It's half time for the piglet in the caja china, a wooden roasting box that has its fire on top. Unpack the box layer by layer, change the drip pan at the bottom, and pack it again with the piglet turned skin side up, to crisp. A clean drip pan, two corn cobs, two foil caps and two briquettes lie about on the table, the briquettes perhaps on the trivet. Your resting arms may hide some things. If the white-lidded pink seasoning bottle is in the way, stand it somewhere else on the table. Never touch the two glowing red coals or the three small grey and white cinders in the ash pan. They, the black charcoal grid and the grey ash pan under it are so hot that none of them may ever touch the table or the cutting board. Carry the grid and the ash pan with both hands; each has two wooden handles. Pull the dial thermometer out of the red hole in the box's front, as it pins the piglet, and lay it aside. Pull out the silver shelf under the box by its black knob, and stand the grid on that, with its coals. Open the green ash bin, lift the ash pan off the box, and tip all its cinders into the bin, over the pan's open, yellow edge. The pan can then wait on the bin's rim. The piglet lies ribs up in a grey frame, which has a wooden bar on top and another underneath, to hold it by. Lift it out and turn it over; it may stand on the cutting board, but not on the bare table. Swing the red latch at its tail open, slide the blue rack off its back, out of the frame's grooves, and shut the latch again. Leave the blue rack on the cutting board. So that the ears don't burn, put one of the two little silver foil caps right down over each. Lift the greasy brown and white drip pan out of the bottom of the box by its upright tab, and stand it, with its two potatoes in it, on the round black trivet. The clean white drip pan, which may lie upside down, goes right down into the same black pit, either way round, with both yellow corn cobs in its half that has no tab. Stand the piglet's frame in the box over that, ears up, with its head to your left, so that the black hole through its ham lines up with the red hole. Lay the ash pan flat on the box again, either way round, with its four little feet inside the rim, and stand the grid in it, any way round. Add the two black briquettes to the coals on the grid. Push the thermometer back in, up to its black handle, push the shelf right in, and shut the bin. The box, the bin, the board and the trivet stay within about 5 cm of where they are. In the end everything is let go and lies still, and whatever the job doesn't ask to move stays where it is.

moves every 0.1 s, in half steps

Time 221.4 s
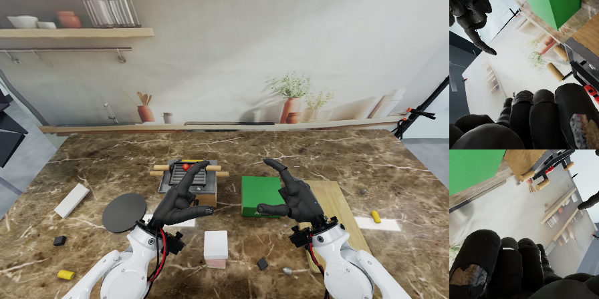C546 R524606317403494524475521405097e579591197 L489603313598485509489489599093e413594203

R498502502501498492492 L500502498499500504500
R497506505503496483492 L501502496499500506500
R493506509505492473492 L501502494499500508500
R490508512506490466500 L501504492500500510500
R490506514508490464495 L500504490498500514500
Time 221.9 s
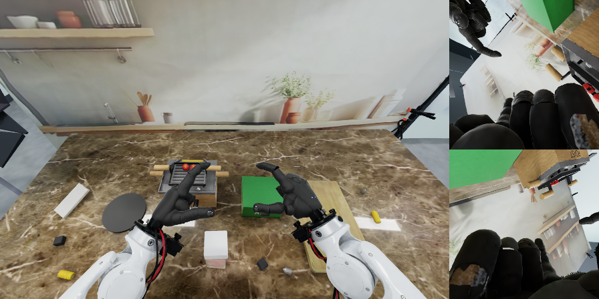C546 R523609319403514519486528405084e582590200 L489604312599492509490489599093e411593202

R490506512510490464500 L500506488497500519500
R490506512510490464495 L500506486497500521500
R490506512510492464500 L500506486497500521500
R490504510512492463495 L502504486497500521495
R489502508514490463500 L501504484497502521495
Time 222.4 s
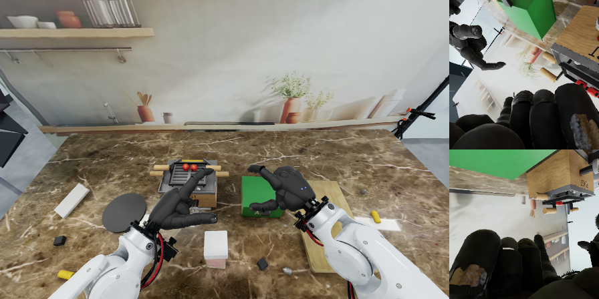C546 R521611321412544514504539408075e587588206 L489606309599511510492489599090e407591200

R491500510514490465500 L503504483497502519500
R491500510514490465500 L503506483497500521500
R491500510516490465493 L503506483497500521500
R491500508517490467493 L503506483497502521500
R491500508517488467495 L503506483496502521500
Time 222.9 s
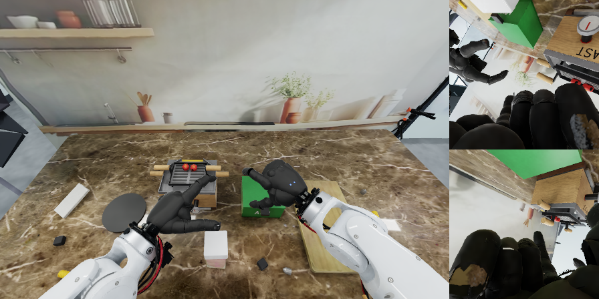C546 R520612324428568515526546415066e591586211 L489608305595530509494491599089e403588199

R493500505517488467500 L503504483495500519500
R493498505517488467500 L505504483497500519495
R492498503517488467500 L505506483497502521495
R492498503517486467494 L505506483497502521500
R492500503517486467494 L504502485499500520500
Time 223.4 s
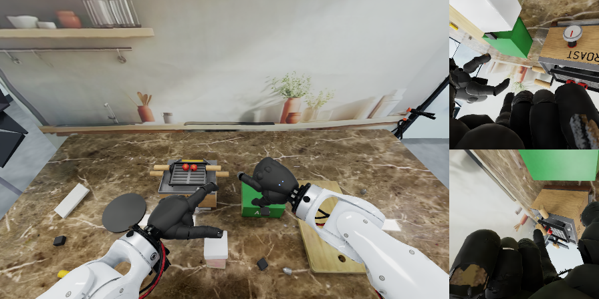C546 R519612325450584520549547426059e594583216 L489610302588548508495492600083e400587200

R494500501517486467495 L504502485497500521500
R494500499517486467500 L506502485497502519500
R496500499517486467495 L506502487497502519500
R496500499517486469500 L504504485497502521500
R497502496519486468500 L504502485499502520500
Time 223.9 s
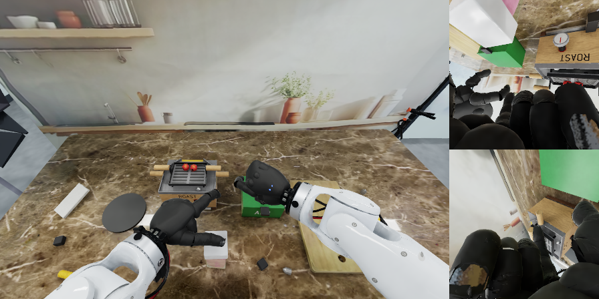C546 R519613325474592530569540440051e597579221 L489612298577564506496494600083e398586203

R499504494519486468500 L506504485497500521500
R499504492519486468494 L506504487497500519500
R499506492519486468494 L508502486497502519500
R500508490519486468500 L506502487497502521500
R504510487519486468500 L506502485499502518500
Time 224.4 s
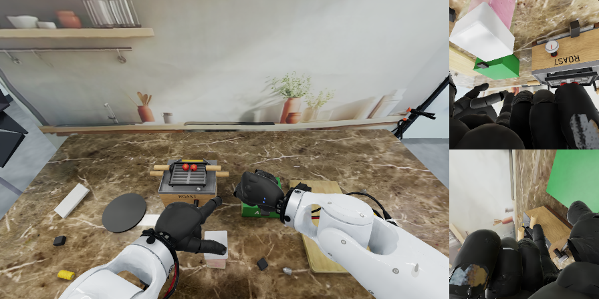C546 R519615324496589545585526455044e600576223 L489614295563577505497496600083e398587208

R506512485519486470500 L507502485499500518500
R505514483522486472500 L506504485497500521500
R508520476524484474500 L508502486497502519500
R509524472524484476500 L506502487497502519500
R514532465522482476500 L508504486497500519500
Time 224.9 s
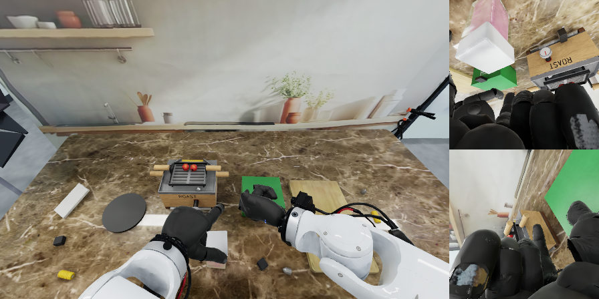C546 R522618320510576564595512471044e604571221 L489615292547588503497498600083e401588213

R516536461523480478500 L508502486497500519500
R520536462522482484500 L508502488498502514500
R519536466516486489500 L507502493499502508500
R518532473510488490500 L503502495499502506500
R512526478507490493500 L501502496
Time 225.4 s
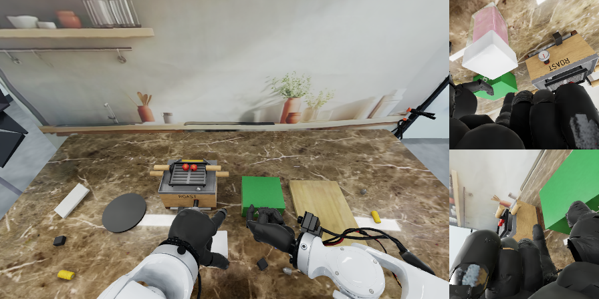C546 R526625312508563577599504486044e608567218 L489616290538592501498499600083e404590217

R511520484507492495500 L502500498499500504500
R508516486505494495500 L502502498
R508516486503494495500 L504500497501500504500
R508514486504494497500
R510514486505494495500 L504502497498502502500
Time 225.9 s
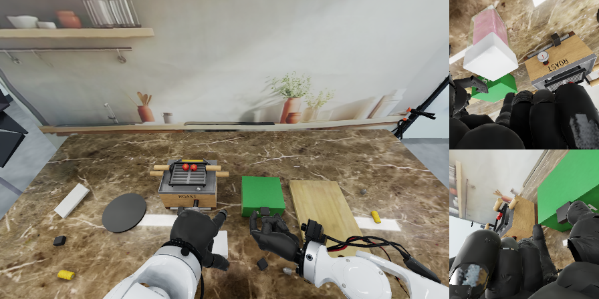C546 R528627310506559581600501492044e609566217 L489616289536593501498500600083e406591217

R508514488505494495500 L502502498499502504500
R505510493
R503506495e503492508
R501504496e503492508
hold
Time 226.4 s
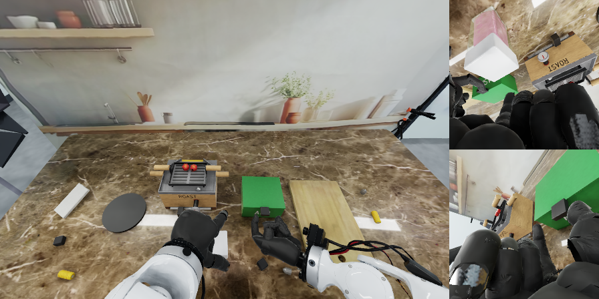C546 R528629308505557582600500494044e610565217 L490616289534594501498500600083e406591218

hold
hold
hold
L498518498
L495536497500498500500
L495546493
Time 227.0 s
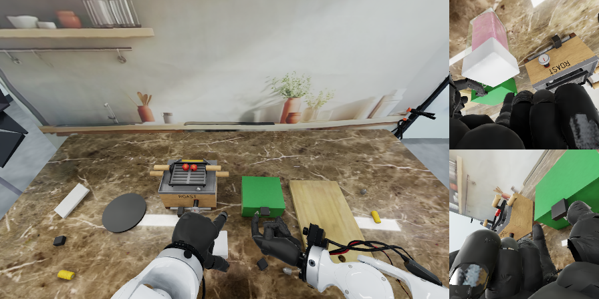C546 R528629308505557582600500494044e610565217 L489620289534594501498499600083e406591216

L497544494
L499528496
L497520496
L500518498
L500514498500500500460
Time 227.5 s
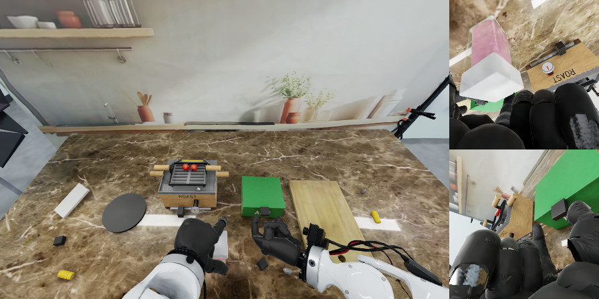C546 R528629308505557582600500494044e610565217 L489626289534594501498500600072e405591215

L499506496500500500460
L499502496498500500460
L497506496498500500460
L497506496498500500460
L497506496498498500460
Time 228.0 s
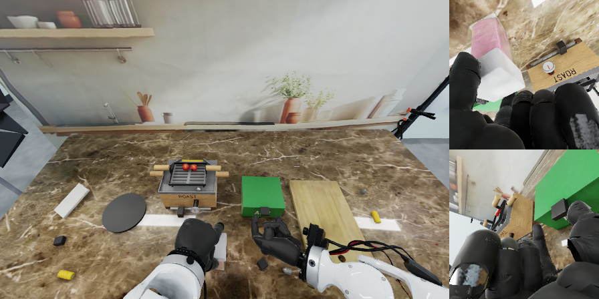C546 R528629308505557582600500494044e610565217 L490626289535594502498499600049e405591215

L497494496
L497484496
L500474500
L501464508
L502470510
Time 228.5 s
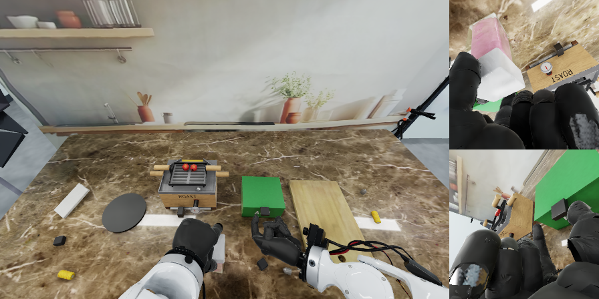C546 R528629308505557582600500494044e610565217 L489623287533594499497502600049e406591215

L503482508
L503490506
L503490506
L503490506
L503490506
L501492506
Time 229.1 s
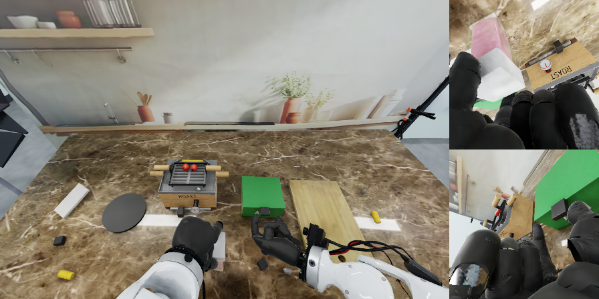C546 R528629308505557582600500494044e610565217 L489622288534594500497501600049e406591215

L501496504
hold
hold
hold
R501506508 L489498506
R503514516500498500500 L477498510500502502490
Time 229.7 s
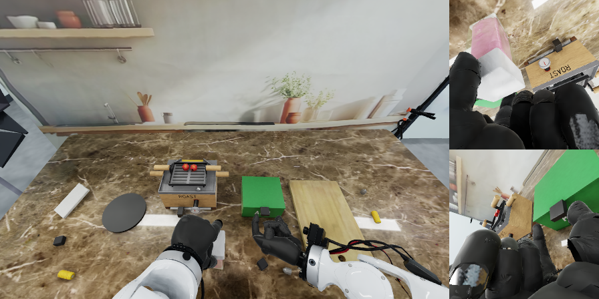C546 R529630309505557582600499494044e609565217 L488621289534594501497500600049e404590215

R500518522498496502500 L452500518
R500520524 L437500525501502504490
R502518524500498500500 L429500526
R499514518500498500492 L431498526501502504490
R499510516502498500492e495502519 L429498526501502506490
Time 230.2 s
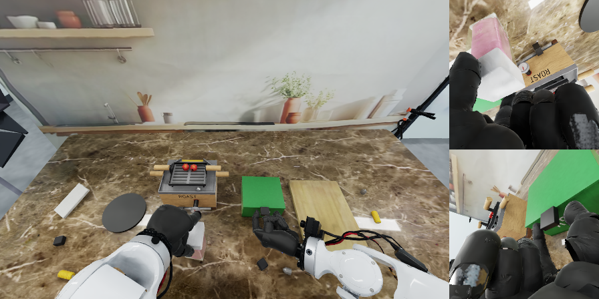C546 R530634314503558582600500496038e607568220 L474621295532595500500500600049e393583214

R496508513e495500519 L428498529
R497506507500500500481 L432498528501502504490
R496502503500500500480 L430498528
R498500500500500500492 L428498531
R498500500500500500495 L428498533501500504490
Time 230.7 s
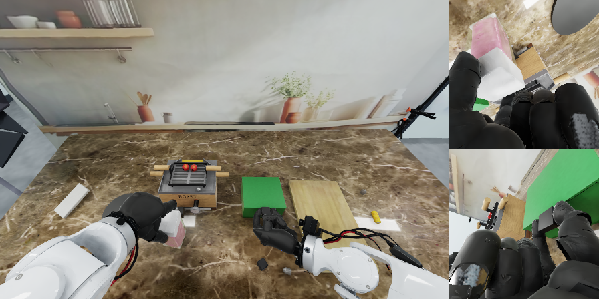C546 R530635316503557582600500497024e607568222 L458619302531595500502499600049e383573213

R498490500498500500495 L429496535
R498480502494500501495 L431496534498502502490
R499464504492498499505e516472509 L431494536
R499454506492498499500e518468511 L431492538
R498446511490498500500 L434492542500500500490
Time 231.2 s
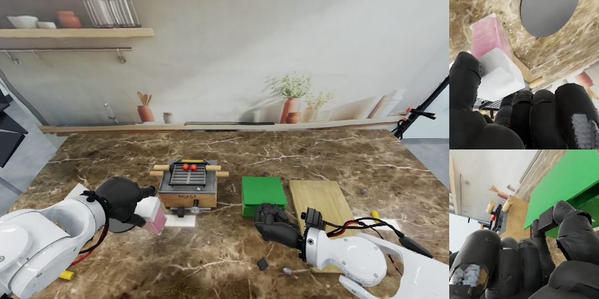C546 R530629316503563577600500497024e609564224 L442617311531595499504500600049e378564213

R498442514488500500500 L436492543
R497438521490500502500 L437490549500500498490
R498438525490498502500 L442488553
R499444531490498500500 L443490557500500498490
R498444537490500500500 L449490557
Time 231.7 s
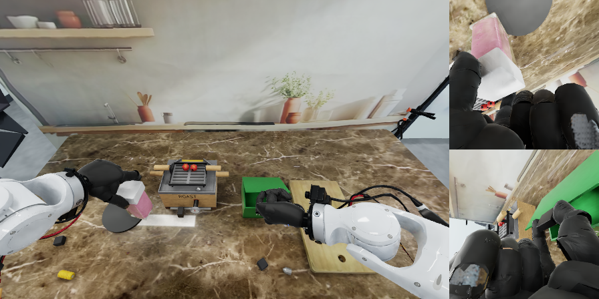C546 R530617321502573569600500497024e611559227 L429615323532595498506500600049e377562217

R499448543490500502500 L454492563499498496490
R500450547492500501500 L458494564
R501456551492500501500 L463502565
R501460553490500502500 L467504567500498498490
R501466555490502500500 L473508568
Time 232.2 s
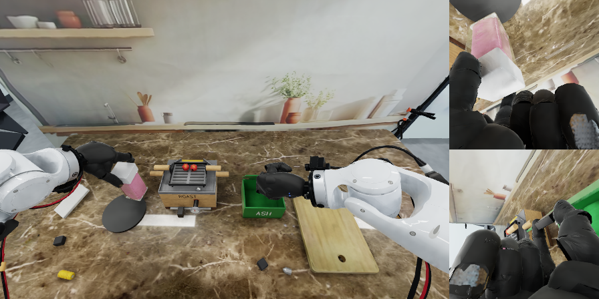C546 R530608331501580561600500497024e609558234 L420615339534594498505501600049e381567226

R502470557490502500500 L475508569
R502476557488500500500 L479512568
R502480559488500500500 L482514570500496498490
R502486560490502502500 L484516570
R502492560490502502500 L486516569
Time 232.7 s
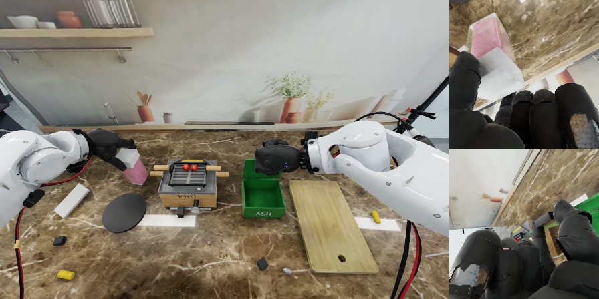C546 R530603345501586551600501497023e602559246 L415618356535594498504500600049e390570240

R503498554488502500500 L485520564500498502490
R503500550489500498500 L488522559
R503502542492500499500 L494530534
R504504536492502499500 L496536515
R502504526 L496536501
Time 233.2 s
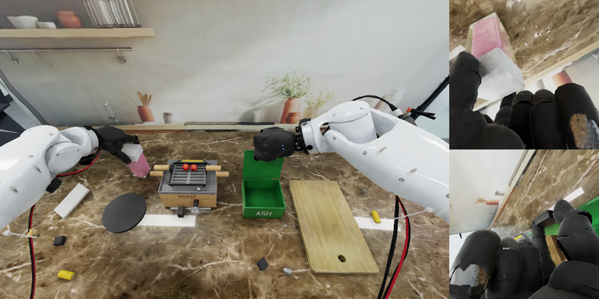C546 R530604355501590544600500497023e595558255 L413624366535594499503500600049e397570250

R503502520 L500528498
R502500510 L500514498
R501500506 L500508498
R500498502500500500518 L499508496498498500536
R500498502500500500518 L499508496498498500536
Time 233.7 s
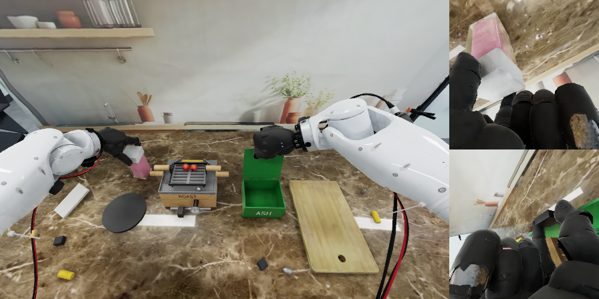C546 R531604356501590543600500497029e593558257 L413626366535594500502500600062e398570251

R500498502500500500509 L499506496498500500527
L499506496
L500504498
hold
hold
R500500500500500500507
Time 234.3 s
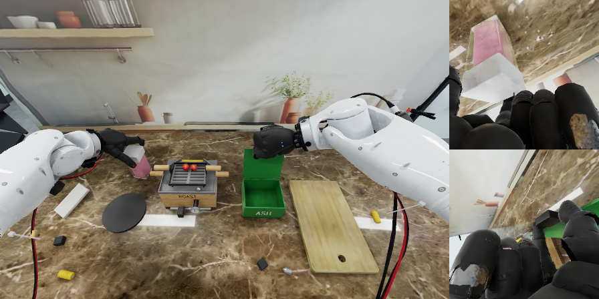C546 R531604357501590543600500497034e593558257 L413627366535594499503500600078e398570251

R500500500500500500507
hold
hold
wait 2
R499496496 L500492500
R501492494 L500484500
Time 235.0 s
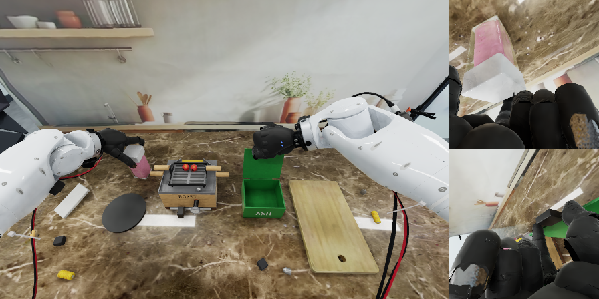C546 R530604356501590543600500497038e593558257 L413626366535594498503501600078e398570251

R501486492 L498470500
R501482494 L496466503
R499482496 L496466503
R499484496 L498472502
R500486498 L498478502
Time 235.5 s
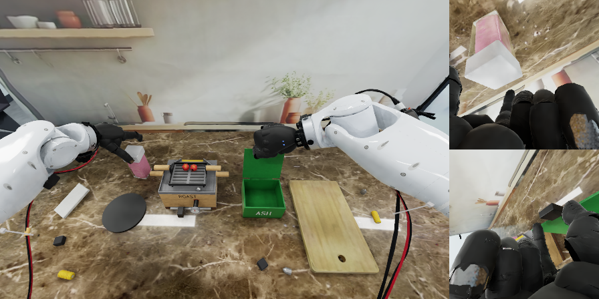C546 R530601355502590543600500497038e595557256 L413620366534594498503501600078e396569250

R501480494 L498478502
R500472490 L498472500
R501478494 L498478502
R500490500 L498488502
R500496502 L498496500
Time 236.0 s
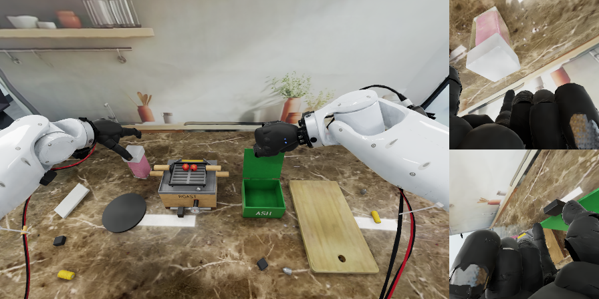C546 R530598353501590543600500497038e596556255 L413616366535594499503501600078e395568250

R500496502 L498496500
R500496502 L496498501
R500496502
R500496502
R500496502
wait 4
R492504491
R485508484
R468518465502500502500
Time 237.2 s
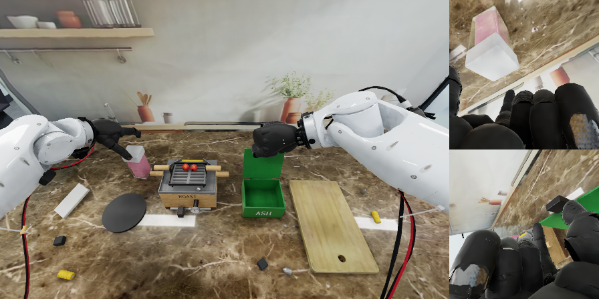C546 R529598352501590544600500496039e597557254 L413616366535594499503500600078e395568250

R457526453
R449530442502500502500
R449530442504500501500
R451530439502500502496
R451528441
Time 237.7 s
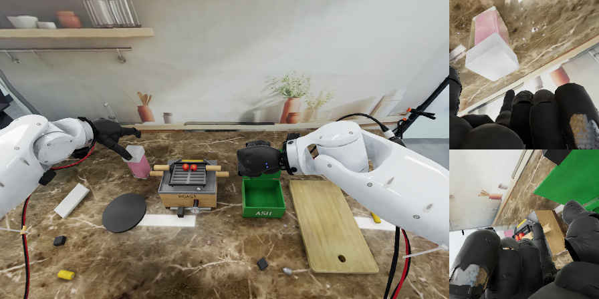C546 R517604340501588548600502494039e598563247 L413616366535594499503500600078e395568250

R451526441500500500500
R451526439
R448528436
R448528436
R447532440498496500495
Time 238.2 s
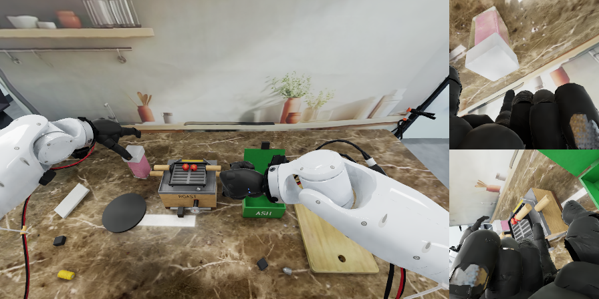C546 R507609327502587549600502493037e597569243 L413616366535594499503500600078e395568250

R444534445498496498495
R440540456
R437542464498496498500
R437548476498494498500
R445546485
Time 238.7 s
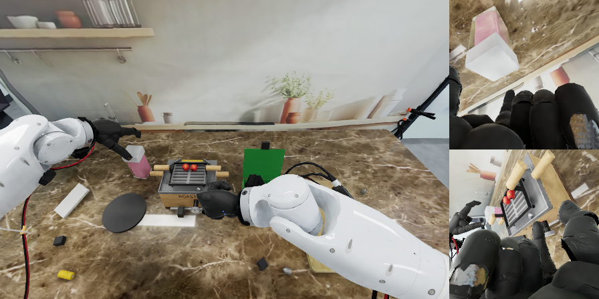C546 R493619319502588548600500496033e590575243 L413616366535594499503500600078e395568250

R464532492500498500500
R469526495
R471528497502498500500
R468526493
R477524494
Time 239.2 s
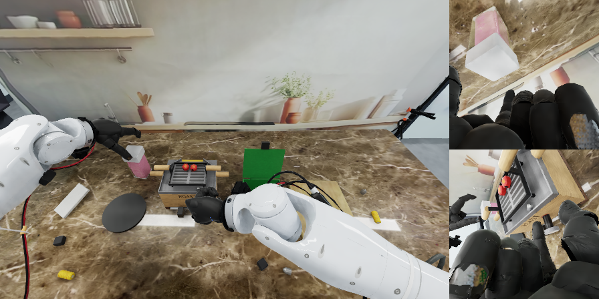C546 R486624319501587550600501497033e585578245 L413616366535594499503500600078e395568250

R479518496500496498500
R483516497
R484512499
R486512498
R485512496
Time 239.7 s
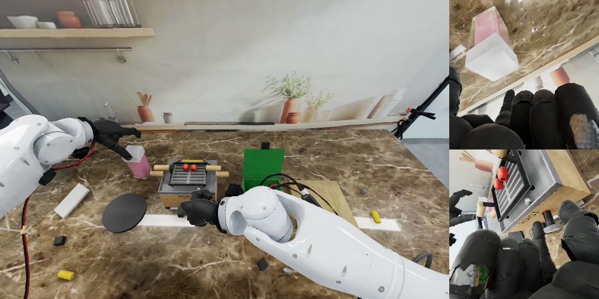C546 R482627319501587550600500498033e582580246 L413616366535594499503500600078e395568250

R486510498
R489506498
R495504497
R497502496
R497502496
R497502496
R497502496
R497502496
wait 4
R494506501
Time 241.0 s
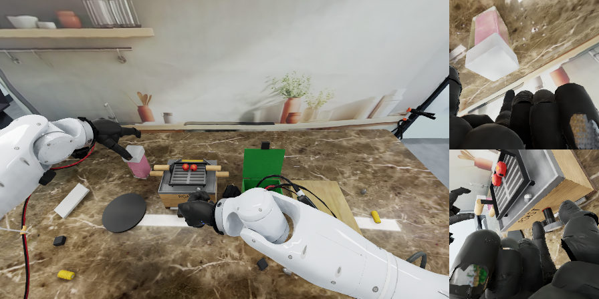C546 R481628319501587550600500498033e580580246 L413616366535594499503500600078e395568250

R489512504
R477524510
R470534515500498502500
R474538515
R487540517
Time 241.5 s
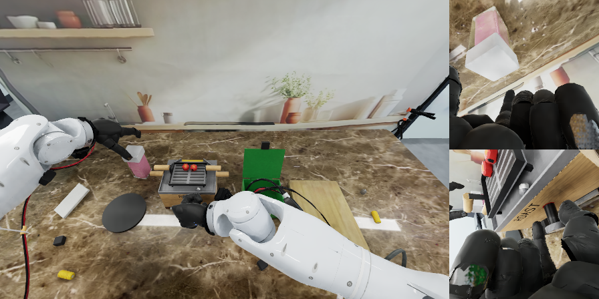C546 R475635321499587550600501500033e574582248 L413616366535594499503500600078e395568250

R494530513
R500520510
R501508506502500500495
R501502504502500500495
R500500502500500500495
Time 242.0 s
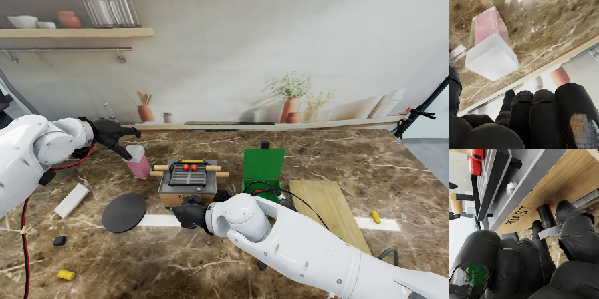C546 R474639323500587550600500500027e572582249 L413616366535594499503500600078e395568250

R500500502500500500495
R500500502500500500495
R500500502500500500495
R500500502500500500495
R500500502500500500495
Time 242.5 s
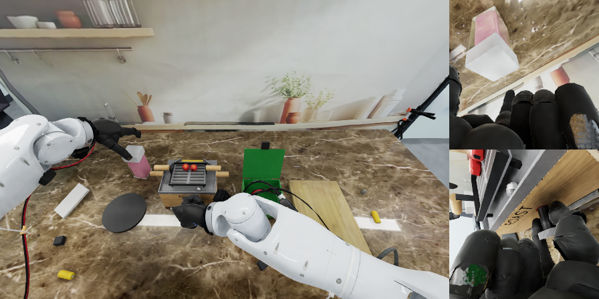C546 R474639323500587550600500500018e572582249 L413616366535594499503500600078e395568250

R500500502500500500495
R500498500500502500495
R500498500500502500495
R500498500500500500495
R501500494500500500508
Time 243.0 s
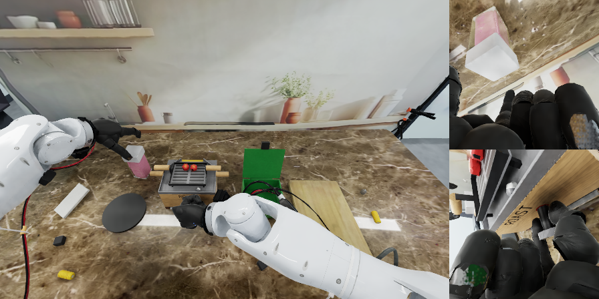C546 R474639323500587550600500499017e572583248 L413616366535594499503500600078e395568250

R502500486
R500500467
R500500453
R500502441
R500502441
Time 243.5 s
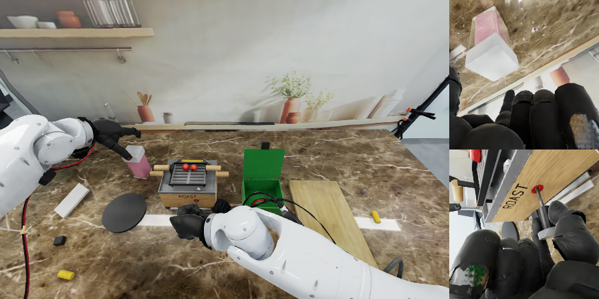C546 R474638314500586550600501499016e575584244 L413616366535594499503500600078e395568250

R500504455
R502504465
R502504467
R501504469
R502504473
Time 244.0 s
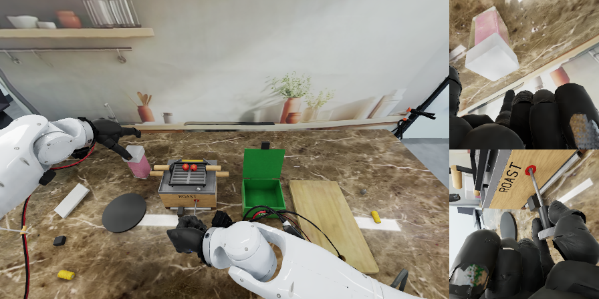C546 R474638306500586550600501499016e577585240 L413616366535594499503500600078e395568250

R502502477
R503504483
R502504486
R501504484
R503502481
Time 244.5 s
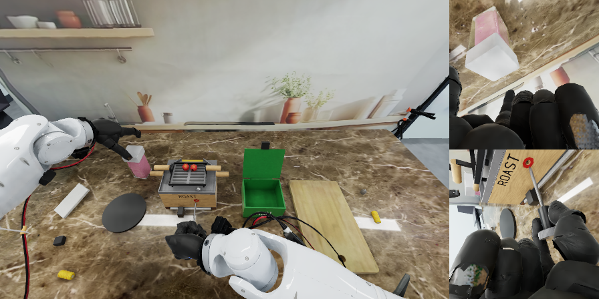C546 R474638303500586550600501499016e578585239 L413616366535594499503500600078e395568250

R504502485
R503504491
R501504494
R501504496
R501504496
R501502496
R501502496
hold
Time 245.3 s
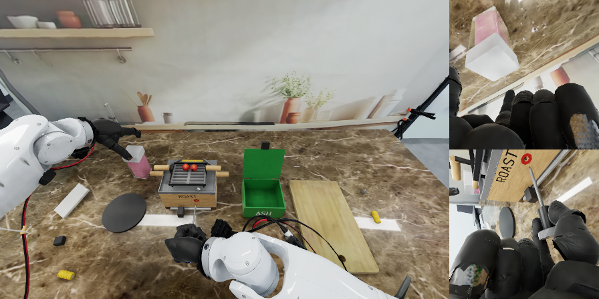C546 R474638301500587550600501499016e579586238 L413616366535594499503500600078e395568250

hold
hold
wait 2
R507502495500500500490 L509498494503504504500
R514504487 L518496487505510505500
R524508476496500501490 L536494472510520509492
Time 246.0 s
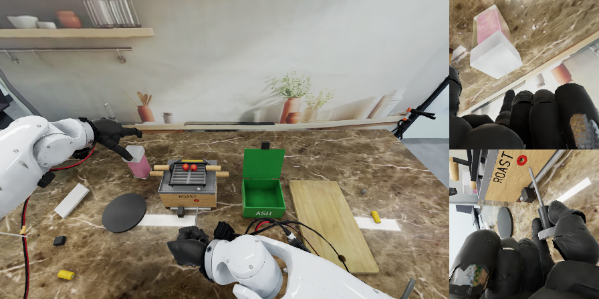C546 R476639300501587550600500499016e581585236 L415615364532595500507497600077e393568248

R531508466494500501490 L546494460512528512492
R536510459494500501490 L555494452512532512491
R537508457494500501490 L554494450514532512500
R539510457494500501490 L550490449515532514493
R539510457494500501490 L548490447513534516495
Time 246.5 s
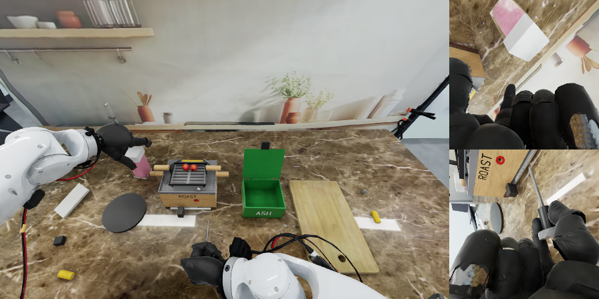C546 R486642290500589546600500499016e590582230 L427612353522598506535487593063e387567238

R541510456492500501490 L541486446515534516491
R541510454492500501490 L537484443515534514493
R539510457494500501490 L524484439513532514489
R539512457494500501490 L516482438513532516493
R537512455494500501490 L506488438513532518489
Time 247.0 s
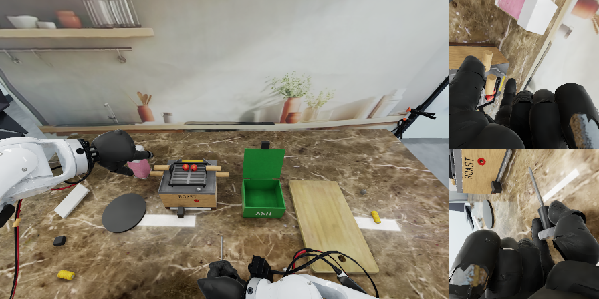C546 R496644279500591541600500499016e598577224 L433607340511598514562482577044e379561230

R537514457494500499490 L500496439515532518493
R523520470 L503512445515532516493
R513526483 L508526450513532516500
R505524493 L519542454513530516500
R502520498 L525550459515530516500
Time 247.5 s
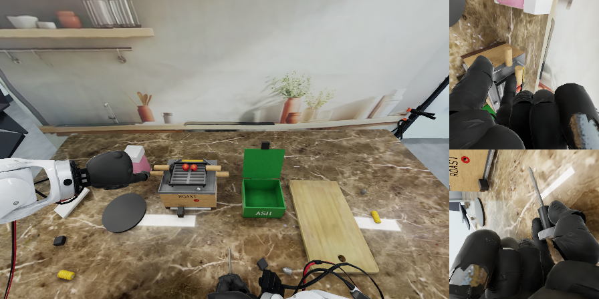C546 R501649274501592539600499499016e602575220 L435611328501596528583484553034e374555224

R498512500 L534556462512530512500
R498508500 L537556467510528512500
R498502500498500502514 L540558473510526510500
R496500499498500502505 L543556476510526510500
R498500500498500502516 L543554478510526510500
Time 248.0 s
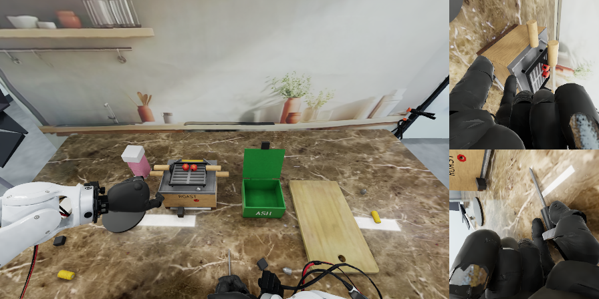C546 R501651273500592538600500500020e601575220 L444625321498593538595490529034e376559225

R498500502500500500514 L545552480510524509500
R498496502500500500508 L546552482510524509500
R498492502 L542548483510522509500
R500492502 L527530489507514505500
R503488504 L523526492505512503500
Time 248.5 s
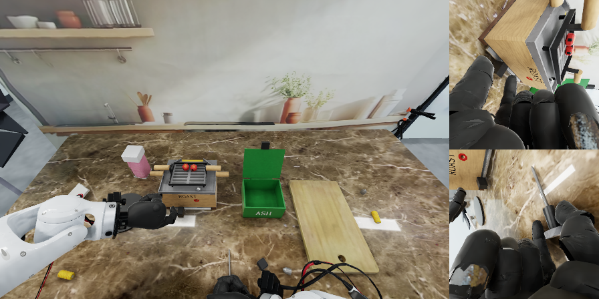C546 R500650273500592538600500500028e601575220 L452636317499589545599495511034e380565228

R503484504 L521524494505512505500
R501482504 L523524492505510503500
R500484502 L519518495505508503500
R500488502 L515514495503506504500
R501492504 L510506498
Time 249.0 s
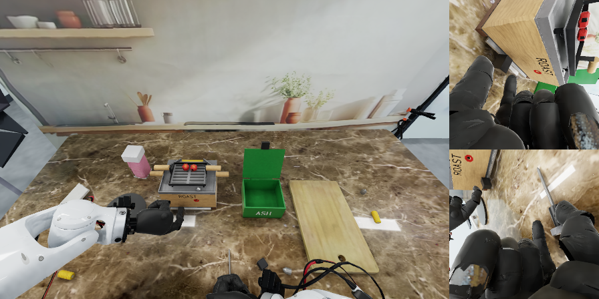C546 R500647273500592538600500500028e602574220 L456641316499588548600499504034e383568229

R503490504 L508506499502504500500
R503486504 L510510498502506502500
R502484502 L513512496502506502500
R501482504 L513510496502506502500
R501486504 L510508496
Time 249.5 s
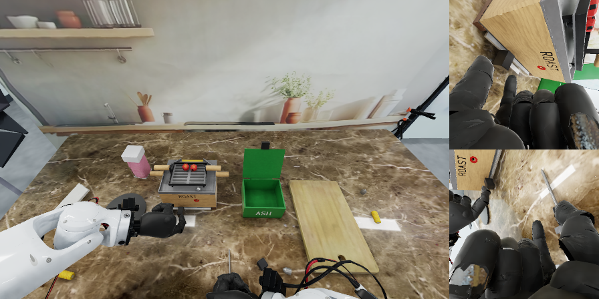C546 R500644273500592538600500500028e603573220 L458643315500587550600500500033e384569230

R501492504 L506502499
R502496502
hold
hold
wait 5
L506506511
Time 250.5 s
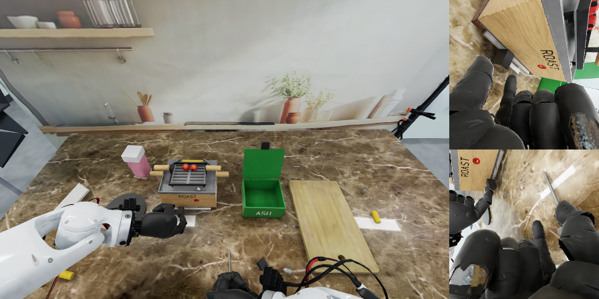C546 R500643274500592538600500500028e603573221 L459643315500587550600500500033e385569231

L512512520
L513522528500502500500
L512528532
L504526524
L500520512
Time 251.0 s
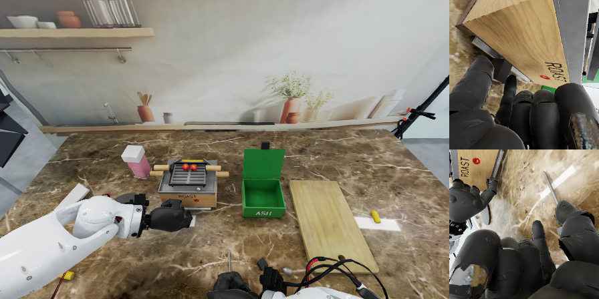C546 R500643274500592538600500500028e603573221 L462648321501586550600500498033e390573235

L497514505498500500468
L498506500500500500468
L498500502500500500489
L498500502500500500489
L498500502500500500489
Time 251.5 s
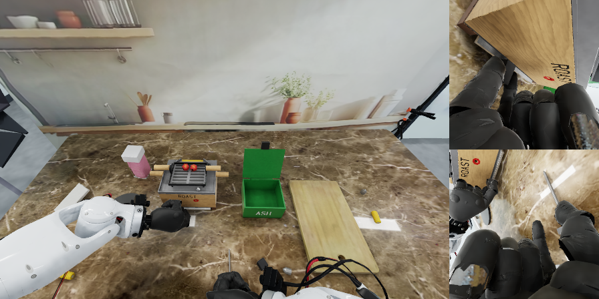C546 R500643274500592538600500500028e603573221 L462649321501587550600500498016e390574236

L496500490
L497500480
L497500458
L496500442
L496500430
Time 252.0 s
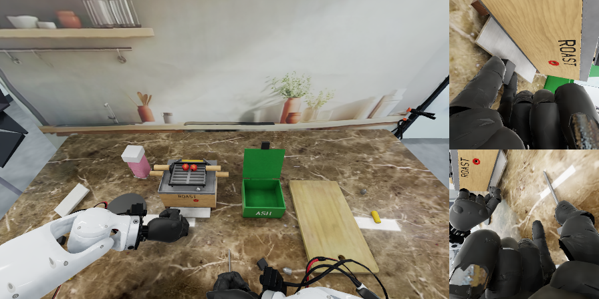C546 R500643274500592538600500500028e603573221 L462649312501587550600500498015e387572231

L498500427
L498500427
L498500429
L498500429
L499500433
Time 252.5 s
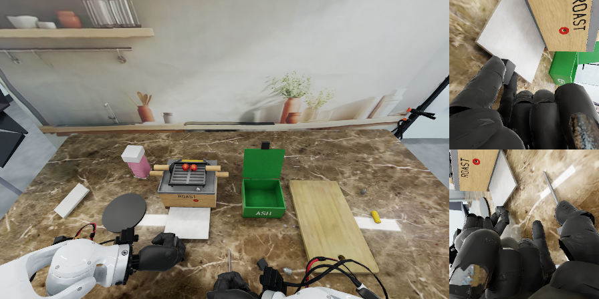C546 R500643274500592538600500500028e603573221 L461649296501587550600500498015e380567222

L498500454
L498500466
L499500468
L500500478
L501500492
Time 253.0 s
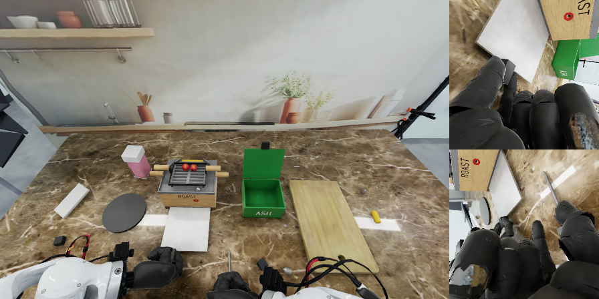C546 R500643274500592538600500500028e603573221 L461649289501587550600500498015e378564219

L500500498500500500520
L500500498500500500520
L500500498500500500511
hold
hold
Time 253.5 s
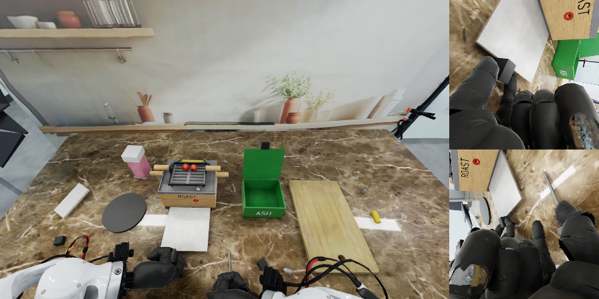C546 R500643274500592538600500500028e603573221 L461649288501587550600500498027e378564219

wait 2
L499486494
L500472490
L500468488
L500468488
L499480494
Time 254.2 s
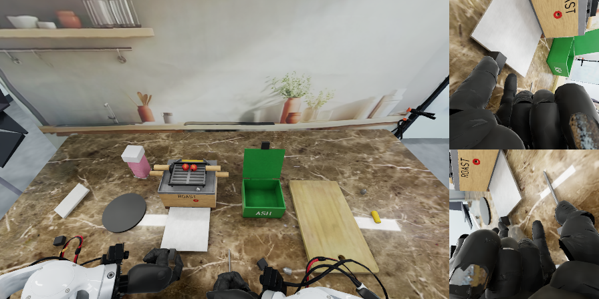C546 R500643274500592538600500500028e603573221 L461643286501586550600500498027e375560217

L500492498
hold
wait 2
R500496510498506502500 L496494511498492498500
R500492522499512504500 L493486519497486494500
R497482543499520506500 L489472532498478490500
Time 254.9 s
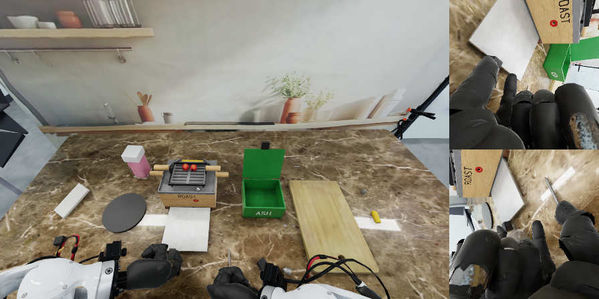C546 R501642277501593537600502493029e602574221 L460641288500587549600497506027e375559217

R493476556497528509500 L485466541498472488500
R493470564496532511500 L484460547498468486500
R492470562496532511500 L486460547496466487500
R492468562496534511500 L490458546498468486505
R490466561496536513500 L492458546498468486505
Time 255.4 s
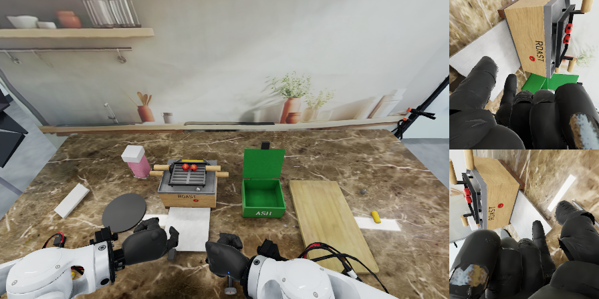C546 R499634293503594534593510465029e597579221 L456631300496589545593486535029e374558216

R487462553494538513505 L492458546498466486500
R484460547494538513505 L496456547498468486500
R477456534496536515500 L498456547500468486500
R474456527497536517500 L498456549500468486500
R473458519495536517500 L500456549500468486500
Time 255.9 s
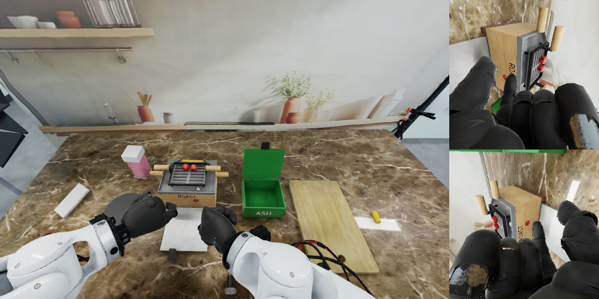C546 R496624303502596529575517436032e585588221 L454622312494591541576478561031e376561217

R472458517495538517500 L501456551500466486500
R473462521495538517500 L503456552500466486505
R474466527495536517500 L503458554498468486505
R483472542494536515500 L502460557497468484500
R486474551494538515500 L500460557497466484500
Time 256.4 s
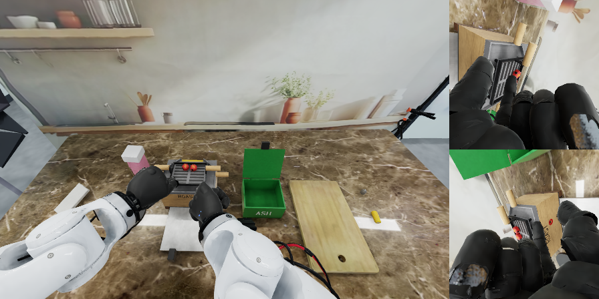C546 R491615310498597524547522414032e567595222 L453613324493593536551473582034e383570221

R490476563494538515500 L498466559497466484500
R493478566494536513500 L498466561497468484500
R498480571494536511500 L492472562495468485500
R497482567494532511500 L492474560497470484500
R498488545495520509500 L495482541498480490500
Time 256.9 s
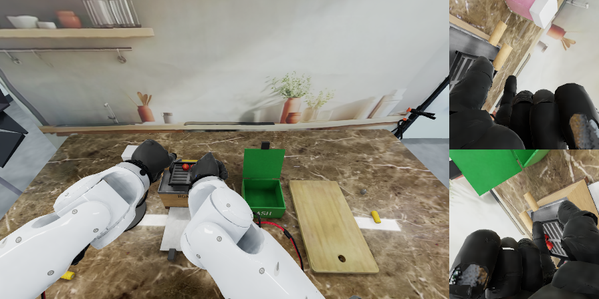C546 R490610326495598520517521404032e549596230 L452607338496595530523472593034e393579229

R498492537497516507500 L496488533499484492500
R500496535497516505500 L493490532497484492500
R500494535497514505500 L493490532496486490500
R499494529499512504500 L495490527499488492500
R500496522499510504500 L496492521499490494500
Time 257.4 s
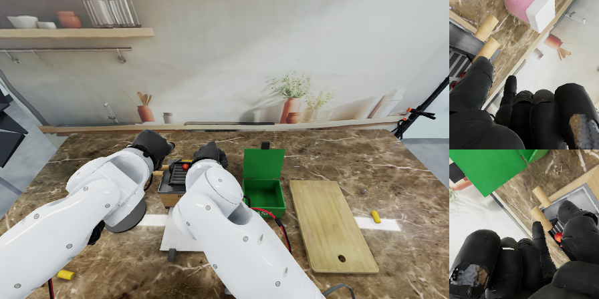C546 R490609333493598519505519402032e543594235 L450605344498596527510473596034e399582234

R499496516498508502500 L499494518499492496500
R500496514498508502500 L497494517499492496500
R498496514498506502500 L497494517499492496500
R499498516498506502500 L495494517499494496500
R498498514498508502500 L497494517499494496500
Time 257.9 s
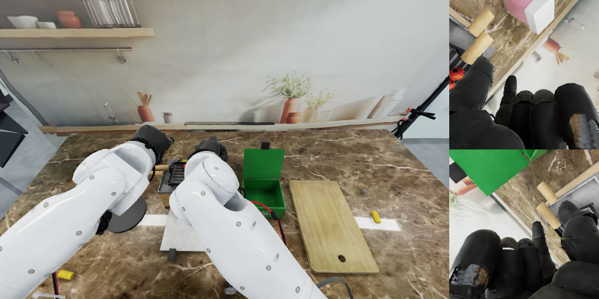C546 R490608337492598518499518402032e540592238 L449604348500597525504475597034e402582237

R499500508 L498496511
L501496506
L499498504
hold
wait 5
R498508513 L501506494
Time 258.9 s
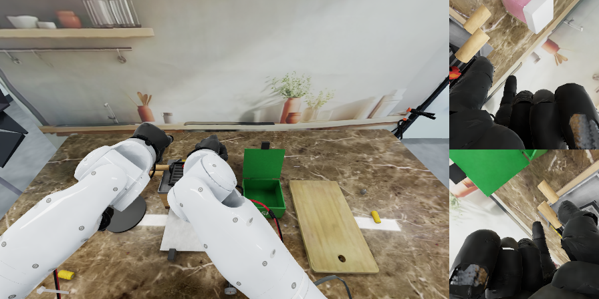C546 R490608338492598518498518402032e539592239 L449604349500597526502474597034e402583238

R496518523 L500514488
R498528523 L498532476
R499530516 L499540470
R498526511 L501538469
R497518505 L501532482
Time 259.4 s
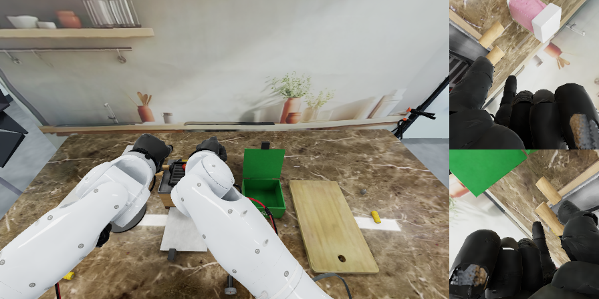C546 R490614343492598518497518402032e538591240 L449610344500597526502474597034e401584233

R498512500 L500530490
R498510500 L501530492
R498508500 L501522494
R498506498498498500465 L501518496
R498502498500498500465 L502518498
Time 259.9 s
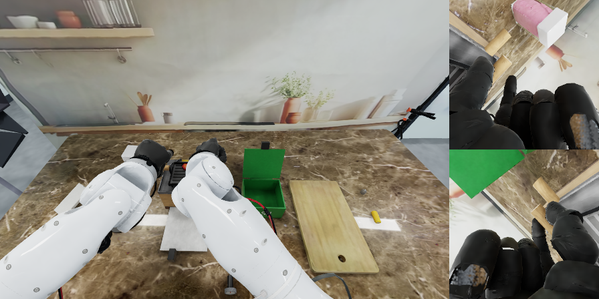C546 R490616343492598518498517402013e538591240 L448614344500597526502474596034e401584232

R500502498500500500491 L504516497
R500498498500500500491 L504510497500500500463
R500494498500500500491 L502506498500500500463
R500494498 L501502496500500500491
R498496500 L499498496498500500491
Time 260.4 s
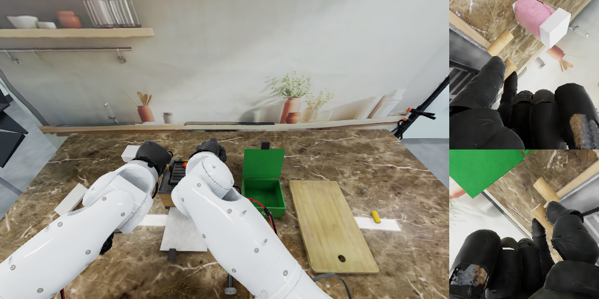C546 R490615343492598518497517402013e538591240 L449615344501596526501474596014e402585232

L499498496498500500491
hold
hold
hold
R500492500 L502494498
R500484500 L502486498
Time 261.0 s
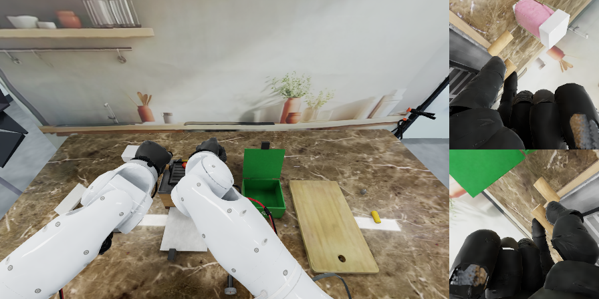C546 R490615343492598517498517402013e538591240 L449614343500597526501474597014e401585232

R500464500 L500468500
R498450500 L500452502
R498452486 L500454486
R497464468 L499466468
R497486446 L499488445
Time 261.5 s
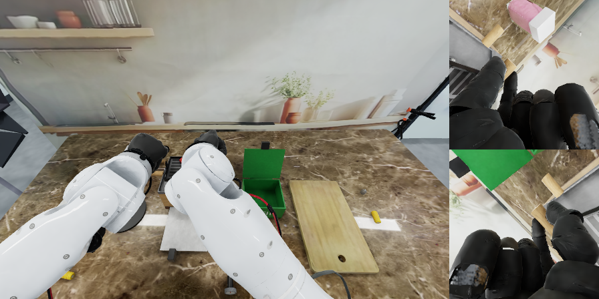C546 R490605339492598518497517402013e538591239 L449605339500597526501474597014e398583231

R498498431 L501500433
R497504425 L499506425
R497502425 L499504425
R497502425 L499504425
R497502425 L500504427
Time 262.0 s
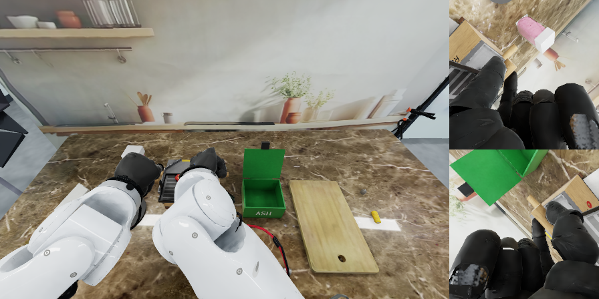C546 R489605321492598518497518402013e541595229 L448605321500596526501474596014e392581219

R496506430 L498508429
R496510432 L498510431
R498534454 L500534455
R500556476 L502556477
R500572490 L502572489
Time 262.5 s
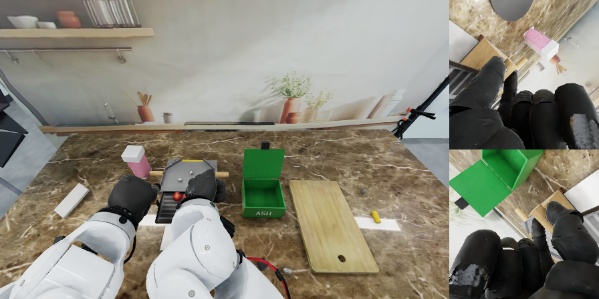C546 R489612311491598518497518402013e545598220 L448612311500596527501473596014e389579211

R501576492 L501578492
R501576494 L501578494
R501578494 L501578494
R501576496 L501578496
R501572494 L501574496
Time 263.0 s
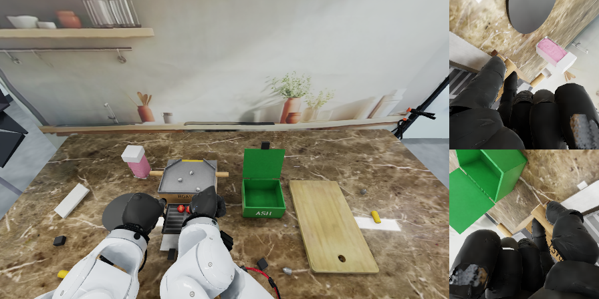C546 R489629311491598518497518402013e547598217 L448629311501596527501473596014e392582208

R501548494 L501548496
R499534494 L501534494
R499532496 L500530498
R501530496 L501530496
R501522496 L501522496
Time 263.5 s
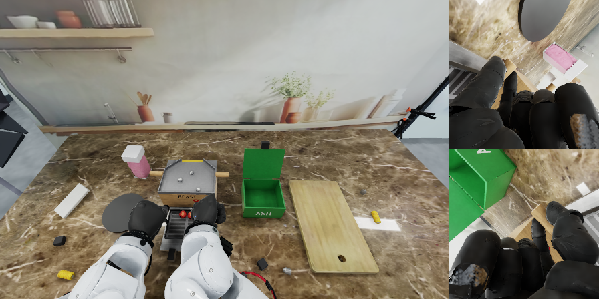C546 R489637310492598518498518402013e548598216 L448637311500597526501474597014e394584207

R501512496 L502512498
R501506496 L502506498
R499504496500500500527 L502502498500500500527
R499504496500500500527 L502502498500500500527
R499504496498500500517 L502502498500500500517
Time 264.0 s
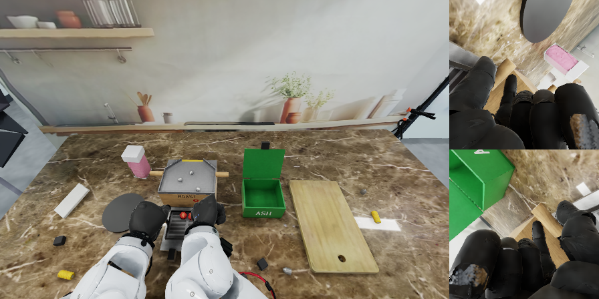C546 R489638310492598518498518402031e548598216 L448638311500597526501474597032e395584207

R501504496
hold
hold
hold
R500486498 L499488496
R501472494 L499474492
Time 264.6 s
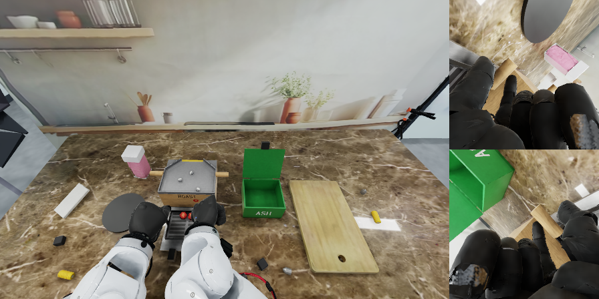C546 R489637309492598517497517401032e548598216 L448637310501597525501475597033e394584207

R499464492 L499464492
R499464492 L499462494
R497478494 L498476498
R498492498 L498490500
hold
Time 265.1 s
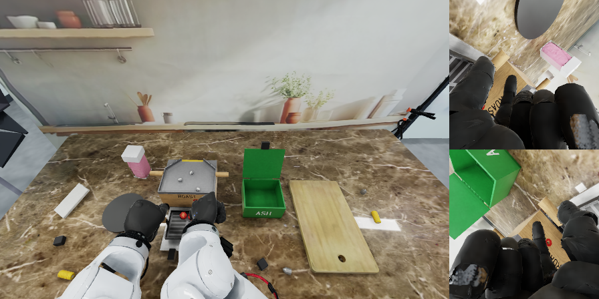C546 R489631308491598517497517401032e548598215 L448632309501597526501474597033e392582207

hold
L498496502
L498496502
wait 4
R500468510503500506500 L500474514503504491500
R501434520506500513500 L503448528507506485500
R508418549508500523500 L496422549509508484500
R516422570507500531500 L494414558505510483500
R522446579507500529500 L487430567506508487500
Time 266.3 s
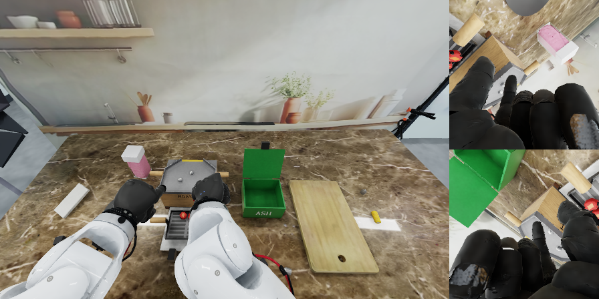C546 R489618317474594520496520402032e550598218 L448618318515595528504471596033e388578210

R521466576506498523500 L486454569504506489500
R518490572505496519500 L489484567502504487500
R515496566505496517500 L491494564504502487500
R514502544504498511500 L493502540503500491500
R508502537504498510500 L494504534503500491500
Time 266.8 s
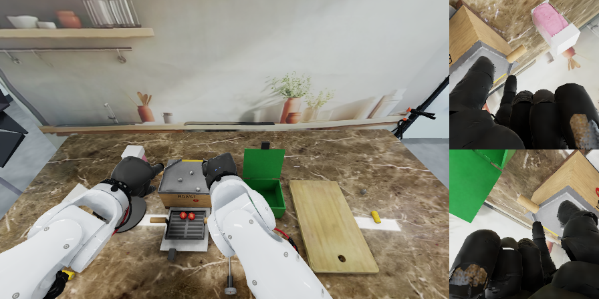C546 R491616331459588523496524403032e552597224 L447615331525592529505469595033e390579216

R504506536503498508500 L497508531502500489500
R506504535503498506500 L495508531503500491500
R505502528501496506500 L498506525503500493500
R504500524501498506500 L497504521503500493500
R505500515 L500504510
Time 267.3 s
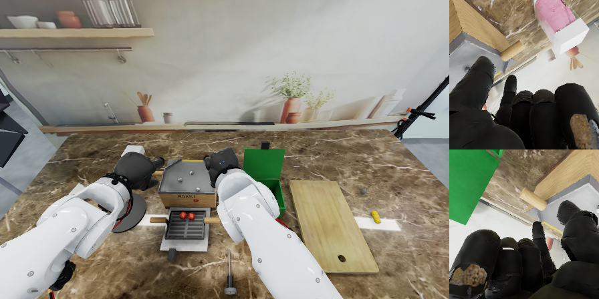C546 R492617338454586523497525403032e552596227 L446616337531590531503467594033e392581218

R502500512501500504500 L498504511
R500498514503498506500 L500502512501500496500
R501500518 L500504514501500494500
R503502518501498504500 L500504512
R502500514 L500502510501500496500
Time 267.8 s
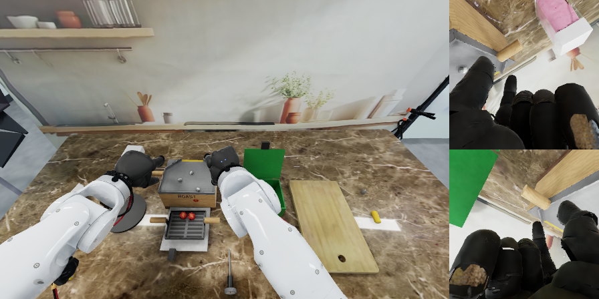C546 R492618341451584523498526403032e552596228 L446617339534589531502466594033e393582219

R502498510 L501500506
R501496504
R500496502
R500496502
R500496502
R498496502
R498496502
hold
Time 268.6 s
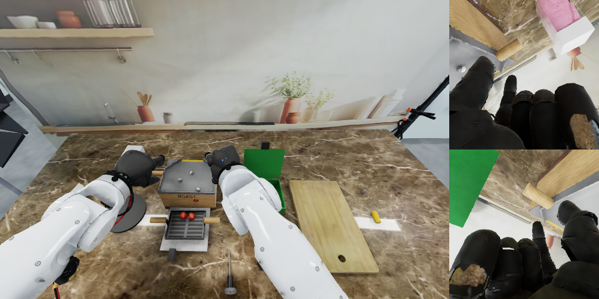C546 R492618341451584523498526403032e552596229 L446617340535588532502466594033e394582219

hold
hold
R507504503 L495506505
R513508504 L487510508
R528520507 L478518514
R532526509 L474522517
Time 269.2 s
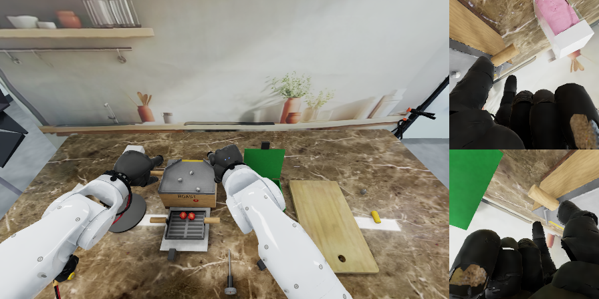C546 R495619343450583524498527404032e553596229 L443619342536588532502465594033e394582220

R532528507 L474522517
R519518503 L485512509
R508520501 L493512507
R500522502 L499516506
R500524502 L501520504
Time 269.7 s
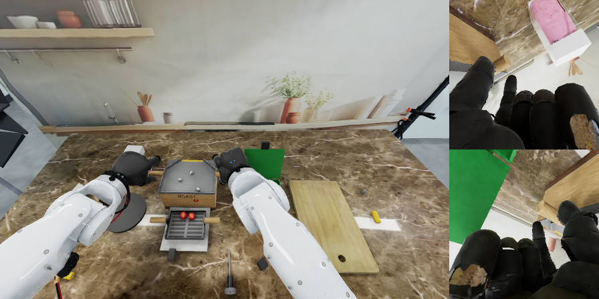C546 R498623344450583524498526404032e555596229 L440623344535588532501465594033e395583221

R498516500 L502516502
R498514500 L504514501
R496514501 L504514501
R498510500500500498465 L504512499498502502465
R498504500500500498465 L502506500498502502465
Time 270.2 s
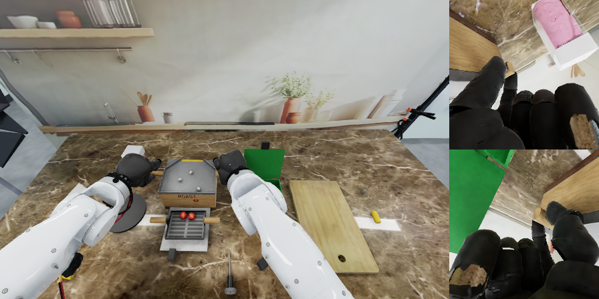C546 R497625344450583523498526403014e554596229 L441625345535588531502466594013e396584222

R500502500500500500491 L502502500500500502492
R500504498500500500491 L502504498500500500491
R500504498500500500491 L502504498500500500491
R500500498 L502500498
R500496498 L502496498
L502496498
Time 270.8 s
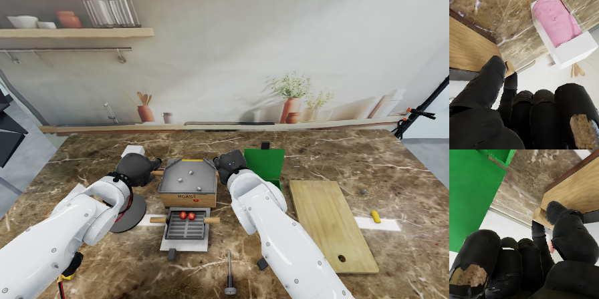C546 R497625344450584523498526403014e554596229 L441625345535588532502466594013e396584222

hold
hold
hold
R500494498 L500494498
R500486498 L500486498
R509478494 L509478494
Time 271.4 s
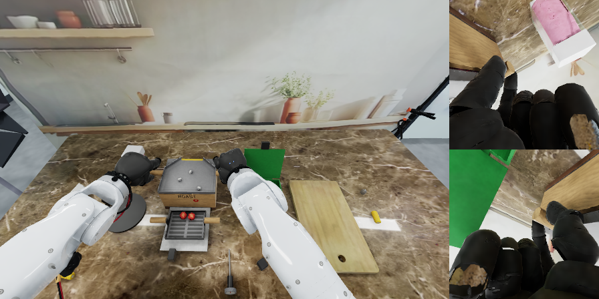C546 R497623344450584523498526403014e555596228 L441623344535588531502466594013e395583222

R521474490 L521474490
R541484481 L541484481
R554494472 L556494472
R563504467 L565502466
R563502467 L565500466
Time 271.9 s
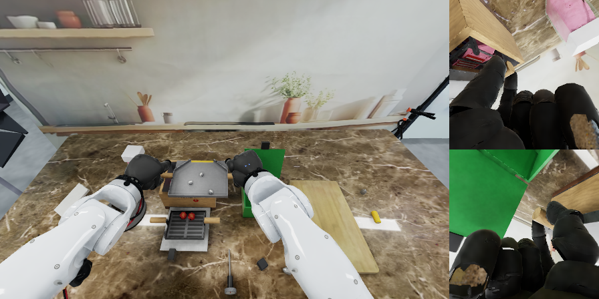C546 R508620338450583523498526403014e563596222 L452621339535588532502466594013e397585220

R563502467 L565500466
R563502467 L565500466
R563502467 L565500466
R564502469 L565500466
R566502468 L565500466
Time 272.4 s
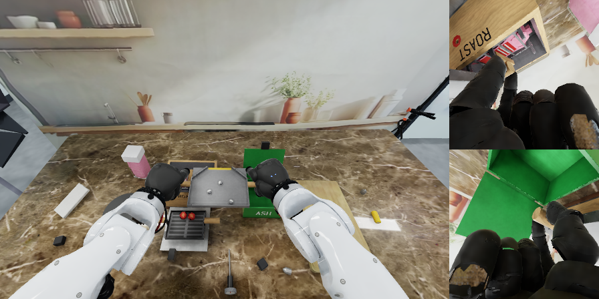C546 R523620330450583523498526403014e573594212 L467621331534588532502465594013e403589218

R565502466 L565500466
R565502466 L565500466
R563502467 L565500466
R563502467 L565500466
R565502466 L565500466
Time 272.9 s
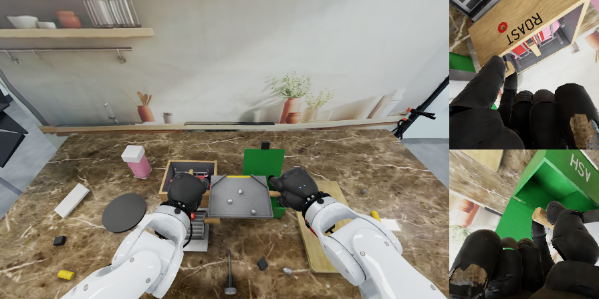C546 R538620322450583524498526404014e583590201 L483621323534588532502465594013e410593217

R565502466 L565500466
R565502466 L565500466
R562502469 L561500467
R554502472 L554502470
R541502479 L541502479
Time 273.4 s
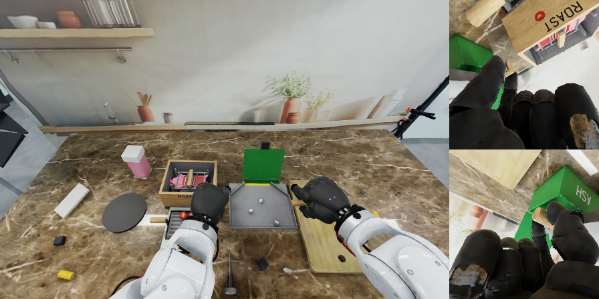C546 R552620315450583524498526404014e590584192 L496621316535588532502465594013e418596216

R530512485 L530512485
R522518488 L522518488
R519522491 L518522489
R515518493 L515518491
R510512496 L510510496
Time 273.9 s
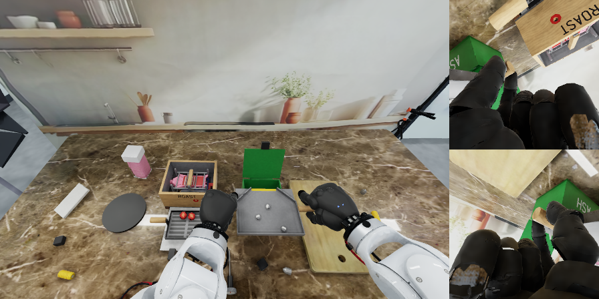C546 R556624313450583524498526403014e591582190 L500624313535588532502466594013e421597216

R506510499 L506510497
R504512499 L502512500
R502518500 L502516498
R502518500 L500516500
R502514500 L502514500
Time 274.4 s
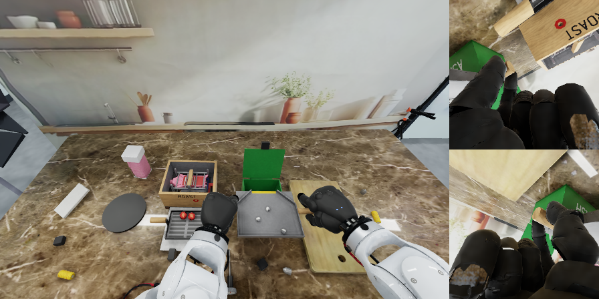C546 R557627312450583523498526403014e591582190 L501627313535588531502466594013e421597215

R502508502 L502506500
R500504502
hold
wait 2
R502500502496502499491 L500498502494502501492
R502498502490502500491 L500496502490502500492
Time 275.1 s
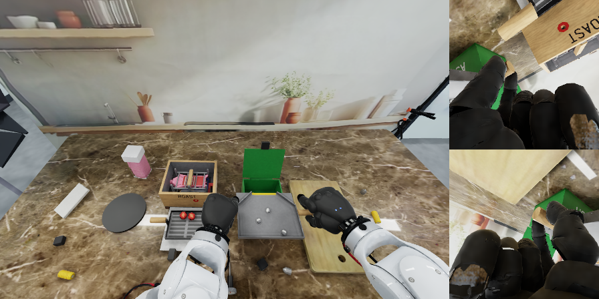C546 R557628312451584521498523403014e591582191 L501628313535589528503469595013e422597216

R499488506482500501491 L499488506482500501492
R499484508476500500491 L499484508476500500492
R502478512474500500491 L500476514473500498492
R500476512472500501491 L500476514472500501492
R500474514471498499491 L501474516472498501492
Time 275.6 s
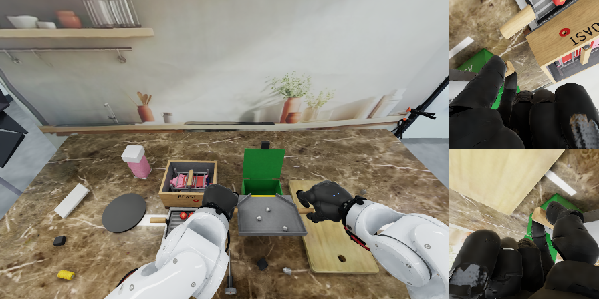C546 R557626313450586500497498400014e593583200 L501626313534594505503493600013e425597223

R501474516471498499491 L499472518474498500492
R501476516472498501491 L499472518473500498492
R501478516472498501491 L499474520472500501492
R501480518472500501491 L499476520472500501492
R501480518471500499491 L500476522472498501492
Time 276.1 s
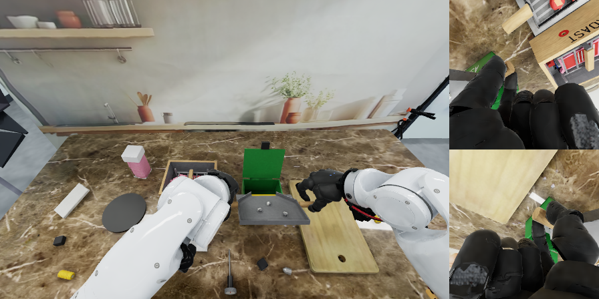C546 R557621316449583477497472404014e594583217 L501622316533592479503521598013e433594235

R501480518471500499491 L500478522472498501492
R499480520470500501491 L498478525472498501492
R499482520470500501491 L498480525472498501492
R499484520470500501491 L498480525471498499492
R499486516478500502491 L497484521478500500492
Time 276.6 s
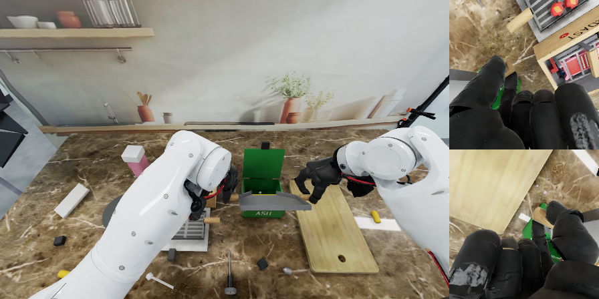C546 R557618319449574456497447415014e591580235 L502618320533584456503545589013e440589248

R498490514484500501491 L497486519484500501492
R501494506490498500491e508480523 L500492510492500499492
R500496502e514484510 L499496506e492492514
Le489496508
hold
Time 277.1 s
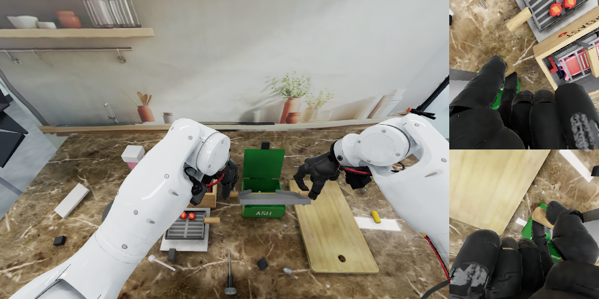C546 R557617321449571452498443418014e591577239 L501617321533581452503550586013e440586251

R501502496506500501491 L500500500506500501492
R501504494510500500491 L499502496512500500492
R501510484520500499491 L500510488522500498492
R501512480530500499491e534504427 L499514484530500499492
R502518473534500498491e536502415 L500518476535500500492
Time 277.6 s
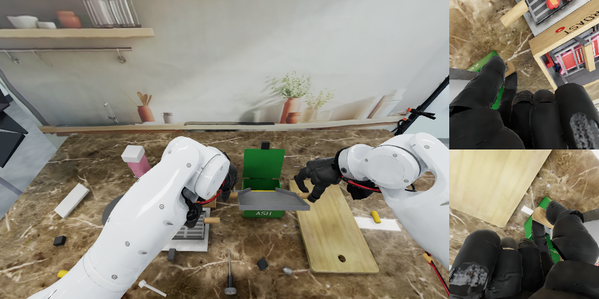C546 R557618320448579467498460408014e595578229 L501618320534589468502533594013e436590245

R502518473534500498491 L500520474535500500492e453526441
R501522471532500499491 L502522473534502498492e451520441
R502522475532500499491 L500522478535502500492
R503524481532500499491 L501524484535502500492
R502524487532500499491 L500526490535502500492
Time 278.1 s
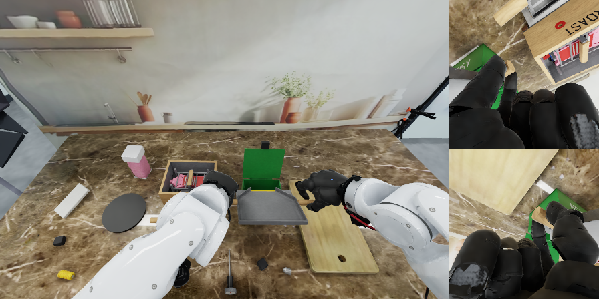C546 R557622317449586494497492400013e599579210 L501622318534594498503501600013e427595231

R503526508532500497491 L500526510535502500492
R502526524528500497491 L500526526530500499492
R501520518516500499491 L499520520518500501492
R500518514512500500491 L499518516514500502492
R501514520514500500491 L500512522516500499492
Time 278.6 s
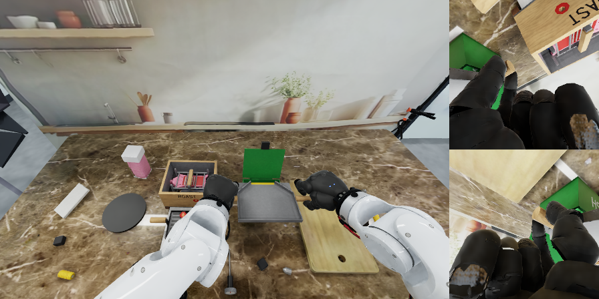C546 R557626322451586513498513401013e597581205 L502626323535592519503479598013e424596227

R501518518512500500491 L497514521514500500492
R501514518510500500491 L497510519512500500492
R500512514508500501491 L498508514510500500492
R501508508 L499506508
R501506508504502499491 L499504508506500501492
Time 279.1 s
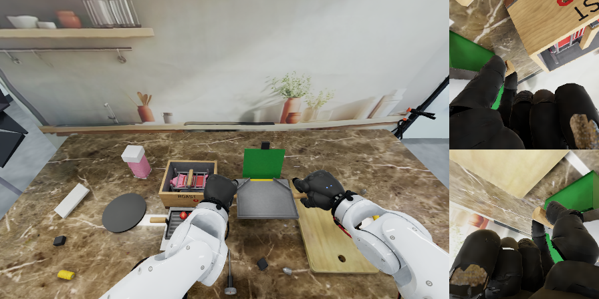C546 R557628326450584520498522402013e595582206 L502629327535590526503471596013e425596226

R502506512506502499491 L500504512508500501492
R502508512508500499491 L500506512508500501492
R502508512506500499491 L500504512508500501492
R501506506 L499502506
hold
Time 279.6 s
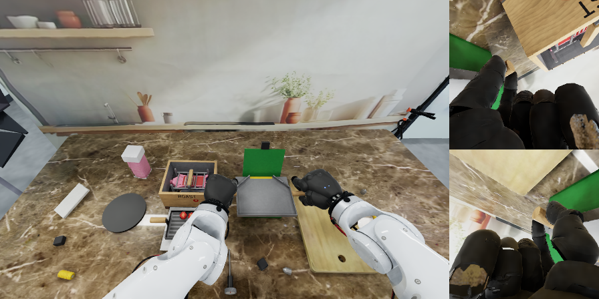C546 R557629328450583524498526403013e594583206 L502630329535588531503466594013e426596227

hold
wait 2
R502504500 L500500502
R502508500 L500504502
R502514500 L498512500
R502520500 L498518500
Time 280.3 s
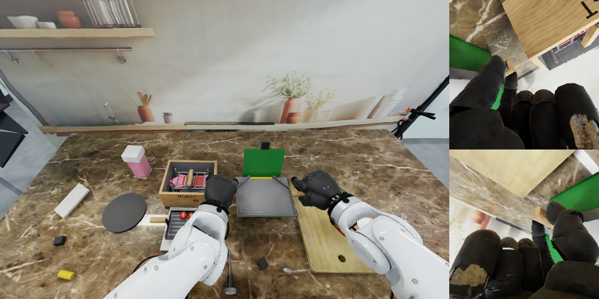C546 R557631329450583524498526404013e593584207 L502631329535588531503465594013e426596227

R502518500 L498518500
R502514498 L500514500
R500508500 L500508500
R500506498 L498508498
R500506498500500500527 L498508498498500500528
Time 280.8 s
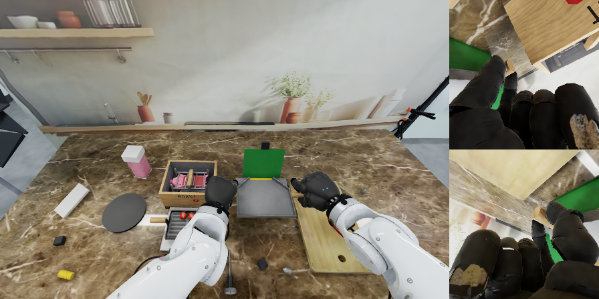C546 R558632329451583524497527404014e593584207 L502632330535588532503465594014e426596226

R499504496500500500527 L498506498498500500528
R499504496498500500517 L497506496498500500517
L498504498
L500504498
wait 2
R499486496 L499488496
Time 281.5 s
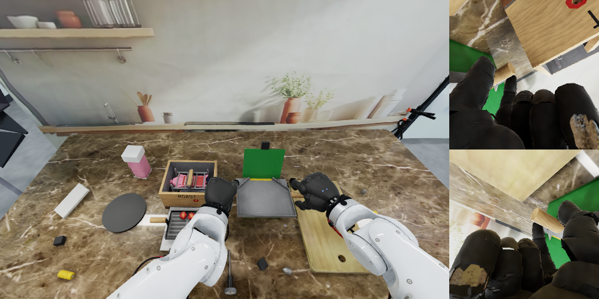C546 R557633328450584524497526403032e593584206 L502633329535588531503466594032e426596226

R501472494 L499474492
R503464491 L501462492
R505464491 L501462492
R503480495 L501476496
R504492499 L502490498
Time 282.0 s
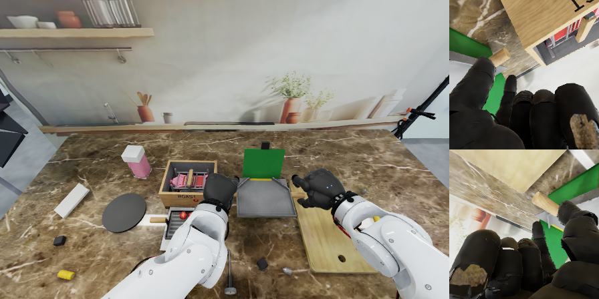C546 R557626327450583524498526403032e595582205 L501627328535588531503466594032e424596226

R504500499
R504500501
R504500501
R504500501
R504500501
R504500501
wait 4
L493494497501508504500
L489488494503516508500
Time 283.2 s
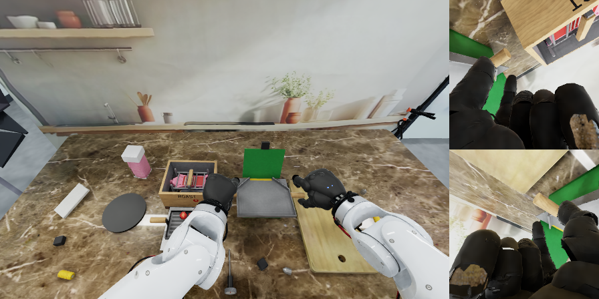C546 R557626327450584524497526403032e595582205 L501626327535589530508466594033e422595226

L479478496506524513500
L477472494509532515500
L474470500509534517500
L473472507509534517500
L472470515509532517496
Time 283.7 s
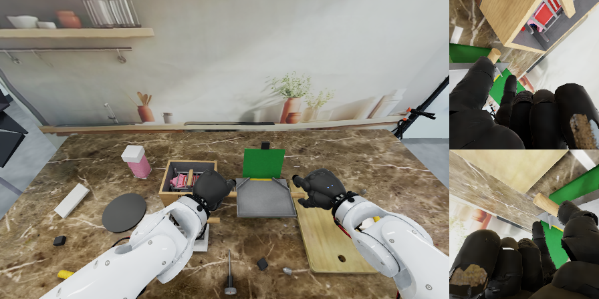C546 R557626327450584524497526403032e595582205 L496622325530592525539464585033e408589230

L471472519509532519500
L473474523509532519500
L472476527509532519500
L473482529507532519500
L473484529507532519500
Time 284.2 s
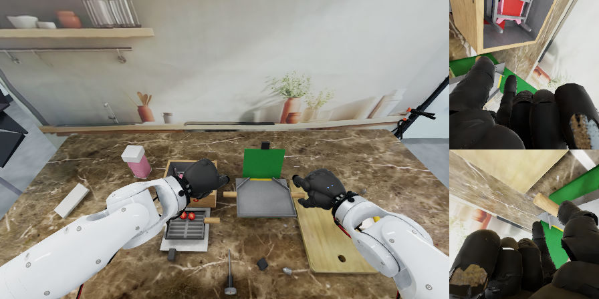C546 R557626327450584524497526403032e595582205 L490617329522595523568469566032e399580237

L475486531507532519500
L473490533508530521500
L473492533507530519496
L475494531507532519500
L473500529507532519500
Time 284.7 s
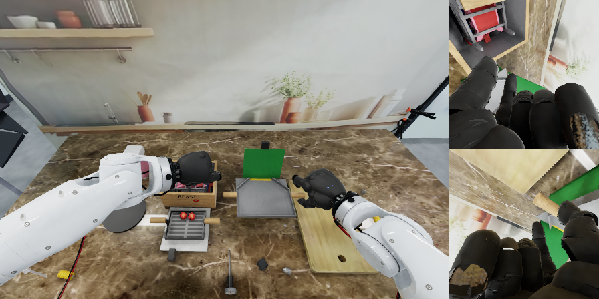C546 R557626327450584524497526403033e595582205 L484616335512596524589479540028e396572247

L473502529507532519500
L472508527505532519500
L474508525505532517500
L484504515502518510500
L486506511501514508500
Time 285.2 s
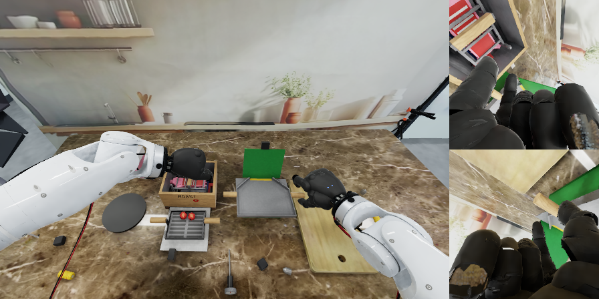C546 R557626327450584524497526403033e595582205 L479618339505597525598491517028e397565255

L489510506501518508500
L488510510502516510500
L490508510501514508500
L493508505501514506500
L491508506501512506500
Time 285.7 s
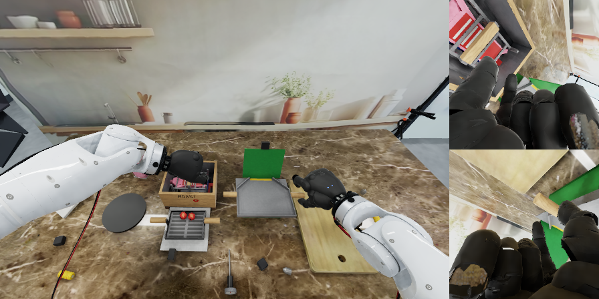C546 R557626327450584524497526403033e595582205 L476622340501597525600498503028e399561259

L491506506501512506500
L495502505501508504500
L499498504
L503498504
L503498504
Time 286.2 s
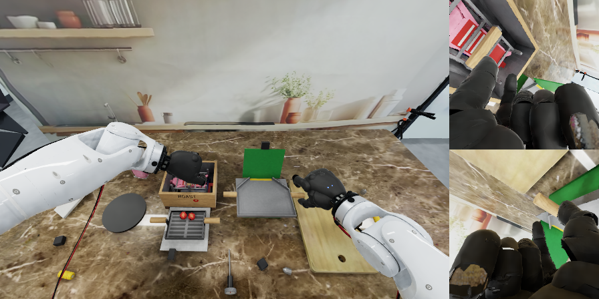C546 R557626327450584524497526403033e595582205 L475623340500597525600500498028e400560261

L503496504
hold
hold
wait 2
L494504503
L490510504
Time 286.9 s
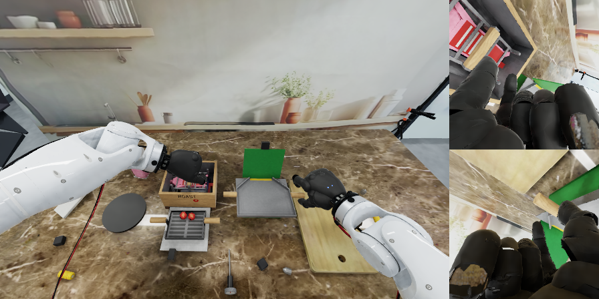C546 R557626327450584524497526403033e595582205 L474623341501597525600500498028e401560261

L477522510
L470532515
L472538515
L480538512
L490530504
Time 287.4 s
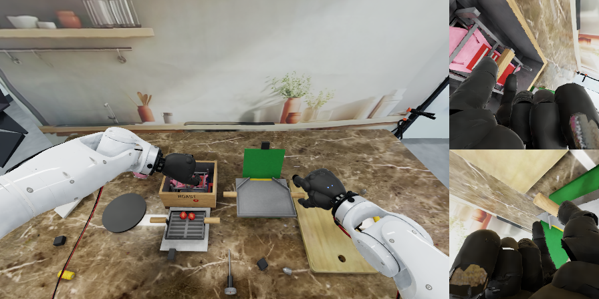C546 R557626327450584524497526403033e595582205 L469630344501597526600500498028e403561263

L496524499
L499514496500500500474
L499508496500500500474
L498504498
L498504498
L498504498
L498494498
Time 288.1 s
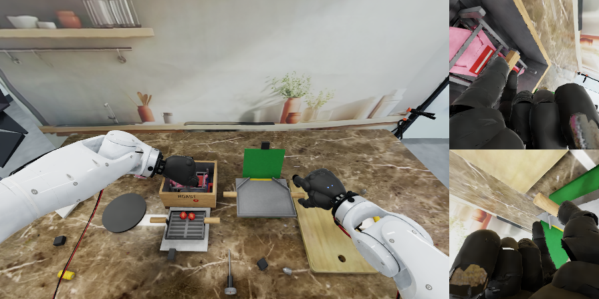C546 R557626327450584524497526403033e595582205 L469632344501597526600500498009e403561263

L498482498
L498456500
L501432504
L503414508
L505412505
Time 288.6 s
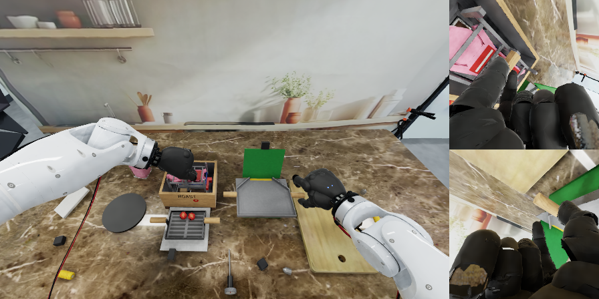C546 R557626327450584524497526403033e595582205 L469620343500597525600501498009e399558262

L503430506
L503448506
L503472504
L503484506
L501492504
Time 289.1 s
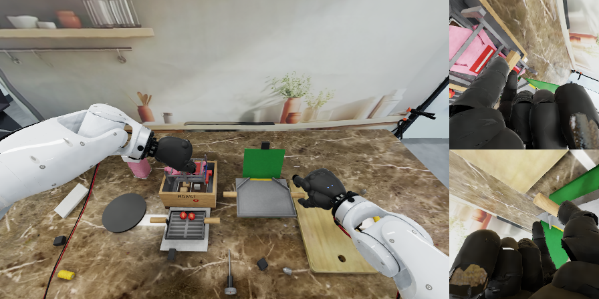C546 R557626327450584524497526403033e595582205 L469613343500597525600501498009e397555262

L501492504
L501492504
L501492504
L502494502
L502496502
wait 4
R495492497502496500500 L503492491497496496496
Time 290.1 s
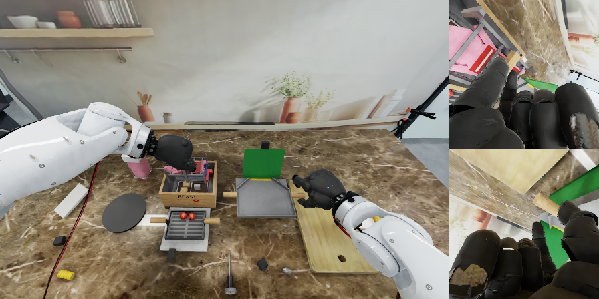C546 R557626327451584524498526403033e595582204 L469611343501597525600500499009e397555261

R493484493504492499500 L506486485495492493496
R488480492504490499507 L513474467489484486496
R488482492502490498507 L518466452484478480496
R486476488504486497506 L519462446484476478496
R483470487506484499500 L519462446482476479496
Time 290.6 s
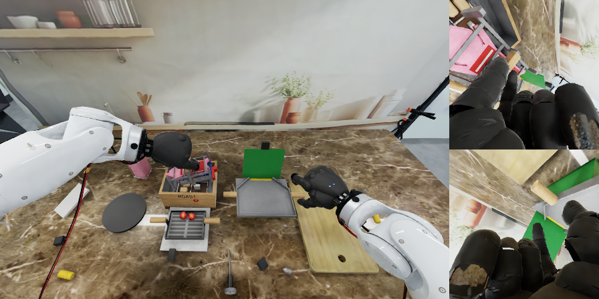C546 R555621325450584522507529405040e598579204 L473603335512598515597485518009e391558253

R482468487506484499505 L519464446478476479496
R482468487506484497500 L517464446479478481496
R479466485506482497505 L516468449477480484496e474496468
R479466485506482499500 L514470453473480484496e475490474
R480466487506482499505 L511476460471482487496
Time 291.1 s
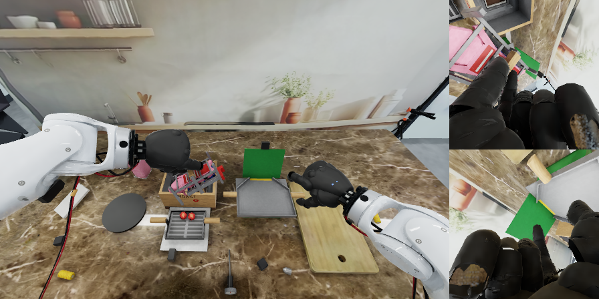C546 R551613322448584519521534408046e602575204 L477594323527596496588477541009e385559245

R480468487506482497500 L512480461469484487496
R480468487506482497506 L509484470468486489496
R480466487506482499500 L508486474466488492496
R478466490506484499505 L506488479466488492496
R478466492506484499500 L505488481466488492496
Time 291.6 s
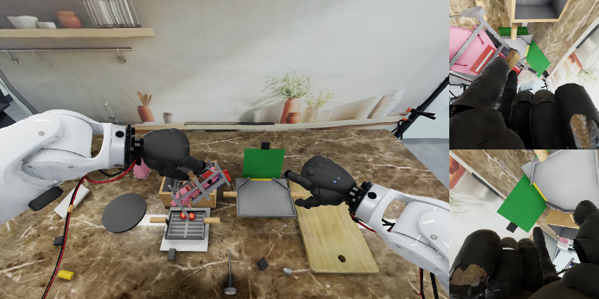C546 R546605319447584515535537414053e605571204 L480589315538588471580484558009e384559244

R476466490508482499505 L503492483466490492496
R478466490508482499500 L504494485466490492496
R476468490508482497505 L504498487464490492496
R476468492508482497500 L504498487464492490496
R474468492506482499505 L502500487464492490496
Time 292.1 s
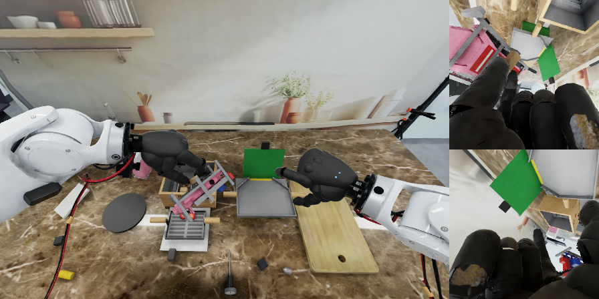C546 R541598317447584512548541423060e608569207 L481587311549570449574497567009e384558245

R474470490506482499500 L500502490464492490496
R472470489506482499506 L500504490464494490496
R472472489508482499505 L500504490464494490496
R470472489508482499506 L500504490464494490496
R470472489506482499500 L500504490464496490496
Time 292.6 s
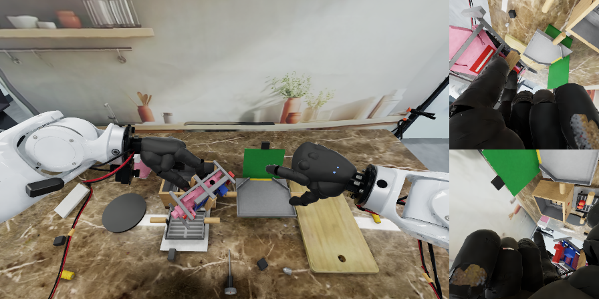C546 R534590314446584508559545433067e609567210 L482586308559545432571512569009e386559247

R470470489506482499500 L501504492464498490496
R470472489508482497500 L499504492463498488496
R467472487508482497500 L499504492463498488496
R467472487508482499500 L497506492461498488496
R469474487506484499500 L498508490461500486496
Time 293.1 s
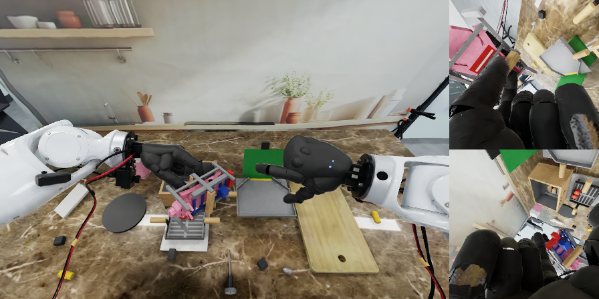C546 R528584312447585506569547446068e609567215 L481585306563513423573525564009e388561248

R469476487506484499500 L496508489463500486496
R467476485506484499500 L496510487463502486496
R469478485506486499500 L496510487463502484496
R469478485506486499500 L496510487465502484496
R469480485506486499500e505486519 L493510485464502482496
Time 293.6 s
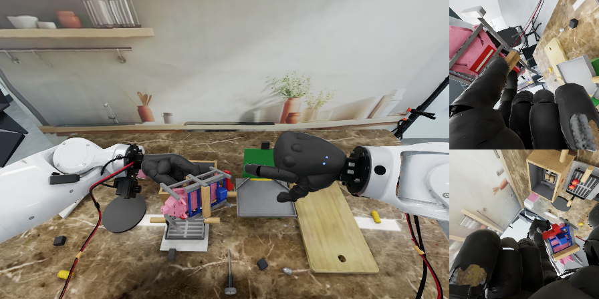C546 R521578309447585504576549456068e608567219 L480584304561479423578531554009e391565249

R469480485506488499500e509482519 L493510483466502479496
R473484484506488497500 L492514479468502479496
R473484482504488499500 L492514477468500477496
R475486484504490499500 L494512477472500478496
R482490489504492499500e506488511 L495510485482500487496
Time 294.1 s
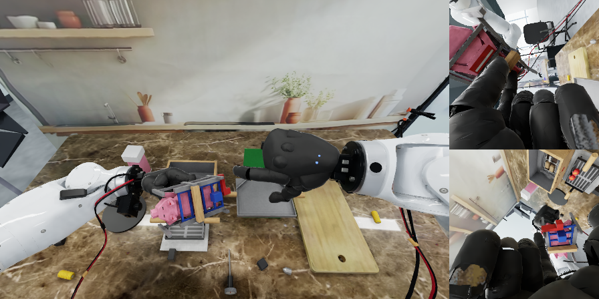C546 R515574306448585503580549465068e609565223 L479585299553449432585528545009e394571245

R486492490502494500500e508482511 L496508487485500486496
R488494492502496498500 L495504485483500483496
R488494490502496500500 L497510480481500483496
R491496493 L498508488488500490496
R491496493502496500500 L496506490491500493496
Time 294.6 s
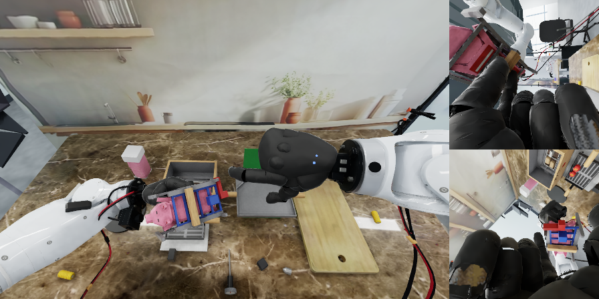C546 R513573305449586503581549468068e610563224 L478586296546435439588523542009e396575243

R486496492502494500500e504488510 L496502490490500491496
R486494488502494500500e506486509 L498506488490500491496
R493498493 L501506494495500495496
R495498495 L499504496
R497500496
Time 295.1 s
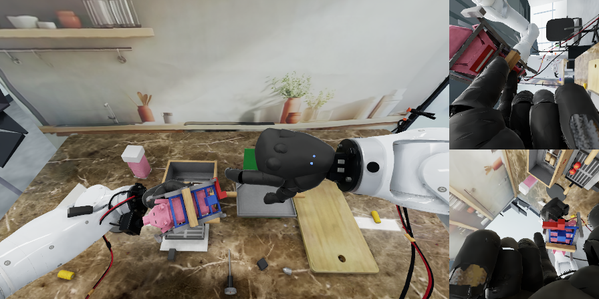C546 R512572304449586502582549471068e610561225 L477586295544431442588521542009e396576241

R497500496
R497500496
R497500496
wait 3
R501508494
R502516487500498502500
R504534475503496504500
R506546464503496506500
R508554462501496506500
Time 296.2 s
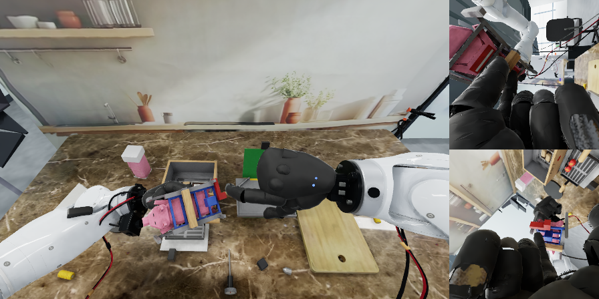C546 R512579298445584503581553474068e612560220 L477587295543431442588521542009e396576241

R506554466503498504500
R496550487
R486546502
R487526508
R492508512
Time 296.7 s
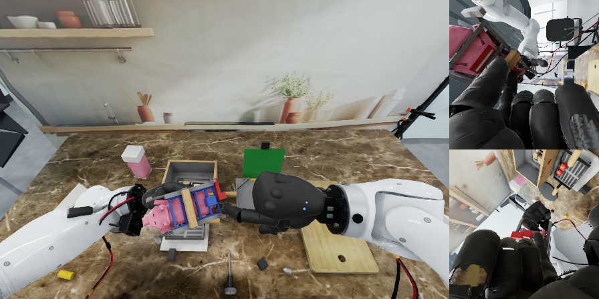C546 R510588296445583503580554475068e611563218 L477586295543431442588521542009e396576241

R493500517
R493498517
R496496513
R504496511
R509498515
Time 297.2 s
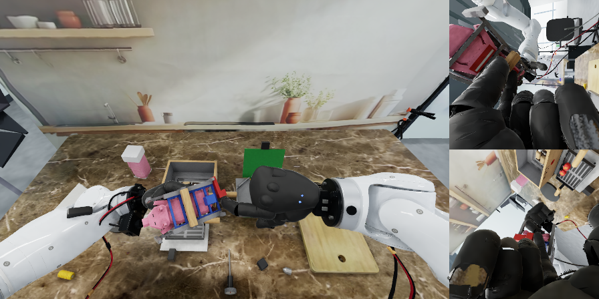C546 R510588299445583503580554475068e609565220 L477586295543431443588521542009e396576241

R511500516
R511500516
R511500514
R510500512
R508498513
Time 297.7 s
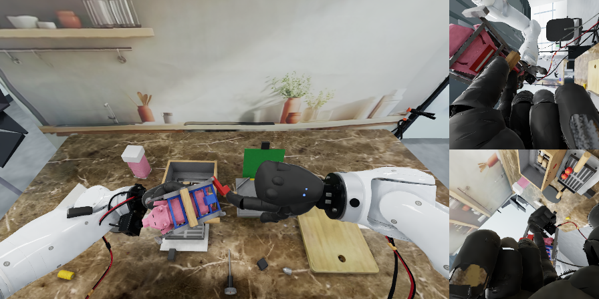C546 R512588302445583503580554475068e609565221 L477587295544431442588521542008e396576241

R508498513
R506500509
R503500506
hold
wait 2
R501504496
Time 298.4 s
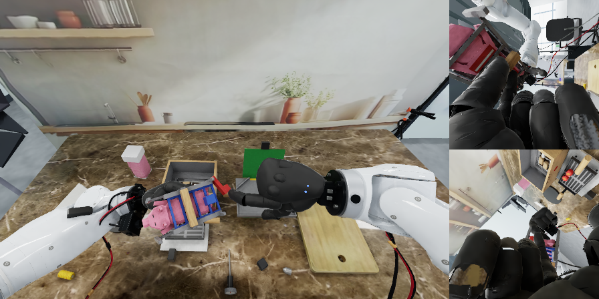C546 R513588303445583503580554475068e609565221 L477587295544431442588521542008e396576241

R504508487
R496508476
R487506472
R481500475
R483496483
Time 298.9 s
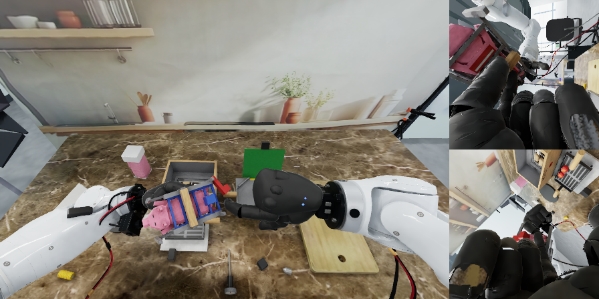C546 R511589298445583503580554475068e610564219 L477587295543431442588521542008e396576241

R487492496
R493492507
R495488519
R497486529
R505488532
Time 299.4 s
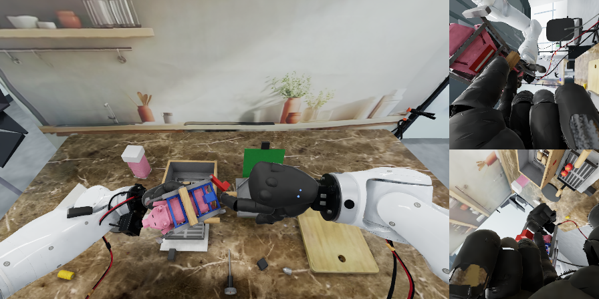C546 R510586301445583503580554475068e608566222 L477586295543431443588521542008e396576241

R516490534
R516494532
R510492533
R504490524
R501492518
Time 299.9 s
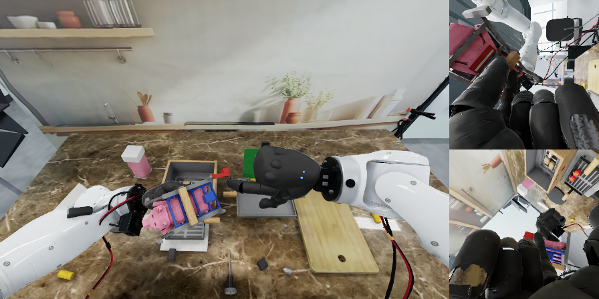C546 R512584308445583504580554475068e607566225 L477586295543431442588521542008e396576241

R504488501
R509484490
R516474475502498500500
R521466466504496499500
R506472466515486495488
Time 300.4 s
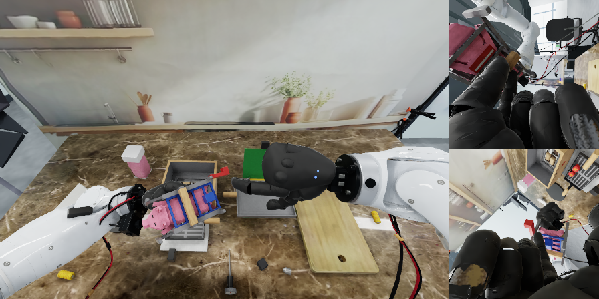C546 R515579304445583504581555479067e610562223 L477586295543431442588521542008e396576241

R491482473525478492488
R482488477527474491484
R480488477529474493491
R478488477529474493487
R478488477529472493491
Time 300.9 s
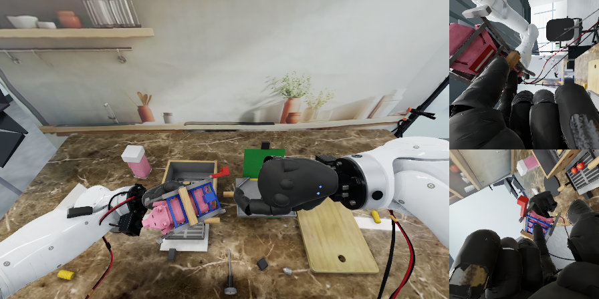C546 R511576297450585513586549512041e610560226 L477586295543431442588521542008e396576241

R478486477529472493487
R478488479527476493492
R485490486517484495500
R488492488514488498500
R488494490514488498500
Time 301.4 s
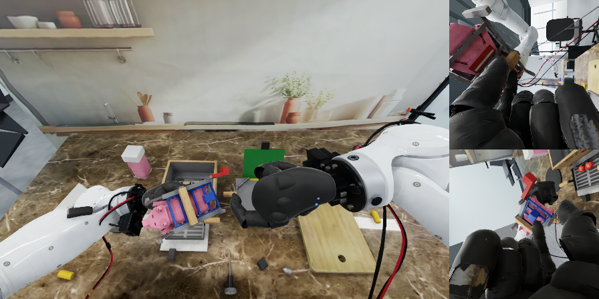C546 R507574294451585521585540534030e610560230 L477586295543431442588521542008e396576241

R487494486513486496500
R488492488513486496500
R488492488516486497500
R488494488516486497500
R492496491508492499500
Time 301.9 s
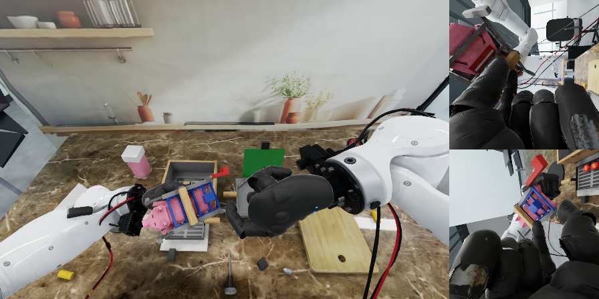C546 R505573291452584525581533548030e609559233 L477586295543431442588521542008e396576241

R495496497
hold
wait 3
R486498502500498498500
R477498506501496496500
R456500514501492492500
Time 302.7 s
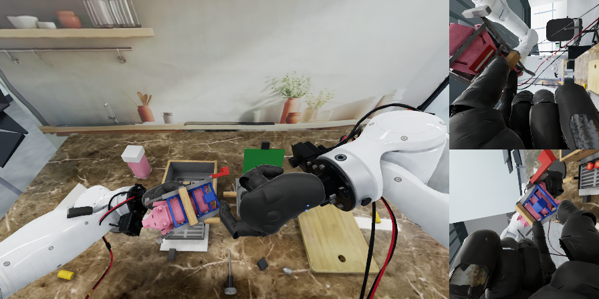C546 R501573291453585524581530551030e606561237 L477586295543431442588521542008e396576241

R441500520498490488500
R448506519499492492500
R469516518
R486522513
R491518510
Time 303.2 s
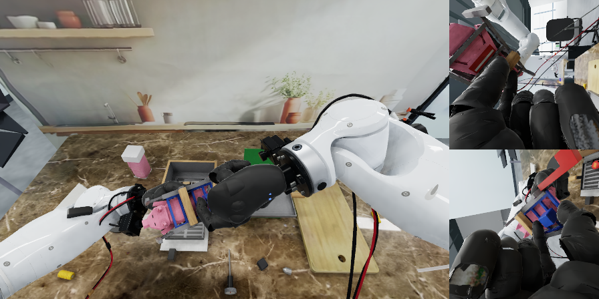C546 R492576295456587522580527554030e598564246 L477586295543431442588521542008e396576241

R497510507500500500471
R501506504500500500471
R502502502500500498490
R502502502500500498490
R500502502500500500490
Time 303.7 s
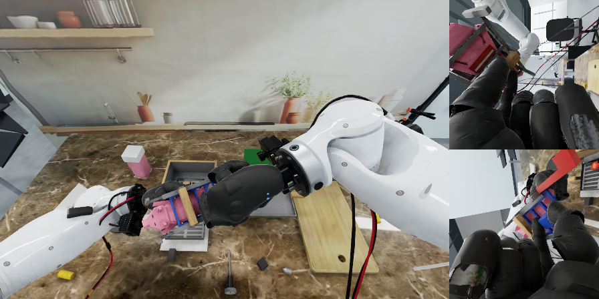C546 R492576295456587521580527554015e598564247 L477587295543431442588521542008e396576241

R507504505
R514504508
R527508518
R539510526
R546510531
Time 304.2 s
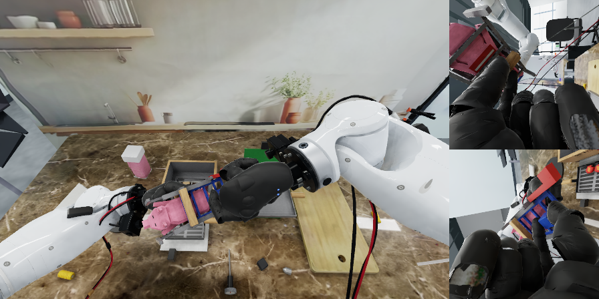C546 R497578298455587521579528555015e600563246 L477587295543431442588521542008e396576241

R548510530
R548510530
R544508529
R530506521e513476502
R523504518e513474504
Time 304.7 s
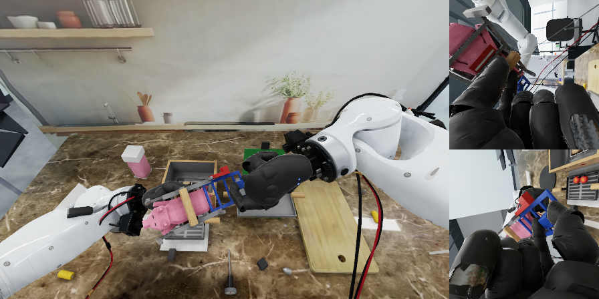C546 R506580303455587521579528554015e602559245 L477586295543431442588521542008e396576241

R523506516
R523504514
R520504511
R518504511
R512502508
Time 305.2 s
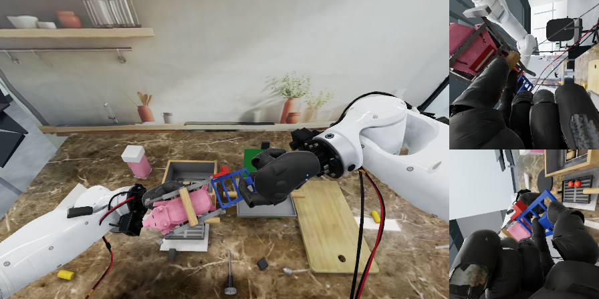C546 R510581306455587521579528554015e604557245 L477586295543431442588521542008e396576241

R510502509e509478505
R512502508e511476504
R518504509
R511500506
R505500503
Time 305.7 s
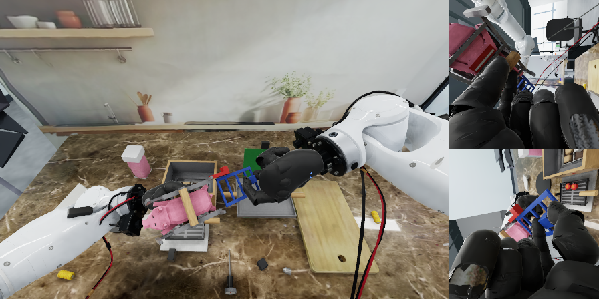C546 R512581307455587521579527554015e605554246 L477586295543431442588521542008e396576241

hold
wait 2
R515486495
R531476489
R545478478494512503490
R553488468487524504490
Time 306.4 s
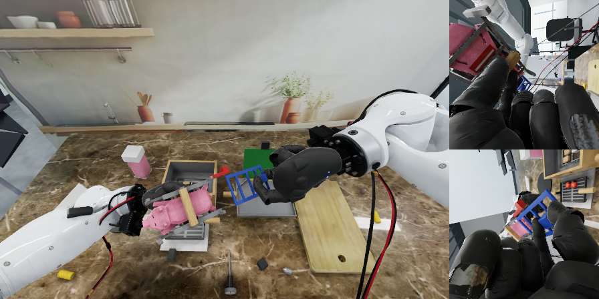C546 R518578305455587521582531549015e609551240 L477586295543431442588521542008e396576241

R561510467480528503490
R562522471480528503490
R562536481482524503490
R558544486484520501490
R556550494486520498490
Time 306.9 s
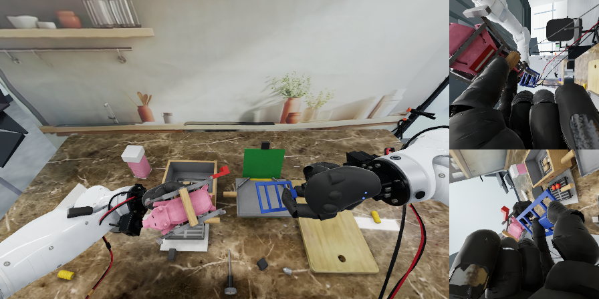C546 R533584300456588518589539525015e617544226 L477586295543431442588521542008e396576241

R555554499485518496490
R553556501485514496490
R551554503487514496490
R549556504487514496490
R549556504487514494490
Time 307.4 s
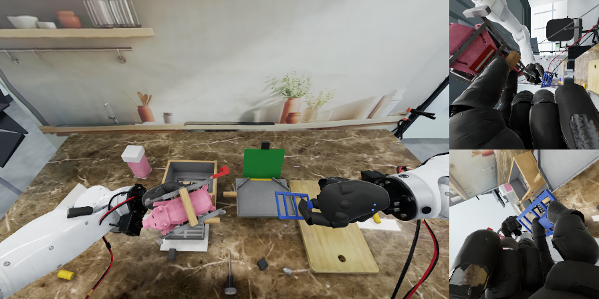C546 R545597301461591513592538509015e618543222 L477586295543431442588521542008e396576241

R547556504487514494490
R547556504487512496490
R547558504487512496490
R545558502489514496490
R545558500489514494490
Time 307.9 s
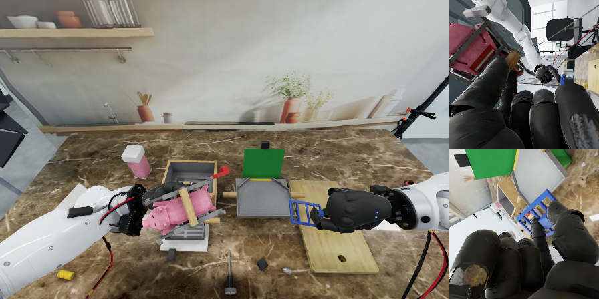C546 R557611302466594508594534495015e618545222 L477586295543431442588521542008e396576241

R544558498489514494490
R544558496489514494490
R546558494489516494490
R545556490489518494490
R546556486488518492490
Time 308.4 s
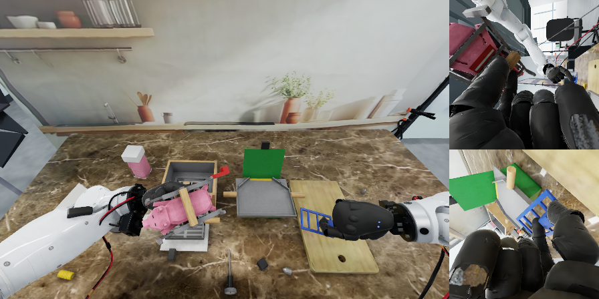C546 R568625301472596504594528479015e617546221 L477586295543431442588521542008e396576241

R548554482488520492490
R549552479488522490490
R550552471488522490490
R547548468488524490490
R548546461490526488490
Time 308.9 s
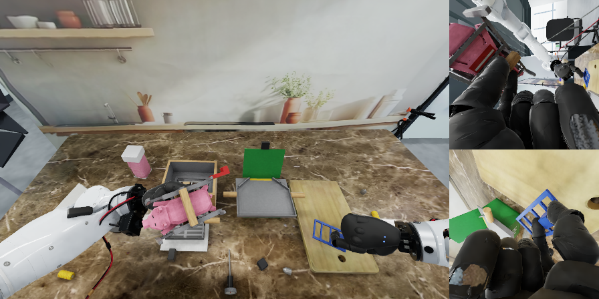C546 R580637296481598500589517457015e618545218 L477586295543431442588521542008e396576241

R544542458490524488490
R523528470492512491490
R509526482495506497490
R507530491498506498490
R505534491
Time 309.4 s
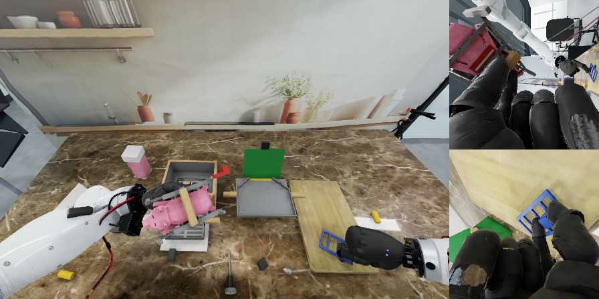C546 R586644291486599498585511448015e619543216 L477586295543431442588521542008e396576241

R501526496
R500514498
R500506498
R500504498500498500522
R500504498500498500522
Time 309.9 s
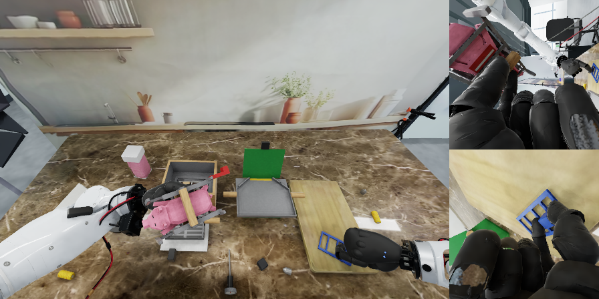C546 R586646291486599498585511448020e618545216 L477586295543431442588521542008e396576241

R500504498500500498514
R499502496
R499502494
R499502494
R499504494
R499488496
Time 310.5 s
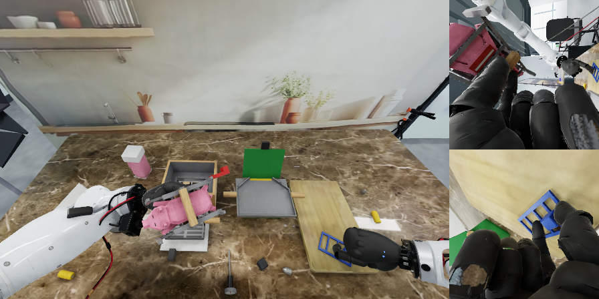C546 R586646291487599498585510448028e619544216 L477586295543431442588521542008e396576241

R499472496
R500460500
R501458504
R501472506
R501486506
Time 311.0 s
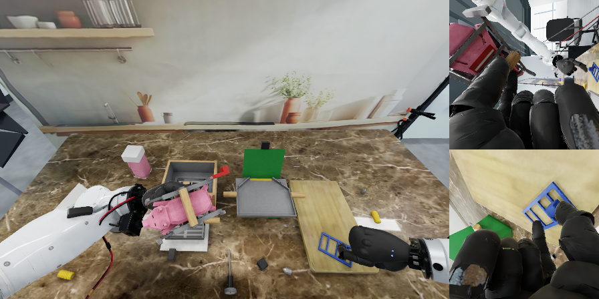C546 R586640290487599497585509448029e620539215 L477586295543431442588521542008e396576241

R499492506
R499492508
R499492508
R501492508
R501494506
R501496504
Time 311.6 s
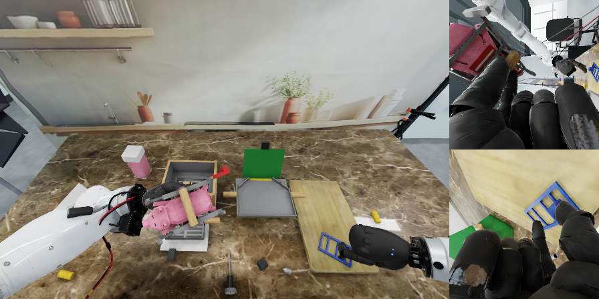C546 R586640291487599497585510448029e620539215 L477586295543431442588521542008e396576241

hold
hold
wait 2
R491494506499498504500
R482490513499496506500
R469480530502494510507
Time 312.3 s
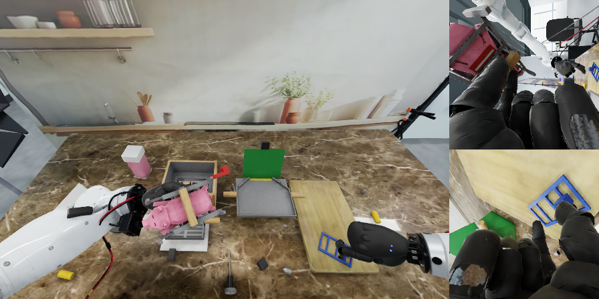C546 R583638292483599496585512449030e619540216 L477586295543431442588521542008e396576241

R458472538502490514507
R451468545503488516508
R451468545503490516505
R451464545503490516507
R453464543502488514505
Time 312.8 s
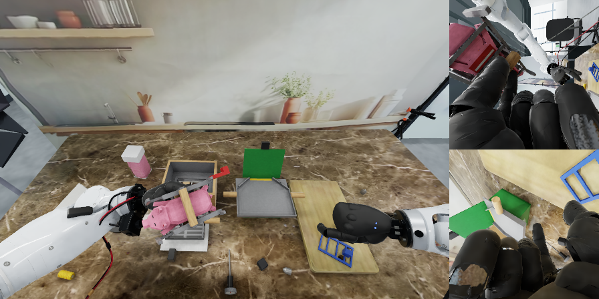C546 R571629302470595495587525458041e617547221 L477586295543431442588521542008e396576241

R453462543502488514508
R450460541502490514506
R440444541504488513511
R430432542506484513509
R425416535508484511513
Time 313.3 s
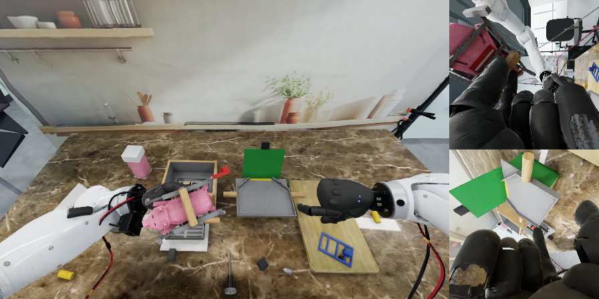C546 R556616311460591493588536469056e614552227 L477586295543431442588521542008e396576241

R423408525510486509510
R425402513511488506513
R425402503511490502509
R426402496510494500505
R424404495510496500500
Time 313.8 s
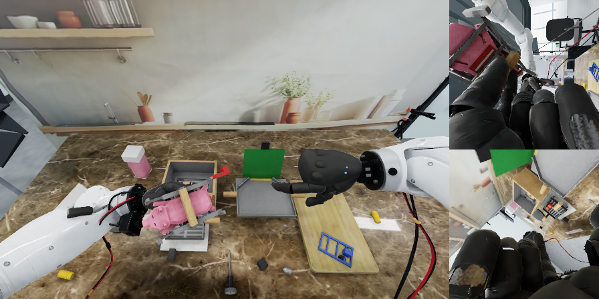C546 R538592313458591497589541478070e614549230 L477586295543431442588521542008e396576241

R418410494507496505500
R413414499505498507500
R409424503504498510500
R412430505502498510500
R434450507501498508500
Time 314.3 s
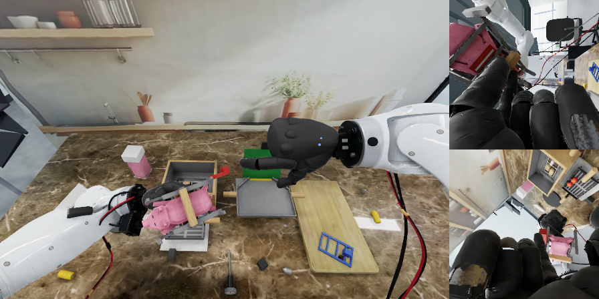C546 R518573314452588499586547480070e612551235 L477586295543431442588521542008e396576241

R454464506501498506500
R478486504
R490494500
hold
hold
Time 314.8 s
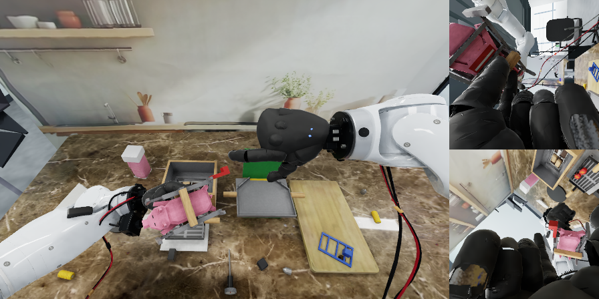C546 R514570314450587498585548480070e609553238 L477586295543431442588521542008e396576241

R485500505500500498500
R469500511499500496500
R468516514
R474532517
R488542510
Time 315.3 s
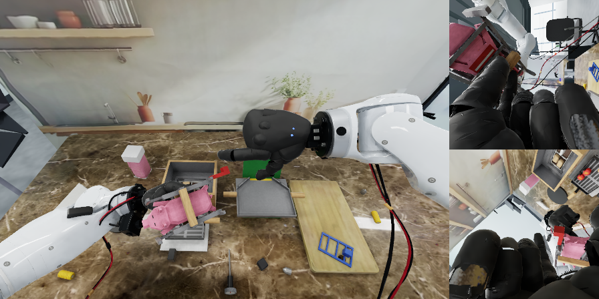C546 R508573317452588499586547480070e607555242 L477586295543431442588521542008e396576241

R496540501e500500502
R512538488e514490485
R527534477
R525530467
R520532460
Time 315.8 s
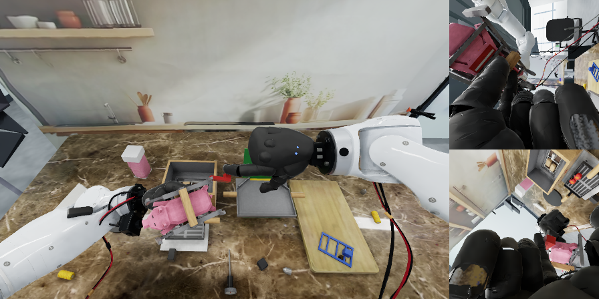C546 R511580313451587499586547480070e609554238 L477586295543431442588521542008e396576241

R507528456
R500524453
R494516463
R491512473
R494508487
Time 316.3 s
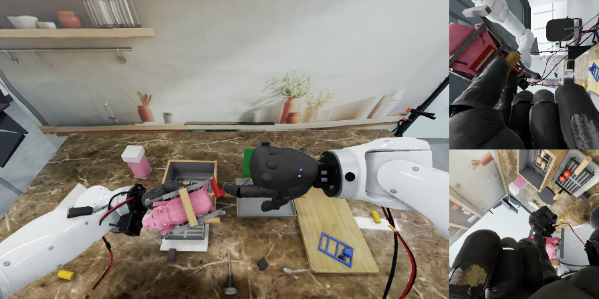C546 R511583305452588499586547480070e612552232 L477587295543431442588521542008e396576241

R499506492
R503498491
R509490490
R518474487
R526460485502500498500
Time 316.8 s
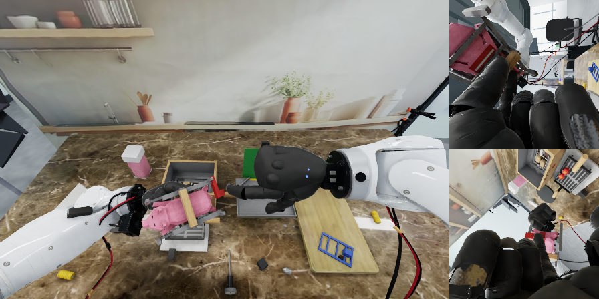C546 R513580303452588498586547480070e614550230 L477587295544431442588521542008e396576241

R511468484515494495489
R493482483526488496489
R478492479530484495486
R476498480532484495492
R474498476534484494488
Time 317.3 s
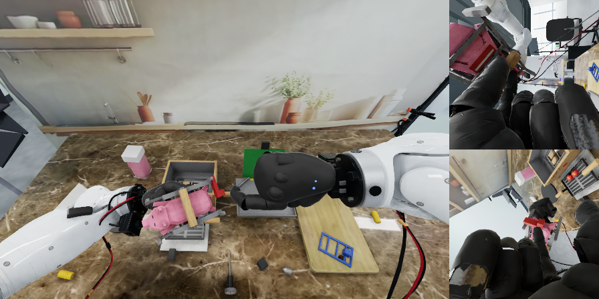C546 R511576299456588515589545501051e616547228 L477587295543431442588521542008e396576241

R471498474532484495492
R471500474532484495488
R472500476532484495492
R471498474532484497490
R471498474532482497493
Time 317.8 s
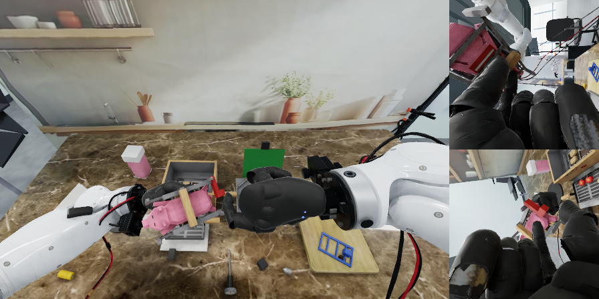C546 R505575294457583535590536526030e615547229 L477587295543431442588521542008e396576241

R471498474532482495500
R474498478528486495500
R481498483518490499500
R485500486516492497500
R486500488516492497500
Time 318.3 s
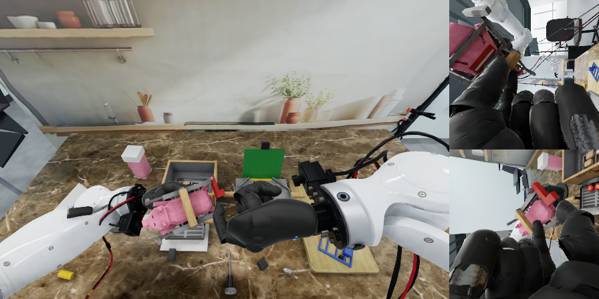C546 R500575290456576547588525541028e615548229 L477587295543431442588521542008e396576241

R483498487514492500500
R486498488514492498500
R490500491510494498500
R490498491510494498500
R488500490512492498500
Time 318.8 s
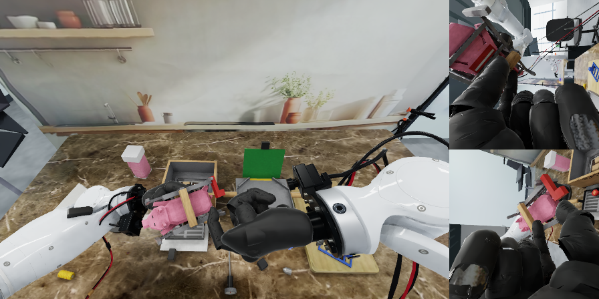C546 R498574288455572553586518548028e614549230 L477587295543431442588521542008e396576241

R490498490508494501500
R495500495
Re497510496
R500504498
hold
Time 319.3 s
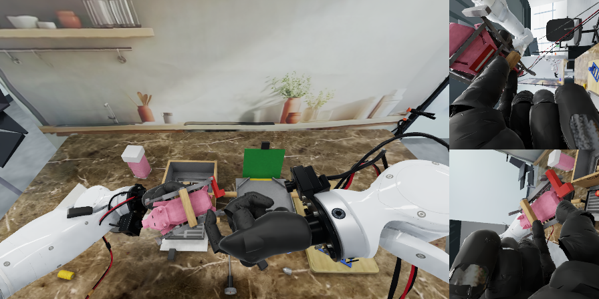C546 R497574287454570554585517550028e614550230 L477587295543431442588521542008e396576241

hold
hold
hold
hold
hold
hold
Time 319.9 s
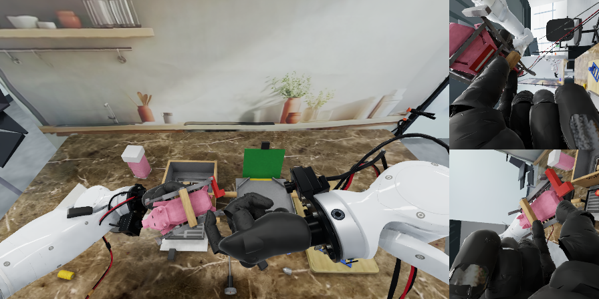C546 R497574287454570554585517550028e614551230 L477587295543431442588521542008e396576241

R490498500
R480498499502502500500
R462496501
R455498498502502502500
R457496497
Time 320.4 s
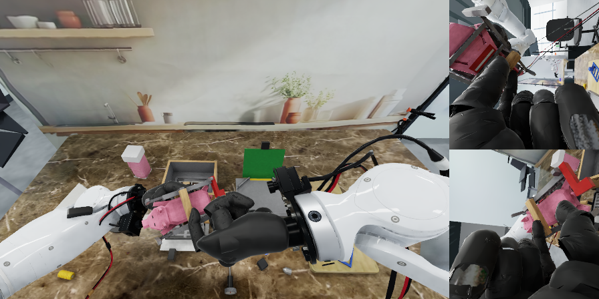C546 R489574287454569556586517549028e610555234 L477587295543431442588521542008e396576241

R477498496
R482502499
R480506503502500500500
R478506504
R484506503
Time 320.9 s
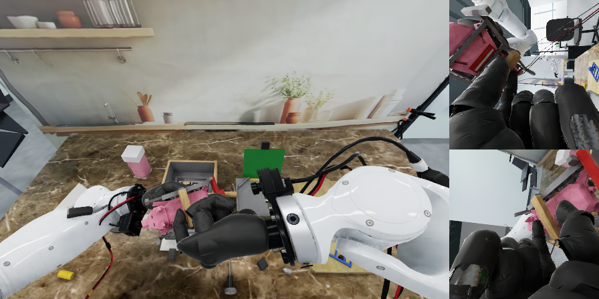C546 R484574287454568557585517550028e607559238 L477587295543431442588521542008e396576241

R486506502500502500500
R492506503
R494510503
R497514507
R497516507
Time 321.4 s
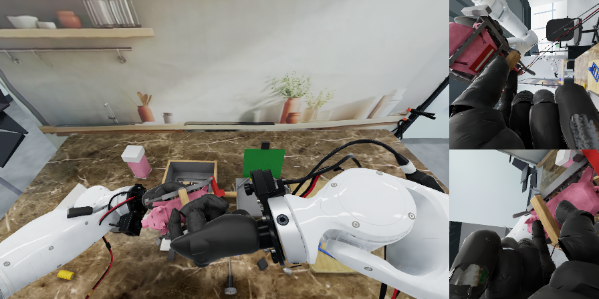C546 R482575288454568558586517549028e605561239 L477587295543431442588521542008e396576241

R499510504500500500473
R500506500500500500473
R500504500498500500495
R500504500498500500495
R500504500498500500495
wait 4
L500500500500502500525
L500500500500502500525
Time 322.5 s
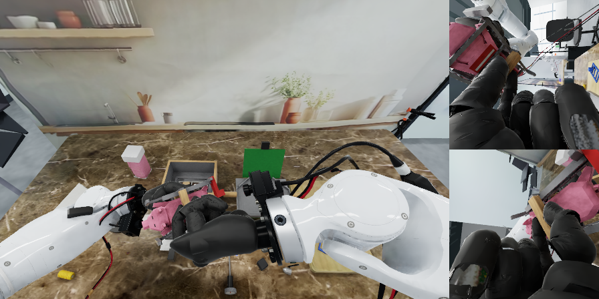C546 R482576288454568557585517549009e605561239 L477587295543431442589521541016e396576241

L500498502500500500515
hold
hold
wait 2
L497506505
L495510507
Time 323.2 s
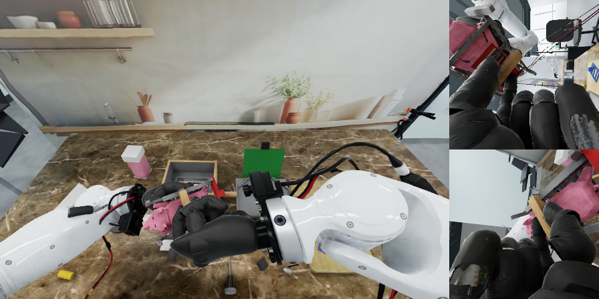C546 R482576288454568557585517549009e605561239 L477587295543431442589521541024e397576242

R502496500 L492512512
R504494499 L492512514
R504494497 L492510514
R502494498 L494508511
R502494498 L493508509
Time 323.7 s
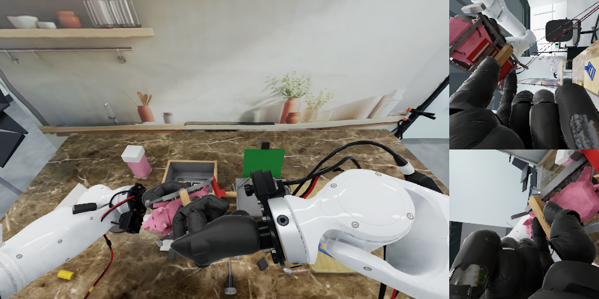C546 R482575288454568557585517549009e605561239 L475590297543431442589521541024e399577244

R504492499 L494508511
R506490497 L494508511
R504492497 L495504509
R502496498 L497500505
hold
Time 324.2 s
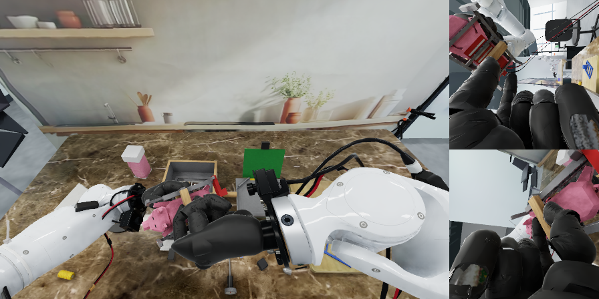C546 R483574287454568557585517549009e606559238 L474592299543431442589521541025e401578245

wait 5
R513502502495500497495 L501504504503500504500
R527504502489502496495 L503506506503498508500
R548506506483502493495 L503508508506498509500
R564510505476502490495 L501510508506498509500
R571510512474504490495 L502514514508498513500
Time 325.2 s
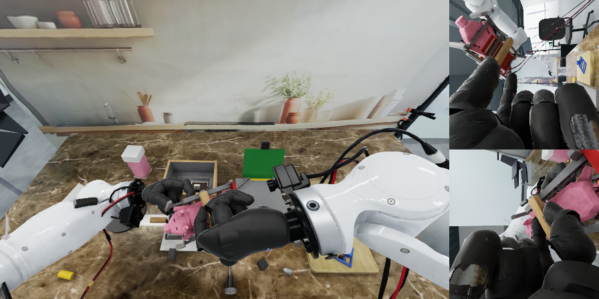C546 R493575287458578546587520546009e611554235 L474593301548436440587525544025e401576246

R571510514474506490495 L502518514509498517500
R574510520474508492495 L503518518511496518500
R575510524475508494495 L503518518511496518500
R571510524477508494495 L503516516511498516500
R568510529479510496495 L503516516511498518500
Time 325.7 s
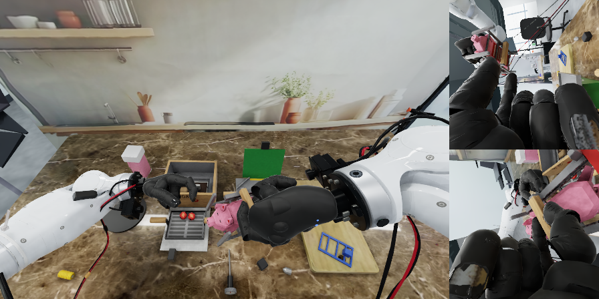C546 R510577290464589528590525536009e615546229 L475598306559451436581533549025e400573249

R569510533481512497495 L501518518511496518500
R567510533481514497495 L501514516511496516500
R565510537486516498495 L503514516511496518500
R564510542487518498495 L503514516513498518500
R562510542487518498495 L503512516511498516500
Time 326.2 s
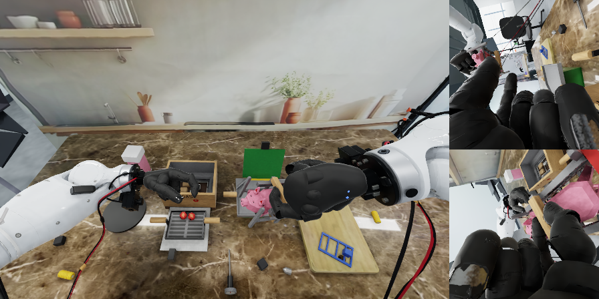C546 R526580299469593519594527520009e617542226 L476601310568468434573540556025e398570251

R558510543490518500495 L503514516511496518500
R559510547492520499495 L503514516511496518500
R556512545494520499495 L503512516511498516500
R553512548496522499495 L503512516511498518500
R554514552496524499495 L501510516511496518500
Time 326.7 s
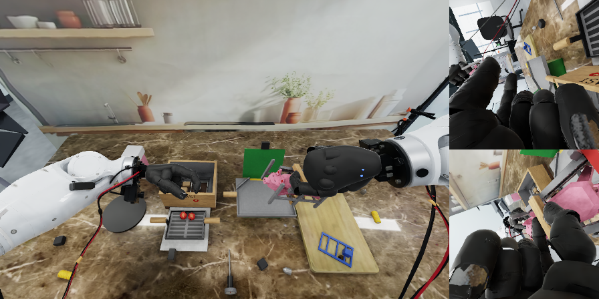C546 R539582310473594519596528502009e618541225 L476605315573486434565544562025e396567252

R551514550496524499495 L501508516511496516500
R549518550497524496495 L501510516511498518500
R548518553499524496495 L501510516511498518500
R545518549500524498495 L501508516511496516500
R545520547501526496495 L502508514511496516500
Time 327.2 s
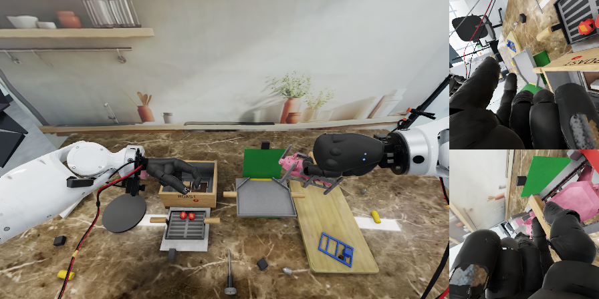C546 R552586323480595523595524480009e617542226 L476607320576505436555547569025e394564253

R545522549501526496495 L502508514511496518500
R543526547501526496495 L501508516511498518500
R545530547503528493495 L501508516511498518500
R544534541503528491495 L501508516511496518500
R543538537501528492495e494524501 L503506516511496516500
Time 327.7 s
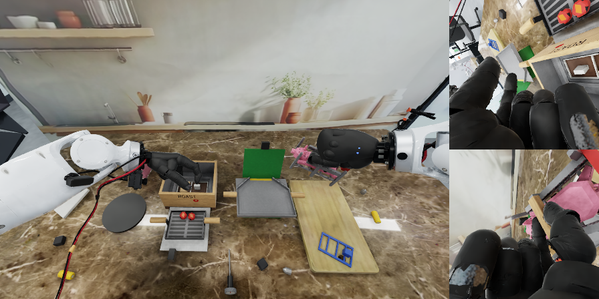C546 R564593335493596529589519458009e617544226 L476609324576523440545548575025e393561254

R540544532501528492495e492526499 L501508516511496516500
R541550525501528492495 L501508516511498518500
R539558512499526492495 L502510514511498518500
R537564502496526490495 L503508516513496518500
R532566495495522493495 L504510513511496516500
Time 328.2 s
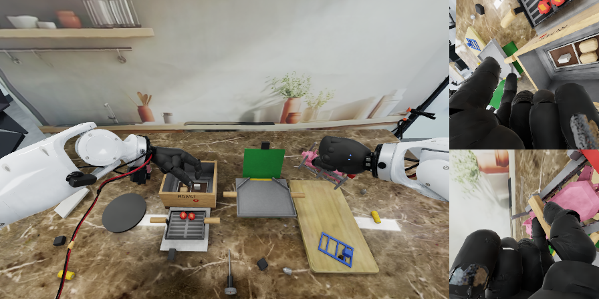C546 R574605339509595528577511437009e616549226 L476611329573541446535546582025e393559255

R524566484493518495495 L502510514511498516500
R527570479493518493495 L505512515511498518500
R524568476493516493495 L506512513511498516500
R520566472493514497495 L506512513511498516500
R519566468493512497495 L504516513511496518500
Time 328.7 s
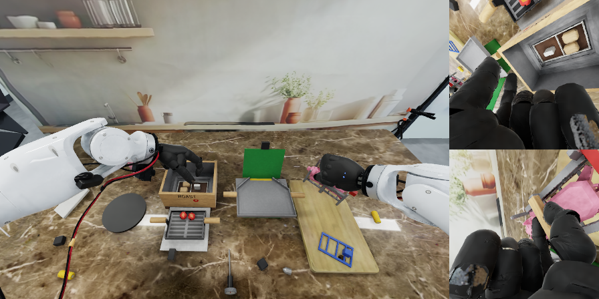C546 R581620335517596522567505426009e615551224 L477614333567557453526542587025e394558257

R520568464491512497495 L508514513513496518500
R518568464491512497495 L508516511513498516500
R512560476494506499495 L508518511511498516500
R504554485 L506520511511498516500
R501538496 L508518511511498516500
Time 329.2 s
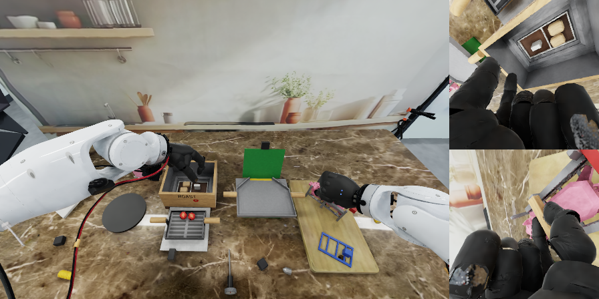C546 R584633329520597517563501422009e614554222 L478618337558572462517535592025e396558259

R499530496 L508520511511498518500
R500516498 L510522510513498518500
R499510496 L510522510513498516500
R500506498500502498522 L510524510511496516500
R500504498500502498522 L510524510511496516500
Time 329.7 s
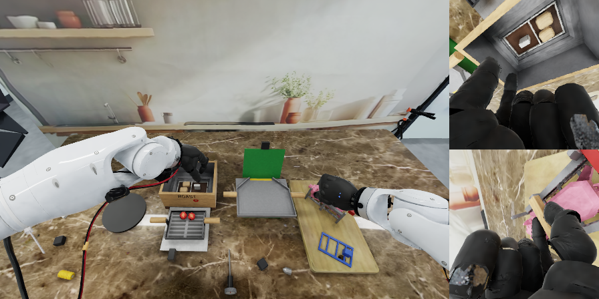C546 R585635329521596516562500422016e614556223 L479623341547584472509527596025e400559262

R496504499500500500513 L510526510511498518500
R496504499 L506526511511498518500
R500492498 L505520507508498513500
R502482498 L503516504506498509500
R502476500 L501512504503498508500
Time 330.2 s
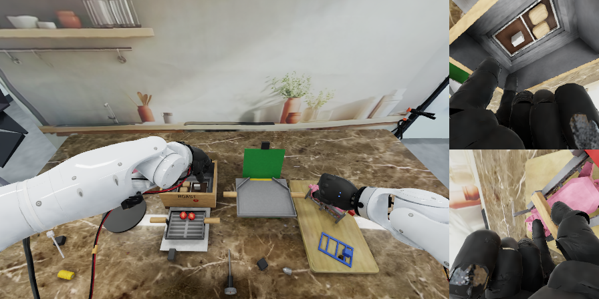C546 R584634329520597516562500422023e614555222 L481627343538590480504520598025e405560264

R502484502 L502508502
R500486502 L500506502503500504500
R500484502 L498508502
R502480502 L500508500503500504500
R502480502 L500508500503500506500
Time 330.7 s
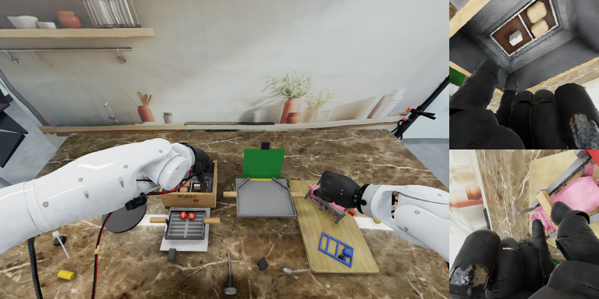C546 R584631329520597516562500422023e615553222 L481628344535592482503518598025e406560265

R502480502 L502510500
R503486504 L502506500
R503490504 L498504500
R502494502
R502496502
R502496502
R502496502
hold
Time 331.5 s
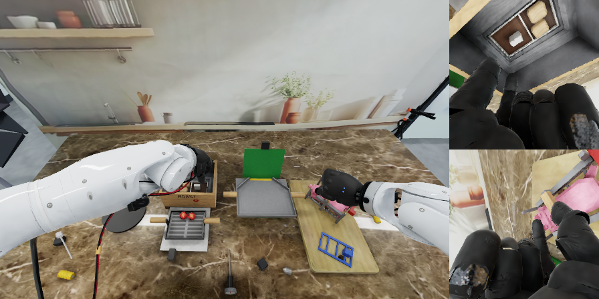C546 R584628329520597516562500422023e615552222 L481629344534592482503518598025e407560265

hold
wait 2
R505498503498502502500 L494508501
R511496506498504502500 L490514500
R520494513500508502500 L478532500500498502500
R522494512500510502500 L469546499
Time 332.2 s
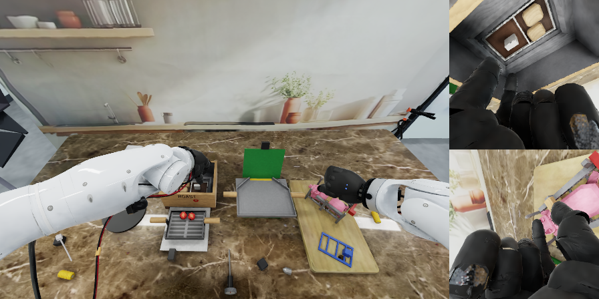C546 R587627330520597515559500419023e615552222 L479632345534593484502516599025e406561264

R529490517498512502500 L473552497
R534490521497514505500 L481548497
R539490524499516504500 L493540497
R538494522499516504500 L499538496
R538496522499516506505 L501528496
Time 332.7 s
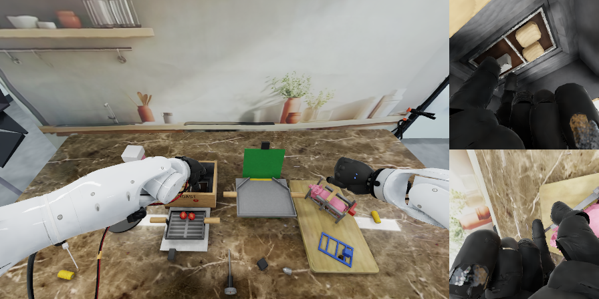C546 R596625335518598511549501413024e615553224 L475642345534593484502517599025e407565263

R541498523499516506505 L501522496
R540504522499516504500 L502510498500500498473
R538510522499516504500 L504506497500500498473
R536516520499516506500
R536518518499516506500
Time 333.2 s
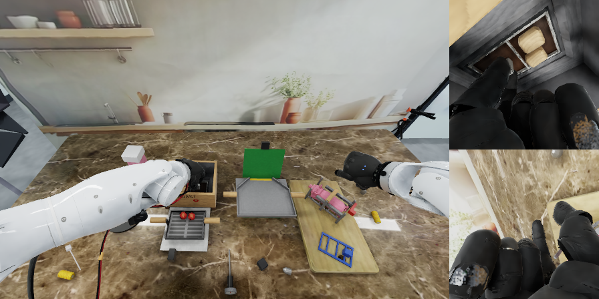C546 R605627340514599507536502407026e612556227 L475644345534593484502516599007e408566262

R535522516499516506500
R535526514499516506500 L501502496
R532530509499518506500
R530532507499518508500
R529534503497518509500 L500488498
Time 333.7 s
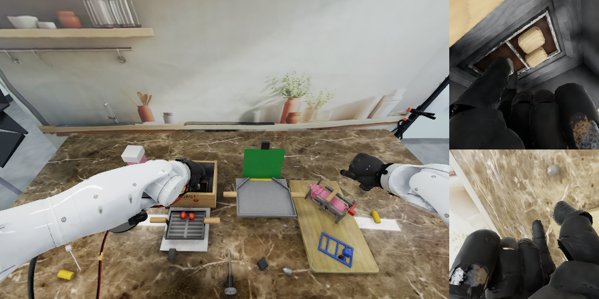C546 R613634342509599504522502402026e609560230 L475644345534593484502517599007e408566262

R531534501497520509500 L500474498
R528532495499520508500 L500446500
R523532492499520506500 L502428502
R516526489497514505500 L504438510
R509520492497510505500 L502444512
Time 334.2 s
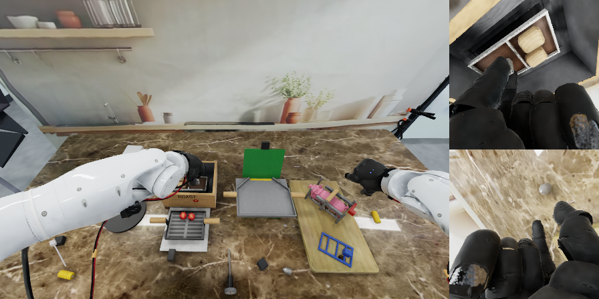C546 R619640341504600502507502400026e607564232 L475634344534592482502518598007e404562263

R509516494499508504500 L499450506
R507516495499508504500 L499448508
R507514493498506502500 L499458508
R505512495 L501466508
R503512495500504502500 L499470508
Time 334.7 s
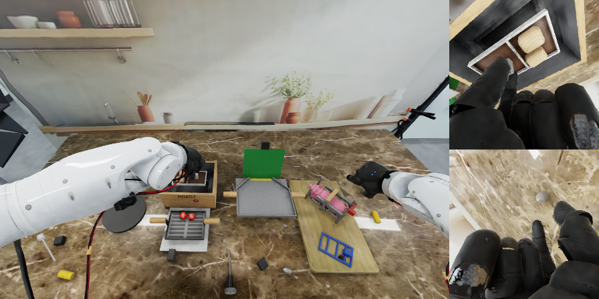C546 R621642340502600501502501400026e606565232 L475626344534592482502518598007e402559263

R503510495500506502500 L499472506
R503510495498506502500 L499474506
R503510495 L501474506
R503510495498504502500 L499474508
R501508496 L499478508
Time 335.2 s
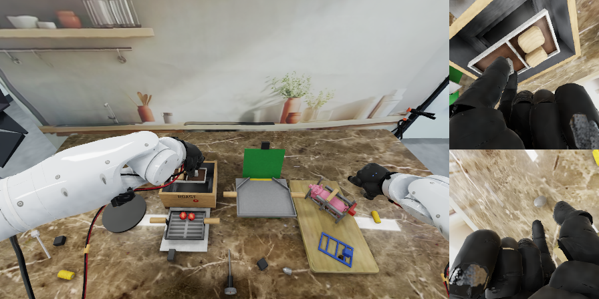C546 R622643339500600500499500400026e606565232 L475622344534592483502518598007e401557263

R500508498 L499484506
R500506498 L499490504
R500504498 L499490506
L499490506
L499490506
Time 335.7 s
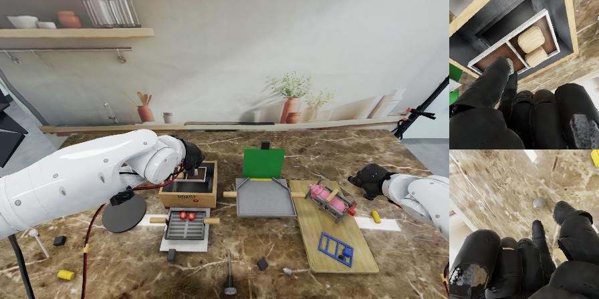C546 R622644339500600500498500400026e605565232 L475621344534592483502517598007e401557263

L501494504
L498498502
L500498502
hold
R510508509
R519516517
R522526521
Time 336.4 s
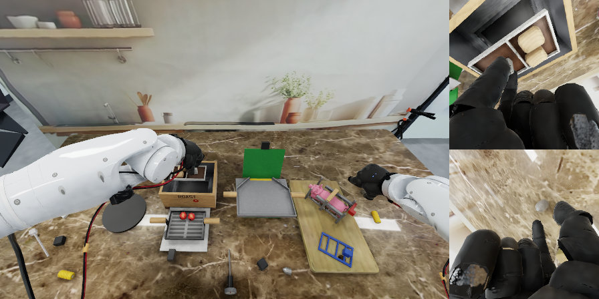C546 R624646341500600500498500400026e603566235 L475620344534592483502517599007e401557263

R521530519
R514520512
R507512505
R500512502
R498510500500502500471
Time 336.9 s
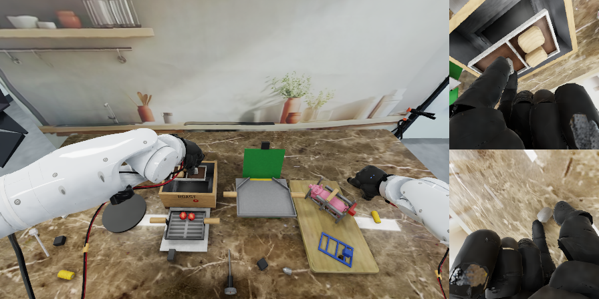C546 R626651343500600500498500400019e599568240 L475620344534592483502517599007e401557263

R500504500500502500471
R500500502500500500494
R498500502500500500494
R500498502500500500494
R500486500
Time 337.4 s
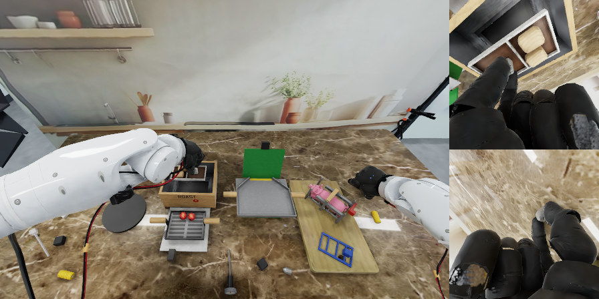C546 R626651343500600500497500400010e599568240 L475620344534592483502517599007e401557263

R498474500
R502468500
R502468500
R502480500
R500492500
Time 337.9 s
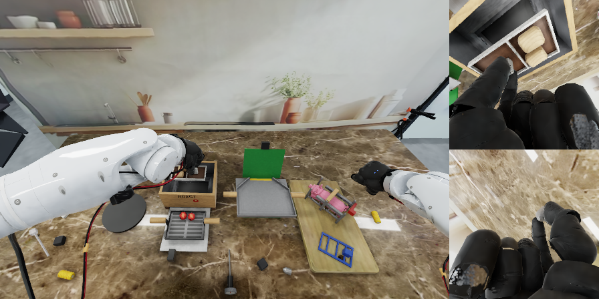C546 R626645343500600500497500400010e602566238 L475620344534592483502517599007e401557263

hold
hold
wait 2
R496496499 L485498493
R489492496 L471494487500500502498
R485490496 L452492478502500502498
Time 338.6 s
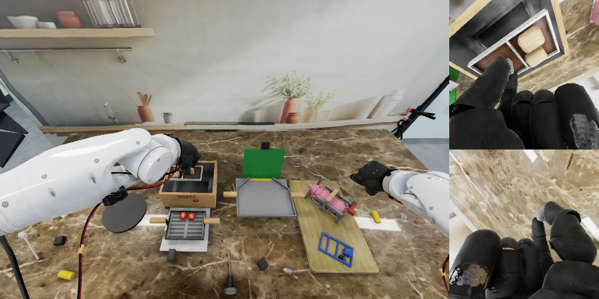C546 R625644343500600500497500400010e603566236 L471619343534593484501516599007e398556261

R487490496498500502494 L442490469
R483486497 L432490469500500502498
R479484497 L434490471
R473482497 L435492475500502502498
R473482497500500502494 L433494475498500502498
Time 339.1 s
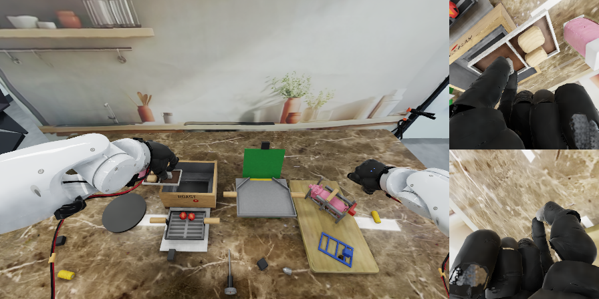C546 R620641342498600499497499400010e605565234 L455616337532594485501515599007e386552251

R473482497 L433500475
R473482497 L433506477496500501498
R473482497 L433520477
R473482498498498500494 L436526481
R473482498 L439538478
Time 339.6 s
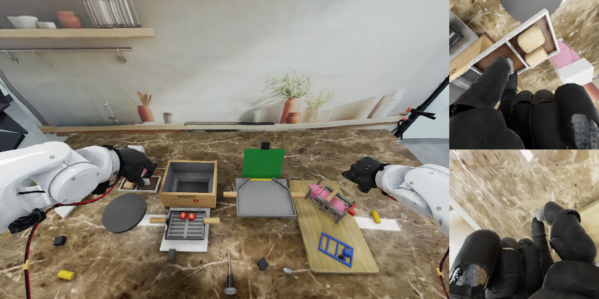C546 R613637341498600498497497400010e607564231 L439619332531594484501517599007e378548242

R472480501 L441546478
R472480501 L445554475
R472482501 L449560474
R472484501 L455564475
R472484501 L455566475498500498498
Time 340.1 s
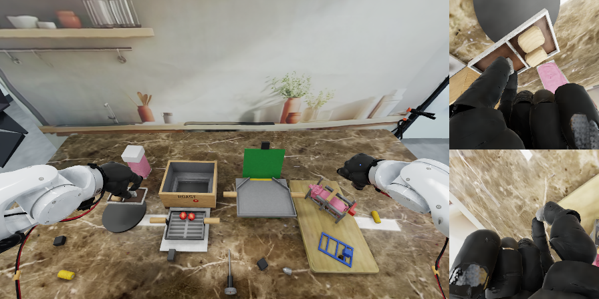C546 R606633340498600497498497400010e607564230 L427631328532593484502516599007e376549236

R472484501502500498494 L459566475
R472484501 L459566477500500498498
R470484501 L477560482
R470484501 L489554486
R468486501502498500494 L503540491
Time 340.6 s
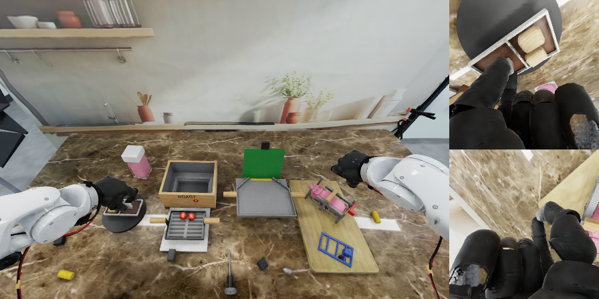C546 R599629340499600498498498400010e607564230 L420644326533593485502515599007e376552235

R468488501 L501530494
R466490502502500498494 L499518494
R466490502 L501510494
R462492501502498500494 L501506494498500500523
R464492502 L501506494498500500523
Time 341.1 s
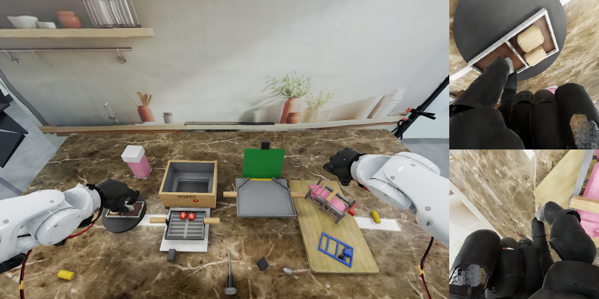C546 R592626340500600499498499400010e606565230 L420646326533593485501516599014e377553236

R464496500 L501504494498500500514
R464498500502498500494 L501504494
R466498502 L501496496
R465502500 L501488496
R471504499 L500476500
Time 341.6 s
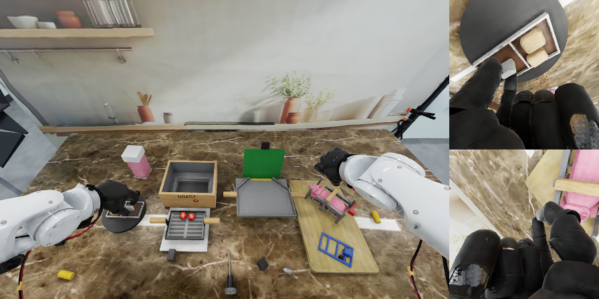C546 R584626340500600500498500400010e605567231 L421646324533593483502517599022e377552235

R480502499 L499470504
R488502500 L499472506
R488502502502498500494 L501478504
R488504500 L501480504
R486504498 L501480504
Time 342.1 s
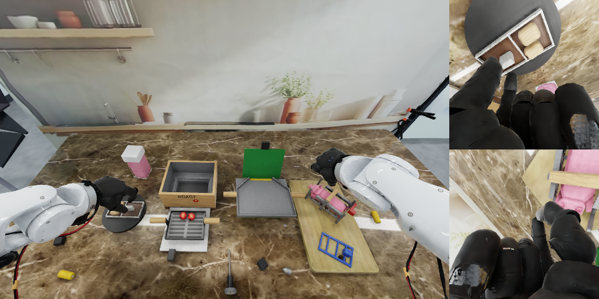C546 R581626340500600500499500400010e604568231 L421641324533593483502517599022e375550234

R484506499 L499482504
R482508499 L499482504
R488506500 L501486504
R494502499 L501492504
L500496502
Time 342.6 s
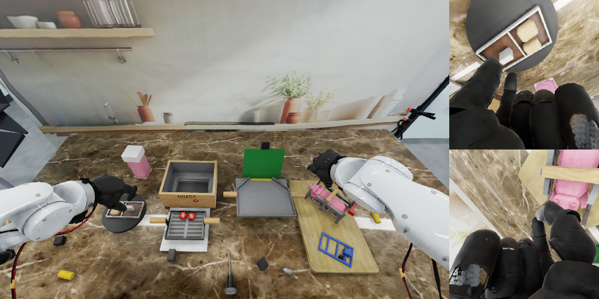C546 R579627340500600500500500400010e603568231 L421639325533593484502517599022e375549234

L500496502
L498496502
L498496502
L500496502
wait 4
R498512500
R500522500
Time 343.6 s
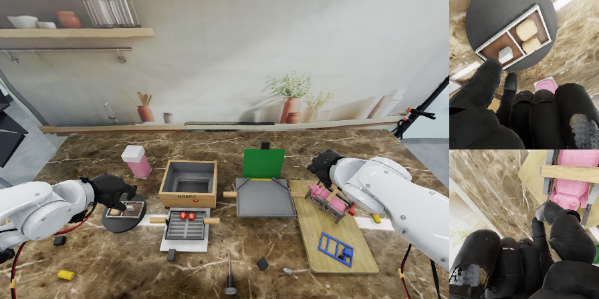C546 R579628340501600501500501400010e603569231 L421638325533593484502517599022e375549234

R500524500
R502520500
R500516500
R500516500
R500516500
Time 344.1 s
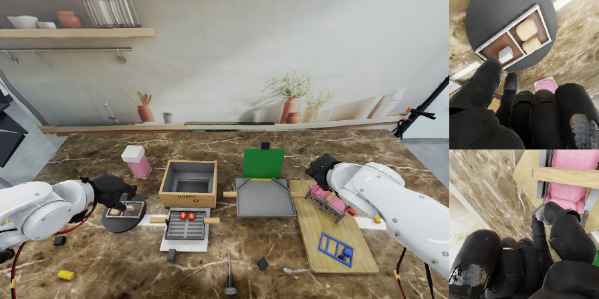C546 R579632340501600501500501400010e602570232 L421638325533593484502517599022e375549234

R500514500
R500514500
R500508500
R500504500
hold
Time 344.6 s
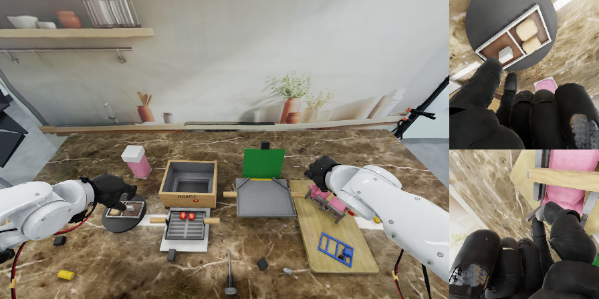C546 R579634340501600501500501400010e602571232 L421638325533593484502517599022e375549234

hold
R500502500500500502517
R500502500500500502517
R502502500498500500509
hold
hold
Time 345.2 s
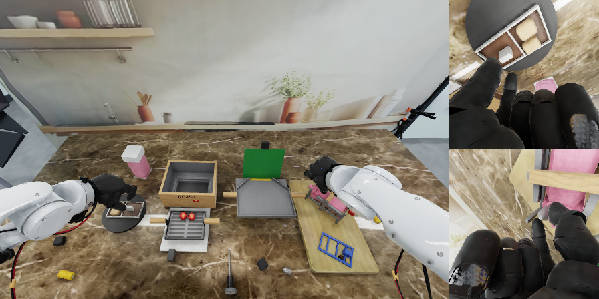C546 R579635340500600500500500400018e602571232 L421638325533593484502517599022e375549234

hold
R498492500
R500484500
R500466502502500500505
R503454504502500500505
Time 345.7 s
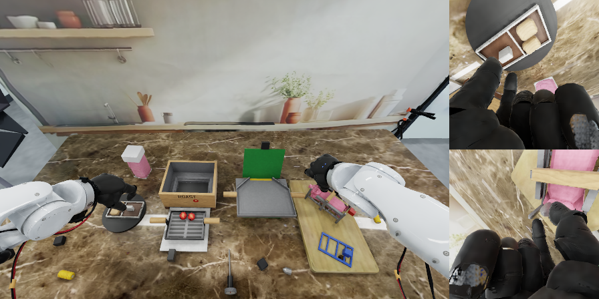C546 R579631339500600500500500400021e602570232 L421638325533593484502517599022e375549234

R501460504
R502470502
R502484500
R502492502
R502496502
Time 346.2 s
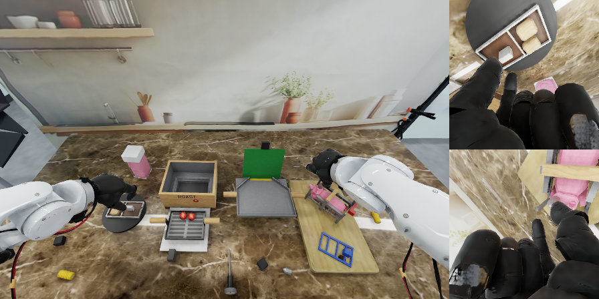C546 R579626340500600500500500400022e604568231 L421638325533593484502517599022e375549233

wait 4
R494496491502502502500 L492500501502496500507
R485494484 L484500503504492497507
R470492467505504503500 L476504500503486495510
R458488455509506507500 L469506499505482495508
R452488445511504506500 L460506501508478497511
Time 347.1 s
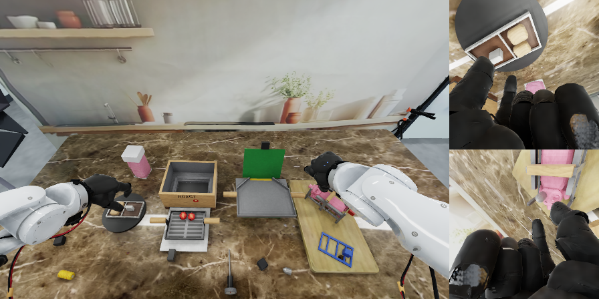C546 R573623333497600506496506400022e606568226 L415638326537592492491512599035e374549231

R453490441511504506500 L456506502507476495508
R457492436513506504505 L458506501507476495511
R460494434515508504505 L454508502507474495509
R467500428516510501500 L454508502507474495512
R475506425518510499500 L451508500507474495508
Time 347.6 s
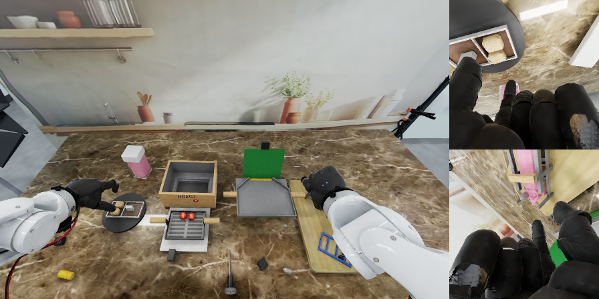C546 R565620319496597522487522403025e608567216 L404638327543590508469506595053e373548228

R480516420517510495500 L454506502507474495511
R486522419517512493500 L452506502507474495508
R486532421513512492500 L454506502507476495511
R485538423509512490500 L451508500507476495508
R478544429501512492500e462546458 L452508502507474495507
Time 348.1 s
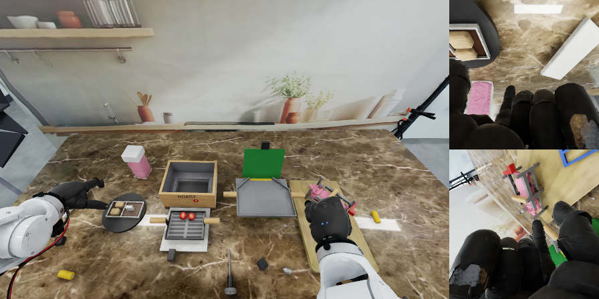C546 R562624302508593536479537410025e606571207 L393639328544586524448503586068e373549226

R470548434495512493500e452554456 L452506502507474495500
R464550443489514494500 L456506504509474494500
R455548451483512495500 L456506502509474494500
R444544459479508496500 L456508502507474495500
R442540467477508498500 L454508502507474495500
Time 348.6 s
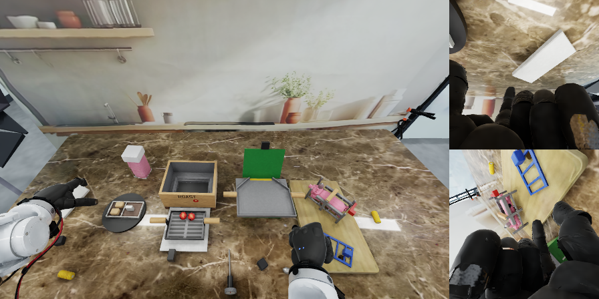C546 R553635290517596523472527408025e593583202 L381640330541581541430500571070e373551225

R439536474476508500500 L456506504507476495500
R442530482476506502500 L458506501507478495500
R458518491486502502500 L472506501504484497500
R466516492488502502500e454524492 L480506499502488498500
R468518489486502500500e449524486 L484504501504490497500
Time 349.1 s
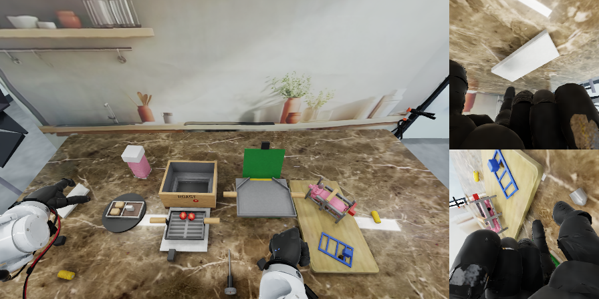C546 R542641286517598506468512406025e581591203 L374640331537578551420500559070e374554225

R470516489486504502500 L482504501504492499500
R478512492490504502500 L486506498502492500500
R481510495492504501500 L490504500502494498500
R483510495494502501500e463512486 L492504499502494498500
R483508497494500501500e462510480 L490502500
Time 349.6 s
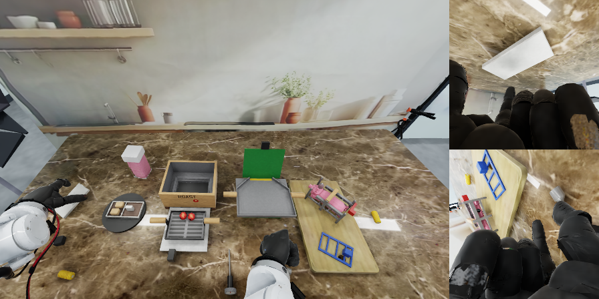C546 R537643284517599498466504406025e572594202 L371640331536576555416500555070e374555225

R486510492492502501500 L489504498500494500500
R487508494494502501500 L489504498502494500500
R487508496496502501500 L492504499502494500500
R491504497e476504488 L496504499
R494502499e482504487
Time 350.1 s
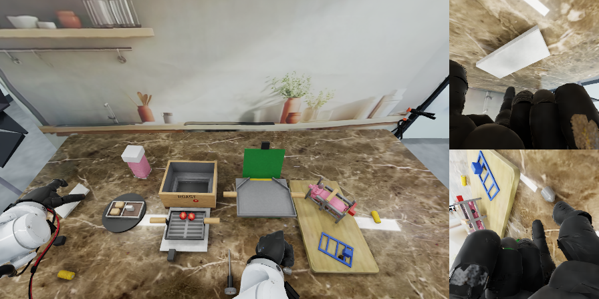C546 R535644284516599495465501406025e568596200 L369640331534575557414500551070e375556225

R497502496
hold
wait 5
R511508496500498500500 L494506499
R523518490500494500500 L487512498
R532528486 L477526496
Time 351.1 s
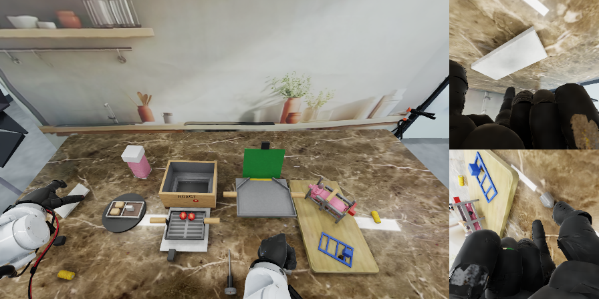C546 R537647282516599495467500406025e569595198 L367642331533575557414500551071e375557225

R531532489500496498500e521490478 L470536493
R519530493e507494485 L476540490
R509524494 L489538494
R502514498498500500491 L499528496
R500508500498500502491 L502520498
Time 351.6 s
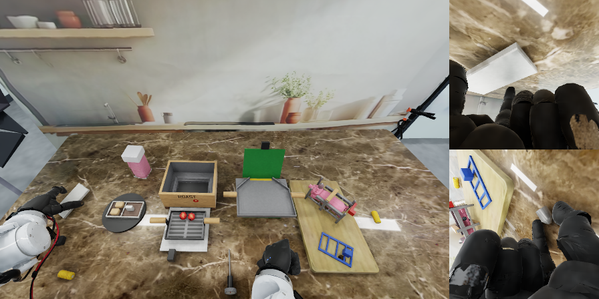C546 R540652281517598494469500405022e571594195 L363650330533575557414500551071e378561227

R500504502500500502477 L500510498498500500460
R502502502500500500482 L502504500500500500460
R502502500500500500493 L500502500500500500460
R502500500500500500493 L502502500500502500460
R502500500500500500493 L502502498500502500460
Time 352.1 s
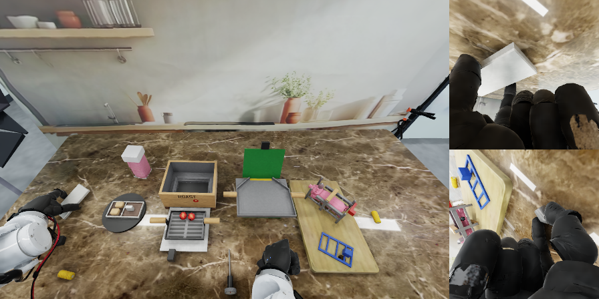C546 R540653281516598494469500405012e571594196 L363651330533575557414499551050e378562227

L502502498498500500460
hold
hold
hold
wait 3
R500486500 L500486500
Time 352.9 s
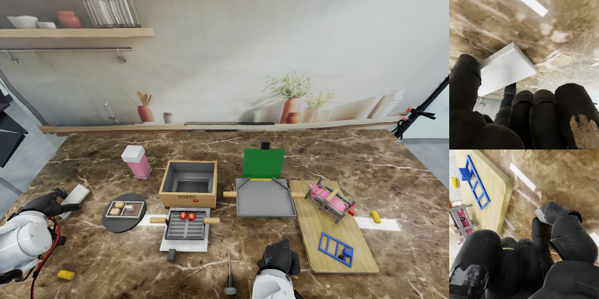C546 R540652281516598494469500405012e571594196 L363650330533576556414500551050e378561227

R500474500 L500472500
R498466502 L499458504
R500464502 L499454506
R500478502 L499468506
R500492502 L499484506
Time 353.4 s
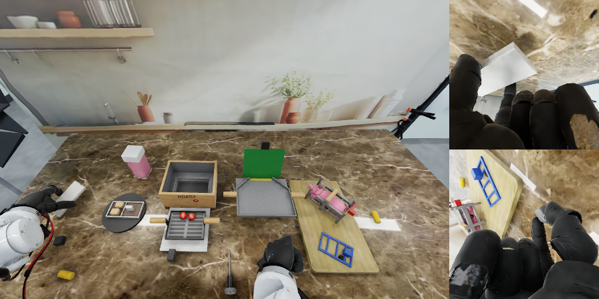C546 R540646281516599494469500405012e572594195 L364644329533576556414500551050e375557225

L499492506
L497492507
L497492507
L499494504
L498496502
hold
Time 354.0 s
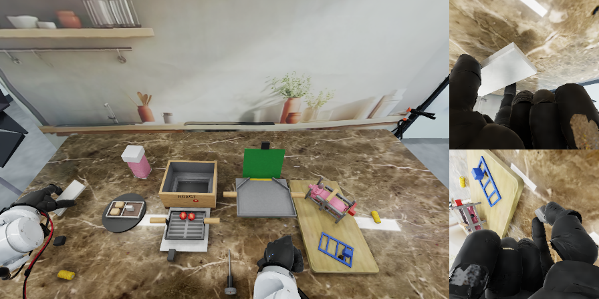C546 R540646281516598494469500405012e573593195 L363643330533576556414500551050e375556225

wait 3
R508488513503502508493
R517474526509504515493
R530456546514504524493
R536450555516506532493
R542446558517508530493
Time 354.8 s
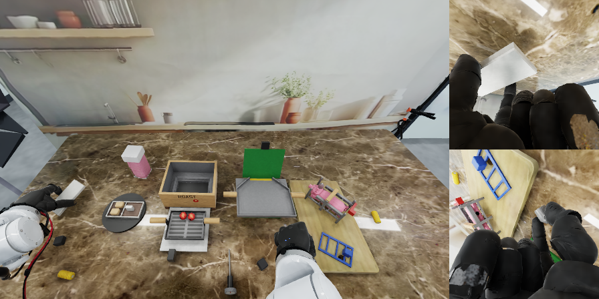C546 R545638290497600502466501406012e579591195 L363643330533576556414500551050e375556225

R540450554515506528493
R537458550515506528493
R539460550515506526493
R539464548515506528493
R541464552515506528493
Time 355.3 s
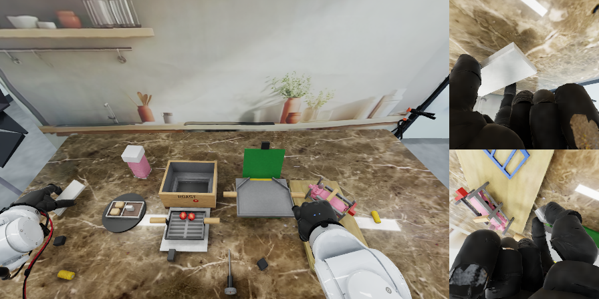C546 R553629303471594515462503408012e585588194 L363643330533576556414500551050e375556225

R544470553515506528493
R544476553515506528493
R546484553513508530493
R544486553514508532493
R544490557516508532493
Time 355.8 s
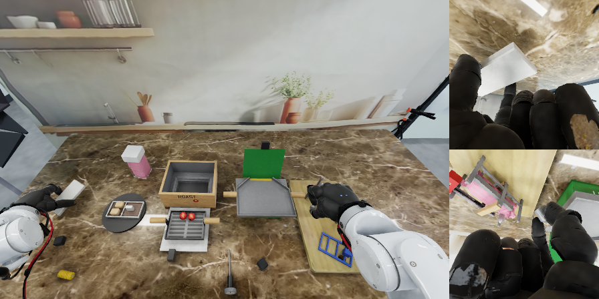C546 R562624316447580528457503410012e585588195 L363643330533576556414500551050e375556225

R545494559516508532493
R544500557514508532493
R542502554513508530493
R528502536509506519493
R522502531507504515493
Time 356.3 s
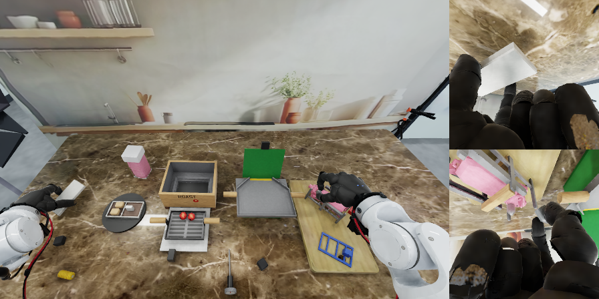C546 R570624327432562538452502412012e581590200 L363643330533576556414500551050e375556225

R518502531507504517493
R522504531507504517493
R514502524507502515493
R511500518506502509493
R509500515503502508493
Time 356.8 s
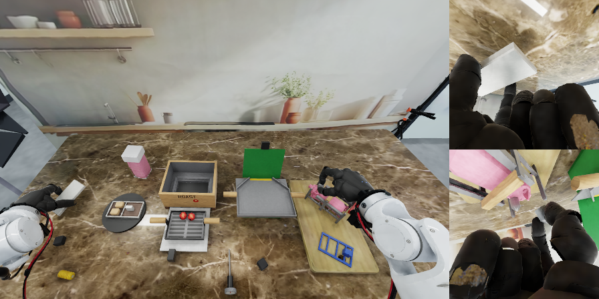C546 R574624333426552542451501413012e580592205 L363643330533576556414500551050e375556225

R508500513503502508493
R509500515503502508493
R507502515504502510493
R507500515504502510493
R506500511503502506493
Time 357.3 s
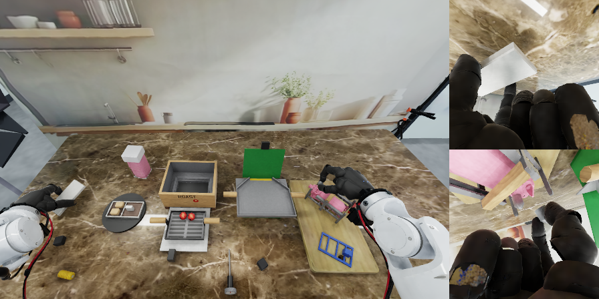C546 R575625336423546544450500414012e579592207 L363643330533576556414500551050e375556225

R503498506
hold
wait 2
R498510502
R499520504
R498522502
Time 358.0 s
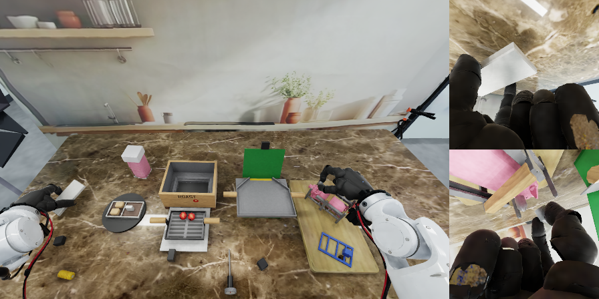C546 R576627336423545545449500414012e579592208 L363643330533576556414500551050e375556225

R496518503
R498516502
R498518500
R498516500
R498516498
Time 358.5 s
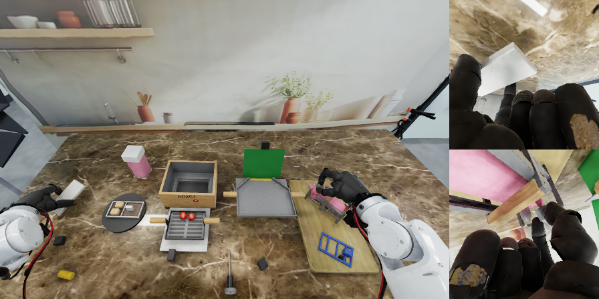C546 R576631337423545545449500414012e578593209 L363643330533576556414500551050e375556225

R498514500
R498510500
R498504500
hold
hold
R498500500500500500515
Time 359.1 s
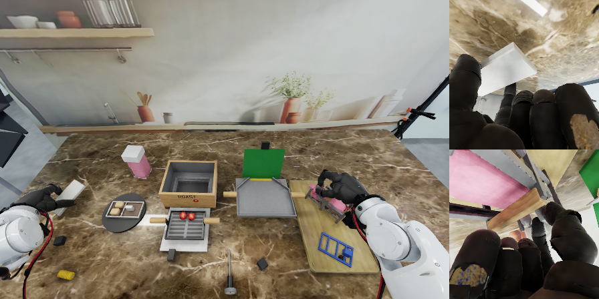C546 R576632336423545545449500414012e578593209 L363643330533576556414500551050e375556225

R498500500500500500515
R498500500500500500510
hold
hold
hold
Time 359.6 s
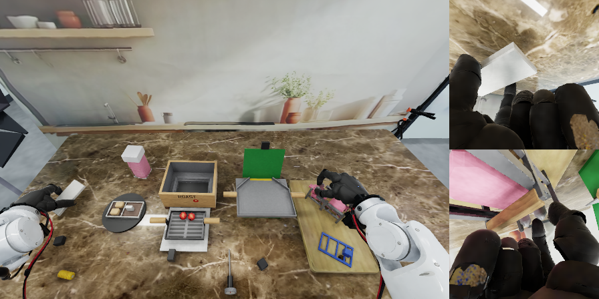C546 R576633336423545545449500414018e578593209 L363643330533576556414500551050e375556225

hold
R500492500
R500484500
R502470500500500500505
R504460499500502500505
R506462499
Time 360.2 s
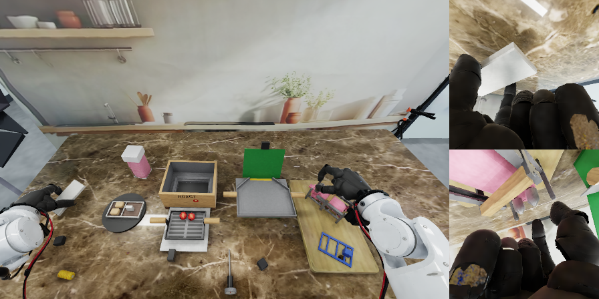C546 R575626337423545545449500414022e578593208 L363643330533576556414500551050e375556225

R504472499
R506488497
R506494499
R506500497
R504500497
R504500499
R504500499
R504500499
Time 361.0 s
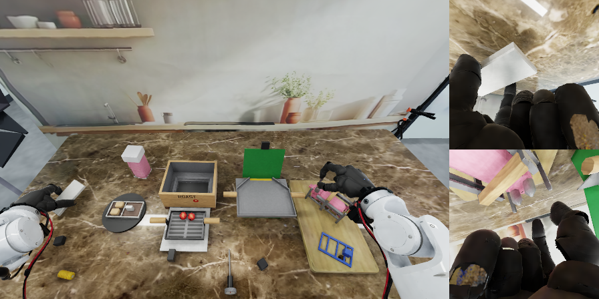C546 R576624337423545546449500414022e579592208 L363643330533576556414500551050e375556225

hold
hold
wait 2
R487498498498496502500 L512496500503502495490
R475494498497492505500 L522492498505502491490
R458486501497486507500 L542484497506502487490
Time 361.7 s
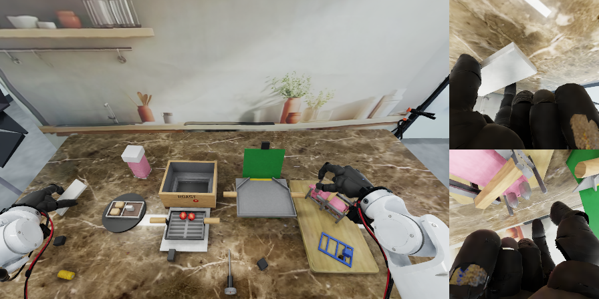C546 R573624336421544542452497413022e579592208 L366642329537573558414502551050e375556224

R443480502495484509500 L558478496509502482490
R435478501496482511500 L568474496510502478490
R433476501496482511500 L568476494510502478490
R433476501496482511500 L568474496511504480490
R433474501496482511500 L570476494511504480490
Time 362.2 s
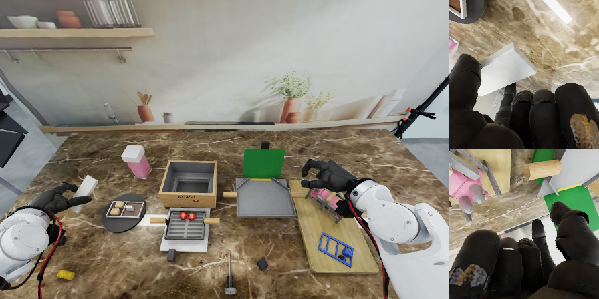C546 R559619336412539528465488407022e578592212 L383636329550559563416513553050e373553221

R433476499496482511500 L570474494510502478490
R433476497496482513500 L570474494510502478490
R432476495496482513500 L568474494510504478490
R434474495494482511500 L568476494510504478490
R434474495494482511500e500498522 L566476495509502480490
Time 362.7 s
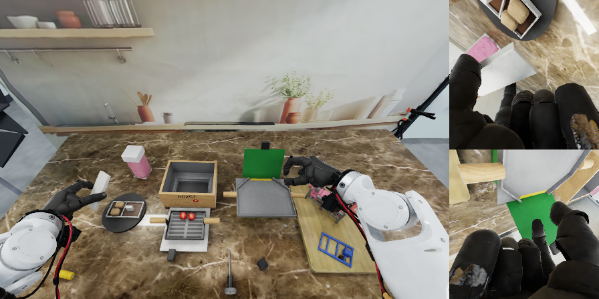C546 R543614334405530512481479404022e577593216 L400629327561542567421524557050e373553219

R434472495494484513500 L570474494510502478490
R438476492492484512500 L572474496510504478490
R438474492492484512500 L570476494510504478490
R436474493492484512500 L570474494510502478490
R436476493492484514500 L570476494510502478490
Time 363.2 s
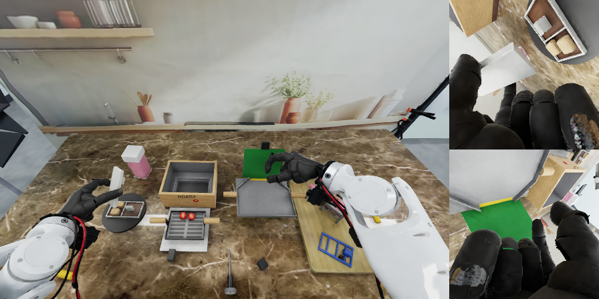C546 R529609332402520497497470405022e575593222 L417623326569523569428532561050e374556218

R436476493490484514500 L572476496510502478490
R436478495490486512500 L570476494510502478490
R435476497490486512500 L570476494510504478490
R433478497490484512500 L568476494510504478490
R435480499490484514500 L570474496510502478490e521538492
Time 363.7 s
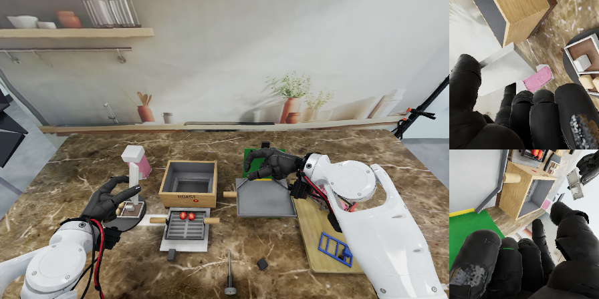C546 R513604330402508483513462409022e570593229 L434616325573503569436539566050e377562218

R435480501490484514500 L570476494510502478490e523542492
R434482503490484512500 L570476494510502476490
R434480505490484512500 L568476494510502478490
R434480505490484514500 L570474494510502478490
R434482505490484514500 L572476494508504478490
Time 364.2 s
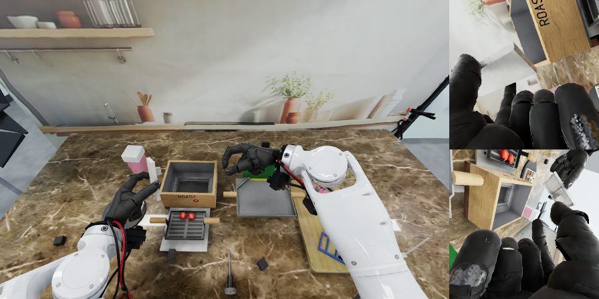C546 R498600330405494470530455416022e563591239 L451610324572482567445544571050e383571217

R432484506490484514500 L572478494508504478490
R436484507492484512500 L564478495509502480490
R458488505495488507500 L542486497506502487490
R466490506495492507500 L534488498506502489490
R468492503495492507500 L534488498507502491490
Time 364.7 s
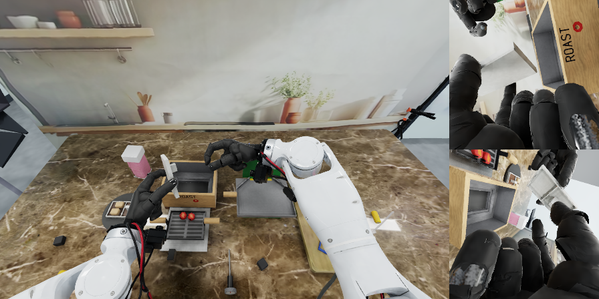C546 R487597332409484461542453422022e557588247 L463605323570468564453547575050e389578218

R468492501497492505500 L536490498505502491490
R474492502499494504500 L528492499503500491490
R478492502499494504500 L522492498503500493490
R480494501498494502500 L518494499503502495490
R482494501498496502500 L516496499503502495490
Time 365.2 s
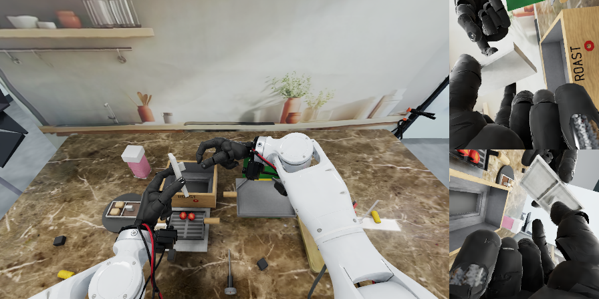C546 R482596332412480458546452426022e554586250 L468603323568462563456547576050e393582218

R482494501499496504500 L516496499
R482496499 L518496499501500496490
R484496501498496502500 L516494499503500495490e515512495
R488496500 L512498498
R492496499 L502502500
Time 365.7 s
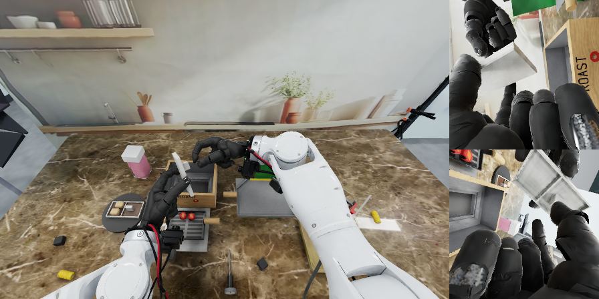C546 R480595333413477457549452427022e552584252 L471602322567459562458547577050e395584218

R494496499
R496498499
R496498499
R496498499
R496498499
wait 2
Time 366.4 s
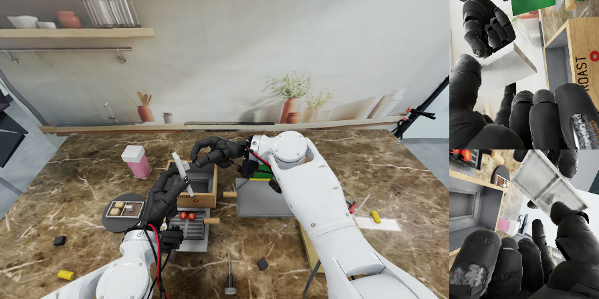C546 R479595333413477456549452427022e552584252 L471602322567459562458547577050e395584218

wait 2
R491496493
R482492487500502498500
R484494489
R486496488
R486498492
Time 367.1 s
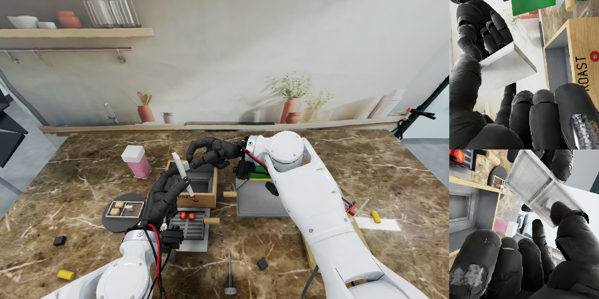C546 R476594330413478457548452427022e551586250 L471602322567459562458547577050e395584218

R484498491
R486498492498502500500
R488498492
R488498492
R488498492
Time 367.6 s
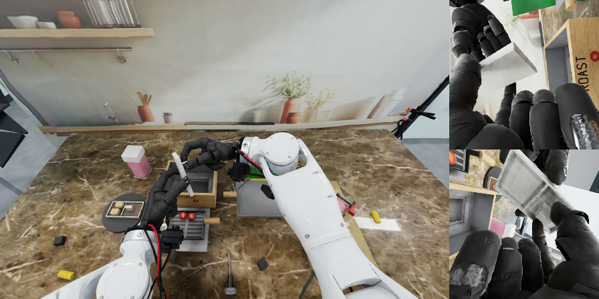C546 R473593329412477457548451427022e550587249 L471602322567459562458547577050e395584218

R491498495
R498500498500502498476
R500502500500502498476
hold
hold
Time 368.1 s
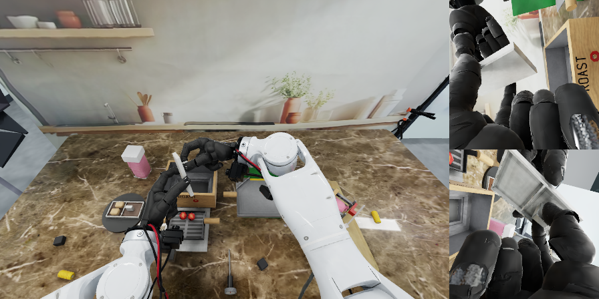C546 R472592328412478458547451427008e549587248 L471602322567459562458547577050e395584218

hold
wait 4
L500500500500500500522
L500500500500500500522
L500500500500500500518
hold
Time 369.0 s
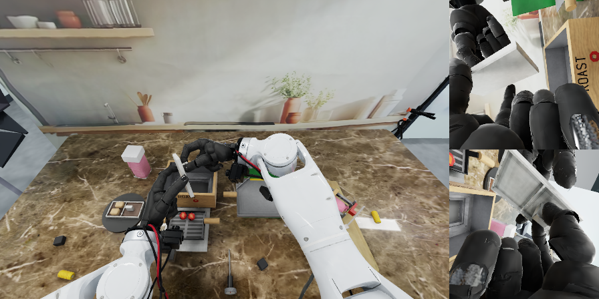C546 R472593328412478458547451427008e549587248 L471602322567459562458547577065e395584218

hold
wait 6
R511502506 L493504493
R520504511 L485508486
R523508514503500495497 L469518473498500502500
R517510515505500491497 L455524465499502504500
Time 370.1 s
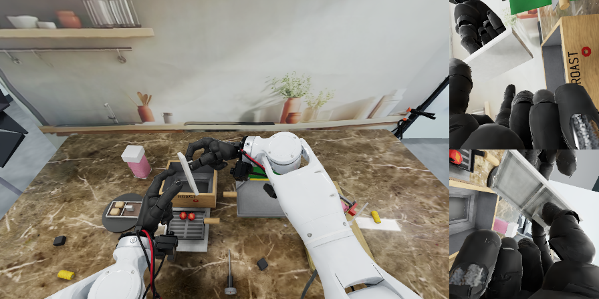C546 R475594330412480458546451426008e551586249 L467604319567459561458547578065e391581216

R509512515505500483497 L442520469498504514500
R502514512506498479497 L437512476500508522500
R494512511510498476497 L434506481500508526494
R488512510512498474497 L432508483500508526494
R483512509511498472497 L433512485500510526495
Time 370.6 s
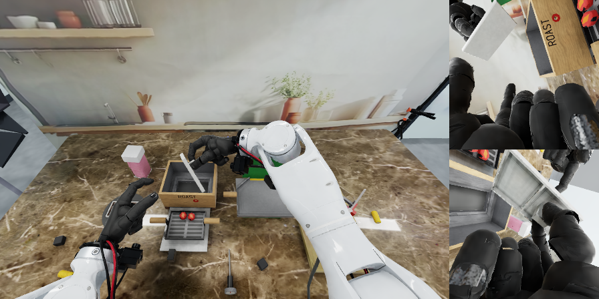C546 R475598334410501457536447423008e552583253 L451607314578473557455538580061e379567213

R483510509511500472497 L433516485500510526500
R486510511512500474497 L433522487500510526500
R485510509514498473497 L434526491500510526500
R485510509514498473497 L434532495500510526495
R483508507514498473497 L436534495500510524495
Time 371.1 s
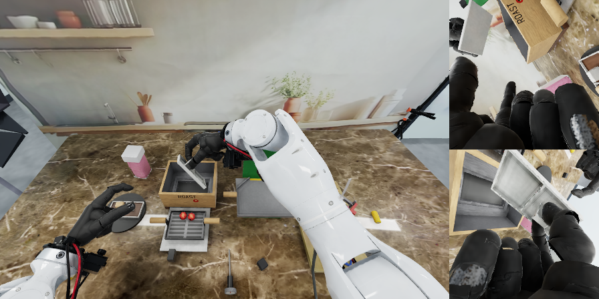C546 R473601337413527459523448418008e551580257 L435612312587491549455527585055e373555212

R483510507512496474497 L437538497500510522500
R481508505514496473497 L438542496500510524500
R483510507514498473497 L439546498500508524495
R481512505514496473497 L439544500500508522495
R481512505514496475497 L439544500498510523500
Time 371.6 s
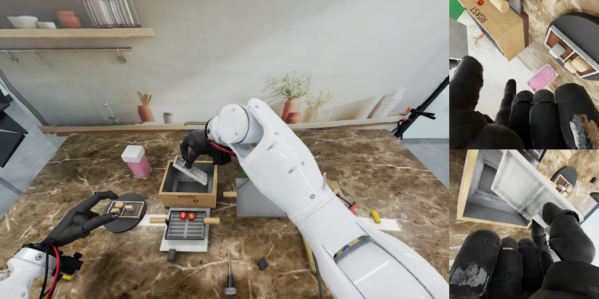C546 R469604339423551462512454412008e549576261 L421622311591508541458518589049e372551213

R483514505514496475497 L439544500498510523500
R485516505514496473497 L439542498498510525496
R485516505514498473497 L441544498498510525500
R485516505514498475497 L440540496498512525500
R485518505516496475497 L438538494497512527500
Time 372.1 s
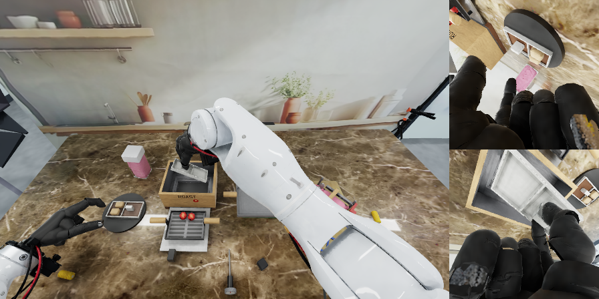C546 R467608341437572469504463407008e545573264 L406632311591528531465511593044e372552214

R487520504516496475497 L436534491497510529500
R487522504516496475497 L433530489497510531500
R487524504516496475497 L432526483495512531500
R487524504516498475497 L432520481496512533500
R487524504516498475497 L432514479496510533500
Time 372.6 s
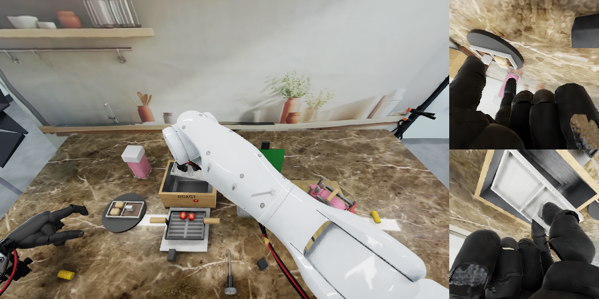C546 R465614343456587480498477403008e540570266 L391639307582553520473504596044e371549214

R488524502516496477497 L437512478497508531500
R492516501512496486497 L459508485497506521500
R494514501509498490497 L467504485497506517500
R494512503507500491497 L467504485497506519500
R492512499507498491497 L465502486499504518500
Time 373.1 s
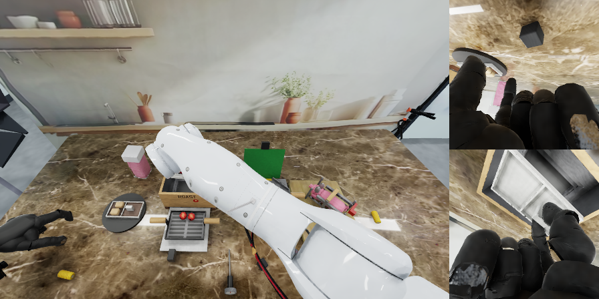C546 R464618344466593487497485401008e536569266 L380640304572568515478501598044e369544214

R494508501507498491497 L474504488498504513500
R496508501505498493497 L482506487498504511500
R496506499503498495497 L484504489497502509500
R496506501505500495497 L484502491499502508500
R494506501505500493497 L486504490497502509500
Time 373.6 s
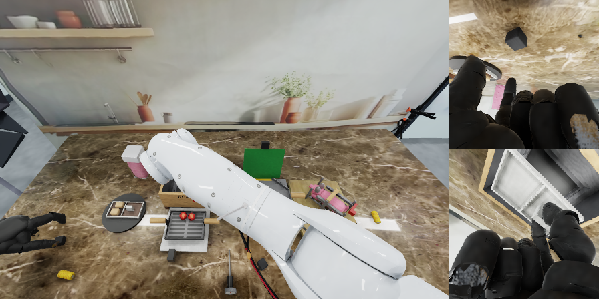C546 R463620345471595491497490401008e534569265 L376640302566574513481500598044e369542214

R494506499503498493497 L484504491497502509500
R496504499503498495497 L486502490499502506500
L492504491
R496502499 L495504493
R496502499 L497504494
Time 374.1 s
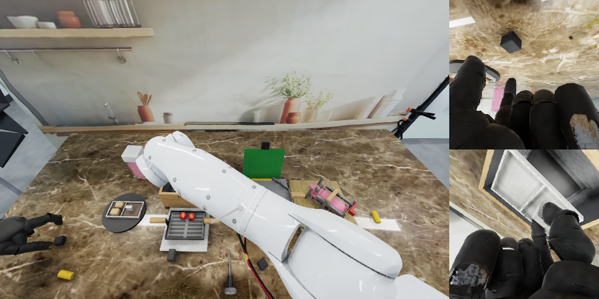C546 R463620345474596492497491400008e533569265 L374640301564576512482500598044e369541214

L497504496
L497504496
L497504496
L499502496
hold
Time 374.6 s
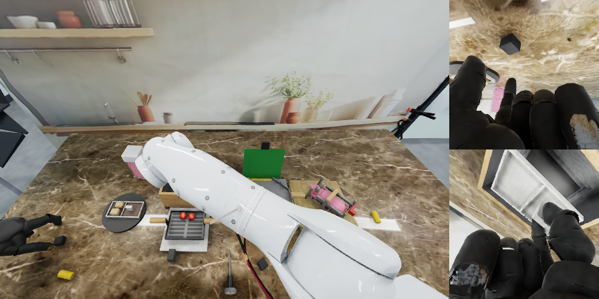C546 R463620345474596492497491400008e533569265 L374640301564576512482500598044e369541214

hold
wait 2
R500506500 L496514499500496500500
R500512500 L491528497498490502500
R500522500 L491542495498490500500
R500528500 L493546495500492500500
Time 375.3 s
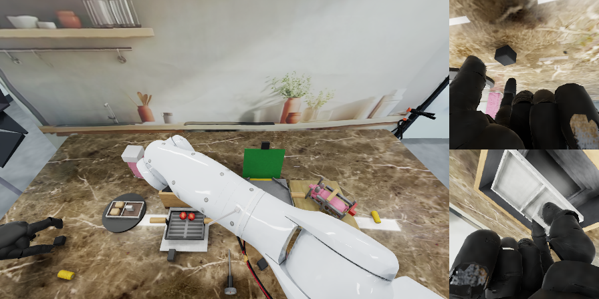C546 R462623345474596493497492400008e532569265 L373646300562577515476500597044e370545214

R502536498502500498497 L497536496
R502542498 L498524500
R500546498 L498510502500500500460
R500546498 L500502502500500500460
R500542498 L500498502500500500485
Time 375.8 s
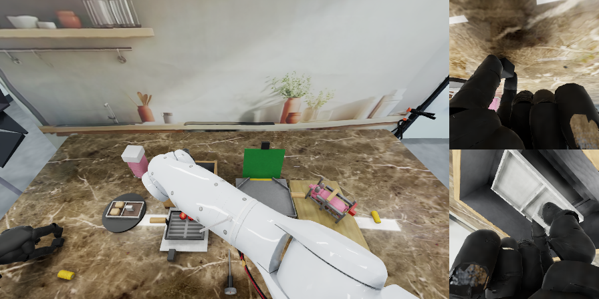C546 R462633345475597494497493400008e528571262 L372650300562577516475500597019e371549214

R502542498 L500500502500500500485
R502538498500502500497 L500500502500500500485
R502536498
R500528498
R502522500
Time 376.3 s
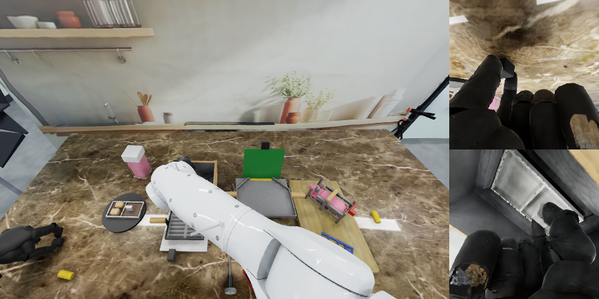C546 R462642345475597495497494400008e525571260 L372650300562577516475500597019e371549214

R500516500 L500488500
R500512500 L500478500
R500508500 L498476500
L500488498
R500502500 L500490500
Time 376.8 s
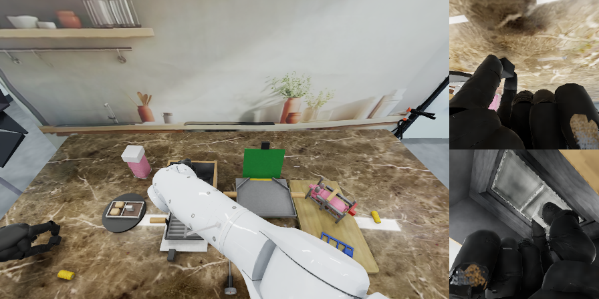C546 R462644345475597494497493400008e523570260 L372646300562577516475500597019e370545214

L500486500
R500502500e503494508 L500484500
R500502500e503492508 L500484500
R502502502 L500484500
R502502502 L498490500
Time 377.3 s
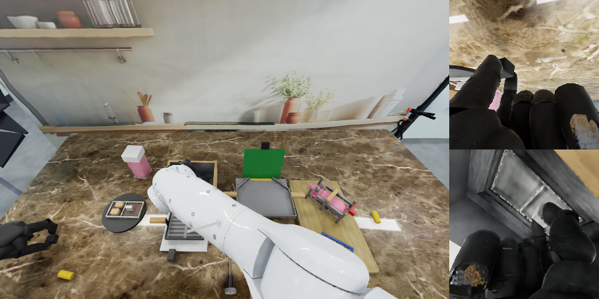C546 R462645345475597494497493400008e523569261 L372643300562577516475500597019e369542213

L500496500
hold
hold
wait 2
R502502500500500500519
R502502500500500500519
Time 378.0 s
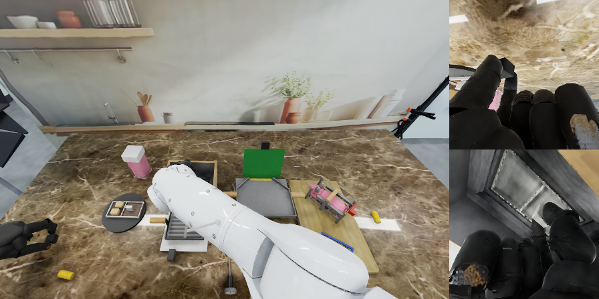C546 R462645345474597494497493400013e523569261 L372643300562577516475500597019e369542213

R502500500500500500511
hold
hold
hold
hold
R500486500
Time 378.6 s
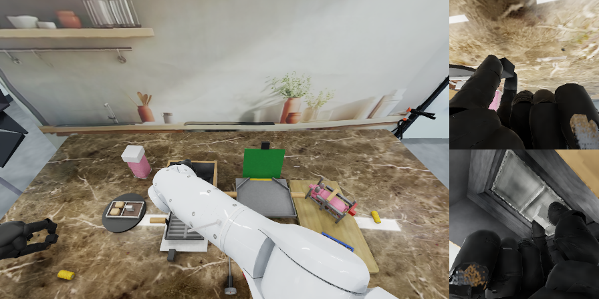C546 R462644344474596494497493400018e524569261 L372643300562577516475500597019e369542213

R500470500
R498438502
R497412505
R495416507
R495434507
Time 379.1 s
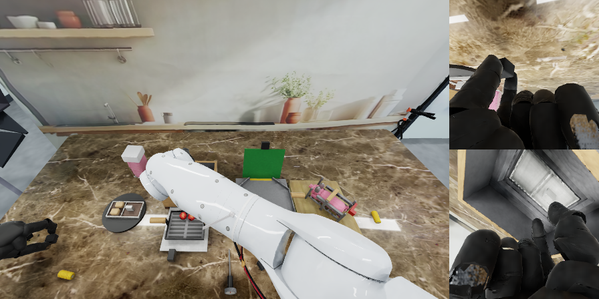C546 R462630344475596493497492400018e530569264 L372643300562577516475500597019e369542213

R499466504
R501484504
R503496504
R501498504
hold
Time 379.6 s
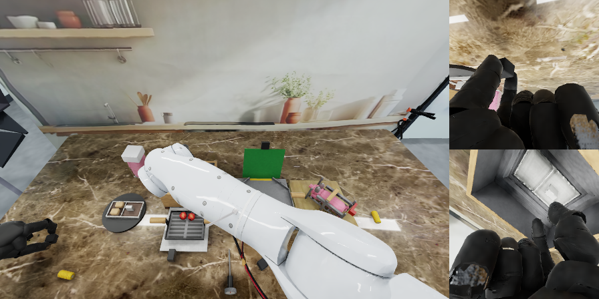C546 R462627344475597494497493400018e532568265 L372643300562577516475500597019e369542213

hold
R498496500
hold
hold
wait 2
R522482496500502498505 L507500507502504498490
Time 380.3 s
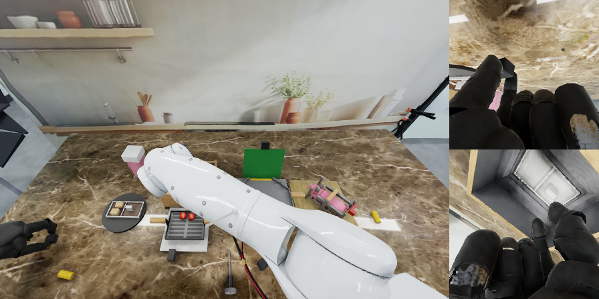C546 R463626344475597494496493400019e533568265 L373643300562577516475500597019e369542213

R543464493498502498505 L513500514503506495490
R556454494498502500506 L518500519503508493490
R558454492496502501500 L518500519503508493490
R537468494 L511498514503504495490
R540468495 L515498518503506495490
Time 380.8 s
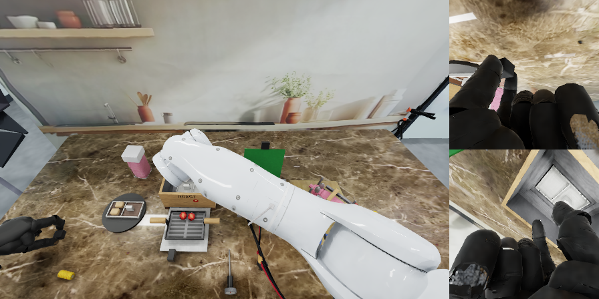C546 R475617342475597492494490401025e546569267 L376643303567573513481499598019e370547215

R551464489496500501500 L526498522505512493490
R561462491 L531496527505512493490
R559462492498502500508 L529494526505510493490
R563464491496502501508 L531494525505510493490
R562466493 L530494523505510493490
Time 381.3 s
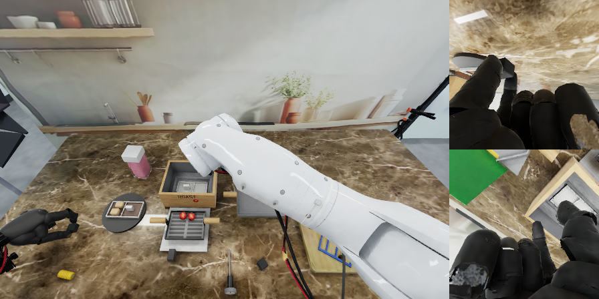C546 R489608340475596489493487401031e560568267 L384642308572569509491497600019e372552217

R566468493498502500500 L534492521505510493490
R567474490496502501500 L534490519503508495490
R568476492 L535490516503508495490
R570482492496502503507 L537488514503508495490
R571484490496502503507 L539488514503506495490
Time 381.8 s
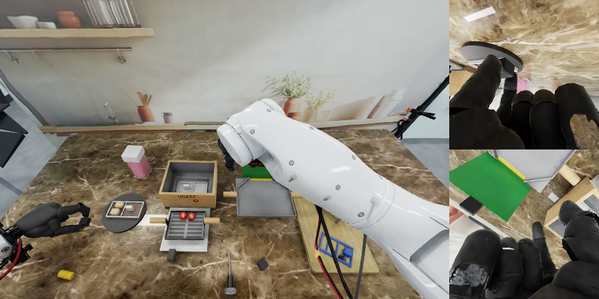C546 R506602338473596487491484402036e573566264 L392640312575565506498494600019e373555219

R572488492496502503500 L539488512502506498490
R570490492 L538488510502506498490
R572492492498502502500 L538486510502506498490
R574496491498504502505 L538484508502506500490
R574498491498504502505 L538484506
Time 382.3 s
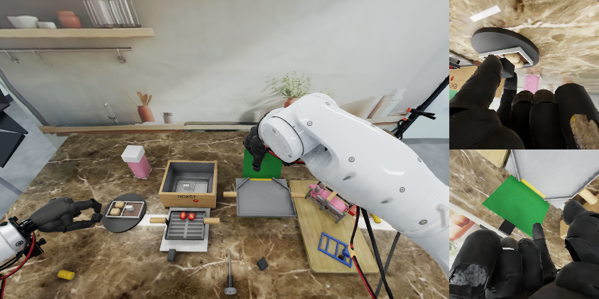C546 R524599336471595486489482402040e587565257 L402637314576564503502493600019e373554219

R572502492496502503505 L537484504502504500490
R572502492 L537486504
R574506493498502502500 L537486502500504500490
R574508491 L538486499
R576510491498502502505 L539484501
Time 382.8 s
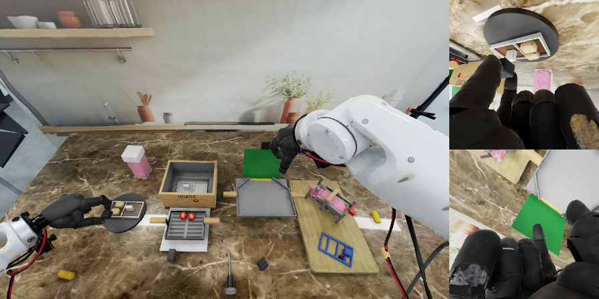C546 R541600335468594485489481402044e598562248 L411634314576565502504492600019e372552219

R573510489498502502505 L538486499500504500490
R574514491498502502505 L538486498
R571516490 L536486498500502502490
R576518491 L538486498
R576520491500504500500e527492459 L540486497500502502490
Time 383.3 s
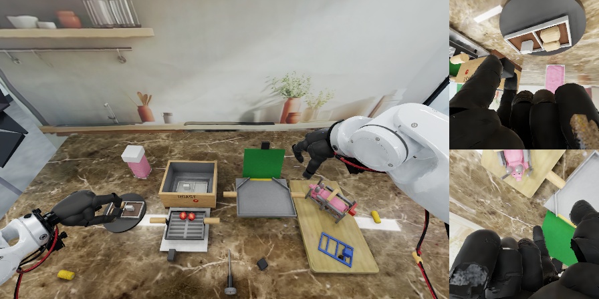C546 R559602333467593486488481403049e606559239 L420631314576566501506492600019e371550218

R575522489500504502505e523492457 L540488495
R573526487498502502505 L538486496498502502490
R575526487498502500505 L537488494
R573526487 L540486495500502502490
R571528488500502498500 L540488495500500502490
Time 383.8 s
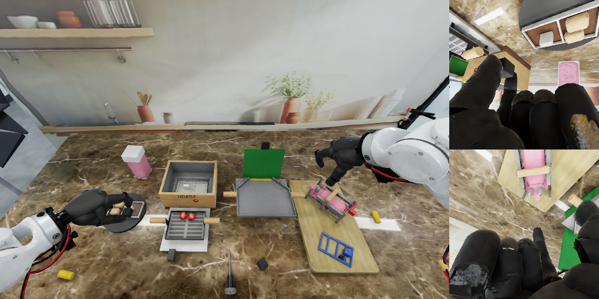C546 R576607331466593487488482402054e612555230 L429628313574567500506493600019e371549218

R571530488 L540488495499500504490
R571534486502502500500 L539490493
R571534486 L539488493
R570538482501502496500 L539490493499500504490
R568536482 L541494491
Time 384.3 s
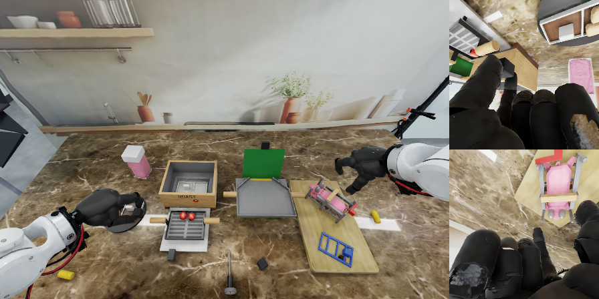C546 R592615329467594490486485402054e616551223 L438626312572570500506495600019e371549218

R566540481501500496500 L543494491498502502490
R566540483503500495500 L543498489499500504490
R565544479503500493500 L543498489
R565546477503500493500 L544500486498500502490
R560548473503500493500 L540506485497500505490
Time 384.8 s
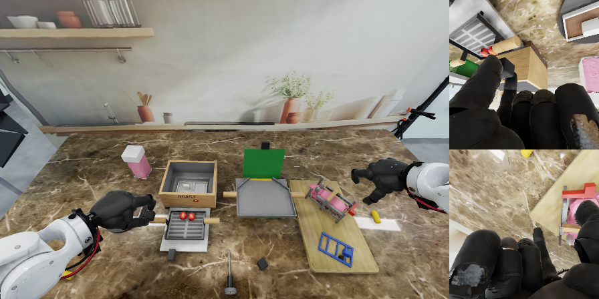C546 R607623326471596495487491401054e617548219 L447626309569572500505496600019e372552218

R560550473503502491500 L540508485497500505490
R558552474504500489500 L538510487497498505490e512528498
R552548475505500491500 L536510488497498505490e512528498
R535536480 L527506489
R530530483501500494500 L517506493
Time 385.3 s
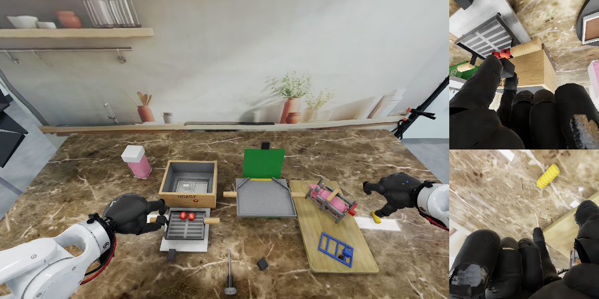C546 R619632322477597500486496401054e617548217 L454627307566575499503498600019e374556219

R526526485503500493500 L513508494498500502490
R523530482 L513510492
R518526487500500498500 L513506494
R514520489501500496500 L509504494
R512518490 L509506494498500502490
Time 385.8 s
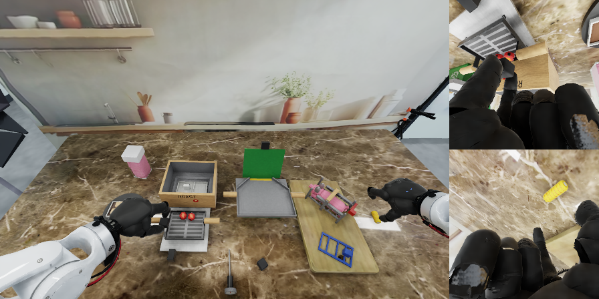C546 R624637320481598502486499401054e617549216 L456629306565576499503499600019e375558219

R510516490 L511508494
R510516490500500498500 L513506494
R509516490 L511506496498500500490
R509516490500500498500 L511506496
R505512493 L510502496
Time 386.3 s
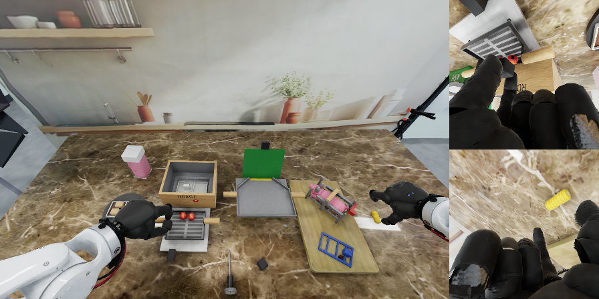C546 R626639319483598503486500401055e617550216 L459630305565576498502500600019e376560219

R501508494 L504500497
R501506494
R501506496
R501504496
R499504496
hold
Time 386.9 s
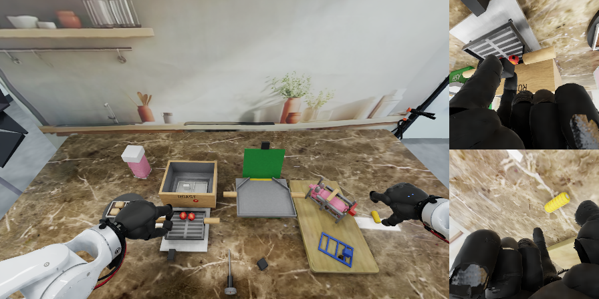C546 R627640318483599503486500401055e617550216 L459630304565576498502500600019e376560219

hold
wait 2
R502514502 L502512500
R507528503500504500500 L502524500
R507542503 L502538500500498502490
R507544503500506500500 L502546498
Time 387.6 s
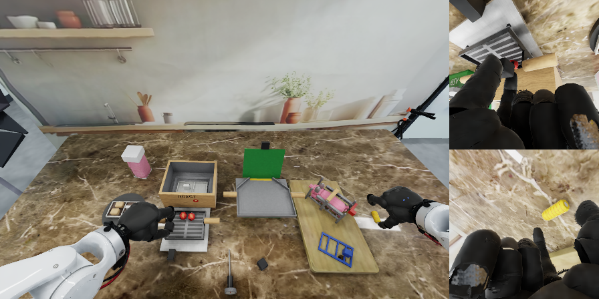C546 R627646318483599503484500401055e615554217 L459635305564577499502499600019e377563220

R504534501 L503542495
R502522502 L501534496
R503510504502500500487 L500520498
R500506502502500500487 L500512498
R502502502500500500460 L500506500498498498514
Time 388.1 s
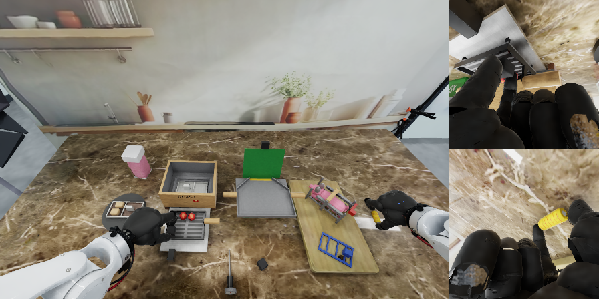C546 R628650318483598504483501402040e613558218 L460640305564577499502500600019e379566220

R502502500500500500460 L500504498
R500500500500500500469 L500502498500500500496
R500500500500500500469 L500502500500500500489
R500500500500500500469
hold
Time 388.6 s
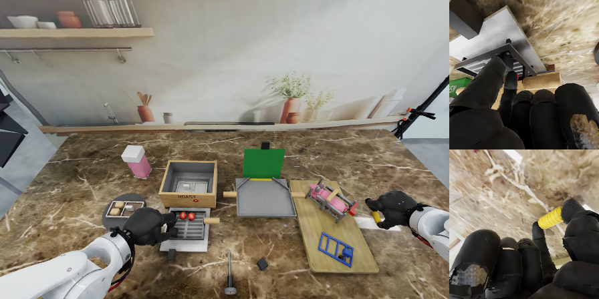C546 R628650318483598504483501402035e613558218 L460641304564577499502500600014e379566220

hold
hold
hold
L498500498500500500514
L498500498500500500514
L498500500500500500508
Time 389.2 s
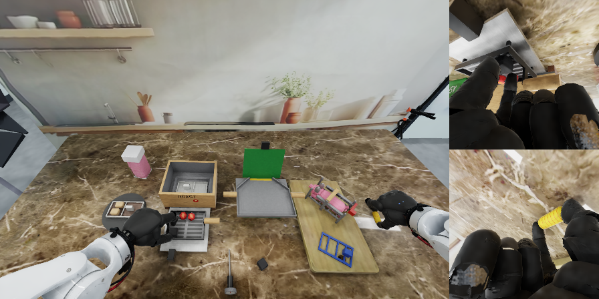C546 R628650318483598504483501402035e613558218 L459641304564577499501501600025e379566220

hold
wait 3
L500496502
L500494502
L500484502
L500478500
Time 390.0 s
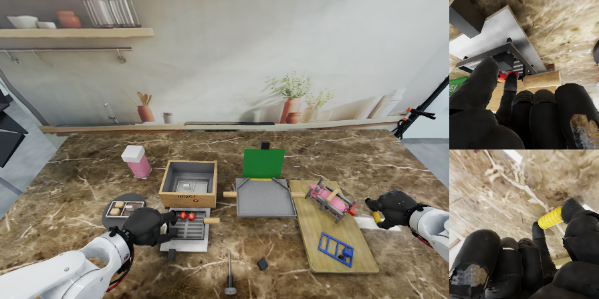C546 R628650318483598504483501402035e614558218 L459639304564577498502501600026e379565220

R500484500 L500464502
R500470500 L500456500
R503458504 L500460502
R502456502 L500472502
R502472502 L502486500
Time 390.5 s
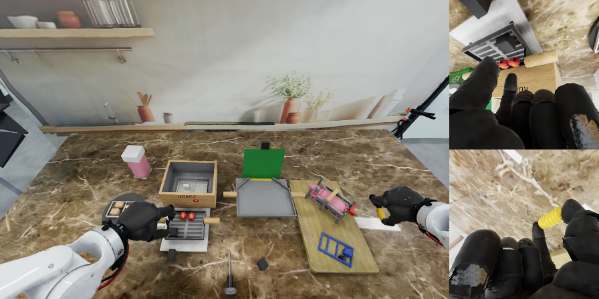C546 R627643318483598503483500402035e616553217 L459631304564576499502501600026e376561219

R502488502 L500494500
hold
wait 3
R483476509494498501490 L494498499500500502500
R465454518490494504490 L488496500499500504500
R466452526496494503490 L490496500
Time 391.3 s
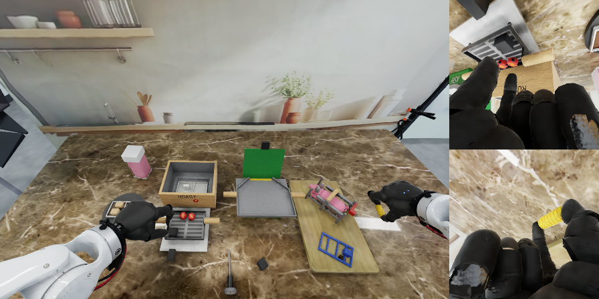C546 R624638320482598498485496401035e616551217 L458630304563578498502501600026e376560219

R466456524496496503490 L492494501501498504500
R455456520490494504490 L490494500
R446444528492494503490 L489494498499500504500
R444446528494496503490 L480492499497500509500
R437454525494494503490 L471488499498498511500
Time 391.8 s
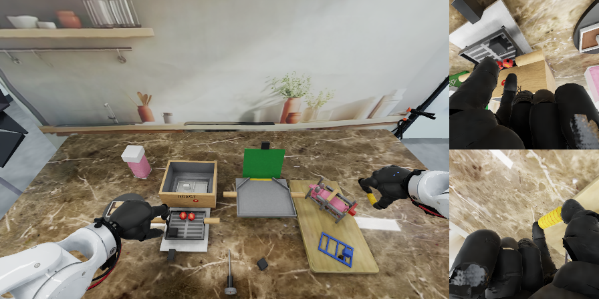C546 R613628324480597490488487402035e617550220 L454629304559581498500503600026e374557219

R433462522494496503490 L466486502500498512500
R430466520496496503490 L467488500498498511500
R430468518498496502490 L466488502498498513500
R430472516496498503490 L464490504498498513500
R428476516 L466494506500498512505
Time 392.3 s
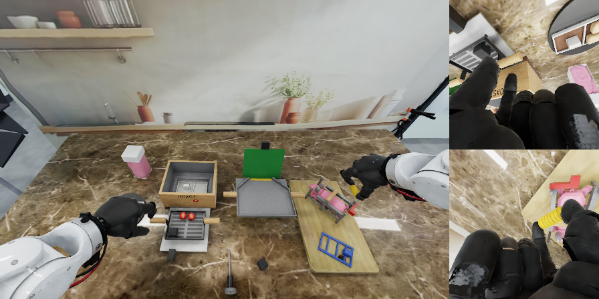C546 R597621327479597484490482402035e614553225 L445627304550586497498504600027e372551219

R426478517498498500490 L466496506498498513505
R427482513496498501490 L467502508498498513500
R425482513 L468504512500500512500
R427484511498498500490 L467510510500500512500
R424486509 L466514506498498513500
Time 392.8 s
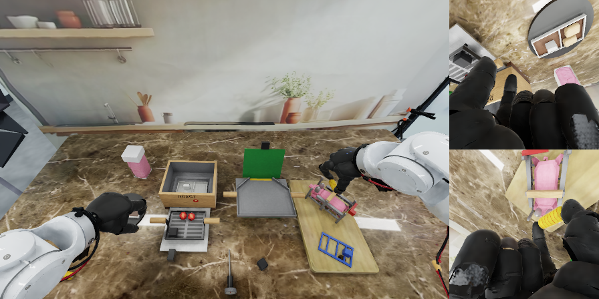C546 R580617330479596481490479403035e610558231 L437628306541591497496505600030e371548219

R425488511498498500490 L468520503498500513500
R424490509 L470524501500500510500
R424490509498500500490 L471526497500502510500
R424490509e461532535 L472526493500502510500
R423492511500498498490e459530535 L472526489500504510505
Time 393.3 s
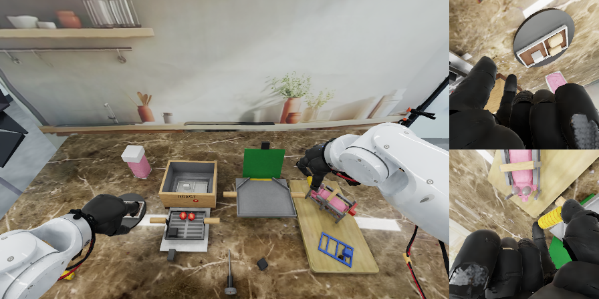C546 R562615331480596479489477403035e602564239 L430632306532595497497504600031e371548218

R422492509 L471524485500504510505
R424494507500500500490 L470522481500504510500
R424494507 L472522478499504508500
R424496509498498500490 L471520474499504508500
R426498509 L471518473499506508500
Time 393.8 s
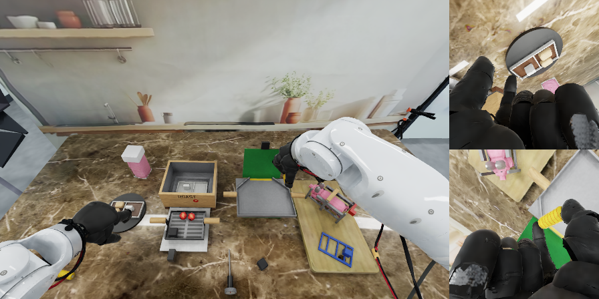C546 R544614333481596478489476404035e593569248 L423636303524597497500503600034e370545217

R428500508 L473516472501506508500
R428500506500500498490 L473516472501506508500
R428500508 L472516468499504508500
R424500509 L472514468499504508500
R426502509 L474510468499506508500
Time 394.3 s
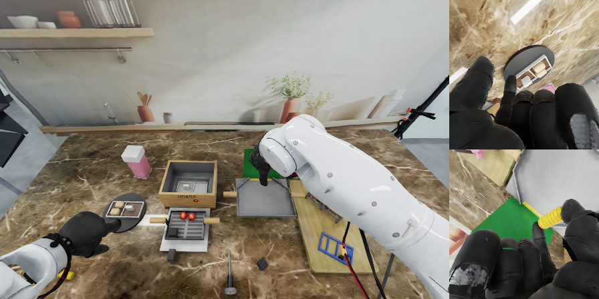C546 R526614334481596478489475404035e581572255 L416638297518598498504501600034e369540215

R428504508 L474510468499506508500
R428504508 L475510470501506508500
R428506508500498498490 L476510468501504508500
R428506508 L476510466499504508500
R429506510 L476508466499506506500
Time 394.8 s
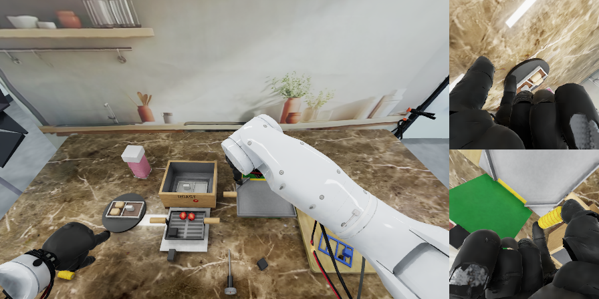C546 R509616336482596477489475404035e568572261 L410640290511599499509500600034e368534213

R429508512 L474508468499506506500
R429510512502496500490 L474508468499506508500
R431512514 L476508468499506508500
R431512514502496500490 L476506466499504506500
R432514516502496500490 L476506466499504506500
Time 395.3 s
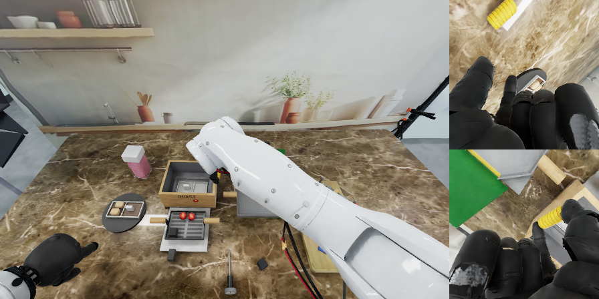C546 R492619339482596478492476403035e554571265 L404640284505600500513500599034e367529213

R438514517504496499490 L476506468499506506500
R461510511 L486506476
R469508509502498500490 L489506484
R469508511502496502490 L492504487500502502500
R468508512 L490504488
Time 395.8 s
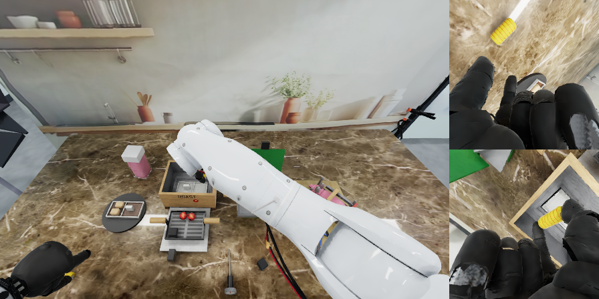C546 R482621342482596479495478403035e544570267 L401640280502600500516500599034e367526212

R473508509 L492504489
R483504505 L494504491498500502500
R485504505502496500490 L494504491
R487504506 L496504490
R485504505 L496504490500502502500
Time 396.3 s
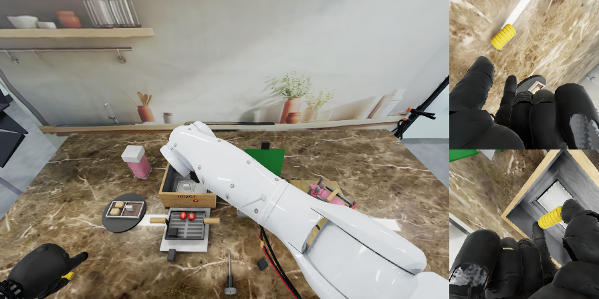C546 R477623343482596479496478402035e540569267 L400641279501600500516500599034e367526212

R485502507 L496504490
R485504507502498500490 L496504489
R489502504 L494504491
R494502501 L497504492
R496500503 L497504494
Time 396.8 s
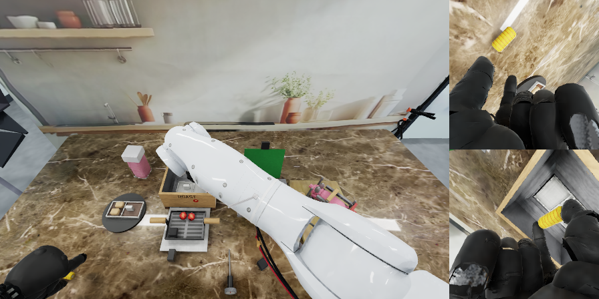C546 R475624344482596480497479402035e537568267 L399641278500600501517499599034e367525212

L497502494
L499502494
L499504494
L499502496
hold
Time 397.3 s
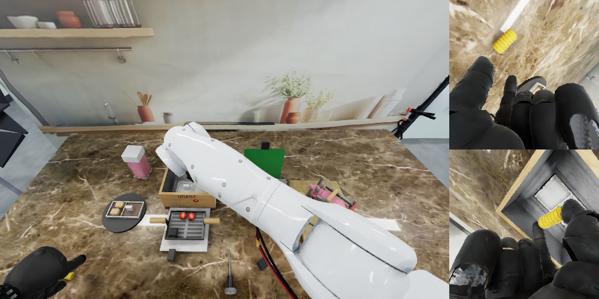C546 R475624344482596480497479402035e537568267 L399641278500600500517500599034e367525212

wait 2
R500506500 L494506499
R500514500 L488510500
R500534498 L476522500498502500500
R499552496 L468530501
R501562496 L470534501
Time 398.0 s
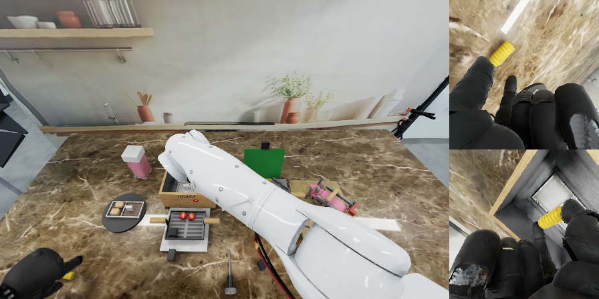C546 R474630345482596481497480402035e535569266 L394645278500600500518500598034e367528212

R503564495 L480534499500502502500
R503554495 L489528498
R503546495 L494522499
R501530496 L498514500500500500492
R501522496 L500510500500500500492
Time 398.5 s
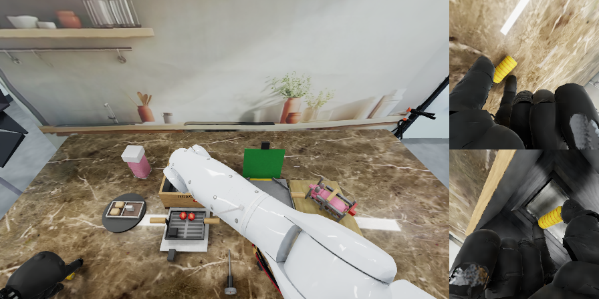C546 R475641345482596480497480402035e531570264 L391651278499600500519500598031e368533212

R500510498 L502506500500500500480
R500504498 L502504500500500498484
R500502498500498500516 L500502500500500500483
R500502498500498500516 L500500500500500500490
R502502498500500500515 L500500500500500500491
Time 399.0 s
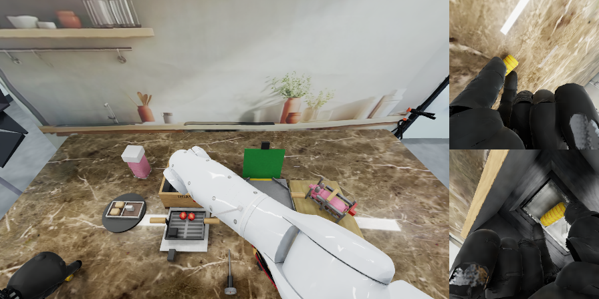C546 R474641345482596480498480402042e531570264 L391651278500600500519500598014e368533212

L502500500500500500491
L502500500500500500491
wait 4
R500492500
R500482500
R498462502 L500498500
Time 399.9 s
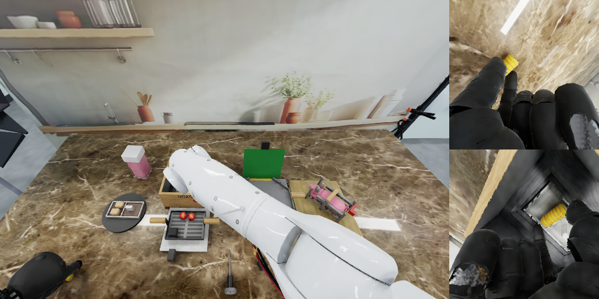C546 R475640344483596480497479402043e532570264 L392651278500600500519500598014e368533212

R499446504 L500496500
R497458507 L498496500
R497454505 L498482500
R500442502 L498470500
R497442507 L498462500
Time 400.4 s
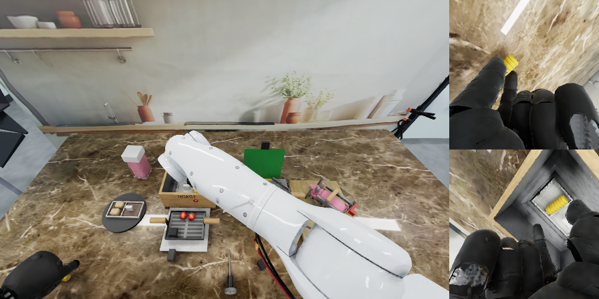C546 R475628344483596480497479402043e536569266 L392648277500600500519500598014e367530212

R497458505 L498462502
R498480502 L499476504
R498492502 L499488506
L501494508
L501496508
L499496506
L499496506
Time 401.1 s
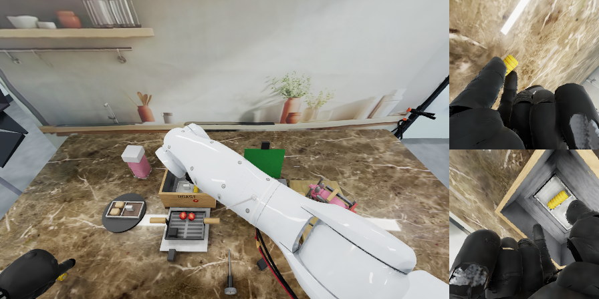C546 R475624344483596480498480402043e537568267 L392644277500600500519500598014e367526212

L499496504
hold
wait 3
R507494493500496500500 L508500509500504500491
R513488483502492500500 L515500516500508500491
R522484472502488500500 L530498533504514501491
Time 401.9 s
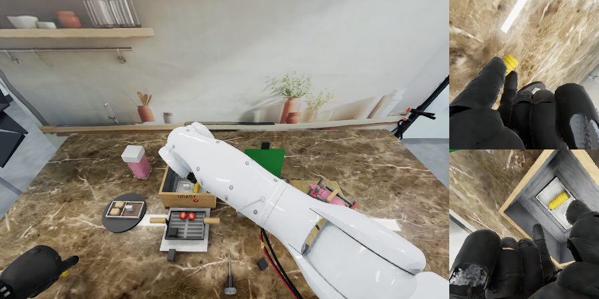C546 R477622343483597481501480402043e541569267 L394643280499600500523500597014e367527212

R523484466502484500500 L540496546507518503491
R526484461504484499500 L546496553506520501491
R527486457504482497500 L544494555506522501491
R528488453504482497500 L544494555509522503491
R528490453504484499500 L544492555509522503491
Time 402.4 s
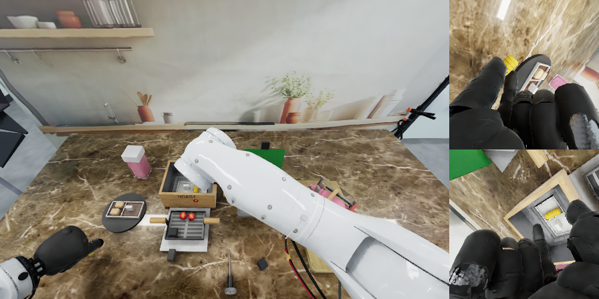C546 R484617334486597482514484402043e556573263 L406642292498600506542495591014e368535213

R526496451504484501500 L546492553506522501491
R526500449502484500500 L544490555506522501491
R525506447502486500500 L544488555506522501491
R525510447504488501500 L544486555508522501491
R525516447504488501500 L544480555508522501491
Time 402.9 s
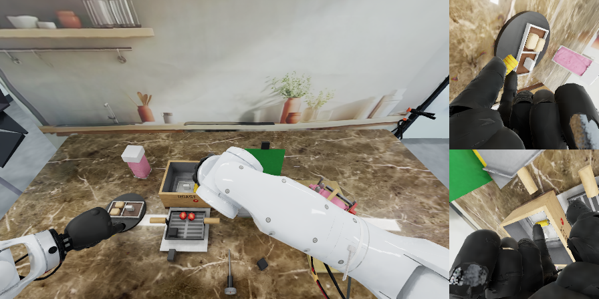C546 R490617322487598484525488404043e570576257 L417640305499599511560492579014e370544217

R525518447504488501500 L546478553506522501491
R524518449504490501500 L544472553508524501491
R524522449504490499500 L543468551508524499491
R522522452502492502500 L541462548506524499491
R521522456502492502500 L542454545506524501491
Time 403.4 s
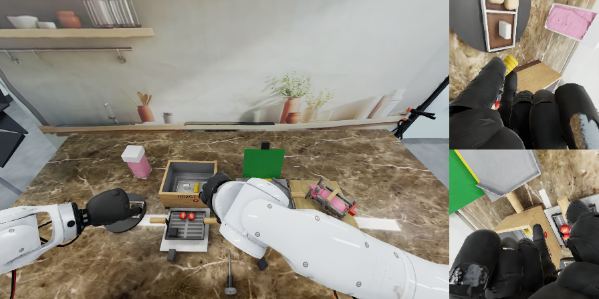C546 R496621311486598487533492406043e581578249 L429633316502599516576488564014e372550222

R517518467 L532460535504518501491
R517520467500494500500 L538460530504518501491
R519520466502494502500 L546460529502524502491
R519520468 L543460527502522502491
R520522464500494500500 L544468529503520504491
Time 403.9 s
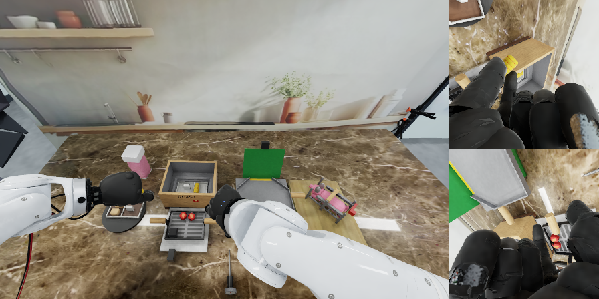C546 R500625304485598488537495407043e588577242 L439623323503599517587489548014e375554229

R524524461502492502500 L554476529503522504491
R531530456502492500500 L566484531503524504491
R531532454502494500500 L564494530501524506491
R533530456502494500500e535490455 L564500530501524506491
R533532456500492500500 L564502532501522506491
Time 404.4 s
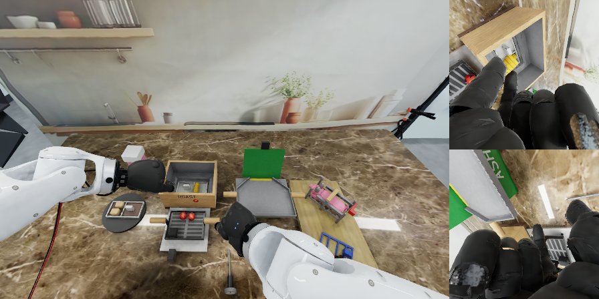C546 R507631295485598491543498410043e597574233 L454620330502598518596493528014e383559241

R536530459500492500500 L564506532501522506491
R538528463500492500500 L564506532503522506491
R538530461500492500500 L562510532503522506491
R534528464500494500500 L558512529501520506491
R522520472 L538508520501512504491
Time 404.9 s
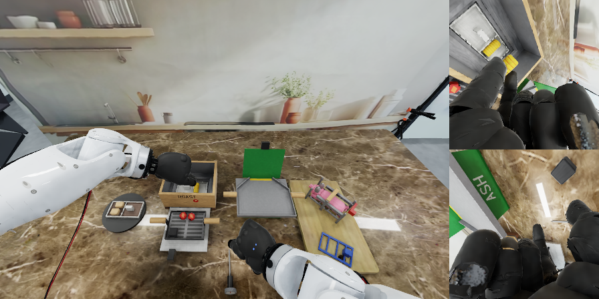C546 R516637288485598491548499412043e605569225 L469622337501598519599497510014e395561255

R517514479500496500500 L529508515501510504491
R513512483 L527510514501510504491
R517514483 L531508513500510502491
R511512484500498498500 L522506512500508502491
R510510486 L518506511500506502491
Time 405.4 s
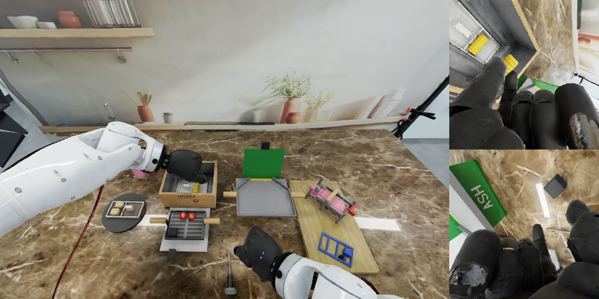C546 R519639285485598491550500413043e608566223 L475623340501598520600499502014e401561261

R504506489 L511504506
R505506491 L509506503500504502491
R507506491500498500500 L509506505500506502491
R508508488 L513506506
R510508488500498500500 L514506508502504502491
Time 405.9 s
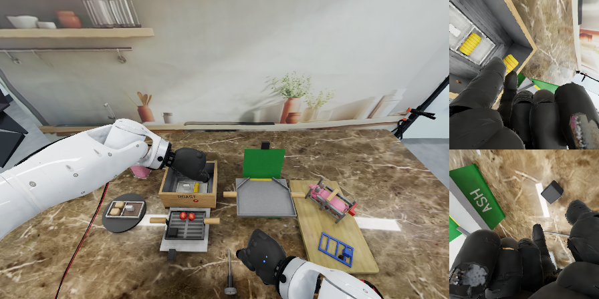C546 R521640283485598492551500414043e609565222 L478624342501598520600499499014e405560264

R506508489 L511506504
R505506493 L506504501
R501504494 L502504500
R501504496
R501504496
R501504496
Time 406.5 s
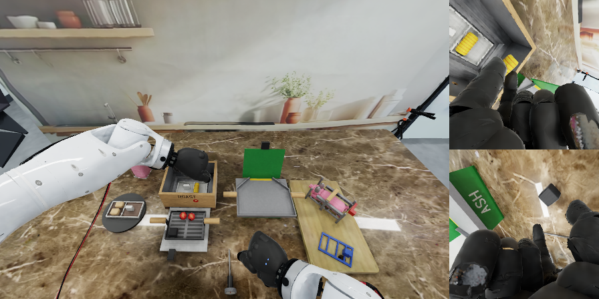C546 R521641283485598491551500414043e609565221 L479624342501598521600500498014e406560265

hold
hold
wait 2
R505510503500498500500 L500508500
R509518507 L500516500
R513528506500496498500 L500536498
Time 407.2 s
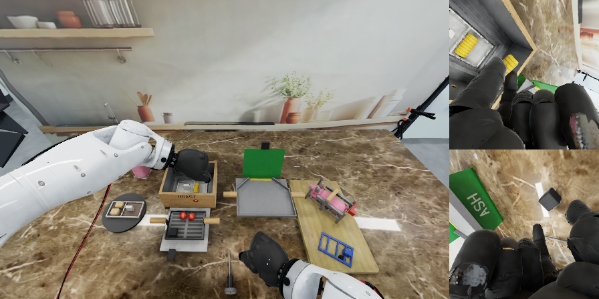C546 R523643283485598492552501415043e609565221 L479626343501598521600500498014e407561265

R513530504 L499552496
R509530505 L499562494498502502491
R505530503 L499564494
R500524500 L499556494
R498518498 L497548494
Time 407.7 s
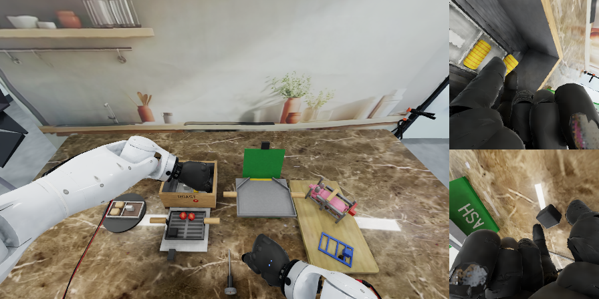C546 R525650284486599491553500415043e608566221 L479639343500598522600501497014e412564266

R496508499500498502465 L499532496
R496502499500498502465 L499522496
R500500500500500500475 L499512496
R500500500498500498484 L499508494
R500500500498500500484 L499506494
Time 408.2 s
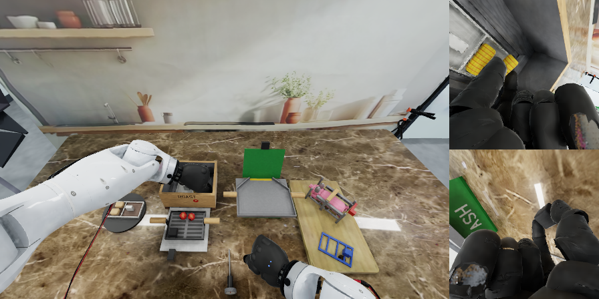C546 R525651284485599491553500415020e608566221 L479642343500598522600500497014e414565266

R498498500500500500484 L499506492
L499506492
L499506494498500500516
L499506494496500501516
L499506494498500500511
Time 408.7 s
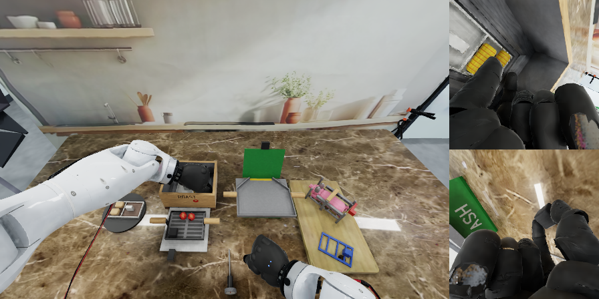C546 R525650284486599491553500415020e608566221 L479642343500598521600500497021e414565266

L499506496
L499504496
L501504496
L501506494
L499506494
L501506494
L501496494
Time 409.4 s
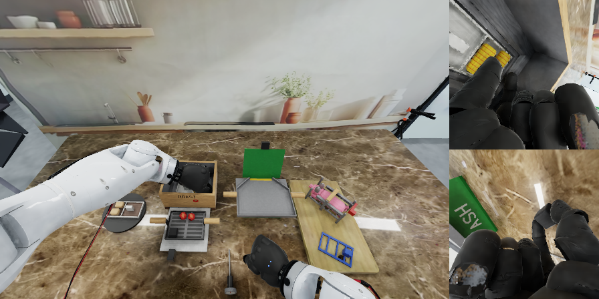C546 R525650284486599491553500415020e608566221 L479642343500598522600501498021e414565266

L499488494
R500492500 L501464496
R500486500 L502448502
R502488502 L505454507
R502488502 L502458510
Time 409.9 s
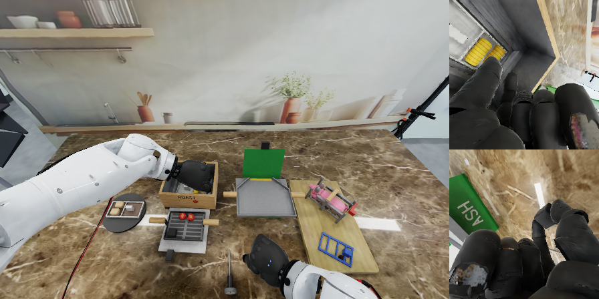C546 R524648284485599491553500415020e608566221 L479636341499598520600501497021e410563265

R502488502 L501460508
R502488502 L502458510
R504490501 L502464510
R504492501 L500470510
R502494502 L500476510
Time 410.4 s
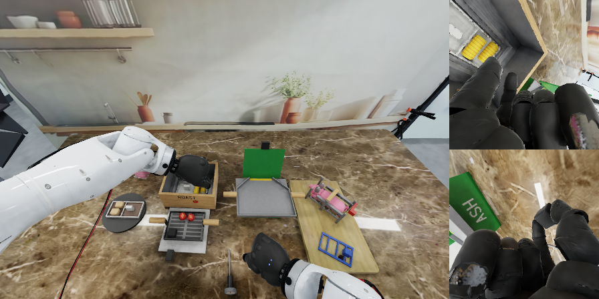C546 R524646284485599491553500415020e609565221 L479630341499598520600501497021e407561265

R502486502 L501472508
R502476502 L501468508
R505482503 L502472510
R505492503 L502482510
R504500501 L501488508
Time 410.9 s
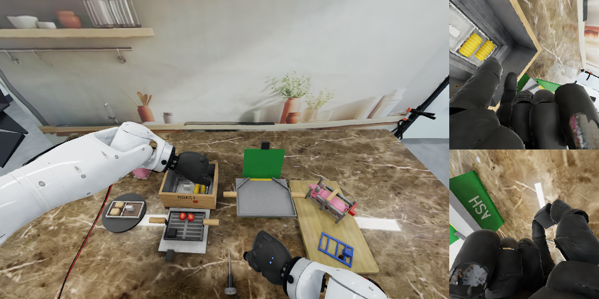C546 R524643284485599491553500415020e610563221 L479627341500598520600501497021e406560265

L499490508
L499490508
L501492506
L501494504
hold
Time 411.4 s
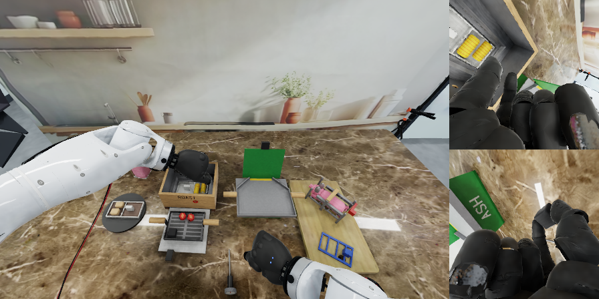C546 R524643284485599491553500415020e610563222 L479625342500598521600501497021e406560265

hold
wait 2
R491498506500494500490 L487498496498496498500
R479496510500490500490 L472494493497492496500
R465490518500484500490 L451494484495486497500
R455488522500480500490 L439494478495482497500
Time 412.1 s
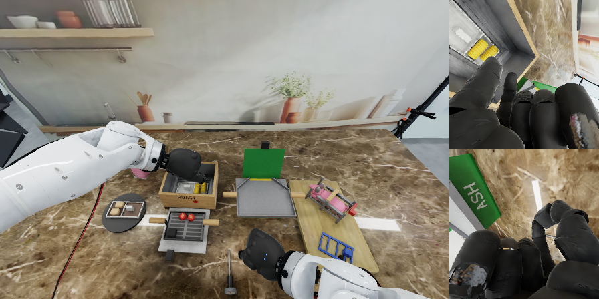C546 R520642286487599489561499421020e608565224 L472623341501598519600498505021e400559261

R452486527500478498490 L433492477495480497500
R448486527500476498490 L435492477493480495500
R448482527500476500490 L437492476495478493500
R448482525500476500490 L435494475495478495500
R448480525502476498490 L434496473495478495500
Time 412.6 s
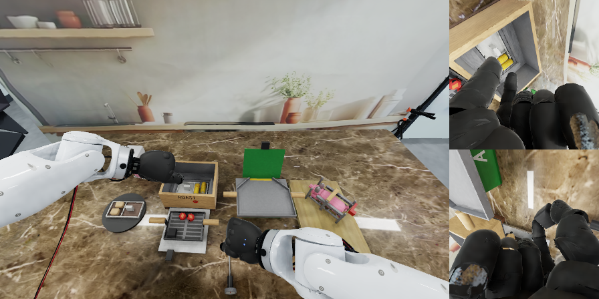C546 R508638292491599486576498435020e602569234 L456620336503599516597494524021e387558249

R445478524502474498490 L437496474497478492500
R447478521500474500490 L434498473497478492500
R449478521500474500490 L434498471497478492500
R449478521502474498490 L436498470497478492500
R447476519502472500490 L436500470495478493500
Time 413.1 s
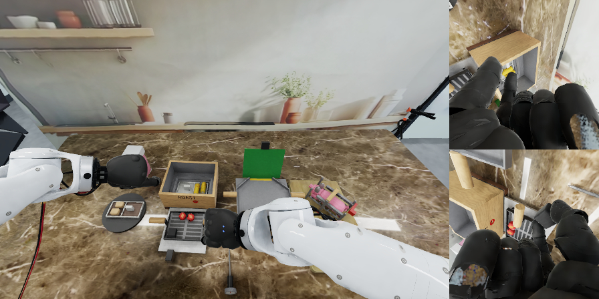C546 R495633297496599485589497455020e594571244 L440618330507599514589487544021e377553235

R444478518500472500490 L436502468495478493500
R447482519502472500490 L436502468495478495500
R444486518502470502490 L435502466495480495500
R450492517500472500490 L442502469495482495500
R468498512500482500490 L462504478498490498500
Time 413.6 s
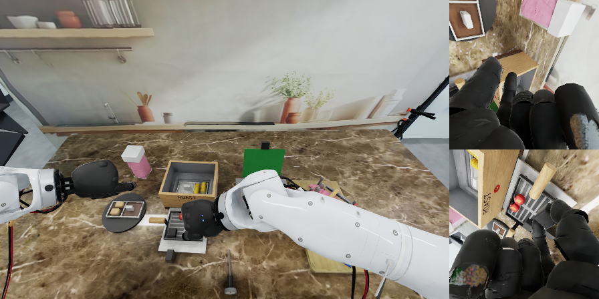C546 R483629301499599484598498478020e584570255 L424617324510599513579484559021e371546225

R473500511500486500490 L470504481498492498500
R477506506500484500490 L473502482497490496500
R473504507500486502490 L468502481496490499500
R481504505500488500490 L475504484498494498500
R486504502500492500490 L484504489
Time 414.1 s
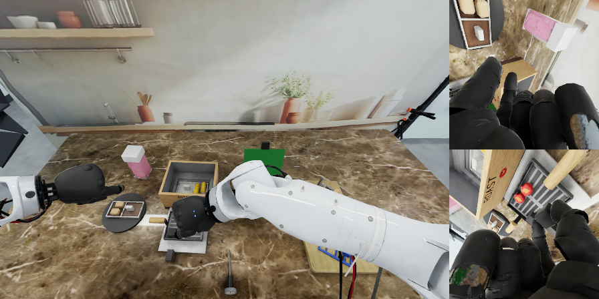C546 R477629303499599484599499489020e578568260 L418617321512598513574483565021e370541221

R486506502500492500490 L488504490498496498500
R486508500498492500490e486480523 L488504492
R484508503498492500490e484476525 L488506490498496498500
R487508506500490500490 L488504490
R486508502500490500490 L486506488498498500500
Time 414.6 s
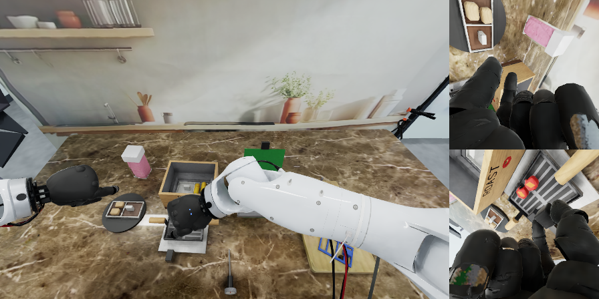C546 R474630303499598482600500497020e575565264 L415616319512598513572482567021e369540220

R490506502500494500490 L492506491
R494504499 L499506492
R498504498 L501506494
R498504498 L501506494
R498502498 L501506496
R497502496 L499506496
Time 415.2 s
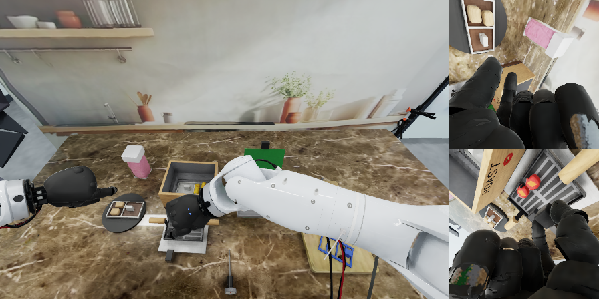C546 R473631304500598482600500498020e573565265 L414617319512598513572482567021e369539219

L499504496
L500504498
hold
hold
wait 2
R498514498
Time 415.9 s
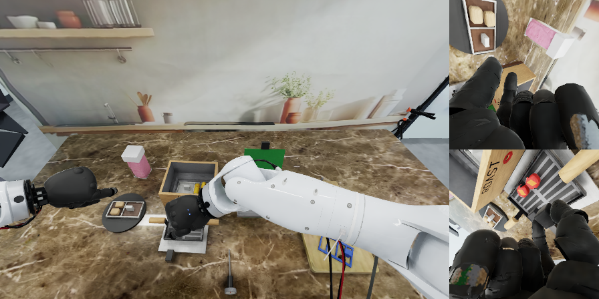C546 R473631303500598483600500499020e573565265 L414617319512599512572483567021e369539219

R493526497500502500490
R493542495500506500490
R493552497500506500490
R499546496
R502530498
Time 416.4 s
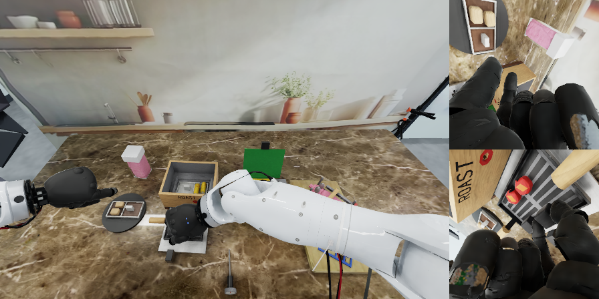C546 R471640303499599483600500496020e570569264 L414617319512599512572483567021e369539219

R502514502
R502506502
R502502502500500500515
R500500500500500500515
R502500500500500500513
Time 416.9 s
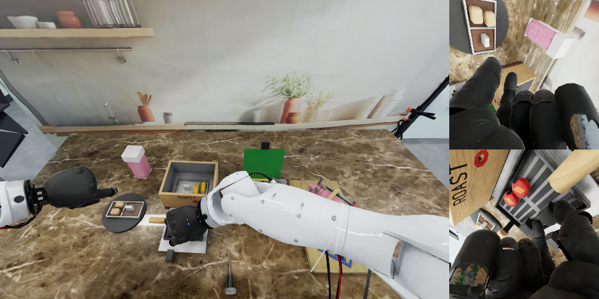C546 R471641303499599483600500496026e570569264 L414617319512599512572483567021e369539219

R502500502
R500500500
hold
hold
R502492502
R500484502
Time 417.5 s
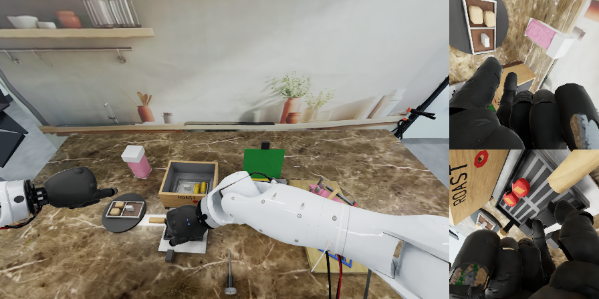C546 R472641303499599483600500496027e570569264 L414617319512599512572483567021e369539219

R500464500
R498446502
R498450502
R496462503
R500482500e504484510
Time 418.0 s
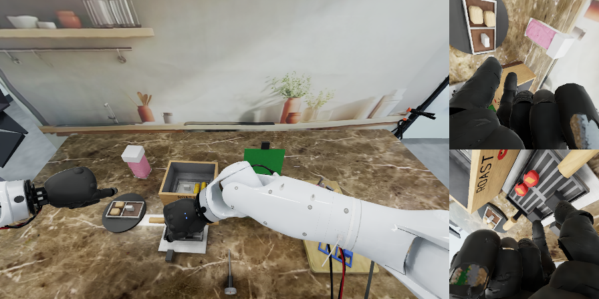C546 R471632302499599483600500496027e573567264 L414617319512599512572483567021e369539219

R500490502e501486508
hold
hold
hold
R512494500500504498500
R524488500502506498500
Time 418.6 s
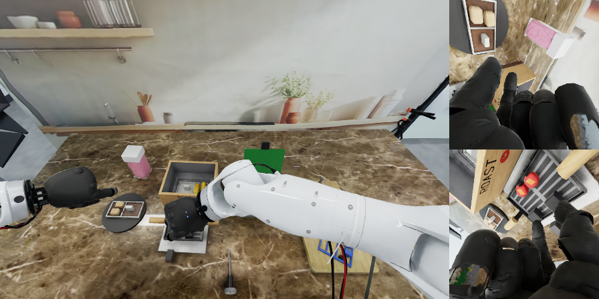C546 R473631303500599483600499494027e575565264 L414617319512599512572483567021e369539219

R545478500505512495500
R557472498505516495500
R563468499505516495500
R563470501507516495500
R563470503508516497500
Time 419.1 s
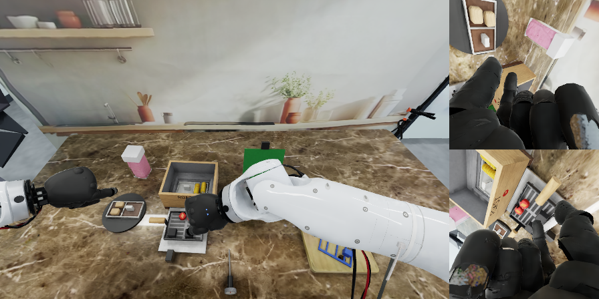C546 R488625303503599488598494481027e588562258 L414617319512599512572483567021e369539219

R563470503508516497500
R566470507507516495500
R564470507507516495500
R565474511508516497500
R565476513508516497500
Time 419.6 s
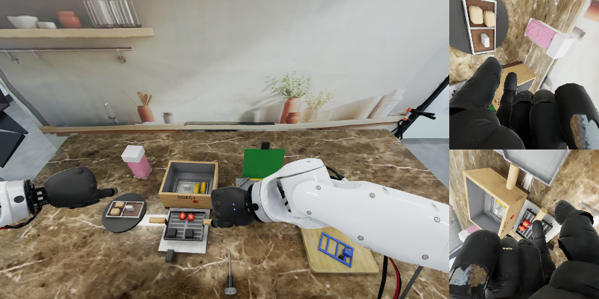C546 R505618305506600494594492466027e600556250 L414617319512599512572483567022e369539219

R566478515508516497500
R564478517510516496500
R567482521510516496500
R567484523508514499500
R568486527508514499500
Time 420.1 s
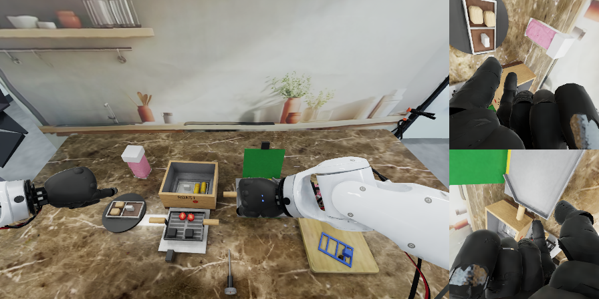C546 R522614310508600500588493454027e608550242 L414617319512599512572483567022e369539219

R566490527510514496500
R566494527510514496500
R566496527508514499500
R568500529508514499500
R572504528510514496500
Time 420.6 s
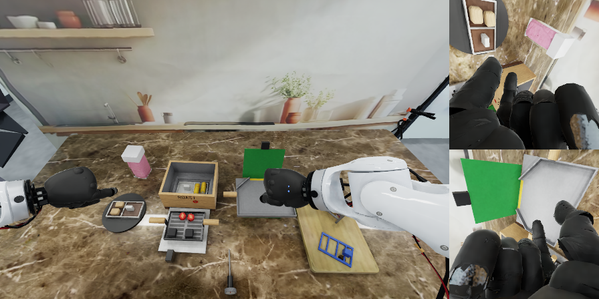C546 R538613317511599507582495443027e613546235 L414617319512599512572483567022e369539219

R571510524508514497500
R571512522508512499500
R571516522508512497500
R572520520506514497500e508500476
R569522514506512497500
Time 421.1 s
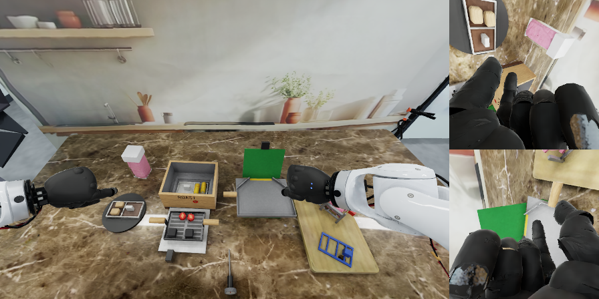C546 R555616322514598512576497435027e616544230 L414617319512599512572483567022e369539219

R571522512506512497500
R573524510506512497500
R573526510504512497500
R572530504503512495500
R565528503504510497500
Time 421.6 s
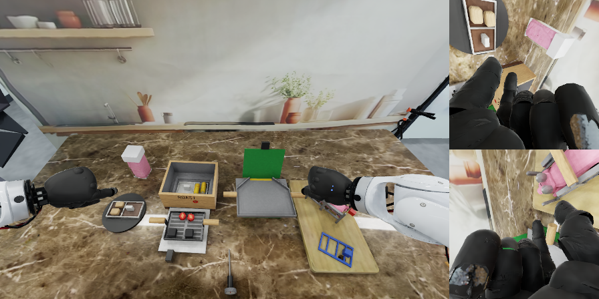C546 R571621325517597515569500428027e617542226 L414617319512599512572483567022e369539219

R544522498502506498500
R538518499502506498500
R533516500502506498500
R536516500500506498500
R528512499500504498500
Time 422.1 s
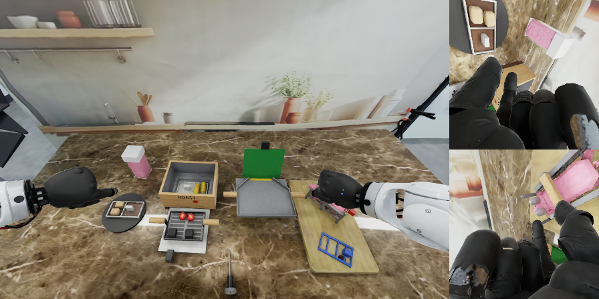C546 R580625325519597516566500425027e618542224 L414617319512599512572483567022e369539219

R524510500502504498500
R518510499
R518510499500502500500
R518508499500504500500
R518508499
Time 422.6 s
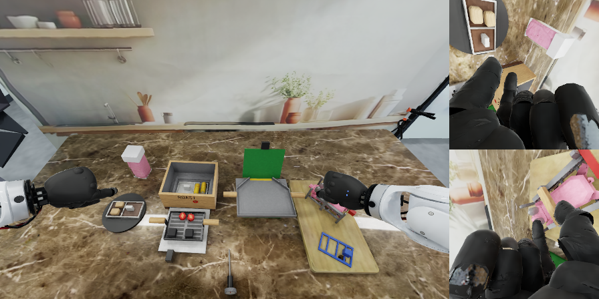C546 R584627325519597516564500423027e618542224 L414617319512599512572483567022e369539219

R516508499
R510506498
R506502499
hold
hold
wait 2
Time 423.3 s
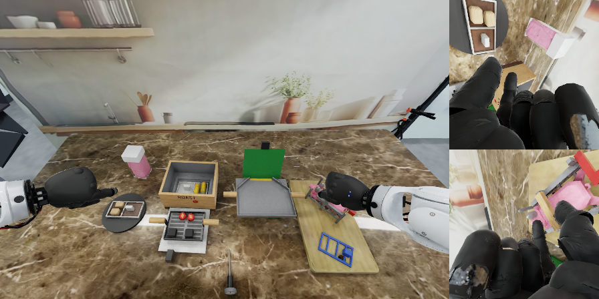C546 R585627325519597516563500423027e618542224 L414617319512599512572483567022e369539219

R503510506502502498491
R504518513502502498491
R501530516
R501536516
R499534508500500500494
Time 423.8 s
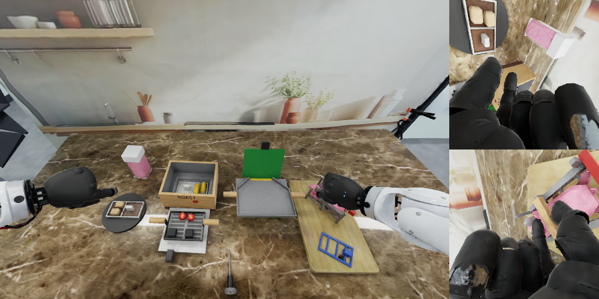C546 R586633328521596517563500422020e616546226 L414617318512599512572483567022e369539219

R496530503500500500494
R494520503
R494512503
R496504503500500502486
R496502503500500500486
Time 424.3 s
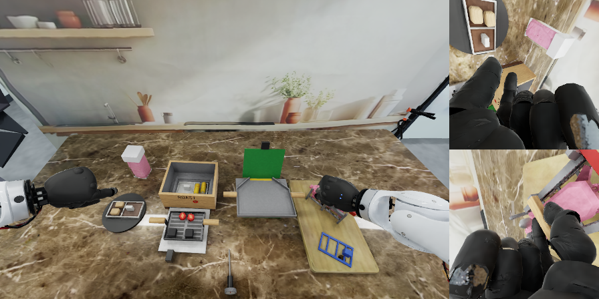C546 R586636329521596517563500422010e615548228 L414617318512599512572483567022e369539219

R498500500500500500495
R496500501500500500495
R496500501498500500495
R498492500
R498484500
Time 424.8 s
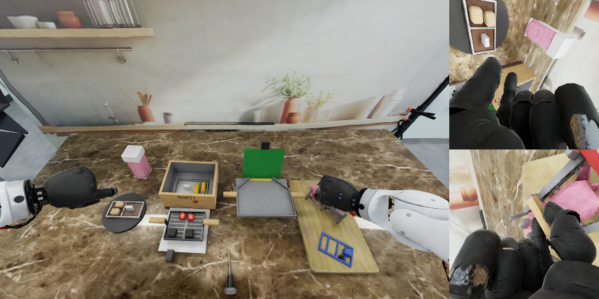C546 R586636328521597516563499422009e616547228 L414617318512599512572483567022e369539219

R498466502
R503452506
R501456506
R501466504
R501482504
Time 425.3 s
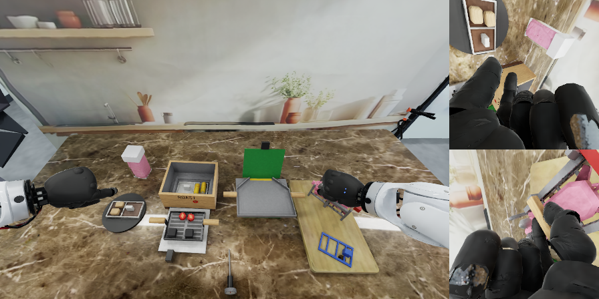C546 R585629328521597515563499422009e617544226 L414617318512599512572483567022e369539219

R503490504
R503494504
R503494504
R503494504
R503494504
R502496502
hold
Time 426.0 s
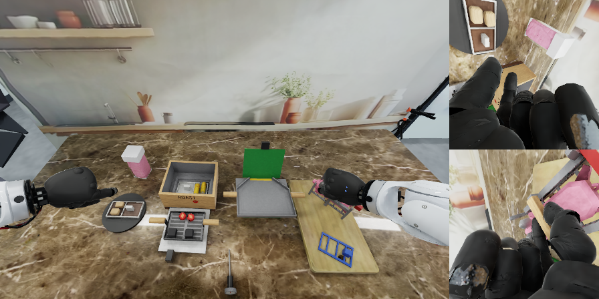C546 R586628329521597516563499422009e617543226 L414617318512599512572483567022e369539219

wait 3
R478470504498498502495
R456440505494496503495
R437424511494492503495
R431428510496490503495
R430442508498488502495
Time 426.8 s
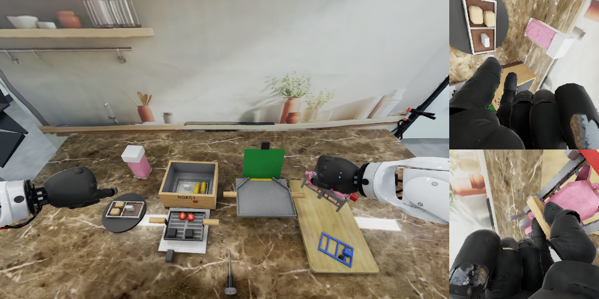C546 R574614329518598512566496425009e617541227 L414617318512599512572483567022e369539219

R430454506500486500495
R431466502502486500495
R429470500502486500495
R429476498502484500495
R427478500504482499495
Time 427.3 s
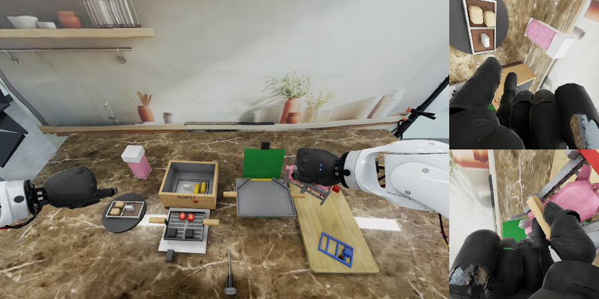C546 R558607330518597515575496434009e616543232 L414617318512599512572483567022e369539219

R427484500506482497495
R425486499504484497495
R424490497504482499495
R424492497504482499495
R426496496504482497495e478530526
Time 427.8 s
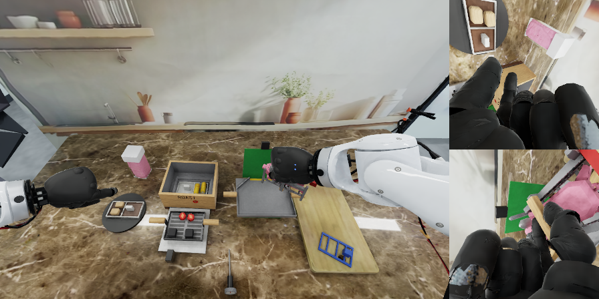C546 R540603329517596521584497446009e612547238 L414617318512599512572483567022e369539219

R424496497506482497495e474532529
R424498497504482499495
R424500497504482499495
R425502501504482499495
R425506503504482499495
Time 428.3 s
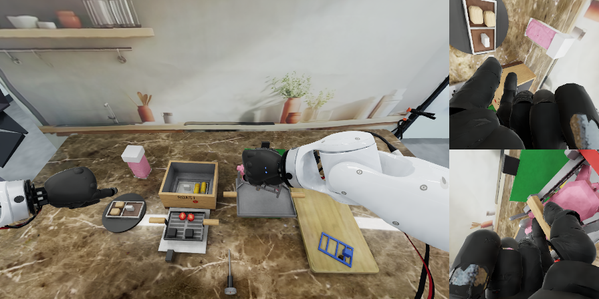C546 R522603329515595528591498459009e605553246 L414617318512599512572483567022e369539219

R428506504502484500495
R428508504502484500495
R428508506502484500495
R428510506502484500495
R429510510502484500495
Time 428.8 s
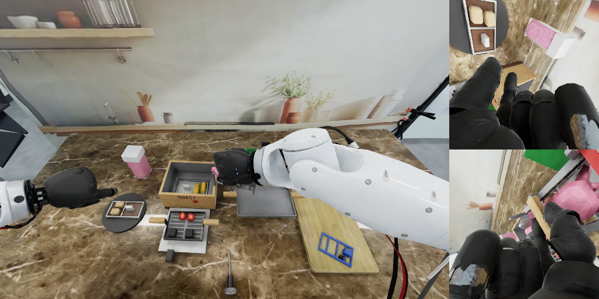C546 R504604331511594532596498472009e596557255 L414617318512599512572483567022e369539219

R429512510500484500495
R429514514498486500495
R432514516498486500495
R432516520498488500495
R435518521498488500495e440510531
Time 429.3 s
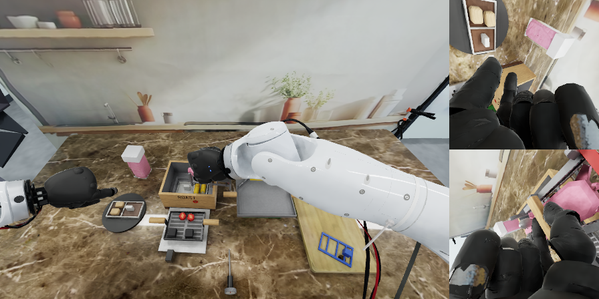C546 R487607335506595532599499484009e583558264 L414617318512599512572483567022e369539219

R435518525496488501495
R436518527494490501495
R440518531494492501495
R446518528494492501495
R463514523
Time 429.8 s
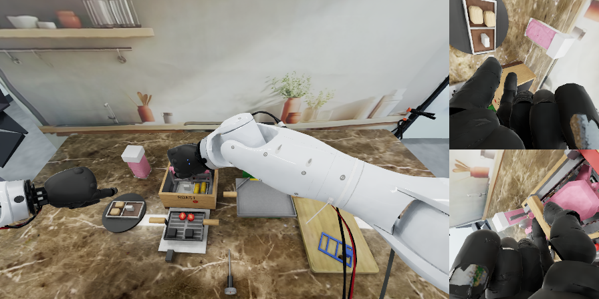C546 R472610341502596527600500493009e568558271 L414617318512599512572483567022e369539219

R476520514498498498495
R485528507
R489530506
R490526504500498500495
R492520499
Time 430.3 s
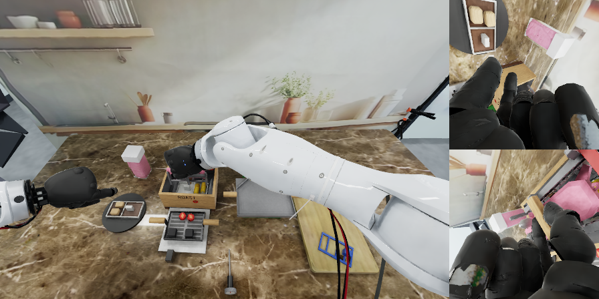C546 R469615343502596526600500494009e562558272 L414617318512599512572483567022e369539219

R496518499
R498518498
R497520496
R497520496
R497518496
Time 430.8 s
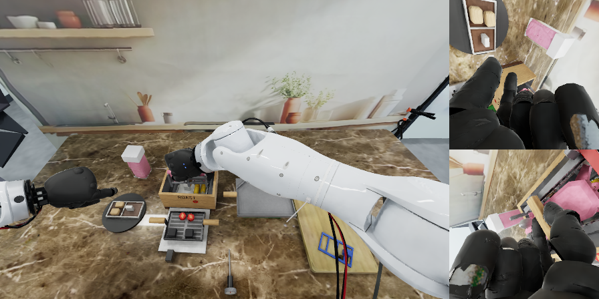C546 R469618344502596526600500494009e561559272 L414617318512599512572483567022e369539219

R498512498
R497508496
R497506496
R497504496
R498504498
R498504498
R498504498
hold
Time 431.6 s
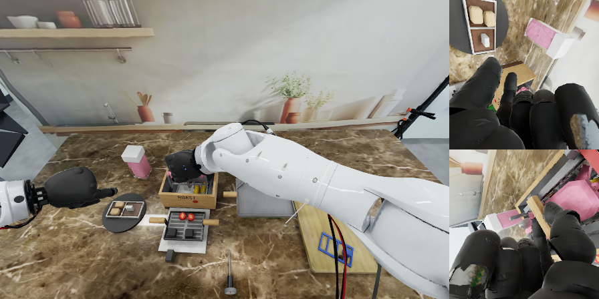C546 R469620343502596526600500494009e560560272 L414617318512599512572483567022e369539219

hold
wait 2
R500510498498502498495
R500522498496504499495
R500534498493504497495
R500536498495504497495
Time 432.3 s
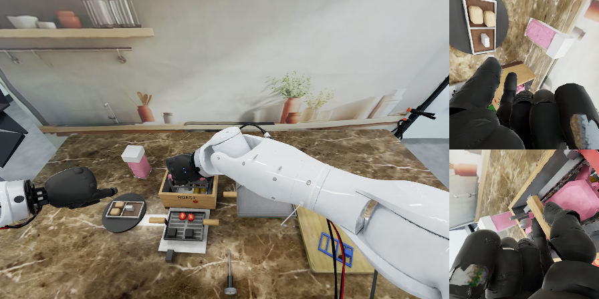C546 R469624343504597524600498492009e558561272 L414617318512599512572483567022e369539219

R500530498496504499495
R502526500
R502522500
R502514500
R500512500
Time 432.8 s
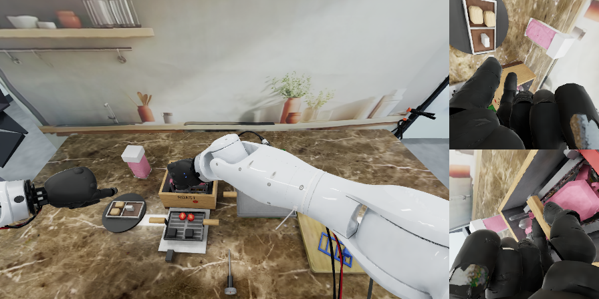C546 R469630343504597522600498491009e556562271 L414617318512599512572483567022e369539219

R500512502
R502516500
R502514500
R502512500
R500506498500500498515
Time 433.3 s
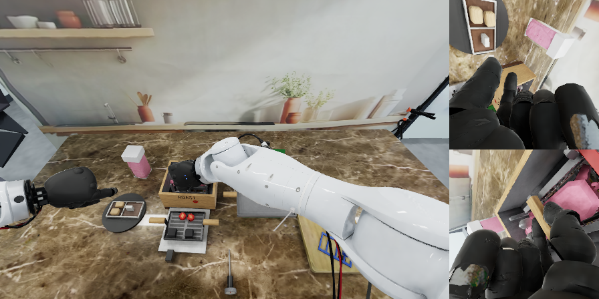C546 R469632343504597523600498491009e555563271 L414617318512599512572483567022e369539219

R502506498500500498515
R502504498500500498511
hold
hold
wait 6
R502488500 L511500502498498498500
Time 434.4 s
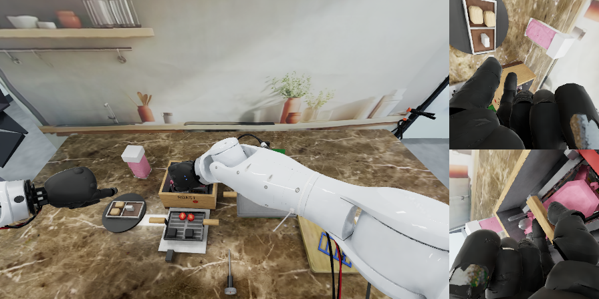C546 R469632343505597522600497491017e556563271 L414617319512599512572483568022e369540220

R502474500 L521502506
R508452501501504504500 L543500515497498494500
R513434504501508506500 L558500520497496492500
R535442500498516513500 L567500521499496492505
R550452495497524517500 L568500521499496492505
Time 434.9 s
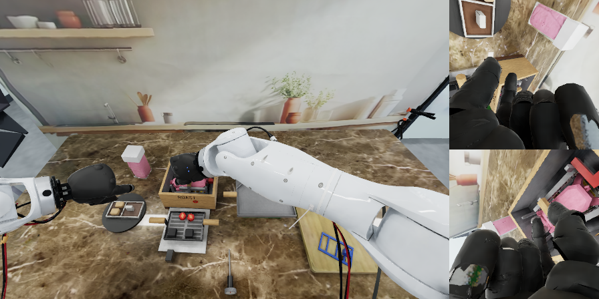C546 R474622342503598521598501482017e564563269 L426619322516598509568482571024e371545223

R563468491495528519506 L568498521499494492500
R559468490495528519506 L570498520499494492500
R561468491495530519506 L571498514499494492500
R563468491496530521500 L571498512501494492500
R565472489496530521505 L570496506501492494505
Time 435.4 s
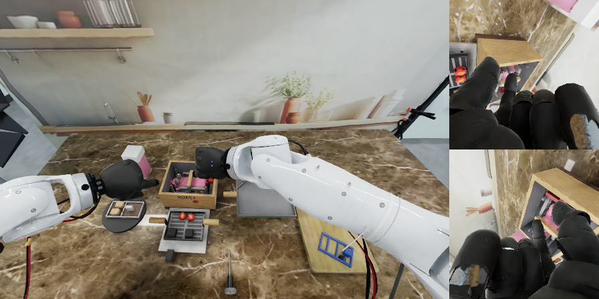C546 R490615340492598516589514457024e581568259 L443619326522597509562479575026e375553228

R567476488496530521500 L571498502501490496505
R567480488494530521505 L574498493503490495500
R569484490494532521500 L573500487503488495500
R569490490494532521505 L572502480503486495500
R569496486494532521500 L573502477503486495500
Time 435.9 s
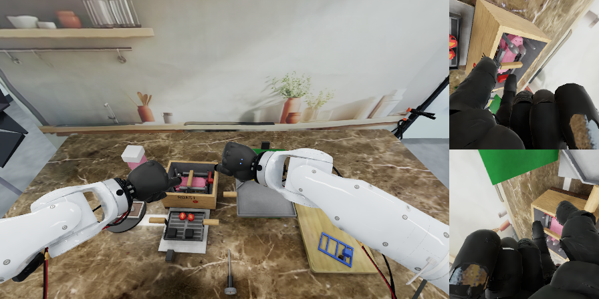C546 R507611337478596514570526434030e593570246 L459618325523596516552474582029e379561230

R571502486494532521505 L573502473501486496506
R571506486494532521500 L573500473503484495506
R571512486493532519500e528506440 L573502475503482495500e539554503
R571514486493530517500e525506443 L575506473501482494500e547560504
R568518484493530519500 L574506481501480492500
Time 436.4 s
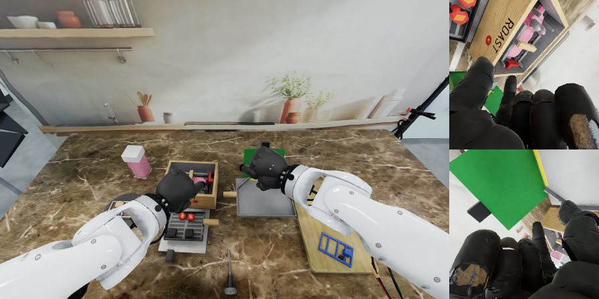C546 R523614333465592516545531416034e601571232 L476618321523595523536470588034e388573232

R569520486495530517500 L573508486500480490500
R566524485493528517500 L574512491500482488500
R566522485493528517500 L571516498498482488500
R568522484493528515500 L568518505498482486500
R562522485494524513500 L562518508498484486500
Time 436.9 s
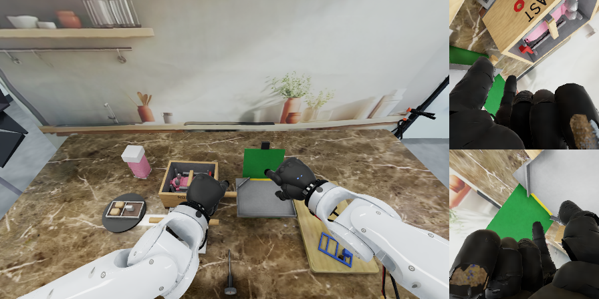C546 R539620329456588520519530406034e606569222 L493620321529592528517466593034e404585235

R541514491497516509500 L539516503499490492500
R535512494497514507500 L531514505499492494500
R536510496497514507500 L530514507499492492500
R536510496497514507500 L531512505499494492500
R530508497499512506500 L523510504499494494500
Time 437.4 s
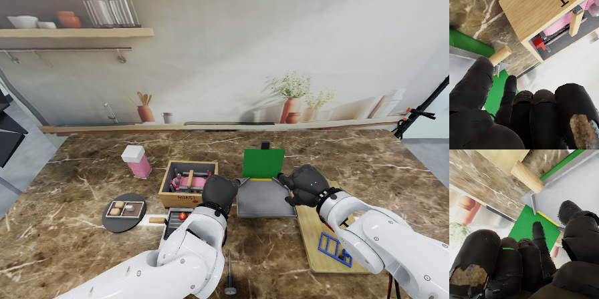C546 R547623327452585522506528404034e608568217 L501623323533590530508466594034e414589237

R524506498499510504500 L519508505499494496500
R516502501498506502500 L511506502
R516500501500506502500 L508506501
R518502501500506502500 L511506502500498498500
R520504501498508502500 L515504504499496496500
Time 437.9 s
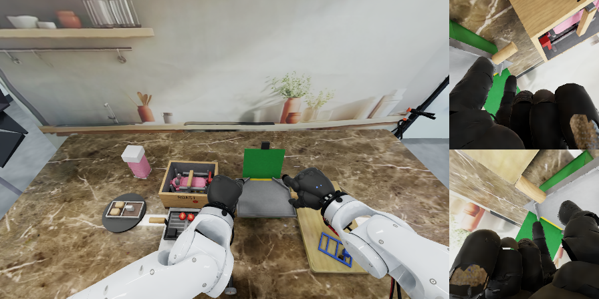C546 R550625326451584523501526404034e608567216 L505624324534589531505466594034e418591237

R520502501498508502500 L515504504499496496500
R518502501500506502500 L511504502
R513500502 L504502501
R509498505
R507496505
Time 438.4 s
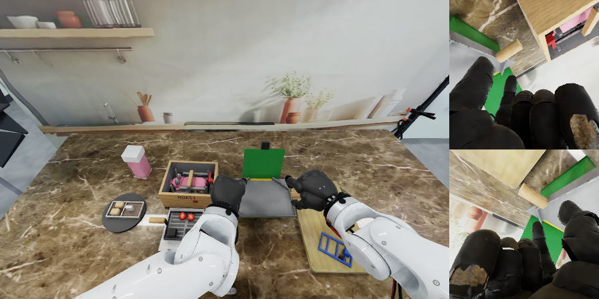C546 R552625325451584523498526403034e609567215 L506624324535589531503466594034e420591237

R507496505
R507496505
R507496505
R505498503
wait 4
R507504503 L495506505
R513508506 L489512508500498498500
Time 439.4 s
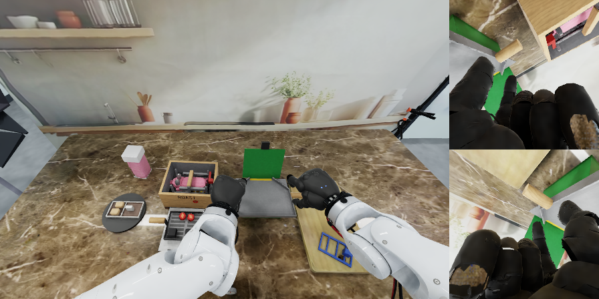C546 R553625326451584524497526404034e609567215 L506625325535588531503466594034e420591237

R524516510 L478520516
R528520511 L473524519
R528520509500498500500 L472524517
R513510506 L483516509
R503512504 L491516506
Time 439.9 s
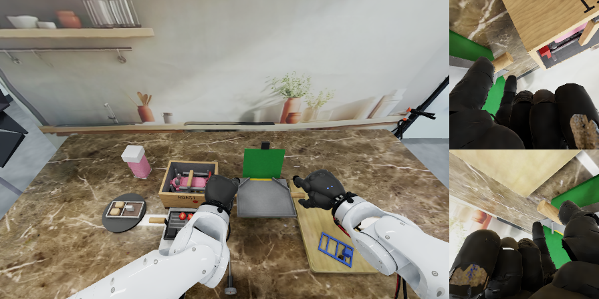C546 R559629328451584524498527404034e608567215 L502629328535588531502466594034e419591237

R497514505 L497518505
R494518503 L499520504
R494516501 L498516502
R492514499 L498514502
R490514500 L500514502
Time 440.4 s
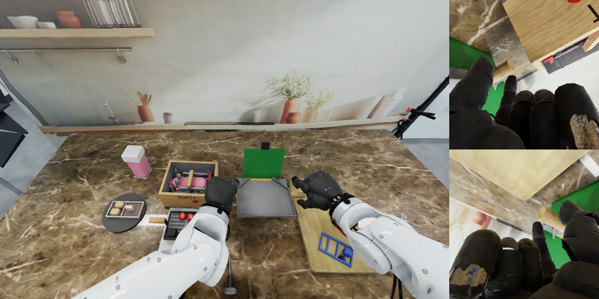C546 R559632329451584524498527404034e607569216 L502633329535588531502466594034e420592236

R490510500498498500464 L500510502500498500464
R491506497498498500464 L500506500500498500464
R496502499500498500491 L498502500500498500491
R495504497500498500491 L498504498498500500491
R495504497500498500491 L498504498498500500491
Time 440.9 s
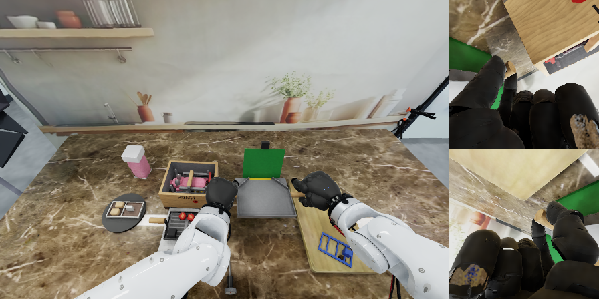C546 R559633329451584524498527404014e607569217 L502633329535588532501465594014e421592236

R495500497 L498500498
R495496497 L498496498
R495496497 L498496498
R498496498 L500496500
hold
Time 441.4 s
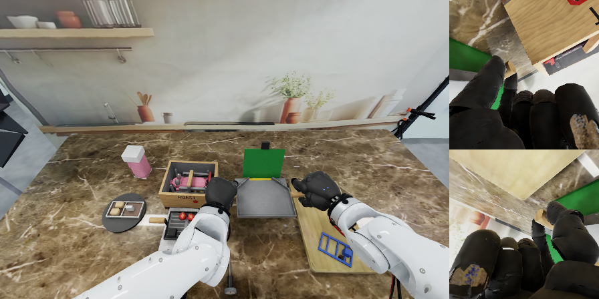C546 R558632329451584524499526404014e607569216 L502633329535588531501466594014e420592236

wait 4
R498492498 L500490502
R498484500 L500484502
R498466500 L500464502
R498450500 L500448502
R498440502 L501438504
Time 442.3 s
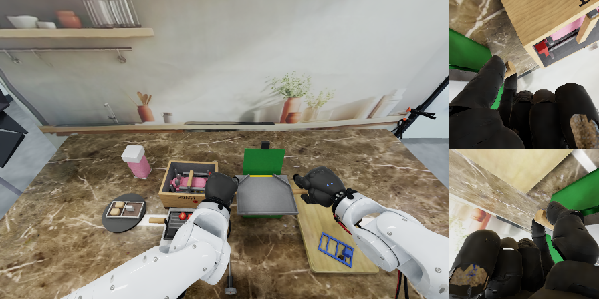C546 R558625329451584523499526403014e609566216 L502626329534589531501467594014e418591237

R496440501 L499438504
R473458498 L476456500
R450476494500502500491 L453474498
R433492489 L434490495
R427498490 L428496494
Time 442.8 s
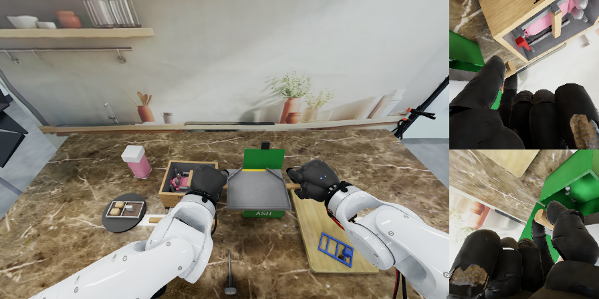C546 R549618327451584524498526403014e609566217 L492619328535588531502466594014e409587236

R423500491 L426498494500502500491
R423500491 L426498496
R424498497500502502491 L427498500
R425498501 L428500504
R426498509 L429498510
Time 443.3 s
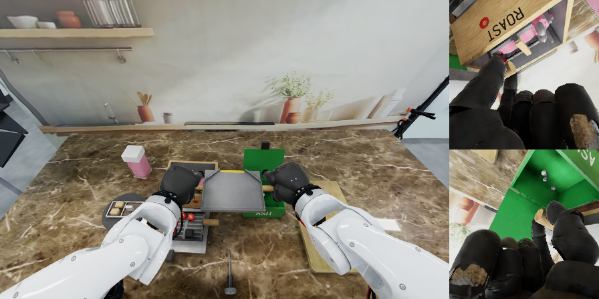C546 R531618326451584524497526403014e601575222 L475619328535589530503467594014e396581230

R427498513 L430498516502500500491
R430498520500502500491 L431498522
R431500524 L432500528500502500491
R432500530 L433500534
R433500536 L433500538e486488492
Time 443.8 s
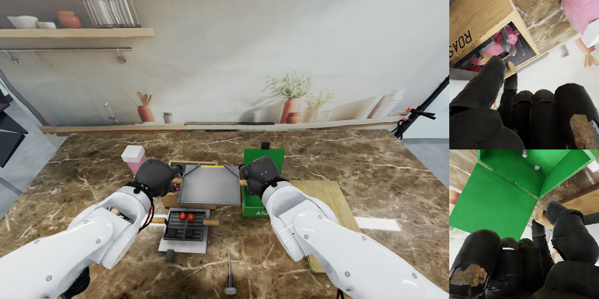C546 R515618332452584524496526403014e589583230 L459619334536588530505467594014e388575227

R433498538e436526539 L434498542e489490496
R437498535500502502491e439522535 L439500537
R457498524 L460500525
R467498520 L467498522
R469500520 L469498522500502500491
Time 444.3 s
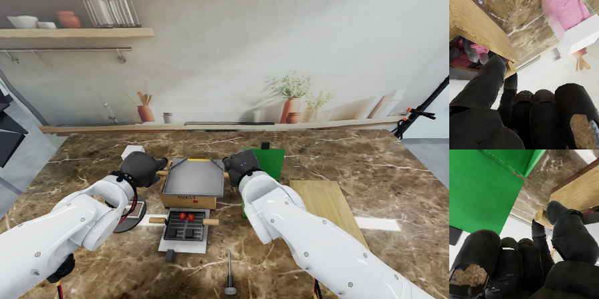C546 R504618338451584525495526403014e578586237 L447619341536588530505467594014e387573227

R467498520 L467496522
R472498517 L473496519
R480498512 L482498513
R487506506 L487504508
R491510506 L491508506
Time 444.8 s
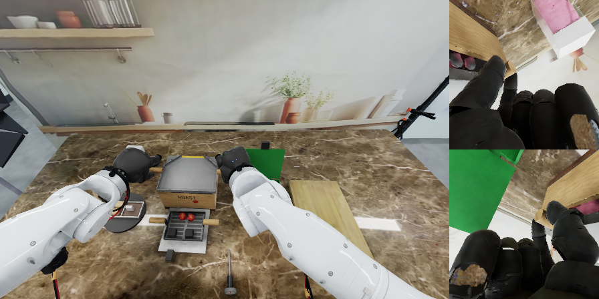C546 R499619341451584525495526404014e573587240 L443619344536589529505467594014e386572228

R492514503 L493512505
R492514503 L495514505
R492516503 L495514505
R494512503 L494510503
R496506501 L498506502
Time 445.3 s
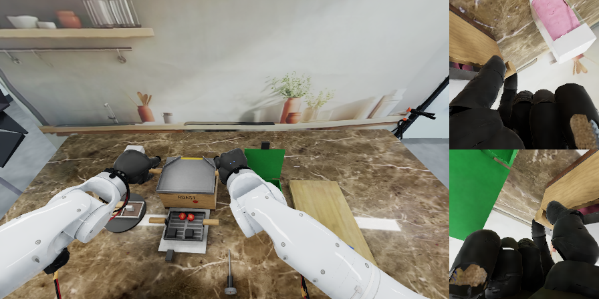C546 R498621342451584525495526404014e572587241 L441622345536589529505467594014e387573228

R498504500
hold
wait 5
R502504502498502500491 L503502504498502500491
R504510501496502501491 L505506505496502501491
R504514501 L505510503
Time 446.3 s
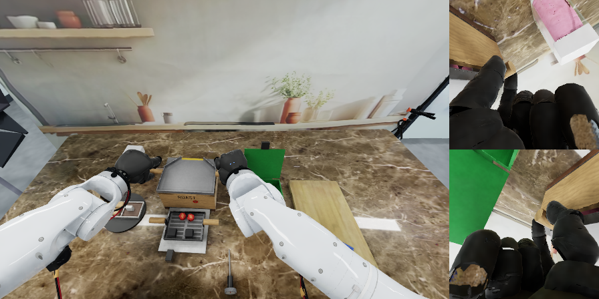C546 R498623342451584525494525403014e571588241 L442623345536589528506468595014e387573229

R502516502496502501491 L502512502
R500514500 L500512500498502500491
R502510500 L502510500
R502508500 L502508500
R502506500 L502506498
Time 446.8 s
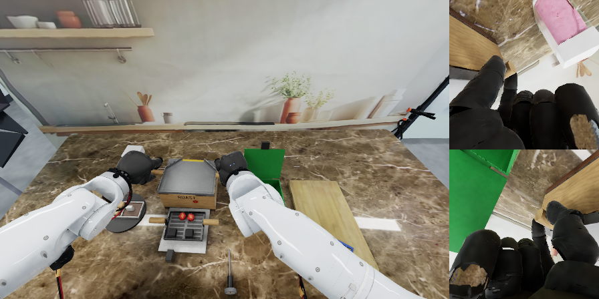C546 R498625343451584524493524403014e570588241 L442625346536589527506468595014e388574230

R502504500 L502504498
R502504498 L502504498
R502504498 L502504498
R502504498 L502504498
R502504498 L502504498
L502504498
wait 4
R500502500500500500527 L500500498500500500527
R500502500500500500527 L500500500500500500527
R500502500500500500516 L500500500500500500517
R499492504
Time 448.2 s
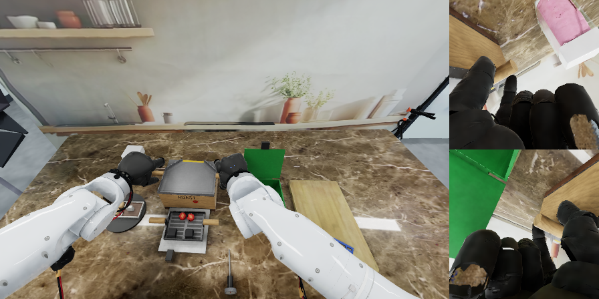C546 R498627342451584523493522403032e570588240 L442626345536589527507469595032e388574230

R499492504 L496498503
R499492504 L496498501
R498494502
R500482498 L498484498
R499470494 L499470494
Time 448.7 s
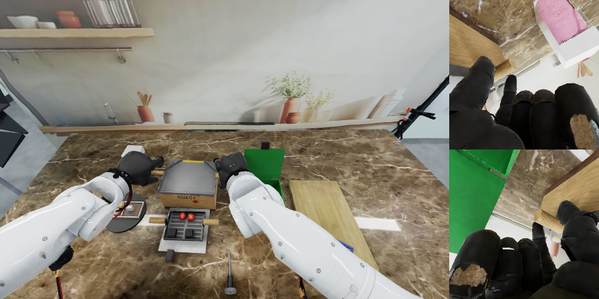C546 R498624342451584523493523403032e571588240 L442624345536589527507469595033e388574229

R501462494 L499462492
R501462494 L499464492
R504476497 L499478496
R502490502 L500492498
R505498503
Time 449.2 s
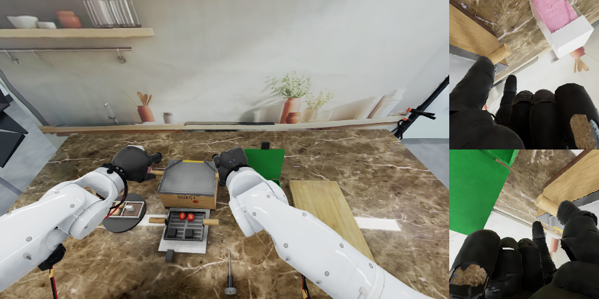C546 R498619341451584524493523403032e572587241 L442619344536589527507469595033e385571228

R504498501
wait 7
R498498490500500498500 L498496490499498504500
R499494482501502494500 L498492478499496508500
R495488460502506487500 L499486460500496514500
R492484442501508484500 L500486443499494516500
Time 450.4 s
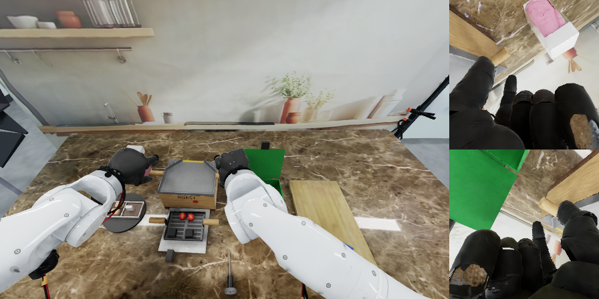C546 R499617336458587527490525404032e573587240 L440616339528592528505469595033e383569226

R482486432501504482500 L503490433497496517500
R480490430501502482500 L504494430494496515500
R476500431501500482500 L507506432494496513500
R472508434501498482500 L511514435494498511500
R468520434499496484500 L513528437494498511500
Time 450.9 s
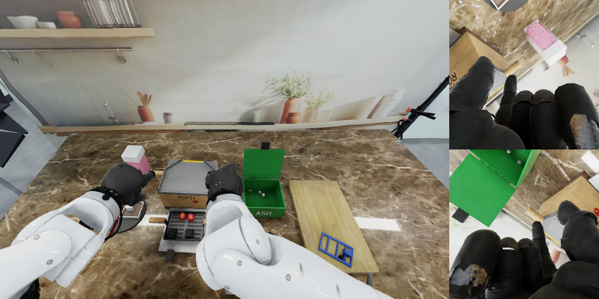C546 R496616321475592530492528404032e571588239 L440616323514595526504473596033e378564221

R467528437498494486500 L514534441496498511500
R470538442498496486500 L520542442495498509500
R473540452498498486500 L521540448497498509500
R480532467496498490500 L518530464
R483528474497500492500 L513526471499500504500
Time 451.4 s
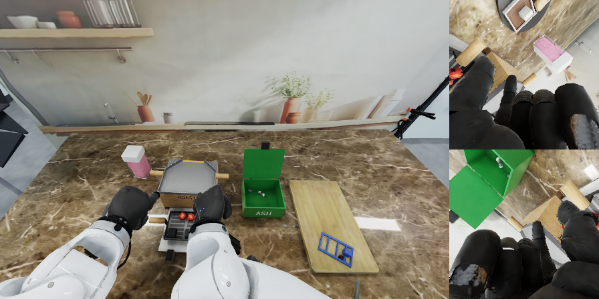C546 R491623310485595528496528404032e567591237 L444624312507597525503475597033e379566218

R486526478497502492500 L510522476
R486528478497500494500 L514524475499500504500
R489522484499500494500e483510485 L511520480
R491518485e483510485 L509518482498500502500
R492512489 L504512489
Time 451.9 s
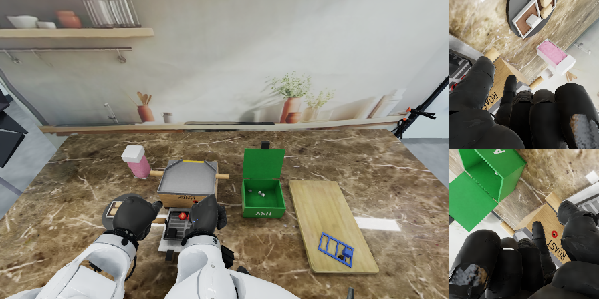C546 R489628306489596527496527404032e563593234 L445628308504597525504475597033e381569217

R497510492498500498500 L505510491
R495512493497502496500 L505510491501500504500
R494514491 L506512489
R492516489499500496500 L508514486
R494512491 L505510491
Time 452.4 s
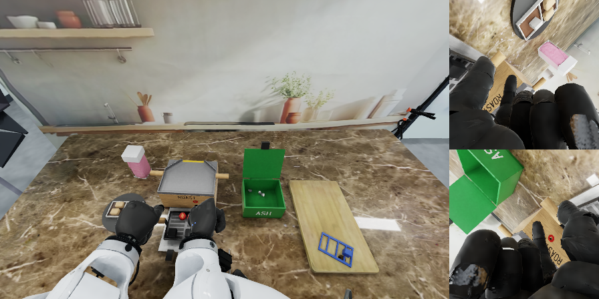C546 R489630305492596527495527404032e561593234 L446629306502597526504474597033e382570217

R495508493 L503508493
R495502497 L502504498
R495502497 L502504498
R495502497
hold
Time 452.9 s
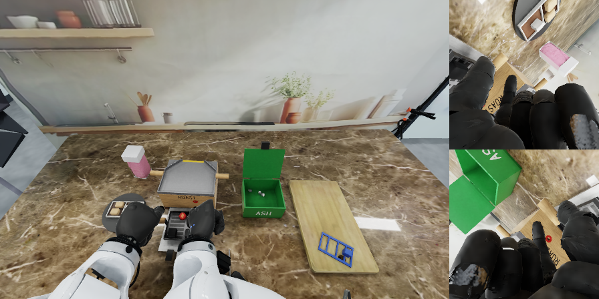C546 R488631304492596527496526404032e561594233 L446630305502597525504475597033e382570217

hold
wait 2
R502510512 L504510510
R504520524 L505522519500498502500
R505514519 L505516517
R505510515 L502516512
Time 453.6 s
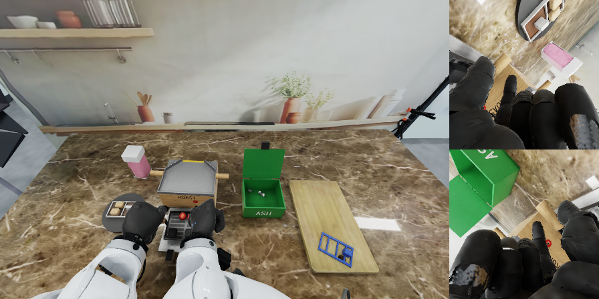C546 R488634306493596526496526404032e560593234 L448633308501597525503475597033e384573218

R500514514 L502518512
R503516516 L502520510
R502512514 L502514510
R502506510 L501510506
R501508506 L501510506
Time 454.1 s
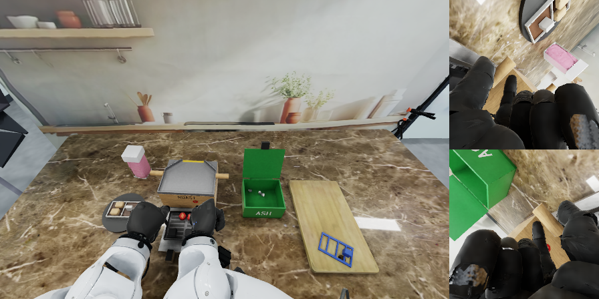C546 R488637308493596527496526404032e560593234 L448637310501597525503475597033e386575218

R499510506 L501512504
R501510504 L501510504
R500504502498500500466 L500504502500500500465
R500502502498500500466 L500500502502500500465
R501498504500500500491 L498498502502500500492
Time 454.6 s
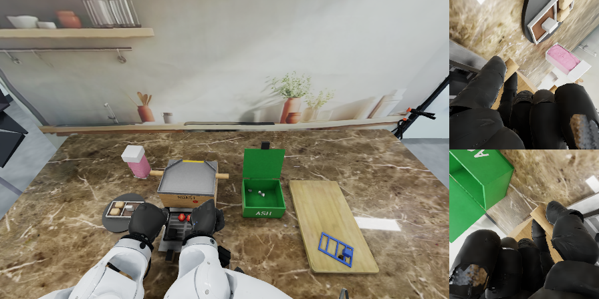C546 R488639309492596526496526404014e559593234 L448639310501597526503474597014e387576218

R500500502500500500491 L498498500500500500491
R500500502500500500491 L500498500500500500491
R502496502 L500494500
R502492502 L500492500
R503492504 L500492502
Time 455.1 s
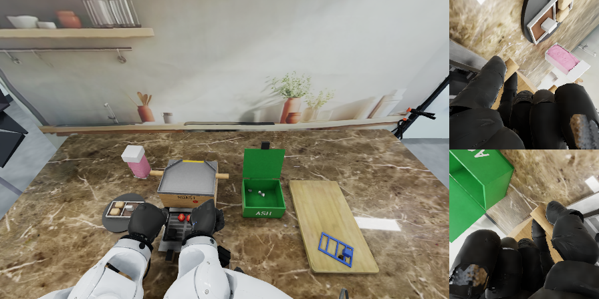C546 R488638309492596526496526403014e559593234 L448638310501597526503474597014e387576218

R503494504 L500494502
R503496504 L500496502
R503496504
R501496504
R501496504
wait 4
R500492500 L498494500
R500486500 L498488500
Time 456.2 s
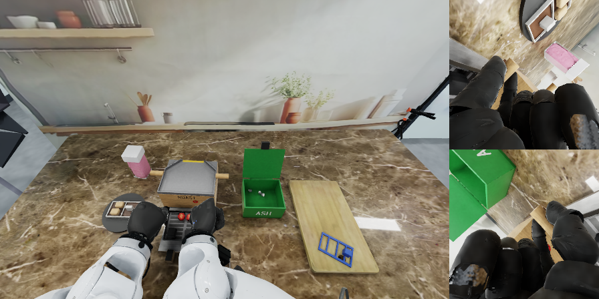C546 R488637309492596526496526403014e559593235 L448637310501597526504474596014e386575218

R500468502 L498470500
R500456500 L500456500
R500446502 L500446502
R500444502 L500444502
R500442502 L498442502
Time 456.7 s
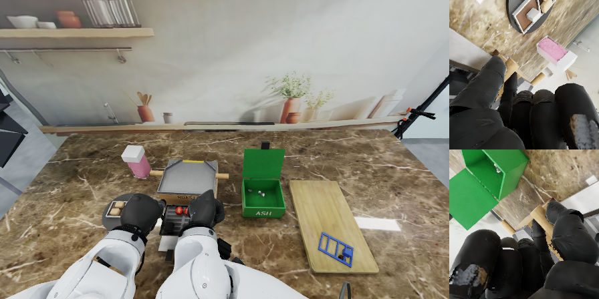C546 R488626309493596526496525403014e560592237 L448626310501597526504474597014e383572219

R500442502 L498442502
R500442502e491502495 L498442502
R500442502e486506492 L500442502
R499454508 L500452512
R499460520 L500460522
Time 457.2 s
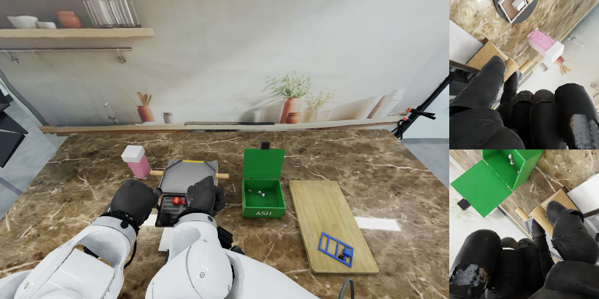C546 R489613310493596526496526403014e559592238 L448613311501597525504475597014e381568222

R499476543 L500476545
R500490561e478498512 L501490565
R502500569e473498511 L500498573
R501502567498504500491 L500498573500502500491
R503502566 L502498573
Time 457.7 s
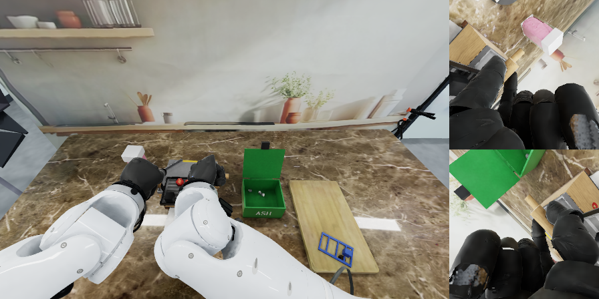C546 R489611325493596526495526403014e554590242 L449611326501597525505475597014e385571229

R502498569 L500496573
R504500568 L502498573
R501500567 L500496573
R501500540 L500496545
R500508522500502500491 L498504527
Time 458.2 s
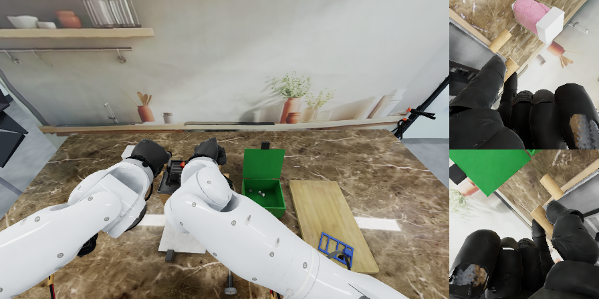C546 R490610339493596526495526404013e551587249 L449611340501597526505474597014e391574237

R499518516 L497514521
R500526510 L498522514
R500528502 L499526506
R499526496 L498522500
R499524494 L498520498
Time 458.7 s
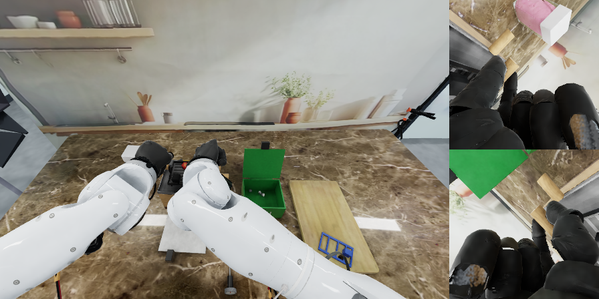C546 R490614341493596527494526404013e550587249 L449615343501597526505474596014e393575237

R499516496 L498512498
R499512496 L498508498
R497508496500500500527 L498504500500500500528
R497508496500500500527 L498504500500500500528
R497506496500500500517 L498504500500500500517e503508493
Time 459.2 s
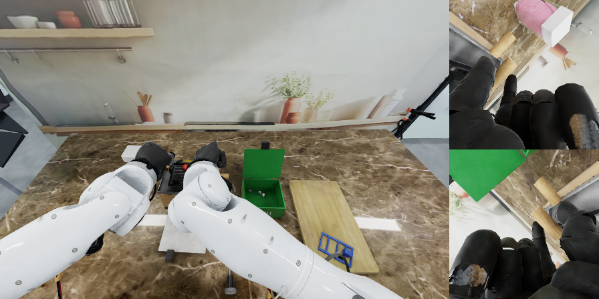C546 R490616341493596526494526404031e550587248 L449616343501597526505474596032e393576237

hold
hold
hold
hold
R499486496 L499486496
R501472492 L499472494
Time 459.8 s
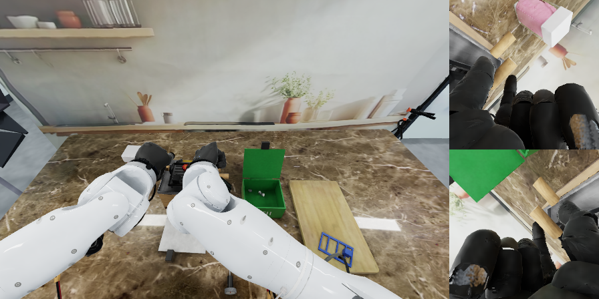C546 R489615340493596526494526404032e550587248 L449615342501597526505474597033e393576236

R499462492 L499464492
R501460496 L501462492
R504474499 L501474496
R504488501 L500488500
R505498503
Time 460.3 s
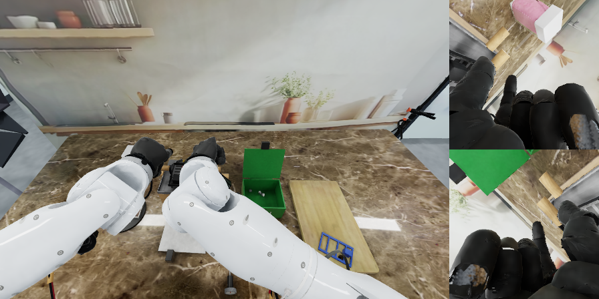C546 R489609339493596527494526404032e551587249 L449609341501597526505474596033e391574236

R504498501
R504498501
R504498501
R502498502
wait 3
R508492501499494496500 L502498498500506502500
R518486499501486494500 L501494494503512506500
R528478497503478491500 L502488489506522511500
R534474494504472489500 L503486483507530515500
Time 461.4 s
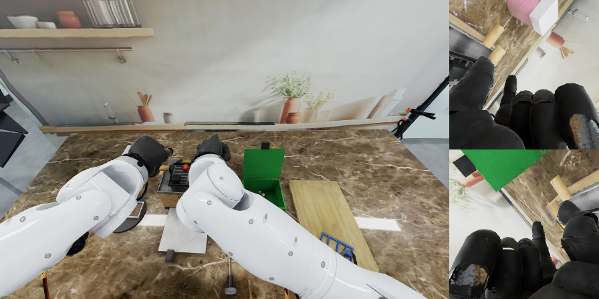C546 R493606339495596527507527404032e558586249 L449607340499596529518472594033e388571235

R534474496504470489500 L503490479507534517500
R534476496504470487500 L502490477509536517500
R532478499506470487500 L503496471509536517500
R531478501506470487500 L503500469507536517500
R529484503506470487500 L505510461505536517500
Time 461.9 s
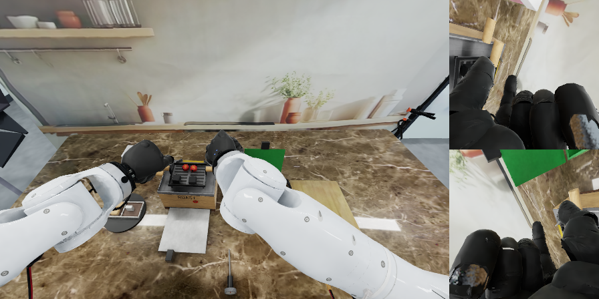C546 R501601338498596529537528411033e575582248 L450604334496593538551470580033e379562229

R527486505506470487500 L505514457507536517500
R525492506506470487505 L507526444505534515500
R522492508506468487505 L506536438504534513500
R522498508506468487500 L509544436502532512500
R520500509506470487500 L507550436500528512500
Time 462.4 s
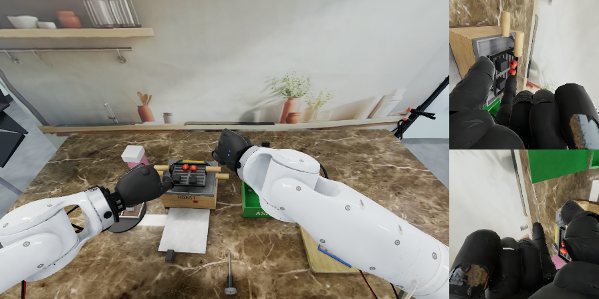C546 R506599340500594535563527428036e587574247 L452610321496590544576474559033e374554223

R522504510504470487500 L508550438500524510500
R522506512504470487500 L508552438499524508500
R527506516506470485500 L508554438499524508500
R525506514506470485500 L506556440500522510500
R529504517504470487500 L506554440500524510500
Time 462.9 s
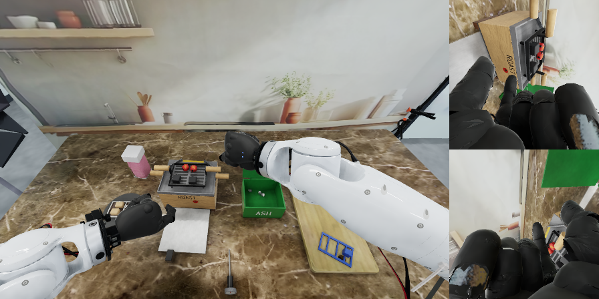C546 R510599342500592539584521450036e595566248 L455621307498588547589480541033e372551220

R531504517504470487500 L508554440500526510500
R538502518504472485500 L506554440500526512500
R538500518501470484500 L506554440500526512500
R542494519503470483500 L506554440500528512500
R544492519504474485500 L507550444500526512500
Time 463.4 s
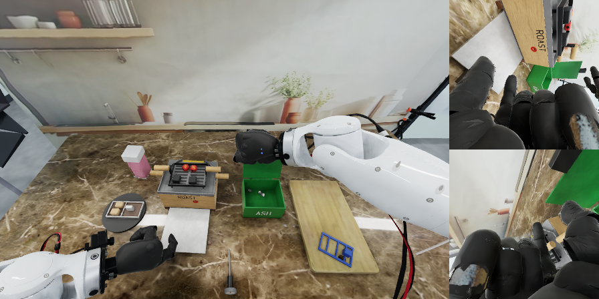C546 R518598346500591542597511477036e599557251 L456633293500587549598490518033e372551219

R531498513501486492500 L506534462499518508500
R524498512501488492500 L507528468499516506500
R521498506501486492500 L505526471499516506500
R524496508501488494500 L505526471499514506500
R519498507499492494500 L504520477501512506500
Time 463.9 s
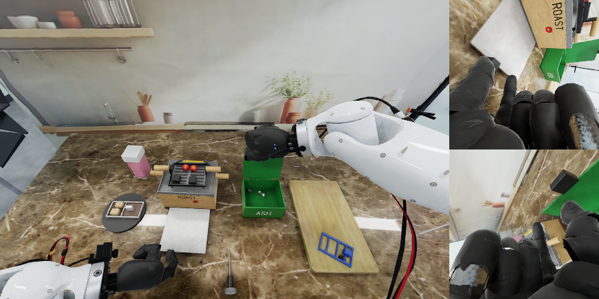C546 R524597348501590543599505489036e600552253 L458639286502587549600496504033e372553219

R515498506499494496500 L503518481501510504500
R513498506501494496500 L503514483498508502500
R513500506501492496500 L504512485500508502500
R513500504499492496500 L504512485501508504500
R513498504499494496500 L504514485501506504500
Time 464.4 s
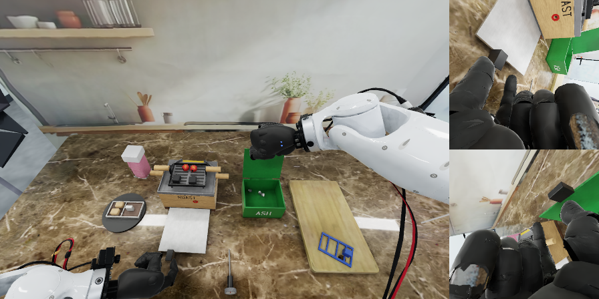C546 R527596349501590543600501495036e600550254 L458642283502586550600499497033e373553219

R511498504501494496500 L504512485498506502500
R507500503 L502508489
R504502501 L499506496
L502504498
L501502496
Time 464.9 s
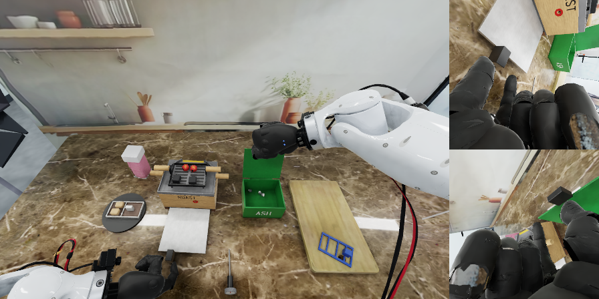C546 R528596349502590544600500497036e600549255 L458643282502587550600500495033e373554219

L501502496
L501502496
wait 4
R501504506 L502506510500502500495
R504508511 L501510520500502500495
R506518525498500500500 L499516529
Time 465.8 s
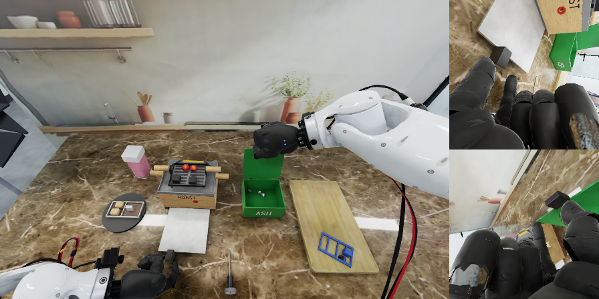C546 R529597351502590543600500497036e599549255 L459645283503587549600500494032e374556220

R510526535 L499518531
R510532533498502500500 L500518524
R505532528 L499516518
R499526516 L498512513502498500486
R497518509 L499506508502498500485
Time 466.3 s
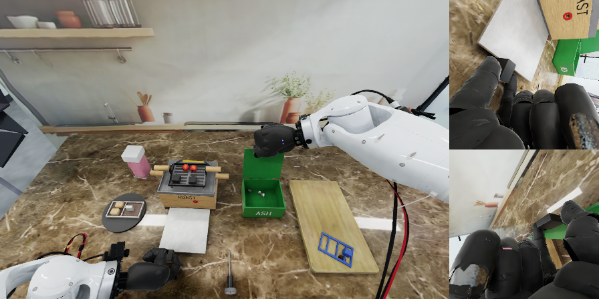C546 R531604358502590543600500496036e595551260 L459649287503587550600500494020e376560222

R496510503498500500476 L499502504500500500479
R496506501498498500476 L496502503500500500487
R496504499498498500490 L496502503500500500489
L496502503500498502489
L496502501500498502489
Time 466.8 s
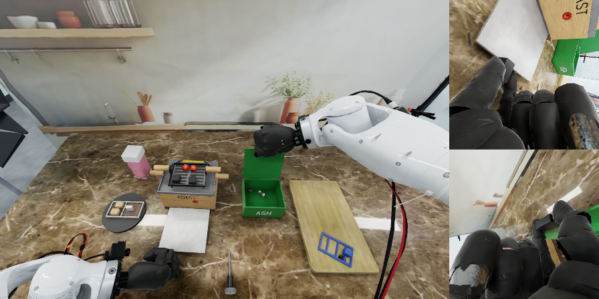C546 R531605358501591542600500497024e594551260 L459649288503587550600500494016e376560222

L496502501
R498502498500500500506
hold
R499498482504500499500
R498494466508500501500
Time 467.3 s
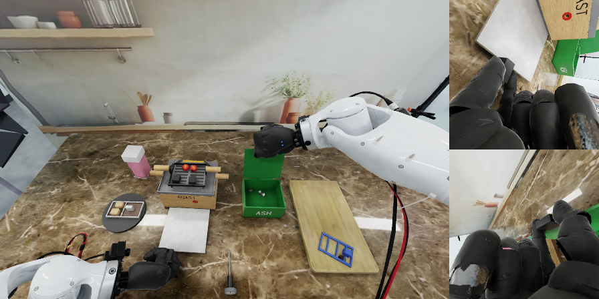C546 R531604357502590544600499496024e596551258 L459649288503587550600500494016e376560222

R497492446511500502500
R497494434513500502500
R495502426514498500500 L497502509
R495508426516498499500 L499502516
R495516426514498500500 L500500533
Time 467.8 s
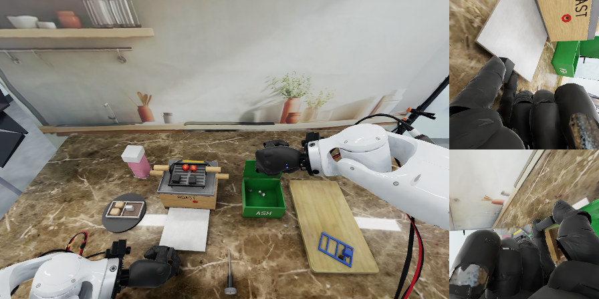C546 R531604342502583556600500496024e606551245 L459649290503587550600500494016e377561223

R495524426514498500500 L502500544
R496532430514498500500 L502500557
R496538432514498500500 L502500560
R497546436512498500500 L502500560
R497554438512498500500 L503502562
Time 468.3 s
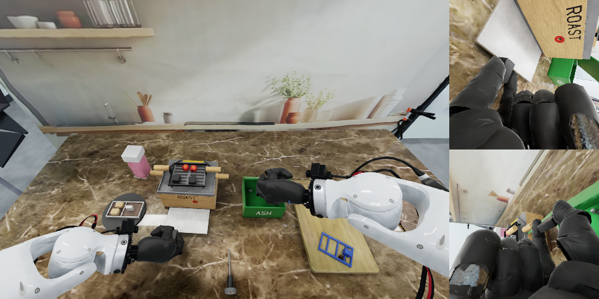C546 R530610327502573569600500497023e612552234 L460649303503587550600500494016e381565229

R496560444512500500500 L503502562
R497566448512500500500 L502500560
R498568456512500500500 L502500559
R500568464512500500500 L502500559
R500564474510500500500 L500502547
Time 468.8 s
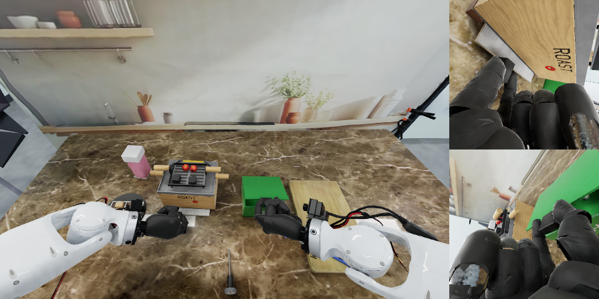C546 R530625318503563578600500497023e611556230 L461649317503587550600500494016e387569236

R501560482510500500500 L500502535
R500544488508500499500e486532492 L500500522
R501532492504500499500e490524491 L499500516
R501514496 L498500513
R500506498 L498500511
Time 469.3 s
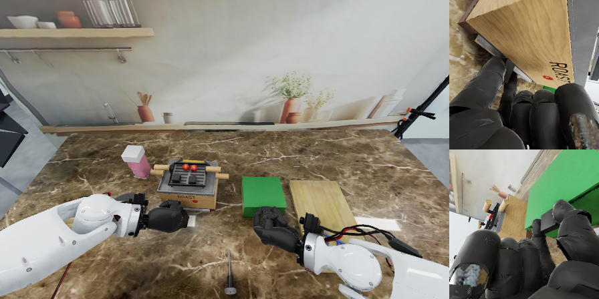C546 R529633315503559581600500497023e609562229 L461649320503587549600500494016e389570239

R500500500500500500523 L499500508502500500514
R500500500500500500523 L499500508502500500506
R500498500500500500512 L499500508
L501496504
L501496504
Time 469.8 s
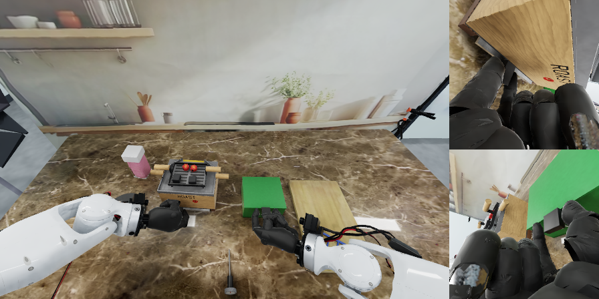C546 R529633315503559581600500497038e609562229 L461649321503587550600500494017e389570239

L501496504
L501496504
L500498502500500500514
L502498500500500500514
L504498497500500500507
L508498497
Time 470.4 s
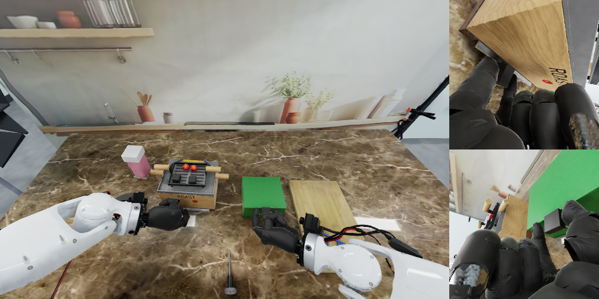C546 R529633315503559581600500497038e609562229 L460649322502586550600501495027e389570239

L506500497
L504502497
R501496494 L503498495
R500492490 L501494496
R499486480 L499484494
R499480470 L499474492
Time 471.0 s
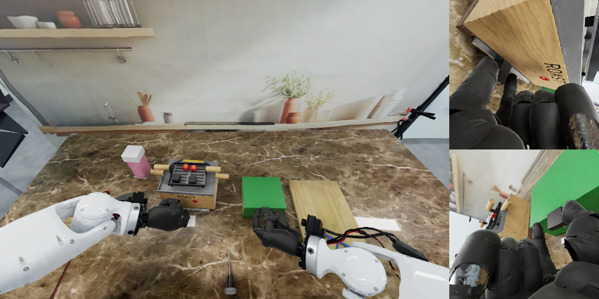C546 R529631313503559581600500497038e610560227 L461647321502587550600501494027e388569239

R498484474 L501476492
R499492484 L501482492
R498496490 L499486494
R501498492 L499486494
R499500494 L499492496
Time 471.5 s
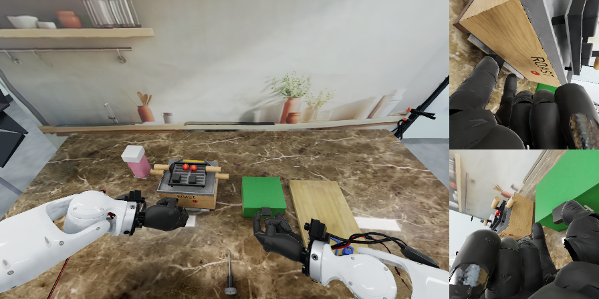C546 R529629310503559581600500497038e612558226 L461643319503586550600500494027e385567237

R499502496
R499502496
hold
hold
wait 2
R494502489496500501500 L493494495498498498500
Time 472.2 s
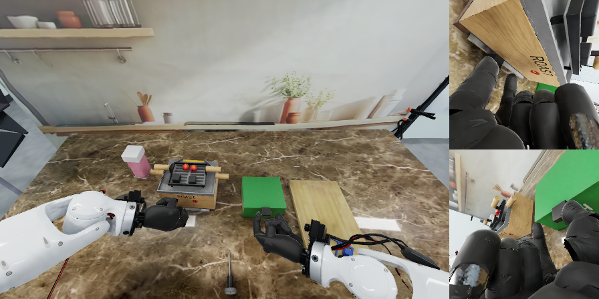C546 R529629309503559581600500497038e612558225 L460642319503587550600500495027e385566236

R488502480492500501500 L484488491497496496500
R479504459486500502500 L469474483497490494509
R472504444480500503500 L459464475497486492509
R468504432477500506495 L451460472497486494512
R468502434479500506495 L450462470495486495509
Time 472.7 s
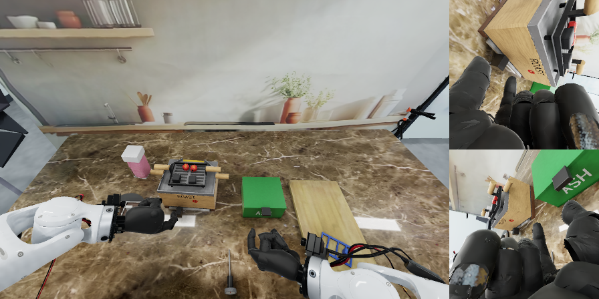C546 R524630297501570571600502496038e613556223 L451635314502588547600495505040e378559229

R470506434479498506500 L446464483493484495518
R472506434477498506500 L444468495491482497515
R473510438479498506500 L440464502491478497509
R472512442480498503500 L439460500493478495500
R481510459486498502500 L457472497498484498500
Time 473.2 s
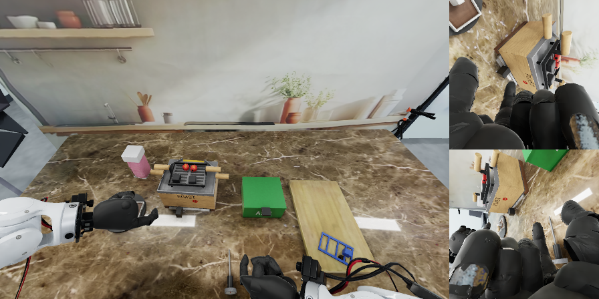C546 R517632282498582557600504497037e614556222 L437626313498591541597492523056e371548222

R478508467488498502500 L460470491500484498500
R476512468486498500500 L456460481499482492500
R471512462484498501500 L444454479499478494500
R479506475490498500500 L465472484500486498500
R480508479492498499500 L469474483499488496500
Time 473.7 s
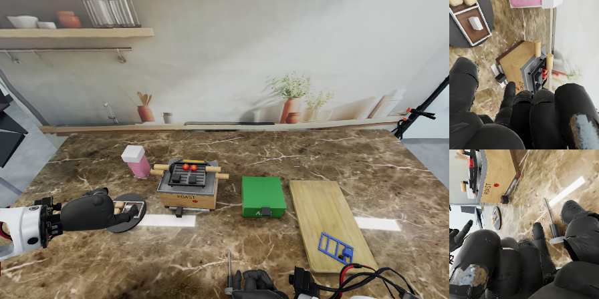C546 R513635275498587549600503498037e613558222 L427617309496592539592487538056e368535216

R478510477489500498500 L466468481499486494500
R476510476489500498500 L460470480499486496500
R478506479492498499500 L470478481499488496500
R483506485494498501500 L477484484498490498500
R490502491 L488492490
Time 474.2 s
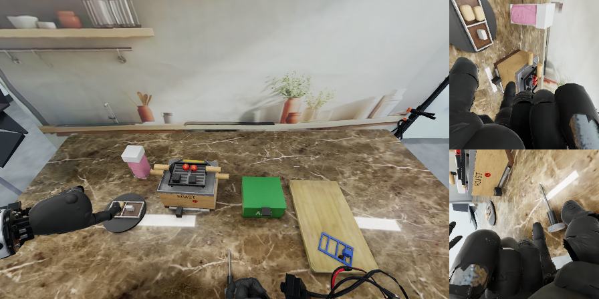C546 R509637271499590543600502498037e611561223 L419610306495592538586485548056e368524212

R490502491496500499500 L491492493500498498500
R490504491 L489492494500496498500
R488502492496498501500 L486492492500494498500
R492502491 L490492491
R493502493496500501500 L490494491500496498500
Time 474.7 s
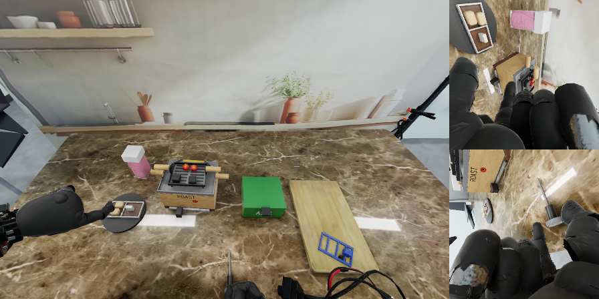C546 R508638269500592540600500499037e611562223 L416608305495592538584483551056e368520210

R491502495 L491494493
R491502493496500501500 L490494491500496500500
R493502495 L495496495
R496500499
hold
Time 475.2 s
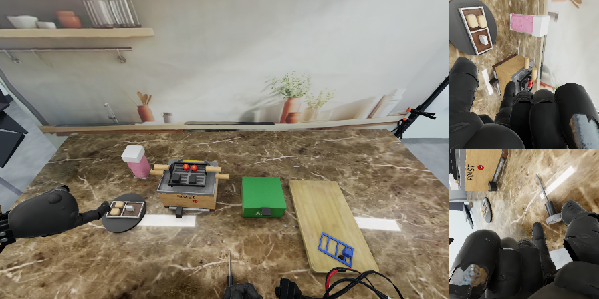C546 R507638268500592538600500499037e610563223 L415607304494592538583483553056e368518209

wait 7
R495508505
R491514510
R483530519
R476542526500498498500
R480546524
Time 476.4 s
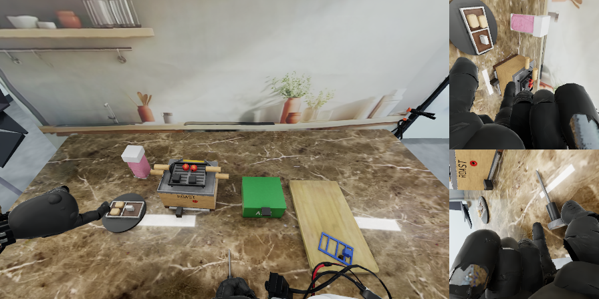C546 R502645271500593538600500500037e606568226 L415607303495592538583483553056e368518209

R489542516
R497532507
R498522500
R500512498500500500465
R499506496500498500465
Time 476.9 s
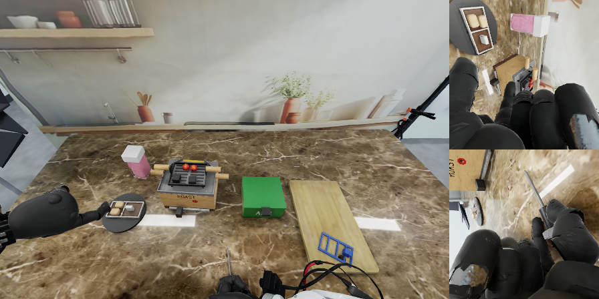C546 R501650273500593538600500500011e603571227 L415607303495592538583483553056e368518209

R502502498500498500492
R502502500502500500495
R502500502502500500495
R502502500500500500495
R500486498
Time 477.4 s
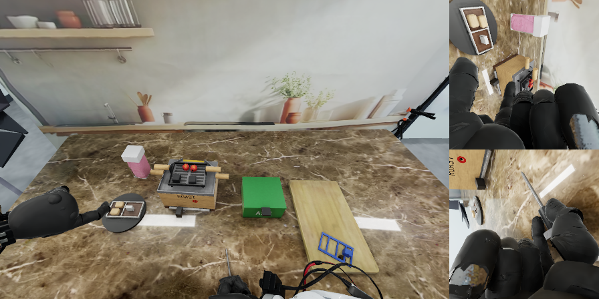C546 R501650273500593538600500501010e603571227 L415607303495592538583483553056e368518209

R502470500
R500460502
R501458506
R499472504
R499488504
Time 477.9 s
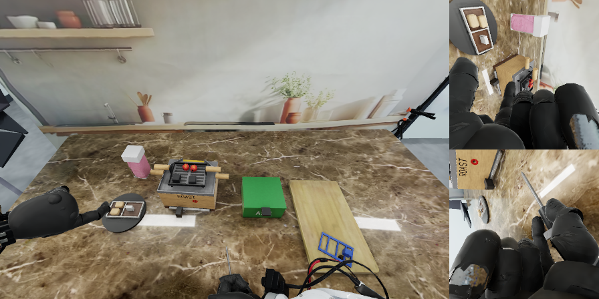C546 R501643272500593538600500501010e605569227 L415607303495592538583483553056e368518209

R500498502
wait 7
R491498510500502500495
R485496517502504500495
R465494532502508500495
R453494543502510500495
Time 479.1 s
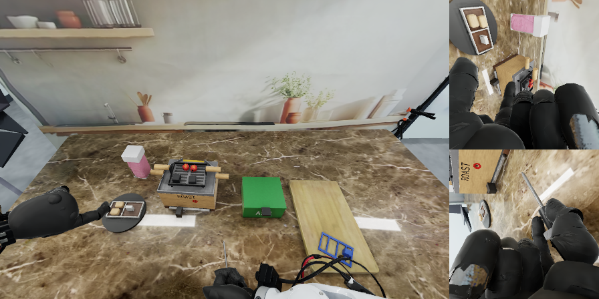C546 R497643277503592539600499496009e601572229 L415607303495592538583483553056e368518209

R443490548504510501495
R446490550504510499495
R446492550502510500495
R444490550502510502495
R444490550502510500495
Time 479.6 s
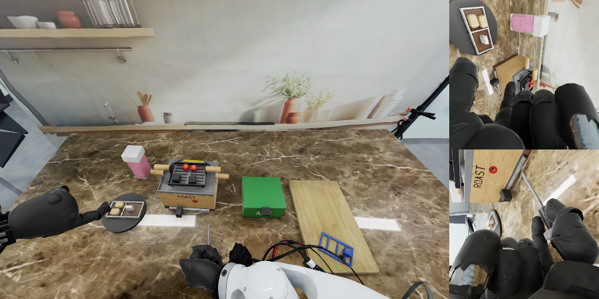C546 R484641289507591541599498487009e589581235 L415607303495592538583483553056e368518209

R449492545502510500495
R465494532502506502495
R474496525502504500495
R474498525502506498495
R472494523
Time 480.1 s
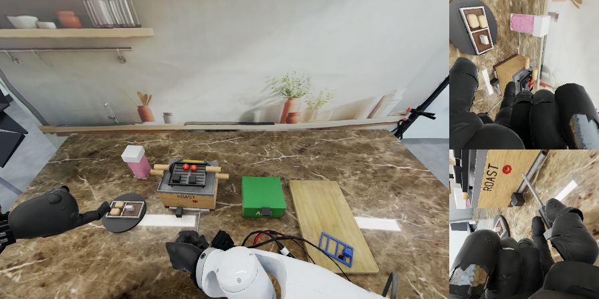C546 R476639296510590542598498482009e579585239 L415607303495592538583483553057e368518209

R477496518500504500495
R482498515
R484498511
R488500512500502500495
R488498512
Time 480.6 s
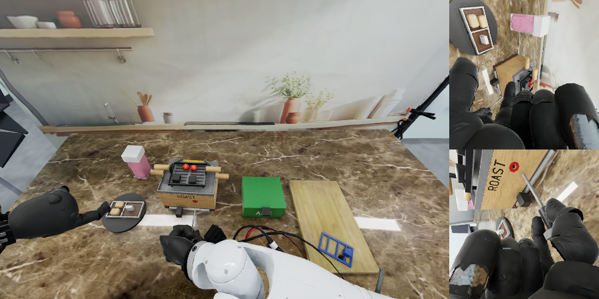C546 R473639300511590542598498480009e575586241 L415607303495592538583483553057e368518209

R488498510500502500495
R488498510
R493500505
R496500503
hold
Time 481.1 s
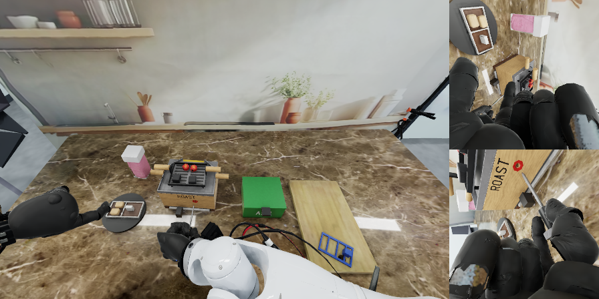C546 R471638301511590542598498479009e573586242 L415607303495592538583483553057e368518209

hold
R498500500500502502495
R498500502
R499498504
R499498506502502500495
R499496508
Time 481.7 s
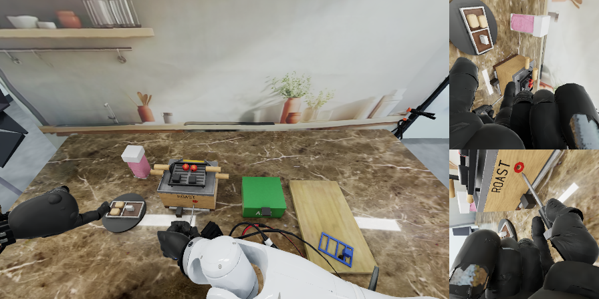C546 R471638302511590542597498478009e573586242 L415607303495592538583483553057e368518209

R499498506502502502496
R501498506
R501500506
R502500510
R503500516
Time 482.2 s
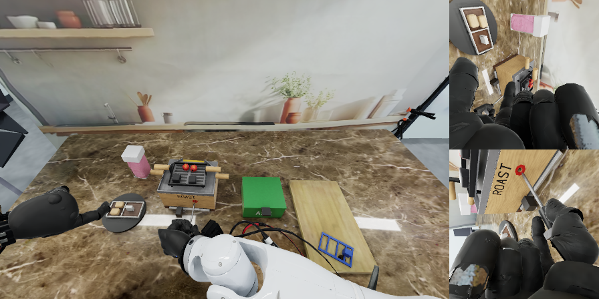C546 R471638304511590543597499477009e572586243 L415607303495592538583483553057e368518209

R500498512
R500498510
R498498513
R500498512
R500498510
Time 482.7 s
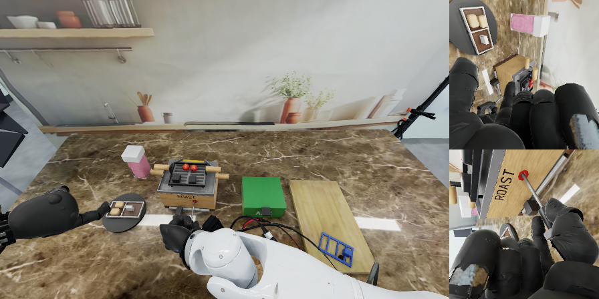C546 R471638306511590543597499477009e572586244 L415607303495592538583483553057e368518209

R499498508
R499498506
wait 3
R499498504
R500500510
R501500520
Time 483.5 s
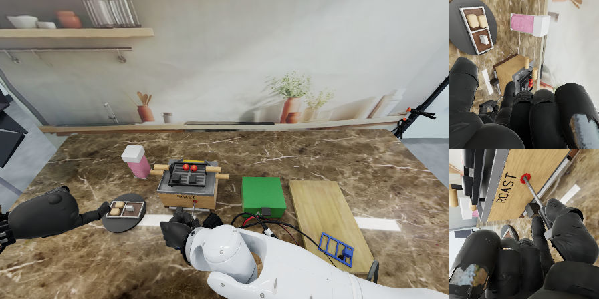C546 R472638308511590543597499477009e571585245 L415607303495592538583483553057e368518209

R501500528
R501498532
R501498532
R502498534
R501498532
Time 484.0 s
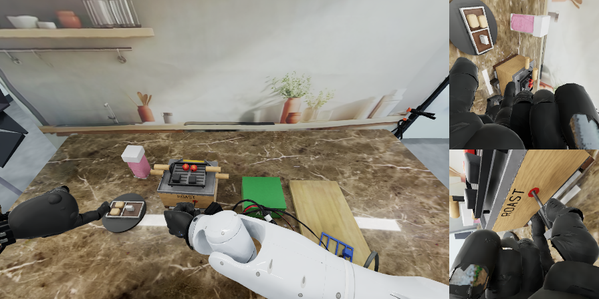C546 R472638316511590543597499477009e570584248 L415607303495592538583483553057e368518209

R501498520
R501498518
R501500518
R499498520
R500500512
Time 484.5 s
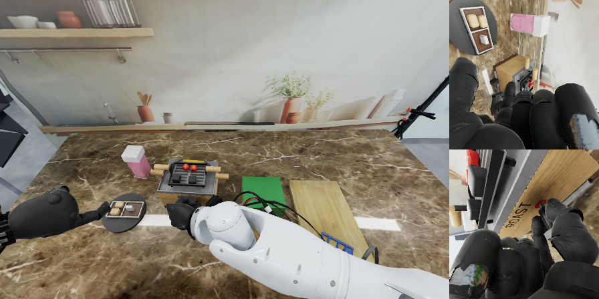C546 R473638321511590543597499477008e569583250 L415607303495592538583483553057e368518209

R500500512
R500500512
R500498512500500500540
R499498508500500500540
R499500506500500500525
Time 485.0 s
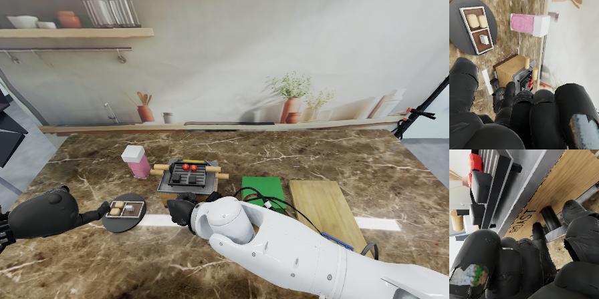C546 R472638323511590543597499477039e568582251 L415607303495592538583483553057e368518209

R501502506
R501500504
R503500504
R503500504
R503500504
R503500504
R503500504
R503500504
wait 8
R504486499500502498506
R505470495500502498506
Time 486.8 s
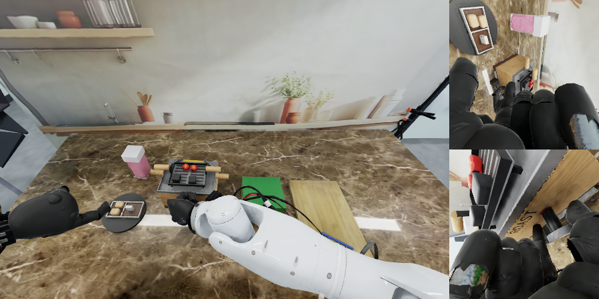C546 R473637323512590542597498476044e569582251 L415607303495592538583483553057e368518209

R504448485502500500505
R504436475
R515448459500496502500
R527464447498494502500
R540478438498494498500
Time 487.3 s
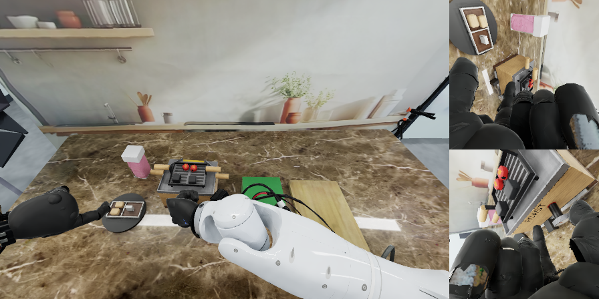C546 R477625316511589543598499478047e577580248 L415607303495592538583483553057e368518209

R538476437498494500500
R537476435498492500505
R538476437500492500505
R538476437500494500500
R535478441
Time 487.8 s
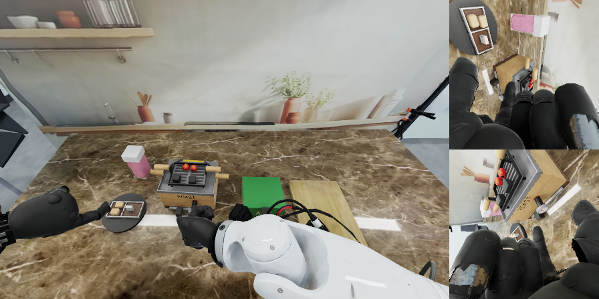C546 R487618302509589544598499482051e590577241 L415607303495592538583483553057e368518209

R523486457498496500500
R518488464
R519490466498496498500
R517490467
R516492473500496500500
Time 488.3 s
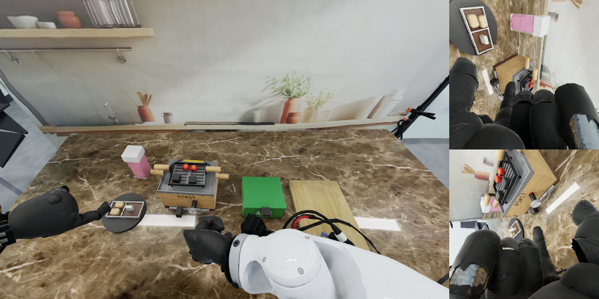C546 R491615294508589544599499485051e596574236 L415607303495592538583483553057e368518209

R512494478
R509496482
R507496481
R507496483
R507496483498498500500
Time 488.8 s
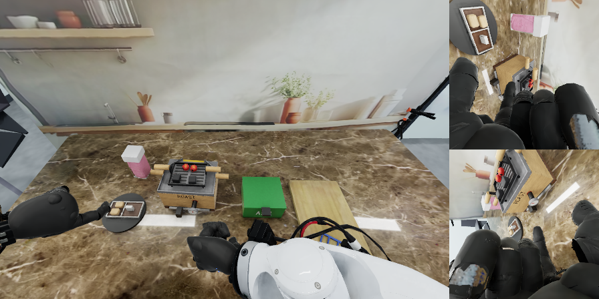C546 R494613291507589544599499486051e599572234 L415607303495592538583483553057e368518209

R507496483
R504498487
R501500492
R501500494
R501500494
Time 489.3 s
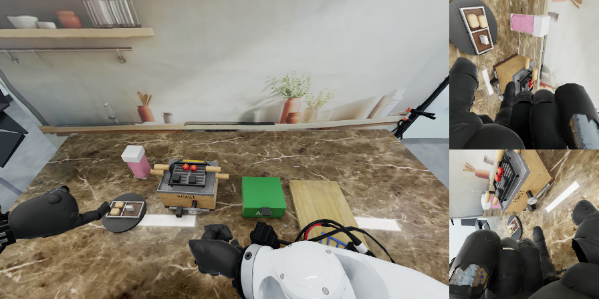C546 R495613289507590544599499486051e600571233 L415607303495592538583483553057e368518209

hold
hold
hold
hold
hold
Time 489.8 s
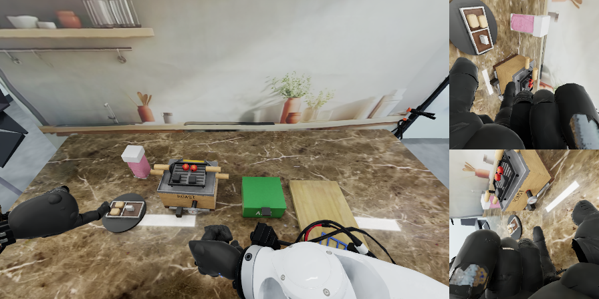C546 R495613289507590544599499486051e601571233 L415607303495592538583483553057e368518209

hold
hold
hold
hold
hold
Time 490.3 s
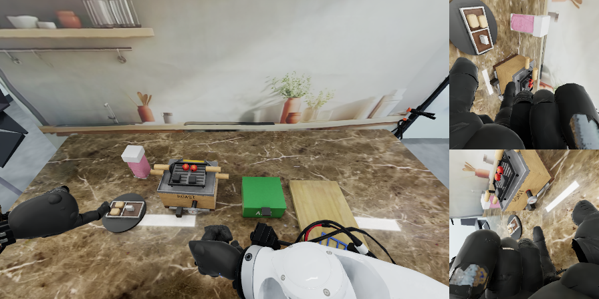C546 R495613289507590544599499486051e601571233 L415607303495592538583483553057e368518209

hold
hold
hold
hold
hold
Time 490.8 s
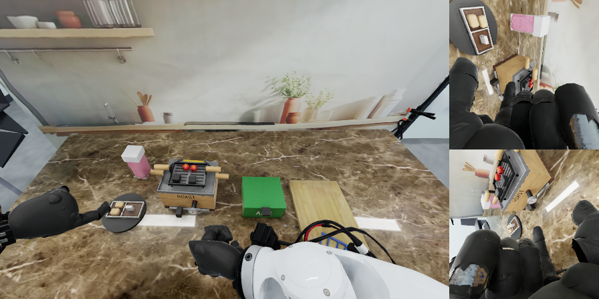C546 R495613289507590544599499486051e601571233 L415607303495592538583483553057e368518209

done
